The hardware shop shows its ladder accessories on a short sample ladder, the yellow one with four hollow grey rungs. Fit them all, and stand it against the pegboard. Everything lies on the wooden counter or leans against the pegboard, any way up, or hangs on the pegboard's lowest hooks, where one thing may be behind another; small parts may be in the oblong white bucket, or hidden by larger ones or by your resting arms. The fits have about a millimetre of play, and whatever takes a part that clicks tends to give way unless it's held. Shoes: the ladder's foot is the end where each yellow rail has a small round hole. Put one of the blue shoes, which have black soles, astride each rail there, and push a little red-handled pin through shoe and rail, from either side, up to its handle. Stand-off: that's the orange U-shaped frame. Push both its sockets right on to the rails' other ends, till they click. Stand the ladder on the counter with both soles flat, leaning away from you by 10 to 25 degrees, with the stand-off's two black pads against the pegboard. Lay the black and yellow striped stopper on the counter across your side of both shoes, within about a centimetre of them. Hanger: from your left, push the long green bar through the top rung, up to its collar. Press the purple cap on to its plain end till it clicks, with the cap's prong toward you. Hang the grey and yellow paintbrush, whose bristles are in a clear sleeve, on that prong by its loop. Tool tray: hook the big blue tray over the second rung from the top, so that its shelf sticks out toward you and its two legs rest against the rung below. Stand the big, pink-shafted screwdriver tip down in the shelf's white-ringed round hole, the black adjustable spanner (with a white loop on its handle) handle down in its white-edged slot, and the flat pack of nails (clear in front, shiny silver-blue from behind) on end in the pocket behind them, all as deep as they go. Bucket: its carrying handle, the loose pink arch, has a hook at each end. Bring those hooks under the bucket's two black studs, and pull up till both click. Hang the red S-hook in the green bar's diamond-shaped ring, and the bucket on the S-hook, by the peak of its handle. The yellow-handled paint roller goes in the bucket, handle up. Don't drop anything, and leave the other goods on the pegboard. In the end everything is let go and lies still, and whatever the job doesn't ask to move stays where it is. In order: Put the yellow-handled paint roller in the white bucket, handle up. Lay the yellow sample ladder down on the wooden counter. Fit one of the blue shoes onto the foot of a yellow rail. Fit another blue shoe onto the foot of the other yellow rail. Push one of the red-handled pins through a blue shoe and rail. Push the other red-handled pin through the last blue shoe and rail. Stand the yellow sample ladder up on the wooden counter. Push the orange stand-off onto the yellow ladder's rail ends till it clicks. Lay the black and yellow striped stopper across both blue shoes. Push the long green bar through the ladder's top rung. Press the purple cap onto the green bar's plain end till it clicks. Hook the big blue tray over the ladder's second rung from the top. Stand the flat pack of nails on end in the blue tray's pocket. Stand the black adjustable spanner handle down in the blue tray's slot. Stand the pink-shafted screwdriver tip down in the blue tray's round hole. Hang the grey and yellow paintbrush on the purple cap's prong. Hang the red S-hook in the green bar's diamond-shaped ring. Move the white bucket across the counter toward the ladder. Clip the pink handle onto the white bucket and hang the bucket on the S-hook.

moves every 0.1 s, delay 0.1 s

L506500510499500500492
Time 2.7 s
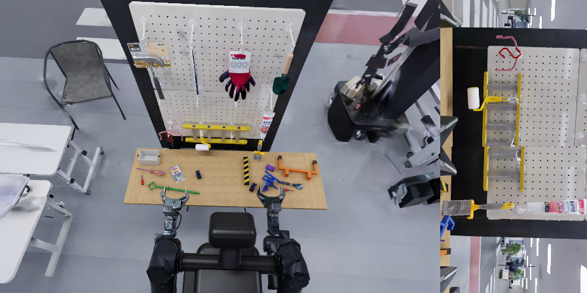C558 R567802379502492600600498498107e563798239 L441800375505489599600497495107e443794237

L511500521499500500492
L516497530500500500477e484511526
L518498533499499501481e478511530
L520497532499501502487
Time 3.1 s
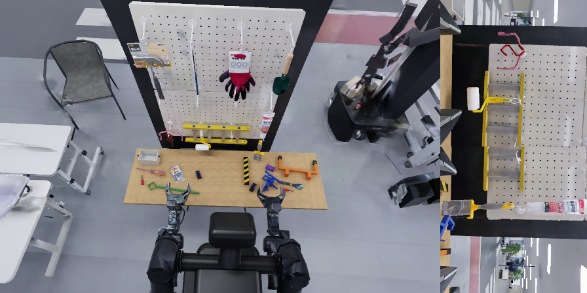C558 R567802379502492600600498498107e563798239 L445802383503492600600497497090e441797243

L520496532500501501483
L519497533500500500486e488509535
L519497533499499500490e484507537
L520497533499501502481
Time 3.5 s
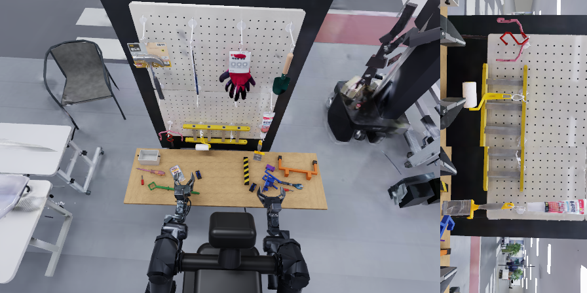C558 R567802379502492600600498498107e563798239 L452802396502494600600498498070e437801256

L520496534499501501483
L518496533499500500488e494503538
L518495533500499500493e491501540
L519497534500500502495
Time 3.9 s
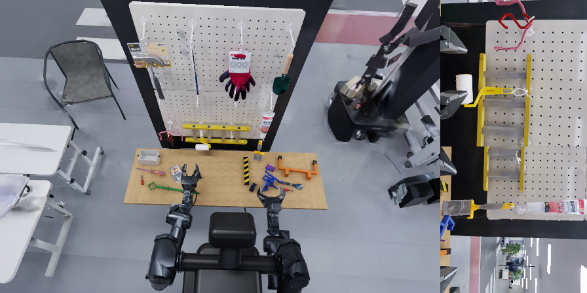C558 R567802379502492600600498498107e563798239 L459802408501497600600498498052e436802270

L519497534499500501500
L517496531e498497537
L515495526e492494533
L512496521500501502500
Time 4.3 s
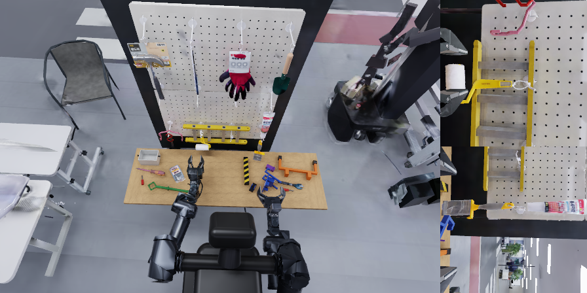C558 R567802379502492600600498498107e563798239 L466802420501498600600499499048e436802284

L510497517
L508498514
L506499509e489494516
L505498507499500500500e485493516
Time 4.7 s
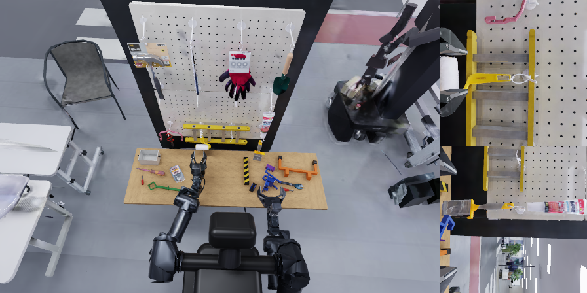C558 R567802379502492600600498498107e563798239 L470802426501499600600499499048e436801291

L503498508
L505497508
L504499507
L505499507e494495512
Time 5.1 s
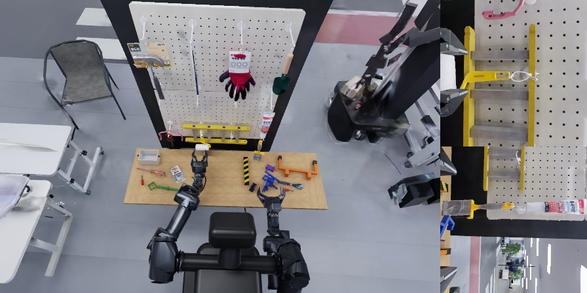C558 R567802379502492600600498498107e563798239 L471802429501500600600500499048e433799296

L505498506e492494513
L502498504
L501498502
hold
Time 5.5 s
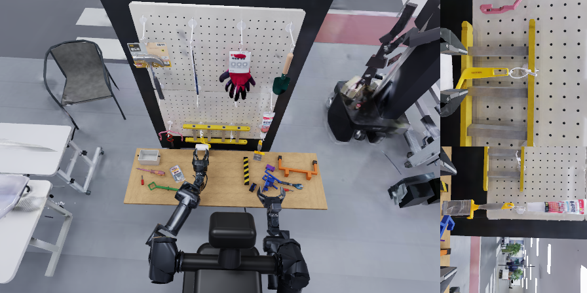C558 R567802379502492600600498498107e563798239 L472801431501500600600500499048e433797299

hold
L501500510500498500500
L502500520500496500500
L504497524500497500500
L504496524500497500500e508489526
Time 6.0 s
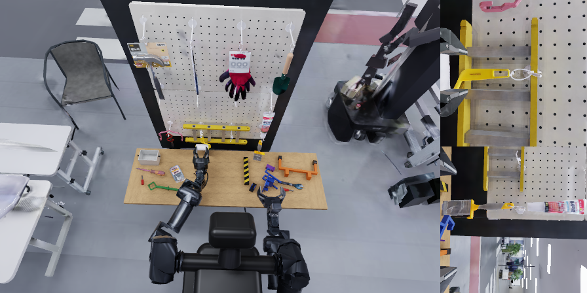C558 R567802379502492600600498498107e563798239 L472802435498501600600500502048e435796303

L502496521e502488524
L502496518
L499498516
L501499516
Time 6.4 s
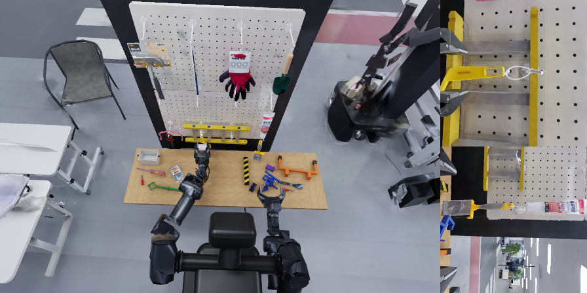C558 R567802379502492600600498498107e563798239 L473802443495501600600500505048e437793311

L501498510501500499460e500493512
L501497504501500499460e496495506
L500499501500501501464
L499500500500500501479
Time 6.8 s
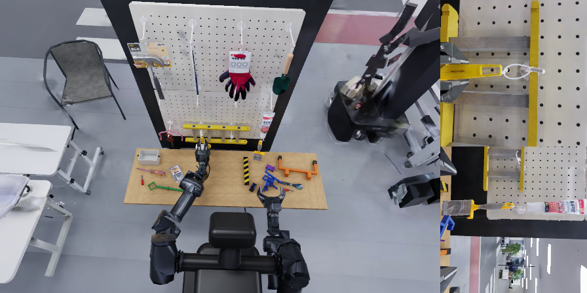C558 R567802379502492600600498498107e563798239 L473801446495500600600499505022e438791315

L500499500500500500479
L500500500500500500479
L500494495
L500489490
L500490483
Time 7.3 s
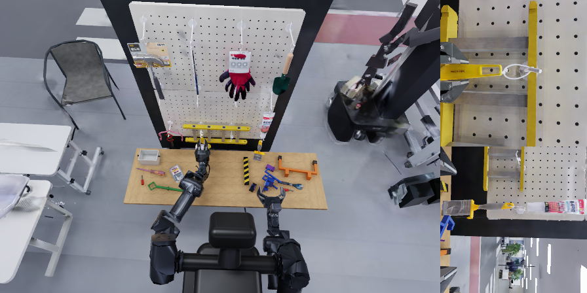C558 R567802379502492600600498498107e563798239 L473800445495500600600500505022e437791314

L499496478
L499500476e481503486
L500500477e481502487
L501499486
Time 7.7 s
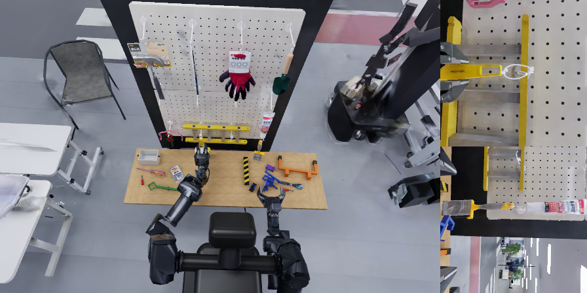C558 R567802379502492600600498498107e563798239 L473798437495500600600499505022e431793309

L501500487
L500501486
L500501486
L500502490
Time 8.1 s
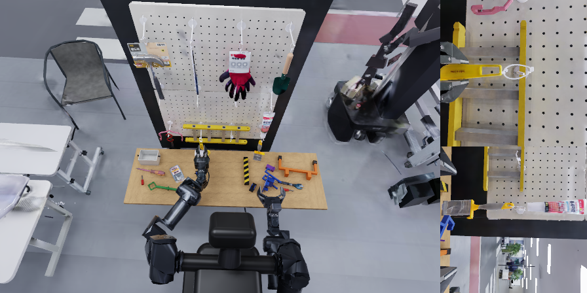C558 R567802379502492600600498498107e563798239 L473797432495500600600500505022e427793306

L500501492
L500501492
L500500492
L500501492
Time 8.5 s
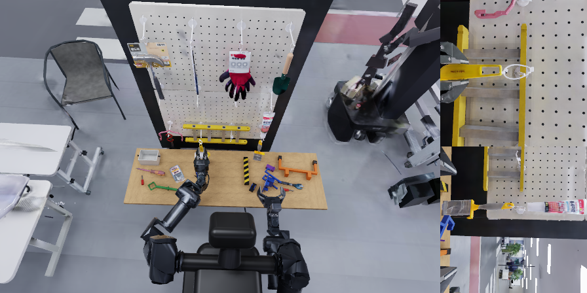C558 R567802379502492600600498498107e563798239 L473797429495500600600499505022e426794303

L500501492
L500501495
L501501498
L500500499
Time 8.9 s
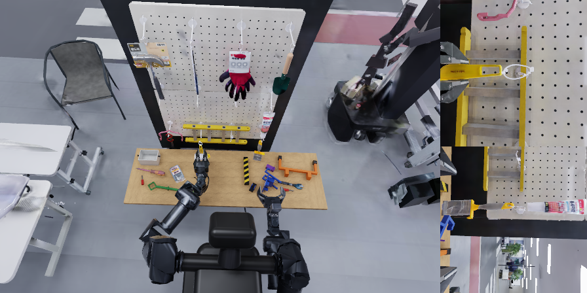C558 R567802379502492600600498498107e563798239 L473797426496500600600499504022e424794301

hold
R493497506500500495494 L490500498499501500490
R486494511501499491494 L480501496498501499490
R477489518502498487486e524506518 L469501495498501500490
R473490521501498484489e531507524 L467501495498501500490
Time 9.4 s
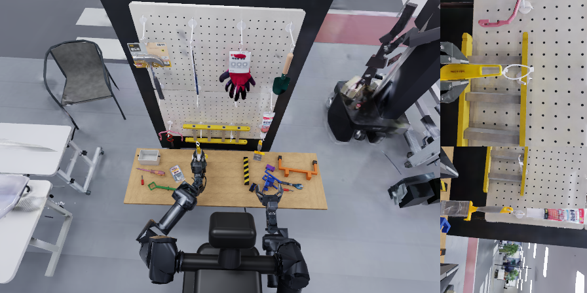C558 R564801382501491600599488498101e565799242 L468797425497502600600499503022e421793300

R477491516501498489492 L475500497
R478490515502498490490 L474499497499500500490
R476490518501498486492e523504527 L469499496498501500490
R480491516501498488494e529502527 L470499497
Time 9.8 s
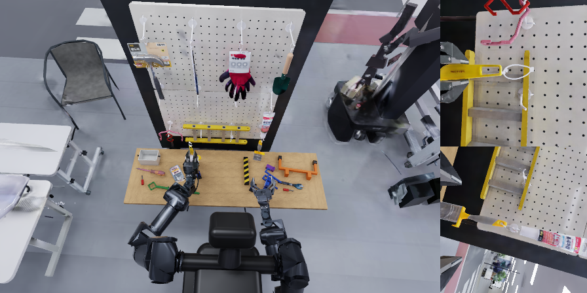C558 R555798389498491600595470499088e572801250 L457798424498505600600498502022e413791296

R477489516502498488489 L471498498499500501490
R473490519502498486490 L468498498498500500490
R478491516501498489493e511501527 L470497499
R479491516501498488489e514500529 L471497500498500501490e489494492
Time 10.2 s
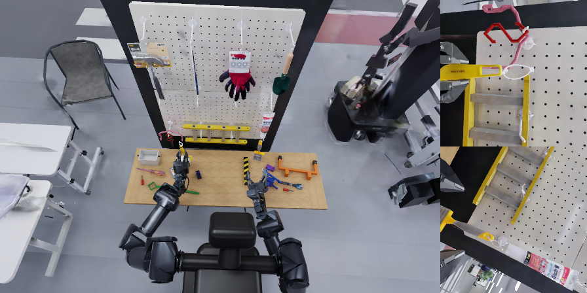C558 R547795396494490599588453501076e579803261 L445797424498507600600499502022e406787293

R475489518502498485490 L468497501497500501490e488493492
R478490515502498489493 L470496501
R478492516501499489489 L471496502498500501490
R475492519501499485490 L467498503497501501490
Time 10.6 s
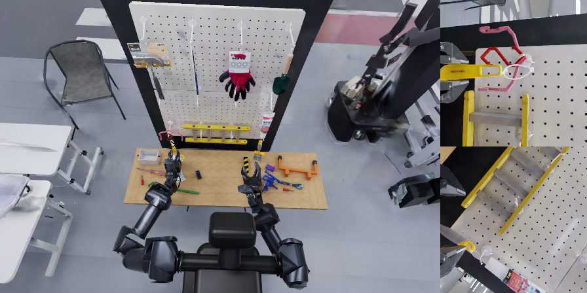C558 R539791403491490599578437501065e581803272 L434796425498510599600499502022e401784291

R477490515501498489493e504496531 L469496504
R479491516501498488489e505495532 L471498505497500501490
R476490519501498484490 L468499506495501500490
R478491516501498488493 L470495506497500501490
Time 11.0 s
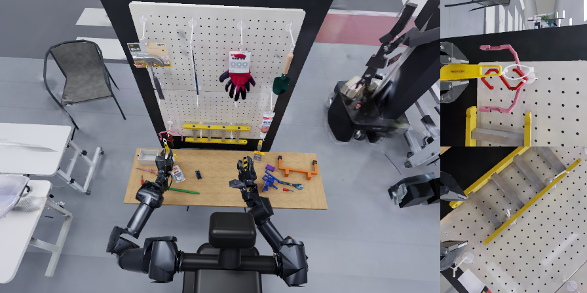C558 R530788410487492599564423502052e582802283 L423796426500515599600500500022e396780291

R478491516501498489492 L470495508497500501490
R476492519501499486493 L469499510495501500490
R478491515502499489495 L470496510496500501490
R478492515501498488500e498488532 L472498512495500500490
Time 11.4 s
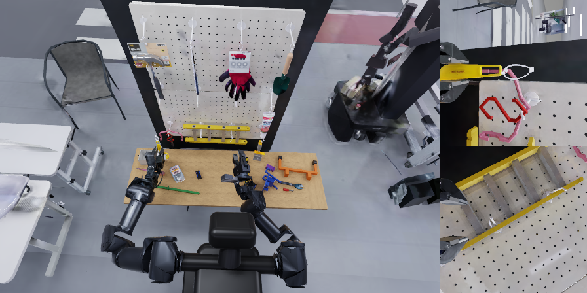C558 R522784417484493598549413502043e579799295 L411796430501521598600501499022e393775293

R476493519501499485500e497484537 L471503515493501500490
R480489516502499487500 L474500513495500501490
R477491516501498487500 L476502515494500500490
R476491519501498485500 L475508517492500500490
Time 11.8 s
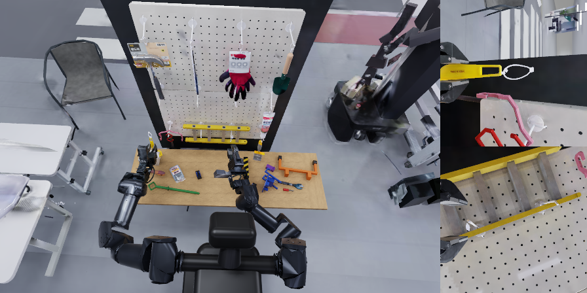C558 R514782423481496598533405502042e577794307 L401798435502530595600501498022e392771298

R480490516502499489500 L478503515494499500490
R484493513501499490500 L485501513496500500490
R485496512500499490500e495484521 L488505512496500500490
R486493511501499492500 L489505510496500500490
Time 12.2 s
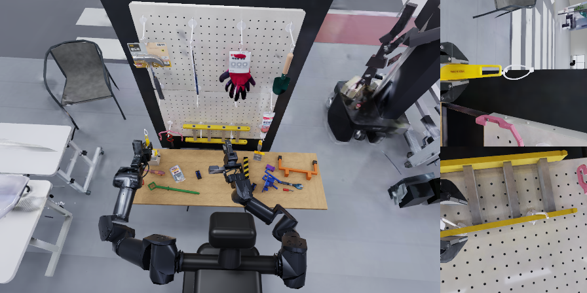C558 R506779430479498598516401502042e574789316 L393801440502539592600501498022e393768305

R488494509501499493500 L493502509497500500490
R490496507501500494500 L493501507498500500490
R495498504501500497500 L498500504
R496499503500500498500 L498502504499500500490
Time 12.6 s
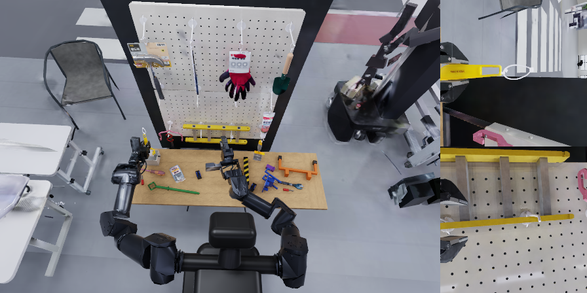C558 R502777433478499598508400501042e572785322 L389803443502543590600500498022e395766309

R496499504500500497500e501491509 L497504505498500501490
R494497504500500496500e500489511 L496504505498499501490
R494496504501499496500 L497502505498499500490
R495498504501499496500 L497503505
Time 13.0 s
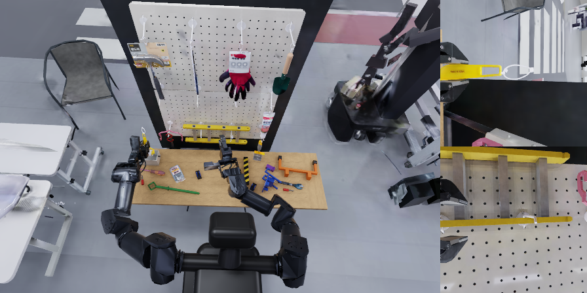C558 R500776434478500598504400501042e571782325 L388805444501546589600501498022e396766312

R496499503 L498501504499500500490
R497499501 L500500502
L501499502
hold
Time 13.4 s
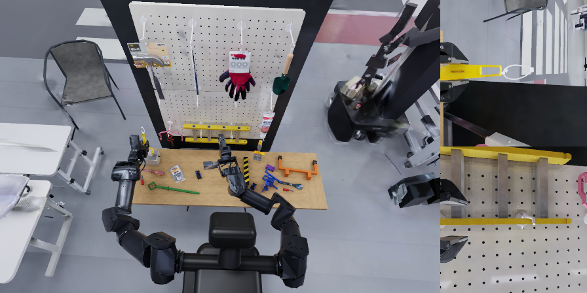C558 R499776435477500597501400500042e571781326 L387805445501547588600501499022e397765314

hold
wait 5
L501509500
L501518500
L501526499
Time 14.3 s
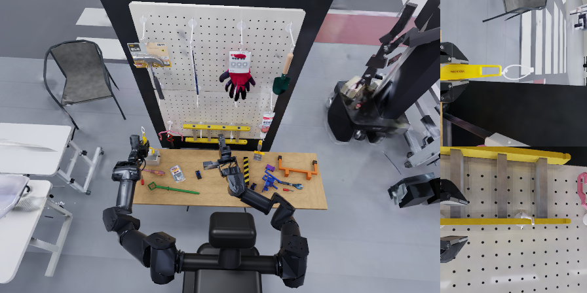C558 R499776435477500597501400500042e571781326 L387807446501546589600501499022e397766314

L501528499
L501518499
L501515500
L499514501
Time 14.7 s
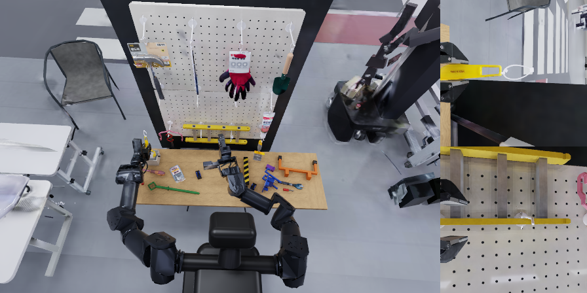C558 R499776435477500597501400500042e571781326 L387815446501547588600501499022e400768315

L500515500
L501511501
L500509502
L501508502
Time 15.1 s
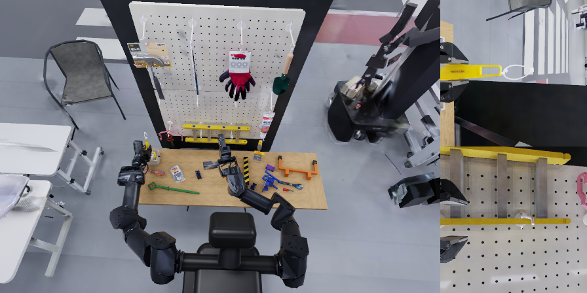C558 R499776435477500597501400500042e571781326 L387820446501547588600501499022e403769317

L500504501
L500504501
L500505501
L501508501
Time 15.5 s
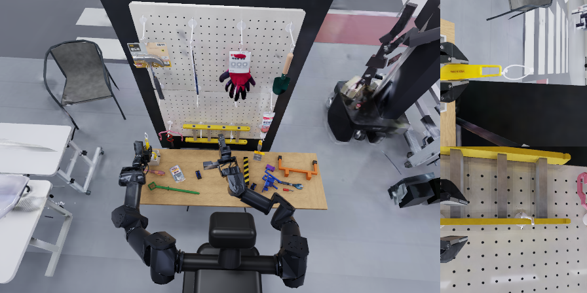C558 R499776435477500597501400500042e571781326 L387822446501547588600501499022e404770318

L500506501
L500503501
L500502500
L500502499
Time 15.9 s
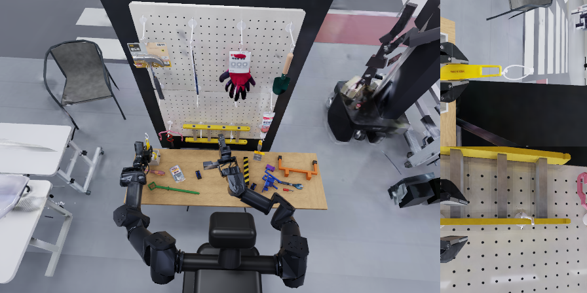C558 R499776435477500597501400500042e571781326 L387824447501546589600501499022e406770319

L500502499
L500502499
L500502499
L500502499
L500502499
L500502499
L500502499
L500502499
L500502499
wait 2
L500502499500501500517
L500501499500501500517
L500500500500500500515
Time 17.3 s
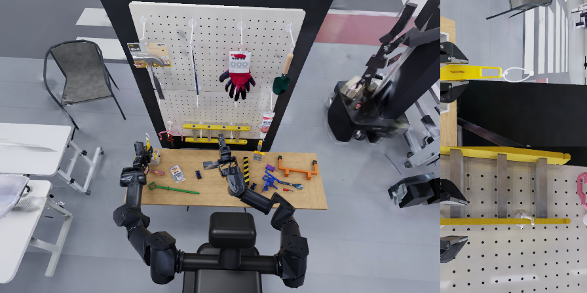C558 R499776435477500597501400500042e571781326 L387825446501547588600501498028e406770319

L500495502
L500495503
L500495502
L500494503
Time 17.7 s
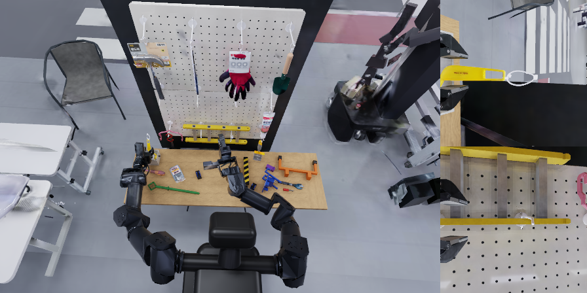C558 R499776435477500597501400500042e571781326 L387826446501547588600501498038e406770319

L500494503
L499494502
L499494503
L499494503
L499494503
L500493503
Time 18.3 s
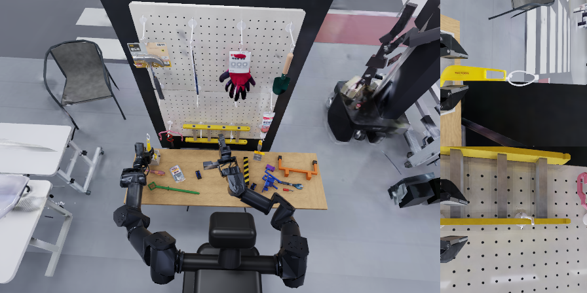C558 R499776435477500597501400500042e571781326 L387826446501548588600501498038e406770319

L500493503
L500493503
L499494503
L499494502
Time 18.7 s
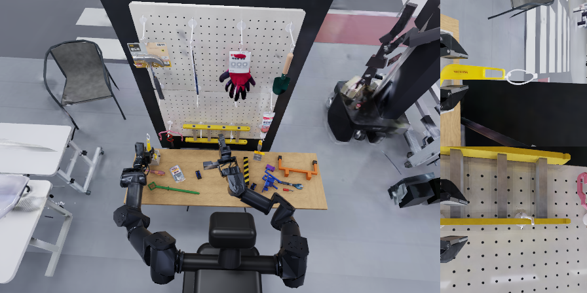C558 R499776435477500597501400500042e571781326 L388826446502547588600501498038e406770319

L499494502
L499494503
L498494502
L498494503
L499494503
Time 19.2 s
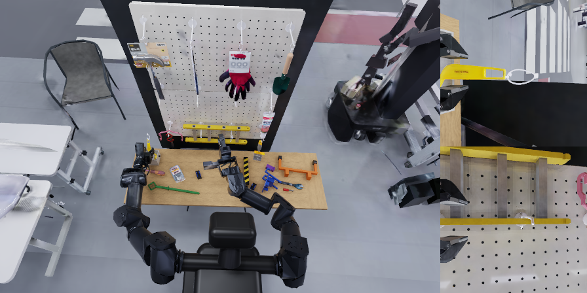C558 R499776435477500597501400500042e571781326 L388826446502548588600501498038e406770319

L499494503
L500493503
L500493503
L500493503
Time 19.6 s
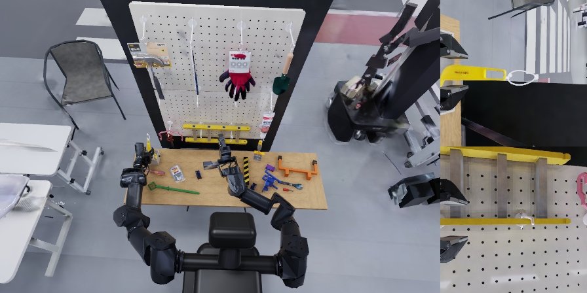C558 R499776435477500597501400500042e571781326 L387826446502548588600501498038e406770319

L499494503
L499494503
R498500510 L499494502
R495499519502501500500 L499494503
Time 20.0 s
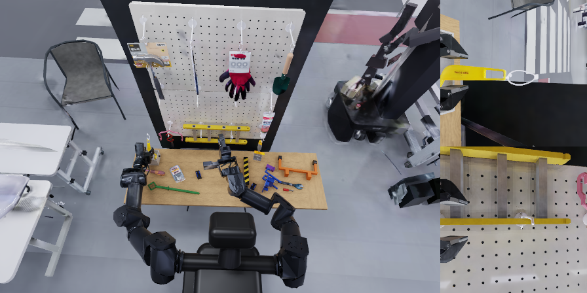C558 R499776436477500597501400501042e570780326 L387826446501548588600501498038e406770319

R496497524 L499494503
R497499524 L499494503
R499499521 L500493503
R499499518 L500493503
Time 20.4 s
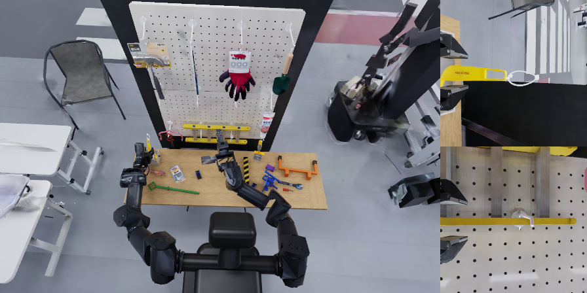C558 R496775444478499597501400499042e564777330 L387826446501548588600501498038e406770319

R498500515e493487510 L500493503
R499499515e494485510 L499494503
R500497509502500499460 L499494503
R500499503501500500460 L499494502
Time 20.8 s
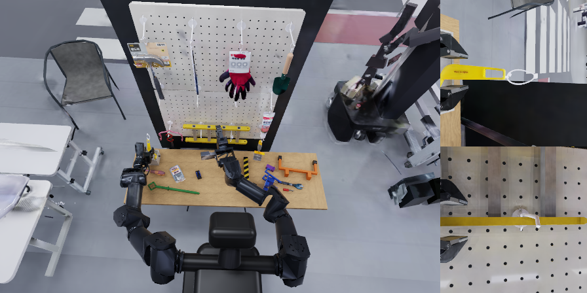C558 R495775450478498598501400498036e561773333 L387826446501548588600501498038e406770319

R500502501500500500470 L500493503
R500500500500500500488 L499494503
R500500500500500500488 L498494502
R501500500500500500488 L499494503
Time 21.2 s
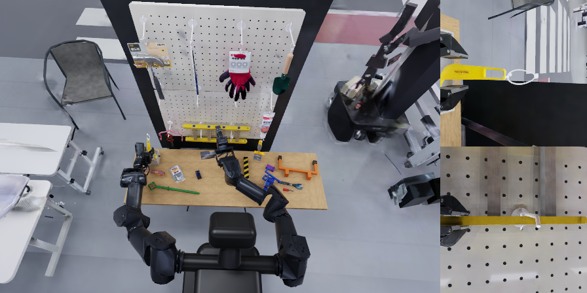C558 R495775451478498597501400498012e561772333 L388826446502548588600501498038e406770319

R501491500 L499493503
R500481499 L498494503
R500479490 L499493503
R499479482 L499493503
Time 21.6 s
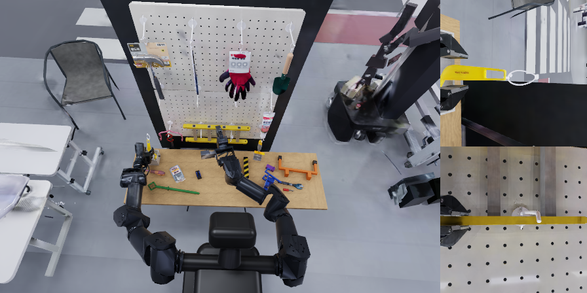C558 R496773450478500598500400500012e562772333 L387826446501548588600501498038e406770319

R498489476 L500493503
R498493474 L499494503
R499494474e514501498 L499494503
R499494474e513500499 L499494503
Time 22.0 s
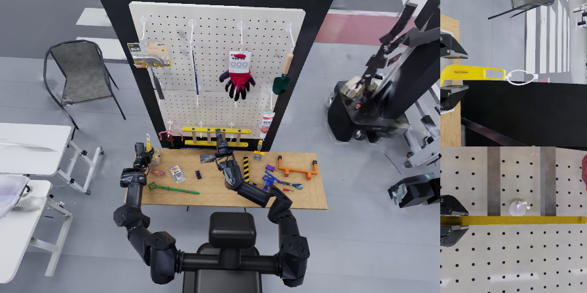C558 R495771441478500598500400500012e567774332 L387826446501548588600501498038e406770319

R498492474 L500493503
R497492475 L500493503
R498495484 L500495502
R500495487 L499496502
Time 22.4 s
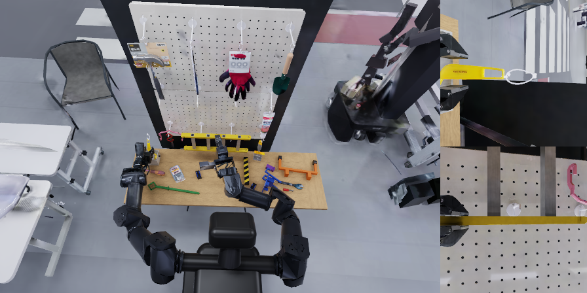C558 R495770431478499597500400499012e571775331 L388826446502547588600501498038e406770319

R502494487 L499496502
R500495486 L498496502
R499495489 L499495502
R500495491 L500495502
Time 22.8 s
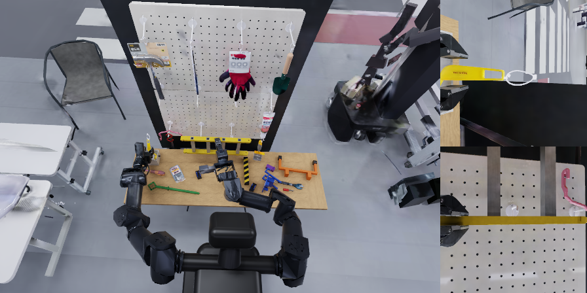C558 R495770426478499597500400499012e572776330 L387826446501547588600501498038e406770319

R501494492 L500496502
R501494492 L499497501
R500494492 L499497501
R501495493e502497502 L499496501
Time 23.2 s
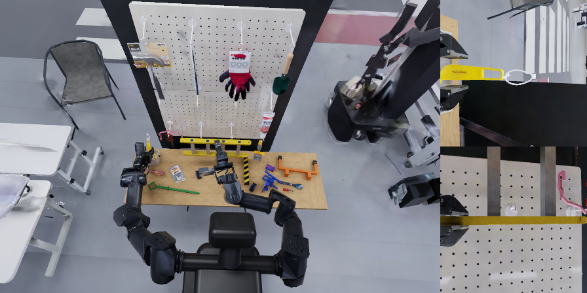C558 R494770423478499597500400499012e573777329 L388825446502547588600501498038e406770319

R501495495e502496503 L499496501
R501492498 L499496501
R500492500 L498497501
R501493500 L498497501
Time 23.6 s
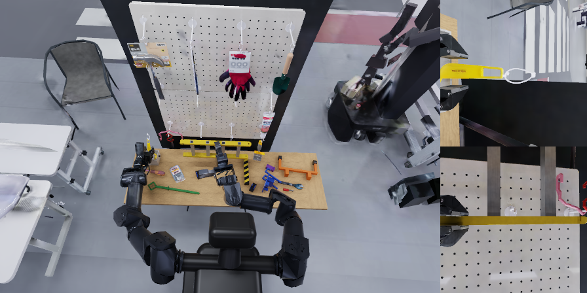C558 R494771422478500597500400500012e574776330 L388825446502547588600501498038e406770319

R501494500 L498496501
R501494500 L499496502
R501493501 L498496501
R501493501 L498496501
R501493501 L499496502
R501493500 L499496501
R501493500 L499496502
R501495500 L499496502
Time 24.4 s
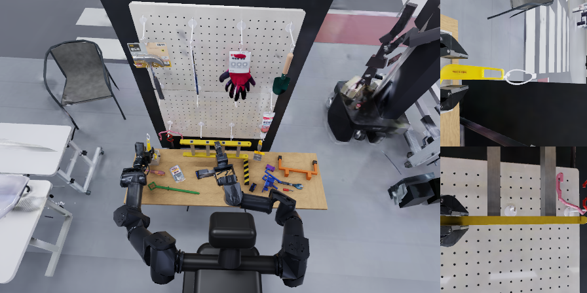C558 R494770422478499597500400499012e574776330 L388825446502547588600501498038e406770319

R501495500 L498496501
R501495500 L500495502
R501495500 L500496502
R501495500 L499496501
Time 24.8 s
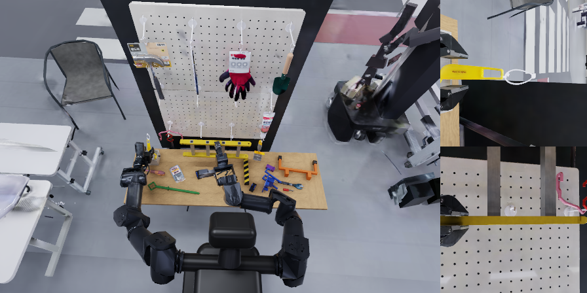C558 R494770421478499597500400499012e574776330 L388825446502547588600501498038e406770319

R501495501 L499496501
R501496501 L499496501
R501497501 L497497501
L497497501
L498496501
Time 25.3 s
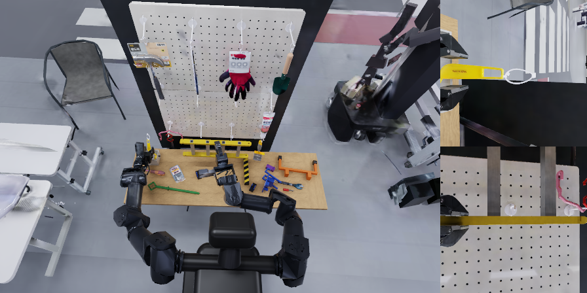C558 R495769422478498597501400499012e574776330 L388826446502547588600501498038e406770319

L499495502
L499495502
L498496501
L499496501
L499496501
L498496501
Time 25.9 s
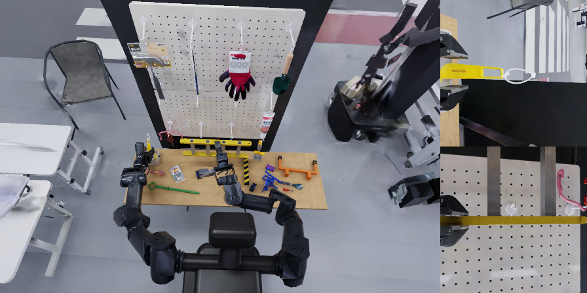C558 R495769422478498597501400498012e574776330 L388825446502547588600501497038e406770319

L497496501
L497496501
R501503497498501504490 L497493496
R502505494495501508490 L498490491
R502510489491501513490 L497490487
R502511487490501516490 L497492486
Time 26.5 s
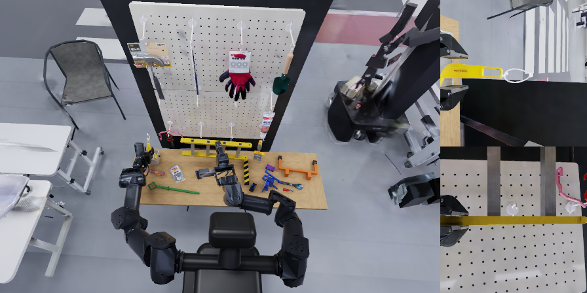C558 R496770420479500598508400502012e573778328 L388823444502547588600501498038e403771316

R503512486490501517490 L500491485
R503513485490501517490 L503490483
R504513485489502517490 L506490481502501500500
R503513485489502517490 L507490479
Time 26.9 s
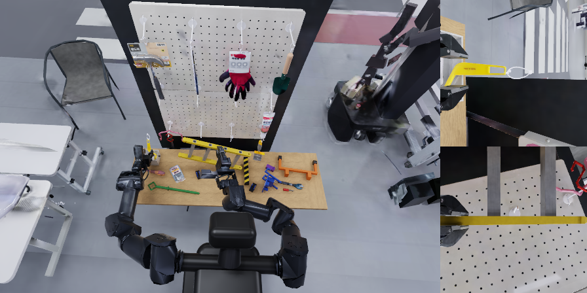C558 R498774415480508598531406514012e571786321 L389820438502546589600501498038e397771307

R503513485489503517490 L508491478502502500500
R504514484489503517490 L509491479502503500500
R503514483489503517490 L510492479502502500500
R504515484488504517490 L513492480502502500500
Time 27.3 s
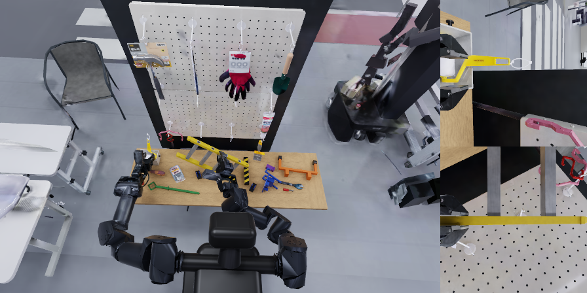C558 R500779410482517597553419524012e567793312 L393817430504544590600500495038e392771298

R503516484488504516490 L514492480502502500500
R503515483489504516490 L514492480503502500500
R504516483488505516490 L514492480503502500500
R504517483488506516490 L514494480502502500500
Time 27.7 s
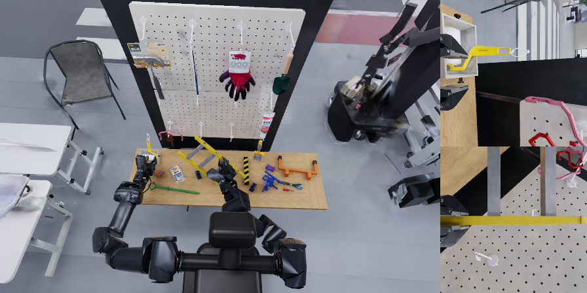C558 R502785404484528595571437531012e561798303 L399814422507540591600500493038e388769289

R503517484488506515490e487506483 L514493481502503500500
R503518484487506515490e497502493 L514492480503503500500
R506515486488506514490 L514493480503502500500e496497480
R507514487489507513490 L515494480502502500500e497497481
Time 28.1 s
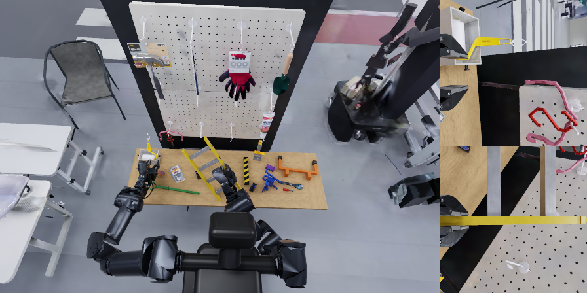C558 R505792398487541590586459531012e557800298 L404811414510537592599500489038e385767282

R507518488488508512490 L515493480502502499500
R508519490487508512490 L515493480502502499500
R511521494486509511490 L515493480502502500500
R510524495485509510490 L515493480502503500500
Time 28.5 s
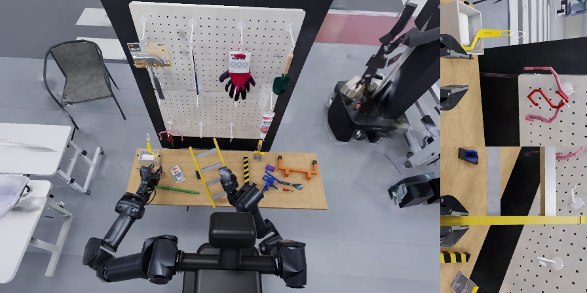C558 R509800393490554583594479526012e558800298 L410809406512534593599500487038e383765275

R510525499485509509490 L515493480503503500500
R510527501484509508490 L515493480503502500500
R511529505483508506490 L516494480502502500500
R511530508483508505490 L515493481502502500500
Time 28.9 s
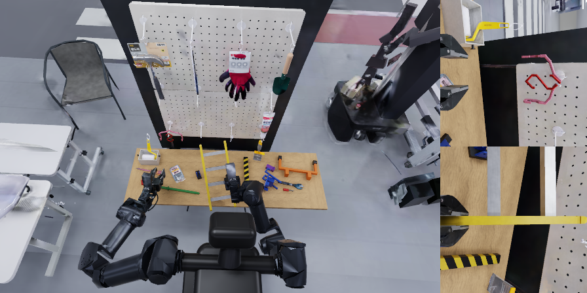C558 R514810393494570571599494515012e560799301 L416806398515530594599500484038e381762270

R511529513484507504490 L514493482502502500500
R509529516484505503490 L514493482502503500500
R504519512488503502490e508488522 L510495488
R504518513489503502490 L509496489501501500500
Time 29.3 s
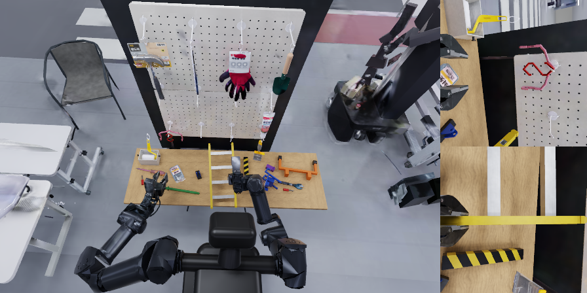C558 R520822398498584555600500505012e561794309 L421804391518528594598500481038e381759265

R505523517487502501490 L511493488502501499500
R505522516487502502490 L511493488
R503519517488501502490e509473532 L508495489502501500500
R502519517488501502490e511469534 L508495491e503502490
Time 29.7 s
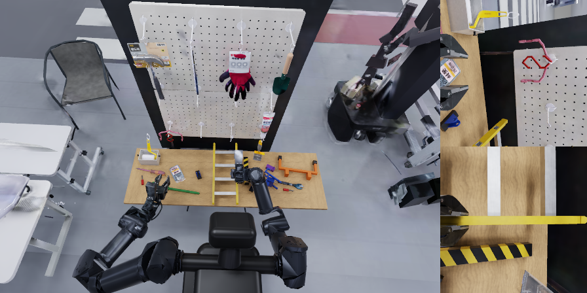C558 R524830405499592540600501500012e562787320 L424802387519526595598500480038e381758261

R507518518490501499490 L507496492501501499500
R502512511493500501490 L505495495
R499511506495500501490 L504495496
R497512504496500501490 L505496496502501500500
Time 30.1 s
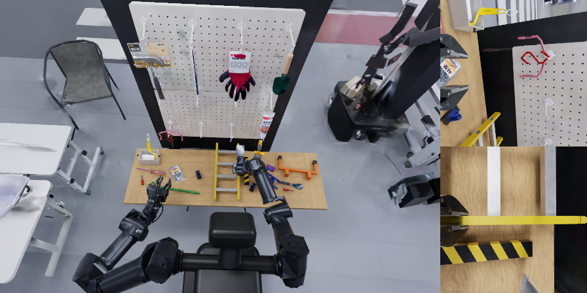C558 R527837411500596529600500498012e565777330 L426801384520525595598499479038e381758259

R496511502497500501490e503485511 L505496496
R496508501e505488509 L504497496
R500508501 L503496497
R497508499 L503496498
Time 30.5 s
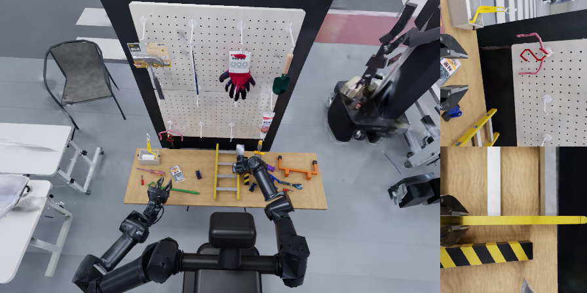C558 R528840413501597526600500497012e565772333 L428801382521524595598500478038e382758257

R495507498 L504496497
R494508498 L504496497501501500500
R494508498e501495503 L503496497
R495505497e502496503 L502496499
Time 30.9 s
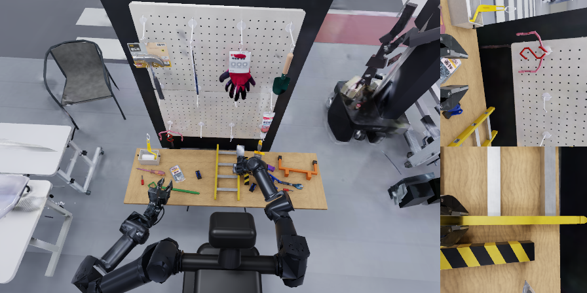C558 R528843413500596526600500497012e565772334 L429800381522524595597500478038e382757256

R497503497 L501497500
R497503497 L501497501
R497503497 L501497501
R498503497 L501497501
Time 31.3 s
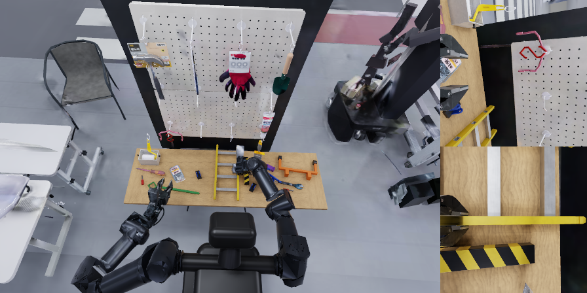C558 R527843413500596526600500497012e566771334 L429800380522523595597500478038e382757256

R498503497 L501497501
R497503497 L501497501
R497503497 L500498501
R498503497
R498503497
R497503497
R497503497
R498503497
R498503497
R497503496
R497503496
R497503497
R498503497
R498503497
R497503496
R497503496
R497503496
R497504496
R497504497
R498503497
R498503497498499501520
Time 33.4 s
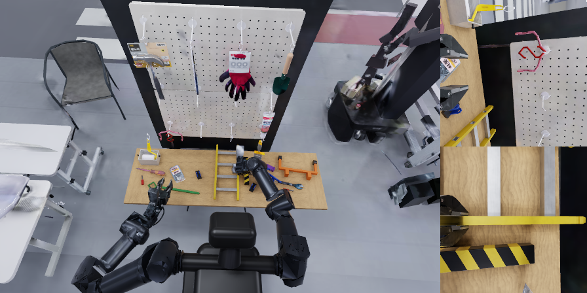C558 R527843413500596527600500497012e566771334 L429800380522523595597500477038e382757256

R498503497498499501520
R498502497499500501517
R497503496499500501505
R497503496
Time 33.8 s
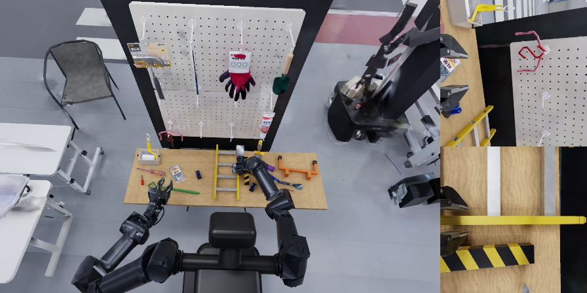C558 R527843413500597526600501497030e566770335 L429800380522523595597500477038e382757256

R498503497
R498503497
R498503497
R498502497
R498502497
R498502498
R499502498
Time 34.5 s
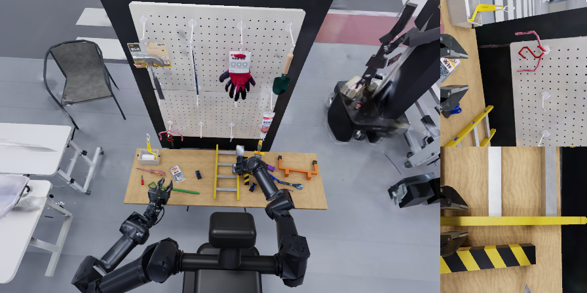C558 R527843413500597525600501497030e566770335 L429800380522523595597500477038e382757256

R499502498
R498502498
R498502498
R498502498
R498502498
R498502498
R499502498
R499501498
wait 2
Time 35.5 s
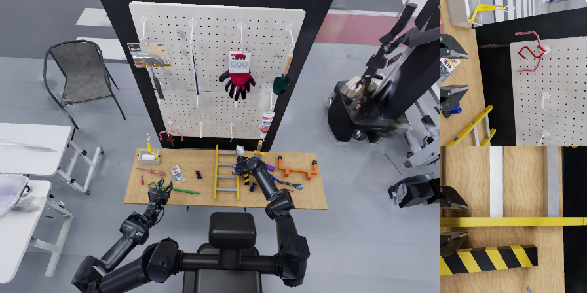C558 R527844413499597525600502497030e566771334 L429800380522523595597500477038e382757256

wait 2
R501487497 L504502502500499500500
R501475493 L508505503499497500500
R500471490506497500500 L510508504498497499500
R498472486511494500500 L511506504498497499500
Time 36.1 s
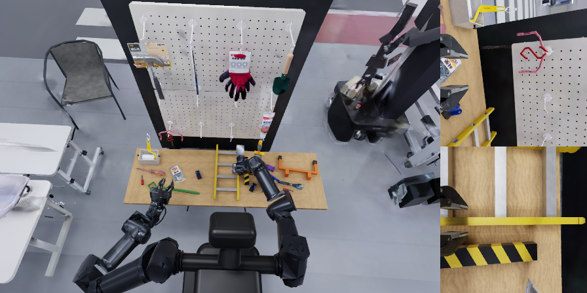C558 R527837410500597526600501498030e569773332 L431801381519524595598500480038e382759258

R497483483515492499505 L511508505498496499507
R496489485517491499505e535519475 L514508506498496499507
R497494483517491499505e536514476 L516510507498495499505
R497494483517490498500 L518510508497494499500
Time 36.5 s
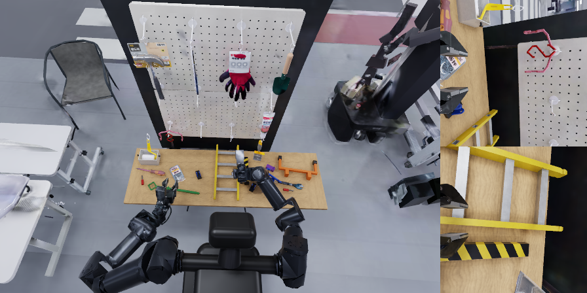C558 R527830405498589546600498508034e580782322 L435805383513528595599500486044e384765261

R495494482517490498500 L520510509497494499500
R496493482517491498500 L520508510498494498500
R496494481516491499505 L519510509498494498505
R496494481516491499505 L519511508497494499505
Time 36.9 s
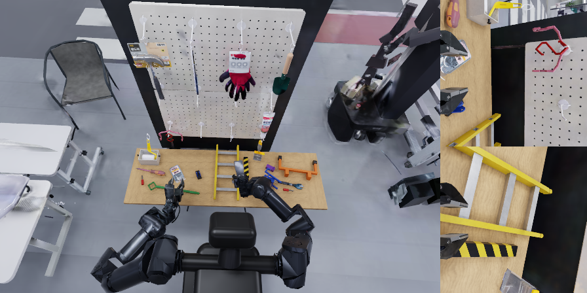C558 R526827399494575566598491519037e591786312 L441810386505532595600499495045e390775265

R496494481516491498506 L519511509497494499500
R495494481516490498500 L519510509497494499500
R496494481516490499505 L519512509497494499500
R497495481516491499500 L520511509497494499500
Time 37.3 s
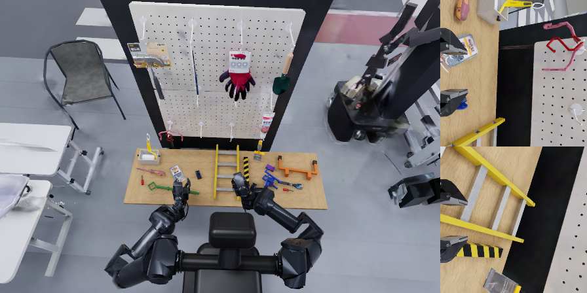C558 R525824393487557581594482528043e601786303 L448815389496537593600499505049e399784270

R496496480516491498500 L520512508497494498500
R496496479516491498500 L520511508497494498500
R496496480515491498505 L519513508497494499500
R497497480515491498505 L520512509497495499500
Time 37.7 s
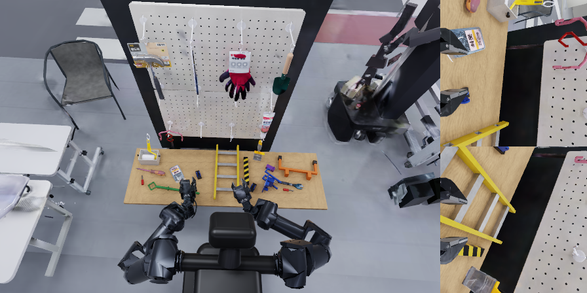C558 R524820387477535591590472533046e609785295 L454821392488541590599499514049e409792275

R497496482516491498500e511498482 L520512508497495499500
R498498481515491498500e509498483 L519511508497494499500
R499499481515491498500 L519512507497494499500
R500498483516491498500 L519512507497494499500
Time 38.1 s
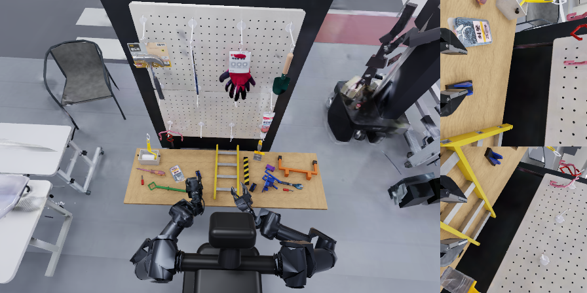C558 R522816380466513593585461536049e613784288 L461826395480545587597499523049e419797279

R500499483515492498500 L518511506497495499500
R500499485514493498500 L515508505497497499500
R500501490509495498500 L510505504
R501501492507496498500 L507503502499498499500
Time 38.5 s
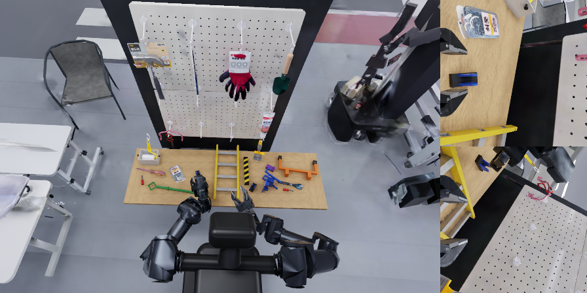C558 R522814374456494590580451536049e614783286 L466830397475548584596500529049e427800283

R500498492508496499500 L506503501
R501499493508496499500 L506503501
R501499494507497498500 L505503501499499500500
R500499495506497498500 L506504502499498500500e501499510
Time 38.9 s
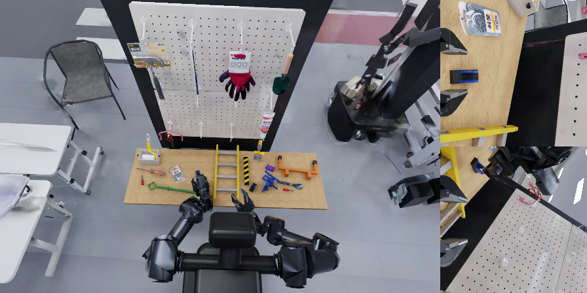C558 R522814370451485586577446535049e615782286 L467831398473549583595500531049e430800285

R500498495506497499500 L508504502499498500500e501498511
R501499496505498499500 L506503502
L504501501
L503501500
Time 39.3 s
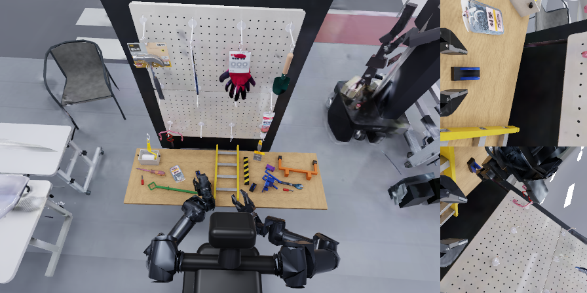C558 R521813369448480583575442533049e615782286 L469832399471549582594501533049e430800287

L503501499
L503501499
L503500499
L502500499
L502500499
L502500499
L502501499
L502501499
L502501499
L502501499
L502501499
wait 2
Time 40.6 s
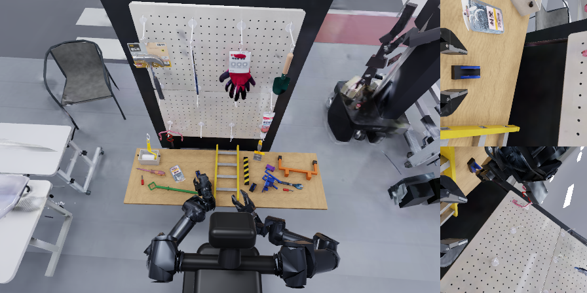C558 R521813368448480583575442533049e615782286 L470832399471550582595500533049e431800288

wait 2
L498506509
L495511517
L493511521
L492509522
L493507519e498495517
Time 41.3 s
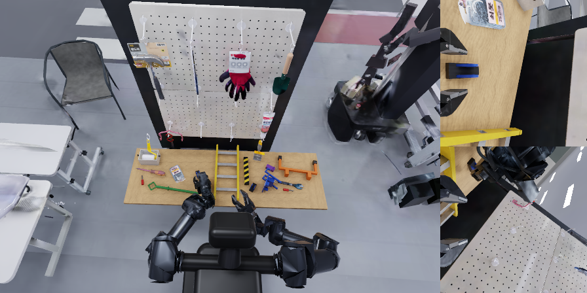C558 R521813368448480583575442533049e615782286 L468837404472550582595500532049e432800291

L493505516e496495516
L493504514
L494505514
L496503509500500500460
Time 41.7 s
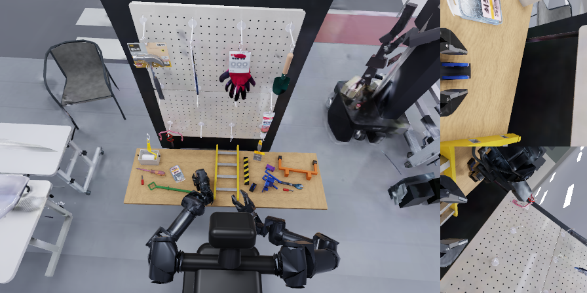C558 R521813368448480583575442533049e615782286 L466840410472550582595500533049e432798296

L499499504500500500460
L500498502500500500463
L500498502500500500476
L499498502500500500476
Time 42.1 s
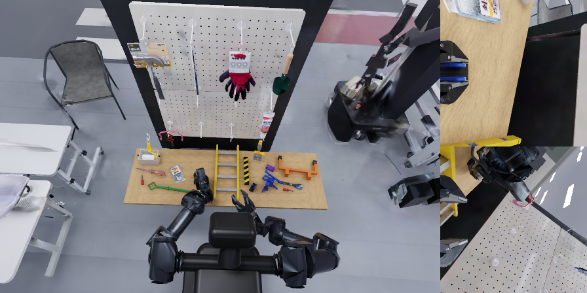C558 R521813368448480583575442533049e615782286 L466841411472550582595500532025e433798297

L499498502500500500476
L499490501
L499483501
L498477503
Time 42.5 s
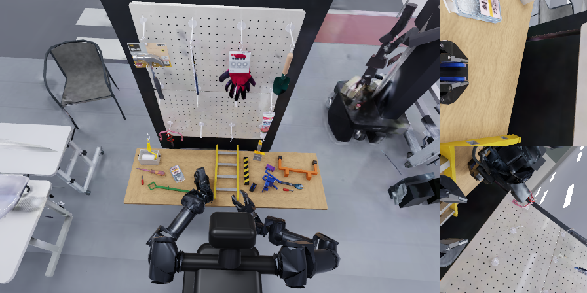C558 R521813368448480583575442533049e615782286 L466839411472551581595500532025e432798297

L497476503e488495507
L497477503e488494507
L498479503
L499488502
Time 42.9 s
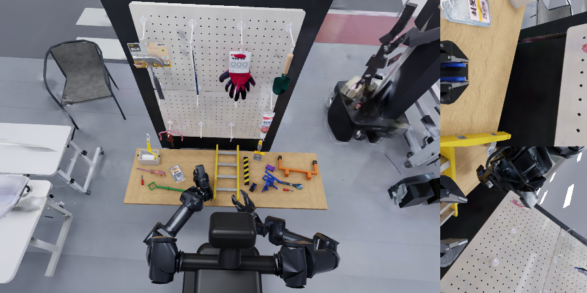C558 R521813368448480583575442533049e615782286 L466832411472551581595500533025e429797299

L499494502
L498497501
L498497501
L498498502
L497498502
L498498501
L498498501
L498498501
L498498501
L498498502
L499499501
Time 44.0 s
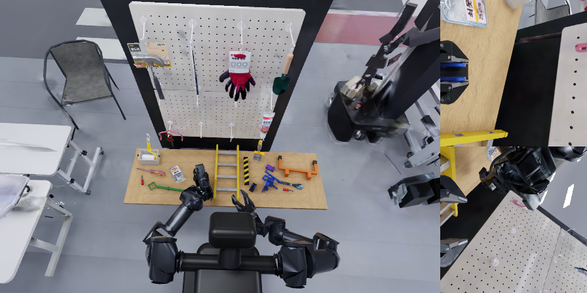C558 R521813368448480583575442533049e615782286 L466830411472551581595500532025e428796299

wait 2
R498499503 L504497499498501497490
R497499505 L510495497496502494490
R496499506 L516490496493502490490
R497499506 L521489494490503487490
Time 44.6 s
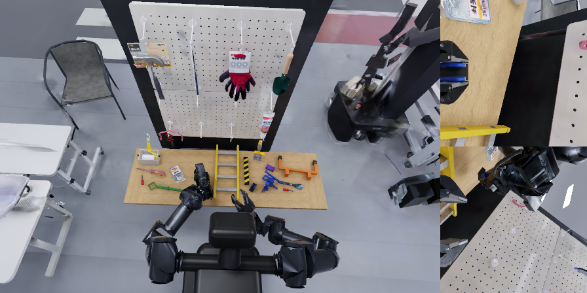C558 R521813369447479583574442533049e614783287 L469829410477557579595496531025e429796300

R497498506 L524485495490503486490
R496498506 L523486495490503487490
R496499507 L524486495490504486490e503495513
R496499507 L524486495490504486490e501494513
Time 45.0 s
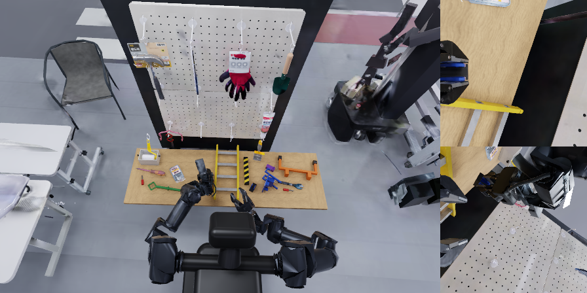C558 R520812371447480583574442533049e613783288 L479825406493573569595483528025e431796303

R497498507 L521486496490503487490
R496498506 L522487495490503487490
R497499506 L524487494490503486490
R497499505 L524488494490503486490e498492515
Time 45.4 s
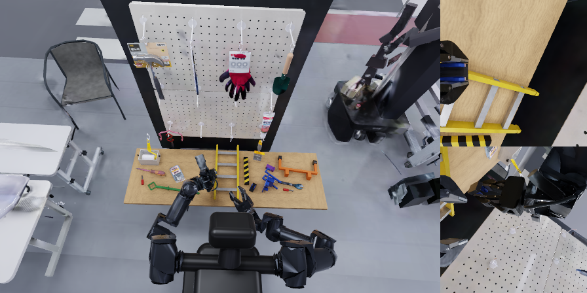C558 R518812373447480583574442533049e612784289 L488821403512582556591469527025e433794308

R497499505 L523488495490503486490e494489517
R497499505 L520489495490504488490
R497499506 L521489494490504488490
R498499505 L520489495490503489490
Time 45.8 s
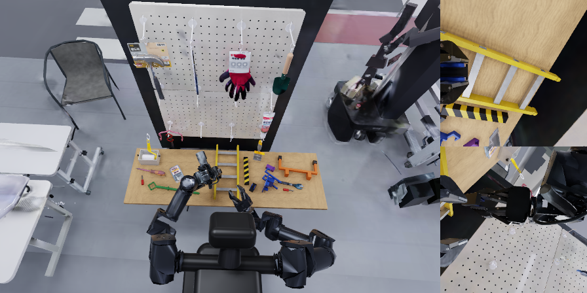C558 R517811375447480583574442533049e611784290 L498817399531586541585456528025e432791313

R498499504 L514492497493502492490e491489513
R498499503 L512493498495502493490e485488512
R498499503 L507496498496502496490
R498499503 L509496498496501496490
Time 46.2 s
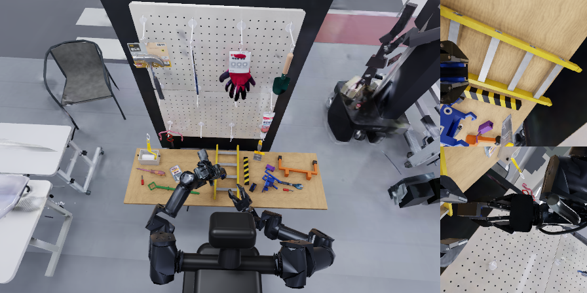C558 R517811376447480583574442533049e611785291 L504814397543585530580449530025e431788317

R498499503 L508496498497501496490e491491508
R499500503 L508496498497501495490e488489509
R499500502 L501498500
R499499502 L503498500498501499490
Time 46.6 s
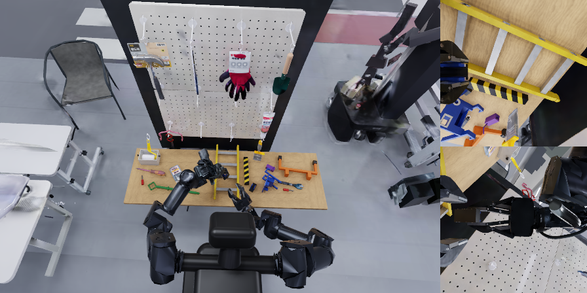C558 R516811377447480583574442533049e610785291 L507812396549583526577445532025e429785319

R498499503 L506497499497501497490
R497499504 L507496498497501496490e494492507
R498499503 L505498499e492493505
hold
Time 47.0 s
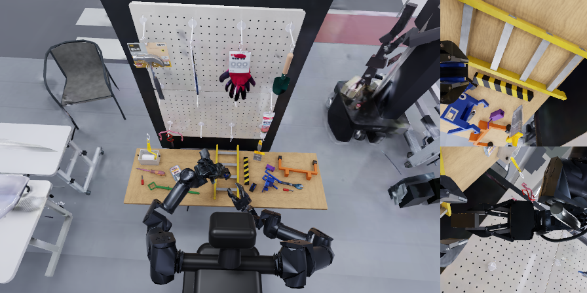C558 R516811378447479583574442533049e610785291 L509811395553582522575443533025e428784320

hold
hold
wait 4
R494498509
R489497516
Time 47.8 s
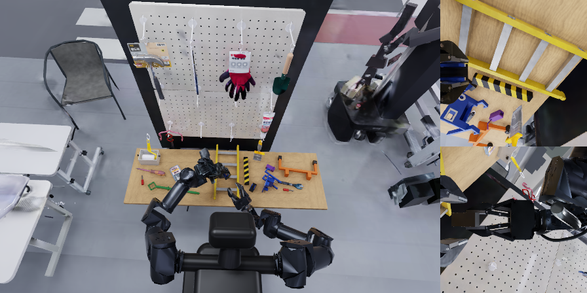C558 R515811378447480583574442533049e609785292 L509811395552582522575443533025e427783321

R491496516500501500500
R494498513
R494499511
R495499510
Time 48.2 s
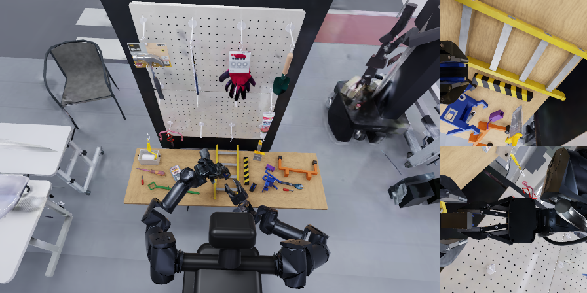C558 R512809384448480583575442533049e606787295 L509811395552582522575443533025e427783321

R497499508
R498499507
R497499506
R497500506
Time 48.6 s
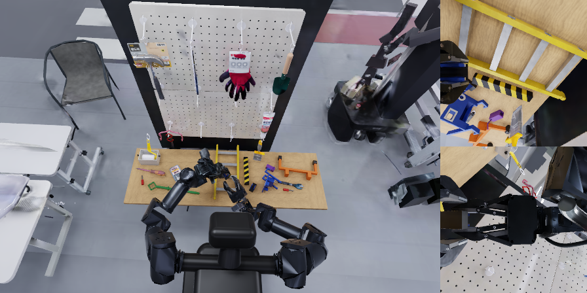C558 R510808387448480583575442533049e604787297 L509811395552582522575443533025e427783321

R497500507
R497500506
R499500503500500500460
R500501501500500500460
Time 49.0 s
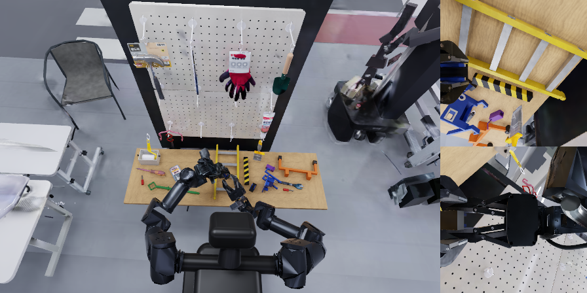C558 R509808389448480583575442533044e603788298 L509811395552582522575443533025e427783321

R501501501500501500461
R501500501500501500475
R501500501500500500475
R501500500500500500475
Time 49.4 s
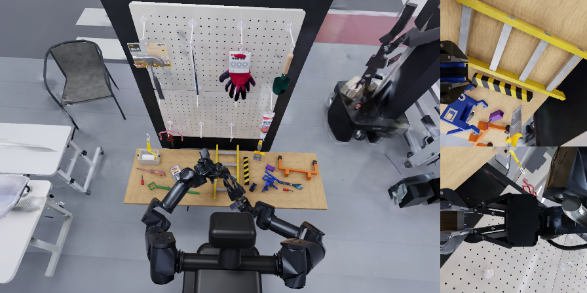C558 R508808389448480583575442533026e602788298 L509811396552582522575443533025e427783321

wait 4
L500499499500501500518
L500499499500500500518
L500500500500500500516
L499500500500500500505e496497501
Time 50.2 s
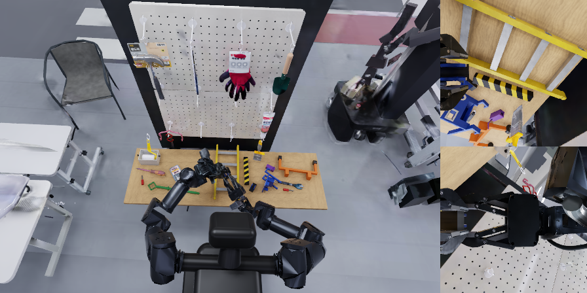C558 R509808389448480583575442533026e602788298 L509811395552582522575443533039e427783321

Le496497501
hold
hold
hold
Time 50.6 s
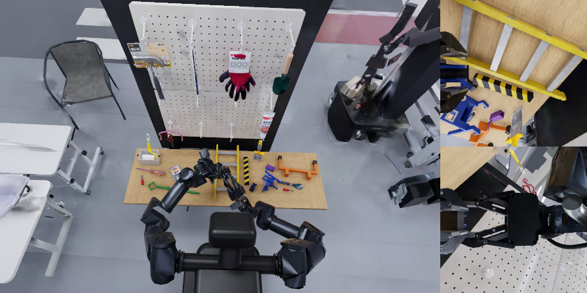C558 R509808389448480583575442533026e602788298 L509811395552582522576443533042e426782321

L494490498
L488481495
L479478494504500502500
L473480493507500504500
R502503499496502501490 L469487492510501505500e464488488
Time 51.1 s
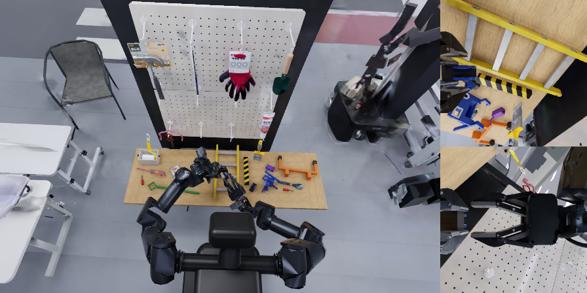C558 R509808389448480583575442533026e603788298 L503804393551582524577443531042e421781320

R504505497493504502490 L467492493512501506500e461485486
R505506493489507503490 L464499493513501509500
R506507491486509504490 L467501493514501508500
R505507489485508504490 L468502493514501508500
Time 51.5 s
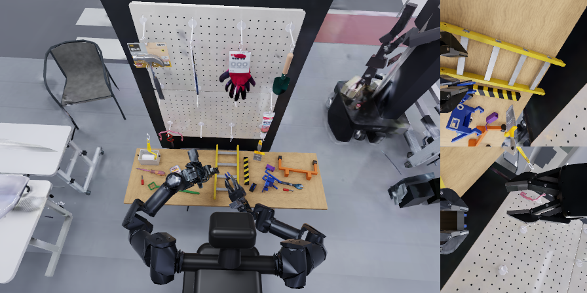C558 R511811388456490589579449533026e603788295 L491800391545581538582445519042e407777314

R506507490485508504490 L467502493514501508500
R507506491485509504490 L468502492514502508500
R506506490485509504490 L467503492513502509500
R506506490485509505490 L467503492513501509500
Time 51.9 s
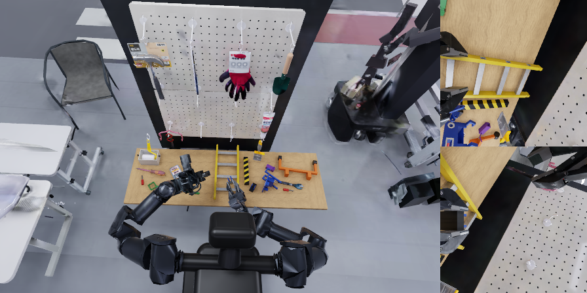C558 R514815385469509595586461532026e604790291 L478800389538575554587451506042e396773304

R505505490485508505490 L467503492514501508500
R506506491485508504490 L467504491513501508500
R506505492486509504490e490509489 L467504490512501508500
R506505492486509504490e487511489 L468504490513501508500
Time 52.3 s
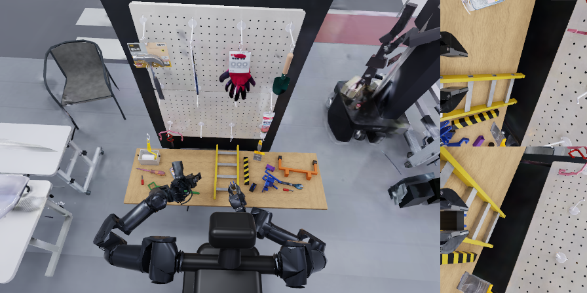C558 R518819381480528594592473528026e603792288 L466799388532565569592461495042e386765293

R506507491485509505490 L467505490513501509500
R507506492485509505490 L468506489512502509500
R507506492485509504490 L468506489512502509500
R508506493486509504490 L468507488512501509500
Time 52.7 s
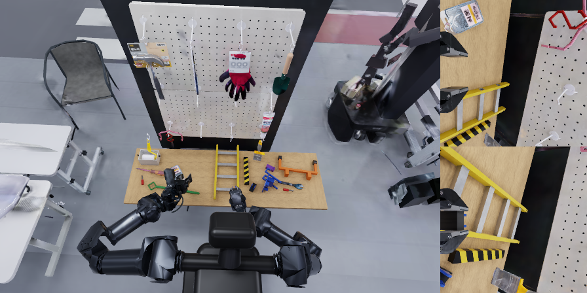C558 R520823376490548587597485520026e597795285 L453798386527551582595473486042e378752283

R507507492485510504490 L469509488512501509500
R507507492485509504490 L471510488511502508500e494464503
R506506494488508504490 L473510489509502508500
R507505497492506502490 L480510491505501506500
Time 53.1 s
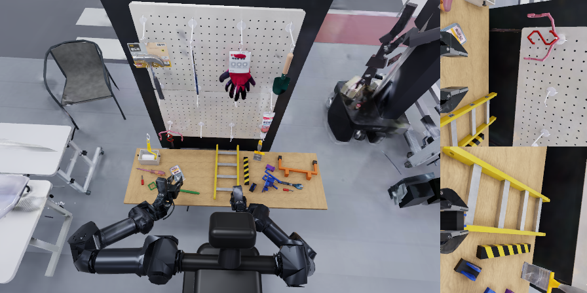C558 R523826373497565576599494509026e591799284 L441797384524536590597486480042e374738282

R504505496492505502490 L484507494504501505500
R504504497492505502490e484506496 L486503496506501504500
R503503497494504502490e484506495 L487503496505501504500
R502503497495503501490 L489505496503500503500
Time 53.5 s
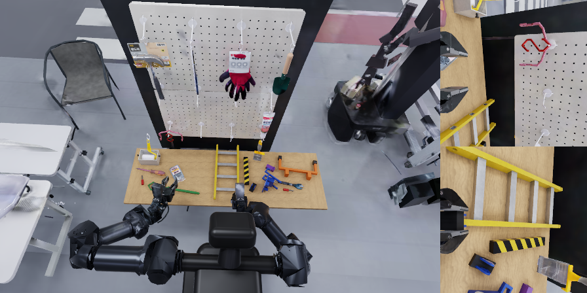C558 R525828371500573568600497503026e586800283 L435798382523529593597494478042e374733283

R502503497495502501490 L491503497503500502500
R501502499496502501490 L492502498503500502500
R502502500497502501490 L492502498503500502500
R500502499497502501490 L492502498503500502500
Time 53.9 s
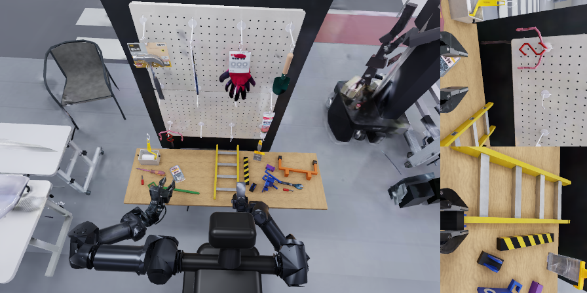C558 R526829370502578563600499499026e583801282 L432799381523525594597497477042e374733283

R501501499497502501490 L492503498502500502500
L495502498
L498502499
hold
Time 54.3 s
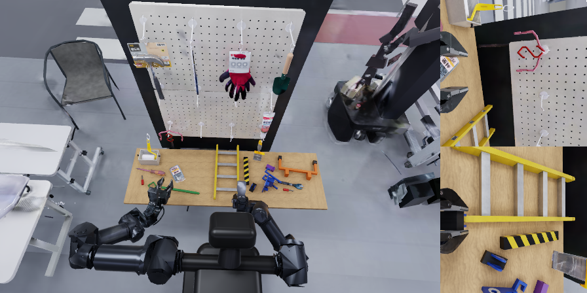C558 R527830369502580560600500497026e582802283 L429799381522523595597499477042e374733283

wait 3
R500500500
R499500499499499501490
R499502499
R501504500
R501506500
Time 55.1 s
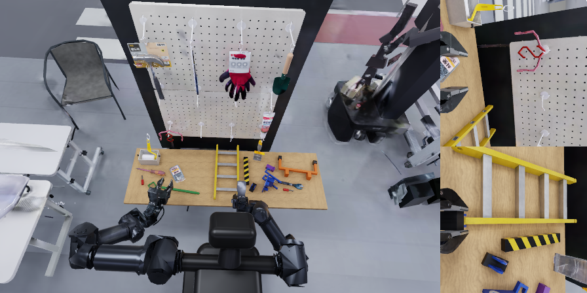C558 R526830369500580560600501498026e582802283 L429799381522523595597500477042e374733283

R501506500
R500507499
R500508499
R500509499
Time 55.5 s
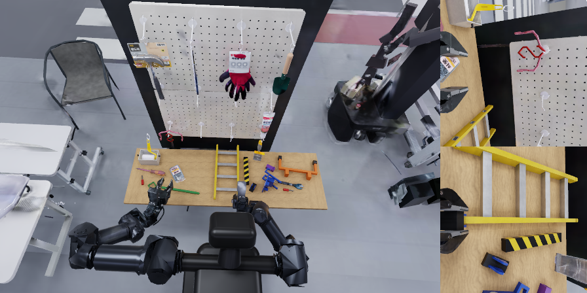C558 R526832369501580560600501498026e583802282 L429799381522523595597500477042e374733283

R500508499
R500507499
R500508499
R501509499
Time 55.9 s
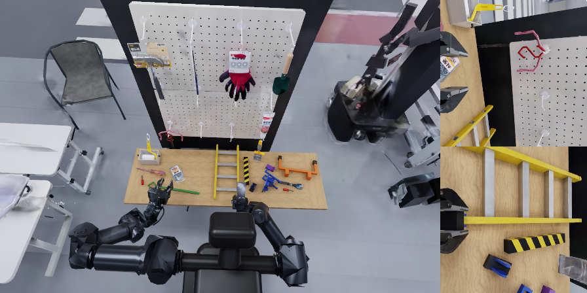C558 R526835369501580560600501498026e583802281 L429799381522523595597500477042e374733283

R501508499
R500504499
hold
hold
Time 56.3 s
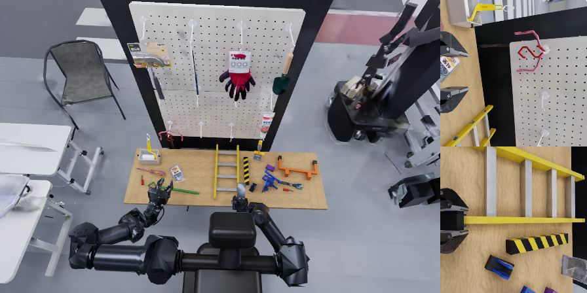C558 R526837369501580560600501498026e583802281 L429799381522523595597500477042e374733283

hold
R500501499500500500521
R500501499500500500521
R500501499500500500518
R500500499500500500505
hold
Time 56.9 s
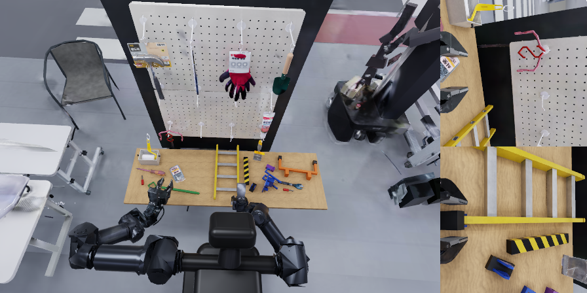C558 R526837369501580560600501498044e583802281 L429799381522523595597500477042e374733283

hold
R500490493
R500481485
R502476486503503500495
R505475490505506499495
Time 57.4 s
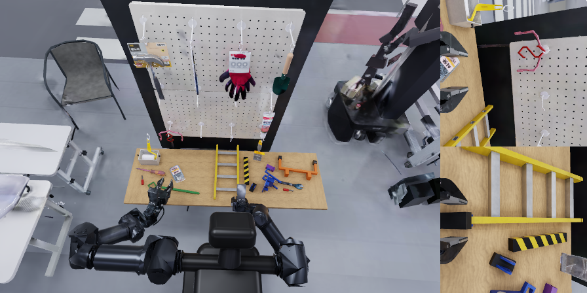C558 R526832366502580560600500497044e583802279 L429799381522523595597500477042e374733283

R509482501508510499491
R512489510510513498494
R516496514510513498500
R518497516511512498500e491503488
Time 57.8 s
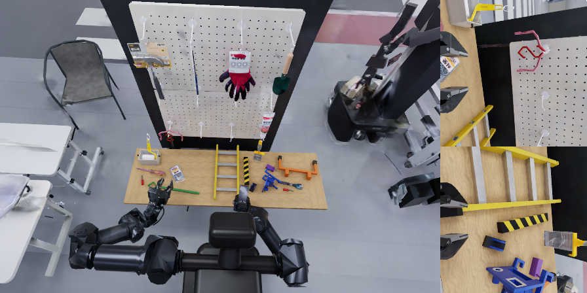C558 R532826367514572568598498481036e582803274 L429799381522523595597500477042e374733283

R520503517510512497500e490503488
R517508513507511498500
R513508510505508498500
R508509507504507498500
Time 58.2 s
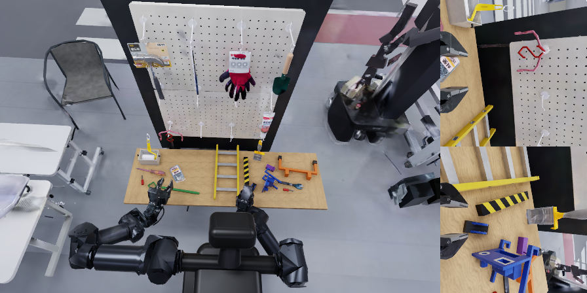C558 R540826374529561574594498465036e579803271 L429799381522523595597500477042e374733283

R505509507505507499500
R503510505504505499500
R503509504503504499500
R503507504502504499500
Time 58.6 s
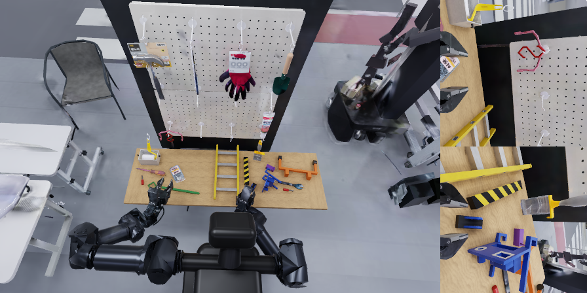C558 R542829377537555575590499456036e577804271 L429799381522523595597500477042e374733283

R502506503502504499500
R502505503503504499500
R502506503503504500500
R501505503
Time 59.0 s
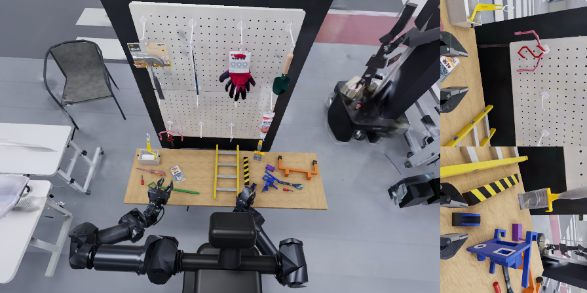C558 R544831378543552574587499451036e575804271 L429799381522523595597500477042e374733283

R500503501
hold
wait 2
R503505509500500500494
R508511516500500500494
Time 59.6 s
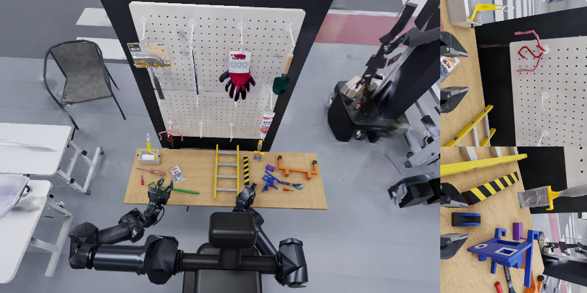C558 R544833379543551574587500450035e574804271 L429799381522523595597500477042e374733283

R512512520500501499495
R511513519
R509510517
R508508513e507498513
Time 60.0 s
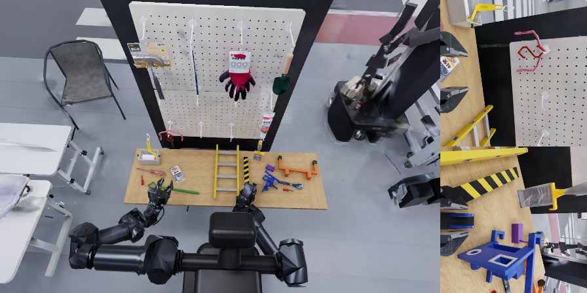C558 R548838386544551574586499450030e574804275 L429799381522523595597500477042e374733283

R507507512e509497513
R508507512
R504505507500500500470
R502502503500500500470
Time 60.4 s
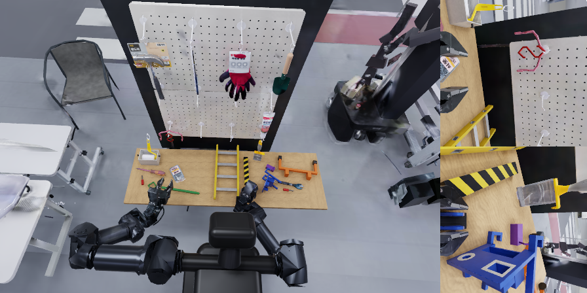C558 R550840390544551574586499449026e576804279 L429799381522523595597500477042e374733283

R501501501500500500479
R501501500500500500479
R501501500500500500479
R501493500
R501486500
R501479500
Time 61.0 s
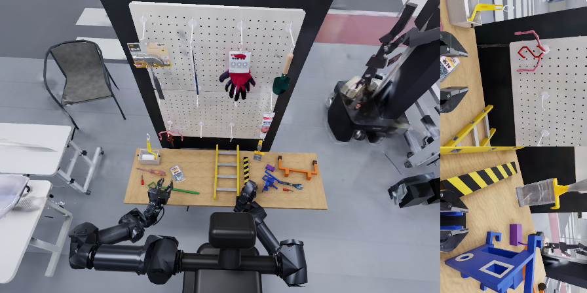C558 R551839391544551574586499450022e576803280 L429799381522523595597500477042e374733283

R501477501
R501478502
R501481502
R501489501
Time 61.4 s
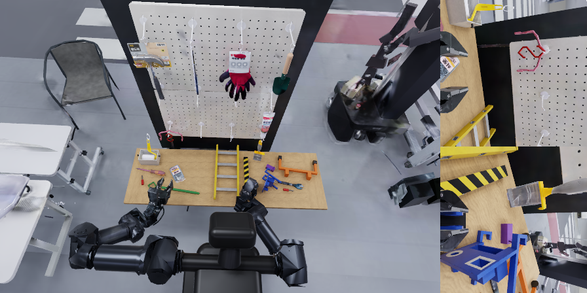C558 R550831391544551574586499450022e577803281 L429799381522523595597500477042e374733283

R501495501
hold
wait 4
R495498500497498504490 L509501500503501501500
R490496501495497507490 L518502500505503503500
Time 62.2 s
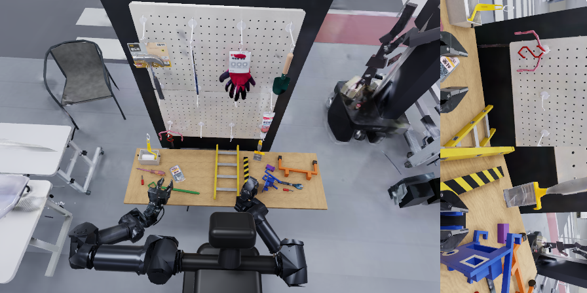C558 R550830391543552574587500450022e577803281 L430800380523523595597501476042e374735282

R485490504494496511490 L526503501507503503500
R479489504492495514490 L532502502509504504500
R480487505492496514490 L535502502510504504505
R481488505492496513490 L536502502510504504505
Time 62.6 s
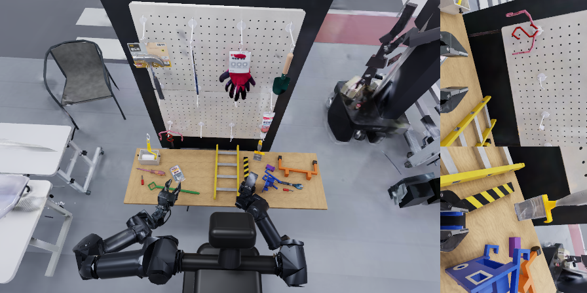C558 R543827391528566570589509456022e576803284 L441802380528515595595511471043e377750275

R488492503495497508490e502497513 L525501502506502502500
R488492504495497508490e505496515 L525502502506503502500
R483493503492495511490 L531503501509505505500
R487493504495497509490 L525504501506503503500
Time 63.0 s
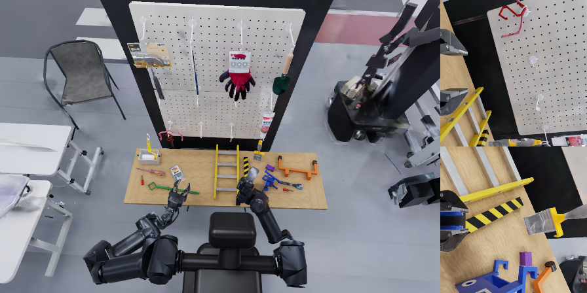C558 R536824392513576564590519460022e575802290 L453803379533506594592520467047e382764272

R488493504495498509490 L525502502506503503500
R482494501492496512490e506493518 L532503501509504505500
R488493504495497509490e513492518 L526504501506503503500e517523499
R490494504495497507490 L526503501506503502500
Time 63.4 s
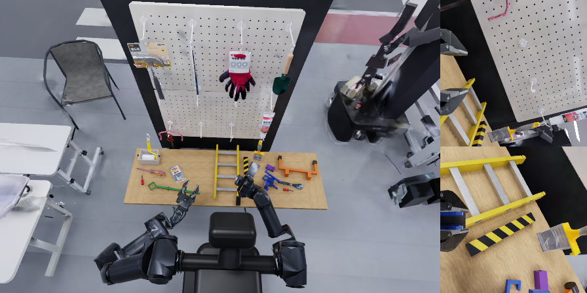C558 R530821393497582557588529462022e575800296 L465805379538498593589529465047e389774272

R481494501492495511490 L531503501508504504500
R486494503494497508490e508491517 L526504501506504503500
R488494504494497508490e513489518 L526503502506504503500
R483494502492495511490 L531503501508504505500
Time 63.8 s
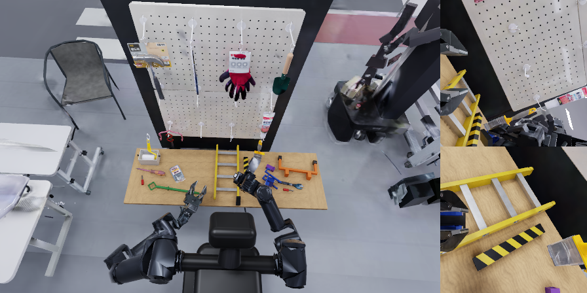C558 R524818394483586549585537464022e578797302 L475807379543492590585537463047e396782273

R486495503494497509490 L526502500506503503500
R487495504494497509490e508490515 L526503501506503503500
R483494502493496510490e512487517 L528503501508504505500
R489494504495497507490 L526502501506504503500
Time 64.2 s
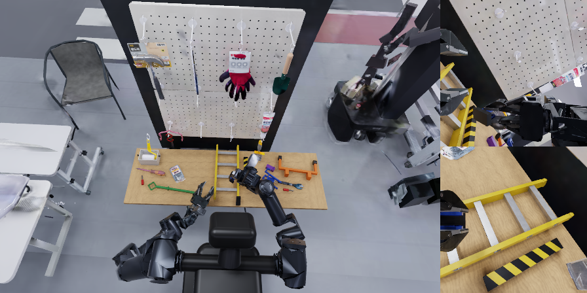C558 R517815394467586539581547464022e580793308 L486809378548486586580547463047e402787276

R487496502495497507490 L520501502505503502500
R488497501495497507490e508489512 L518502501505503502500
R489496502496498507490e512487512 L516502501504502502500e512508503
R494498502497498504490 L512501501503501502500e510507501
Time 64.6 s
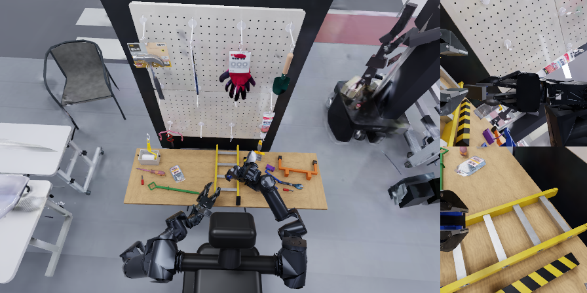C558 R512813395456584531577553464022e582790312 L495810378553482583577552463047e407791278

R493499501497498503490 L509500501502501501500
R495499501498499503490 L507501500502501501500
R494499500498499503490e509491507 L508500500
R494499500498499503490e511490508 L509500500502501501500
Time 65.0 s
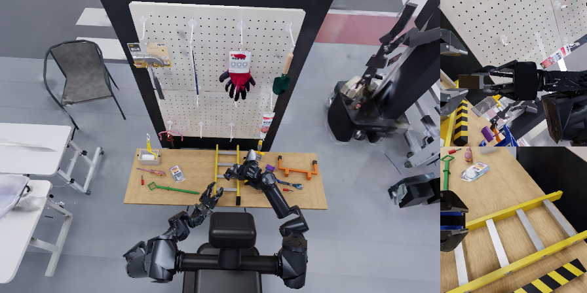C558 R510812396451583527575556464022e584787315 L498810378554480582575555464047e410793279

R497500501498499502490 L508500500502501501500
R496500500498499502490 L506500501502501501500
R498501501 L504499501
R497500500
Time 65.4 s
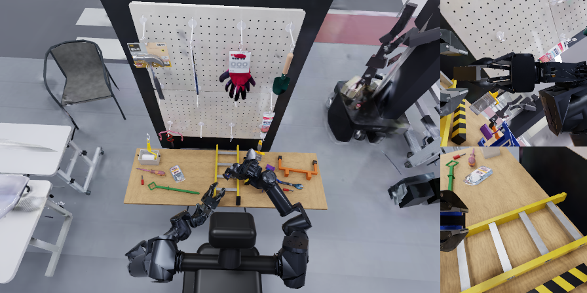C558 R509811396449582525574557464022e586785317 L501811378555479581574557464047e412793280

R498501499e503498501
R498501499e503498501
hold
hold
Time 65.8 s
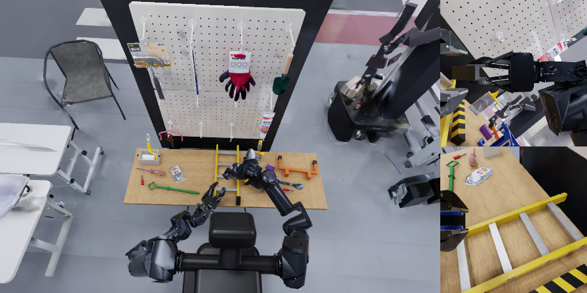C558 R509811396449582525574557464022e587784318 L501811378556479580574557464047e412794281

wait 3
L506498509
L510497516
L509496515
L507497513499501499500
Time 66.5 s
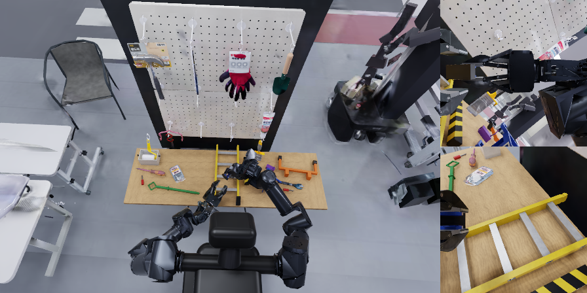C558 R509812396448582525574557464022e587784318 L504810382556479580574557464047e414795283

L507498512
L506497511
L505498507
L504499506
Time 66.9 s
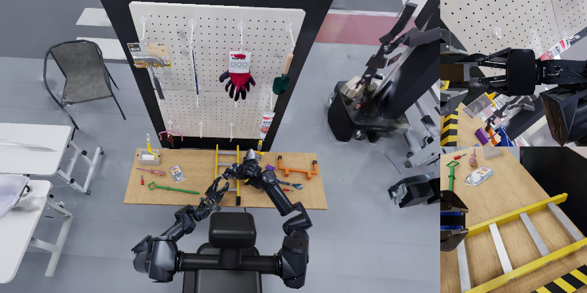C558 R509812396448582525574557464022e587784318 L506809386556479580574557463047e417795286

L504499506
L504499507
L504499507
L503499506
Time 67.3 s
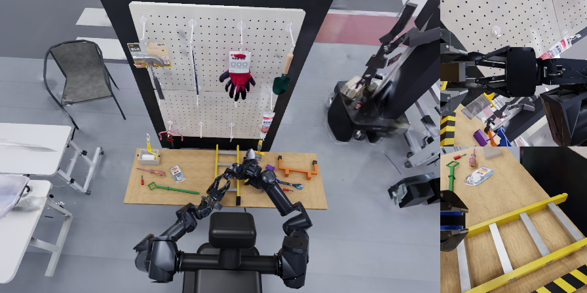C558 R509812396448582525574557464022e587784318 L508808388556479580574557463047e419796288

L502499503500500500460
L500500501500500500460
L500501500500500500465
L499501501500499500475
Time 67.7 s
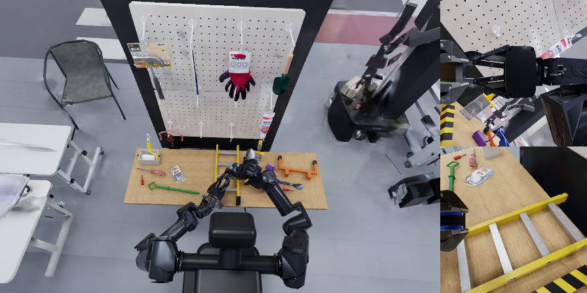C558 R509812396448582525574557464022e587784318 L509808389556479580574556463026e420796288

L499501501499499500475
L500501500499500500475
hold
hold
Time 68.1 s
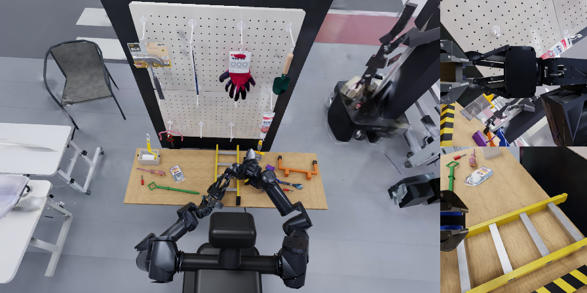C558 R509811396448582525574557464022e587784318 L509808389556479580574556463026e420796288

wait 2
R500500500500500500518
R500500500500500500518
R500500500500500500516
R501500500500500500505
hold
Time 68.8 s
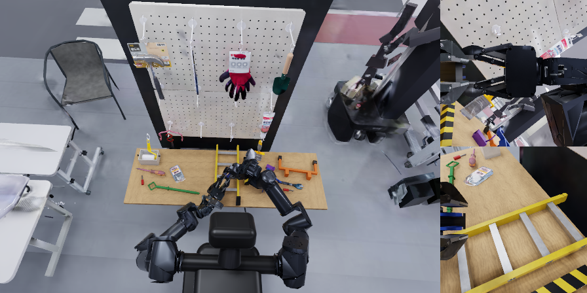C558 R509811396448582525574557464038e587784318 L509808389556479580574556463026e420796288

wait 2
R506491497
R512482494
R521481495500503500500
R527484495498505499500e525492494
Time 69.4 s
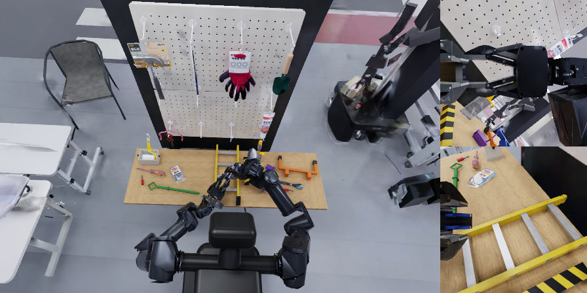C558 R512807394448582524573557463038e590783317 L509808389556479580574556463026e420796288

R533491495496508497500e529490492 L498502499497498500490
R535495496497510496500 L496504497493495499490
R535501496496512497500 L495505493489494497490
R537506497494513497500e525491488 L495507491486493496490
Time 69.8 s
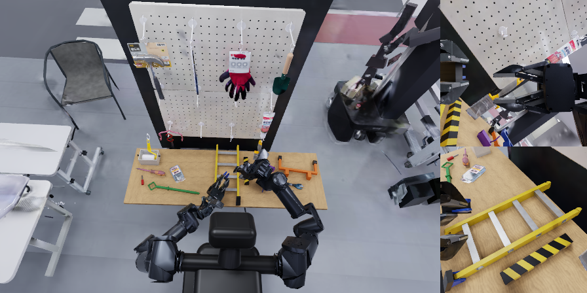C558 R525804392454585526570553452038e599781313 L508810389552485584576553463026e419797286

R524505499496508497500e522487495 L497504493491495498490
R524504500497508496500 L498503493492495498490
R529504500496511497500 L495505494488493497490
R525504500497508498500 L498502494491495496490
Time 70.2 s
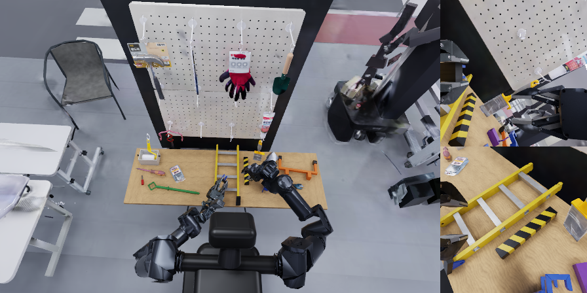C558 R536805391461588527564547439038e607777310 L505813387544498590581545462026e419797280

R525504500496508497505e518485497 L498502494491495497490
R531504501495511496505e521480497 L495507494488492497490
R526502502497508496500 L498501494492494497490
R523503500497508498500 L498502494491495497490
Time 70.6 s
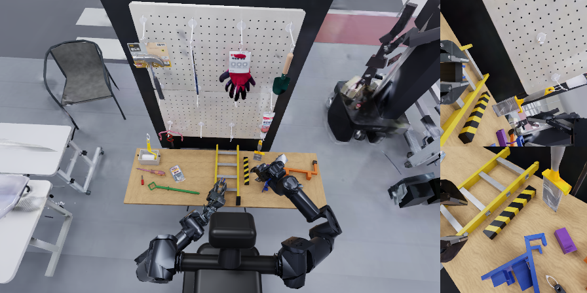C558 R548807392469591527557540428042e613773307 L503816384536510593585537463026e422799275

R532505500495511497500 L495505494488493497490
R528504501496509497500e515484497 L497501495491494497490
R527503501497509498500e516481497 L497502495491494496490
R534504500496510496500 L495505495489493496490
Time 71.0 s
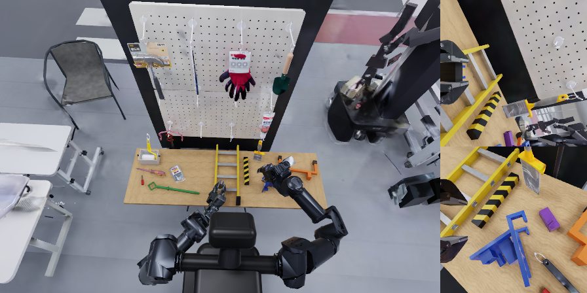C558 R558808391474593525548535419042e617769305 L501818382528523593589529466026e425800271

R527504500496508497500 L497502495491495497490
R527504499496509497500 L497501495491494497490
R533505498496512497500e512486494 L495504495489492497490
R529505499497510498500e512484496 L498502496491494497490
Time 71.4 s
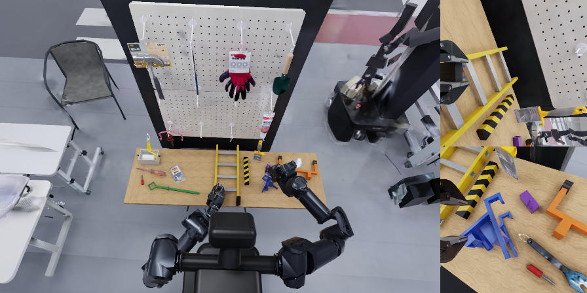C558 R570810391481596523538528412042e621765303 L499821380520537591593522470026e431801269

R527506498497509497500 L497502496491494497490
R532510496495511497500 L495505494488493496490e515503504
R527509496496509498500 L497502496491494496490e508502506
R526511495496510498500 L495500499492494498490
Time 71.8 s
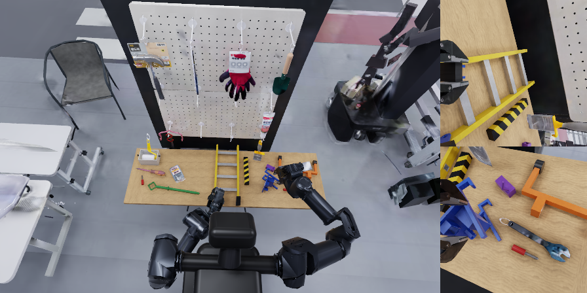C558 R581813389487597520526523406042e625761301 L497824377514551585596514476026e438803268

R529514494495512497500e505492497 L495504496488492497490
R523511495496509498500e505491499 L498500498492494497490
R519512496496508498500 L497501498492494497490e513501507
R519515495496510497500 L495505495489493497490e514501509
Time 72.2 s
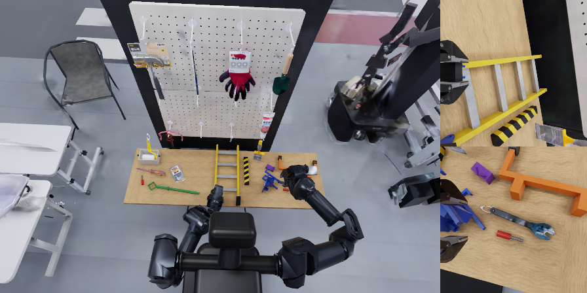C558 R590817387492598516514517402042e626759300 L495826374508562578598509483026e445803269

R517515495496509497500 L495502500492494497490
R511514495496507498500 L497502499493495497490
R510512496496506499500 L497503497493495498490
R509512496497505499500e500497502 L497502499494495498490
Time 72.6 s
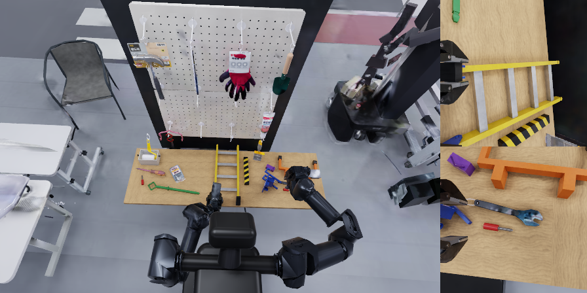C558 R596822386496599511503511401042e626760300 L494828372504572569599504489026e450804272

R508510496497505499500e501496503 L497502500495496499490
R507506498498504498500 L498501501496498499490
R505505499499503499500 L499500501497498499490
R504506498499503499500 L498500501498498499490
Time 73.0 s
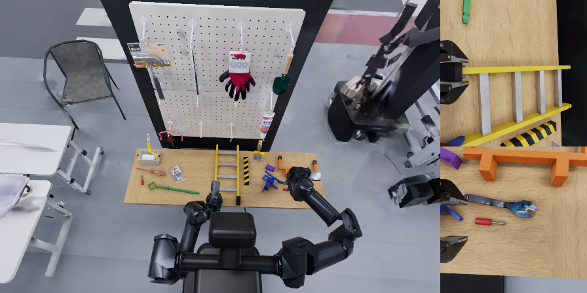C558 R598826384498600508498508400042e626759301 L492830371502577564600502494026e450804275

R504508498498503499500 L499500500497498499490e495500507
R503509498498503499500 L499500500497498499490e494500508
R503506499498503499500 L498500502
R503502499
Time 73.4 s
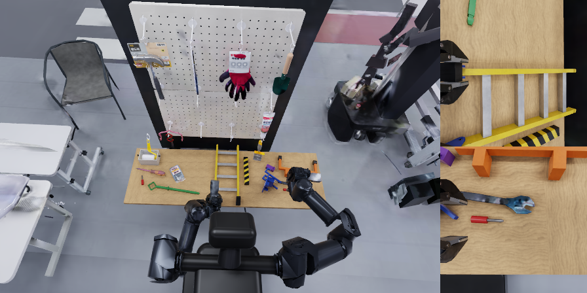C558 R599828384499600506494506400042e625760301 L492830371502579561600501496026e449804277

Re502495502
Re502495501
hold
hold
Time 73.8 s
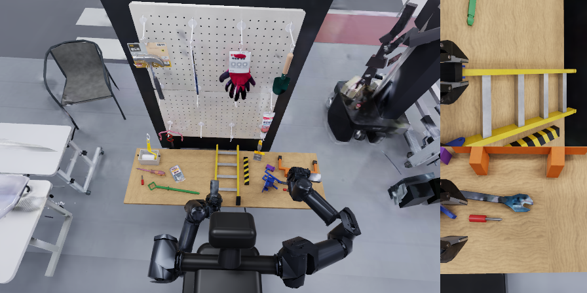C558 R599829383499600505493505400042e625759302 L492830371502579561600501496026e449804278

hold
L501500500498500500490
L501500500496500500490
L502501501e493499509
L500503501e484499506
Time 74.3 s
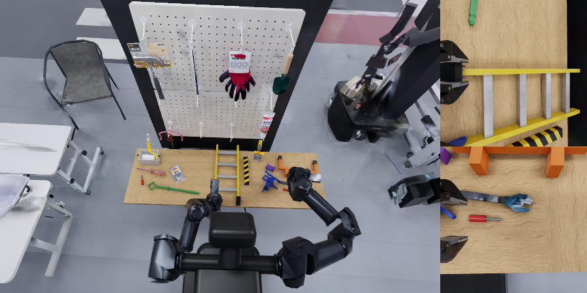C558 R599829383499600505493505400042e625759302 L492830371502581558600500496026e450804279

L499506500
L500506500
L500506500e482498505
L500507500e478498506
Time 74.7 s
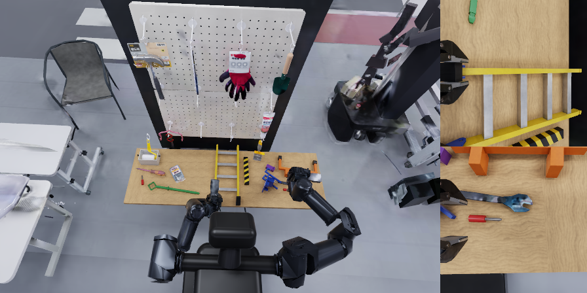C558 R600829383499600505493505400042e625759302 L492832371502581558600500497026e445803281

L499509500
L500507499
L500507499
L500508499e485497504
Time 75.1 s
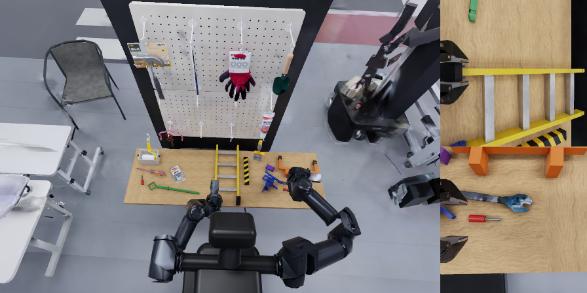C558 R600829383500600505493505400042e625759302 L492834371502581558600500496026e440803282

L500509499e483497505
L498507500
L500503500
hold
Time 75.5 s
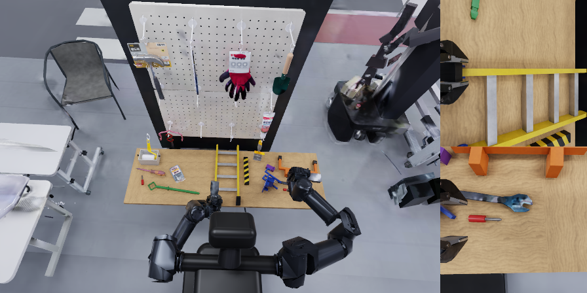C558 R600829383500600505493505400042e625760302 L492837371502581558600501496026e436802284

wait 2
R499511502500501500500
R498521503500502500500
R497527502500503501500
R499527501
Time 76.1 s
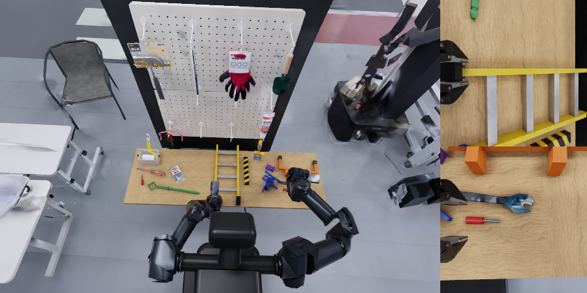C558 R599833385500600506491506401042e623761303 L492837371502581558600501496026e436802284

R500523500
R499519499
R499517500
R498517500
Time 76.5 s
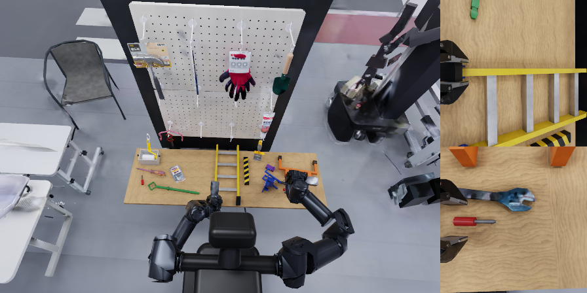C558 R599842385499600506490506401042e621765303 L492837371502581558600501496026e436802284

R499511499499501500460
R499505499499501500460
R499501500500500500469
R499501500500500500487
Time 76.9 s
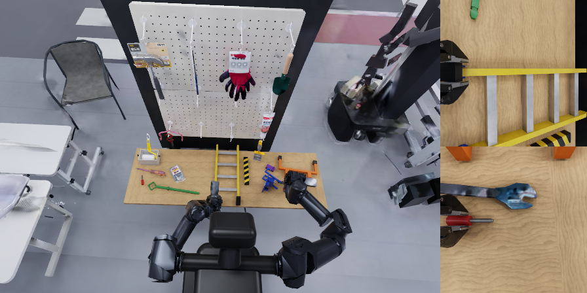C558 R599845385500600506489506401014e620766304 L492837371502581558600501496026e436802284

R499501500500500500487
R499501500500500500487
R499493500
R499485500
R500479501
R500478502
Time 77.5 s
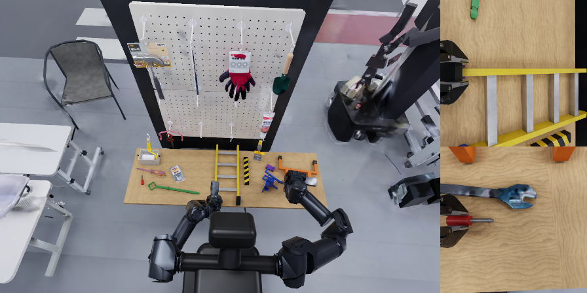C558 R599842385500600505489505401014e621765304 L492837371502581558600501496026e436802284

R499480501
R500482501
R500489501
R500495502
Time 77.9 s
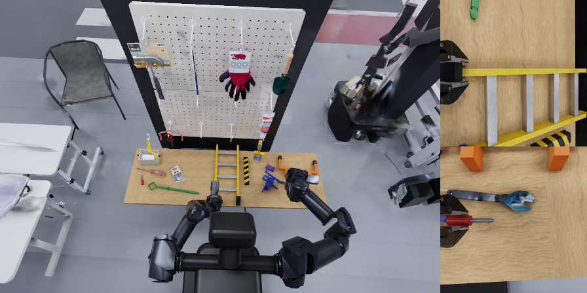C558 R599835385500600506489506401014e623762303 L492837371502581558600501496026e436802284

hold
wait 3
R500499499500495501490
R499498497501490502490
R500497494501486502490
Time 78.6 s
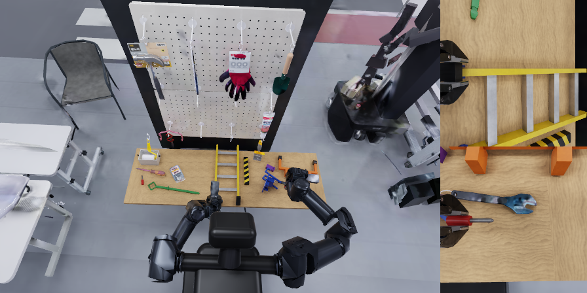C558 R599834385499600506494506400014e623761303 L492837371501581558600501496026e436802284

R498497492501483502490
R496497492501481502490
R496497491501481502490
R495497490501481502490
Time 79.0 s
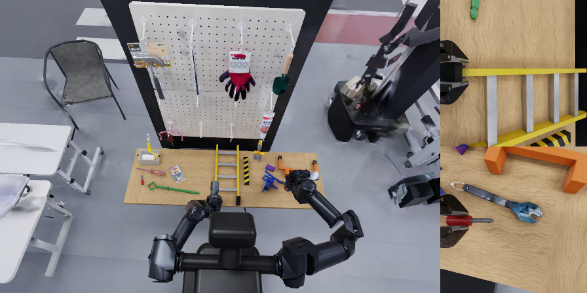C558 R597832382494600507519508402014e627758299 L492837371501581558600501496026e436802284

R495497489501481502490
R493496489501481502490
R493496490501482502490
R493496490501482502490
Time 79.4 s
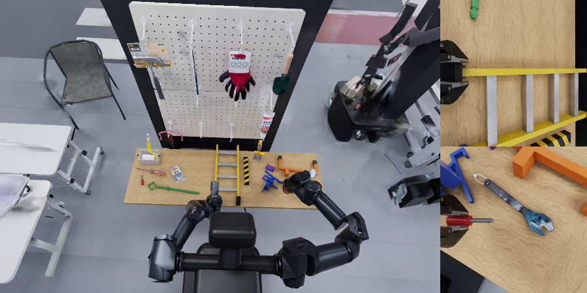C558 R594830378489599506545510411014e629755297 L492837371501581558600501496026e436802284

R493497490501481501490
R491497490501481501490
R489497489500482502490
R489497489500482501490
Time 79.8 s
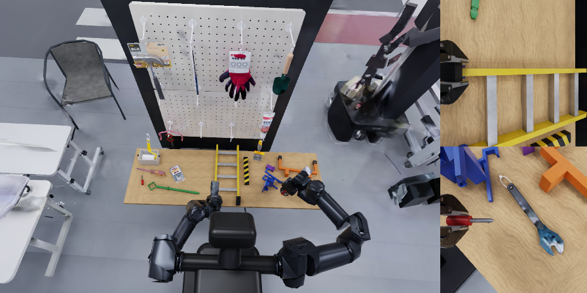C558 R590829374486599504568513427014e630753296 L492837371501581558600501496026e436802284

R488497489501481501490
R485498489501481502490
R485498489500481502490
R484499489500481501490
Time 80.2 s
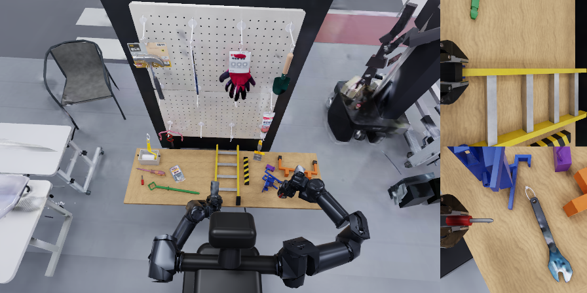C558 R585827369483599501585515449014e629753298 L492837371501581558600501496026e436802284

R484499489500481501490
R483501489500481501490
R483501491500481501490
R481502491500481501490
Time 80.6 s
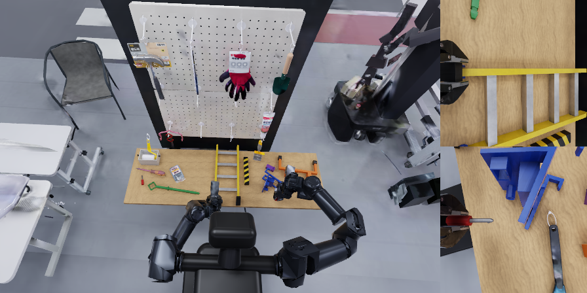C558 R578827365483598496595516474014e627755302 L492837371501581558600501496026e436802284

R482503492500481501490
R482504491499481501490
R482504493499481501490
R482505494499481501490
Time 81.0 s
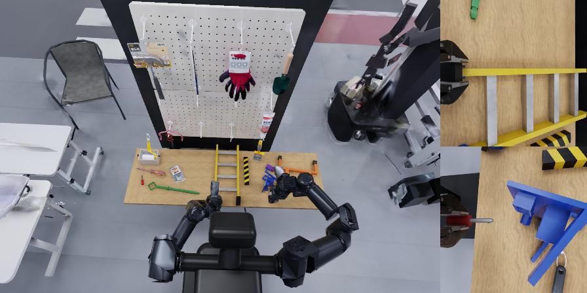C558 R571828361484598491599517502014e622758308 L492837371501581558600501496026e436802284

R483506495499481502490
R483507496499481502490
R484507497499481501490
R484507498499481501490
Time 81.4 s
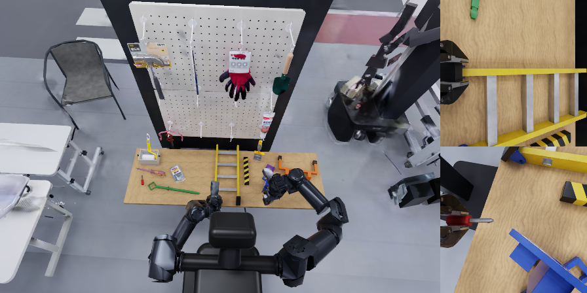C558 R564831360485598486594518529014e615760315 L492837371501581558600501496026e436802284

R485507499499481502490
R485507500498482502490e483488523
R485506502499482502490e487474525
R488505504500480501490
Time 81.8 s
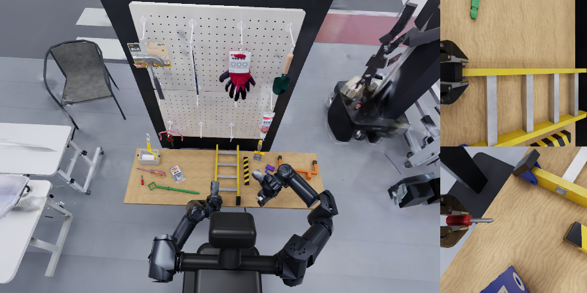C558 R558835359487597480582522552014e607760324 L492837371501581558600501496026e436802284

R487506503500479501490
R487506502499479501490
R487506502499480501490
R487507502499480501490e487478516
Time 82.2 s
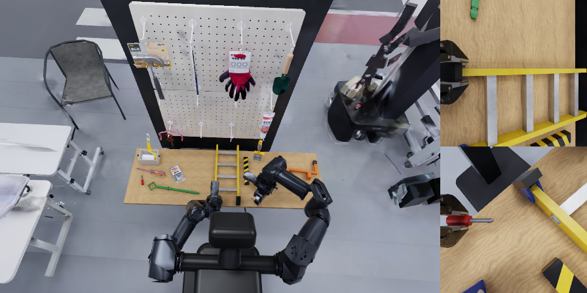C558 R553838362491597477564523573014e602753331 L492837371501581558600501496026e436802284

R489508504499480501490e486473516
R495507506500480500490
R495507506499481501490
R494507506499481501490
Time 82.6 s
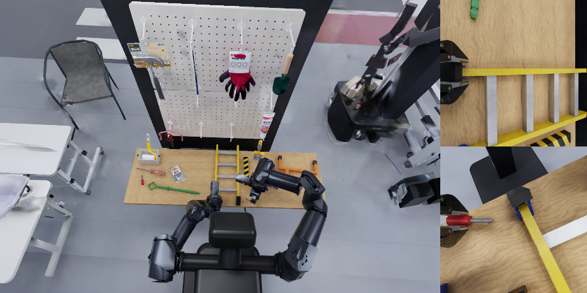C558 R548840364495597475540525588014e596745337 L492837371501581558600501496026e436802284

R495507507500483500490
R497505504500489500490
R498503504499491500490
R498503505499491500490
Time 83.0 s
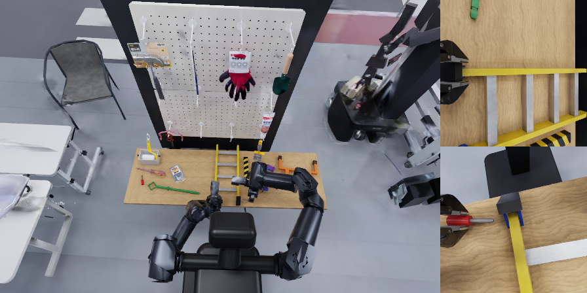C558 R546843367499597474520526595014e592742340 L492837371501581558600501496026e436802284

R497503505500490500490
R499503504500492501490
R499503504500492501490
R499503505500492500490
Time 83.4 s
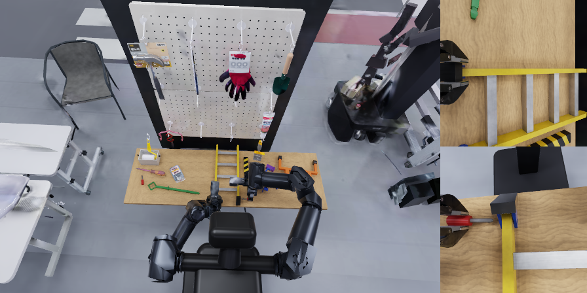C558 R544844369501597474507525596014e589740341 L492837371501581558600501496026e436802284

R498501502499496500490
hold
hold
hold
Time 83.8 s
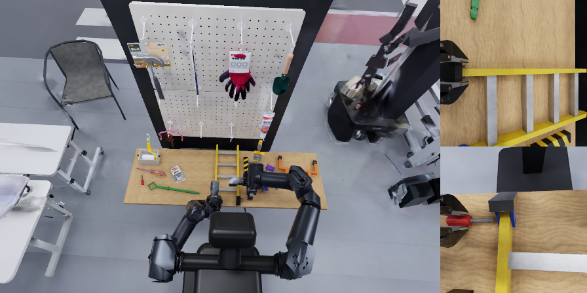C558 R544844371503597474502526597014e588740341 L492837371501581558600501496026e436802284

hold
R497499499
R493498499499501501490
R494498499
R495499500
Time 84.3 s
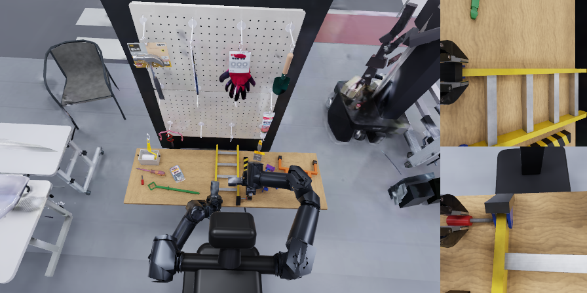C558 R542843370502596473503526596014e587740342 L492837371501581558600501496026e436802284

R495500499
R495499499
R497498499
R498497499
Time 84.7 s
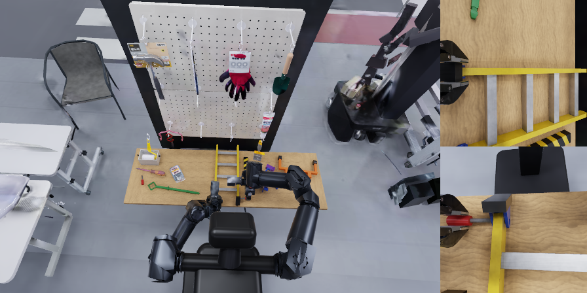C558 R541843370502596473503527596014e586740342 L492837371501581558600501496026e436802284

R498496499
R496497500
R495499500
R494500500
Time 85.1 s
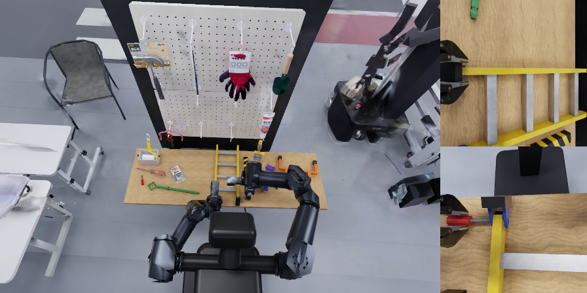C558 R540842370502596473503527596014e586740342 L492837371501581558600501496026e436802284

R495500500
R492500500
R489500500
R487500500
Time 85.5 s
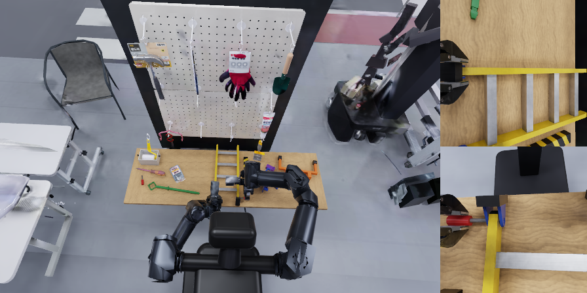C558 R539842370502596473503527596014e585740343 L492837371501581558600501496026e436802284

R490499500
R492499500
R491500500
R490500500
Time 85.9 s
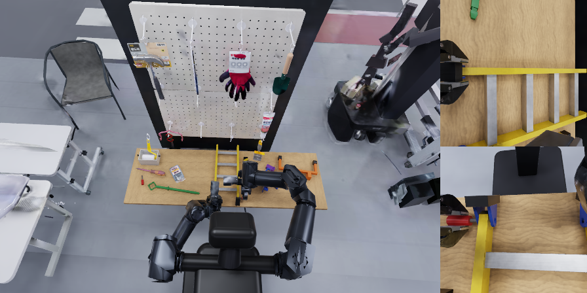C558 R535843370502596473503527596014e582741343 L492837371501581558600501496026e436802284

R491500500
R492499500
R495499500
R498499500
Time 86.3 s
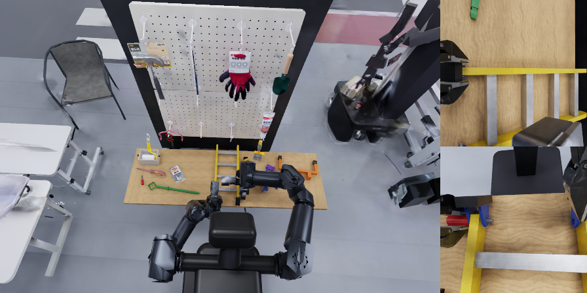C558 R533843370502596473503527596014e580741343 L492837371501581558600501496026e436802284

Re502504499
Re502504499
hold
hold
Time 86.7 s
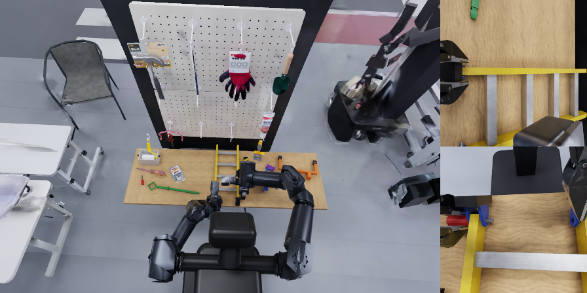C558 R533843371502596473503527596014e581742343 L492837371501581558600501496026e436802284

hold
L500500500500500500521
L500500499500500500521
L500500499500500500519
L500499500501500500506e495499502
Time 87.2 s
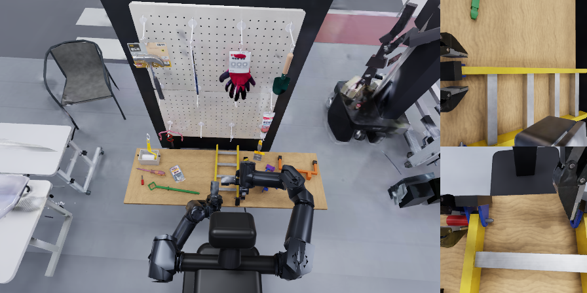C558 R533842370502596473503527596014e581742343 L492837371501581558600501496043e436802284

Le495499502
hold
L500498501
L500498501
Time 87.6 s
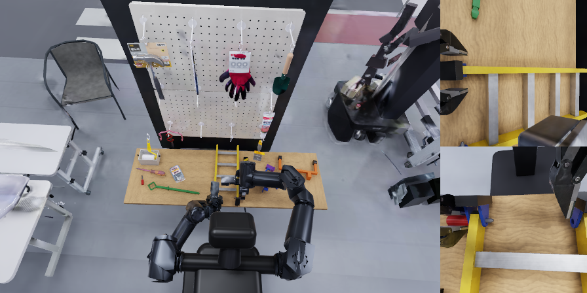C558 R533842370502596473503527596014e581742343 L492837371501581559600501496046e435802284

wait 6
L499490493
L499479485
L487479487498499499500
L475483492497498499500
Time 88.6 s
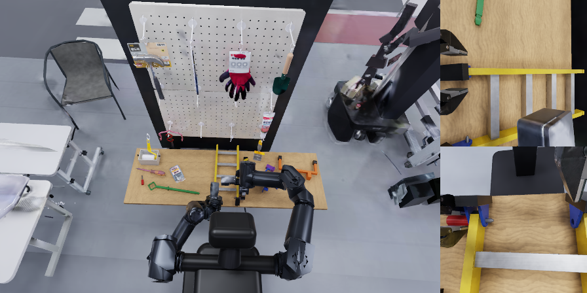C558 R533842370501596473503527596014e581742343 L491832367501581558600501496046e434802283

L474489498e481495501
L473496503498498500500e477493505
L467500507497498501500
L461500510497496501500
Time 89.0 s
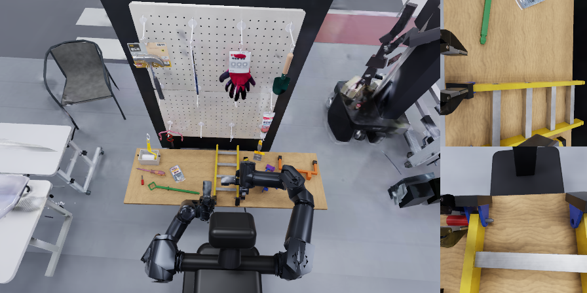C558 R533842370501596473503527596014e581742343 L481828367501583555600500499046e427800283

L462500509497496501500
L461501509497497501500
L461501510497497500500e472487507
L461500510496496500500e470484508
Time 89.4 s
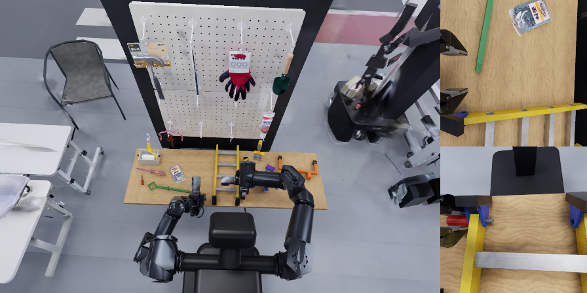C558 R533842370501596473503527596014e581742343 L467828370498586551600500503046e419797284

L460500510496497502500
L461500510497497501500
L462500509497497500500
L461500509497496501500e473480505
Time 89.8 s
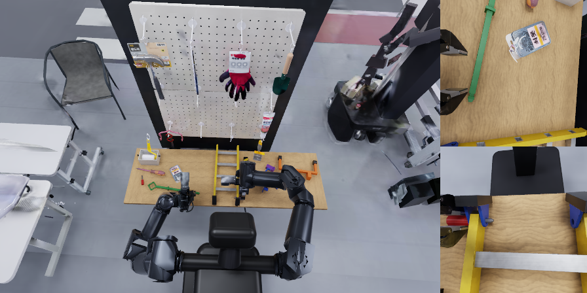C558 R533842370502596473503527596014e581742343 L452829374496588546600501507046e409791287

L462500509497496501500e472478506
L461500509497497501500
L461500509497497501500
L461500509497497501500
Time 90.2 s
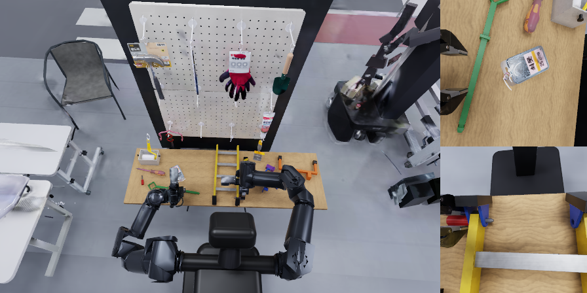C558 R533842370502596473503527596014e581742343 L438829378494590542599502511046e400784289

L462500509496497500500e481479507
L462499509496497500500e481478508
L460499509497497501500
L463500509497497501500
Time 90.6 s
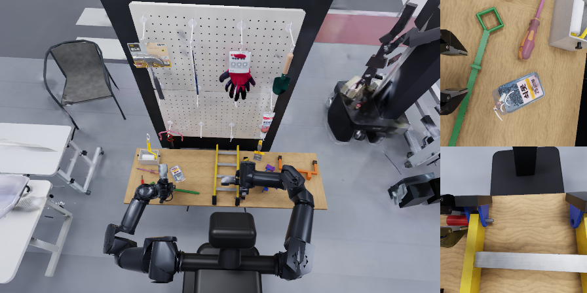C558 R533842370502596473503527596014e581742343 L423829381492593537599502514046e394776292

L462499509497496501500
L462498510497496500500
L462499509497497500500
L462499509497497500500
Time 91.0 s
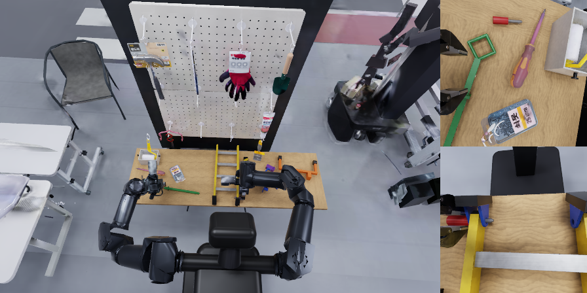C558 R533842370502596473503527596014e581742343 L409829385491594532598503518046e391771296

L463499509497497500500
L465498509497497501500
L471498508497497501500e495482514
L477498507498497500500e495483511
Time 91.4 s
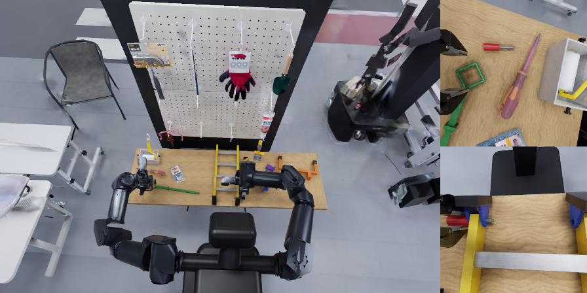C558 R533842370502596473503527596014e581742343 L395829388489596528597505522046e390766301

L479498505
L484499504499499500500
L491500502
L493499503
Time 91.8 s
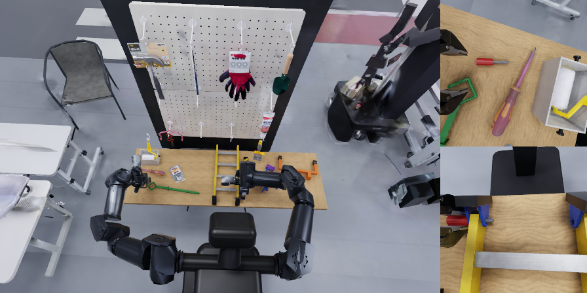C558 R533842370502596473503527596014e581742343 L387829390489596526597505524046e389762305

L493500502499499500500e497491504
L493500502e497489505
L491499501
L492500501499499500500
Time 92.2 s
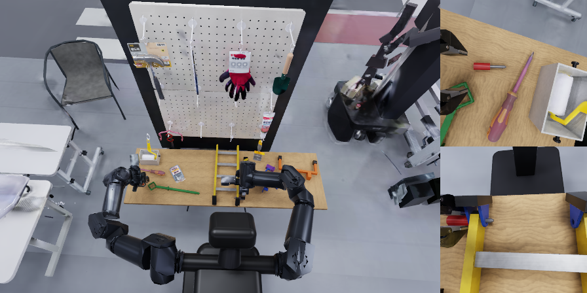C558 R533842370502596473503527596014e581742343 L385829391489596525597505525046e388759306

L492500501
L497500502
hold
L502501500e499496501
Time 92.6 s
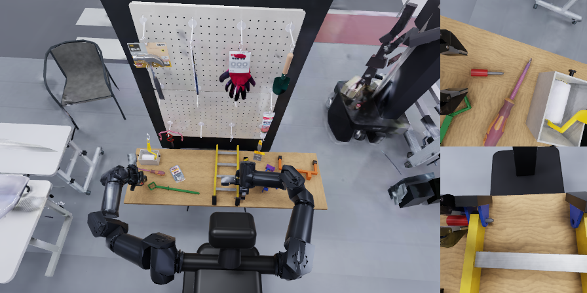C558 R533842370502596473503527596014e581742343 L382829391488596524596506526046e388758307

Le499496501
hold
hold
hold
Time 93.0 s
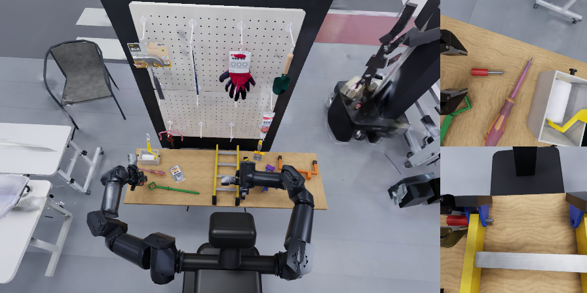C558 R533842370502596473503527596014e581742343 L382829391488596524597506526046e388757308

hold
L499510503500501500500
L497520505500502500500
L498525505
L499523505499502500500
L499520505
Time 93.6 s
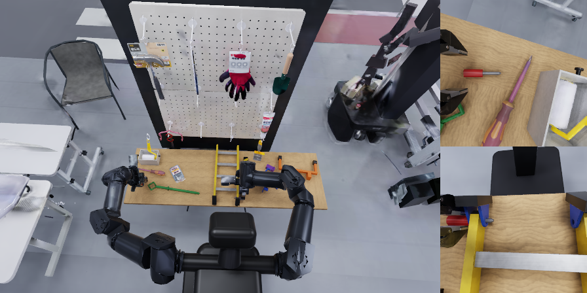C558 R533842370502596473503527596014e581742343 L381836393489596524597505523046e390758310

L500516505
L500515504
L500515503
L500510502500500500460
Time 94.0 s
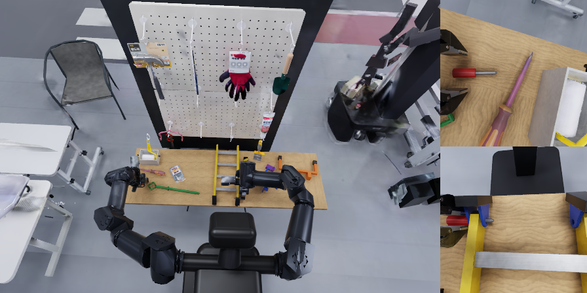C558 R533842370502596473503527596014e581742343 L381843395489596524597506522046e392760313

L501504501500500500460
L500501500500500500466
L500501500500500500486
L500501500500500500487
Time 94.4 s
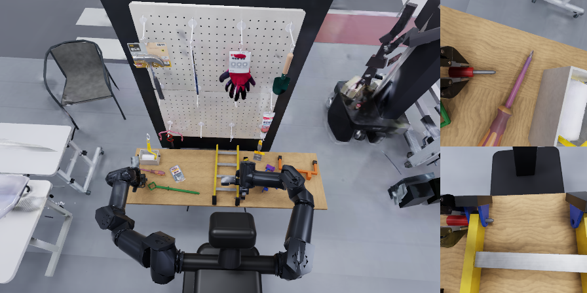C558 R533842370502596473503527596014e581742343 L381844395489596524597505522014e393760313

L500501499500500500487
L500501499500500501487
L500493499
L500485499
L498480500
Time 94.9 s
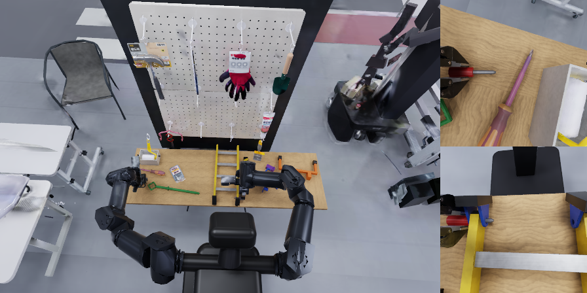C558 R533842370502596473503527596014e581742343 L381843395489596524597506522014e393760313

L498479501
L499480501
L499482501
L499490501
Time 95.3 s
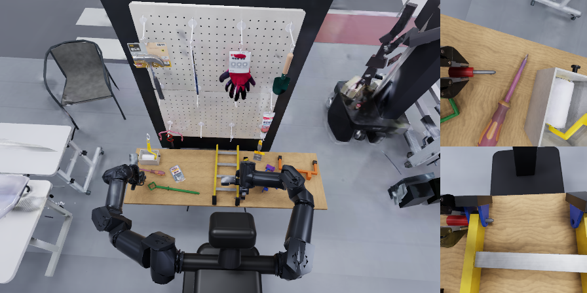C558 R533842370502596473503527596014e581742343 L381835395489596524597506522014e391758312

L499496501
Le498495501
hold
L498499499
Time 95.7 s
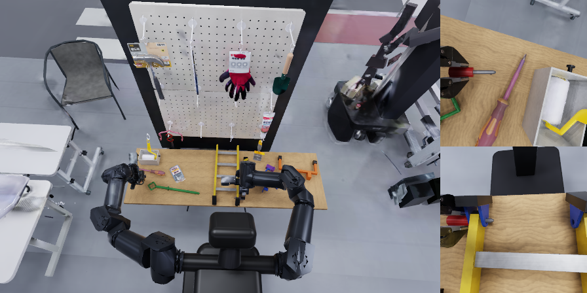C558 R533842370502596473503527596014e581742343 L381833395489596524597505522014e390756312

hold
hold
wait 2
L508500498500504499490
L516499495500509499490
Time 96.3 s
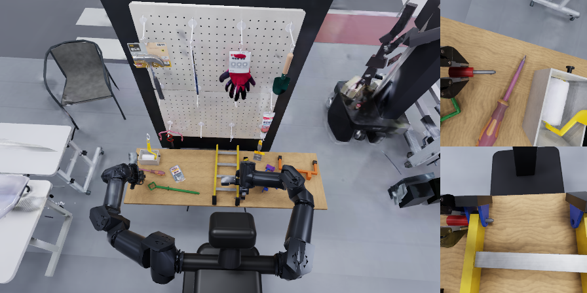C558 R533842370502596473503527596014e581742343 L381833395489596525598505522014e390756312

L525499491499515500490
L530499489500518501490
L532499490500519501490
L530500489500520502490
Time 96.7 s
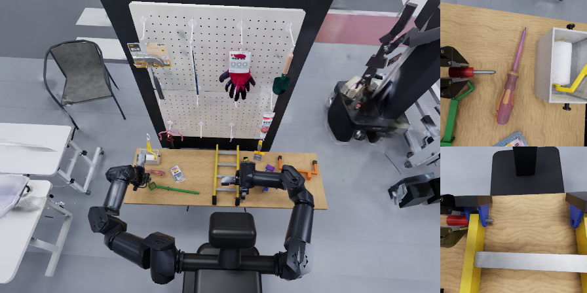C558 R533842370502596473503527596014e581742343 L392832392495596527600505501014e387755308

L529499490501520502490
L529499490501520502490
L529500490501520503490
L530500491501520503490
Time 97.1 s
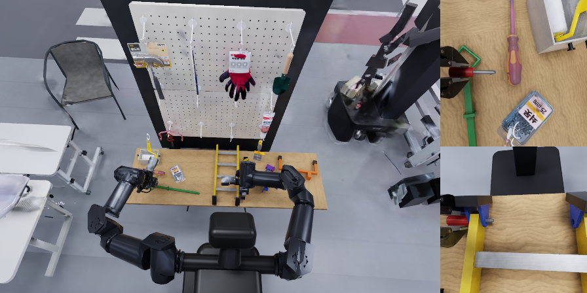C558 R533842370502596473503527596014e581742343 L404831389501596529596507473014e385753306

L530498491501519503490
L530497491501519503490e497491500
L532498490501520503490e498492502
L531497491501520503490
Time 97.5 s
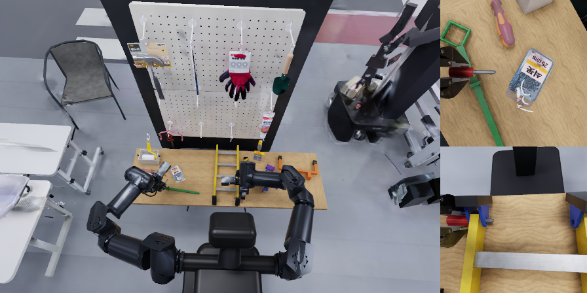C558 R533842370502596473503527596014e581742343 L417831384505596529584511447014e384751305

L534498490501520502490
L535499489501520502490
L522499493501512501490
L523499494501511501490
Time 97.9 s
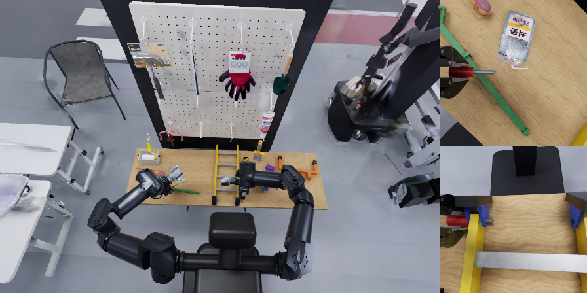C558 R533842370502596473503527596014e581742343 L429831380510595528567514427014e384750306

L529500492501515501490
L527501493500512500490
L526501493500512500490
L531502492501515501490
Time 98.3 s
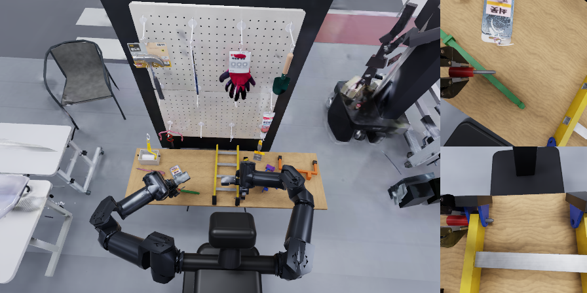C558 R533842370502596473503527596014e581742343 L438831377514595527554515417014e385751308

L529502492501513500490
L529504494501512500490
L532505494501514501490
L533505493501513500490
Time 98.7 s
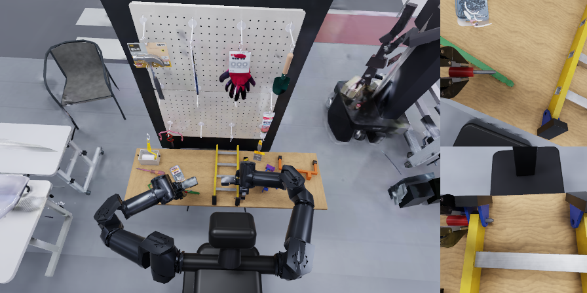C558 R533842370502596473503527596014e581742343 L449832374518595525538517409014e388752311

L531507496502513500490
L531510497502514501490
L530510495502513501490
L525510498503511501490
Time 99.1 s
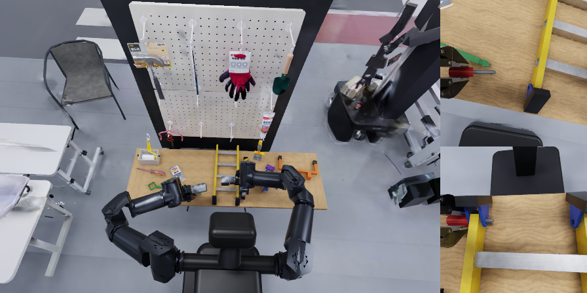C558 R533842370502596473503527596014e581742343 L462836371521595524520519404014e392754316

L520510500502510501490
L516510501502508501490
L513507502502506501490
L511506501501505501490
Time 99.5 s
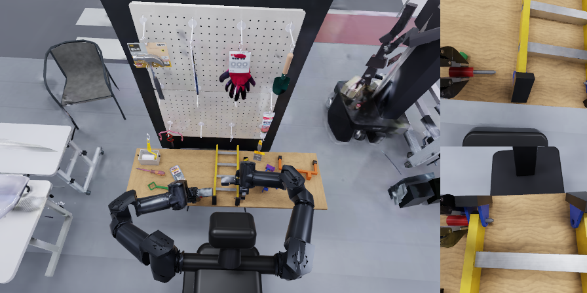C558 R533842370502596473503527596014e581742343 L469840371523594524507523403014e395756319

L508504502501504500490
L506504502502503500490
L505504502502503501490
L507505502501503501490
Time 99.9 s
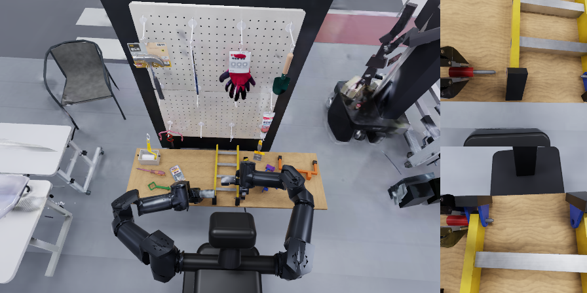C558 R533842370502596473503527596014e581742343 L472841371524594524502525403014e397757320

L507505503501503501490
L505504503501503501490
L503502501
L501500501
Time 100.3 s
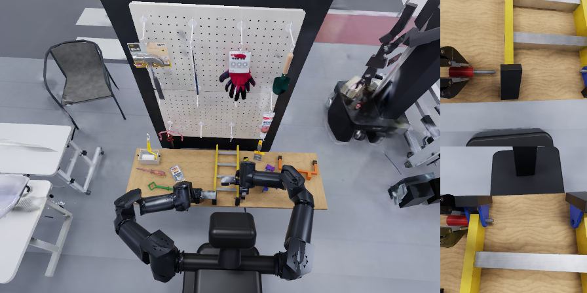C558 R533842370502596473503527596014e581742343 L474843372524594524498525403014e398757322

hold
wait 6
L503501502500502499490
L507502503500504497490
L507502503500502498490
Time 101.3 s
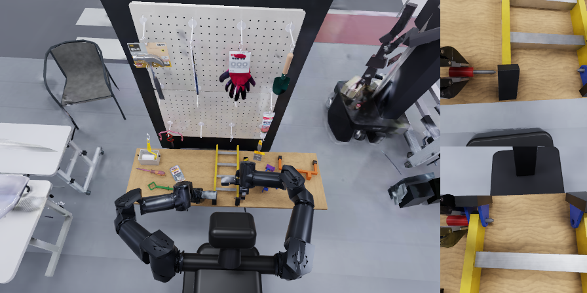C558 R533842370502596473503527596014e581742343 L475843372526594524496526403014e399757322

L505501501
L504499500
L502498500
L501497500
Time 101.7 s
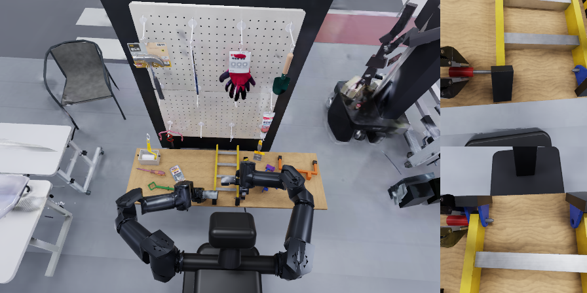C558 R533842370502596473503527596014e581742343 L477844373527593524495526404014e400757323

L501496501
L503497501
L505499500
L506499499
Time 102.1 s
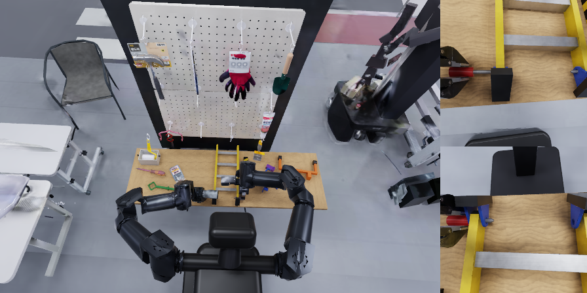C558 R533842370502596473503527596014e581742343 L477843373526593524495526404014e400757323

L506500500
L509500500
L512499499
L514499499
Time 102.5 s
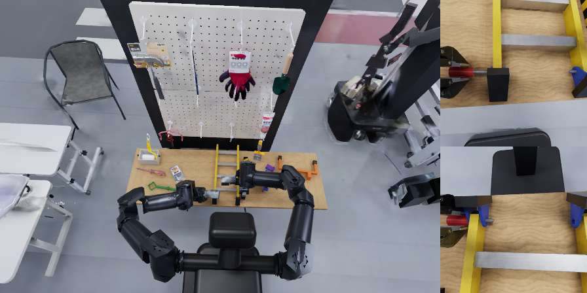C558 R533842371502596473503527596014e581742343 L479843373526594524496526403014e401758324

L509500499
L507501499
L507501498
L509501498
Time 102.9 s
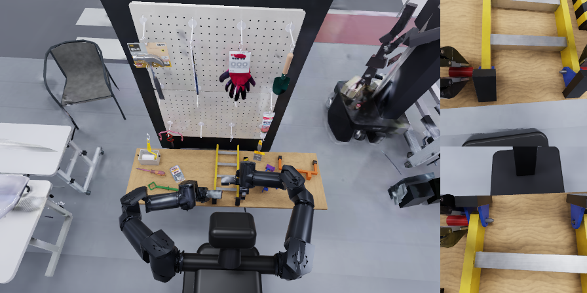C558 R533842371502596473503527596014e581742343 L482843373526593524495526404013e403759326

L510500499
L507500499
L504500499
L503500499
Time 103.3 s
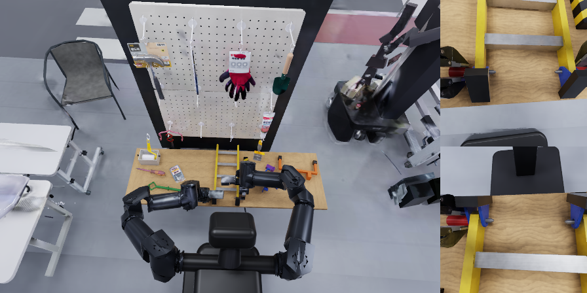C558 R533842371502596473503527596014e581742343 L484843373526594524496526403014e405760326

L503500499
L503500499
L503500499
L503500499
L503500499
L503500499
R500500500500500500521 L503500499500501499521
R500500500500500500521 L503500499500501499521
R500500500500500500517 L502500499500500499518
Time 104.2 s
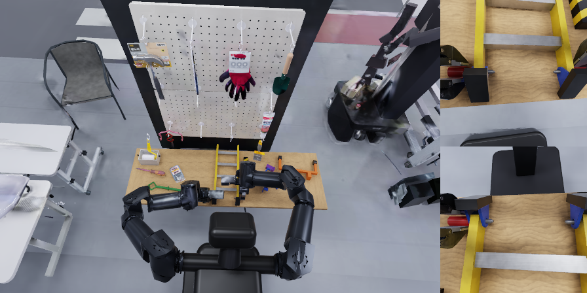C558 R533842370501596473503527596022e581742343 L485843373527593524495526404022e405760327

R501500500500500500505 L501500499500500500505
hold
hold
hold
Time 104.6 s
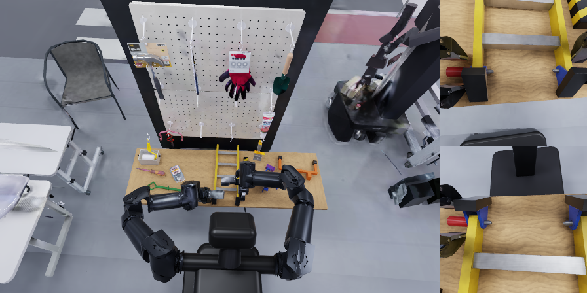C558 R532842370501596473503527596033e581742343 L485843373527593524495526404033e405760327

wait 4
R501487504
R500474508
R505469510504504502500 L498495499
R509470507507507505500 L497491498
R514478504510510508500 L496488499
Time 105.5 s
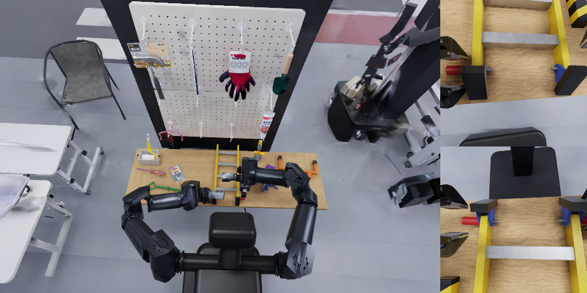C558 R534833373498597476506524597033e586737342 L485842372527593523495526403033e405760326

R513484501511512510500 L495487499
R514488498510512510500 L496486501500499499510
R513488498510512510500 L496485503500499499510
R512488499510512510500 L496484506499500499507
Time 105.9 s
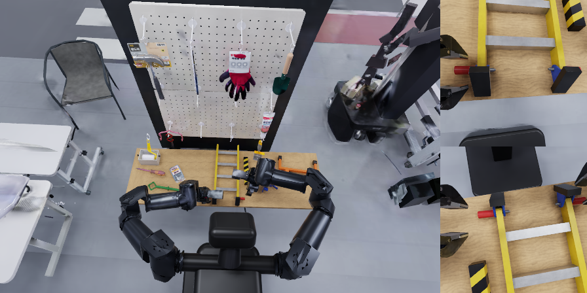C558 R540826374483598494520510597033e603738334 L484837371527593523495525403039e403757326

R514488499510512510500 L496483508499500498500
R513488499511512510500e534514466 L496481510499500498500
R513488500511512509500e531513465 L496481509
R512489499510512510500 L501487515498500497505
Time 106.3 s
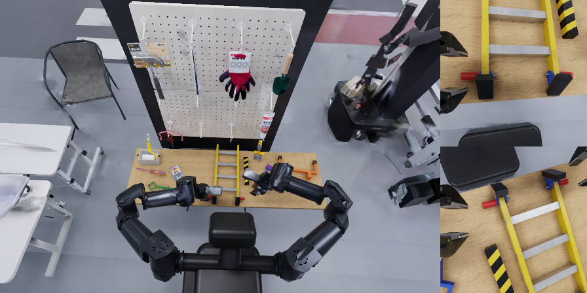C558 R546821374471595514537498593033e618741321 L483831373529593520495522403043e401754326

R514489500510512510500 L505493519497500496505
R516490499510513510500 L505497522497500497500
R515490499511513510500 L509496521497500496500
R516490499511512509500 L509497522497500496500
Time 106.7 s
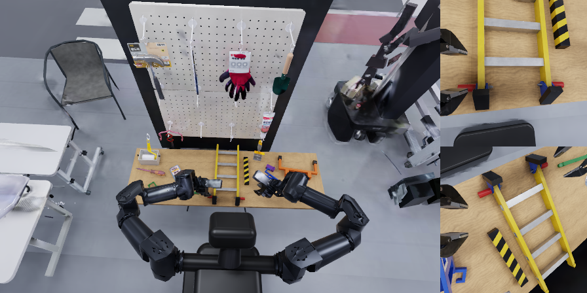C558 R552816375462586535555490583033e629743305 L485829379534593515495518402047e403752329

R516491498510512509500 L509498522497500497500
R517491498510512509500 L509499521497500497500
R518492497510512509500 L510500521497500497500
R519493497510512509500 L510501521496499497500
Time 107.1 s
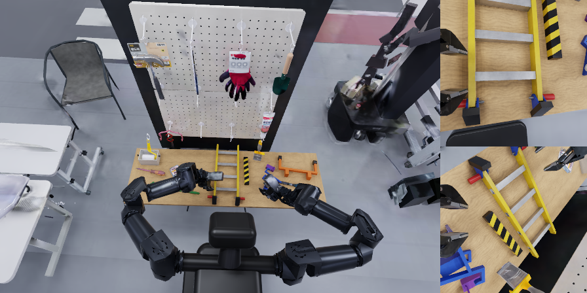C558 R559811376459572556570486570033e635740290 L489828387538592510495513401047e408753332

R520494496509512510500 L511500520496499496500e516507508
R522495497509513510500 L511499520497500496500e516508507
R523495497509513509500 L511501519497500497500
R523496496509512509500 L512502519497499497500
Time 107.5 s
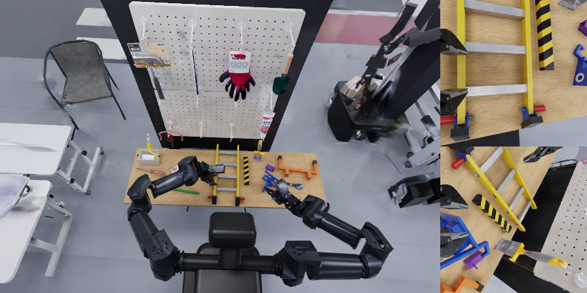C558 R567806376462556573584487553033e638736278 L494829394543590505495507400047e414755335

R524495497510512509500 L512501519497499496500
R527496498509513509500 L511499517498500497500
R526497498508512508500 L508499515498500498500
R518500499505508504500 L506499510
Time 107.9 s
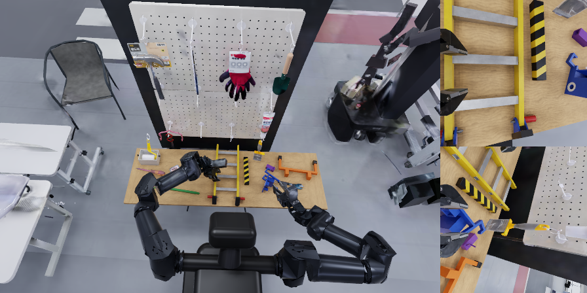C558 R577802376469539587593492536033e638734272 L498829400547588500496503400047e421756338

R514501499503506503500 L503499508500499499500
R513497501505506504500 L503499506
R513499501504506504500 L503499506499500499500
R510501500503504503500 L503499504
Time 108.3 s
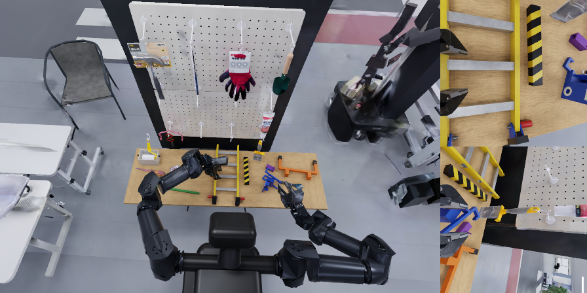C558 R583800376475530592596496527033e638734271 L500829403548588500496502400047e424756339

R508500500502503502500 L502499505
R506502500 L501499503
R505500501501503501500 L502499504500500499500
R507499501502504502500 L503499506
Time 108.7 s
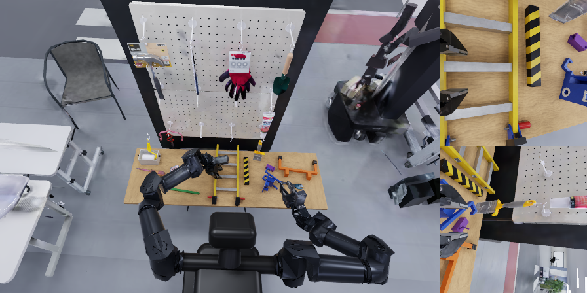C558 R585799377478526594597498523033e638735271 L501829404548588499496501400047e426756340

R507500501503503502500 L504499507500500498500
R506501500502502501500 L503499506
R503502500 L501500503
R501502500
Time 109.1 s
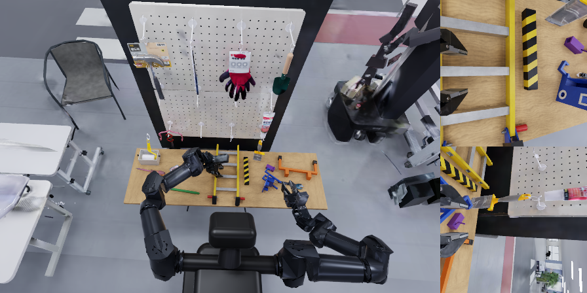C558 R588798377481523596598499520033e638736272 L502829405550587499496501400047e428756341

R501502500
hold
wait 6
L505509500
L510518500
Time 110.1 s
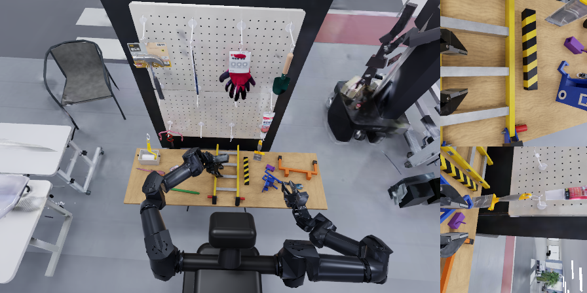C558 R588799377481523596598499519033e638736272 L503830406550587499496501400047e429757341

L512523498
L510521498
L507515499
L505512499
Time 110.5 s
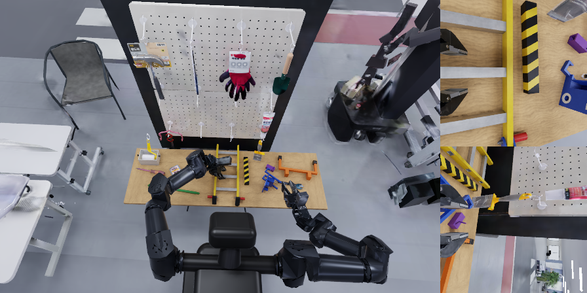C558 R588799377481523596598499519033e638736272 L507837406550586499496501400047e434760341

L505510499
L504509499
L503506499
L502505499
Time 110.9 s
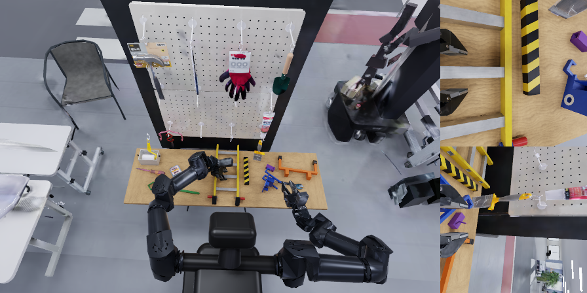C558 R588799377481523596598499519033e638736272 L509840406550586499496501400047e437762341

L502506499
L503507499
L503508500
L502506500
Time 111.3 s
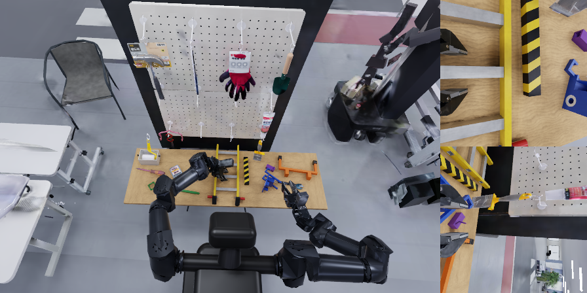C558 R588799377481523596598499519033e638736272 L510842405550586499496501400047e439762340

L500503499499500500460
L500501499499500500460
L500500500500500500464
L500500500500500500483
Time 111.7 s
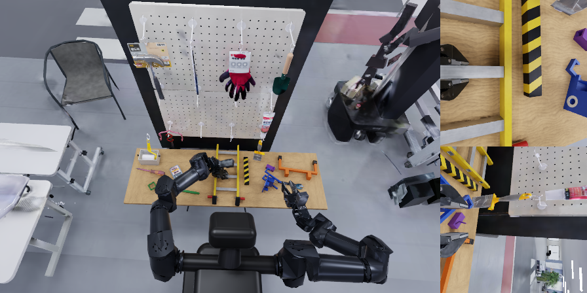C558 R588799377481523596598499519033e638736272 L510843405550587498496500400018e440763340

L500500500500500500483
L500500500500500500483
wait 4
R504503502498501500500 L500488500
R508505503496502500500 L500476500
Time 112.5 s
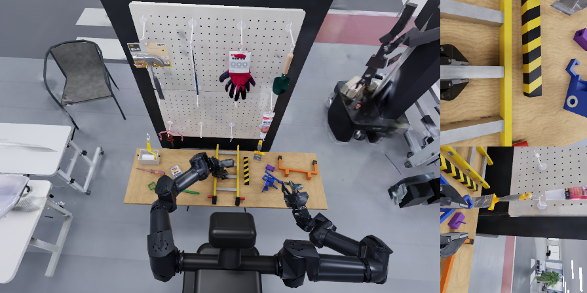C558 R588799377482524595598500519033e638736272 L510843405550587498496500400018e439763340

R510505505496502500500 L500466498508500499490
R511503506496502500500 L501463498516500499490
R514506507495502499507 L500466492518501498490
R517507509494503499507 L500470491518501498490
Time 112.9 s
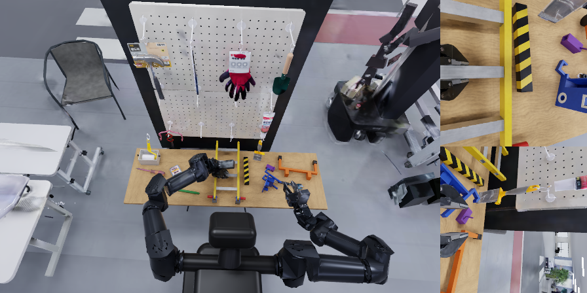C558 R592802378484530594599501516034e638735272 L510833403550586510497514401018e428760339

R519508510493504500505 L499473490519501499490
R519507510493503500500 L499474489519501499490
R519507510493503499505 L500473486519501499490
R520507510493504499505 L499475482519501499490
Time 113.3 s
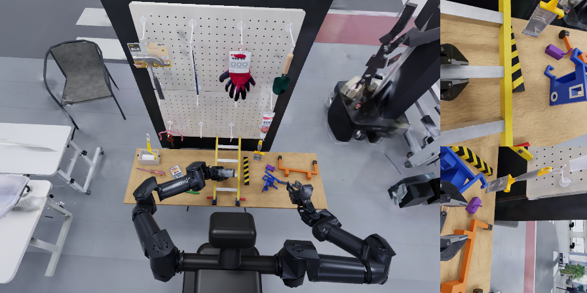C558 R599807382489541591599502511040e638734272 L510823399551580532497539408019e416759334

R519507510493504500500 L500476480519501499490
R519508510493503500500 L499477478518501499490
R518508511493503500505 L499478479519501499490e484508483
R519508511493504499505 L499478480519501499490e487509484
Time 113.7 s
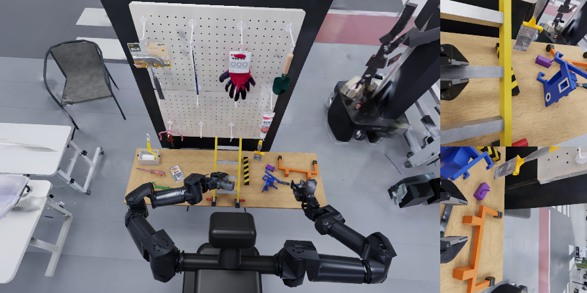C558 R607812385494551586600503506044e638734273 L509814392552568552497563422018e408760329

R518508511493503499500 L500481480518500499490
R519508511493503500500 L500482482519500499490
R519507511493504500500 L500483487519501499490
R519507511493504500500 L499484490518501499490
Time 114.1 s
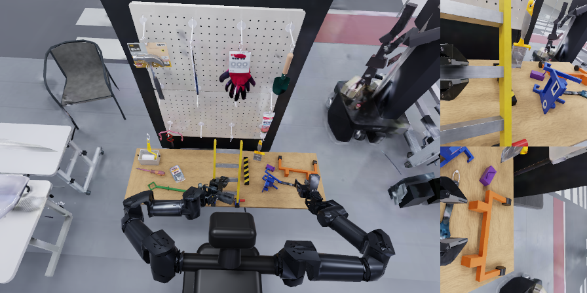C558 R615816388498560580600503500047e638735276 L508807385552550569498581442018e405763324

R518507511493503500500 L498485498519500499490
R519508510493503500500 L499486502519500499490
R519507510493504500500 L498488511519499500490
R519508510493504500500 L499488517519499500490
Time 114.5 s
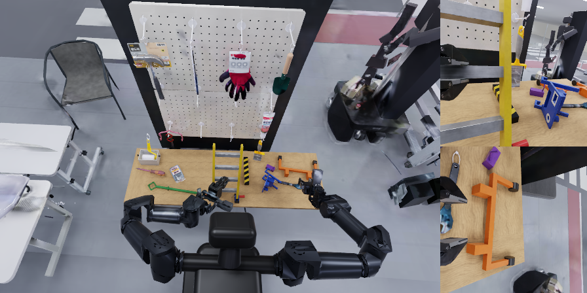C558 R622821391502569572600503495047e637737280 L507803384553530579499594465018e404765322

R519507511493503500500 L500489525520500500490
R517507510494503500500 L500490527518500500490
R511502508497503500500 L499493520512499500490
R510503506497502500500 L501494517510500499490
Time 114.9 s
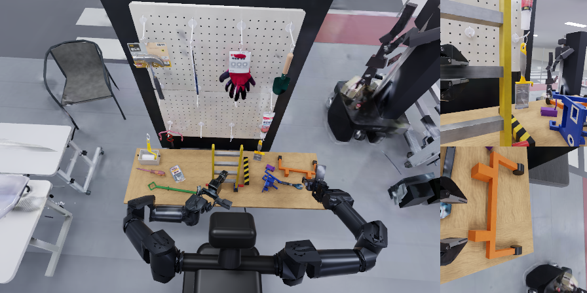C558 R629825394505576565600501490047e636740286 L507801393552511585499599488018e406767323

R511504506495502500500 L502495517510500499490
R510503506496502500500 L499496517508499500490
R507501506498502500500 L501499510505500499490
R506502504498501501500 L502500505504500499490e503507497
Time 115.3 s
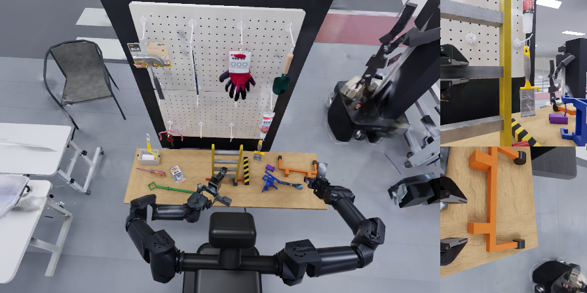C558 R633827396507579560599500488047e635741290 L507802398552503585499600497018e408768323

R505501504498501501500 L501501503
R503499503 L501498502
R502499503 L501497503
R503500502499501500500 L501499502
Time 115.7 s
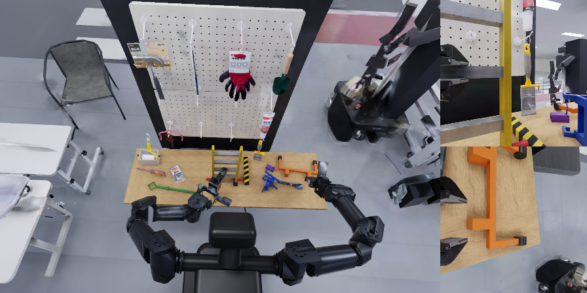C558 R635828396508581558599500487047e634742292 L507804399552502586499600499018e409770322

R503501503 L501501502
R503500503498501500500 L501502502
R502499502 L500501501
R500497503
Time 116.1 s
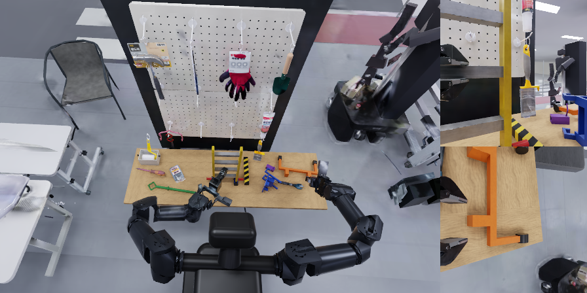C558 R636829397509582556599499486047e634742293 L507805399552499585500600501018e410771322

R499498501
R499498501
R499498501
R499498501
R499498501
R499498501
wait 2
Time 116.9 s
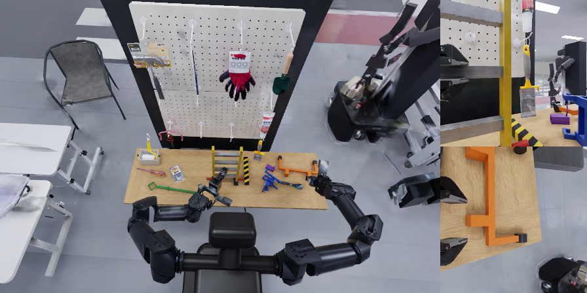C558 R636828397509582556599500485047e633742294 L507805399552499585500600501018e410771322

hold
R501508505
R502517510
R503523512
R505523510
R504519509
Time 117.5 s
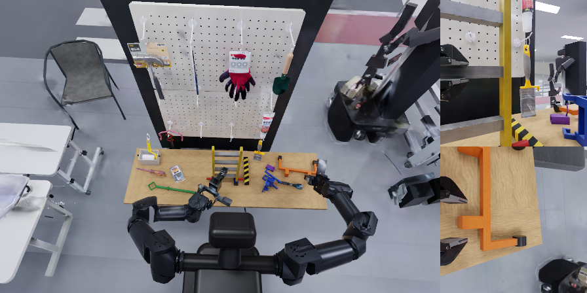C558 R636834402508582557599500486047e631745299 L507805399552499585500600501018e410771322

R504516508
R503514507
R503514507
R502509504500499500460
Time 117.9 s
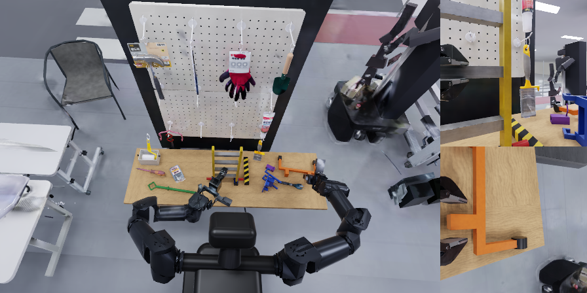C558 R637840405508582556599500485047e628749303 L507805399552499585500600501018e410771322

R502504500500499500460
R503501499500500499463
R502502499500500499480
R501502499500500500480
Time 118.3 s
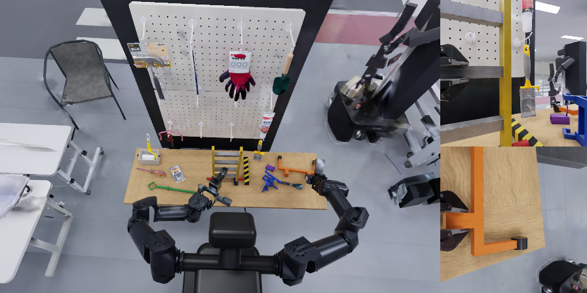C558 R637841406508582557599500486021e627750305 L507805399552499585500600501018e410771322

R501501499500500500480
R501494499
R501486499
R501479500
R500476503
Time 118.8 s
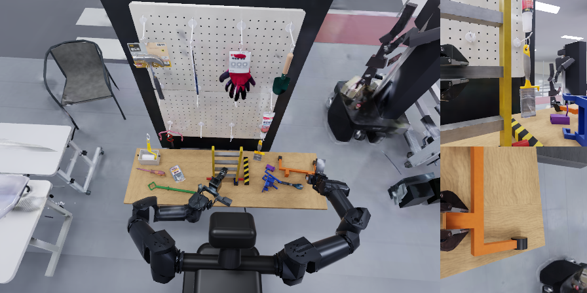C558 R638838405508583556599500486021e628748304 L507805399552499585500600501018e410771322

R500479503
R500481502
R500488501
R500494502
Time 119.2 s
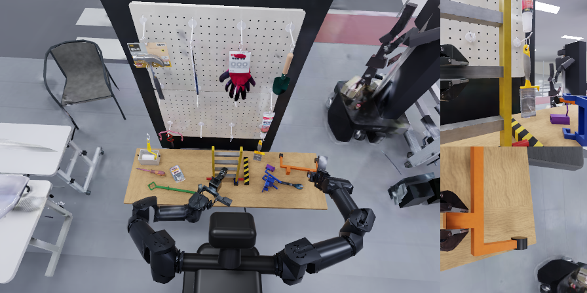C558 R638831406508582556599500486021e630745302 L507805399552499585500600501018e410771322

R500498501
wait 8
R494491495501499500490
R488481490501497499490
R479469485502495500490
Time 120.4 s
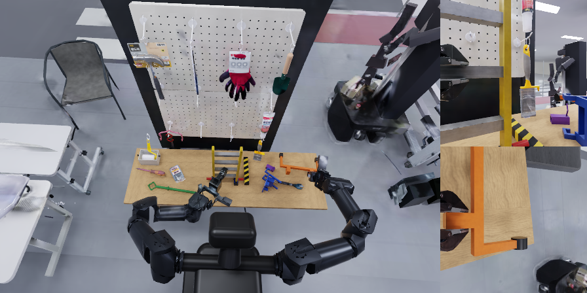C558 R637828404508582557599500487021e631744299 L507805399552499585500600501018e410771322

R471461483502495502490
R467458483503496503490
R465457485503497503490
R464458485503497504490
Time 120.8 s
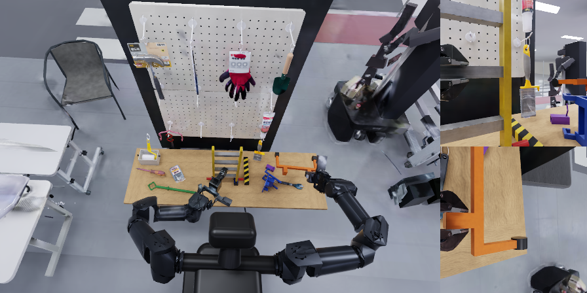C558 R626813398503580560600503491021e636737289 L507805399552499585500600501018e410771322

R465458488503498505490
R465459488503499505490
R464458488503499505490
R464459489503499505490
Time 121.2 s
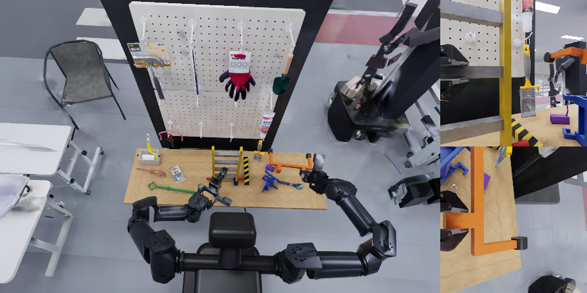C558 R611796392496578563599510493021e637733282 L507805399552499585500600501018e410771322

R464459490502500505490
R463459490502500504490
R463458491503500504490
R462460492502500505490
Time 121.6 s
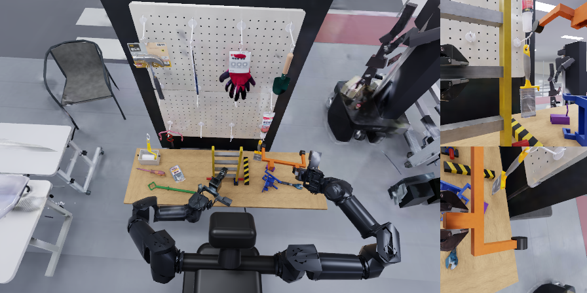C558 R597779388491576565598518492021e638730280 L507805399552499585500600501018e410771322

R462461493502500504490
R460461495502500503490
R458462494501499503490
R456464496
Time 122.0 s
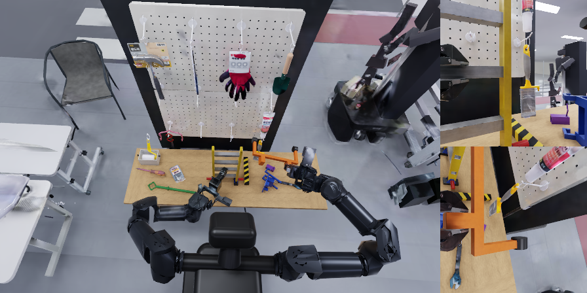C558 R581764385488574566597524491021e637730284 L507805399552499585500600501018e410771322

R456465498502499501490
R453467501502499500490e486510542
R453469503501498498490e481510550
R456478506500497499490
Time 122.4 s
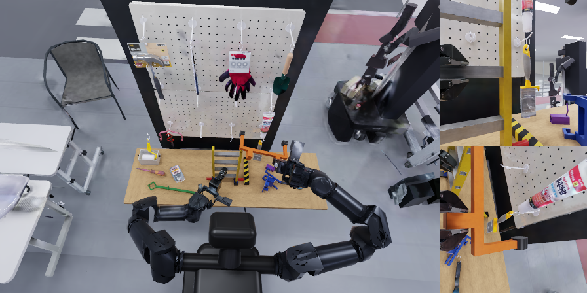C558 R563750385488573567597523492021e633730297 L507805399552499585500600501018e410771322

R464483509501498497490
R467486508501499497490
R466489510501498496490
R468491513501498494490e475483531
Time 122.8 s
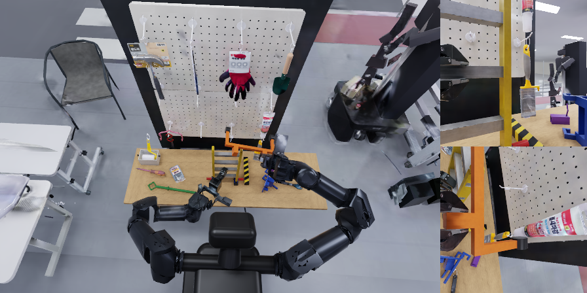C558 R548743388489573567598520495021e624731314 L507805399552499585500600501018e410771322

R467492514501498494490e474478528
R470493515501499494490
R474497515501499494490
R480499513501499495490
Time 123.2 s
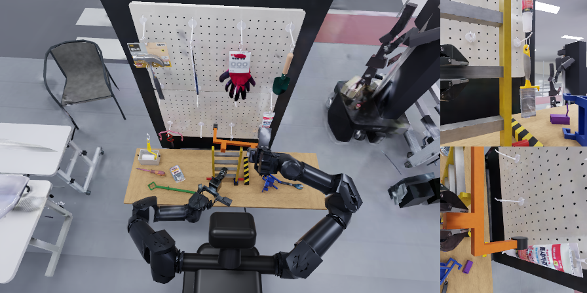C558 R535740393493573568599512498021e614725326 L507805399552499585500600501018e410771322

R484499510501499496490e486479509
R487499508501499496490e490476504
R491499507501500496490
R492501506
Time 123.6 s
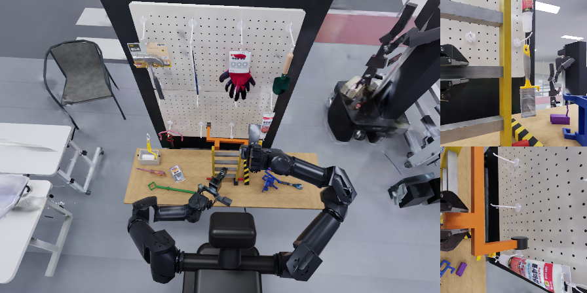C558 R529739397495573568600507500021e608718330 L507805399552499585500600501018e410771322

R494501506500500498490e493484501
R494500506e494480499
R495499506501500497490
R494501505
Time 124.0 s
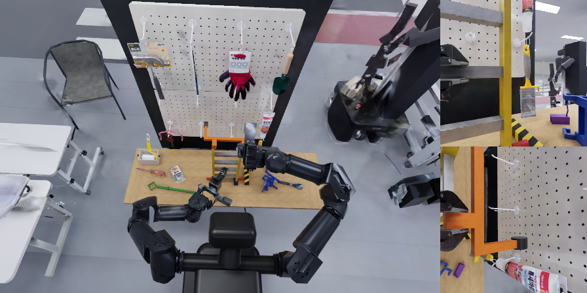C558 R526739399497573568600505500021e606713331 L507805399552499585500600501018e410771322

R495502504500499498490
R498501503e498486497
R500500502e500486496
R502499501
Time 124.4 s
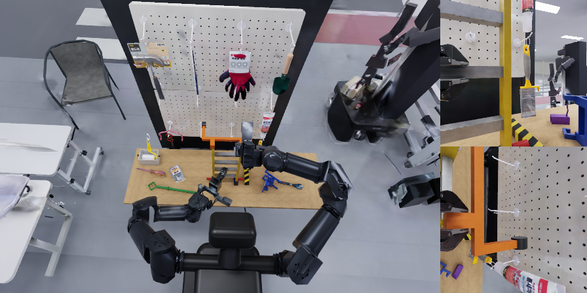C558 R524739400497573568600503501021e604710332 L507805399552499585500600501018e410771322

hold
hold
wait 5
R500503499500501499490
R501506497500502498490
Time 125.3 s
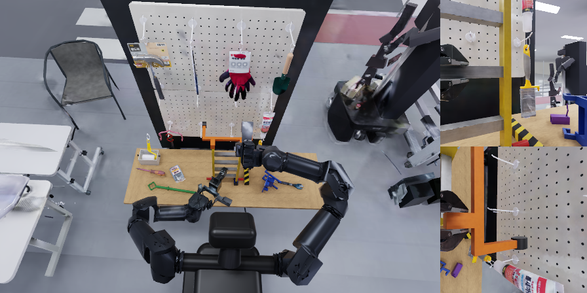C558 R524739400498573569600502500021e604709331 L507805399552499585500600501018e410771322

R500508497
R499507499e499485495
R499506500e499482494
R501503500
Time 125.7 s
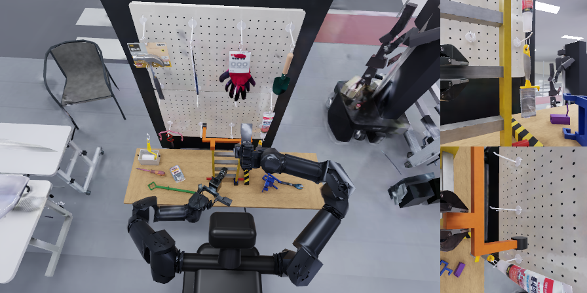C558 R524742399499573568600502499021e603707331 L507805399552499585500600501018e410771322

R500507500
R500511500499499498490
R501512500e497491498
R500510500500500498490e497488497
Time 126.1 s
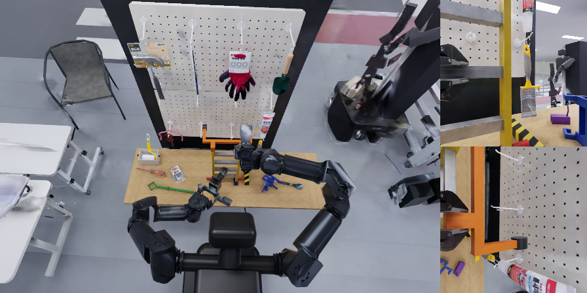C558 R524745399500573568600500500021e603705330 L507805399552499586500600501018e410771322

R501508500
R500509500
R501511500
R501513500e497495499
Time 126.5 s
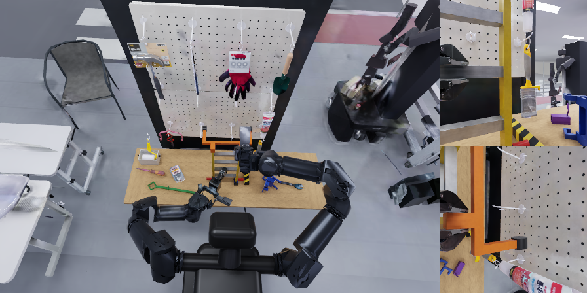C558 R524747399501572569600499500021e603702329 L507805400552499586500600501018e410771322

R501516499e497493499
R502511499
R501509499
R501512499
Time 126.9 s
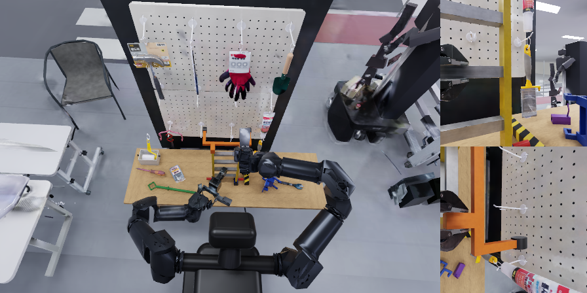C558 R524750400501572569600500499021e602701329 L507805400552499586500600501018e410771322

R501515499
R501518498498500498490e497498501
R502518497497500498490e496496500
R502517495496500497490 L502500499
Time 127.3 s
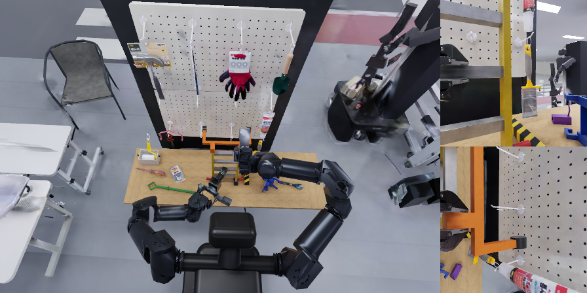C558 R524750401501571571600500499021e602700329 L507805400551499586500600501018e410771322

R500500500500500500490 L502500499
L502500498
L502500498
L502500499
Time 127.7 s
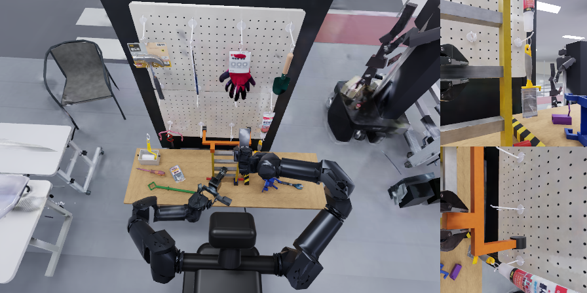C558 R524750401501570571600500499021e602699328 L507805400551499586500600501018e410771322

R500500500 L502500499
R500499500 L502500499
R500498500 L502500499
R500496500 L502500499
R500497500 L502500499
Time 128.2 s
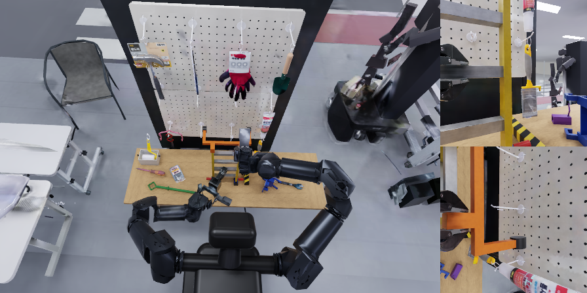C558 R524750401501571570600500499021e602699328 L507805400551499586500600501018e410771322

R500497501e498494498
R500497501e498495498
R500497501
R500498501
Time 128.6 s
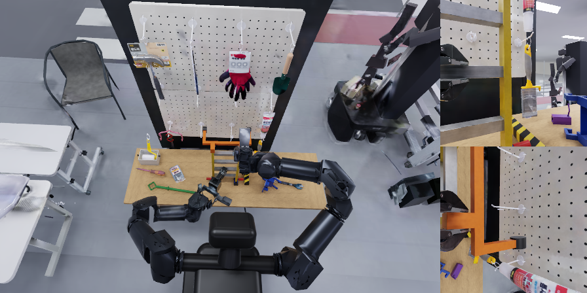C558 R524750400501571570600500499021e601698328 L507805400552499586500600501018e410771322

R500498501
R500498501
R500498501
R500498501
R500498501
R500498501
R499498501
R499498500
R500498500500500500520
R500498500500500500520
R499498500500500500517
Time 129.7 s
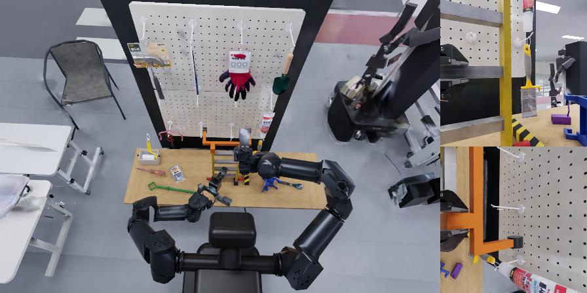C558 R524749401501571571600500499028e601698328 L507805400552499586500600501018e410771322

R500502499500500500505
R500502499
R500504498
R500504498
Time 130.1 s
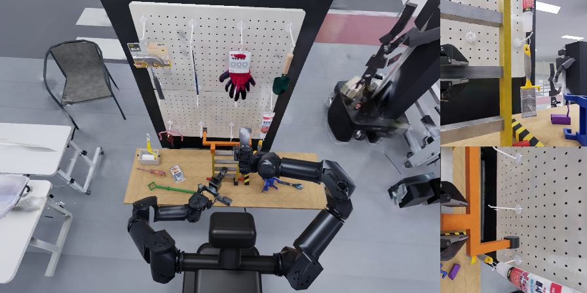C558 R524748401501570572600500499039e601697327 L507805400552499586500600501018e410771322

R500504498
R500504498
R500504498
R500503498
R500502498
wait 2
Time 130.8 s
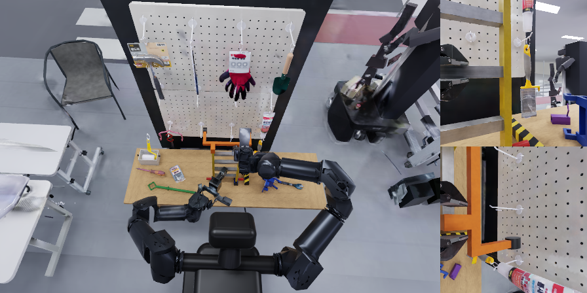C558 R524749401501570571600500499039e602697327 L507805400552499586500600501018e410771322

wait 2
R500492492
R500483483
R508485477502498500500
R518494474504497501500
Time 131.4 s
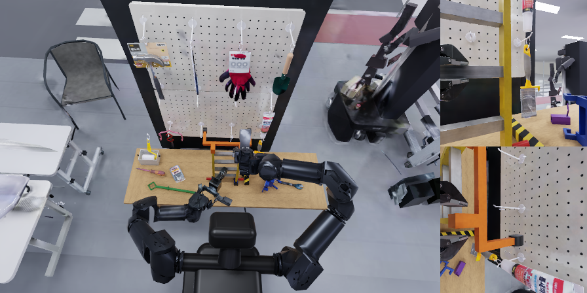C558 R525746396501571571600500499039e604697325 L507805400552499586500600501018e410771322

R525510481505497501500
R525519488506497501500
R526525490505497501500
R525526491505497501500 L499501502499501500490
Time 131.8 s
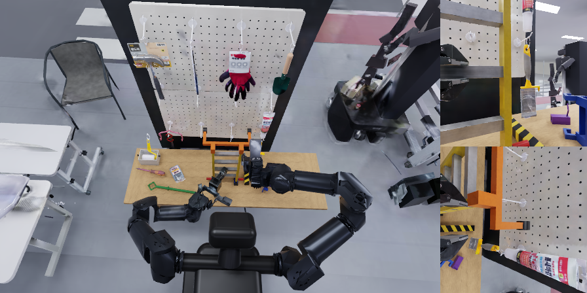C558 R534749389497565576600501503039e616702317 L507805400552499586500600501018e410771322

R525526493506498502500 L500501503497501500490
R525527494506498502500 L499501505496500500490
R526528494506498501500 L499501505496500500490
R526528494506498501500 L499501505496500501490
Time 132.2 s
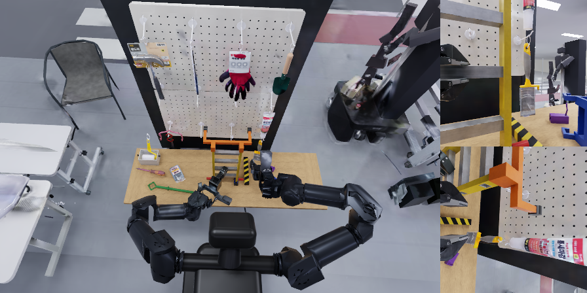C558 R545759387494556583600502507039e626713308 L508805401553502585500600497018e410770323

R526528494506498501500 L499501505496500501490
R526528494506498501500 L499501505496500500490
R526528493506498501500 L499501505496500500490
R526529493505499501500 L499501505496500500490
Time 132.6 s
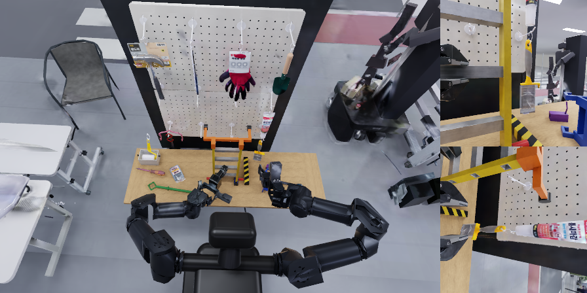C558 R556768385490546588599502510039e634724295 L508805403553507585500600492018e409769324

R526529493505499501500 L499502506496500500490
R526527493506498501500 L500502506496500500490
R528528493506498501500 L499502506495499501490
R528528493505499500500 L499502506495499501490
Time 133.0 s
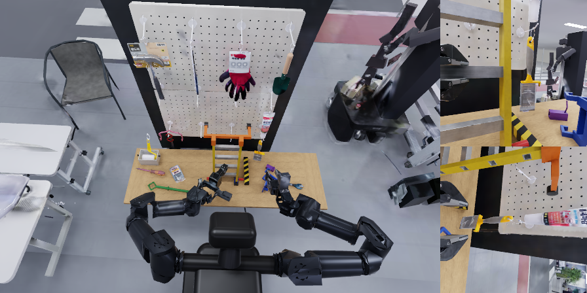C558 R566778383486537592599501514039e637734281 L508805405553512584500599486018e409768325

R529528493504499500500 L499502505496500500490
R528527493504499500500 L499502506496500500490
R528526493504499500500 L499502505496500500490
R523523494503499501500 L499502504497500501490
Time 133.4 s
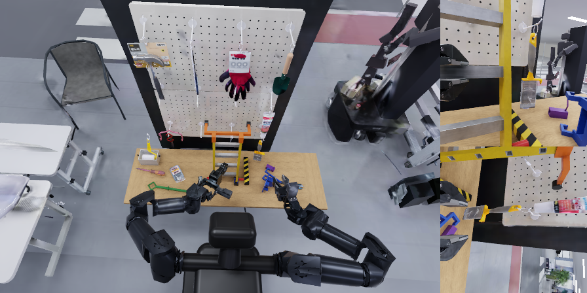C558 R576788380484530594599500517039e638738270 L508805407553517583500598480018e409767325

R520519495502500500500e500498497 L499502503
R515515496502499500500e500497501 L499502503498499500490
R511512497502499500500 L498502503
R508507499 L499501502
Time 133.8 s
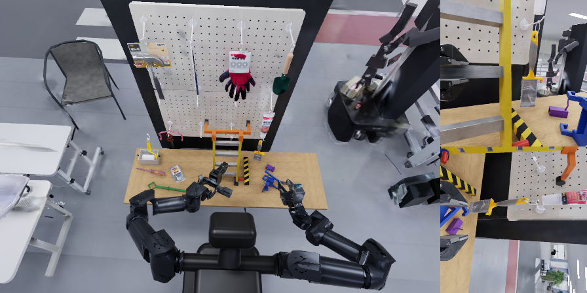C558 R583795378483526595598500518039e638738267 L508806407553520583500597477018e409766326

R505506499 L499501502499500501490
R505505499 L499502502
R505506499501499500500 L499502502498500500490
R505505499 L498502502
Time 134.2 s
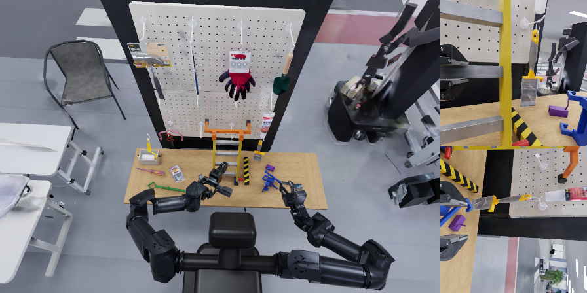C558 R586797377483525595598500518039e638739267 L508806408553521582499597476018e410766326

R505506499 L499502502
R505505499501499500500 L499502502498500500490
R503503499 L499502502
R502502499 L499501501
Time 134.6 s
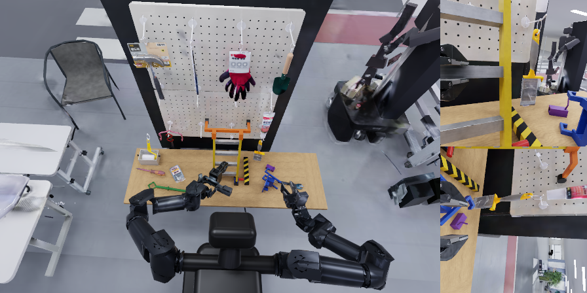C558 R588799377482525595598500519039e638739268 L508806409553522582500597474018e410765327

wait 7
L499501501
L499502502498499501490
L499502503
L499502503498500500490
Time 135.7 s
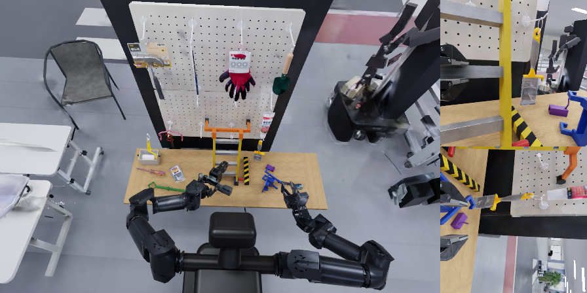C558 R588800376481524595598500519039e638739268 L508806409553524582499596472018e410765327

L499502503498500500490
L500500500500500500490
L500500500
hold
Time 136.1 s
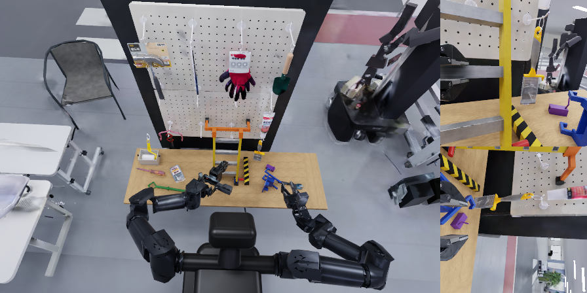C558 R588800376481524595598500519039e638739268 L508806410553525581500596471018e410765327

hold
L500500500500500500521
L500500500500500500521
L500500500500500500517
L499498501500500500505
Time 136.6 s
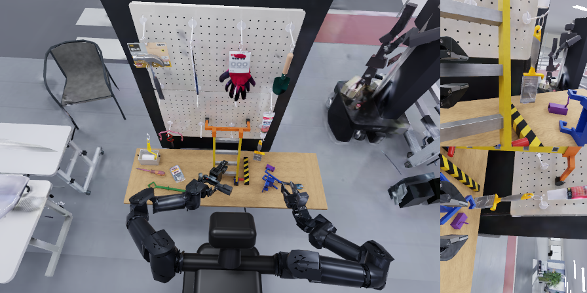C558 R588800376481524595598500519039e638739268 L508807409553525581499596471035e410765327

L499498501
L499497502
L499497502
L499497502
L499497502
L499497502
L499497502
L499498502
L499498502
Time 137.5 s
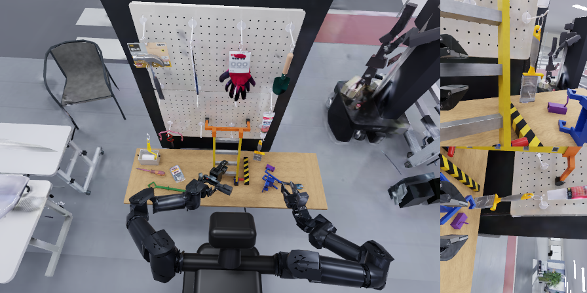C558 R588800376481524595598500519039e638739268 L508807409553526581499595470038e409765327

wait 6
R493502504498501499509 L492496489
R486504508495502499509 L485493478
R480502511493501500516 L476497476496500501500
R481500511494501500512 L470503479492500502500
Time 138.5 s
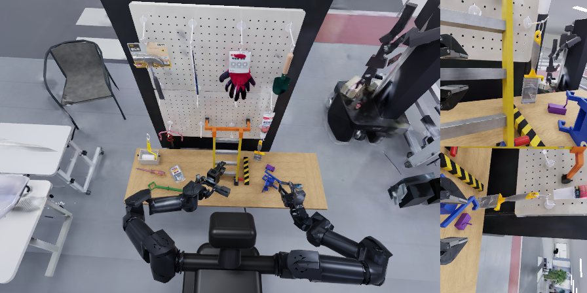C558 R585802378484530594599500517048e638738272 L504804405553526581499595470038e405763324

R483499510495501499507 L469503485492499502500
R481502511494501499500 L468504491490499503500
R479502513493501499500 L466507493488499504500
R478501512493500500500 L466506497489498504500
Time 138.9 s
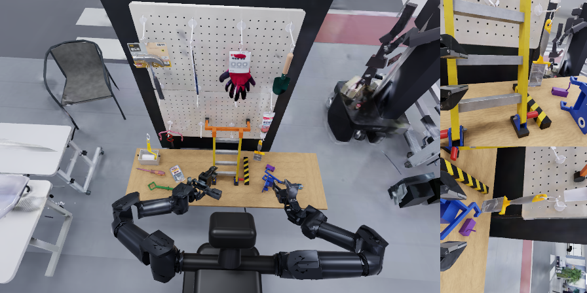C558 R579804382487539591599501514057e637737281 L491807399551540576496590456038e395757318

R479502513493500499500 L468506496489499503500
R479504514492501499500 L466507496488499503500
R480502514493501499500 L465506497489498504500e486489484
R482503513494501498500 L466506498489499504500e488491485
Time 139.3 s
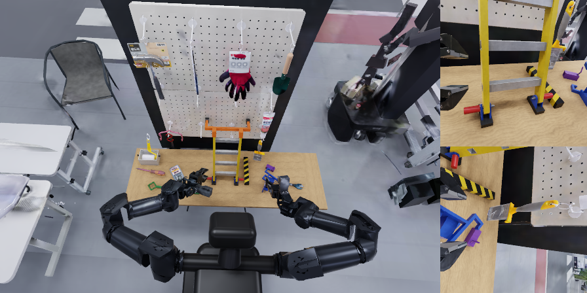C558 R571806387488550586599502512057e635735293 L478811397548555568492580441038e388751313

R481506514493501498500 L465509495488499503500
R481505514493501499500e488500526 L465509496488498503500
R482506514493501499500e487502525 L466508497488498504500
R482509513492501499500 L465507497488499504500
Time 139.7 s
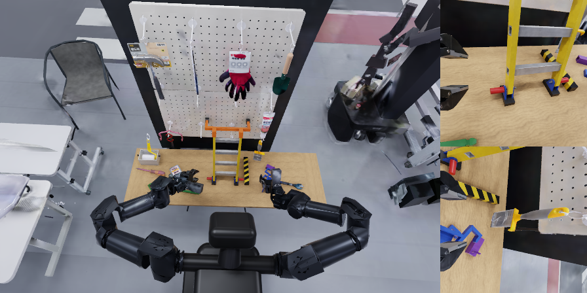C558 R564809392491559580599502510057e630734305 L465814395544569557489568427038e384746308

R482508512493501498500 L466507498489499504500
R484509513494502498500 L465507498489498504500
R483511513493502499500 L465508496488498503500
R485511512493502499500 L466507497489499503500
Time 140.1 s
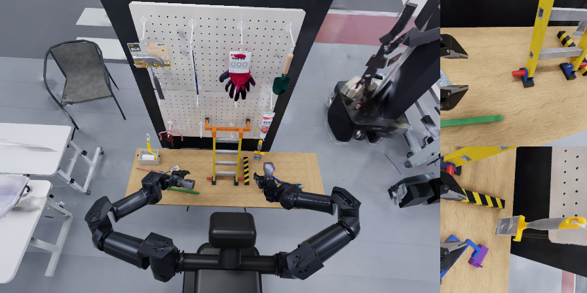C558 R557813397493568573600501508057e623734316 L452818393539581544486553416038e382743305

R485511512493502499500 L466507497489499504500
R484514512492502499500 L465508496487498504500
R485512512493502499500 L467508497488498503500
R486512512493502499500 L467509497489499503500
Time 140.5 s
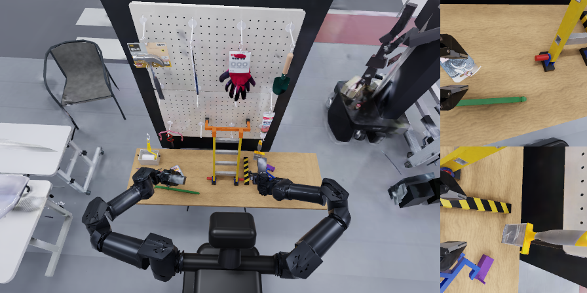C558 R551819402496576565600501504057e615734325 L438821391534589529485536408038e381741305

R486514512492502499500 L466510495488499504500
R486513511493501499500 L469509496488499504500
R489510509495501499500 L473508497489499503500e504508505
R492509507496501499500e487508508 L477507498491499502500e504508505
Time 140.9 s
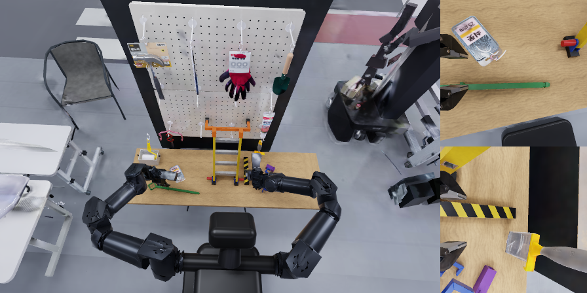C558 R546824406499582557600500502057e607735332 L424824389529595514485519403038e382741306

R493507505496501500500e490507506 L481508496492499502500
R494506504496501500500 L484507496493500502500
R494503504 L488505498495500502500
R496501502 L493503500497500501500
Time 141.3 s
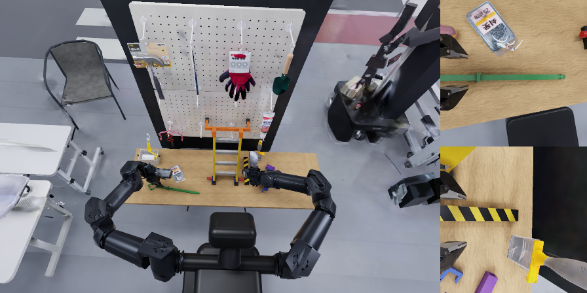C558 R544827408500585553600500501057e603737334 L416826388526596504485508401038e383743308

R496503501498501500500 L495503499498500501500
R495504502 L494503499497500501500
R495503503498500500500 L494503498497500501500
R496503502 L495503499497500501500
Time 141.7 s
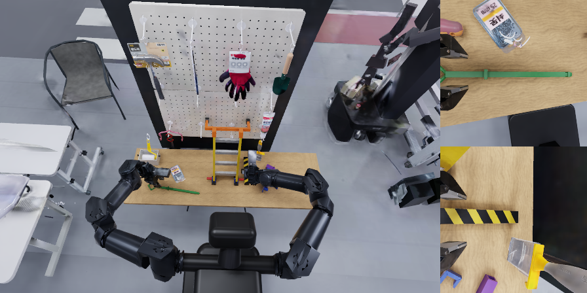C558 R542829409500586551600500500057e601737336 L413827388525597500486504401038e384744309

R495503502498500500500 L494503498497500501500
R495503501 L495503499498500501500
R496501501 L497502500
R498500500
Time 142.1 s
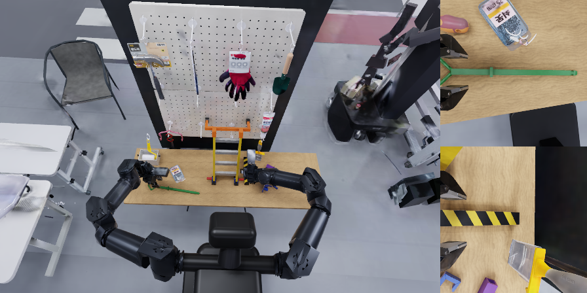C558 R542830410501587550600499499057e599738337 L411828387524597498486501401038e384744310

R498500499
R498500499 L501502499
R498500499 L501502499
R498499500
R498499500
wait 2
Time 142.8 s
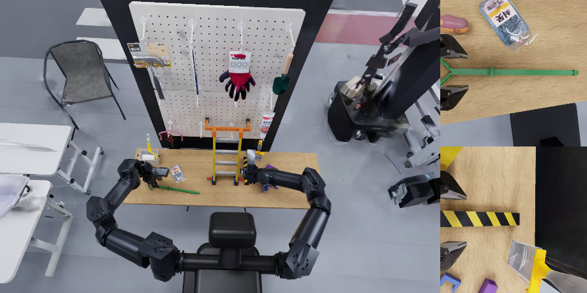C558 R541830410501587549600500500057e598738337 L411828387523597497486501401038e384744310

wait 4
R499509504499500500500
R499519508
R500524509
R502525509
R502520508
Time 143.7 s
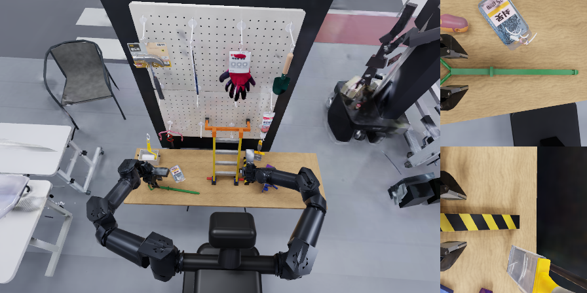C558 R540836413500587549600500500057e594741339 L411828387523597497486501401038e385744310

R503517507
R502515507
R502515506
R502510503500500500460
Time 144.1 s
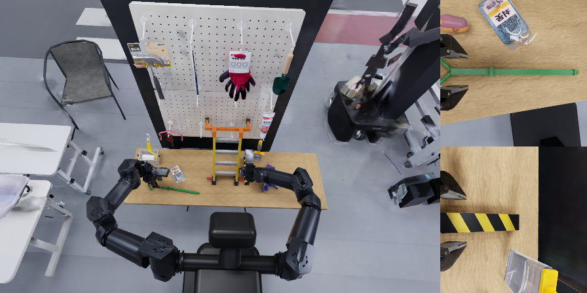C558 R540842417500587549600500500057e590745340 L411828387523597497486501401038e385744310

R503505500500501500460
R502502500500500499460
R501501499500500499472
R501501499500500500473
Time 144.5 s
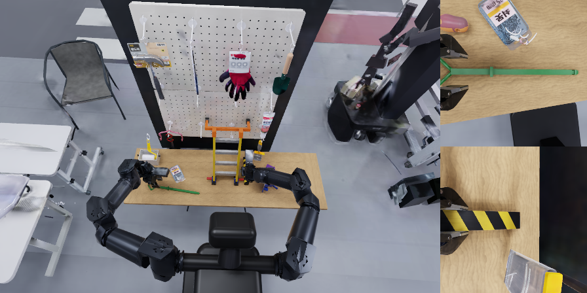C558 R540844417500587549600500499028e589746340 L411828387523597497486501401038e385744310

R501501499500500500473
R501494499
R501486499
R501479501
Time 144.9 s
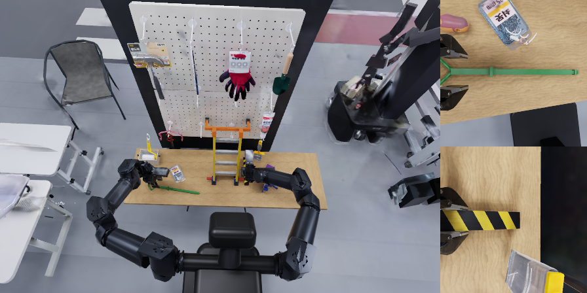C558 R540843416500588548600500499028e589745340 L411828387523597497486501401038e385744310

R500475504e510493498
R500478503e509495497
R499481502
R499489501
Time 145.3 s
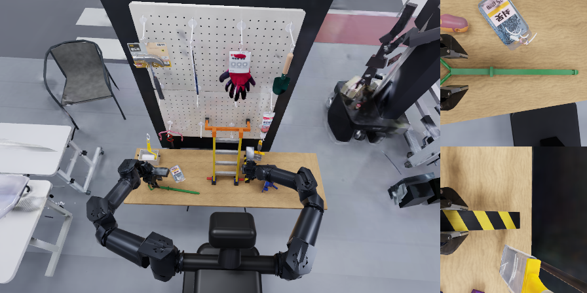C558 R541835417500588548600500499028e592742339 L411828387523597497486501401038e385744310

R500494502
R501498501
R501498501
R501498501
R501498501
R500498501
R500498501
hold
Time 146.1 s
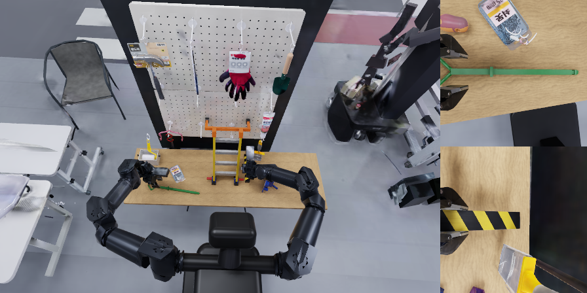C558 R541833417500587548600500499028e594741339 L411828387523597497486501401038e385744310

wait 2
R504492489500495501490
R508485477500490502490
R510482471500488502490
R507483468500487502490
R506484468500487502490
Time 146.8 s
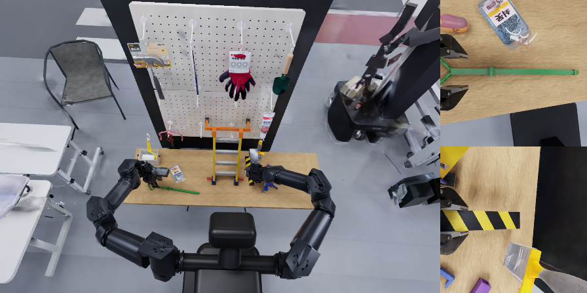C558 R544827408492587548599503512028e604736334 L411828387523597497486501401038e385744310

R507485468500486501490
R506485467500484501490
R505488472500487501490e522497480
R503489471500487500490e520499480
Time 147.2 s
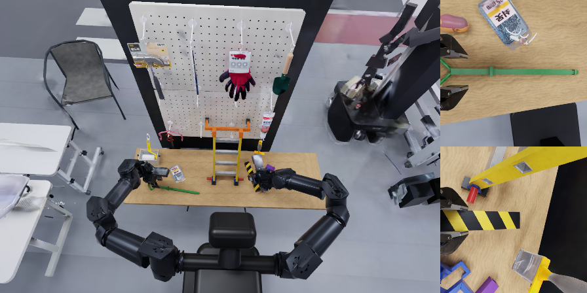C558 R547821395481587546595504532028e615731325 L411828387523597497486501401038e385744310

R500488467500484501490
R499491476499488501490
R498493478500487500490
R494494472500483499490
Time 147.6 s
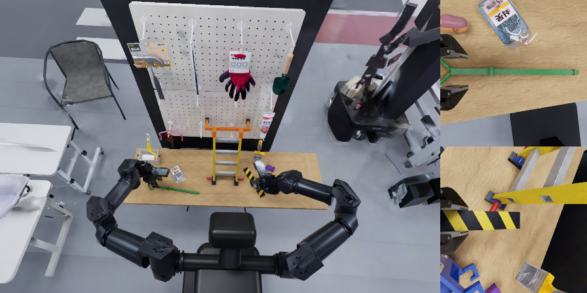C558 R547817385472586542587504550028e621730319 L411828387523597497486501401038e385744310

R488498470499481500490
R481500475500480501490
R475505483500481500490
R469509488500481501490
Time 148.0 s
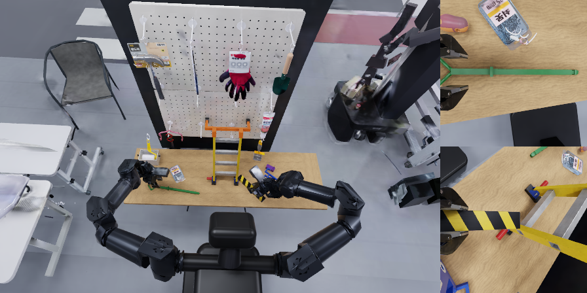C558 R541816375462586533570504571028e622729317 L411828387523597497486501401038e385744310

R466513495501481501490e482510520
R468517500501482501490e479513521
R478512501500489501490
R480512505500490500490
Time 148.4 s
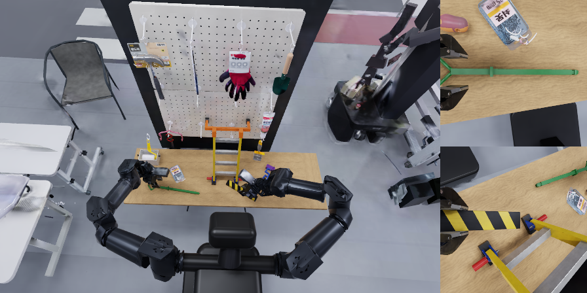C558 R528820374453585523550503587028e615731325 L411828387523597497486501401038e385744310

R475516509501485500490
R478514506501488500490
R482517507500489499490
R479519510500486499490
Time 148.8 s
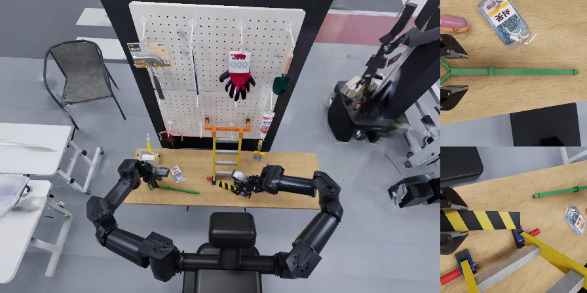C558 R519825377449585516534502594028e607733332 L411828387523597497486501401038e385744310

R481516509500489499490
R487515508500492498490
R488514508500491499490e482511508
R488513506500491499490e484512507
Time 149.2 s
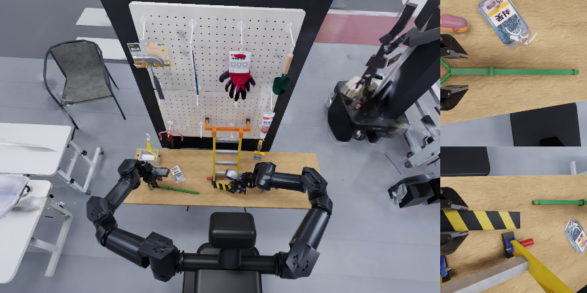C558 R512830381449585509518501598028e598736337 L411828387523597497486501401038e385744310

R491511506500494499490
R491508504500495500490
R496505503
R498505501500498499490
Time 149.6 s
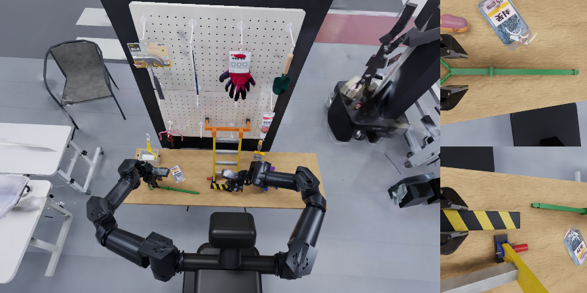C558 R509834384449586505509500600028e593739340 L411828387523597497486501401038e385744310

R496506501500497499490
R494506501500496499490
R496507502499496499490
R496507503499496500490
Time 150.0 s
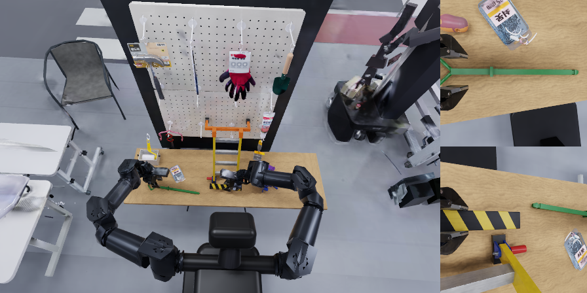C558 R507835385449586503505500600028e591740340 L411828387523597497486501401038e385744310

R498506502
R500504499
R500502498
R500502498
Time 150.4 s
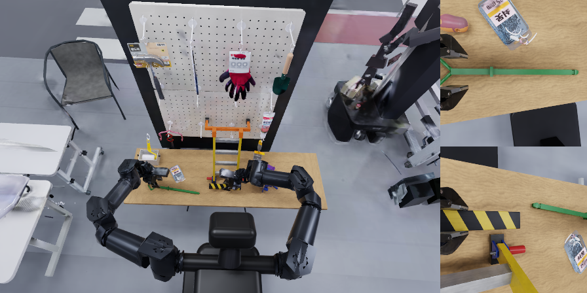C558 R506836386449586501502500600028e589740341 L411828387523597497486501401038e385744310

R500502498
R500502498
R500502498
R500501498
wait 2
R500506502500500498490
R501510505
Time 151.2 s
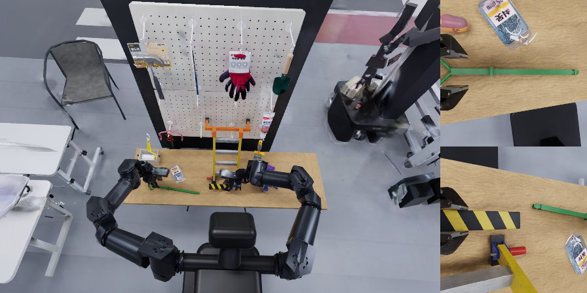C558 R506837386450586501502500600028e588741341 L411828387523597497486501401038e385744310

R501508504501501498490
R502507504
R500507502
R501508502500500499490
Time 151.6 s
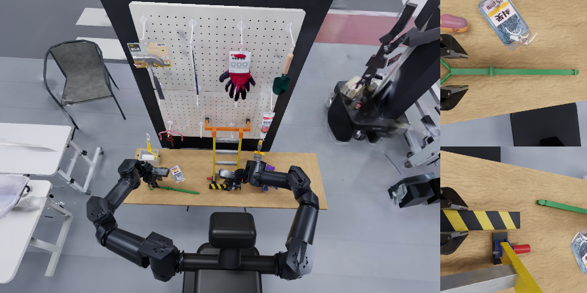C558 R506840387451587502503499600028e586742342 L411828387523597497486501401038e385744310

R502506502
R500505502
R500507501
R500507500
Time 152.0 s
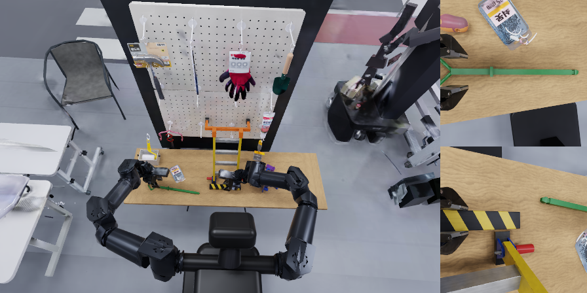C558 R506842388452588502503499600028e585743342 L411828387523597497486501401038e385744310

R501504500
hold
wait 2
R501501500500500499521
R501500500500500499521
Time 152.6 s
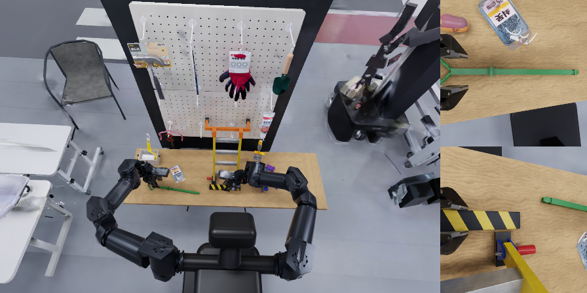C558 R506843388452588502502499600028e585744342 L411828387523597497486501401038e385744310

R501500500500500499518
R501500500500500500505
hold
hold
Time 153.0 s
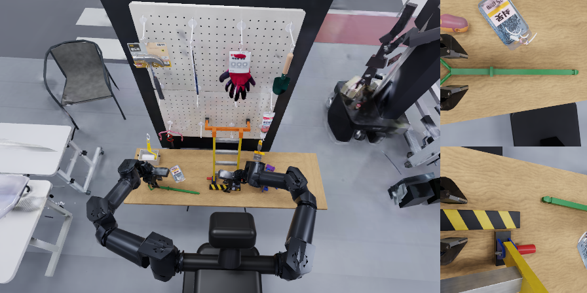C558 R506843388452588502502499600047e585744342 L411828387523597497486501401038e385744310

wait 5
L503510500
L505520500
L505526497
L504525497
L504521498
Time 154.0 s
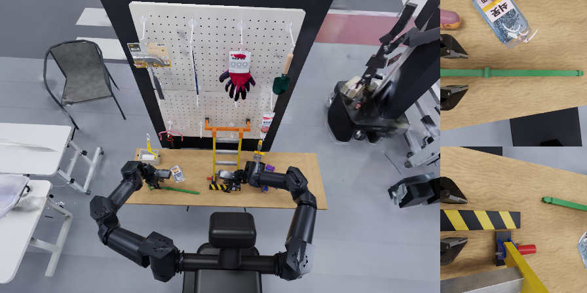C558 R507843388452588502502499600047e585744342 L413835387524597498486501401038e386747312

L504517498
L503515499
L502515499
L501510499499501500462
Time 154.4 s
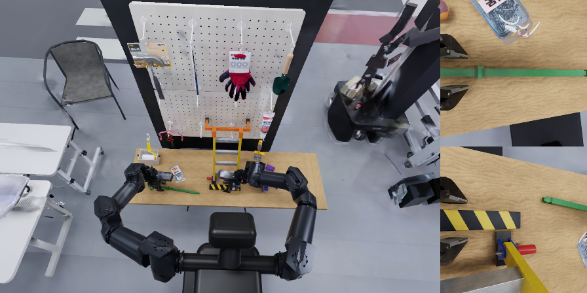C558 R507843388452588502502499600047e585744342 L414842387524597498486501401038e388750313

L500504499499501500462
L499501500500500500475
L499500500500500500490
L499500500500500500489
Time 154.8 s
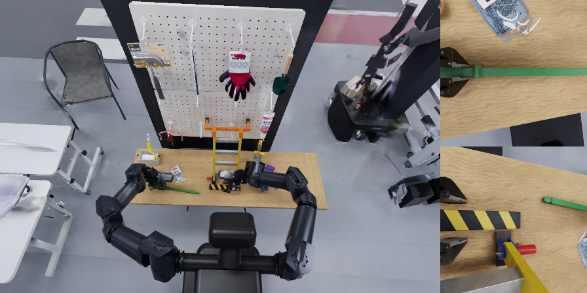C558 R507843388452588502502499600047e585744342 L415844387524597497485500401012e389750314

L499500500500500500489
L499492500
L499485500
L498478501
L498476502
L498478502
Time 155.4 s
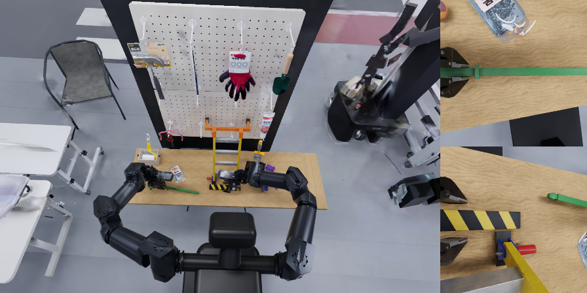C558 R507843388452588502502499600047e585744342 L415839386524597496484500401012e387748312

L499481502
L499488502
L499494502
L498498501
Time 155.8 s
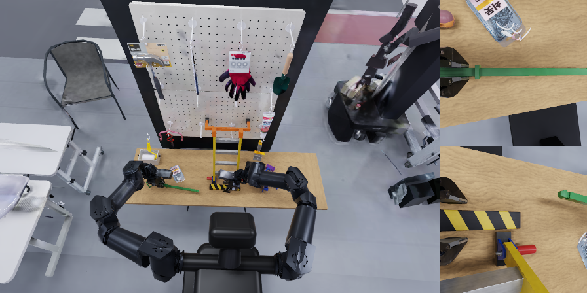C558 R507843388452588502502499600047e585744342 L415833387524597496484500401012e386746311

L498498500
L498498500
L499498500
hold
L499498501
L498498501
L498499501
L499498501
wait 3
L499498501
hold
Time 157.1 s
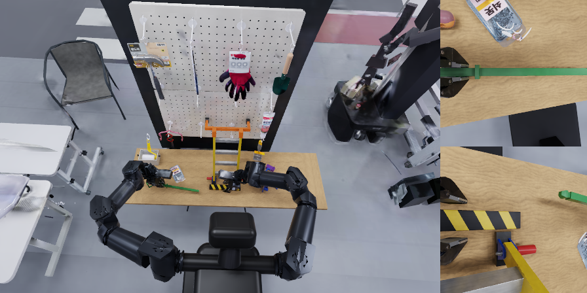C558 R507843388452588502502499600047e585744342 L415833387524597496484500401012e386746311

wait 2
R506489500 L500494503503499500490
R512478500 L502489506506499500490
R514469502503504502500 L504485509508499500490
R512467500505507505500 L504484510508500499490
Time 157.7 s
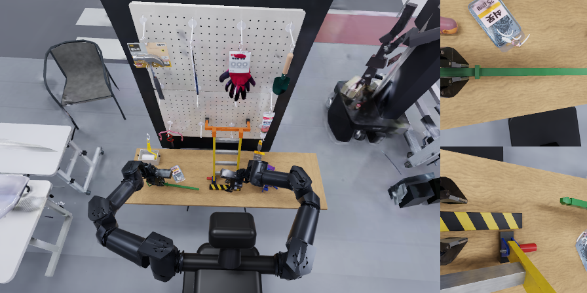C558 R510838387452588503504499600047e589741341 L415830388524597502486506401012e384745309

R507472499507510508500 L504481511510500499490
R503476500509512509500 L504478513512499499490
R501478499509512510500 L505476513512499499490
R501477501510512510500e527508482 L505476512512499499490
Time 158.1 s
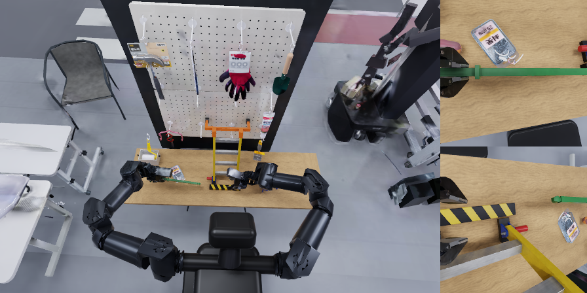C558 R514828388445581521520488597047e602738335 L418822393526595517487520403012e382742306

R501477503510512509495 L505477513512499500490
R501476504510512509495 L504477513512500500490
R501475506510512510500 L505476513512500499490
R502475506510512510500 L505476512512499499490
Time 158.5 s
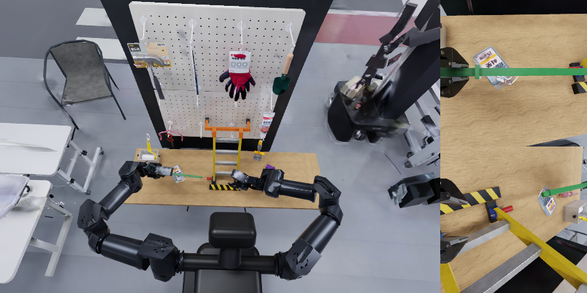C558 R515818390442569543540478589043e611740328 L420813399527590533489537408012e380739302

R503475506510512509500 L505477513512499499490
R503475507510512509500 L506477513512500499490
R502476508509512510500 L505477513512499499490
R502476508510512510500e507514489 L505476512512499499490
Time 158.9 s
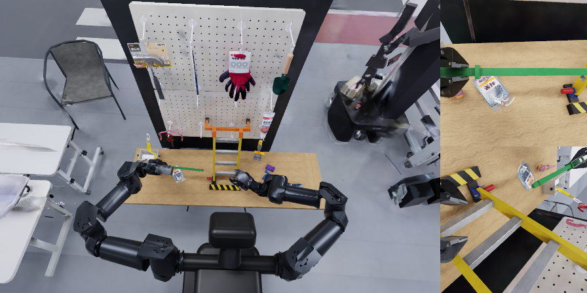C558 R517808394443553563558471576043e616743322 L422803404529583548491553415012e378737299

R503476509510512510500e505515490 L505476512512499500490
R502478508509512510500 L505476513512499500490
R503478509510512510500 L506476513512500499490
R502479508510512510500 L505477513512500499490
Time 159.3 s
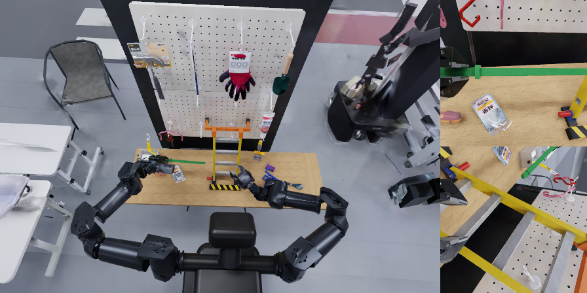C558 R519799398450535579575470560043e618748319 L425794409529573562493566426012e378735297

R502481508509512510500 L505477512512499499490
R501481508509512510500 L506477512512499499490
R503482509509513510500 L506476512512499500490
R503484508509512510500 L505477513512499500490
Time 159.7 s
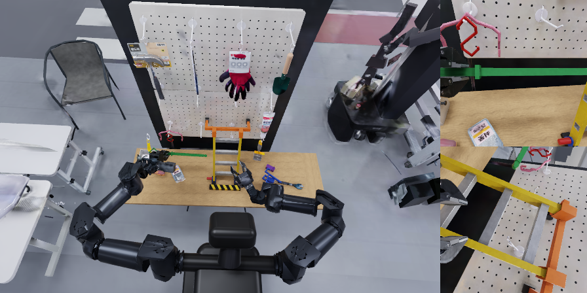C558 R520790401463517591588475541043e616753319 L427784415529560574496578438012e377735296

R503485508509512510500 L506476513512500499490
R504486508509513510500 L506477513512500499490
R504486508509513510500 L508477512512500499490
R504487508509513510500e482523502 L508478512511499499490
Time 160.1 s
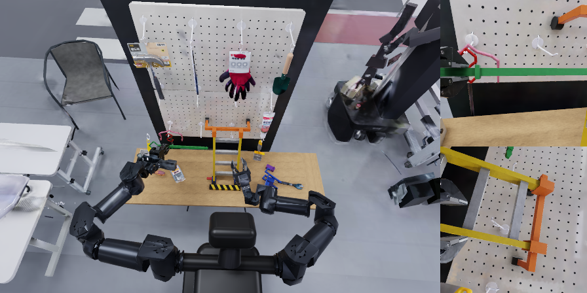C558 R522784404479499598596483521043e610760321 L428775420529546584498588453012e377735297

R505488509510512510500e481524500 L507481510510499499490e502508503
R506490509509512510500 L507484509509500499490e502508503
R506494507506510507500 L505494505505500499490
R502495504504506504500 L504496503503500500490
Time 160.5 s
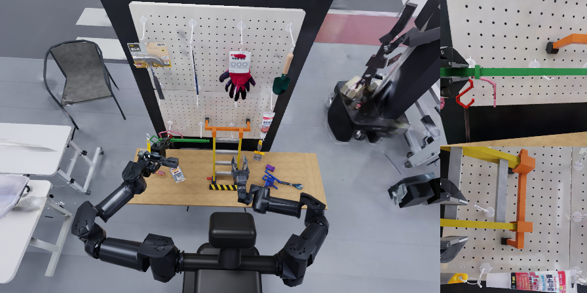C558 R524779407497484599600495503043e603768322 L431767424529534590500594465012e378737298

R503496504503504503500 L503493504503500500490
R502497503502503502500e495512494 L503496503
R501499502e497511494 L502498502
hold
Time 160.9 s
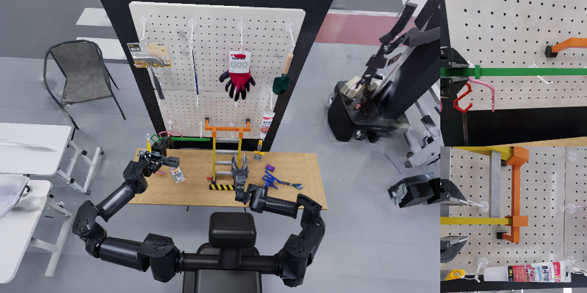C558 R525778408502481598600498497043e600771322 L431765425529531590500594467012e378737299

hold
hold
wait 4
R500497511
R500496519
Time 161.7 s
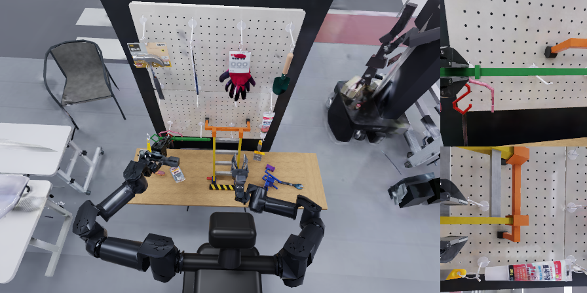C558 R525778409502481598600498497043e600772321 L432765425529531591500595468012e378737299

R502494518501501501500
R502495515e494505500
R501497514e494506499
R502498512
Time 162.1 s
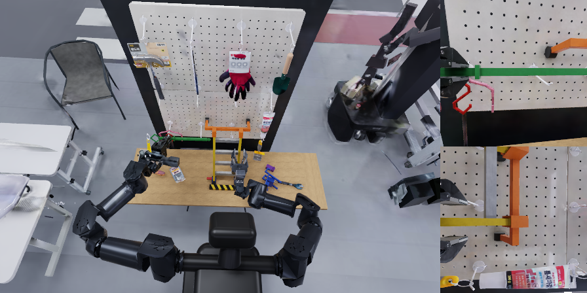C558 R525776416503480598600499497043e598772323 L432765425529531591500595468012e378737299

R501499508
R501499507
R501498507
R501497508
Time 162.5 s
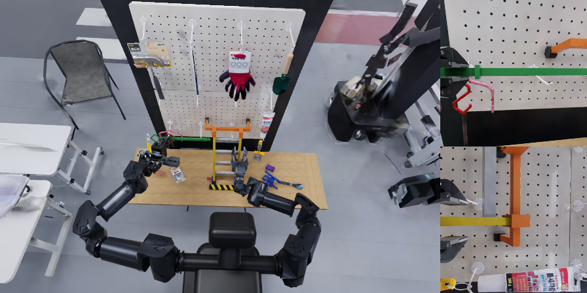C558 R525776419503480598600499497043e596773323 L432765425529531591500595468012e378737299

R500497508
R501497507
R501498504500501500460
R501498502500501500460
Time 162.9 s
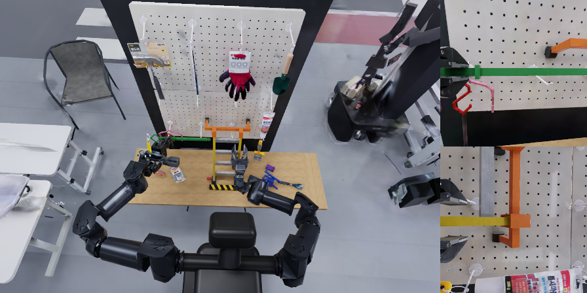C558 R525775422503480598600499497037e595773324 L432765425529531591500595468012e378737299

R500499500500500501469
R500499500500500501488
R501499501500500500488
R501499501500500500488
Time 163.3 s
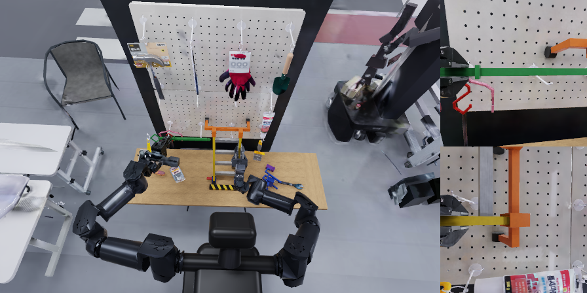C558 R525775422503480598600499496012e595773324 L432765425529531591500595468012e378737299

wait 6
L502501500
L505502501
L508503501
L509503500
L508503499
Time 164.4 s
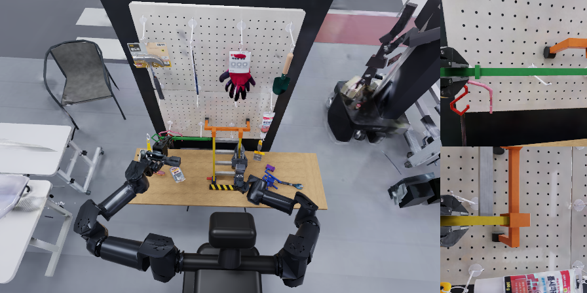C558 R525775422503480598600499497012e595773324 L433765426528531591500595468012e379738300

L508502499
L508502499
L508502499
L509501499
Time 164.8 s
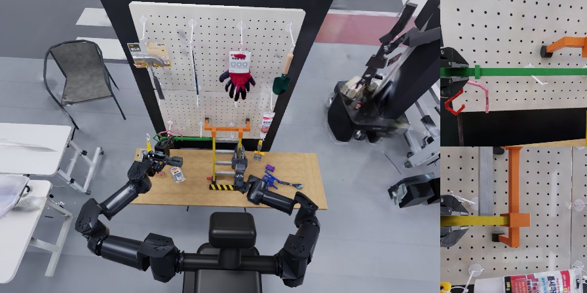C558 R525775422503480598600499497012e595773324 L435766426528531591500595468012e379739301

L510500499
L511500499
L508500499
L508500499
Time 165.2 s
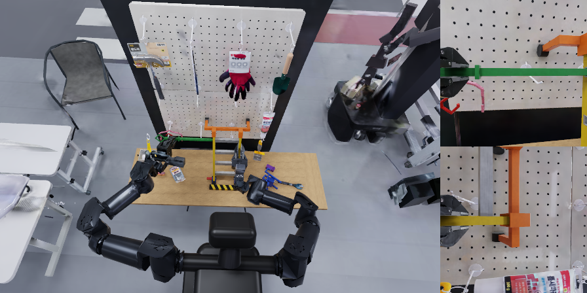C558 R525775422503480598600499497012e595773324 L438766425528531591500595468012e380739302

L508499499
L510499499
L507499499
L505499500
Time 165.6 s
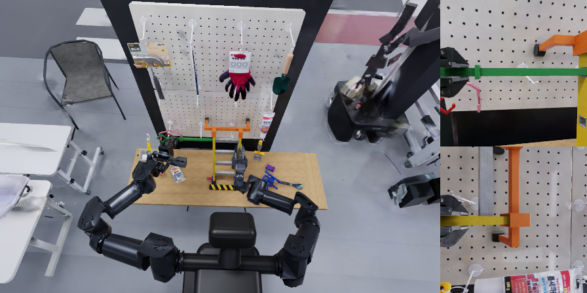C558 R525775422503480598600499497012e595772324 L440766425528531591500595468012e380740303

L503499500
L502500499
L502500499
L502499499
L502499499
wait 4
L511500500
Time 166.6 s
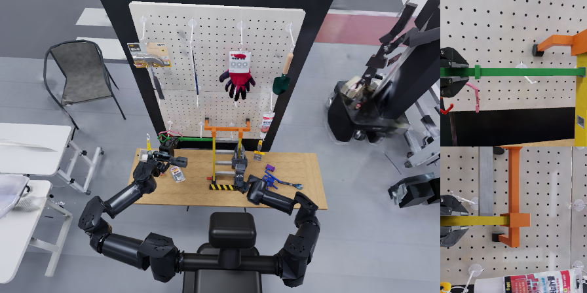C558 R525775422503480598600499497012e595772324 L441766425528531591500595468012e381740304

L521500500
L529500500
L530500500
L531500500
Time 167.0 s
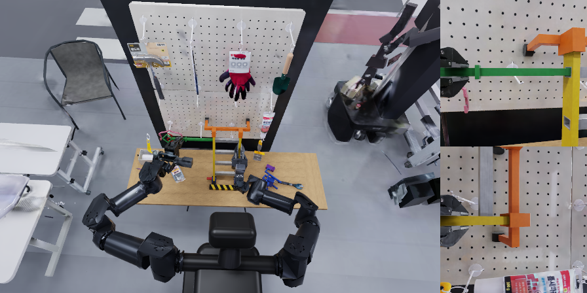C558 R525775422503480598600499497012e595772324 L449766425528531591500595468012e383742308

L532500499
L532500499
L532500500
L531500500
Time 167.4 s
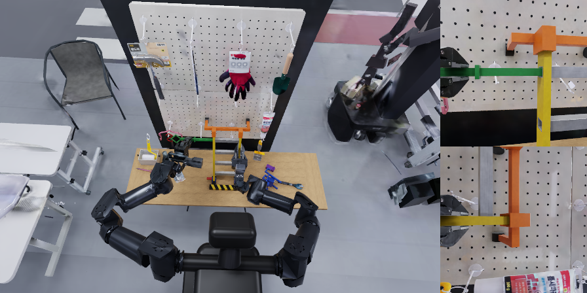C558 R525775422503480598600499497012e595772324 L460766425528531591500595468012e388746314

L530500500
L519500500e511510510
L516499500e510510508
L516501500
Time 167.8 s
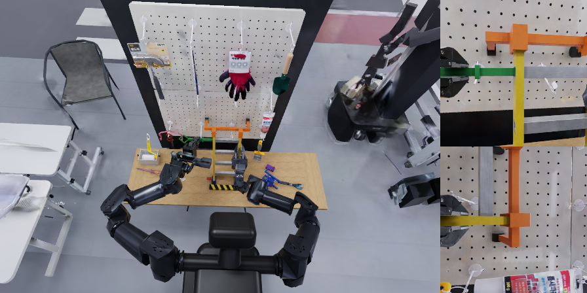C558 R525775422503480598600499497012e595772324 L470766424529531591500595468012e393749320

L517500500
L513500500
L510500500
L509500501
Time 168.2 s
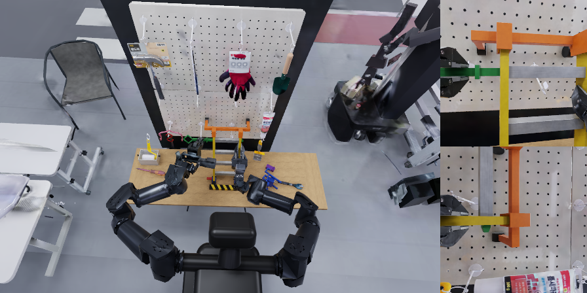C558 R525775422503480598600499497012e595772324 L475766424529531591500595468012e397751323

L508500501
L507500501
L507500500
L506500501
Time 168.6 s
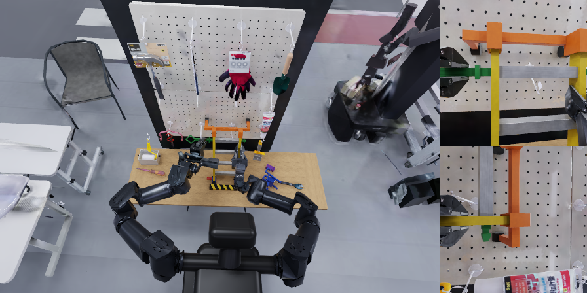C558 R525775422503480598600499497012e595772324 L479766424529531591500595468012e399752325

L503500501
hold
hold
hold
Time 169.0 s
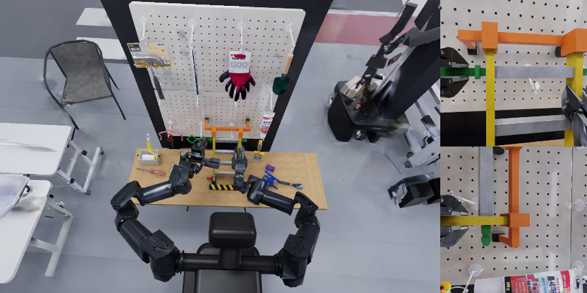C558 R525775422503480598600499497012e595772324 L480766424529531590500595468012e400752326

L502500501
L505500501
L507500500
L507500500
L504500500
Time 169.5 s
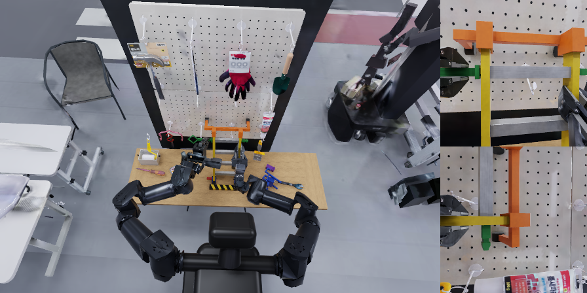C558 R525775422503480598600499497012e595772324 L482766424529531591500595468012e401752327

hold
L500500500
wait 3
R501500500500501500520
R501500500500501500520
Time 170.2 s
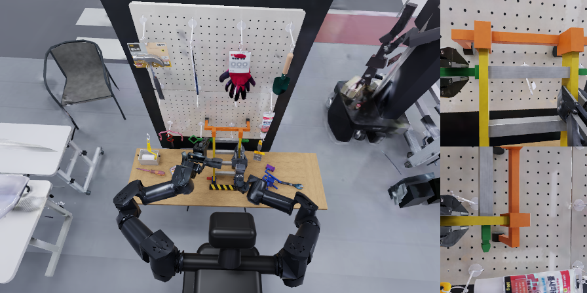C558 R525775422503480598600499496013e595772324 L482766424529531591500595468012e402752328

R500500500500500500517
R499501499500500500505
hold
hold
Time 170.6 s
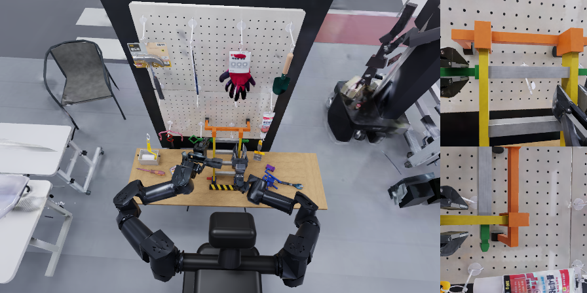C558 R525775422504480598600499496030e595772324 L482766424529531591500595468012e402752328

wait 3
R499504486
R499507473
R500509469502497495506
R502507470505495490506
R506506480506494486508e522499485
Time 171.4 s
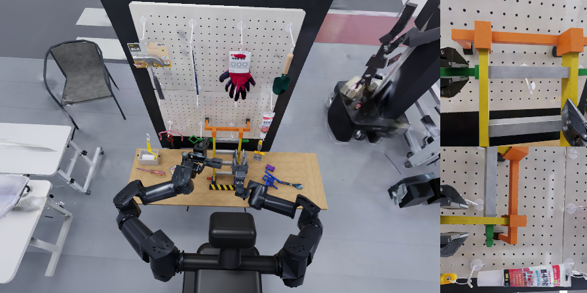C558 R526776413501477597600494497033e599773321 L482766424529531591500595468012e402753327

R506505487507493485505e520497486
R509503492508493485505
R507503492508492484500
R507503493507492484500
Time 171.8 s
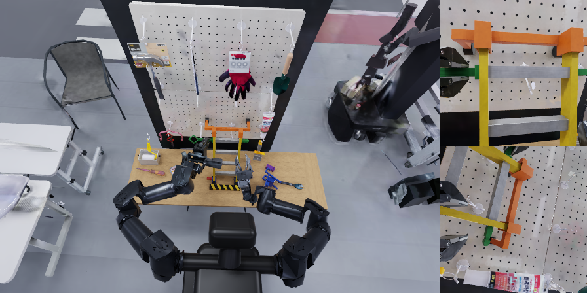C558 R528778407485468593596472506040e607771316 L482766424529531591500595468012e402753327

R508504494507493484500
R508503494508492485507
R508504494507492485507
R509505495507492484505
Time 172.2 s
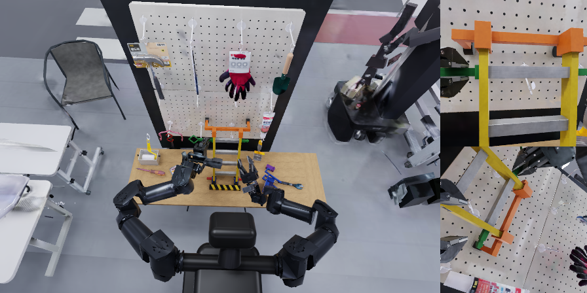C558 R530779404466463587586450512045e614766313 L482766424529531591500595468012e402753327

R508505495507492484500
R509505497507492484500
R508505497507491485500
R510505498507491485506e508493494
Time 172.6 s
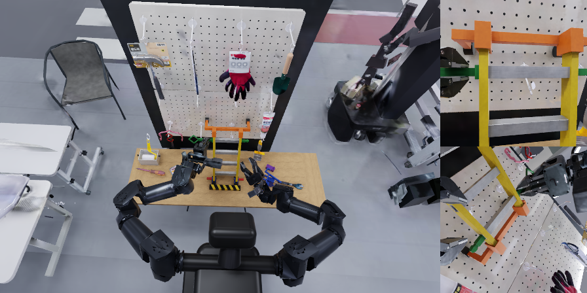C558 R533781402448465578570431516047e619761311 L482766424529531591500595468012e402753327

R510506499507491485506e507494495
R512506501507492485505
R511506501508492485500
R512506502508492485500
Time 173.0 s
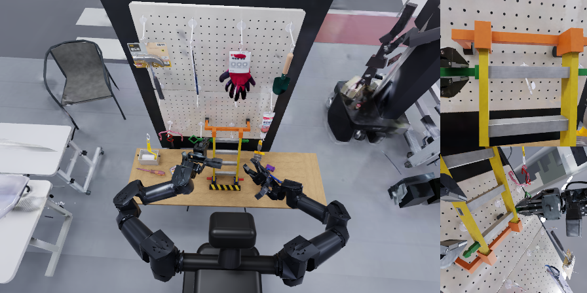C558 R536783400430471566551415517053e621758310 L482766424529531591500595468012e402753327

R512507502507491485500
R513507504507491485500
R513508505508491485500
R512508506508491485500
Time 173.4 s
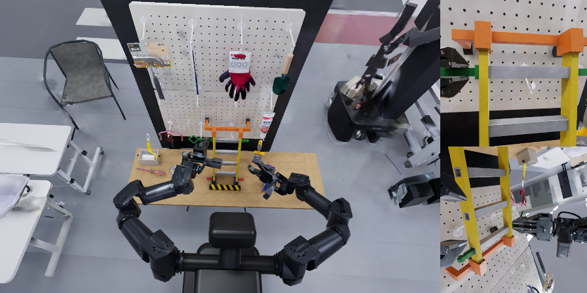C558 R540787400417481552529405512053e621754312 L482766424529531591500595468012e402752327

R514507507508492485500
R515507508508492484500
R515507509508492485500
R515507510508492485500
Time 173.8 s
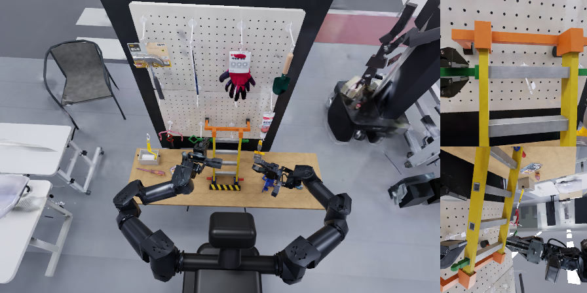C558 R545791402408496539506400504053e618751318 L482766424529531591500595468012e402752327

R516508511508492485500
R517507511509492485500
R517508512509493485500
R517508512508493485500
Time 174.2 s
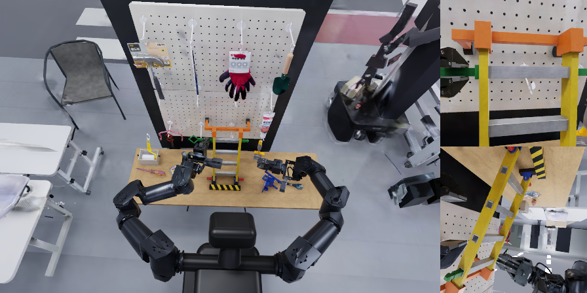C558 R551795405405513528484402491053e613747325 L482766424529531591500595468012e402752327

R516509511508493485500
R516509512508493485500
R517510512508493484500
R516510512508493484500
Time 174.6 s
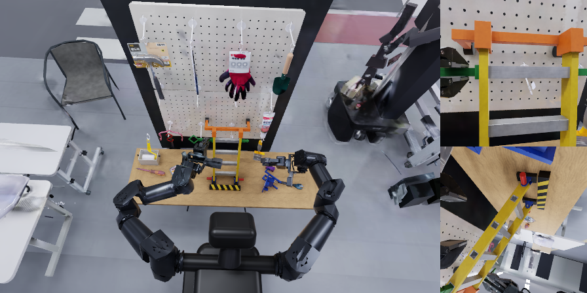C558 R558799409407532520464409478053e606742331 L482766424529531591500595468012e402752327

R517510511508493484500
R516511510508492484500
R515511509508492485500
R514512509508492485500
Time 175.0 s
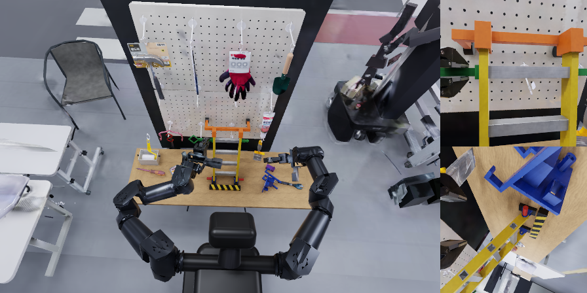C558 R565804413415550514448423463053e601739336 L482766424529531591500595468012e402752327

R514513508508492484500
R513513508507492484500
R512513507507491485500
R511514506507491485500
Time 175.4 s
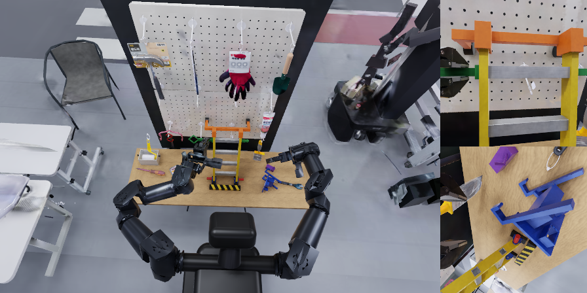C558 R570810416427567511438441449053e597738338 L482766424529531591500595468012e402752327

R512514505507491484500
R509514504507491485500
R507514504507490485500
R508515503507490485500
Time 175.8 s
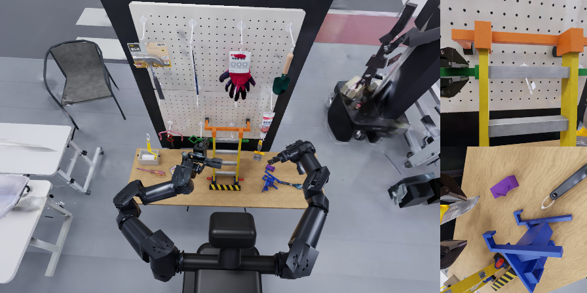C558 R575816419443581510434462435053e596736339 L482766424529531591500595468012e402752327

R507515503507489485500e502501499
R506515502506489486500e502502499
R502513501505491489500
R501509500503494492500
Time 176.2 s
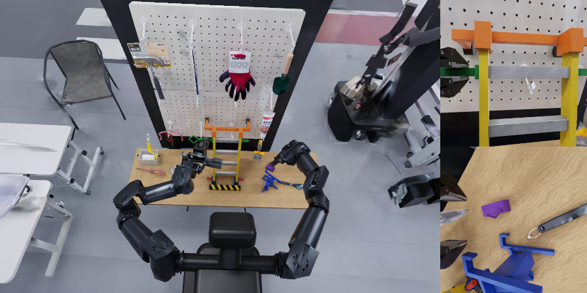C558 R579822420460591511439482423053e596736338 L482766424529531591500595468012e402752327

R501507500503495494500
R503507501504494493500
R503508500503494493500
R503507500503495494500
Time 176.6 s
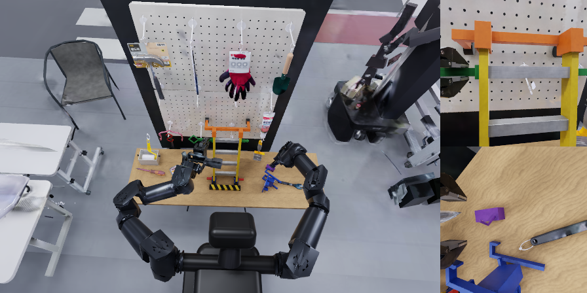C558 R580825420469594512444492418053e596736338 L482766424529531591500595468012e402752327

R501504500502497496500
R501504500501497496500
R503506501502496495500
R500505500502497496500
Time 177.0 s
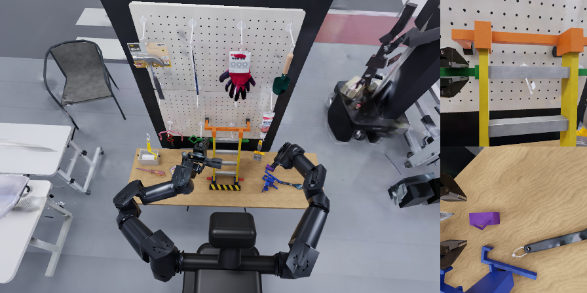C558 R581827421475596513448498415053e596735338 L482766424529531591500595468012e402752327

R500502499
hold
hold
hold
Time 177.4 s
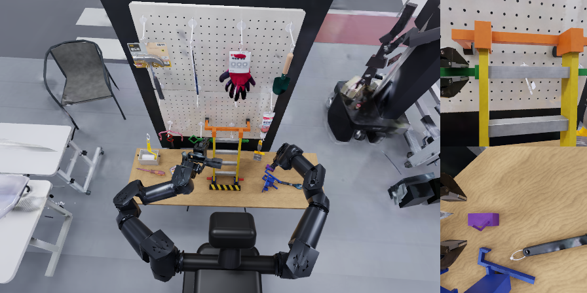C558 R580828421476596514450500414053e596735339 L482766424529531591500595468012e402752327

hold
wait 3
R498511501
R496521503
R493527502
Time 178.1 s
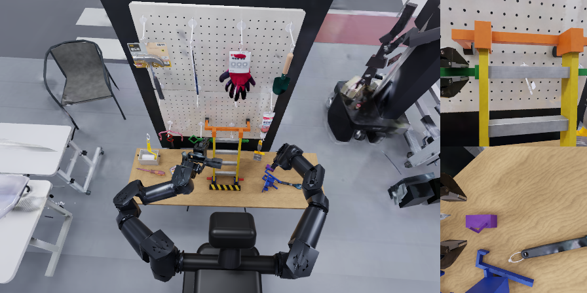C558 R581830421477596514449501414053e595737339 L482766424529531591500595468012e402752327

R494525503
R495521503
R496517502
R496515501
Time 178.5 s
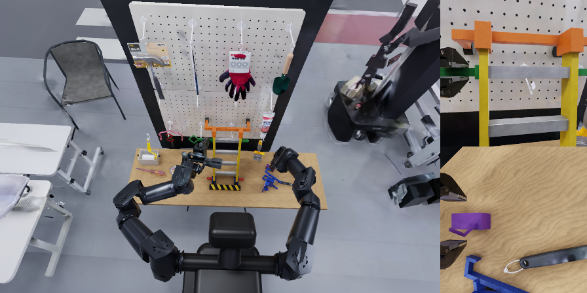C558 R579839422477596514449501414053e588745340 L482766424529531591500595468012e402752327

R496515501
R496510501500499501460
R498504500500499500460
R500500500500500500460
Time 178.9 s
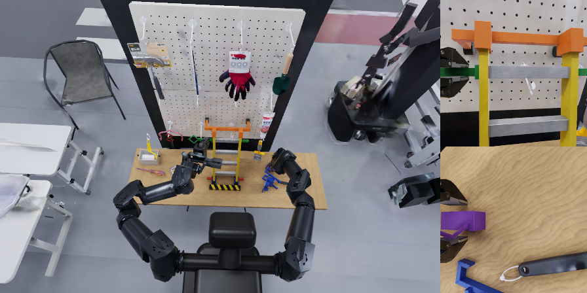C558 R578844423477596514450501413033e584750341 L482766424529531591500595468012e402752327

R498500500500500500476
R499500501500500500476
R499499501500500501476
R499492500
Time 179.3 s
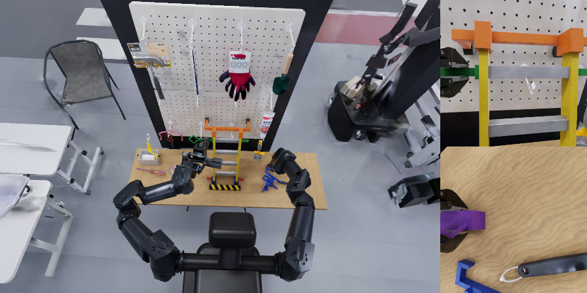C558 R578844423477596514450501413024e584749341 L482766424529531591500595468012e402752327

R499485499
R498479501
R497478501
R497480500
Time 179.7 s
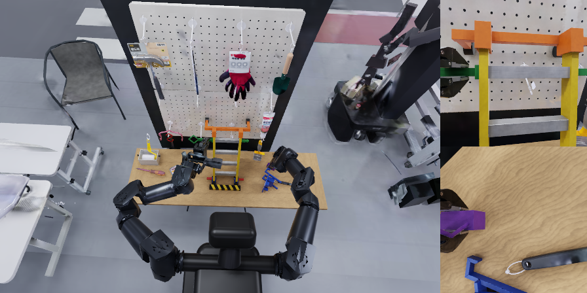C558 R578838423477596514450500413024e588744341 L482766424529531591500595468012e402752327

R499482501
R498490500
R498497500
hold
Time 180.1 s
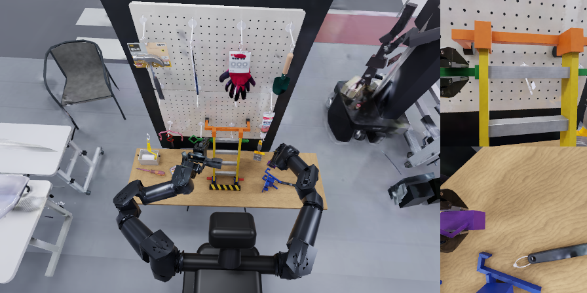C558 R578832423477596514450501413024e591739340 L482766424529531591500595468012e402752327

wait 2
R500486499504502497490
R500471498508504495490
R495453496512503493490
R491446493514503492490
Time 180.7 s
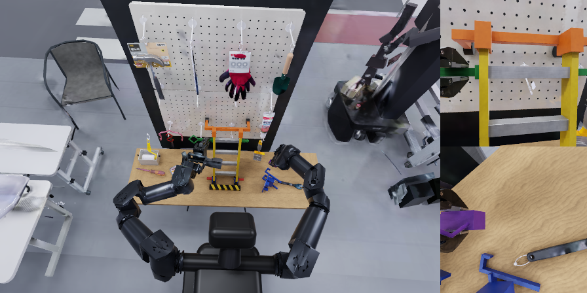C558 R580826422484596523446511416024e598732338 L482766424529531591500595468012e402752327

R485444489516501491490
R484446487516500490490
R481450483515499491490
R480452483516499490490
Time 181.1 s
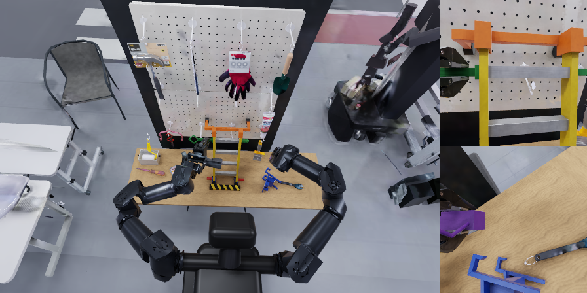C558 R576805418500590544447537424024e607720331 L482766424529531591500595468012e402752327

R479457480516499490490
R476459479516498490490
R476462478515497489490
R474464477515497489490
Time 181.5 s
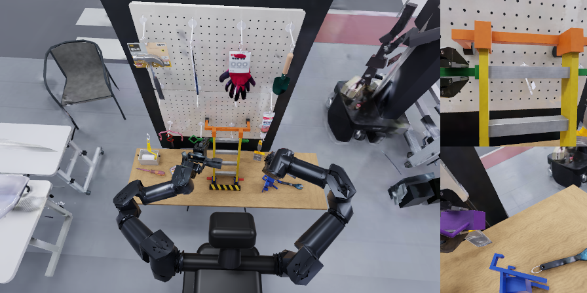C558 R569788410514576563455561435024e610715328 L482766424529531591500595468012e402752327

R473468476515496489490
R473471476515496489490
R473475478515495488490
R473479480514494488490
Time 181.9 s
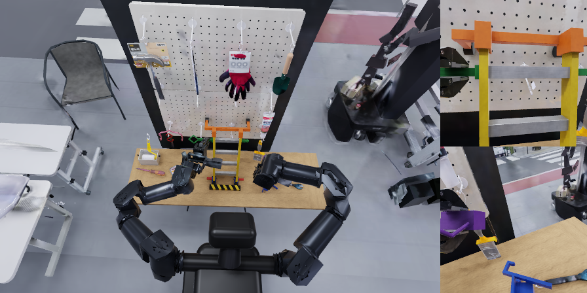C558 R559775401523557579469581450024e606712330 L482766424529531591500595468012e402752327

R474485488513491490490
R476488497512488491490
R482493512509485494490
R485495523507482496490
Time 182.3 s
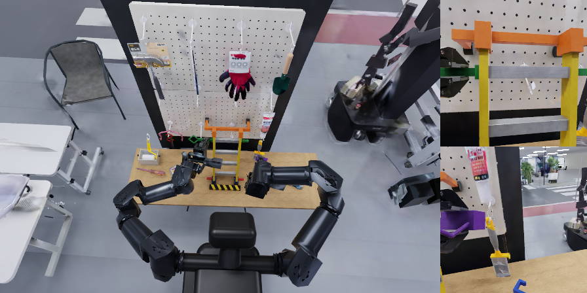C558 R549769399517539591488592463024e600709333 L482766424529531591500595468012e402752327

R491497528504483500490
R493499528502484502490e520496485
R497500519501489502490e514492488
R500499516501491501490
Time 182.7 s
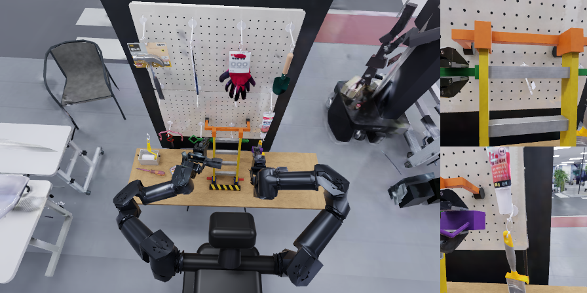C558 R545767410495533594496594467024e606711330 L482766424529531591500595468012e402752327

R498498517501491501490
R501499516501493501490
R501498514501494501490
R502498512500495501490
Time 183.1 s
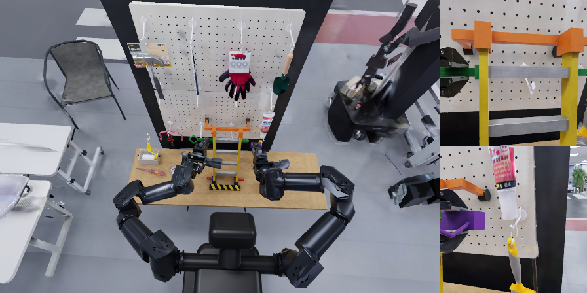C558 R543767417483531594499595468024e610709326 L482766424529531591500595468012e402752327

R502499507
R501499506501498501490
R499498506501497501490
R502499508500497501490
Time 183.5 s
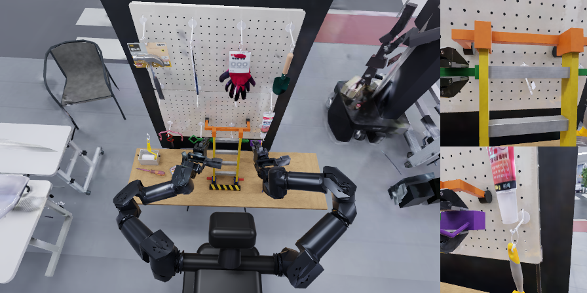C558 R543766420478530593499595469024e611708325 L482766424529531591500595468012e402752327

R500498508500497501490
R501498508501497501490
R500498505
R502499502
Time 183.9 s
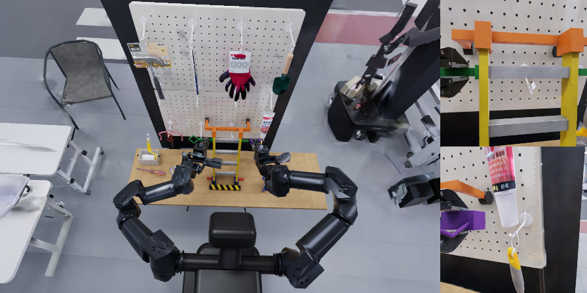C558 R543766422473530592499595469024e612709324 L482766424529531591500595468012e402752327

R500499501
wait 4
R497500499499501499490
R495500498
R492499498499501498490
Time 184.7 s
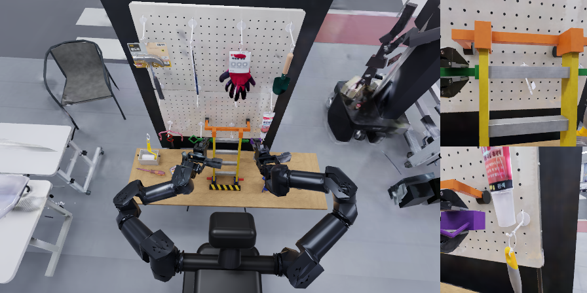C558 R543766423474530592500595469024e611708325 L482766424529531591500595468012e402752327

R493500499
R492500499
R494500499
R494500500
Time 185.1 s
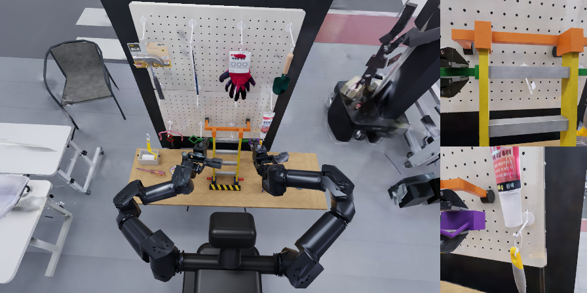C558 R541766422476532592501595468024e609708327 L482766424529531591500595468012e402752327

R493499500
R492500500
R491501500
R490501499
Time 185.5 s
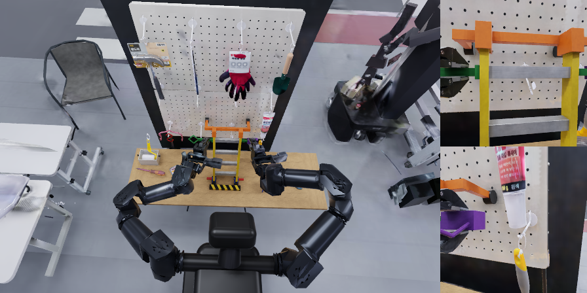C558 R539766423476531592501595468024e608708328 L482766424529531591500595468012e402752327

R490501498
R500500500500500500490
hold
R500500499
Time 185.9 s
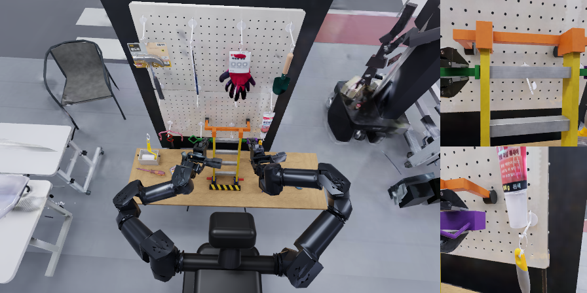C558 R539766423477531592501595468024e607708329 L482766424529531591500595468012e402752327

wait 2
R499500499
R498499499500501500490
R498499499
R497499499501501500490
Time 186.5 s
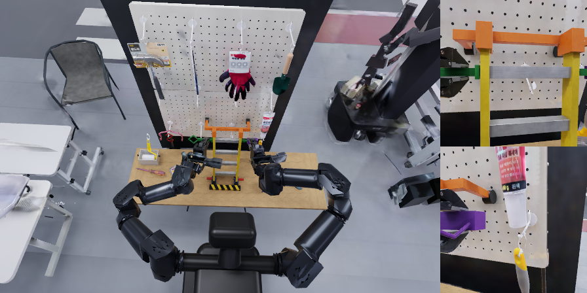C558 R539766423478531592501595468024e606708329 L482766424529531591500595468012e402752327

R494500499
R489500499
R489500500
R491500500
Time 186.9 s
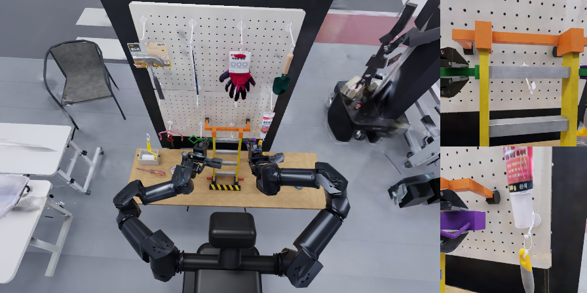C558 R536766423479531593501595469024e604708330 L482766424529531591500595468012e402752327

R490500500
R490500500
R489500500
R488499500
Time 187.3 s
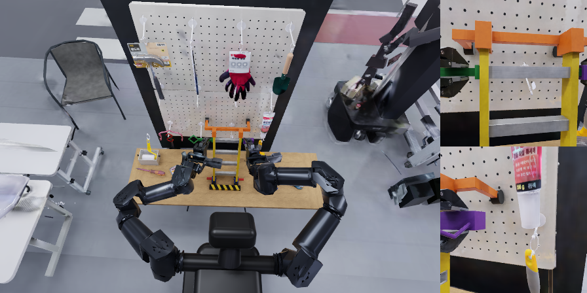C558 R533766423479531593501595469024e602708332 L482766424529531591500595468012e402752327

R490500500
R491500500
R488499499
R500500500500500500490
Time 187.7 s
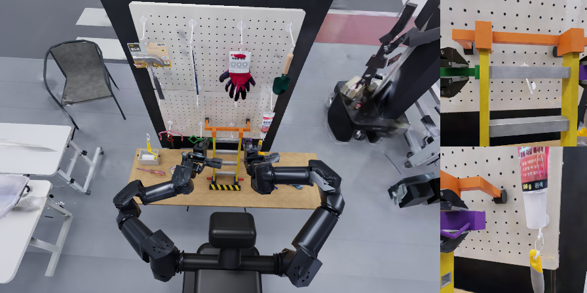C558 R531766423480531593501595468024e600709333 L482766424529531591500595468012e402752327

hold
hold
hold
R500500500
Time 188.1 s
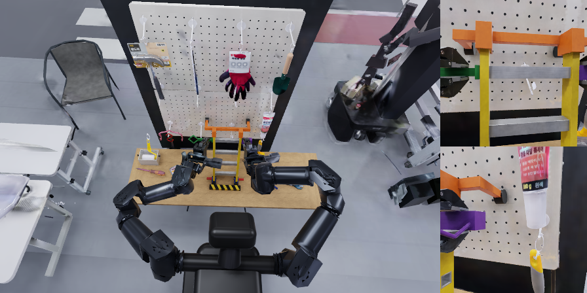C558 R531766423480531593501595469024e600709333 L482766424529531591500595468012e402752327

R502500500
R503500500
R504500500
R503500500
hold
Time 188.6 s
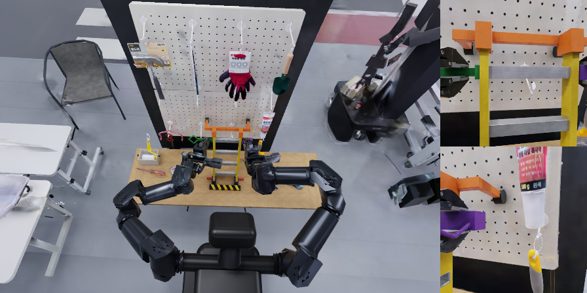C558 R532766423480531593501595469024e601708333 L482766424529531591500595468012e402752327

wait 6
R501500500500501500521 L500500500500500500521
R501500500500501500521 L500500500500500500521
R500500500500500500518 L499500500500500500518
R498500500500500500505 L499501499500500500505
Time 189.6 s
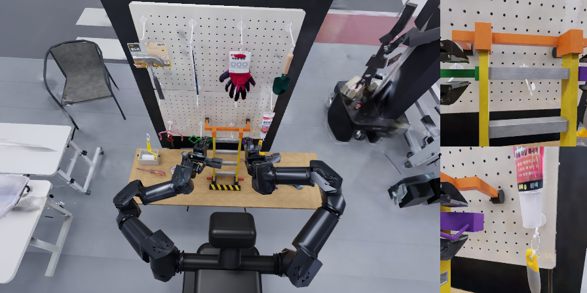C558 R533766423481531593501595469040e601708333 L482766424529531591500595468029e402752327

R498500500
R497499500 L500502499
R497499499 L499503500
R497499499 L499503500
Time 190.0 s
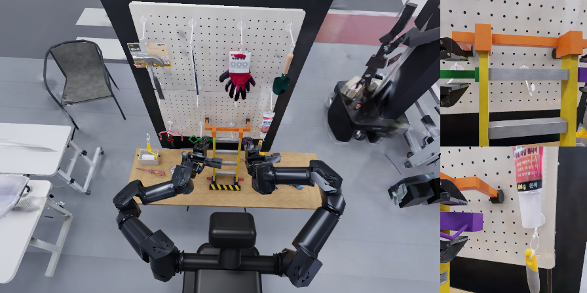C558 R533766423481531593501595468042e601708333 L482765424529530591500595468031e402752327

R497500499 L500503500
R497500499 L500502499
R497500499 L500502499
R497500499 L500502499
R497500499 L500502499
R497500499 L500502499
R498500500 L500502500
L499502500
hold
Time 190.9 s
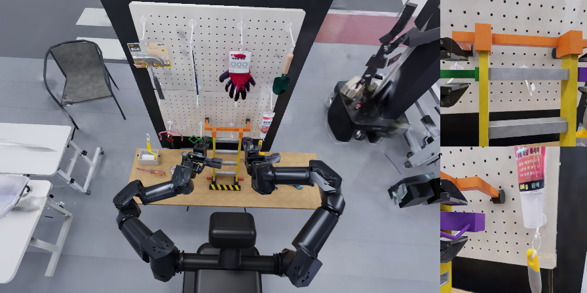C558 R533766423481531593501595469042e601708333 L482765424529530591500595468031e401752327

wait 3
R503496489 L498499494
R505493477 L496497488
R507491468 L497496487
R507491465500500502500 L497496488
R507491465 L497496489
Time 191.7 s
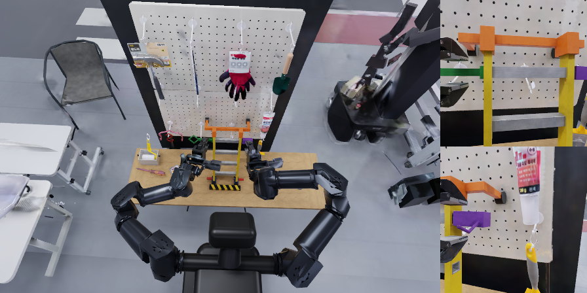C558 R535764413481531593500595468042e605708330 L481764420529531591500595468031e399752326

R508502470498502508500 L494502489498501502508
R510513473497504515500 L491507489496502505508
R512523475496505517500 L489508488496502506506
R511525477496505517500 L489506488497503505500
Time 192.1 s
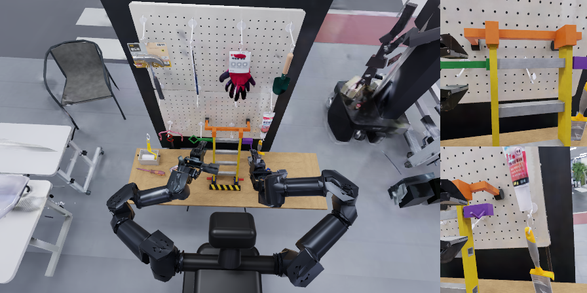C558 R539766402481530593485593467042e613712324 L478766415529535589496593464038e396750323

R511525479495506517500 L489510492496504506510
R512525479495506517500 L488514497494503507509
R511523480495505517500 L488515499494503507506
R511524479495505516500 L488514499495503507500
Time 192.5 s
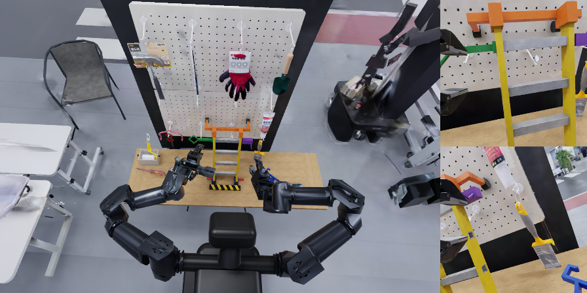C558 R543775394480530593460584464042e622723318 L475771412531544584485590458047e392746319

R509519484497505512500e514522482 L487515499495503507510
R506515488497503509500e510517486 L488515499495503507510
R503506494494509527500 L487515499495503507507
R501502497490515545500 L488515499495503507500
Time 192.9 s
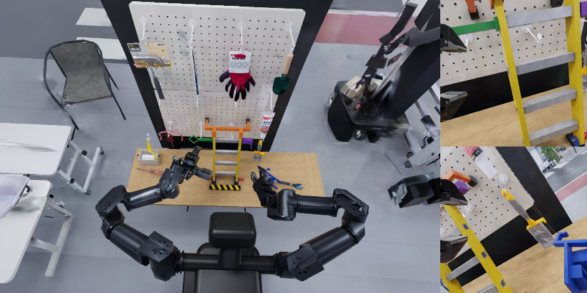C558 R545781388480531593439571464042e627731310 L470778411530554579474584452056e389744317

R504502500488518551500 L488514499495503507508
R504503500487518551500 L489514498495503507508
R504504500487518551500 L488514499495503507506
R503504500488518551500e499528491 L488515499495504507500
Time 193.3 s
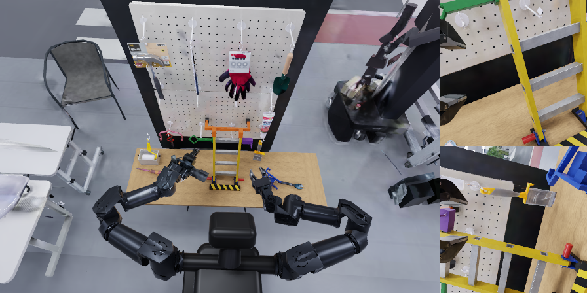C558 R545781388480530593403504478042e631739302 L466785410528563573463577448064e388742316

R503505499488518550500e496530495 L487515499495503507510
R501505498487517552500 L487515499495503507509
R499504498487517552500 L489515499495504507507
R499502498488517551500 L488515500495503507500
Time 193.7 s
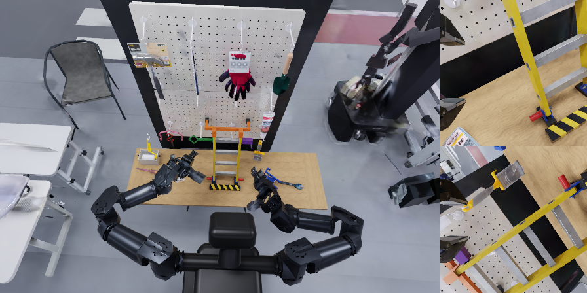C558 R547782388481531593427433508042e629750301 L462792409525571566453568445073e387741315

R497501497489517551500 L488515499495503507510e501503500
R498500497488517551500e486538492 L489514499495503507509e501504500
R497498497488517552500e484548477 L490516498495503506506
R501494499490519553500 L491516498495504506500
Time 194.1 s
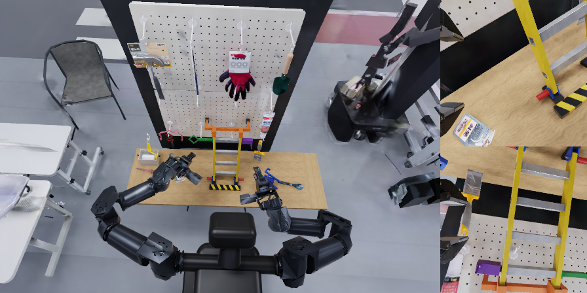C558 R545783388481533593496406533042e622765300 L457798408521578559443559442082e387741315

R503494500489519554500 L490517498494504507509
R507497500488521556500e438578442 L490515499495504507509
R512505499493518539500e447557448 L491514499495504507507
R516514497498513517500 L491515499495503507500
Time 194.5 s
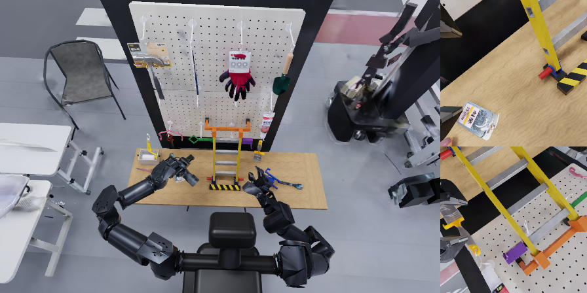C558 R544782387480531593565433536042e606789284 L452805407516584551434548442090e388741316

R510523494501510510500 L492514500495503507500
R509529493501512511500 L491515499495504507500
R511536491500514512500 L491515499495504507500
R510533491501514512500 L490515499494504507500
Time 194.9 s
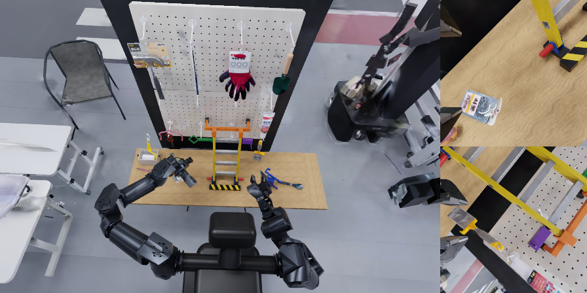C558 R548791385491526596582447522042e594798268 L448811406509589544427536442091e389741318

R510535490500513512496 L491515499495504507500
R510535490500513512500 L491514500495503507500
R511534491501513512495 L492516498494504507500
R510534491501513512500 L491515499495504506500
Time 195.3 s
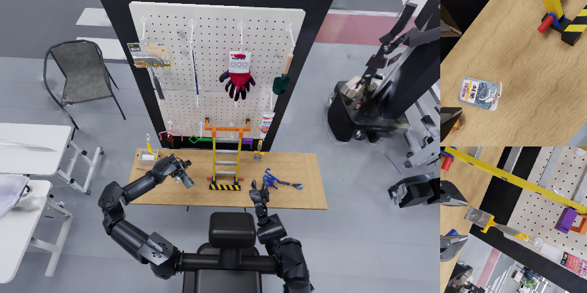C558 R552803382506523597592462504040e581801253 L444818405502593536421524444091e392742321

R511534491500514512500e487498484 L490515499495504506500
R510534491500513513500e493498490 L491514499495503507500
R509531492501512511500 L492514500495503507500
R508530492501512510500 L494513499496504506500
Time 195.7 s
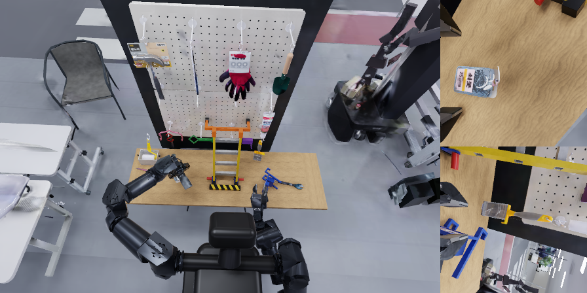C558 R556815379520523595597479485038e575800246 L440824404495596529416512446091e394743324

R505522494501508507500e503500501 L495508500497503504500
R505517495500506506500e513500505 L498504500498501502500
R504513498501505505500 L499502501499500502500e503505501
R501512498501505505500 L500503500e502505501
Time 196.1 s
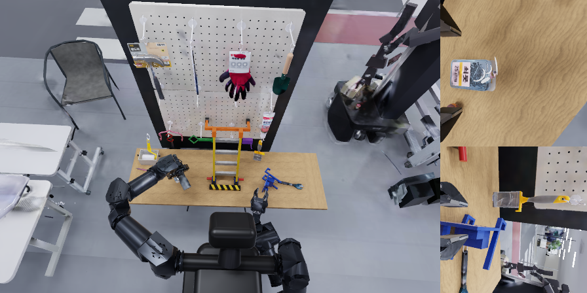C558 R559824376529525592596490472038e574800245 L437828403490596525414505448091e396743326

R502511497500504504500e509501506 L501504500499501500500
R502508498500504503500e517500509 L500502500
R501503500
R499504500501501502500 L500502500500501501500
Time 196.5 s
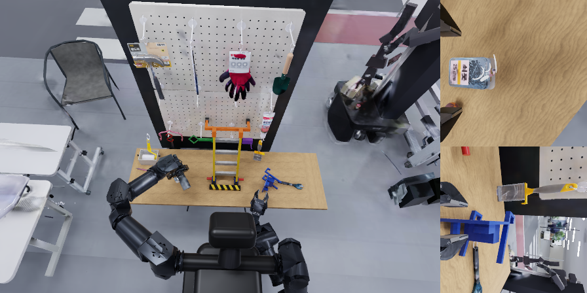C558 R560828375534526590594495466038e576800247 L437829403489596524414504449091e397744326

R501506499501502503500e510500506 L499503500499501502500
R502508498500503503500e512500508 L499504500499501502500
R501504500501502502500 L500503501499501501500
R499502500
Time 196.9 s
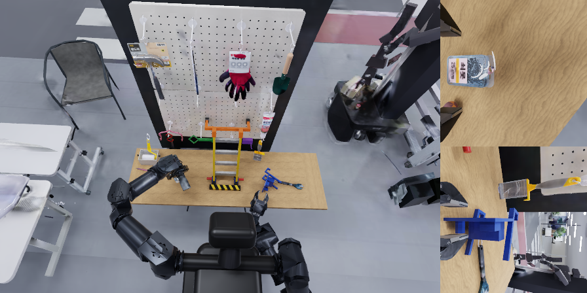C558 R561830374536526590593499463038e578800249 L436830403488596523414501450091e397745326

hold
L502499501
L502499501
hold
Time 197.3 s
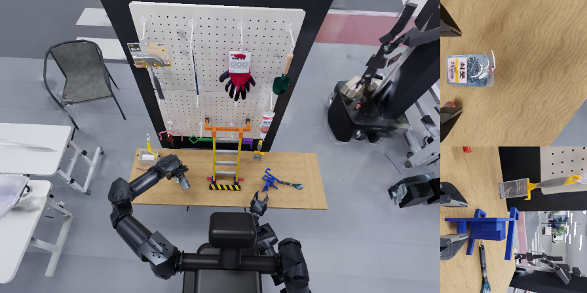C558 R561831374536526589593500463038e578800249 L436830403487597523413501450091e398745327

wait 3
R503503509
R506506519
R509506523
R509506522e510503525
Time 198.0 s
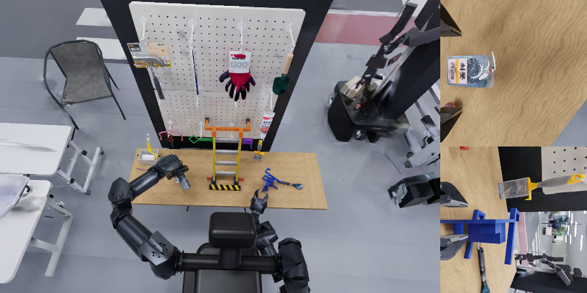C558 R562832379536527589593500463038e578801253 L436830403488597523413501450091e398745327

R508506519e513501523
R506503517
R505503514
R505504514
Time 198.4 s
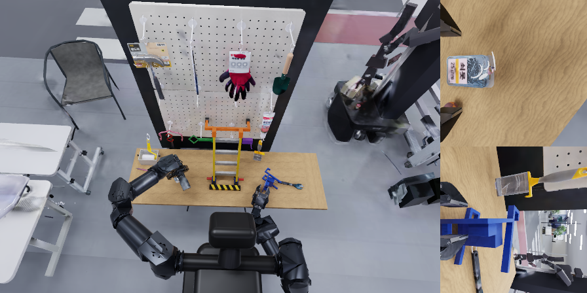C558 R565835386536526589593500462038e581802260 L436830403488597523413501450091e398745327

R504502509500500499462
R502500503500500499462e506499506
R501500500500500500475e506499503
R500500500500500500494
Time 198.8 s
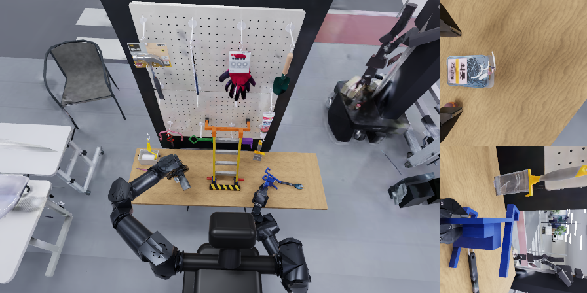C558 R566835389536526589593500462006e581802263 L436830403488597523413501450091e398745327

R500500500500500500494
R500500500500500500494
R500492500
R500484500
R501478501
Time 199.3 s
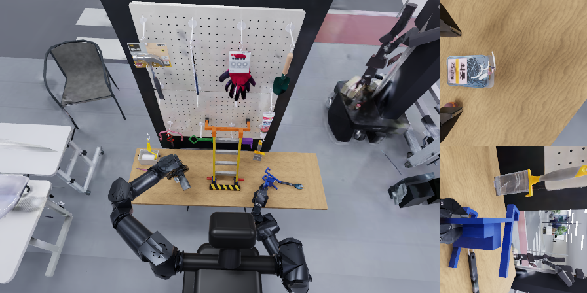C558 R566834388536527589593500462006e582802263 L436830403488597523413501450091e398745327

R502477501
R501479501e511497502
R501480500e511497503
R500487501
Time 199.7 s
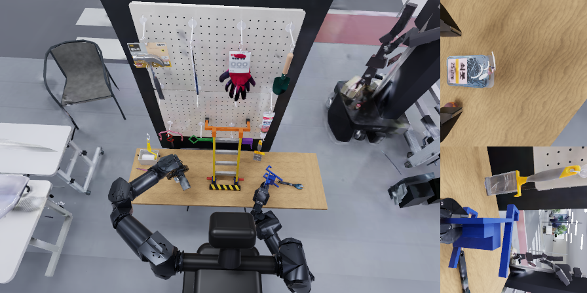C558 R566826388537527589592500462006e585801263 L436830403488597523413501450091e398745327

R500494501
hold
hold
R499496498500499503494
R498493495501498507494
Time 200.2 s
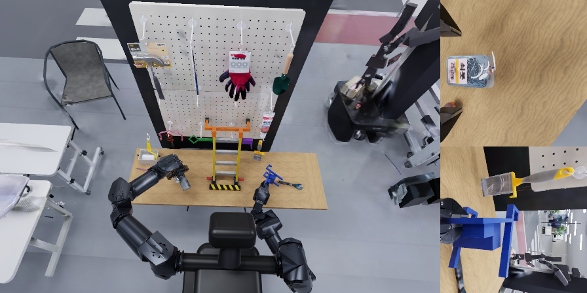C558 R566824388536527589593501462006e586801263 L436830403488597523413501450091e398745327

R494487491502497512494
R491483488502497516494
R486479489503497518494
R483477490504497518494
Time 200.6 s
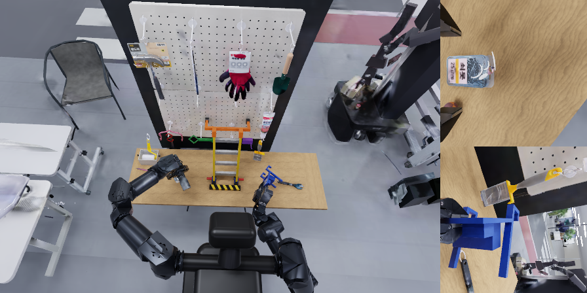C558 R562820385527531591592519466006e587800258 L436830403488597523413501450091e398745327

R478476490504497518494
R475475491503497518494
R471474492503497518494
R468472493504497518494
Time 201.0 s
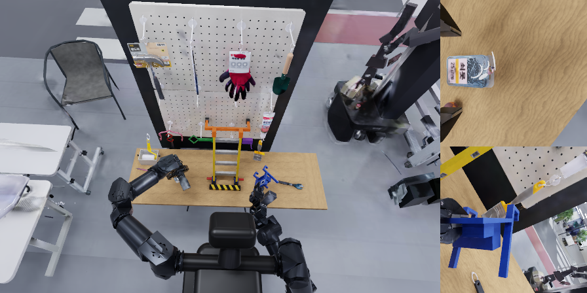C558 R553811381514533593585544472006e584800254 L436830403488597523413501450091e398745327

R464473493505497518494
R463473494505497518494e491503503
R461474496504497519494e493504508
R461473498504497518495
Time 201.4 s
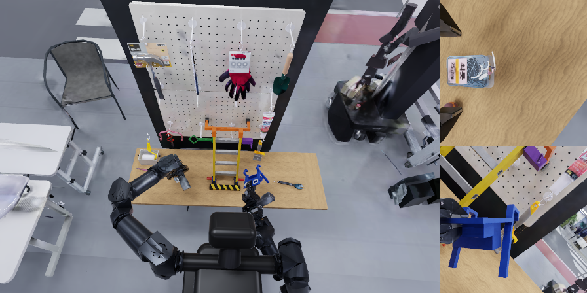C558 R538801379503529596572566478006e578801253 L436830403488597523413501450091e398745327

R463476500504497518494
R466478502505497517494e488504512
R479487502503498510494e502503515
R478489504503497511495
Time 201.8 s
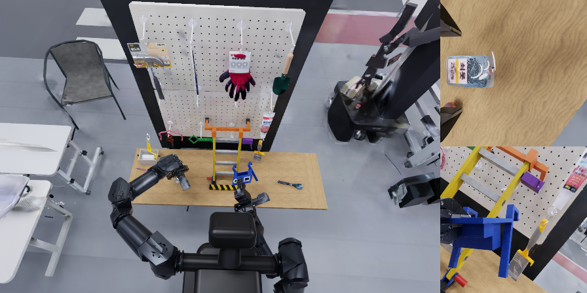C558 R525792380493523597554582484006e572803256 L436830403488597523413501450091e398745327

R475486507504498515494
R473485510504497518494e489504518
R475487512504497518494e496503523
R479488515505497516494
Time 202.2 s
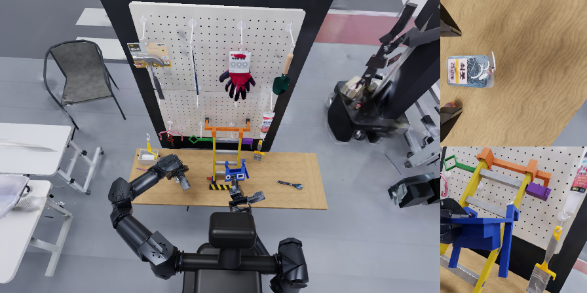C558 R515787383485516598535593490006e569804262 L436830403488597523413501450091e398745327

R481490514504497515494
R490493510502498510494e502501518
R493494509502499508494e508500521
R492494509503498508494
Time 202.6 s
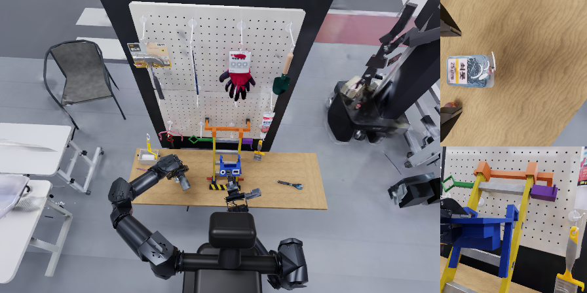C558 R509784388480508598517599495006e567805268 L436830403488597523413501450091e398745327

R491495508502498508495
R495496507502499506494e505499516
R498495506502500505494e510499519
R496496506502499504494
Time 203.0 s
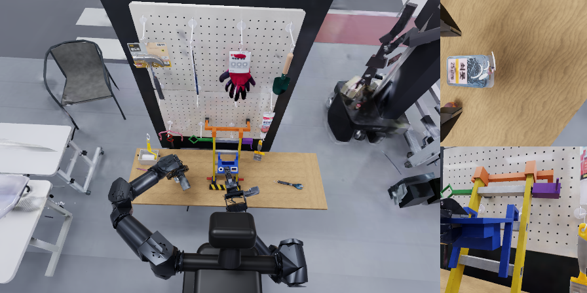C558 R507783391478503597506600498006e568805274 L436830403488597523413501450091e398745327

R494496505502499505494
R496496506501499505494
R498496505501499504494e508498515
R500497503e510498514
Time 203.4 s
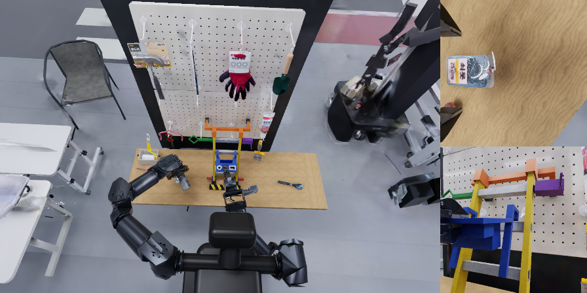C558 R505782393476501597499600499006e569805277 L436830403488597523413501450091e398745327

R499498500
R499498499
hold
hold
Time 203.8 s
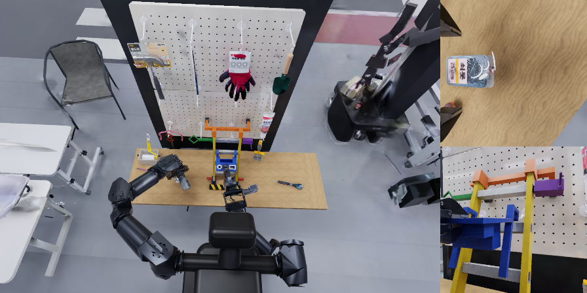C558 R505781393475500597499600500006e571804280 L436830403488597523413501450091e398745327

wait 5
R500500503499501499494
R499501506
R498502508498501500494
R499503508e505497517
R500502508e508496519
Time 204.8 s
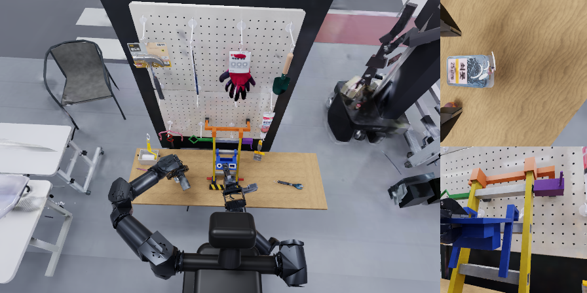C558 R505781396477501597499600498006e570804282 L436830403488597523413501450091e398745327

R499502507499500498494
R498503506
R499503507
R499503507499500500494e505496513
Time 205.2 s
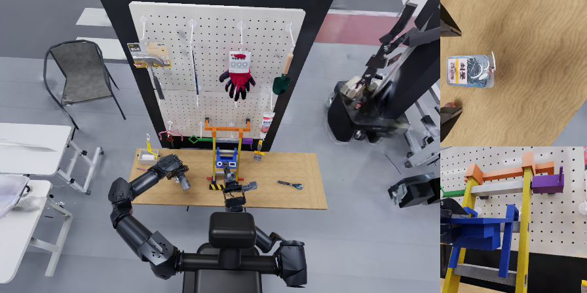C558 R505782398477503597500600497006e572803287 L436830403488597523413501450091e398745327

R500502507e507496514
R499501505
R499502504
R499503504
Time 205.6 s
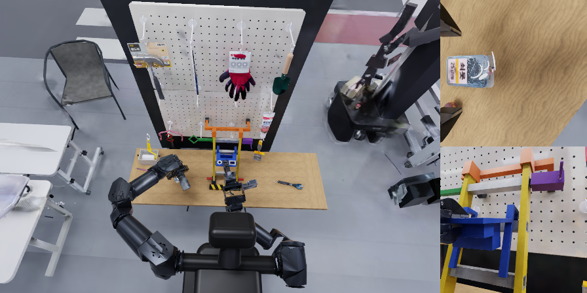C558 R505783401477503597500600497006e573802291 L436830403488597523413501450091e398745327

R499503505
R499502503e505497508
R500500500
R500500500
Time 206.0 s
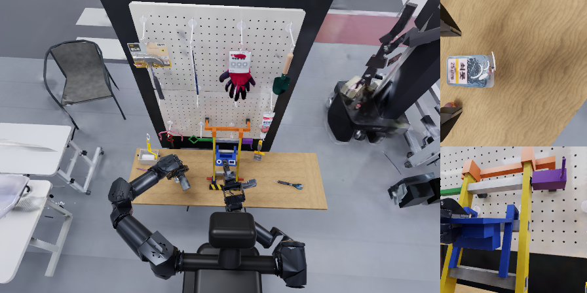C558 R504783401477503597499600497006e574801293 L436830403488597523413501450091e398745327

hold
hold
R501503500501500501494
R501505499
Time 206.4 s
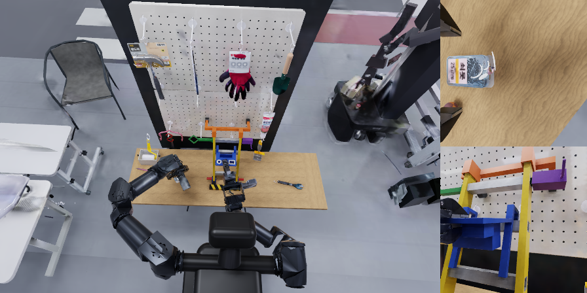C558 R504782401477503597499600497006e574801293 L436830403488597523413501450091e398745327

R502509498
R502508498500500500494
R501508498501499500494e508498502
R501508498e508497504
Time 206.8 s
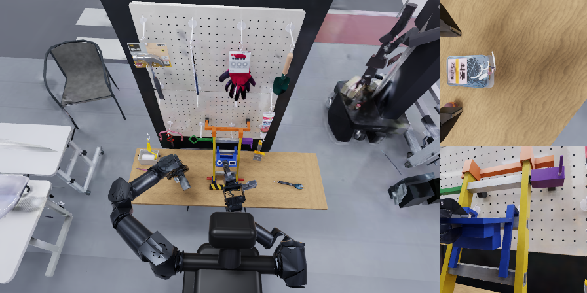C558 R505784401477501597498600499006e575801292 L436830403488597523413501450091e398745327

R500506498
R500507498501500499494
R500507498
R500509498
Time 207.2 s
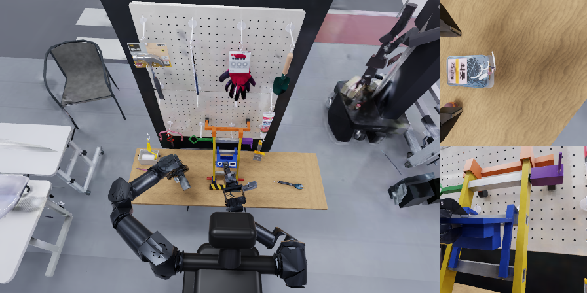C558 R505786400476499597499600500006e577801293 L436830403488597523413501450091e398745327

R499507498501500500494
R499508498
R499507499e503499503
R500500500500500500494
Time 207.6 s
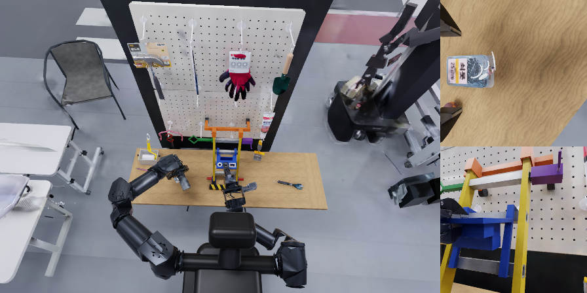C558 R505787400477497597499600502006e577801292 L436830403488597523413501450091e398745327

R500500500
hold
hold
R500500500500500500520
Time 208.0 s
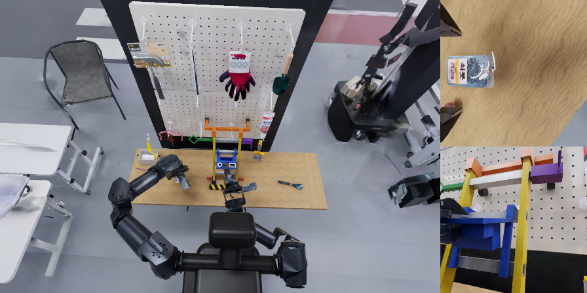C558 R505787400477498597499600502006e578800293 L436830403488597523413501450091e398745327

R500500500500500500520
R500500500500500501517
R500501500500500501505
hold
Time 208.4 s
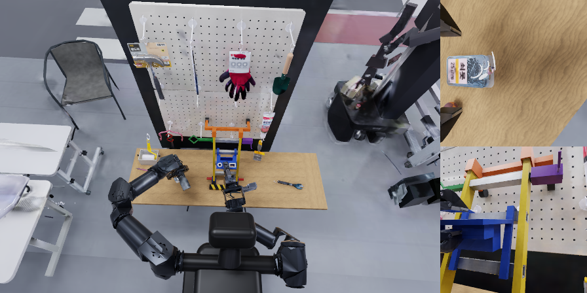C558 R505787400477497597499600503024e578800293 L436830403488597523413501450091e398745327

R500502499
R500502499
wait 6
L498509503
L496518507499501499500
L495524506
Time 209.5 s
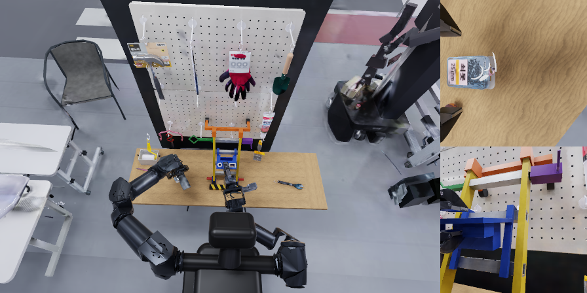C558 R505787399477497597498600503025e578800293 L436832405489597523413502451091e399745328

L495524506
L497522504
L497519503
L497517502
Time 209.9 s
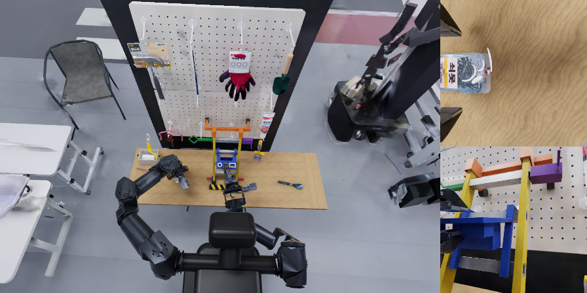C558 R505787399477497597498600503025e578800293 L435840407489597523413502451091e403748330

L497516501
L498510500499500500460
L499505499499500500460
L500501500500500500460
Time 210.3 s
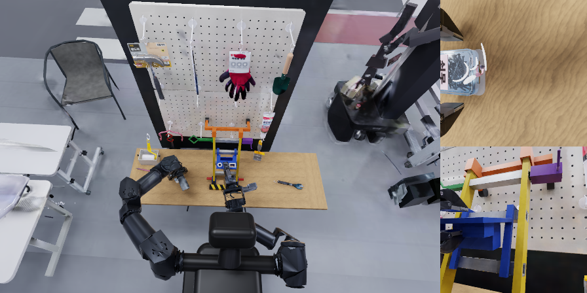C558 R505787399477497597498600502025e578800293 L434845408489597522413501451072e405750331

L501501499500500499460
L501501499500500499460
L500501499500500500460
L500501498500500500460
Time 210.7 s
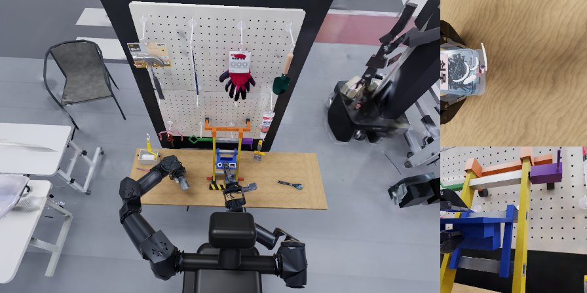C558 R505787399477497597498600502025e578800293 L434845408489597522413502451062e405750331

L500494498
L498486499
L498479501
L499477502
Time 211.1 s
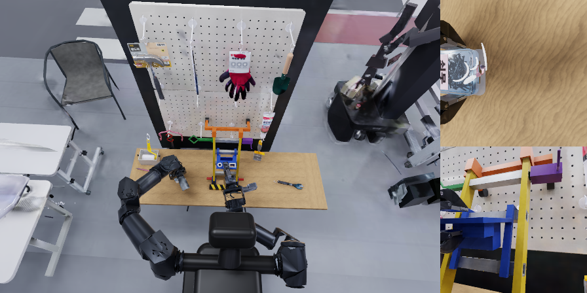C558 R505787399477497597498600502025e578800293 L434842407489597522413501451062e404749331

L499479502
L499481502
L499488501
L499495501
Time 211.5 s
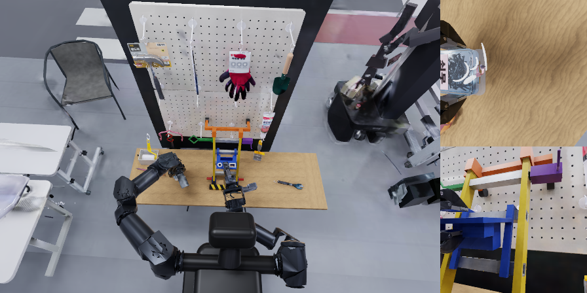C558 R505787399477497597498600502025e578800293 L434835408489597522413501451062e402746330

hold
hold
R502500492 L505492499501496496490
R504500483 L511484498502493493490
R508503479498500499520 L518477497503490490490
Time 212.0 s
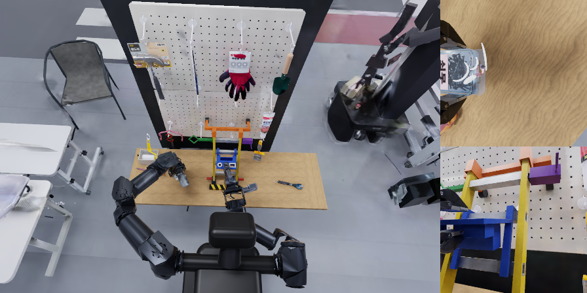C558 R506787398477497597498600503025e578801291 L436832408492597523415505448062e400745329

R511504480496500499520 L522474496503489487490
R509501488498500500513 L515483496502493491490
R512502489496501500513 L514483497502492492490
R519504486493501500511 L520478496503488488490
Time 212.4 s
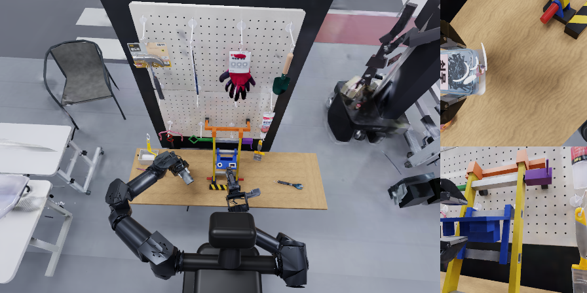C558 R510788391477502597498600498045e583801287 L443823407503597526424519438062e396744325

R514502490496501500508 L515483497502493492490
R519503497494501500500 L513484496502493492490
R527507499490502499500 L519479497503488488490
R534506500489503499510 L524473497503487486490
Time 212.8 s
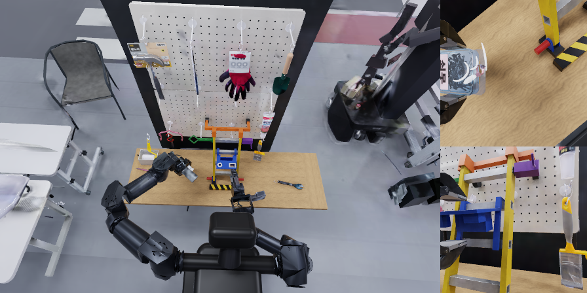C558 R517791388479512597498599487054e588799284 L450815406513595530438531428062e393744322

R532507500488503500510 L524474496503488486490
R533507501488503500507 L523473497504487486490
R533507501489503500500e516493494 L522474497503487486490
R534508501489503499500e515493494 L522475497503487486490e499509495
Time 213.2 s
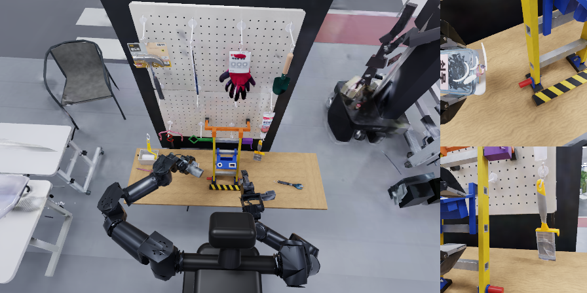C558 R531795388483530594497595469063e597796283 L459804405525589538461545420062e391744320

R534510501488503499500 L521475497503487486490e501511496
R534509501489504499500 L522476496502487486490
R534508502489504500500 L523476497503487486490
R533510502488503500500 L523475498503487486490
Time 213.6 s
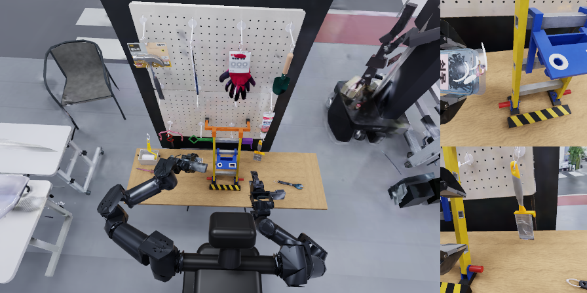C558 R544800387487547587496588452063e603792282 L467794405533582547488553416062e392748319

R535508502489503499500 L521477497502487486490
R535508502489503499500 L521476498503487486490
R536508503489504499500 L521477498503487486490
R535509503489504499500e511491499 L521478498503488486490
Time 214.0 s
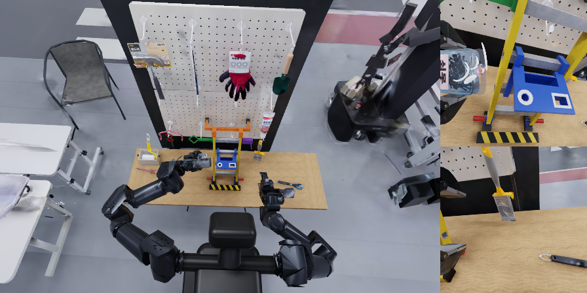C558 R557805387490562578493577437063e610787282 L474784404537573558517556419062e395753321

R536510504488503499500e510491499 L520479498503487486490
R537511503488503499500 L520481498503487486490
R538510504489503499500 L522481497503488486490
R536510503488503499500 L521483498502487485490
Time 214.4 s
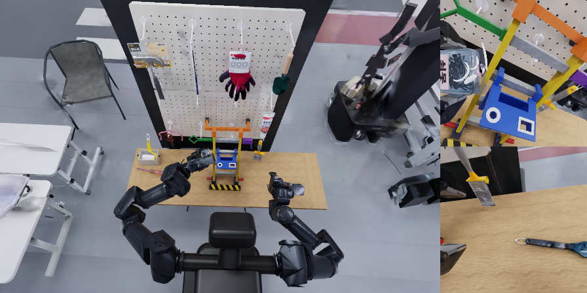C558 R571810387492576565490564424063e615783282 L481775405537563569543554428062e404763324

R538509504488503498500 L521484498503487485490
R537509504488503499500 L520486499503487485490
R537510504488503499500 L514482502504484485490
R536510505489503499500 L516479503504481483490e530514508
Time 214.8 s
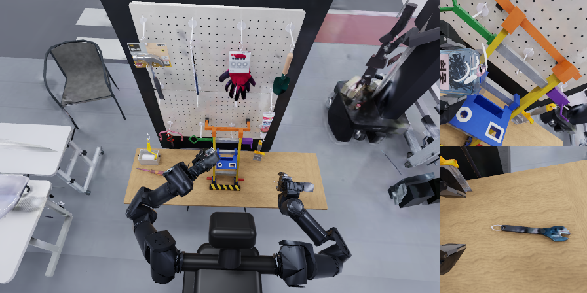C558 R584815387494587550488549414063e619778285 L488771404536554576562548438062e415770326

R536510505489503498500 L519481501504481481490e541525503
R536511504488503498500 L521487501504481481490e546531497
R536511504487503499500 L522493501503484482490e542529492
R535512504487503499500 L522500500502487484490
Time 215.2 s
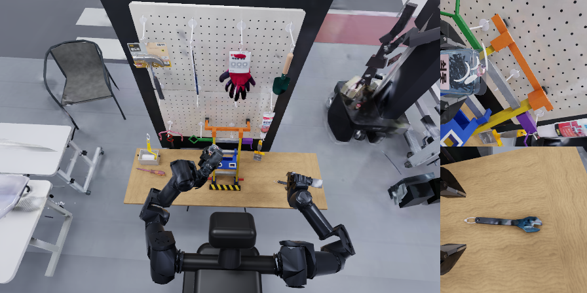C558 R598820388496594534485533407063e621774289 L494764405526541588584535459062e427778326

R535511505488504499500e505482519 L518500501502487486490
R532511505489503499500e505482520 L519504500502488486490e515513490
R530509505490502498500 L518505500503489488490e506508492
R521507503492502499500 L511507500502492493490
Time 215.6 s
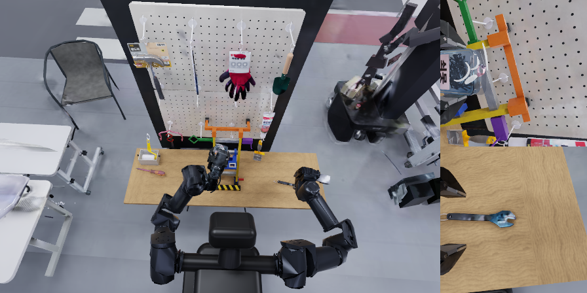C558 R610825389498599517481516403063e623768295 L501763406516532593596517478062e437785322

R516506503494502499500 L511506500501494494490
R514505503495501499500e502488512 L511504501502493493490
R513505502495501499500e503486511 L511505500502494493490e504503497
R514503502496501498500 L509506499501496495490e499500500
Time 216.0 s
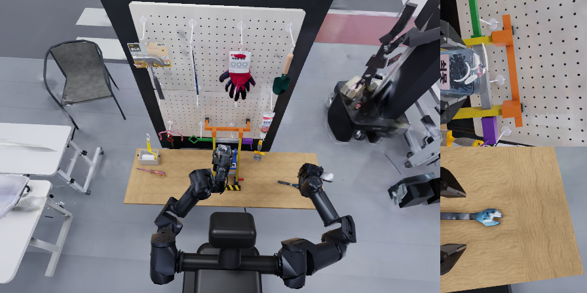C558 R616828389498600508479507402063e622766300 L505764407509528596599507489062e441788320

R508502501 L504504500500497498490
R506502501498501500500 L503501501501497498490
R507502501497501500500e502490507 L504501501501497498490
R508503502e502489508 L505503500500498498490e498498502
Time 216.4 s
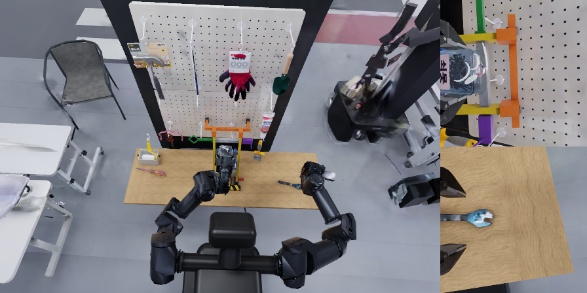C558 R619829390498600504478503402063e622764303 L507765407505527596600502494062e441788319

R511501502498500498500 L505503500501498497490e496497503
R508502501 L502501501
R504501501
hold
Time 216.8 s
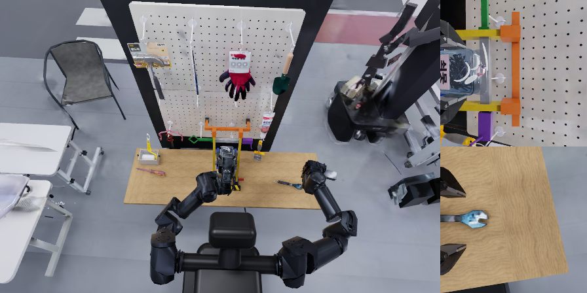C558 R621829390499600501478501403063e622762305 L508766407504526596600499496062e441788320

hold
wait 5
L500503499
L500506499
L501509498499500500490
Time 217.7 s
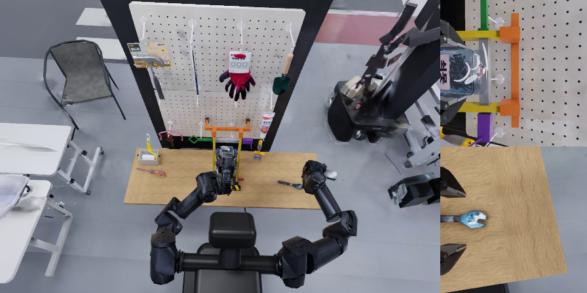C558 R622830390499600501478501402063e622762305 L508766407504525597600500496062e441788320

L500509498
L500508498
L500508499e493498501
L501507499e493497502
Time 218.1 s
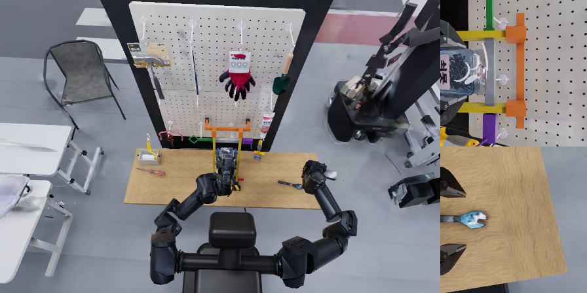C558 R622830390499600501478501402063e622762305 L508769407503526597600499497062e440788319

L500506500
L501505500
L501507500
L500509499
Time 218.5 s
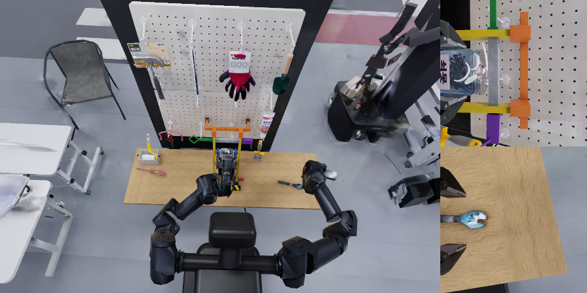C558 R622830390499600501478501402063e622762305 L508771407503526597600499497062e438788319

L500510499
L500510499
L501508499
L501508499e495498501
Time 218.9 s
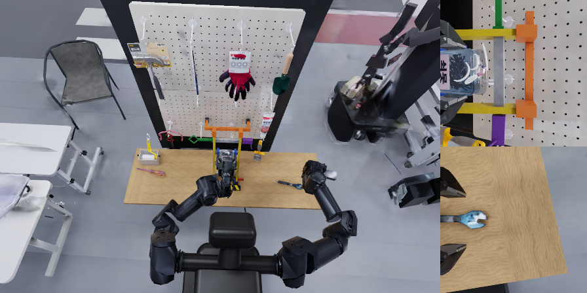C558 R622830390499600501478501402063e622762305 L508774407503526597600499497062e437789318

L500508500e494498501
L500509500
L500508500
L501508499
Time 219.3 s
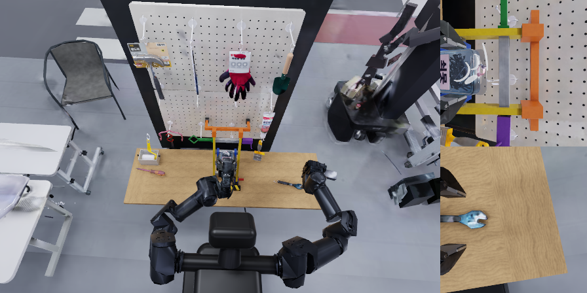C558 R622830390499600501478501402063e622762305 L508776407503526597600499497062e435788317

L500508499
L501509499
L500510500
L500510499
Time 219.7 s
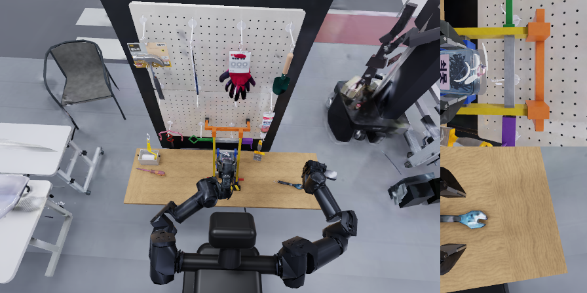C558 R622830390499600501478501402063e622762305 L508779407503526597600499497062e435789316

L500508499
L501505499
L500503500
L500503500
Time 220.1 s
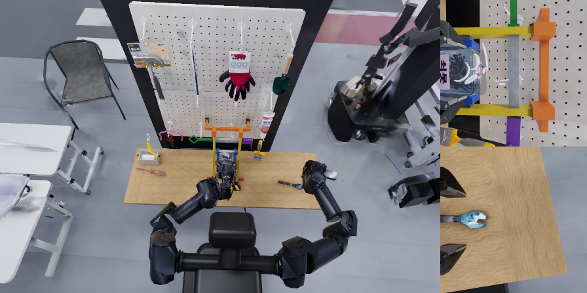C558 R622830390499600501478501402063e622762305 L508781407503526597600499497062e435789316

L500503500
L500503499
L500503499
L500500500
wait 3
L500500500500500500521
L500500499500500500521
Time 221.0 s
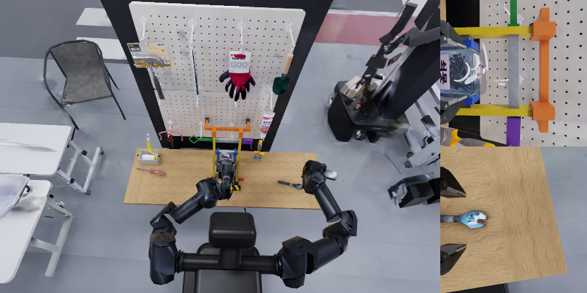C558 R622830390499600501478501402063e622762305 L508781407503526597600500497062e435789316

L500500499500500500518
L501500500500500500505
hold
hold
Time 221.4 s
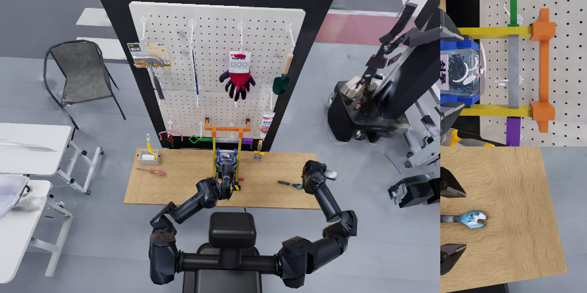C558 R622830390499600501478501402063e622762305 L508781407503526597600500497081e435789316

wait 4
R499510501
R498521502500501499500
R496527500
R496527499
R499522499
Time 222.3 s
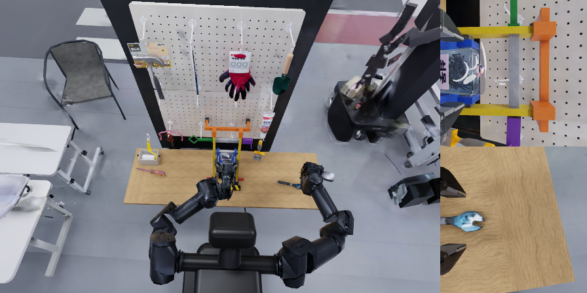C558 R621837391500600502477502403063e620764306 L508781407503526597600500497081e435789316

R499518499
R499516499
R499517499
R499511498499500499460e498499503
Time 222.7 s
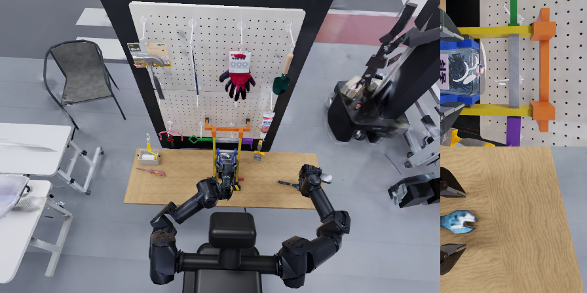C558 R621844391500600502477502403063e618766308 L508781407503526597600500497081e435789316

R499505498499500499460e500497502
R499499500500500500460
R499499501500500501465
R499500501500500500465
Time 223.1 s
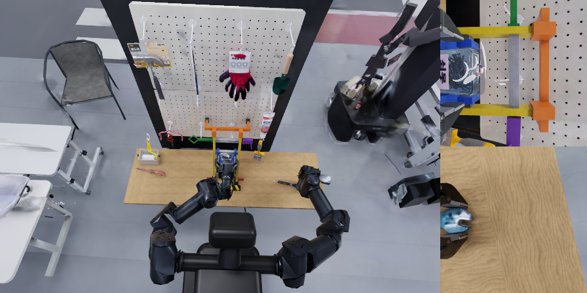C558 R621846391501600501477501403035e617766308 L508781407503526597600500497081e435789316

R499500501500501500465
R498492500
R498484500
R498479501
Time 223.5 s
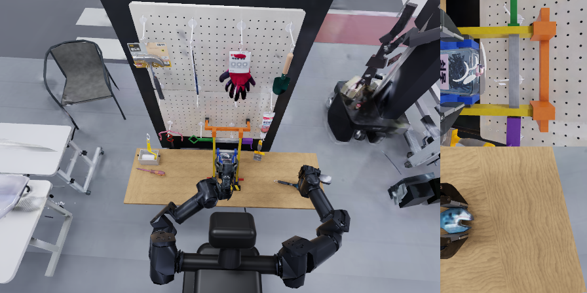C558 R622844390501600500476501403035e618766308 L508781407503526597600500497081e435789316

R498477502
R498479502
R499481502
R498489501
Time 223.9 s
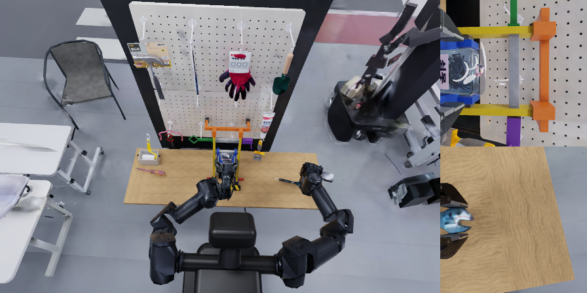C558 R622837390501600500476501403036e620763307 L508781407503526597600500497081e435789316

R498495501
R498499501
hold
hold
R498499500
R498500500
R498500500
R498499500
R498499500
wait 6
R494495504503497498490 L499497487
R488489507506494496490 L499493474
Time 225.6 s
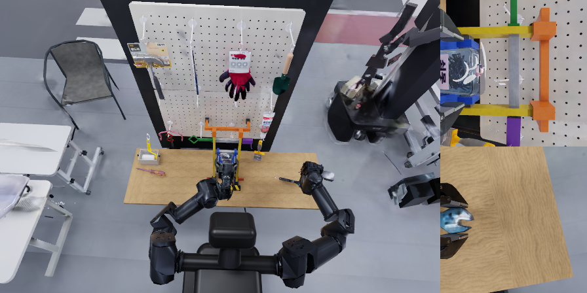C558 R621834391501600501477502403036e621762307 L508780406503526597600500497081e434789316

R481482511509491493490 L489493476497503503492
R477479512510489492490 L478493485494505508492
R474478511510489492490 L465492501493505511492
R477478510510490491490 L464493511493507511500e479485510
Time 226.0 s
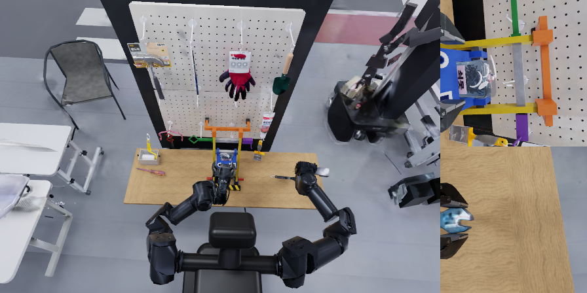C558 R613827395510598514490515402036e622761305 L503779398506533594599507491074e429788315

R484485507507492494490e504490502 L471494512496504508500e488491506
R483485507507492494490e504490502 L472498510495504508494
R483479509509491491490 L470505509491507510494
R483485507507493494490 L473500510495503507495
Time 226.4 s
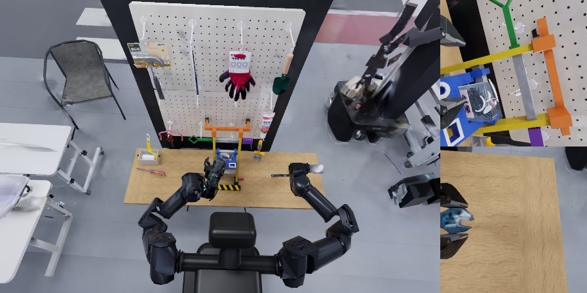C558 R607819399518595527503526404036e624759305 L492779401510543590596519480069e422783318

R484485506507493494490 L474502509495505508494
R481480507509491491490 L471510506491509511495
R484485505506493495490 L473503508495504508500
R484485504506493495490 L475505507495504507500
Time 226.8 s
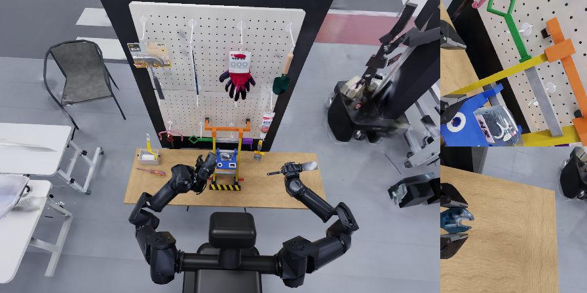C558 R600812401524589539517535408036e624758306 L482782405512553584591529469062e414775321

R481479506509491491490 L473514505492509510500
R484484504506493494490e501492504 L475508506495504508500e476473503
R483485502506493494490e501492505 L476508505495504508500e477471503
R482476505509491490490 L473516503492509511500
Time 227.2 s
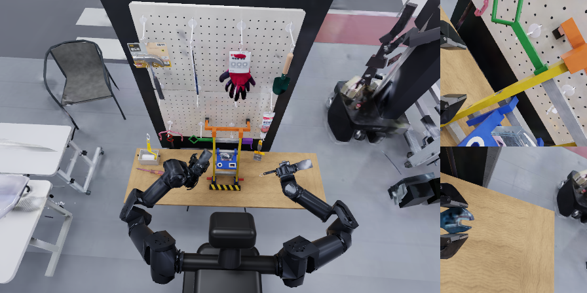C558 R593806403528583549529541414036e624757307 L474786406514561578584535458062e407767323

R484484503506493494490 L475509505495505508500
R483484502506493494490 L478510504495505507500
R480477503509491491490 L474518503492508510500e483469502
R483483502506493494490 L477512503494505508500e485471502
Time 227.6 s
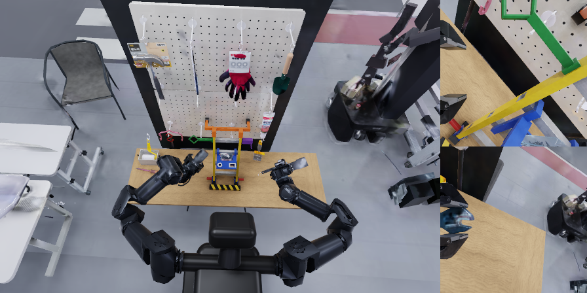C558 R587798405531573560543546422036e623755308 L466792407514570569574539445062e401759324

R483483501505493494490 L477509504495505508500
R480476502508492491490 L476516503493508510500
R482481501507493494490 L479513502495505508500
R483482500506493494490 L480512502494505508500
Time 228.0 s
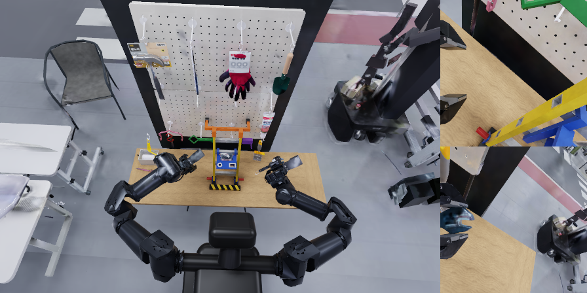C558 R580790405532564570555548431036e623755309 L457799408511578562563542435062e397749325

R480476500508492491490 L478517502492508509500e495475504
R482479500506494493490 L480512503495506508500e496478503
R481480499506493493490e498492508 L478510503495505509500
R479474500508492491490e498491508 L479514502493507509500
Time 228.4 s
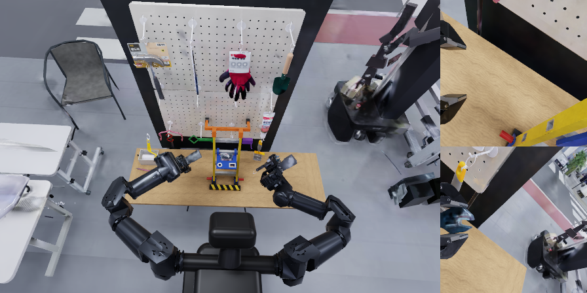C558 R573782405531555578565547441036e622754311 L450805409507584553551542425062e396742326

R481477499507493493490 L482513501494506508500
R480478499506494493490 L482512501494506508500
R478475498507493491490 L481514502493508509500
R478476498507493493490 L483513501494506508500
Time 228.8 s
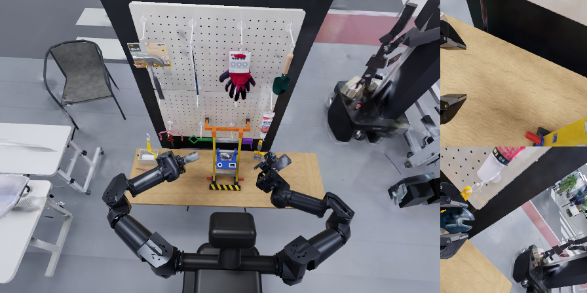C558 R566772405529543585576544452036e621751314 L442811410502590544538540417062e396738327

R479477497506494493490 L484512501495506508500
R476475497507493491490 L483512501494508509500
R476474498507493492490 L483512500494507508500
R476476497506493492490 L484511500494506509500
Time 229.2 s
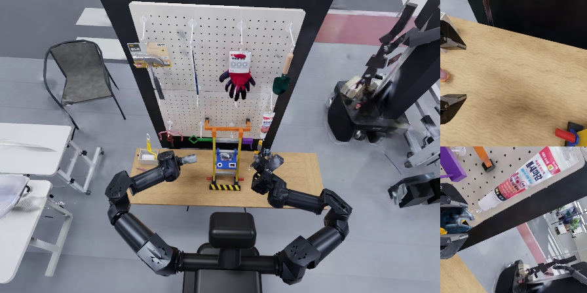C558 R557763404525532591584539463036e619749317 L436816410495593537525537410062e398735329

R474475496507493491490 L483511500494507509500
R474476496507494491490 L485510500495507508500
R473478496506494491490e487523504 L483510499495506509500
R471478495506494491490e478544500 L484511498494507510500
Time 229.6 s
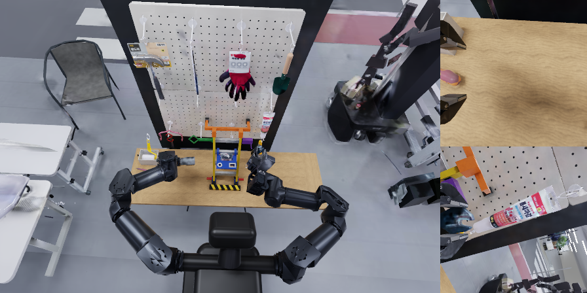C558 R547753403520521596592529475036e615750321 L429821410486594530512532406062e400732331

R474481495505495494490e473546500 L486510499494507509500
R473484496505495493490 L485509498495507509500
R469485496505494492490 L484508498495508510500
R469486496505494491490e478509511 L486508497495507509500
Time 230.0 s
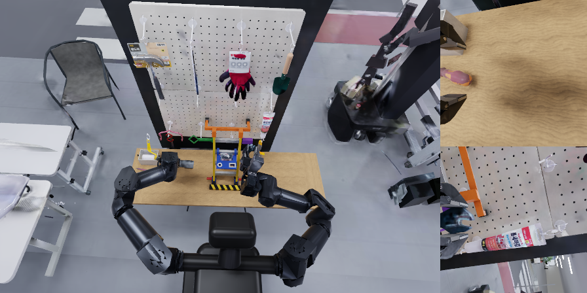C558 R535746401513512598597519484036e606764322 L423825409476594525498525403062e403731334

R472491497504495492490e478510509 L487507498496506508500
R476496498503496494490 L489506497497506507500
R479498498503497494490 L491505497497505506500
R482499498503497495490 L493504497497504505500
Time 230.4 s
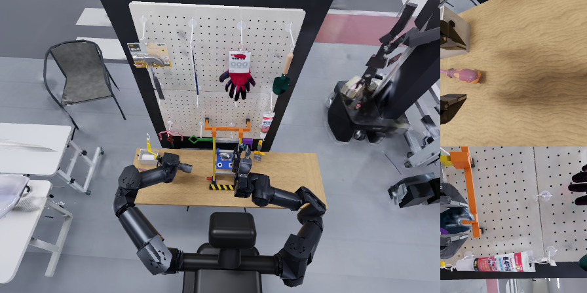C558 R524743399508506600599509492036e599766326 L418827408468592523486519403062e405730335

R486499499502498496490e487508502 L495503499498503504500
R491499500501498497490e489511499 L497502499499502502500
R493500500 L497502499499501502500
R494500500501499498490 L497502498499502502500
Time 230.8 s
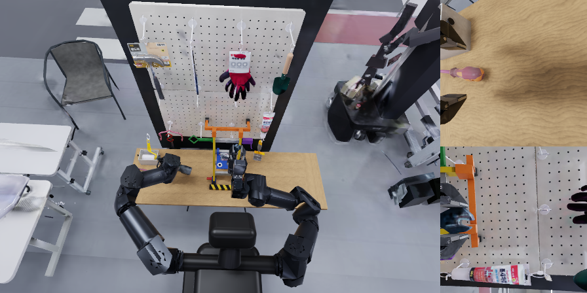C558 R519743399505504600600504495036e595768327 L416828408464591522482516403062e405730336

R492501499501499497490 L497502498499502502500
R492502500501499497490e489511498 L497502498499502502500
R492501500e488514496 L497502498499502503500
R494503500500499499490 L498501499499502502500
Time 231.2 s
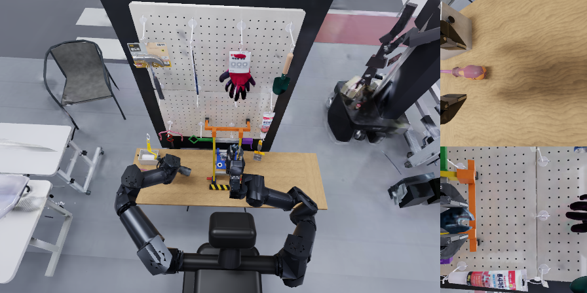C558 R516743399504502600600501496036e592770327 L414829407462590522479515403062e406730336

R497500500
hold
hold
hold
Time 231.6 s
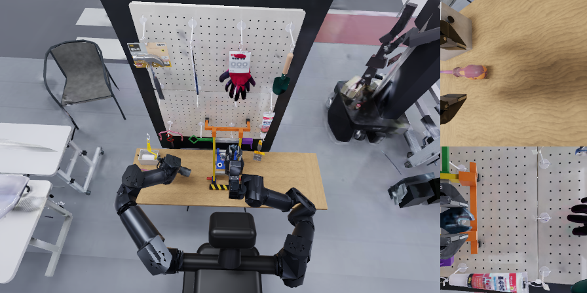C558 R515743398503502600600501497036e591772327 L414829407461589522477514404062e406730336

R500503500
R500506500
R501508499
R501508499501500501490e495517489
R502508499e493520486
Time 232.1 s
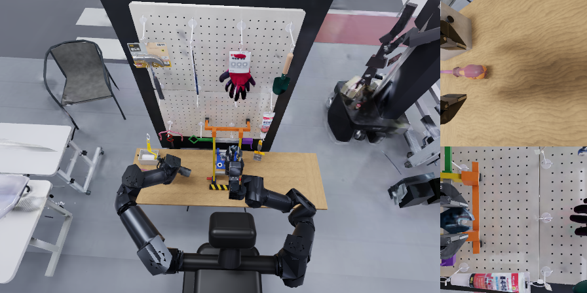C558 R515745398503501600600500497036e591773326 L414829407461589522477514404062e406730336

R501509498
R501506499
R500505500
R500506500e492514490
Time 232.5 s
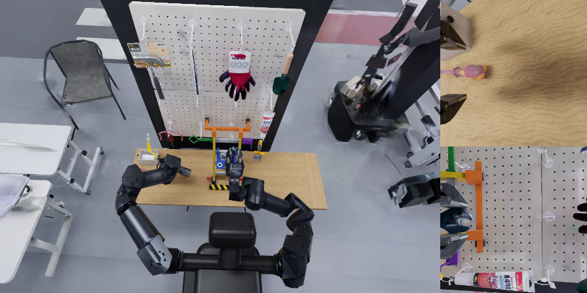C558 R516748398503501600600501497036e589779322 L414829407461589522477514404062e406730336

R500507500e490517488
R500508499
R500507499
R500507500
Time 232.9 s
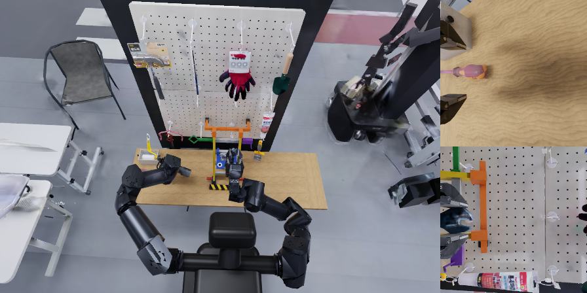C558 R516750398503501600600501497036e587783318 L414829407461589522477514404062e406730336

R500509500e493513488
R500508500e491515487
R500508499
R501506500
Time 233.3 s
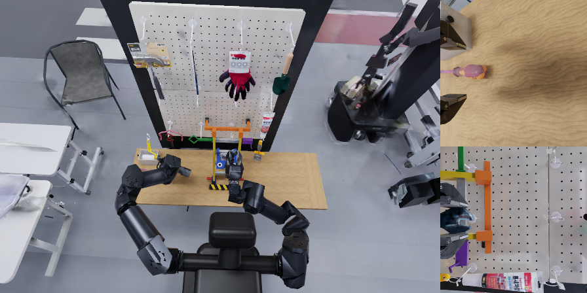C558 R515753398503501600600501497036e586787315 L414829407461589522477514404062e406730336

R501507500
R500509500e495509490
R500509500e493510489
R500506500
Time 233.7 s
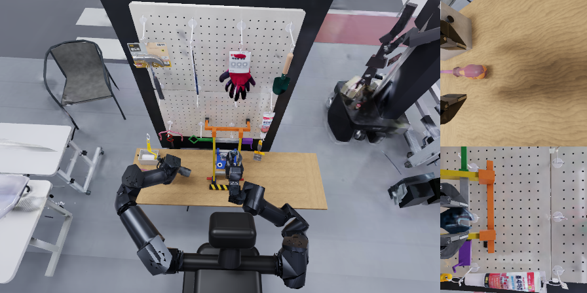C558 R516756398503501600600501497036e585788313 L414829407461589522477514404062e406730336

hold
hold
hold
R500508500
R500517500
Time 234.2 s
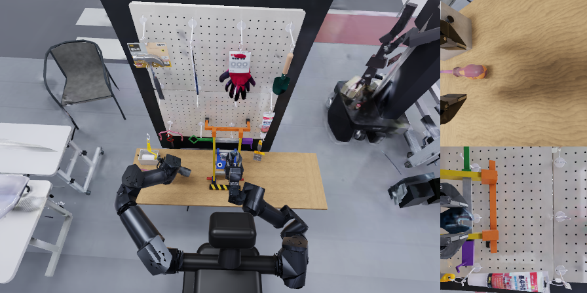C558 R516757398503501600600501497036e585790311 L414829407461589522477514404062e406730336

R500524499
R500524499
R499524499e499509485
R499524499e498510484
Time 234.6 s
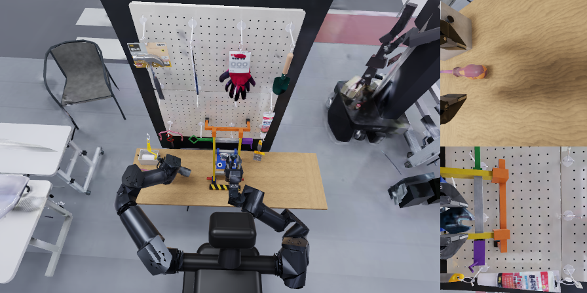C558 R516765398503500600600501497036e586792307 L414829407461589522477514404062e406730336

R500525499
R500523500
R500516499
R500513499
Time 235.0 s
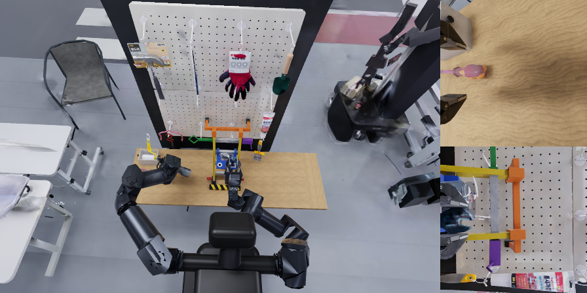C558 R516773398503501600600501497036e586794302 L414829407461589522477514404062e406730336

R500512500
R500515500
R500510499
R500508499
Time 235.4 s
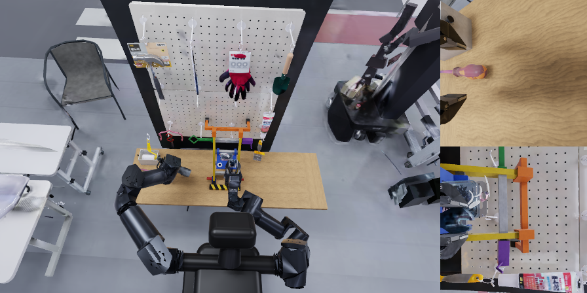C558 R516778398503501600600501497036e586795300 L414829407461589522477514404062e406730336

R500508499
R500509500
R500509500
R500508499
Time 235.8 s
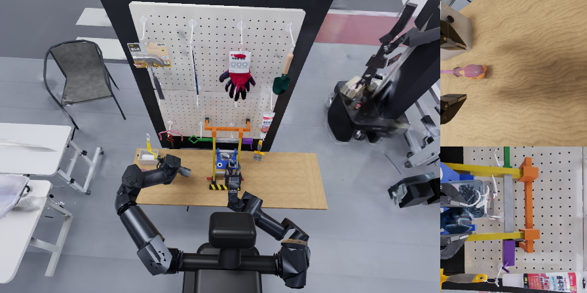C558 R516780398503501600600501497036e586795299 L414829407461589522477514404062e406730336

R500505499
R499502499
hold
hold
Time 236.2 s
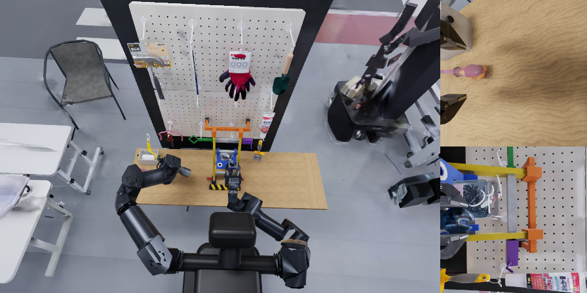C558 R516782398503501600600501497036e587796299 L414829407461589522477514404062e406730336

R500500500500500500519
R500500500500500500519
R500500500500500500517
R500500500500500500506
hold
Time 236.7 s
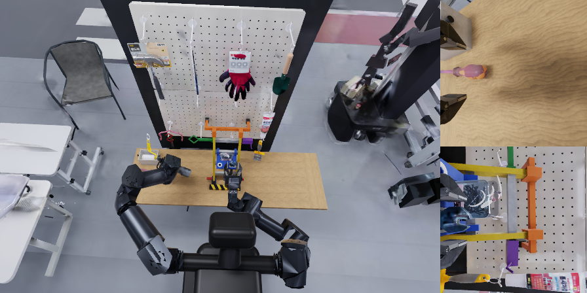C558 R516782398503501600600501497053e587796299 L414829407461589522477514404062e406730336

hold
hold
L495509502
L489518504
L488524504
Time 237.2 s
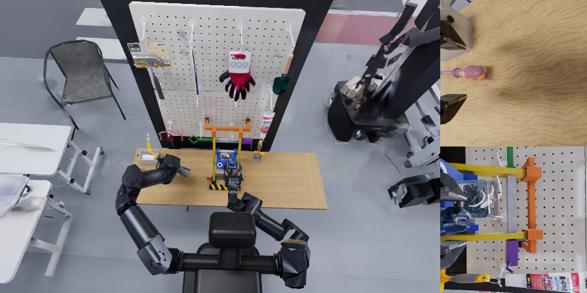C558 R516782398503501600600501497053e587796299 L412831408461589523477514404062e406731336

L490524504
L493521503
L494518502
L496516502
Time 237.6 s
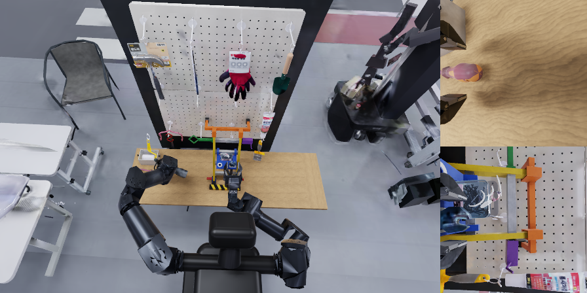C558 R516782398503501600600501497053e587796299 L407839410461589522477514404062e408737337

L496516502
L499510500499500500460
L502505499499500500460
L503502500500500500460
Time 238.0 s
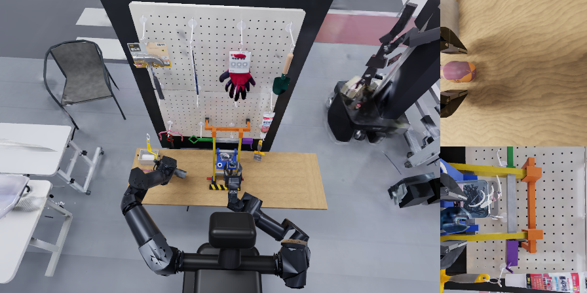C558 R516782398503501600600501497053e587796299 L406843411460589522477514404041e409740337

L502501499500500500469
L502501499500500500470
L503501499500500499470
L502502499500500499470
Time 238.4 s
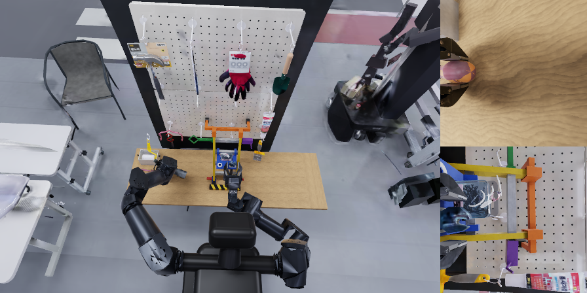C558 R516782398503501600600501497053e587796299 L406843411460589522477514404031e409739337

L502494499
L502486499
L501479501
L500477502
L500479502
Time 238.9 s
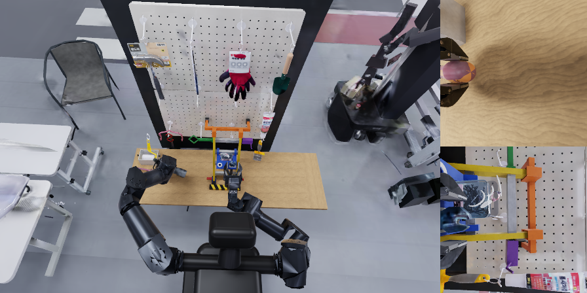C558 R516782398503501600600501497053e587796299 L406838410461590521478513403031e408736337

L500482502
L500489501
L500496501
hold
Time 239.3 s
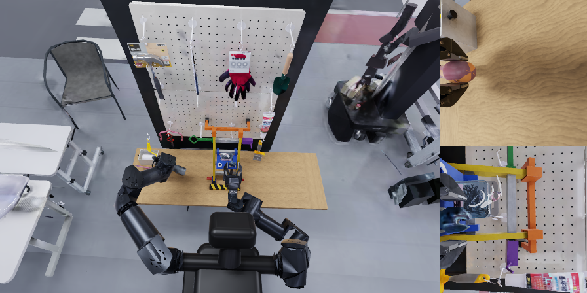C558 R516782398503501600600501497053e587796299 L406832411461589522478514404031e406732336

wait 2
R499500487 L507491498500499497490
R499500474 L514481495500498493490
R500501475499496499494 L520472497500497490490
R503501482498493498494 L522469498501496488490
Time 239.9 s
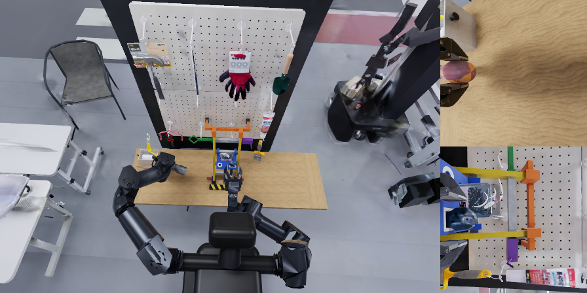C558 R516782392502501600600501497053e589796296 L410828409466592520480514403031e403730334

R505499486498493498495 L523469498501496488490
R508497492498492498495 L523469498501496488490
R511497498497490497500 L524468499502496488490
R514496502498490497500 L523469500502496488490
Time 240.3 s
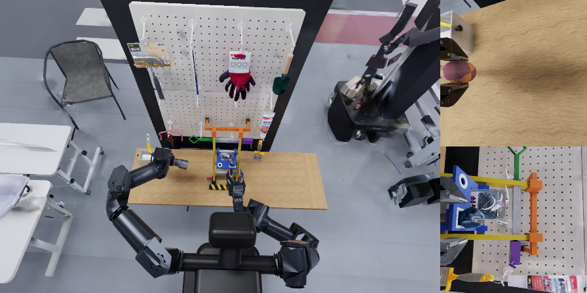C558 R518782387491505599600498509046e598792294 L419817407481596519489517402031e399724330

R516494505498489497500 L524469500501496488490
R518495507497489497500 L525469501501495488490
R520493509498490497500e527479496 L525470501502496488490e493499493
R520494510498490497500 L525471501502496488490e493500492
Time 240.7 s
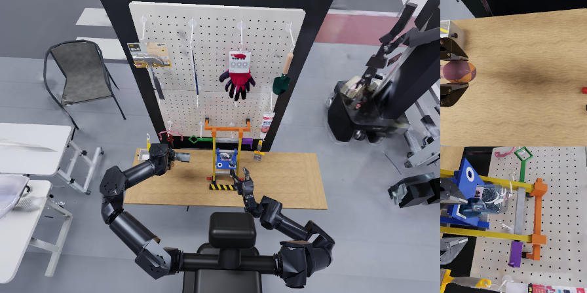C558 R524782389475511596596495526045e611784292 L428805407496598519498519402031e396721327

R522496512497490496500 L525472499502495488490
R523495513497490496500 L525472499502496488490
R524495516497490497500 L525471500502496488490
R523496517497490497500 L524470501502496489490
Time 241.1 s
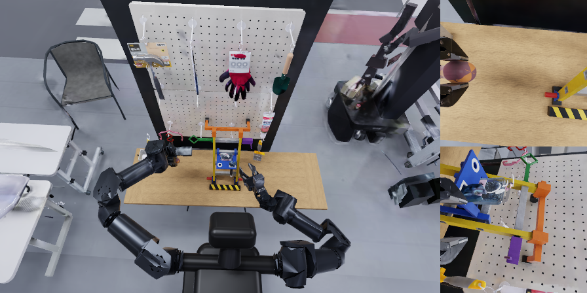C558 R532781393460518590591492542045e621773291 L438794406511597521508520402031e393720325

R524497518497491496500 L525470501502496489490
R523498519497491496500 L525470500502496488490
R523499520497490496500 L525470500503496488490
R524500520497490497500 L524470499503496489490
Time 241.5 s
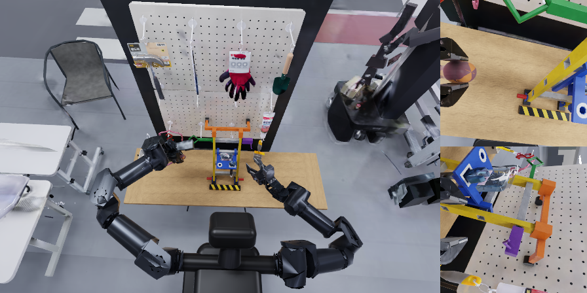C558 R540780399447524581582491556045e627764291 L448783406525594524517520404031e393719324

R523500520497490497500 L525471498502496489490
R522501521497490496500 L526471498502496488490
R522501521497491496500 L526471498502497488490e499505500
R520502521497491496500 L525472497502497489490e499506500
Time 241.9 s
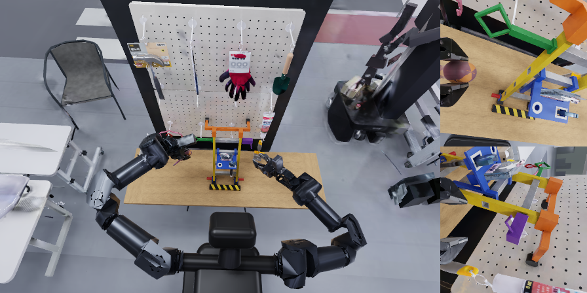C558 R548781406436531571572491569045e628760295 L458771405539588528527519405031e392718323

R518503520497490496500 L527474496502496488490
R518503520497490497500 L527474495502496488490
R517503521497490497500 L527474495502497489490
R516503520497490497500 L528475495502497489490
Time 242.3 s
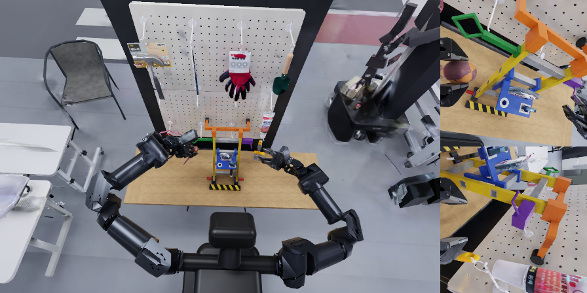C558 R555782413428538558559491580045e625759301 L468760403551580533535516408031e392720323

R515502520497490497500 L530476495502497488490
R516503520497490496500 L531478494502497488490
R515503519497490496500 L532479494502498488490
R514502518497490497500 L532480493502498488490
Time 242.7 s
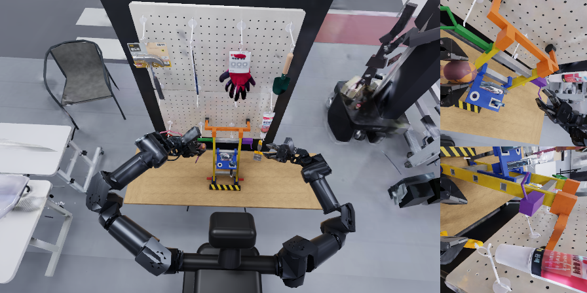C558 R561784420421544544545492589045e619758312 L479750401561569538543511410031e393721324

R513502516497491497500 L529484494501498489490
R511502514497493497500 L526489495501499491490e505513506
R509501512498495498500 L522492496501500492490e505513506
R506500509499496499500 L520495495500500493490
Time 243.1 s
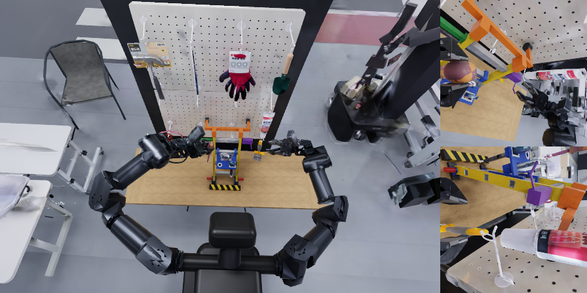C558 R566785425418549531533494594045e612756322 L490744400569559542547507412031e394724325

R505501507499496499500 L515496496500500495490
R503501505499497499500 L511497497500500497490
R503501504499498499500 L509498498500500497490
R503501503499498499500 L510498498500500497490
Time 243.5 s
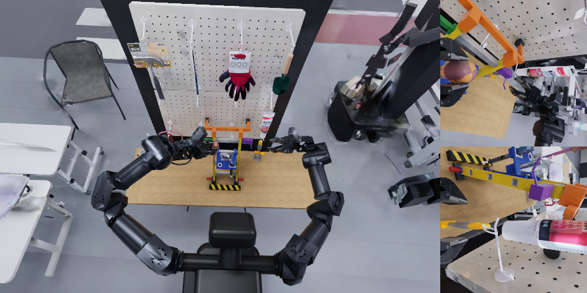C558 R568785428418550527528495596045e607753327 L494743399572555543548504413031e395726326

R502501503499498499500 L510498497500500497490
R502501503499497499500 L510498497500501497490
R502500503499497499500 L509498497500501497490
R502500503 L509498498
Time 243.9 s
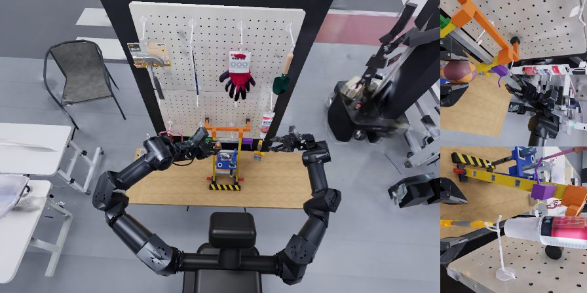C558 R569785429417551523524496597045e603751331 L497742398574552543549503413031e395727327

R501500501 L506498498
R500501500 L504499498
L502499499
L502499499
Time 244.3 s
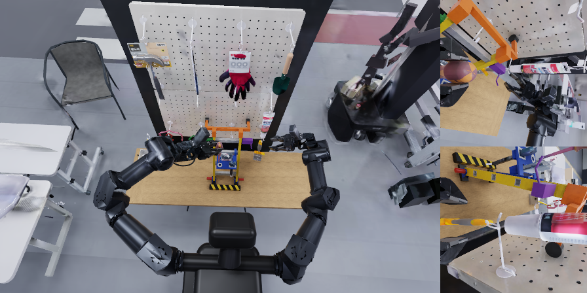C558 R570785430417551523524496597045e601750332 L499742398575551543548502413031e396728327

L502499499
L502499499
hold
hold
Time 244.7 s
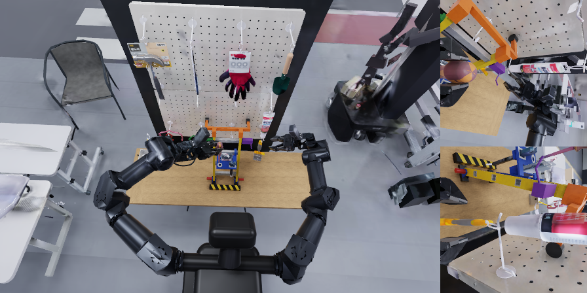C558 R570785430417552522524496597045e601750333 L499742398575551542548502412031e396728327

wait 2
L500503499
L501505499
L501508499
L500509499
L499508499
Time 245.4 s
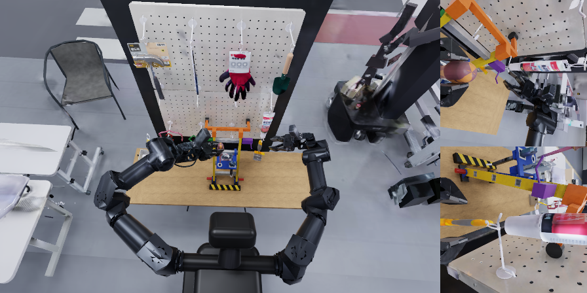C558 R569785429417552522524496597045e601750333 L500743397575550542548502412031e396729327

L498507500
L498506501
L498507501
L498507501
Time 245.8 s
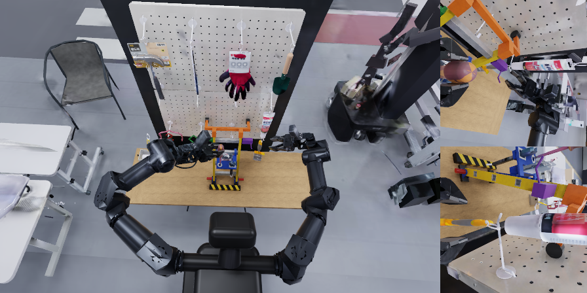C558 R569785429417552522524496597045e601750333 L500746397575551542548502412031e395730327

L498508501
L498509501
L498510501
L498510500
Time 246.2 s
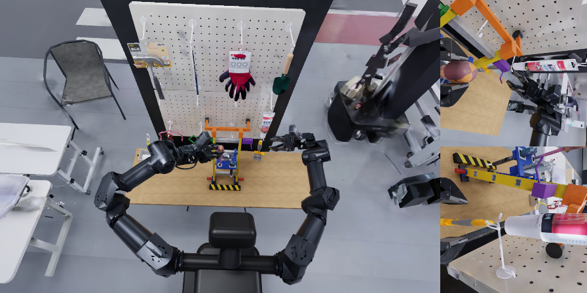C558 R569785429417552522524496597045e601750333 L500748397575550542548502412031e395731327

L498508500
L498508500
L498509501
L498510500
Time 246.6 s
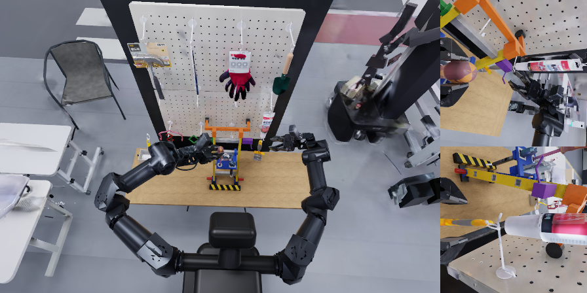C558 R569785429417552522524496597045e601750333 L500751397575550542548502412031e395732326

L498510500
L498508500
L498505500
L498502500
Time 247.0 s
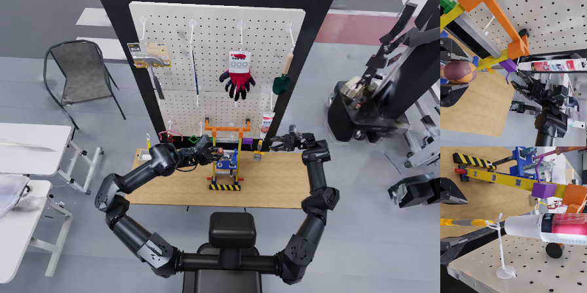C558 R569785429417552522524496597045e601750333 L500754397575551542548502412031e394733326

L499502500
L499502501
hold
L499508501
L499516501
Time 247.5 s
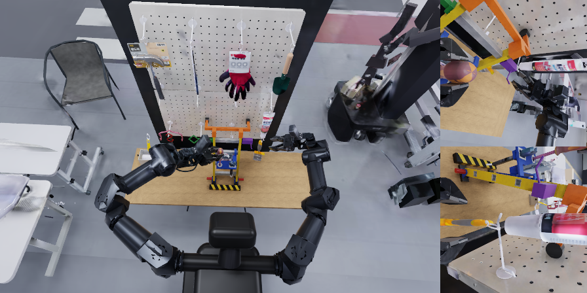C558 R569785429417552522524496597045e601750333 L500754397575551542548502412031e394734326

L499523499
L499523499
L499515499
L498512500
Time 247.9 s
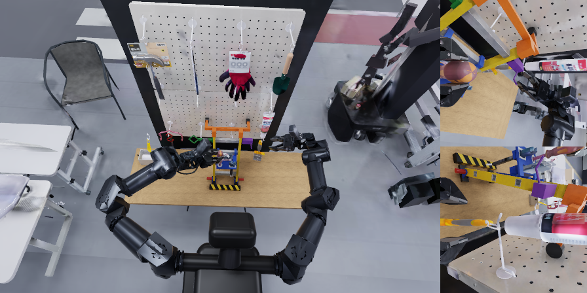C558 R569785429417552522524496597045e601750333 L500761397575551542548502412031e394737325

L499512500
L499514500
L499510499
L499508500
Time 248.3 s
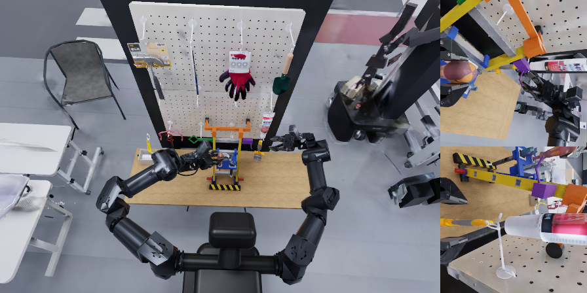C558 R569785429417552522524496597045e601750333 L500766397575551542548502412031e394738324

L499508500
L499509500
L499509500
L499507500
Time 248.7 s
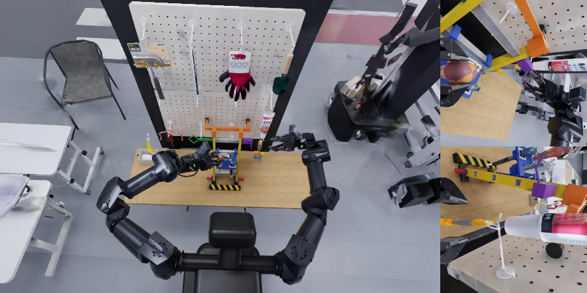C558 R569785429417552522524496597045e601750333 L500768397575551542548502412031e393739324

L499504500
L499502500
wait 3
L499500500499499500520
L499500500499500500520
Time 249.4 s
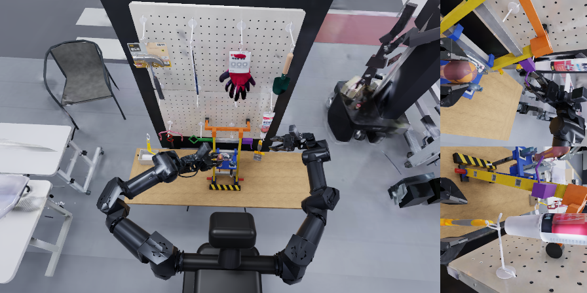C558 R569785429417552522524496597045e601750333 L500770397575551542548502412031e393740324

L500500500500500500518
L499499501500499500505
hold
hold
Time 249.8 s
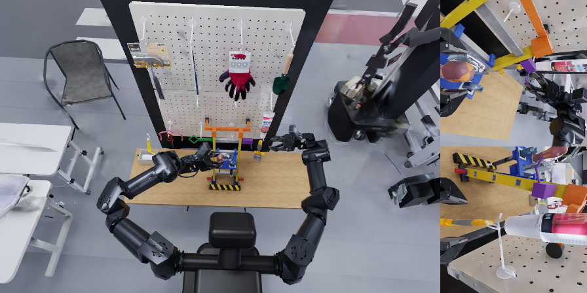C558 R569785429417552522524496597045e601750333 L500770397575551542549501413049e393740324

hold
R493507503
R485514507498501500500
R481517508
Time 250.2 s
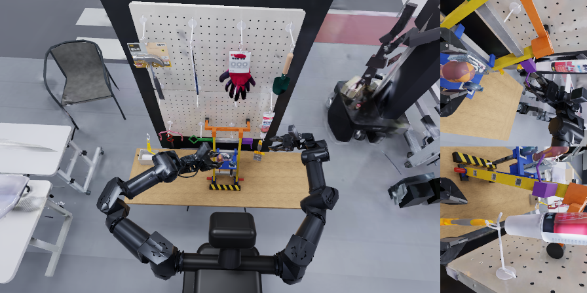C558 R568787430417552522524497597045e599751334 L500770397575551542549501413049e393740324

R482515508499501501500
R486512506
R488509504
R490507504
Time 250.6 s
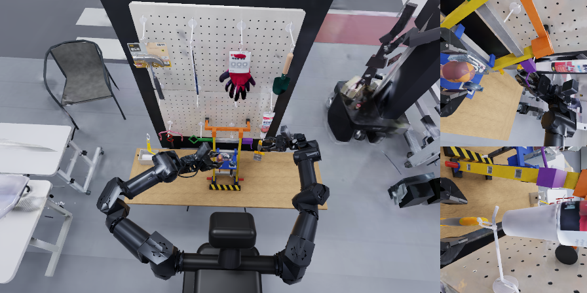C558 R560792433417551522524498597045e592751337 L500770397575551542549501413049e393740324

R488508504
R493505502500501500460
R499502501500501500460
R502500500500500500467
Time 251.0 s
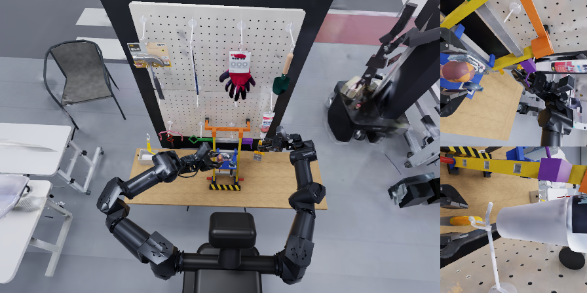C558 R557794434417551522525498597023e588752339 L500770397575551542549501413049e393740324

R500500500499500500486
R500500500500500500487
R500500500500500500487
R500495492
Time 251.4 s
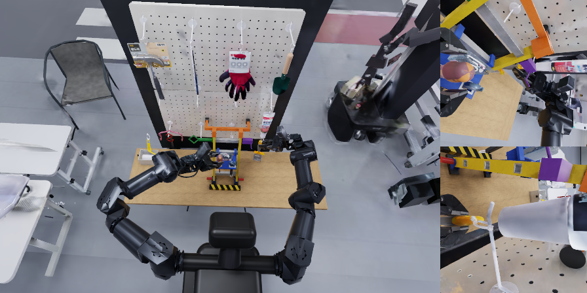C558 R557794434417551522525498597014e590752338 L500770397575551542549501413049e393740324

R501490485
R499492480
R495495482
R497497484
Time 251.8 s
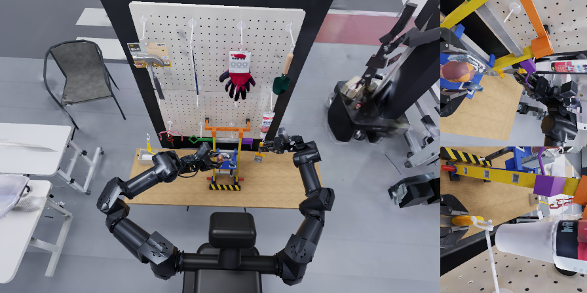C558 R557792429417552522525498597014e601755331 L500770397575551542549501413049e393740324

R499498488
R499498492
R500499493
R500499492
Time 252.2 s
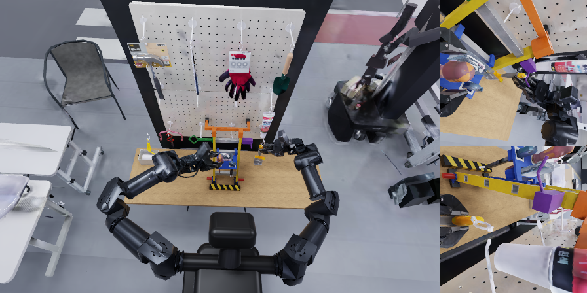C558 R557791424417552522524498597014e606757327 L500770397575551542549501413049e393740324

R500499492
R500499493
R500499495
R500499498
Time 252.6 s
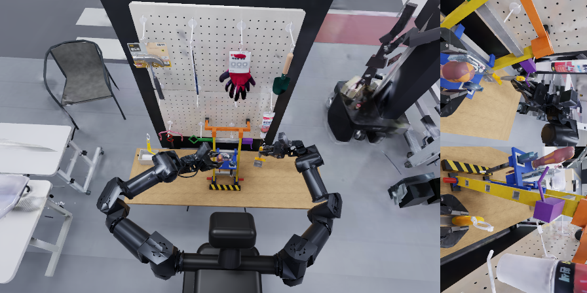C558 R557791421417552522524499597014e609758324 L500770397575551542549501413049e393740324

hold
hold
hold
R498497495 L490493494
R496495491500498501490 L479486489
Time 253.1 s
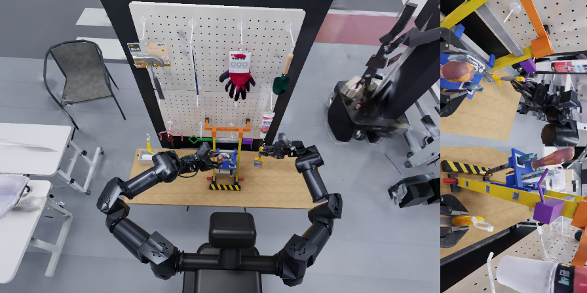C558 R556791421417552522525499597014e609758323 L499769397575551542549501413049e393739323

R495495490500497501490 L468489496501495500500
R494496491500497501490 L464496504501490500500
R496497492 L468501505500490500500
R495496491500498501490 L470505509500489500507
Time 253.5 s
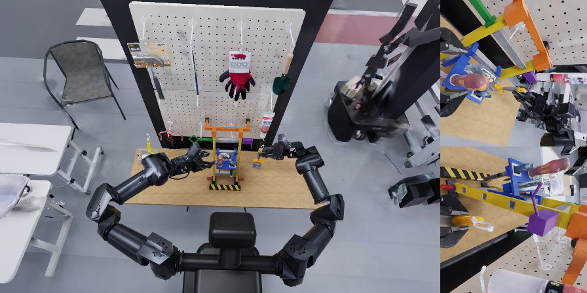C558 R554790417416551519522499598014e611758322 L487766396571551549556501417049e386737315

R494495490500497500490 L469509514500487500507
R493495490500497500490 L471511514499488500505
R492495489500496500490 L470511515499487500506
R492495488499496500490 L468511516499486500505
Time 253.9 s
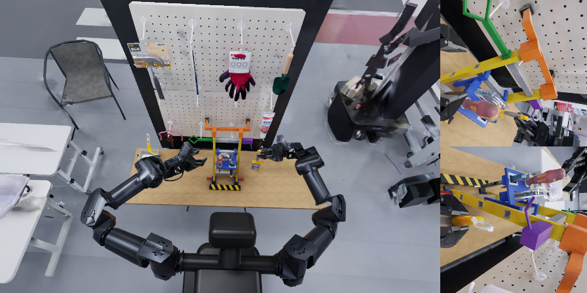C558 R552788414415550516518499598014e613758320 L475768402561550561570502428056e383736310

R492495489499496500490 L471511514499487500500
R492495489500496500490 L471511514500487500505
R491494488500496500490 L469512515500486500500e498508493
R492495489500497500490 L470513514499487500500e499508495
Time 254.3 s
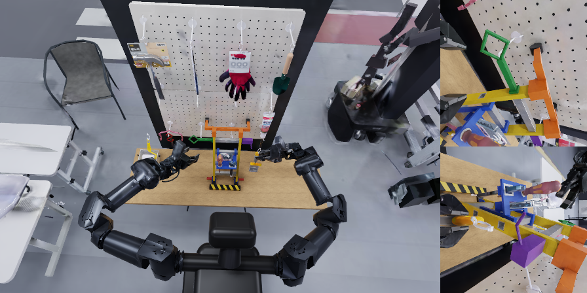C558 R549785410414550511513499599014e614757319 L463771409548550572582502443062e382737307

R492495490500497500490 L472513514499487499500
R491495490501497500490 L469512515499486499500
R491495490501497500490 L471511514499487500500
R492495491500497499490 L471511514499487500500
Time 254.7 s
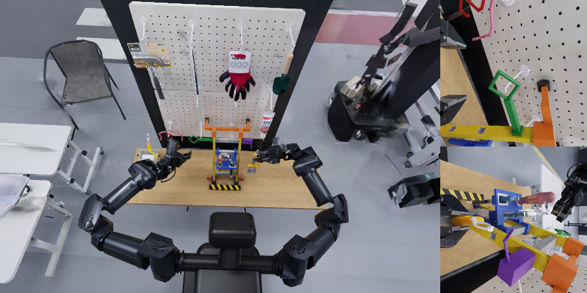C558 R545783406414550508508498600014e615757318 L451775415534550580592501460064e381739306

R492495492500497499490 L470511515500487499500
R492494493501497500490 L473512514500488499500
R493496496 L476512512499488500500
R494497498 L480511511499490500500
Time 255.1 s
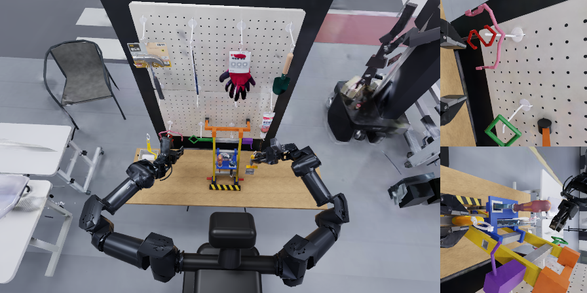C558 R542781403414551505505498600014e615756318 L439778421518550585598501478064e382740306

R495498499499499500490 L483509510499492499500
R495498499 L486508507499493499500
R496499500 L489506506500495500500
R498499500 L495505503
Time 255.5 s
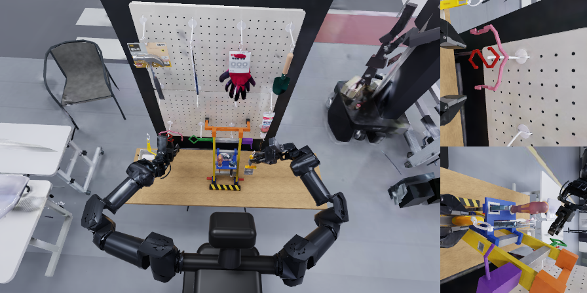C558 R540780403414551504504498600014e615756319 L432780425509550586599501490064e382742307

R497499500 L495505503500497500500
R496498500 L495504503500497500500
R495498500500499500490 L495505503499497500500
R495498500 L495505503
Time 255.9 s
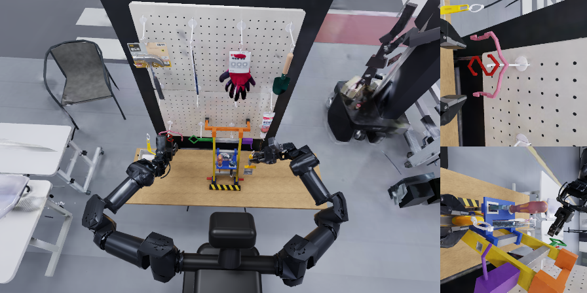C558 R539780403414551504504499600014e614756319 L429781426505550586600501494064e383742307

R496498500 L495504504500497500500
R497499500499499500490 L495503504e502507502
R498499500 L499504502
L500503500
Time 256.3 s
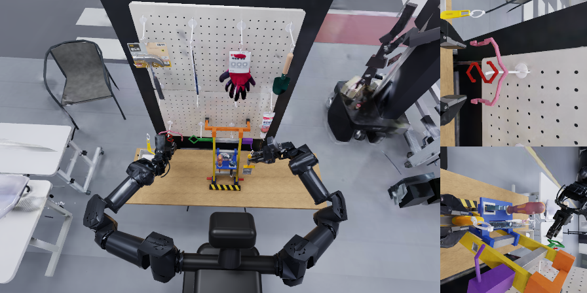C558 R538779403414550503503499600014e614756320 L427782428502550587600501497064e383743308

L501503500
hold
hold
hold
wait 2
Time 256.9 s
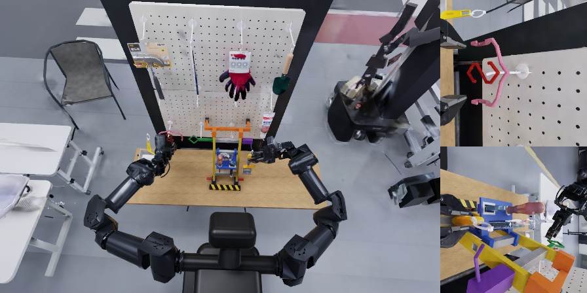C558 R538779403414550503503499600014e613756321 L427782428502550586600501497064e383744308

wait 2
R500501503
R500501506501500499490
R500500507
R500499507
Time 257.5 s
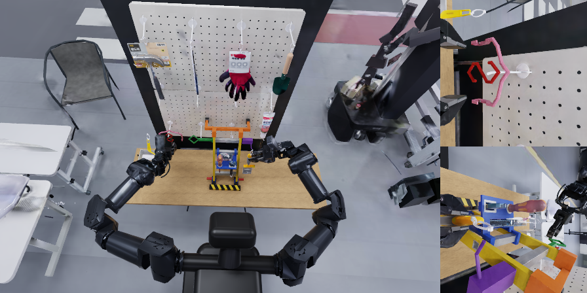C558 R538780404414551503503499600014e612756322 L427783428502550586600501497064e384744308

R500500507
R500500508
R500499507
R500501507
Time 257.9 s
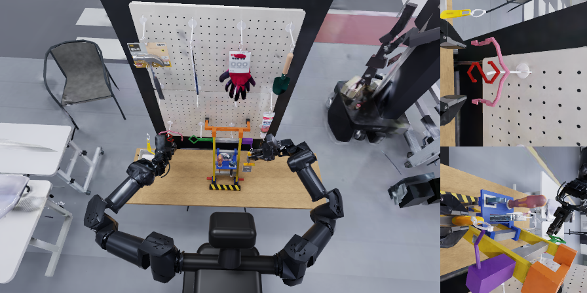C558 R538780407414551503502499600014e610755324 L427783428502550586600501497064e384744308

R500503507
R500504506
R500503506
R500503506
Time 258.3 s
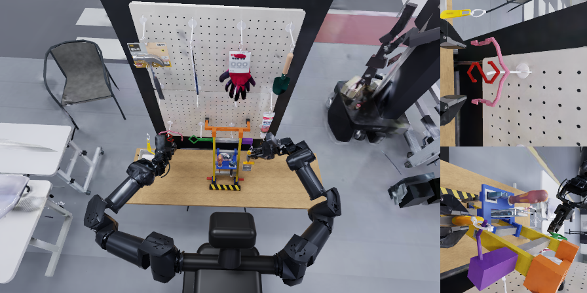C558 R538781409414551503502499600014e608756325 L427783428502550586600501497064e384744308

R500503506
R501504507
R501503506
R500505503
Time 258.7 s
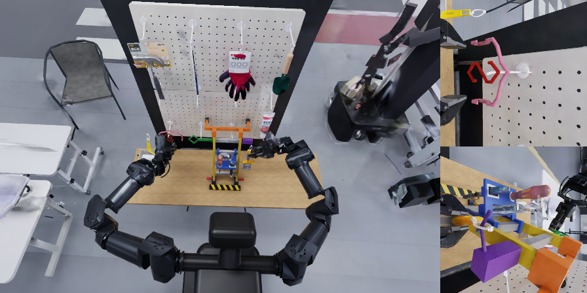C558 R538782412414551503502499600014e606756327 L427783428502550586600501497064e384744308

R499506501
R499508500
R500506500
R500506500
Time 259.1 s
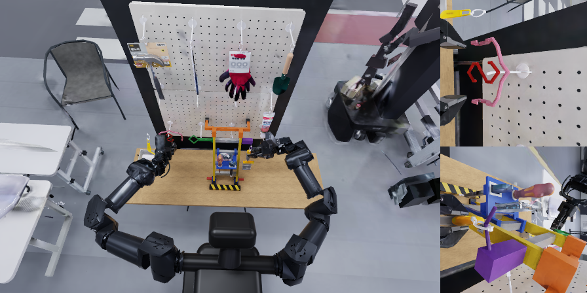C558 R538784412414551503502499600014e605756327 L427783428502550586600501497064e384744308

R499507500
R499509500
R500507500
R500505500
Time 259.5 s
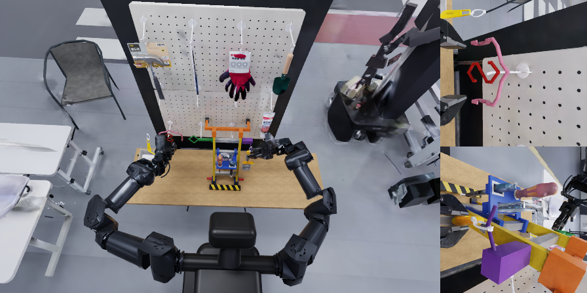C558 R538786412414551503502498600014e605757327 L427783428502550586600501497064e384744308

R500500500
hold
hold
hold
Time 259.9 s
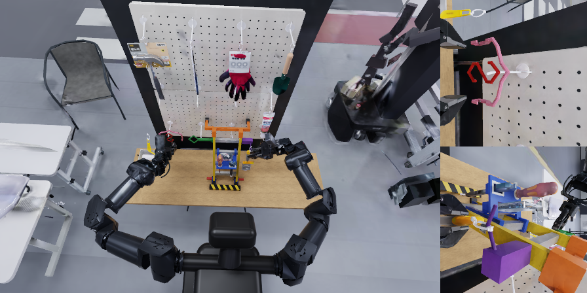C558 R538786413414551503502499600014e605757327 L427783428502550586600501497064e384744308

hold
R500501500500500500519
R500501500500500500519
R500501500500500500516
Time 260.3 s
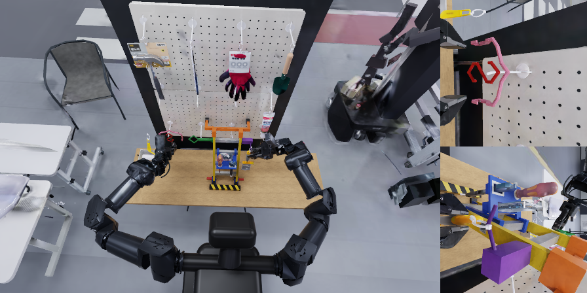C558 R538786412414551503502499600021e605757327 L427783428502550586600501497064e384744308

hold
hold
hold
hold
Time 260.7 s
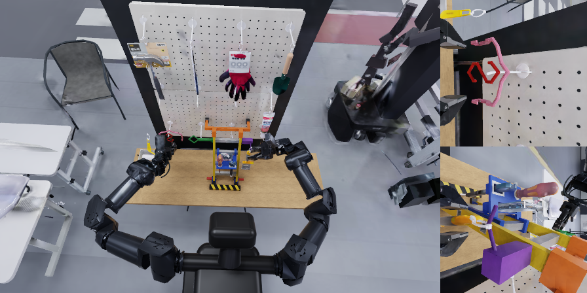C558 R538786412414551503502499600031e605757327 L427783428502550586600501497064e384745308

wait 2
L500505508
L501510517
L502513520500500499500
L502512521
L501509518
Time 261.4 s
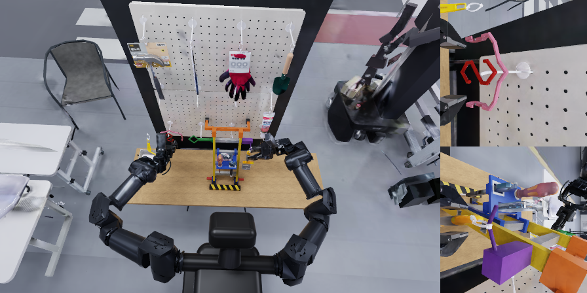C558 R538786412414551503502499600031e605757327 L427787434502550587600500497064e387747312

L501507515
L501506513
L500507513
L501504508500501499460
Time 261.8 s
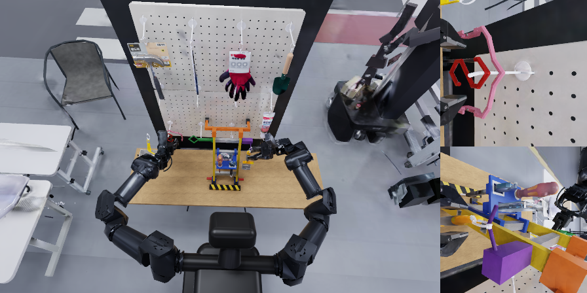C558 R538786412414551503502499600031e605757327 L428790440502550587600500497064e390749317

L500501503500500500460
L499499500500500500460
L500499500500500500464
L500499500500500500464
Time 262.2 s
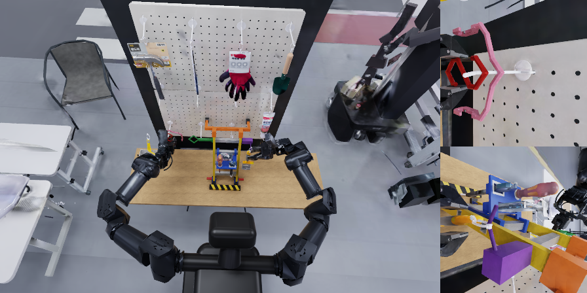C558 R538786412414551503502499600031e605757327 L428791441503550587600500497037e391750318

L500499500500500500464
L500493494
L500488488
L498490484
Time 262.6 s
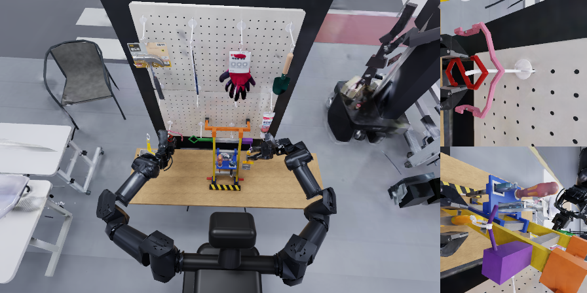C558 R538786412414551503502499600031e605757327 L428790440503550586600500497037e391749317

L497496484
L498500485
L499500489
L499500492
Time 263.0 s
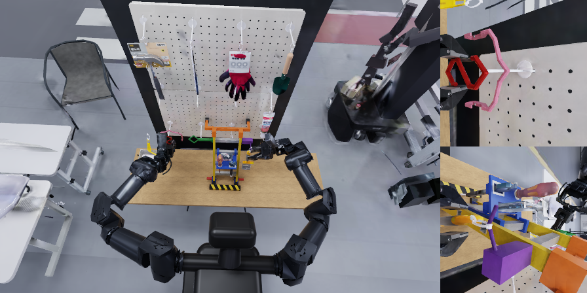C558 R538786412414551503502499600031e605757327 L428788434503550587600500496037e387748313

L498499492
L498499492
L498499492
L499500492
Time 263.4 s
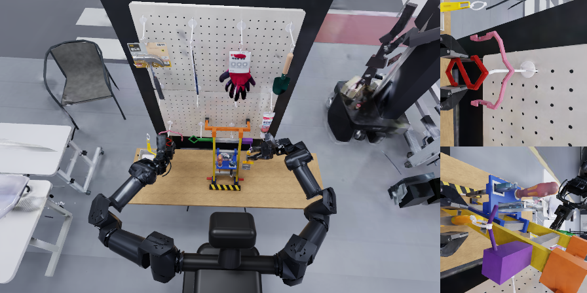C558 R538786412414551503502499600031e605757327 L428788431503550587600500496037e386747310

L499499494
L499500497
hold
hold
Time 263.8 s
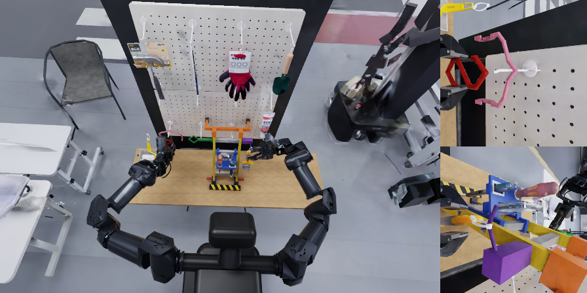C558 R538786412414551503502499600031e605757327 L428788429503550586600500496037e385746309

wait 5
R512493500 L504499499500503500490
R523487500 L508498497500507500490
R533486497502506501500 L513497496500511501490
R534490491502511503500 L515496496500513501490
R529501484502515503500 L518495495500514500490
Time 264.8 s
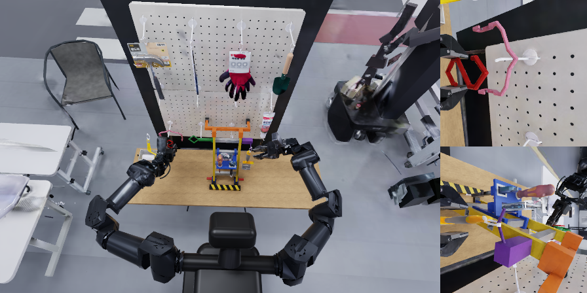C558 R547782412414550508508497600031e611756322 L432787428514550585599499485037e384745308

R520507481502516503500 L517495495500514500490
R517510478502516503500 L518496494500515501490
R518511479502517503500 L518496494501515501490
R518511478502517503500 L517495495501515500490
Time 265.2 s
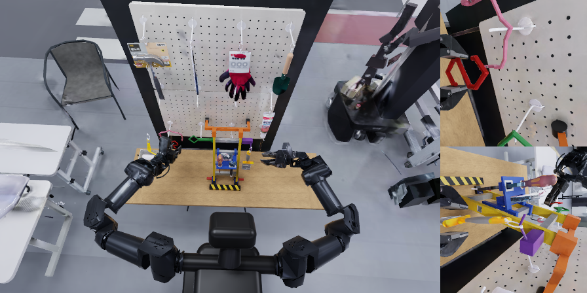C558 R557784406417545532534494594031e624756305 L440786425532550580593499463037e383744308

R517511478502516504500 L518496495500515500490
R517511478502516504500e519487460 L517496495500515501490
R518512478501517503500 L519496495500515501490
R517512478501517503500 L519496495500515500490
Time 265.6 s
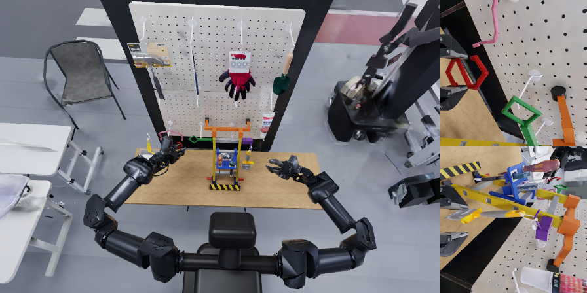C558 R565788399426538555557493582031e633751289 L448784422549550571582499443037e384743309

R517512478501516503500 L520495495500515500490
R517513478501516503500 L520496496500515500490
R518514478501517503500 L520496495500515500490
R517515477501517504500 L520496495501515500490
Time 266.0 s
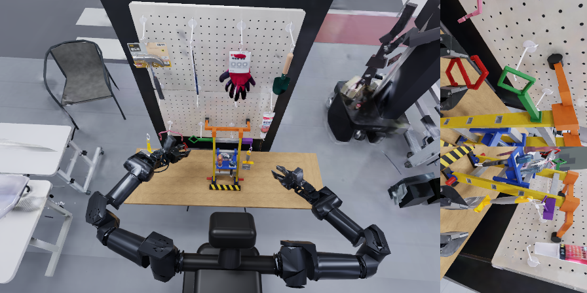C558 R573791392442532575577493563031e637740279 L456783419564551558568499426037e385743312

R517515477501516504500 L520495495501515500490
R516515478500516504500 L519496496500514500490
R515513481500515503500 L517496497500513500490e509507512
R509509486500510502500 L512497498500509500490e507506509
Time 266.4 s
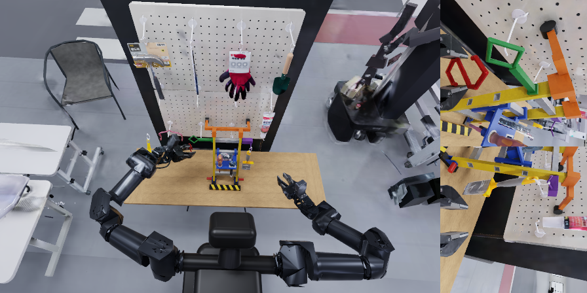C558 R581795384461527588591496542031e638733276 L463781416575550543550499414037e388743316

R507507489500508502500 L510499498500506500490
R508505490501508502500 L509500498500506500490
R507506490500506501500 L509499498500506500490
R506505492500505501500 L507499499500505500490
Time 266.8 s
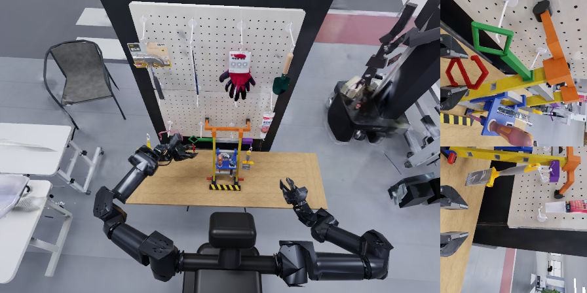C558 R585798380472525593596498529031e638733275 L467781415579550535542499409037e390745318

R505503494501505501500 L506499500500504500490
R502502496 L504499500
R501502496500502501500 L504499500501503501490
R503502496500504501500 L505499499501504501490
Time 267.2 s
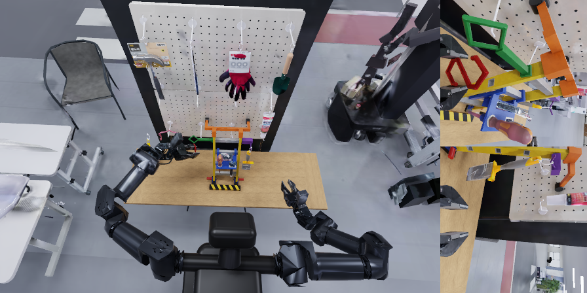C558 R587799378477524594597498524031e638734275 L468780415581550532537499407037e391745320

R504504494500505501500 L506499499500504500490
R502502495 L504500499
R500502497 L502500500
hold
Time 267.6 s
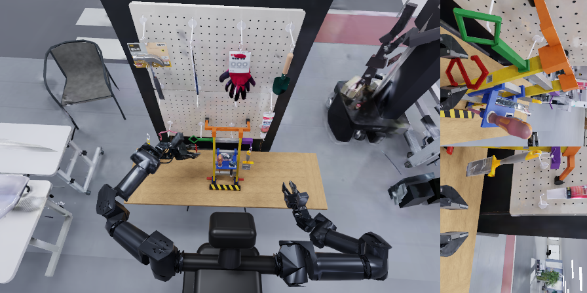C558 R589800377482523596598499519031e638734275 L470780414582550529534499406037e392745321

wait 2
L500500503
L498500505501501499490
L497499507
L495500507
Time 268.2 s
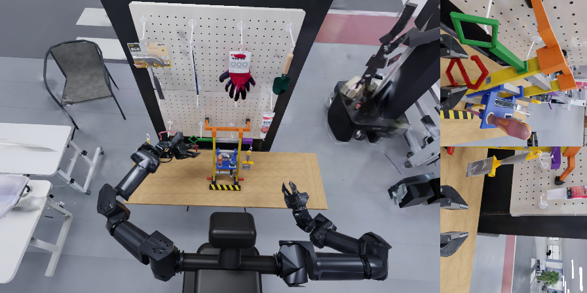C558 R588800377482523596598499519031e638734275 L470780415582549528533500405037e393745321

L498500504
L498500505
L498500506
L498500507
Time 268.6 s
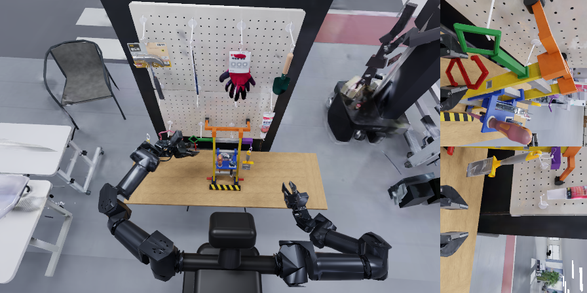C558 R588800377482523596598499519031e638734275 L468780417582549528532500405037e394745323

L498500507
L498501507
L498502507
L498503506
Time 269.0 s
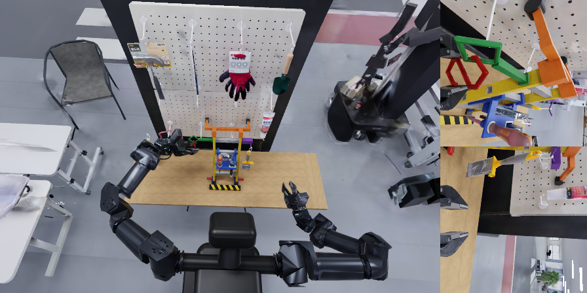C558 R588800377482523596598499519031e638734275 L468780420582549528533500405037e395746324

L498504505
L499506504
L499507504
L499508503
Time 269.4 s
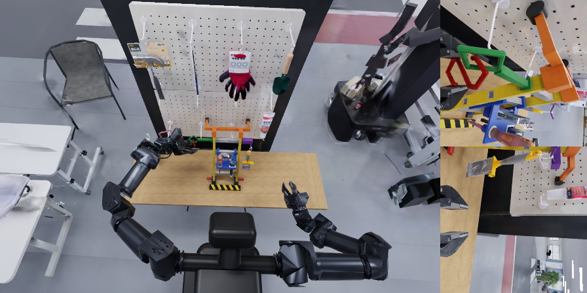C558 R588800377482523596598499519031e638734275 L467781422582549528533500405037e397746325

L499508502
L500509501
L500509501
L499509501
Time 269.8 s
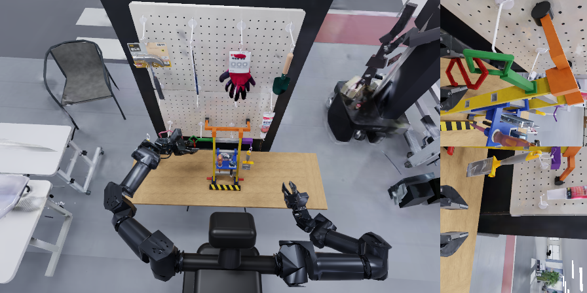C558 R588800377482523596598499519031e638734275 L467784423582549528533500405037e398747326

L499507501
L500505500
L500503500
hold
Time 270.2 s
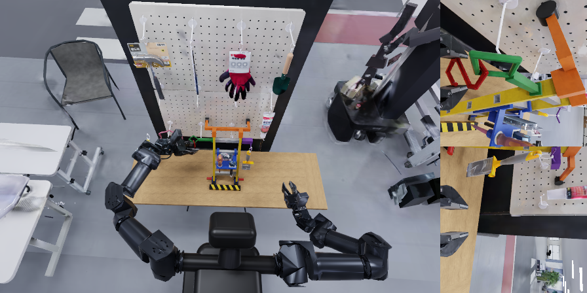C558 R588800377482523596598499519031e638734275 L467786424582549528533500405037e398748326

hold
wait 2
L500501499500500500521
L500501499500500500521
L500501499500500500519
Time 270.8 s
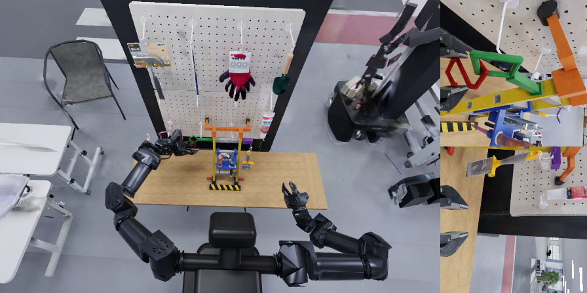C558 R588800377482523596598499519031e638734275 L467786424583549528532500405045e399748326

L499500500500500500506
hold
hold
hold
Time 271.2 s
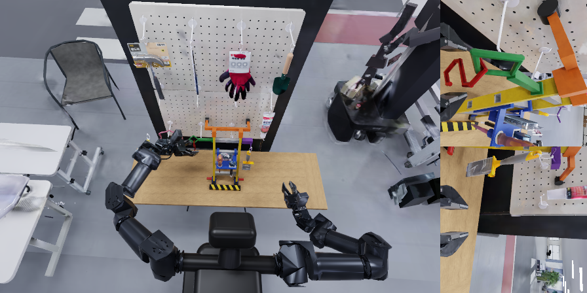C558 R588800377482523596598499519031e638734275 L467786423583549528532500405057e398748326

L488493497
L478487493
L468489494499494500500
L464496495499490501500
L474501495499492501500
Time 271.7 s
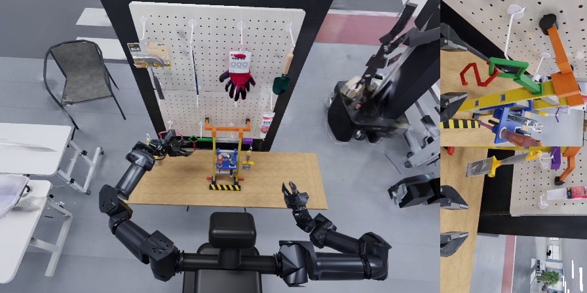C558 R588800377482523596598499519031e638734275 L458783422581550531537499407057e394746322

L476509498498489501493
L475516500497485502493
L469521498495482503489
L470520498496482502493
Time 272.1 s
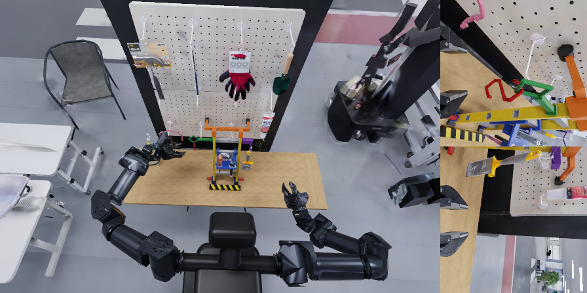C558 R588800377482523596598499519031e638734275 L447788422572553545554498416051e388745316

L470520498496483502491
L469522498496482502494
L470521499496482502492
L470521498496483502495
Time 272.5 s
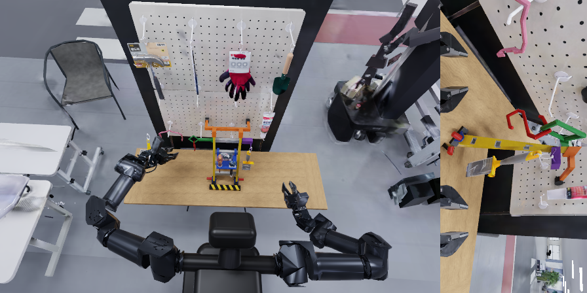C558 R588800377482523596598499519031e638734275 L434796422556558559574496433041e385745310

L470520498496483503492
L470521498496482503494e498508491
L471521498496482502495e499510493
L472523498496482501500
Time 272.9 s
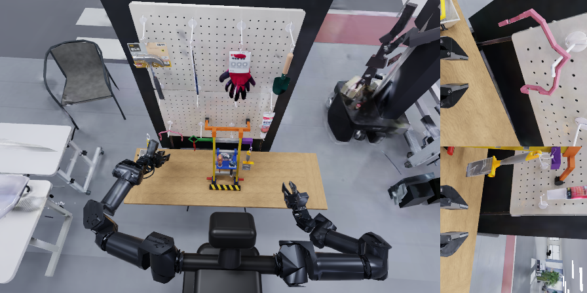C558 R588800377482523596598499519031e638734275 L421804423536563569589497455032e383746306

L473523498496483502500
L475519499496485502500
L484513499497490501500
L488510500498491500500
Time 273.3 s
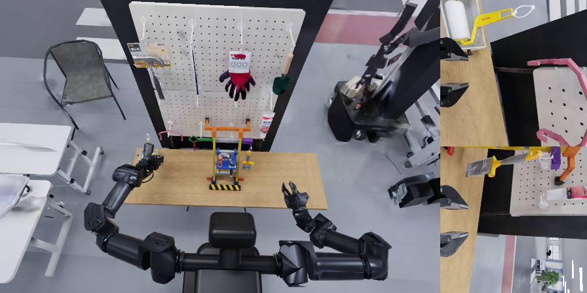C558 R588800377482523596598499519031e638734275 L410812422518567572597498477031e383749305

L488509500499491500500
L490509499499493500500
L492508499498494500500
L493506500499495500500
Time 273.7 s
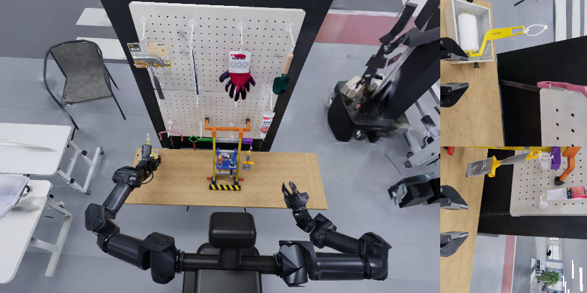C558 R588800377482523596598499519031e638734275 L404816422509569572599499488031e384750305

L497503501
L497503500499497500500
L496504500499496500500
L496504501499496500500
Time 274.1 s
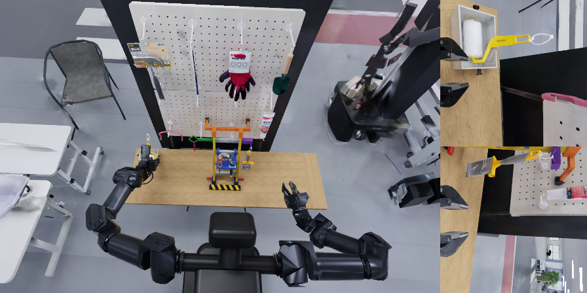C558 R588800377482523596598499519031e638734275 L402817422505570571600500494031e384751306

L495504501499496500500
L498502500
hold
hold
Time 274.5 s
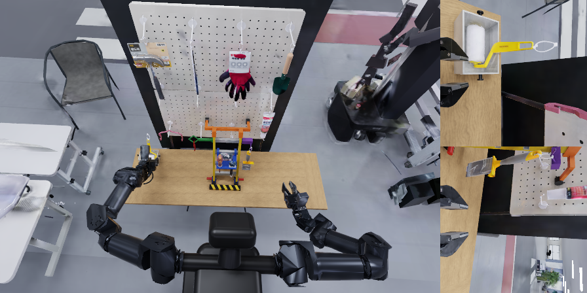C558 R588800377482523596598499519031e638734275 L400819422501571571600500498031e385752306

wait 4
L501508507
L501515514
L503518518
L503516518
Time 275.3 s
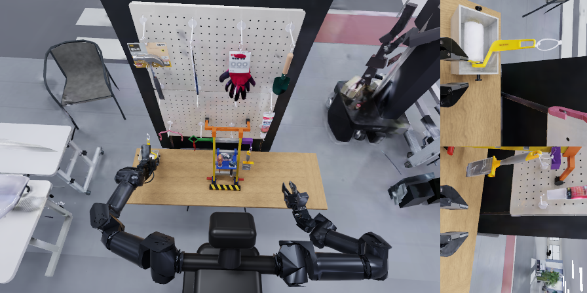C558 R588800377482523596598499519031e638734275 L400823425501571571600500498031e387754309

L502513516
L502511513
L501511511
L501509510
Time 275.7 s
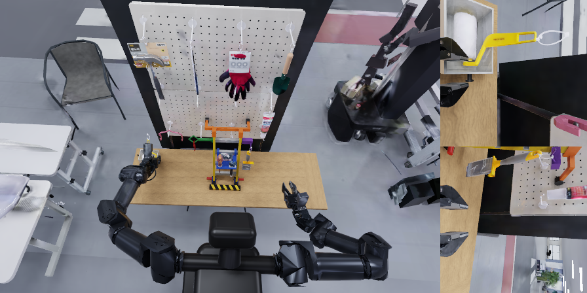C558 R588800377482523596598499519031e638734275 L401828431502571571600500498031e393757315

L501507507
L501503504500501500469
L500501501500501500469
L499500501500500501481
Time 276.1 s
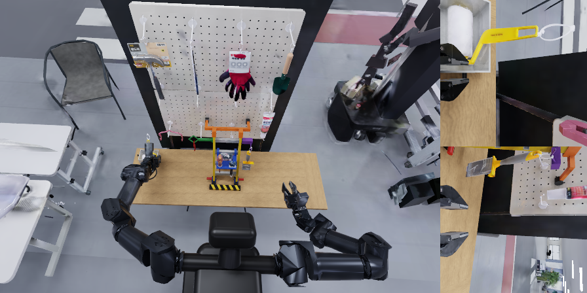C558 R588800377482523596598499519031e638734275 L401830433502571571600499498011e395759317

hold
hold
hold
L500492500
L500485500
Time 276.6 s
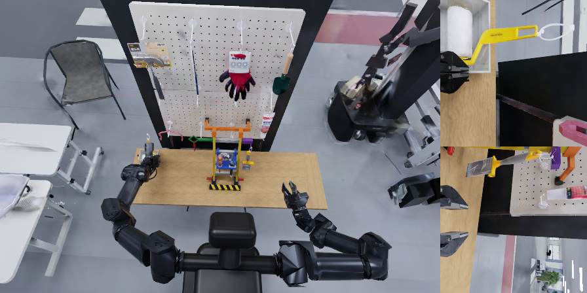C558 R588800377482523596598499519031e638734275 L401830433502571571600500498003e395759317

L499486501
L498491502
L499497501
L499498501
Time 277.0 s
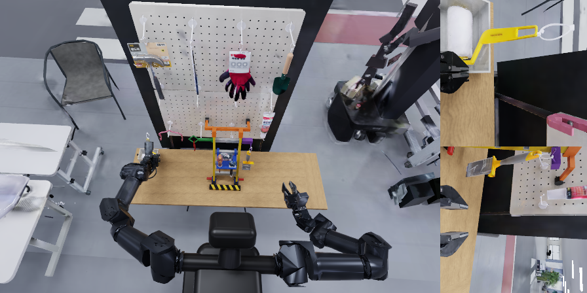C558 R588800377482523596598499519031e638734275 L401827433502571571600500497003e394757316

L499498501
L499498501
L499498501
L499497501
L499498501
L499498501
L499498501
L499498501
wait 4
L505499488500502500498
L511499476500503500498
L514501468500504500498
L517503465499505500498
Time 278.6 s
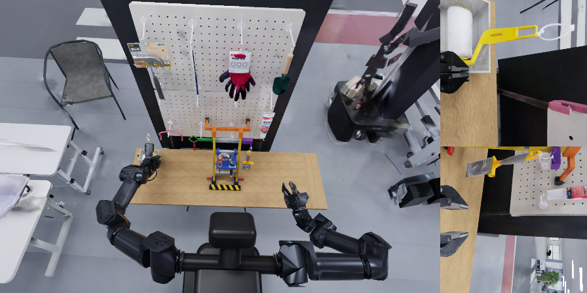C558 R588800377482523596598499519031e638734275 L404825428504570571600500495003e390756312

L516503467499504500498
L518502468499504500498
L521502468499505500498
L522502470500505500498
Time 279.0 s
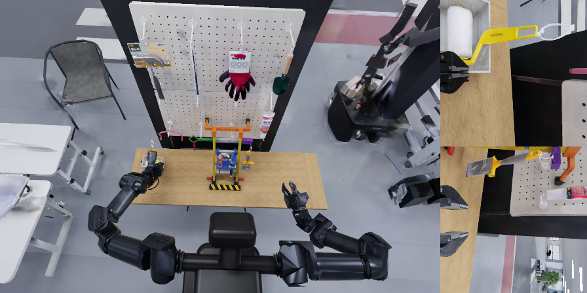C558 R588800377482523596598499519031e638734275 L411825416508570571599500489003e384753303

L524503472500505500498
L528504473499506500498
L530504473498506500498
L519503483499504500498
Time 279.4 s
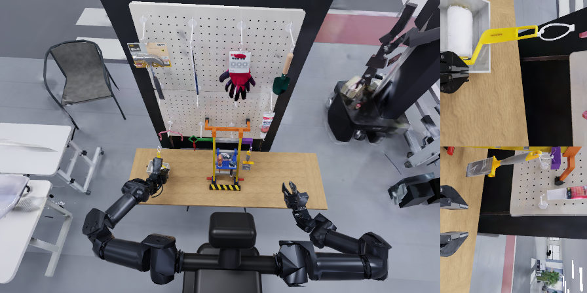C558 R588800377482523596598499519031e638734275 L421825405513570570598500482003e381750298

L520503484499504500498
L525503481500505501498
L533503477500506500498
L520504484499503500498
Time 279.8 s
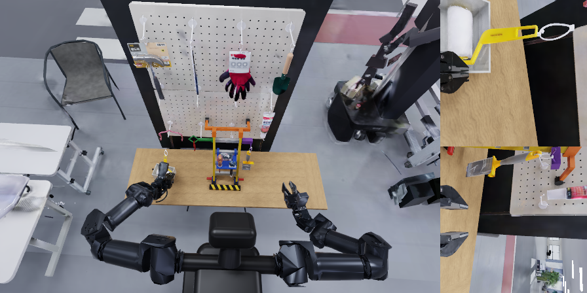C558 R588800377482523596598499519031e638734275 L430825399517570569597500476003e380750296

L520503485499504500498e501506495
L526502481499505500498e501506495
L535503477499506499498
L523503484500504500498
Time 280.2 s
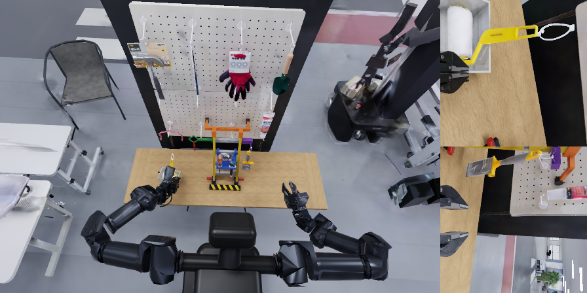C558 R588800377482523596598499519031e638734275 L439825392521570568596500470003e380751294

L522503485500504500498
L527503481500505500498
L534503477499506499498
L522502484499504500498
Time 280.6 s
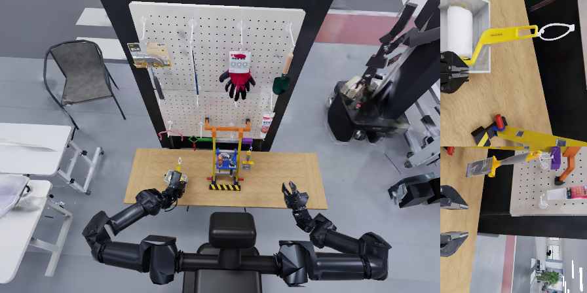C558 R588800377482523596598499519031e638734275 L448825386525570567594500465003e380752294

L522502485499504500498
L527502482500505500498
L536502477500506499498
L523502484499504499498
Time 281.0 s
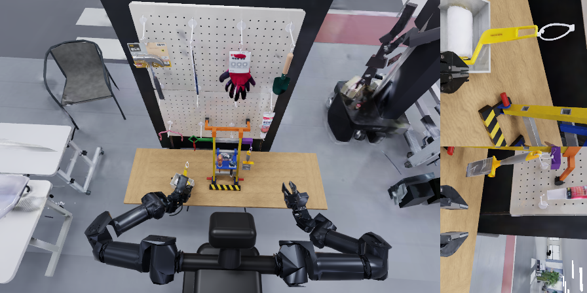C558 R588800377482523596598499519031e638734275 L458825379529570565591500459003e381754294

L523502484499504499498
L526502482500505500498
L532502478500506500498
L523502484499504500498
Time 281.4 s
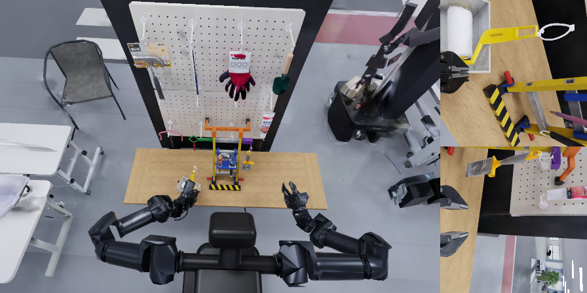C558 R588800377482523596598499519031e638734275 L467825373532570563589500454003e383757295

L519502487499503499498
L517502489500503499498
L516503489500503500498
L513503490e505511498
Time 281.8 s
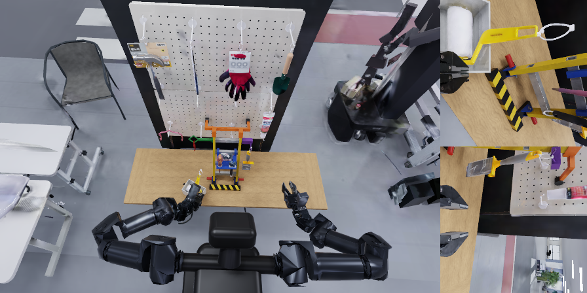C558 R588800377482523596598499519031e638734275 L474826368535570562587500450003e384760295

L511502492500502500498e504510497
L508501495
L504504496
L503506498
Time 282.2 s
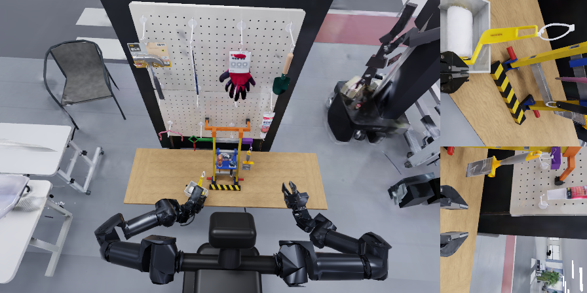C558 R588800377482523596598499519031e638734275 L476827366536570561586501449003e386763295

L503509498
L503509497
L503507497
L502504498
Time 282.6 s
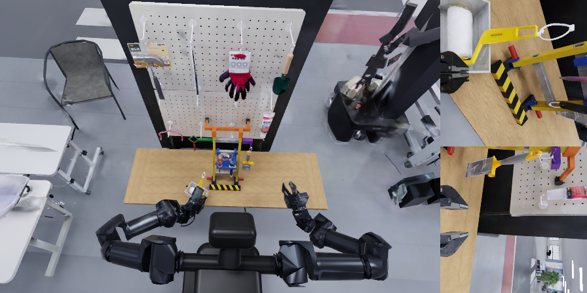C558 R588800377482523596598499519031e638734275 L477829366536570561586501449003e386764295

L502502498
L502501498
L502501498
L502501498
L502501498
L501501499
hold
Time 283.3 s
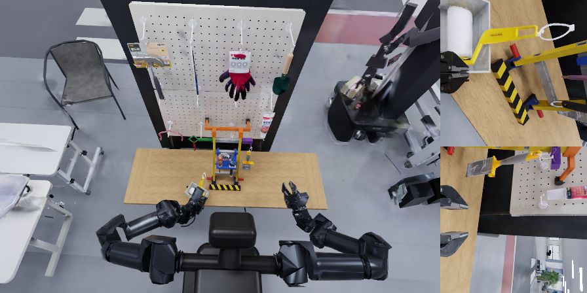C558 R588800377482523596598499519031e638734275 L477830366536570561586500449003e386765295

hold
L501500499500501499524
L501500499500501499524
L498501499499500500518
L498501499499500501505
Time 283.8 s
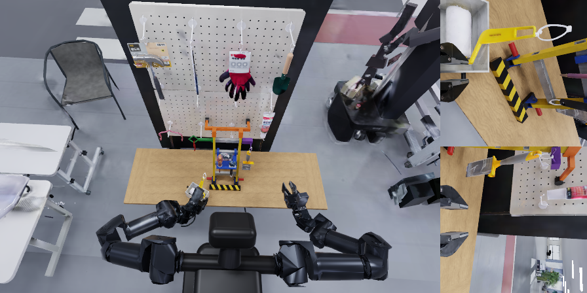C558 R588800377482523596598499519031e638734275 L478830366538570561585499448023e386765295

hold
hold
hold
hold
L495491492
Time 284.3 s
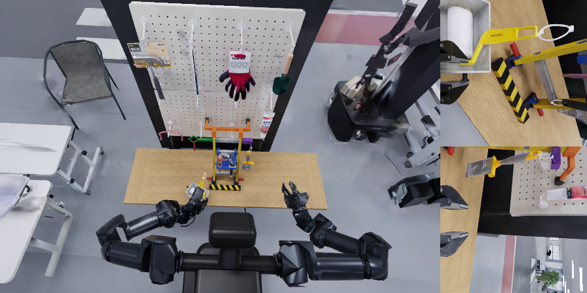C558 R588800377482523596598499519031e638734275 L477830365537570561585500448025e386764294

L490482484
L483475492501497495500
L479472503501494490500
L476478516501492488500
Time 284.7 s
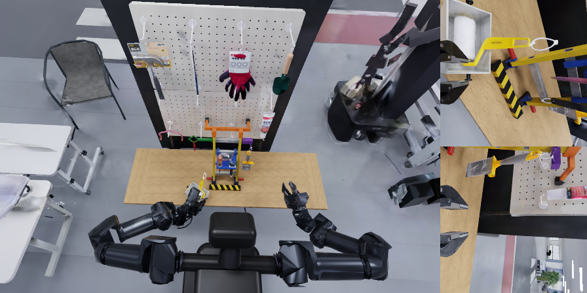C558 R588800377482523596598499519031e638734275 L474821363540567562587495450025e381757291

L478484523500491487500
L484492518500494492500
L485491519501494492505
L485487524501492487505
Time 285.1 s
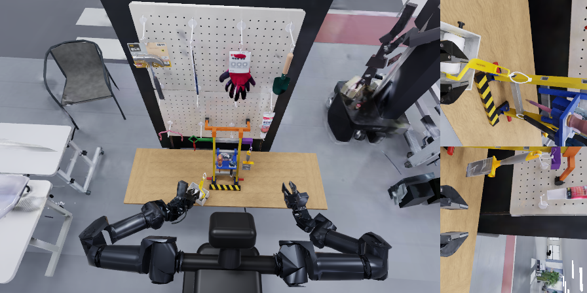C558 R588800377482523596598499519031e638734275 L467814371544560567589480459026e378749288

L485491519500494491500
L485491518500494491500
L484486524501492488500
L485491519501494491500
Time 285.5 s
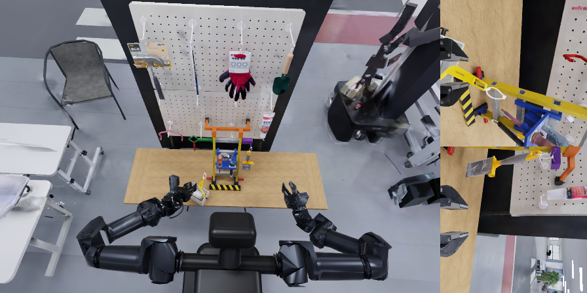C558 R588800377482523596598499519031e638734275 L462809380547552571588465467030e377747288

L486491519501494491500
L484487524500492488500
L487489520501494491500
L487488520501494490505
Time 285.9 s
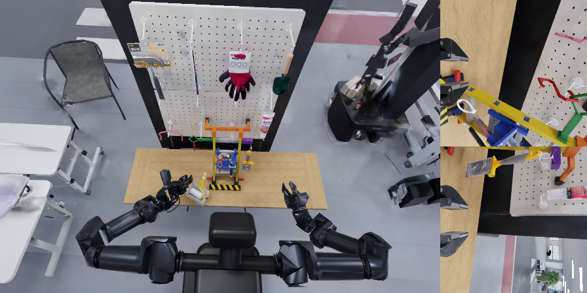C558 R588800377482523596598499519031e638734275 L457804388547544576585453475030e377747288

L485486524501493486505
L487489520501494491500
L488489520501494491500
L486485525501493487500
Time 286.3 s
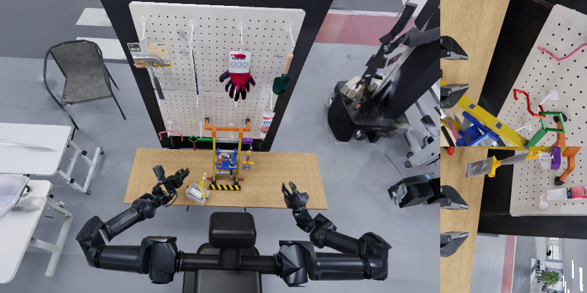C558 R588800377482523596598499519031e638734275 L452799396547537581578440482034e378748288

L487488520501494490500e504512500
L488487521502494490500e504513501
L486488523501492487500
L488491519501494490500
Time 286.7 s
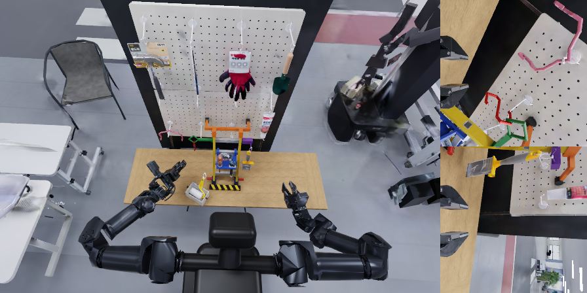C558 R588800377482523596598499519031e638734275 L447793405544528585568428488034e379752289

L488487520501494490500
L485485525501492487500
L488486521502494490500
L488487521501494490500
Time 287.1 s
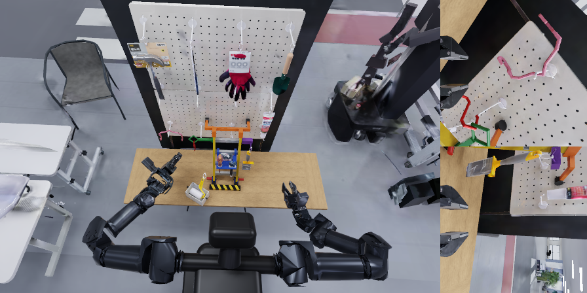C558 R588800377482523596598499519031e638734275 L442788414540520589557418494034e381756291

L486485523501493488500
L488486520502494490500
L490489517501495492500
L491491515501495492500
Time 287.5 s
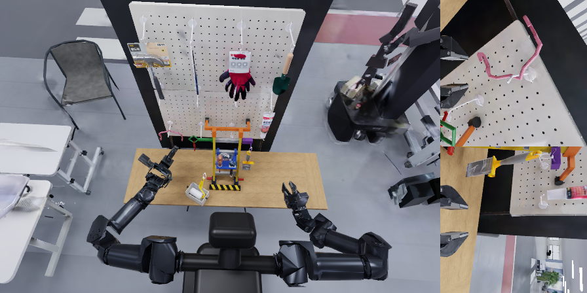C558 R588800377482523596598499519031e638734275 L437783422535514593545411497034e384760294

L492491514501496493500e508512505
L494493511501497494500
L494495509500497495500
L496498505500498497500
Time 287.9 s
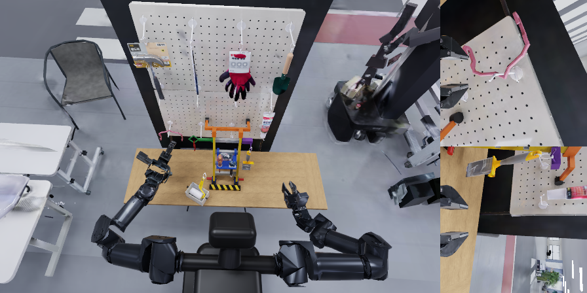C558 R588800377482523596598499519031e638734275 L434780427531511594537407498034e386764296

L497497505500498497500
L496497506500498497500
L496496507501498497500
L496496506501498497500
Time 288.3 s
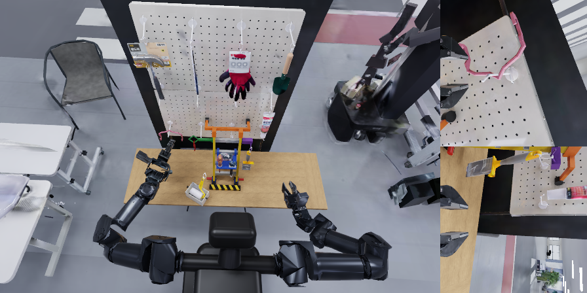C558 R588800377482523596598499519031e638734275 L433779429529509595533406499034e387765297

L497497505500499497500
L498498503
L498499502
hold
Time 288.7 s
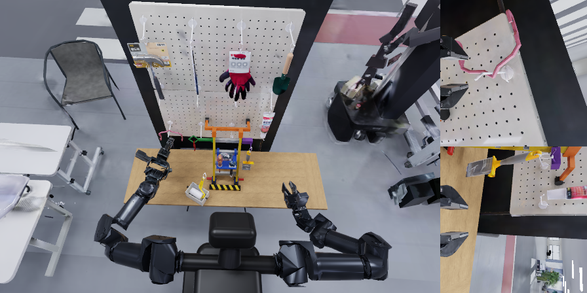C558 R588800377482523596598499519031e638734275 L432778431528508596530405500034e388766298

hold
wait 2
L503501510501499499500
L506502520
L509502525
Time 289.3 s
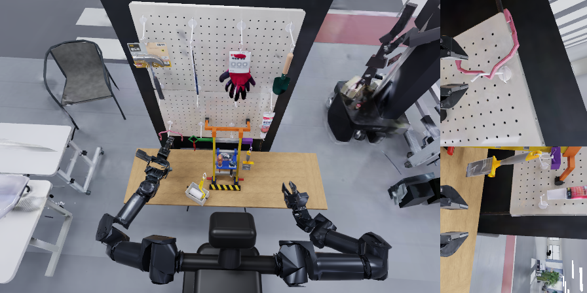C558 R588800377482523596598499519031e638734275 L432778433527508596529404499034e390767299

L507500526
L505499522
L505499517
L504499515
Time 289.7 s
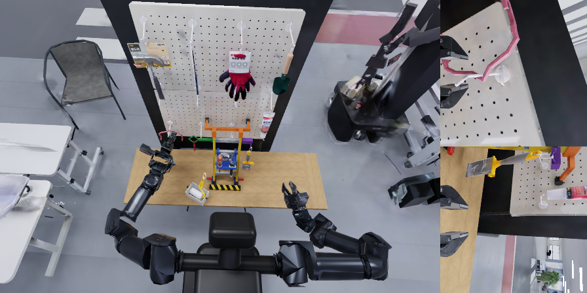C558 R588800377482523596598499519031e638734275 L435779442527507596529404499034e396770307

L505500515
L503500510500499500466
L501500503500499500466
L500501500500500501478
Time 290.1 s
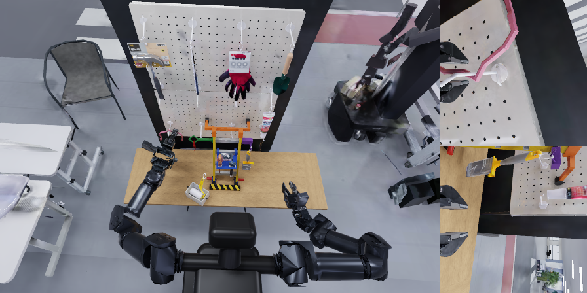C558 R588800377482523596598499519031e638734275 L437779447527507596529404499015e399770311

L500501500500500501494
L500501500500500501494
L500501500500500501494
L500495493
L500490487
L498491480
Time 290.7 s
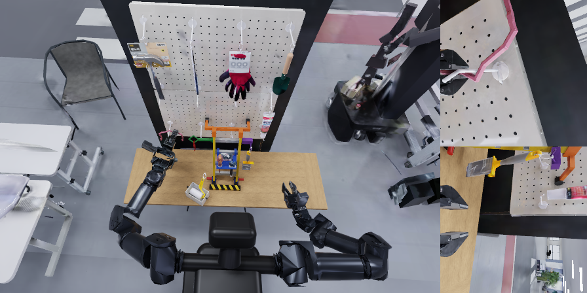C558 R588800377482523596598499519031e638734275 L437777445527507596529404499007e398770310

L498496476
L498501483e494503484
L499503485e496504486
L499502484
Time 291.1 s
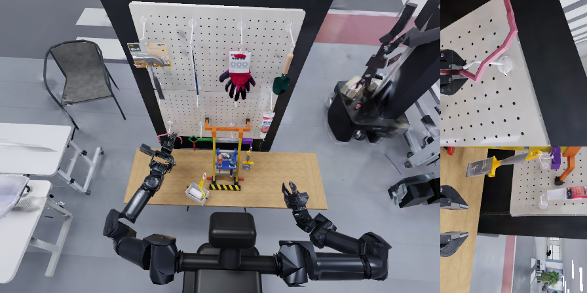C558 R588800377482523596598499519031e638734275 L436775438527507596529404499007e394770304

L500502484
L498502489
L499502491
L499502491
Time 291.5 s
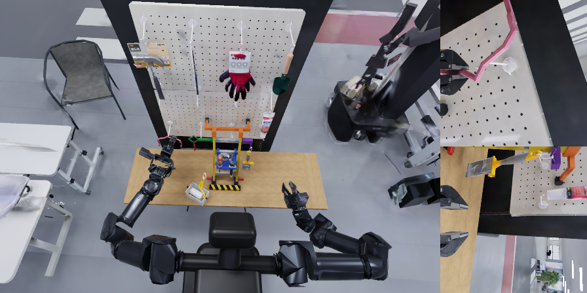C558 R588800377482523596598499519031e638734275 L437775433527507596529404499007e392770300

L499501491
L499501492
L499501492
L499501493
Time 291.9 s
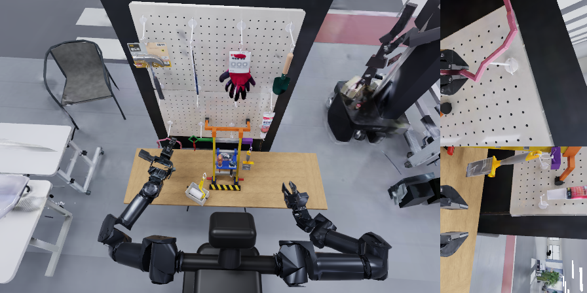C558 R588800377482523596598499519031e638734275 L436775430527507596529404499007e390769298

L499501496
L499501498
hold
hold
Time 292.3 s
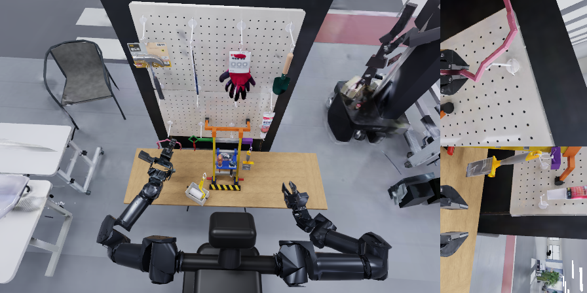C558 R588800377482523596598499519031e638735275 L436775429527507596530404499007e389769296

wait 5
R488504499500497500507 L505502492500502500494
R476508497500495500507 L510505485500504501494
R468510497500493501513 L512509481499505501494
R466509497500492501509 L511509481499504501494
R466510497500493500506 L511509482499504501494
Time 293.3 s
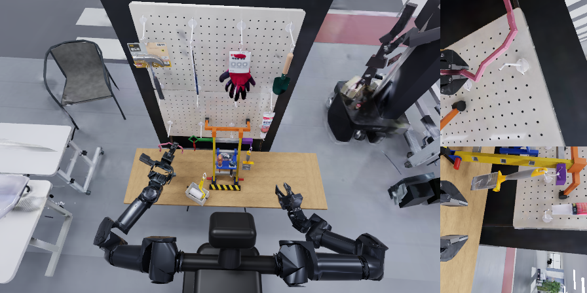C558 R579804375474524594596499527042e637740275 L440777423531507595530405498007e387767293

R465510497500493500512 L512510480500505501494
R464509497500492500511 L513510479500505500494
R465509497500492500507 L514511478499505501494
R465510497500492501512 L514511478499505501494
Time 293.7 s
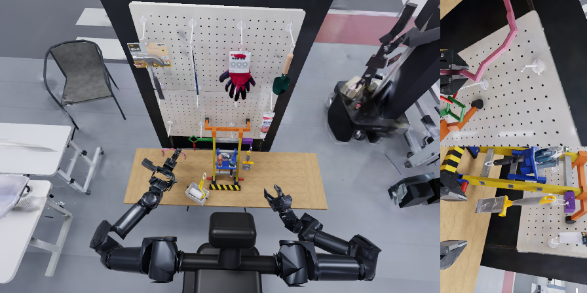C558 R565808374464525590593499537054e635750275 L445780415538508592530405495007e385765289

R464511496500492501511 L513510479499506501494
R466512496500493500507 L513511479499506500494
R466511497500493500510 L512510479499505500494e497497489
R466512497500492500509 L513511478498505501494e497497489
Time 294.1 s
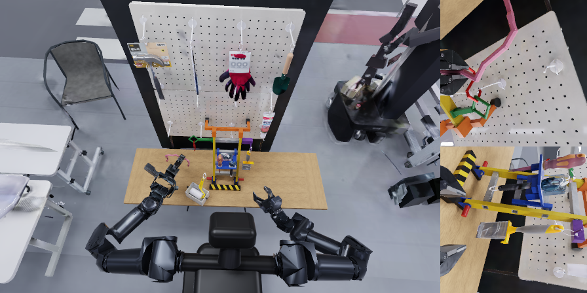C558 R550813372454524586588499547066e632760276 L450783407545508589530405493007e383762285

R466512496500492500506 L513510478498505501494
R466512496500493500512 L514510478498505501494
R465511496500493500511 L514510478498506501494
R465512497500492500508 L514510478499506501494
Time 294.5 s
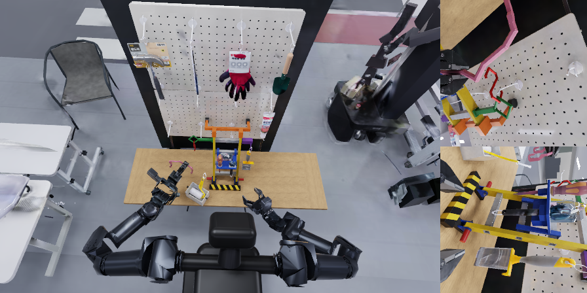C558 R536818371445525580582499557078e627769278 L455786398551510585531405493007e381761282

R466512497500492499510e483524502 L514511479499505501494
R466512497499492499508e482524502 L516512479498505501494
R467511497499493500506 L516512480498505501494
R467512497500493500500 L517512481499506501494
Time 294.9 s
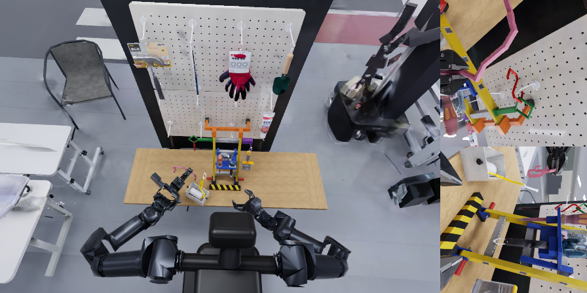C558 R522823369436526573575499566089e620778280 L461790390557512581531405492007e380759280

R465512496500492500500 L518513482499506500494
R466513496500492500500 L517513484500505500494
R466512497500493500500 L518514486501505500494
R466513496499493500500 L519515487501504500494
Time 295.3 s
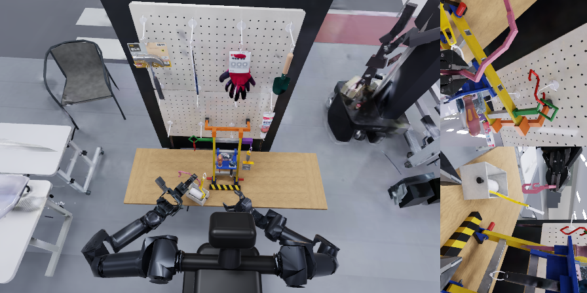C558 R508827368429525565567499574090e612785283 L467794383563512577531406490007e381760279

R465512496500492500500 L519515489501504500494
R468512497500493499500 L517513492501504499494
R473510497500494499500 L513510495
R478508497500495500500 L510508497501502500494
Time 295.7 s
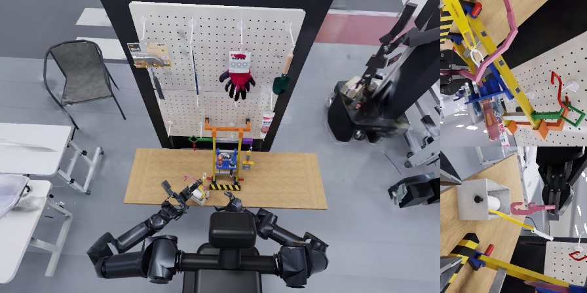C558 R494832366422526558559499580090e604791287 L474800379567511573530406487007e383765278

R483507498500496500500 L508507497
R486505499500497500500 L506505498501501500494e506510497
R491503500 L505503498e505508497
R492502499500498500500 L504504499500501499494
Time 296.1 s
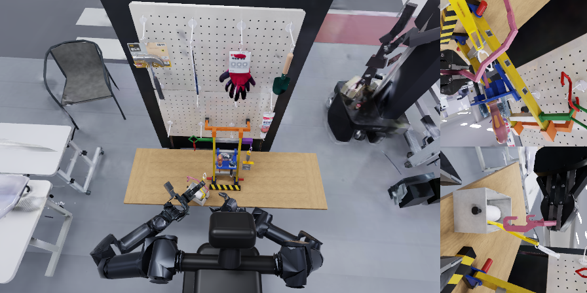C558 R488834366420526554555499583090e599793290 L477802378569510572530406485007e385769277

R492502499 L504504499
R492502500500498500500e492504499 L505504499501501500494
R492503499 L505504499
R493503500500499500500 L505504499
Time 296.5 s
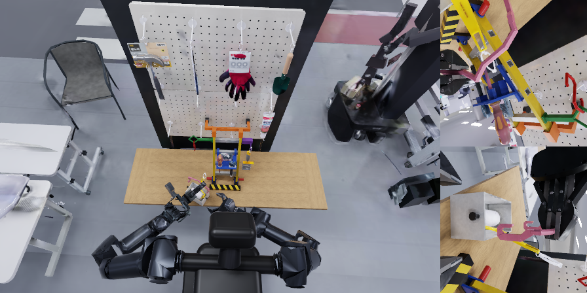C558 R485835365418526551553499585090e597794290 L478803377569509571530406484007e386770277

R493503499500498499500 L505504499501501500494
R496502500 L504503500
R498500500 L502501500
hold
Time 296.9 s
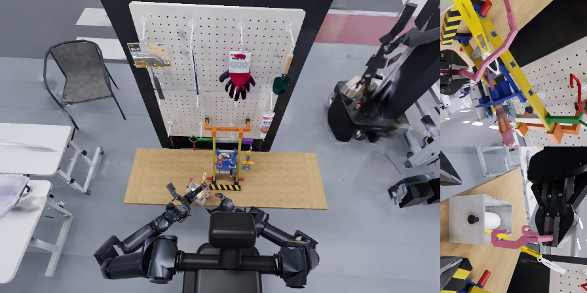C558 R483836365418527550552499586090e595795291 L480805377570509571529406483007e387772277

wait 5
L500503500
L500506500501499501494
L500508499
L501509499500499502494
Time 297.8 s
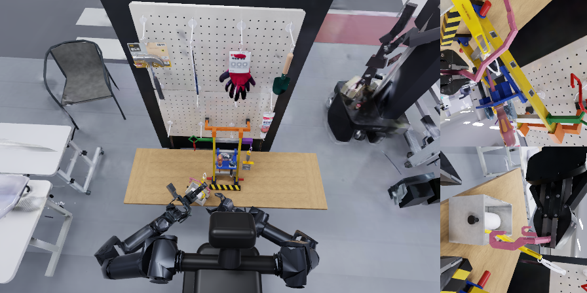C558 R483836365418527550552499586090e595795291 L480806377570509571530407482007e388772277

L500508499
L499507500
L499507500
L500507500
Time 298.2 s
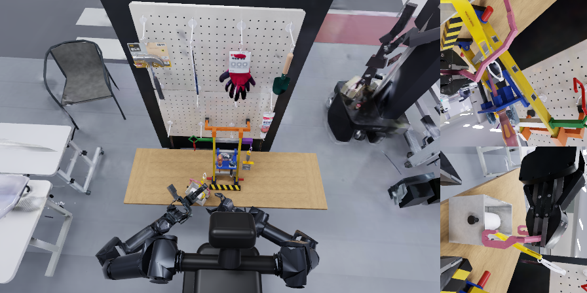C558 R483836365418527550552499586090e595795291 L480808376569510572532407482007e389774277

L500507500
L498504501
L497502502
L497501502
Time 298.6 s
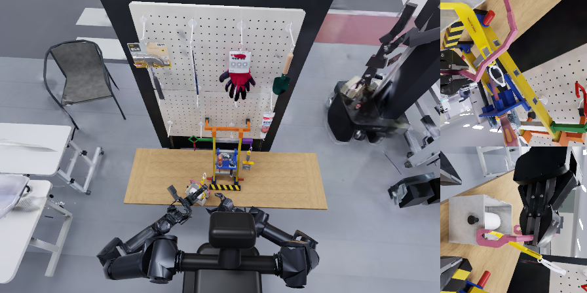C558 R483836365418527550552499586090e595795291 L480810376569510572532407482007e389774276

L496501503
L496501502
L496501502499500499494
L496501502499500498494
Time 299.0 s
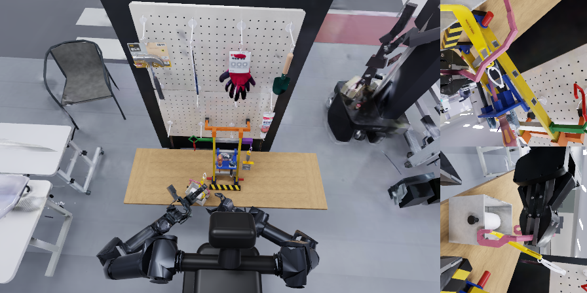C558 R483836365418527550552499586090e595795291 L479811377569510572531407482007e389774277

L496501502499499498494
L497502502499499498494
L497502502499500498494
L497502501498500498494
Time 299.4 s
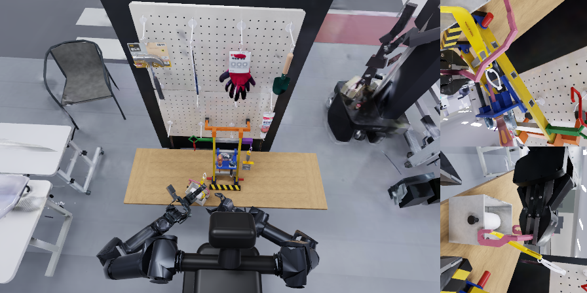C558 R483836365418527550552499586090e595795291 L478811377569509572529406483007e389774277

L497501502
L497502502499500498494
L497502502
L498504502
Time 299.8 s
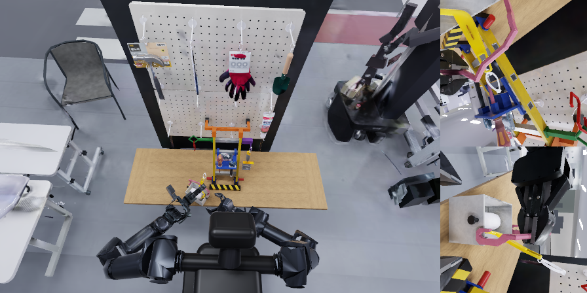C558 R483836365418527550552499586090e595795291 L478812378570508571527405485007e389775277

L499505501
L500508500
L500508500
L500507500
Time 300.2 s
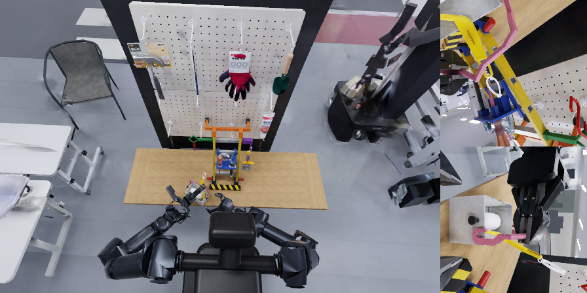C558 R483836365418527550552499586090e595795291 L478814378570508571526405485007e390776277

L500507500
L501508500
L501508500
L500507500
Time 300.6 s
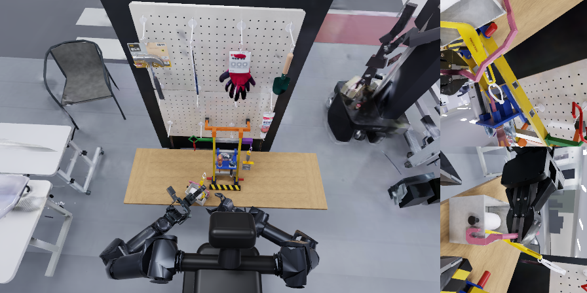C558 R483836365418527550552499586090e595795291 L478817378570508571526405485007e391777277

L500507500
L501508500
L501507499
L499504497
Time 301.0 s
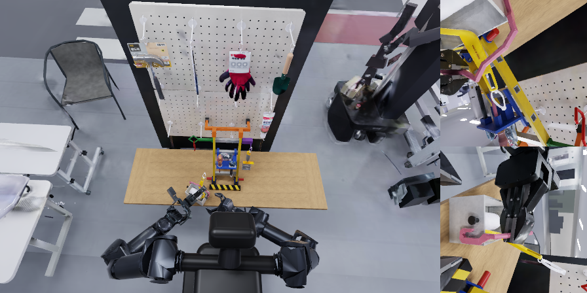C558 R483836365418527550552499586090e595795291 L478820378570508571526405485007e392778277

L497502495
L495502493
L494501493
L496501496
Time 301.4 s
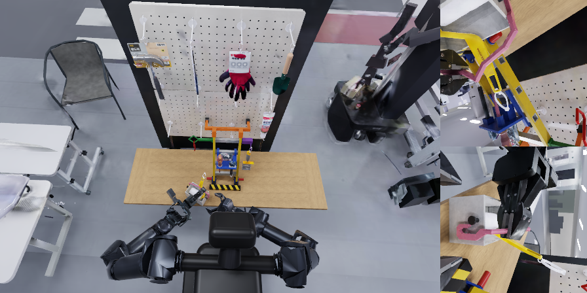C558 R483836365418527550552499586090e595795291 L477820376570508571526405485007e392778276

L496500496
L496500495
L495501493
L495501493
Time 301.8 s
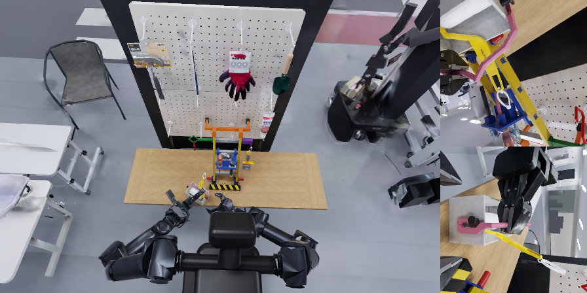C558 R483836365418527550552499586090e595795291 L476820374570508571526405485007e391776275

L496501496
L497498498
L498496500
L499495501e500500496
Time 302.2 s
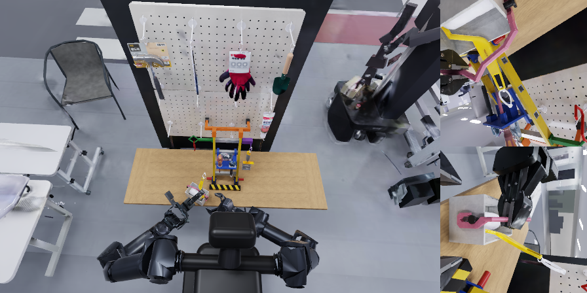C558 R483836365418527550552499586090e595795291 L475820372570508571526405485007e390775274

L499495501e500500496
L499497500
hold
hold
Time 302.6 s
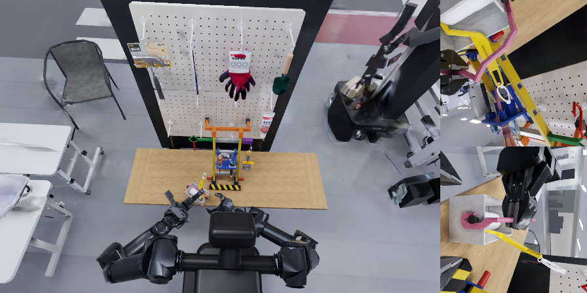C558 R483836365418527550552499586090e595795291 L475818373570508571526405485007e390775273

hold
R492502504
R486504507
R487504506
R491505506
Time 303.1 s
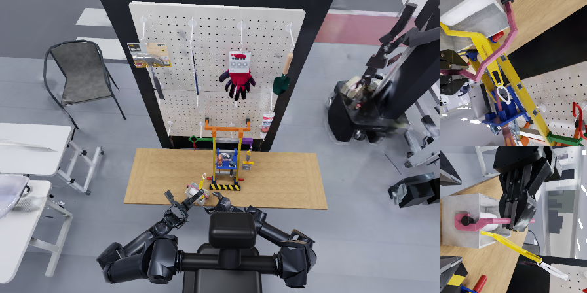C558 R479837367417526550552499586090e592796292 L475818373570508571526405485007e390775273

R491504506
R492502505
R496502503
R496503503
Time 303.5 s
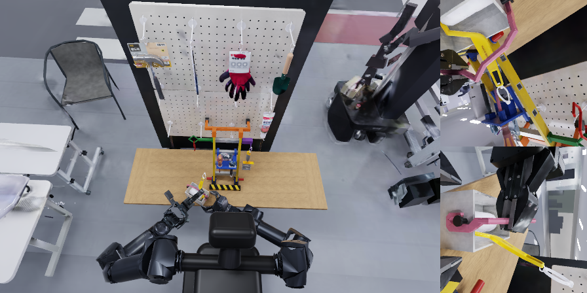C558 R476838369418527550552499586090e588797294 L475818373570508571526405485007e390775273

R495503503
R494502503
R494502504
R496501503
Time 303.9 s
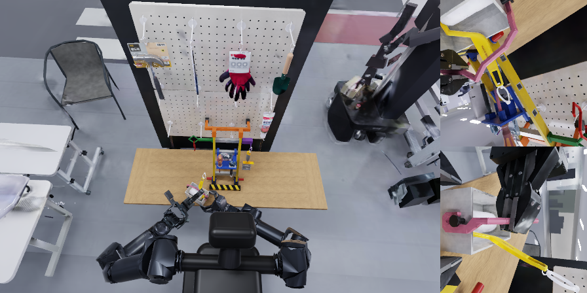C558 R474839370418527550552499586090e586797295 L475818373570508571526405485007e390775273

R499500501500500501460
R500500500500500501460
R500500500500500500460
R500500500500500500460
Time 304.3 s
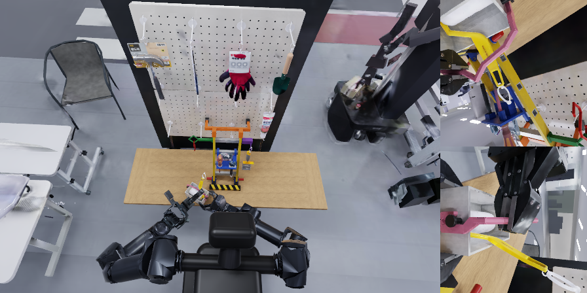C558 R473839370417526550551499586076e585798295 L475818373570508571526405485007e390775273

R500500500500500500460
R500500500500500500460
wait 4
L500497500
L500494500499500500494
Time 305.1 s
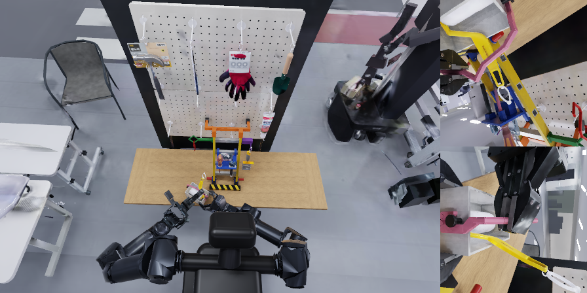C558 R473839370417526550551499586076e585798295 L475818373570508571526405485007e390775273

L500493500
L500493500
R502501501 L501492500
R502501501 L501492501
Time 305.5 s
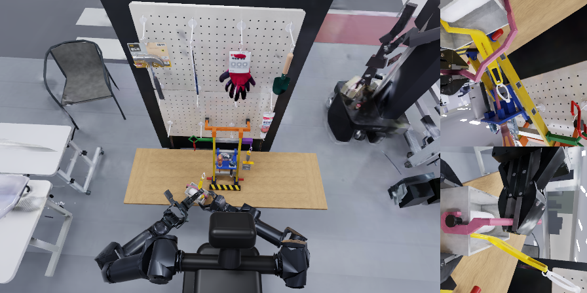C558 R472839370417526549551499586076e585798295 L475816373570509571526404487007e389773273

R502501501 L501492501
L500493500
L500492500
R502502501 L501491500
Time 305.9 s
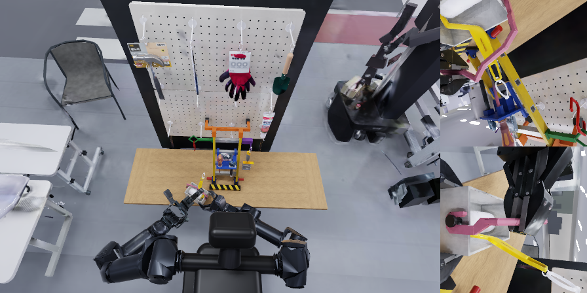C558 R472838370417526549551499586076e585798295 L475815372569510571527405487007e388772273

R502503501 L500500500500500500494
R503504501 L500500500
R503504501
R502503501 L501498500
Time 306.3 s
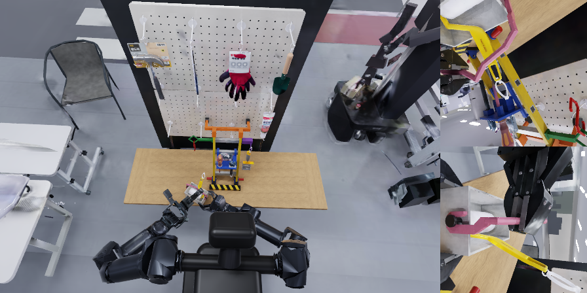C558 R472838370417526549551499586076e585798295 L474815372569510571527405487007e387772273

R503503501 L501498500
R503503501500500499516 L501498500
R503503501500500499516 L501498500
R503502501500501499514
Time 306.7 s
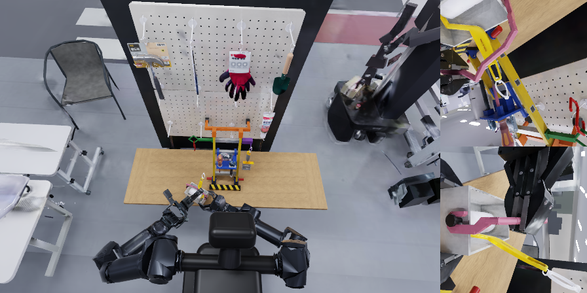C558 R473839370417526549551499586081e585798295 L474814372569510571527405487007e387772273

R500500501500500500505
hold
hold
R499498500
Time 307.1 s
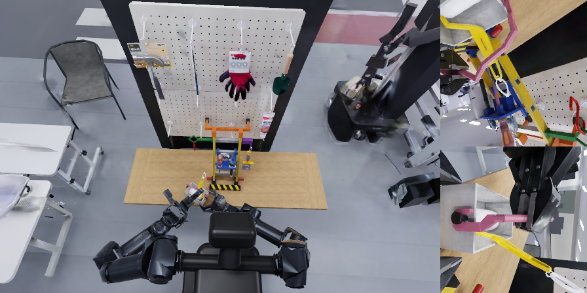C558 R473840370417527549551499586091e586797295 L475814372569510571527404487007e387772273

R499498500
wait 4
R510495494
R521492487
R531493485500501500500
R532492486499502500500
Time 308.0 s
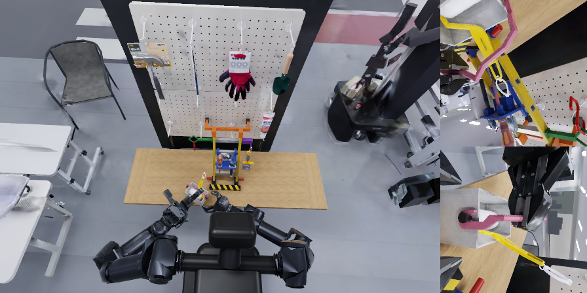C558 R478837367417526549551499586091e591796293 L475814372569510571527405487007e387772273

R532490487499503500500
R532489494500505500500
R534489500500507500500
R535488504500508500500
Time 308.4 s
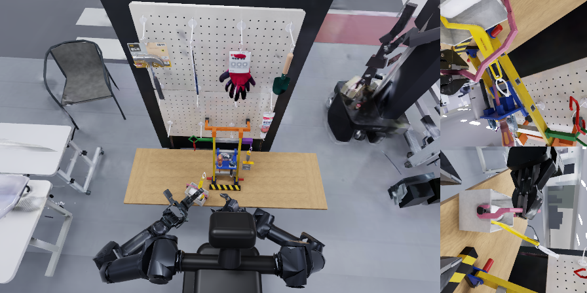C558 R492833364420526554556499583091e602792287 L475814372569510571527405487007e387772273

R521493502500505500500
R520493502500504500500e510495488 L500495500
R528491503500507501500e515492485 L500489500
R537490505500509500500 L500486500
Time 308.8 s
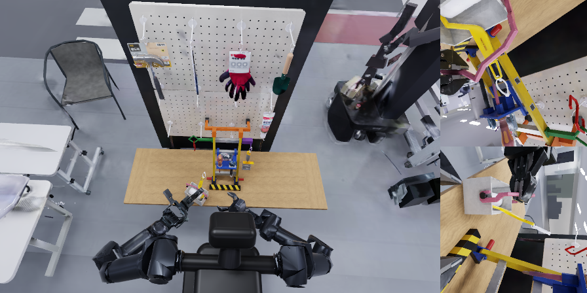C558 R502829365425526561563499578091e609788283 L475813372569510571527405487007e387771273

R535489504500508500500 L499485502499498500494
R534488504500508500500 L497485505499496500494
R535489504500508500500 L497484505500496500494
R521494502500504500500 L498491503
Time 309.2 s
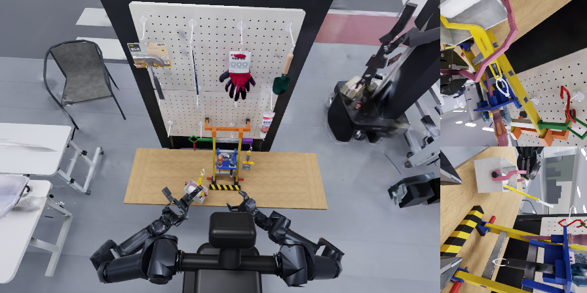C558 R517824367433525569572499570091e617782278 L474807374567510574528405488007e386769273

R521494502500505500500 L497492506500496500494
R528491503500507500500 L494491511499492500494
R536489505500508500500 L494486513500491499494
R521493502500504500500 L498491506500495499494
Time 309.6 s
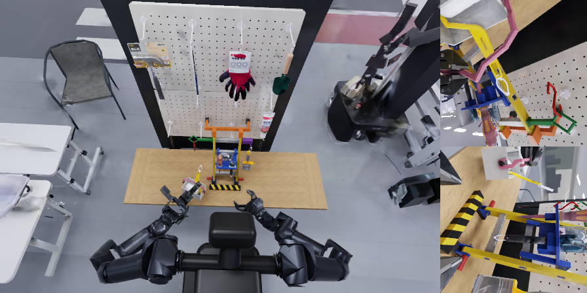C558 R527821369439525575577499563091e622777276 L471803378560511579529405491007e386769273

R520494502500504499500e508490492 L498493507500494499494
R528491503500507500500e510486490 L495494512499491500494
R537489505500509500500 L495491514500490499494
R521494501500505500500 L498492509500495499494
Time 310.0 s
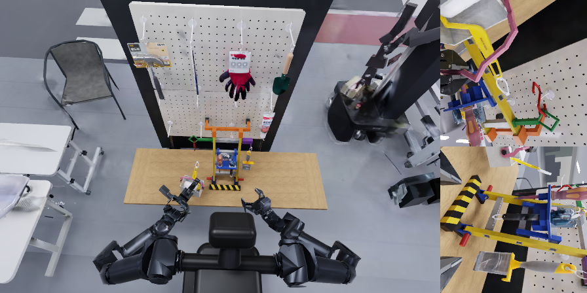C558 R538817370445525580583499556091e626771273 L469800382550511586530405495007e388773272

R520494502500504500500 L499493509500495499494
R528492503500507500500 L495492515500491500494e514516500
R536489505500508499500 L495490518500490499494
R534489503500508500500 L495489519501490499494
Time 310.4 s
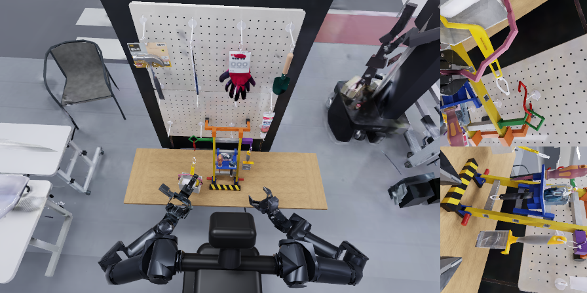C558 R549813372453524585587499549091e630763272 L467798387541512591531405498007e392778272

R535489504500508500500 L494488521501490500494
R534490503500508500500 L495488521500490499494
R521494502500504499500 L498491513501494499494
R520495502500504499500 L500491513501494499494
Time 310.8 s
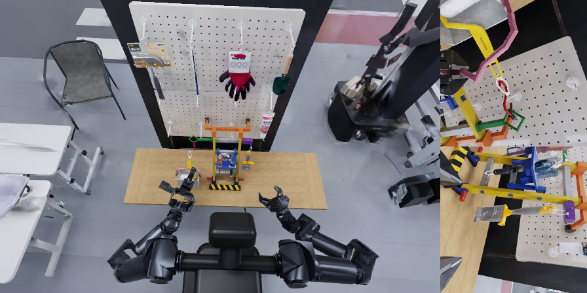C558 R562808374462523590592499539091e635753272 L464794395527511596531405502007e399785275

R529492503500507500500 L499491518500491500494
R535490504500508500500 L499486522500490499494
R533491504499507500500 L501487521500491499494
R529493503499506499500 L503488517501493499494
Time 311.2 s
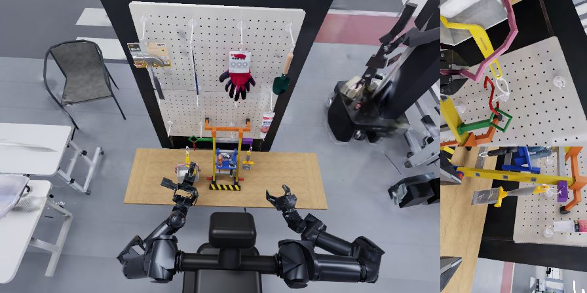C558 R573804375470523593595500531091e637745273 L462790402515512598531405507007e406790280

R523494502500505499500 L504491513501495499494
R518497502500505499500 L503493511500496500494
R515499501499504499500 L503494509500496500494
R510500500 L502495506e511506504
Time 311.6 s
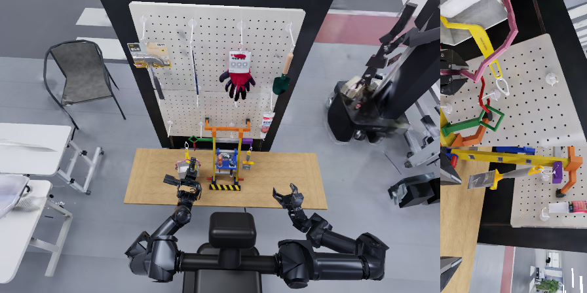C558 R582801376477523595597499524091e638738275 L463787407507511599530405509007e412793285

R509500500500502500500 L504497505500498499494
R509500500 L502497505
R509500500499502500500 L504496505500498499494
R508500500 L504496505500497500494
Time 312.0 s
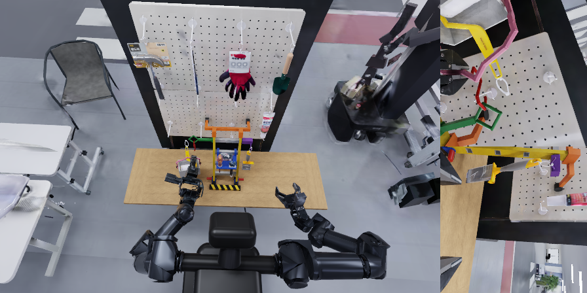C558 R585800377479522595598500521091e638736276 L463786409504511599529405510007e416795287

R508500499499502499500 L505497505
R508500499 L504497506500498500494
R505501499 L503498504
R502502499 L503498501
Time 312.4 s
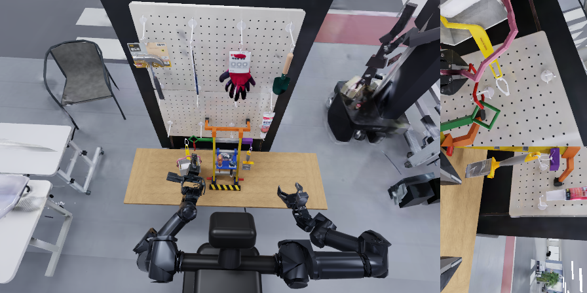C558 R588799377481523595598499520091e638733276 L464785411500511599529405511007e419796289

R502502499
R502502499
R501502499
R501502499
R501502499
R501502499
R501502499
R501502499
R501502499
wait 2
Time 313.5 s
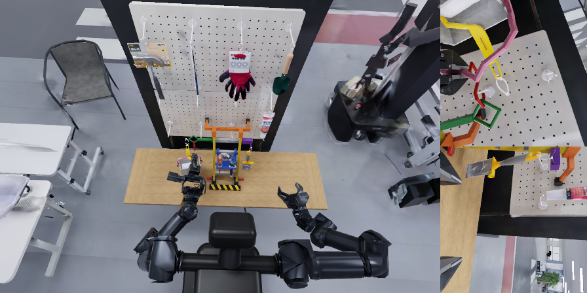C558 R588800377481523595598499520091e638733277 L465784412500511599529405511007e420796289

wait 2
L503500502
L505500504
L507501505
L506501504
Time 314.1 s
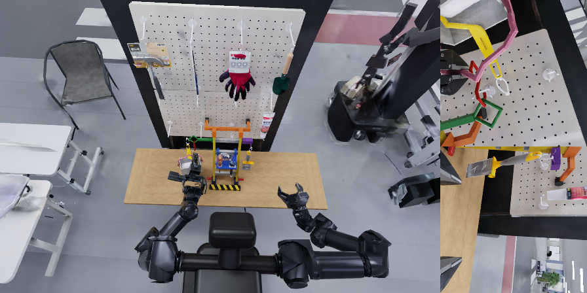C558 R588800377481524595598499520091e638733277 L466784412500511599529405511007e421796290

L506500504501501499494
L506500505
L506501505
L506501505
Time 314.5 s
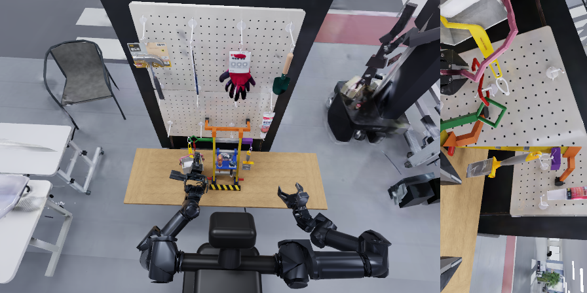C558 R588800377481524595598499520091e638733277 L468784414501510600529405509007e423797292

L505501505
L504500506
L504500507
L504500508
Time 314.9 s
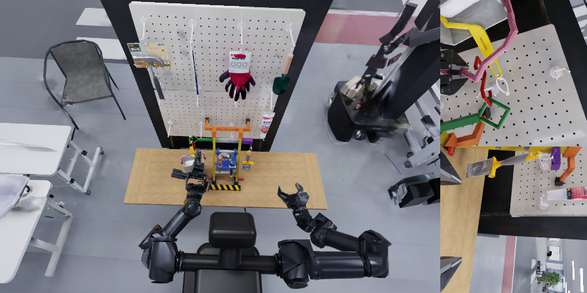C558 R588800377481524595598499520091e638733277 L470784416501510599529405509007e425797294

L503500506
L503500506
L503501506
L504501507
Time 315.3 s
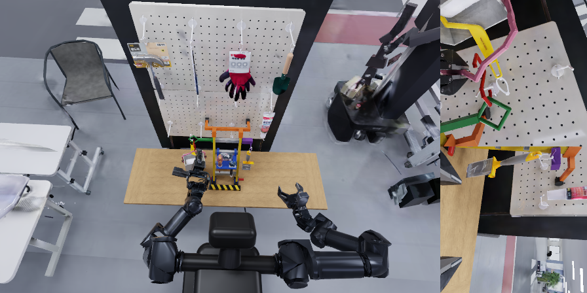C558 R588800377481524595598499520091e638733277 L471784419501510600529405509007e426797296

L504501506
L503501506
L502501507
L502501508
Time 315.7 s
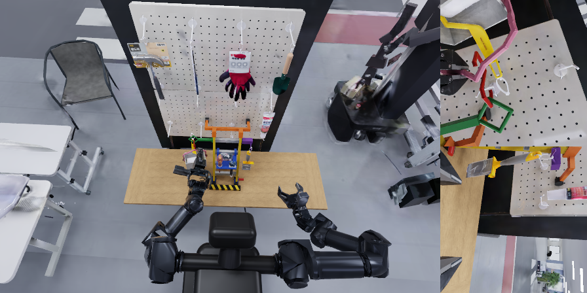C558 R588800377481524595598499520091e638733277 L472784421501510600529405509007e428797298

L502500506
L501502505500502500494
L501504505500503500494e492496504
L498505505500503500494
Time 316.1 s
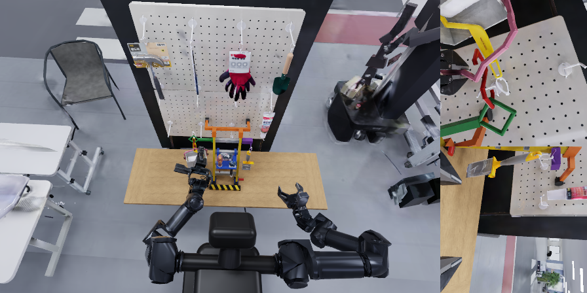C558 R588800377481524595598499520091e638733277 L473785423503510599529405509007e428796299

L499505505500504500494
L500506504500504500494
L498506503500504501494
L498506503499504500494
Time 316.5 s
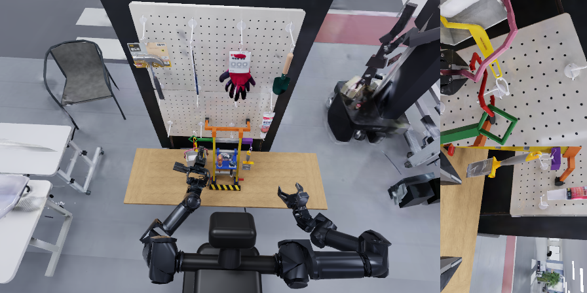C558 R588800377481524595598499520091e638733277 L473787425509510599529405507007e425795300

L497507503499504500494
L498507502500504500494
L498508501500503500494
L498509500500503500494
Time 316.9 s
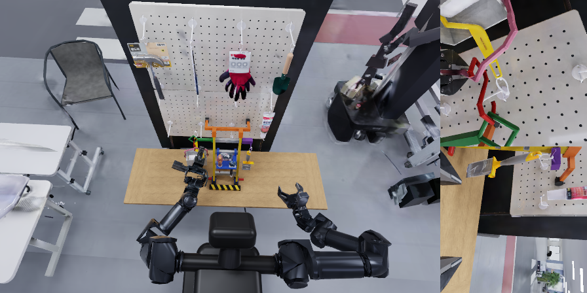C558 R588800377481524595598499520091e638733277 L473789425515510598530405505007e422794300

L499510500500504500494
L497507500
L497504500
L498502500
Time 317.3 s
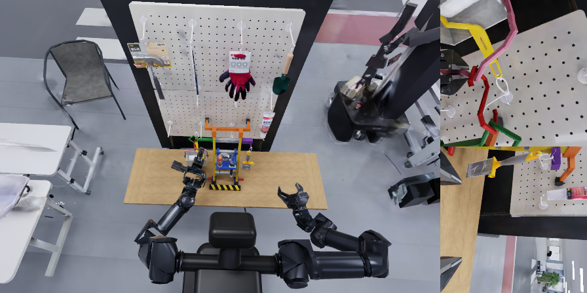C558 R588800377481524595598499520091e638733277 L473791425519509598530405503007e420793299

L499502500
L499502500
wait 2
L499501500499499500516
L499501500499499500516
L500499500500500500513
hold
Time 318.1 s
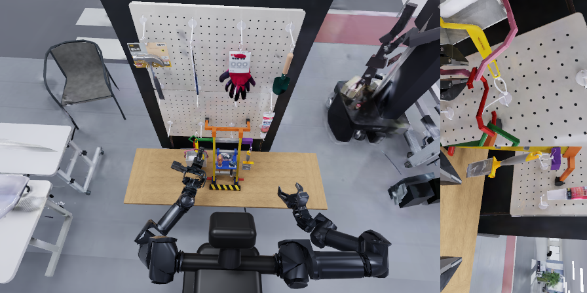C558 R588800377481524595598499520091e638733277 L473791425518510598530405504019e420793299

hold
hold
hold
hold
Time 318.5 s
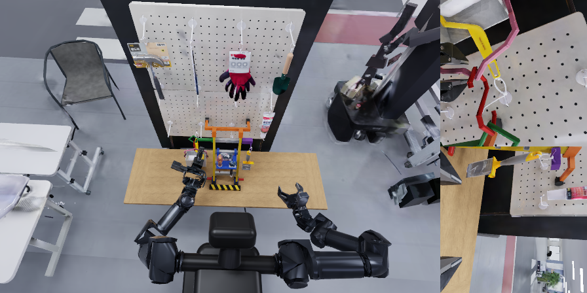C558 R588800377481524595598499520091e638733277 L473791425518510598530405504021e419793298

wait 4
L498499487
L496498473
L492501466500501506500
L490503466500502511500
L485504471501503516500
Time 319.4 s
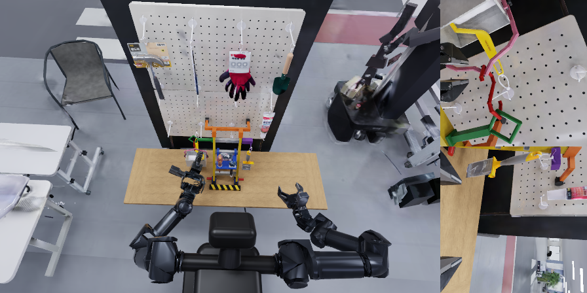C558 R588800377481524595598499520091e638733277 L471790416519510598535406503021e414792292

L483506476501504518500
L478506478502504520500
L475505478502503520500
L472507478502503520500e469474480
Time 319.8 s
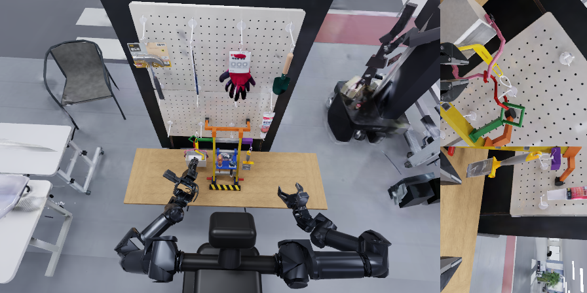C558 R588800377481524595598499520091e638733277 L463790406521512597557418498021e400784286

L472507478502504520500e470471480
L472509478501503519500
L473509479501503520500
L475509479501504520500
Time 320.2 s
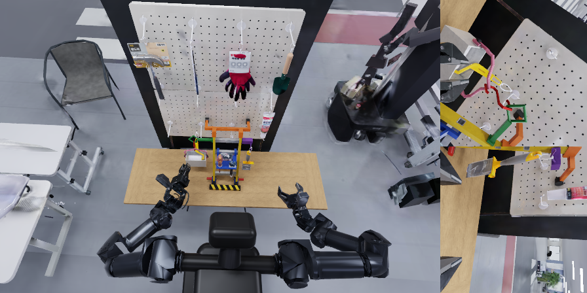C558 R588800377481524595598499520091e638733277 L452792398522514597577437492021e388773280

L476509480501505520500
L477509480501504520500
L478510481501504520500
L479510481501504519500
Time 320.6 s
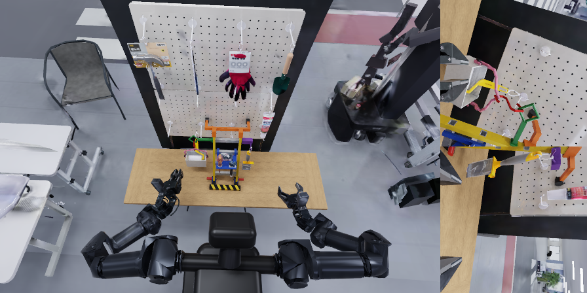C558 R588800377481524595598499520091e638733277 L443795391523517596591461485021e380758278

L480509482501504518500
L487508488500503512500
L489507490500502510500
L489505490501501509500
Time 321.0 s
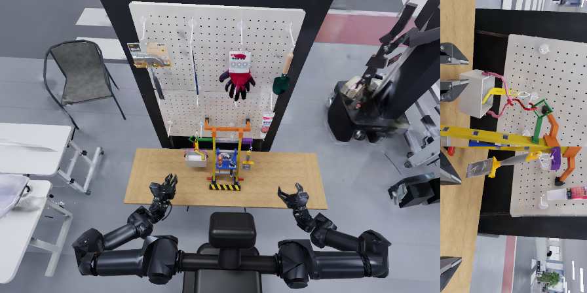C558 R588800377481524595598499520091e638733277 L437797386524520595596481480021e376745279

L489506491500501509500
L492505492500501508500
L493503494500502506500
L494504494500501505500
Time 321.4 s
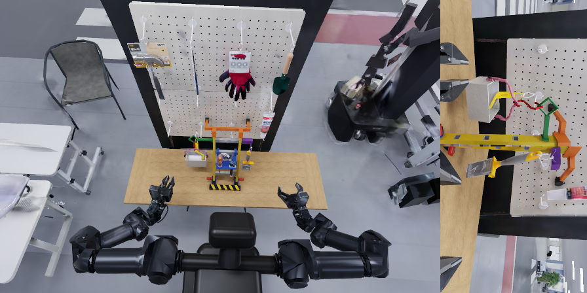C558 R588800377481524595598499520091e638733277 L433798383523521595597492478021e374739281

L493504494500501505500
L494504494500501505500
L494503495500501505500
L497502497
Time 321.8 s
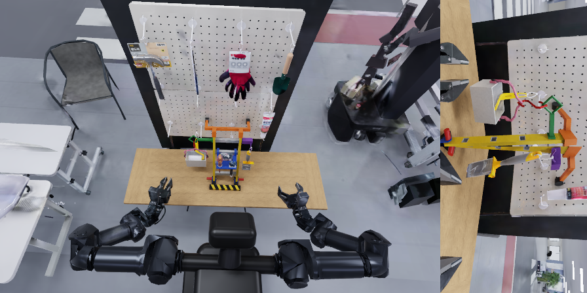C558 R588800377481524595598499520091e638733277 L431798381523522595597499477021e374735282

L499502498
L499502499
L499502499
L500502499
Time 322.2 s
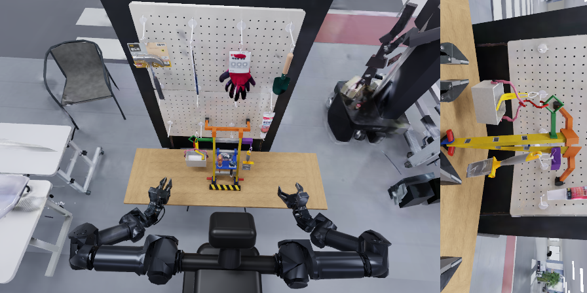C558 R588800377481524595598499520091e638733277 L430798381523522595597500477021e374734282

L500501499
hold
hold
hold
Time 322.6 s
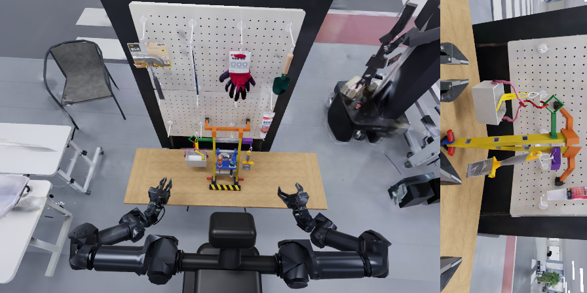C558 R588800377481524595598499519091e638733277 L430798381523522595597500477021e374734282

hold
hold
hold
hold
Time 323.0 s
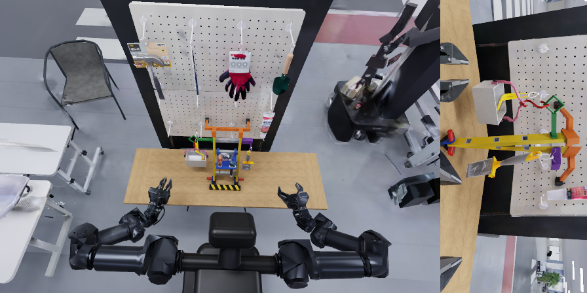C558 R588800377481524595598499519091e638733277 L430799381523522595597500477021e374734282

hold
hold
hold
hold
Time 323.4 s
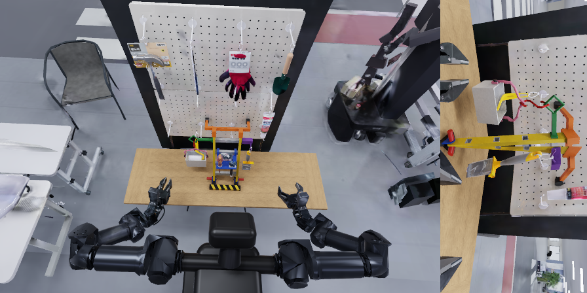C558 R588800377481524595598499519091e638733277 L430799381523522595597500477021e374734282

done
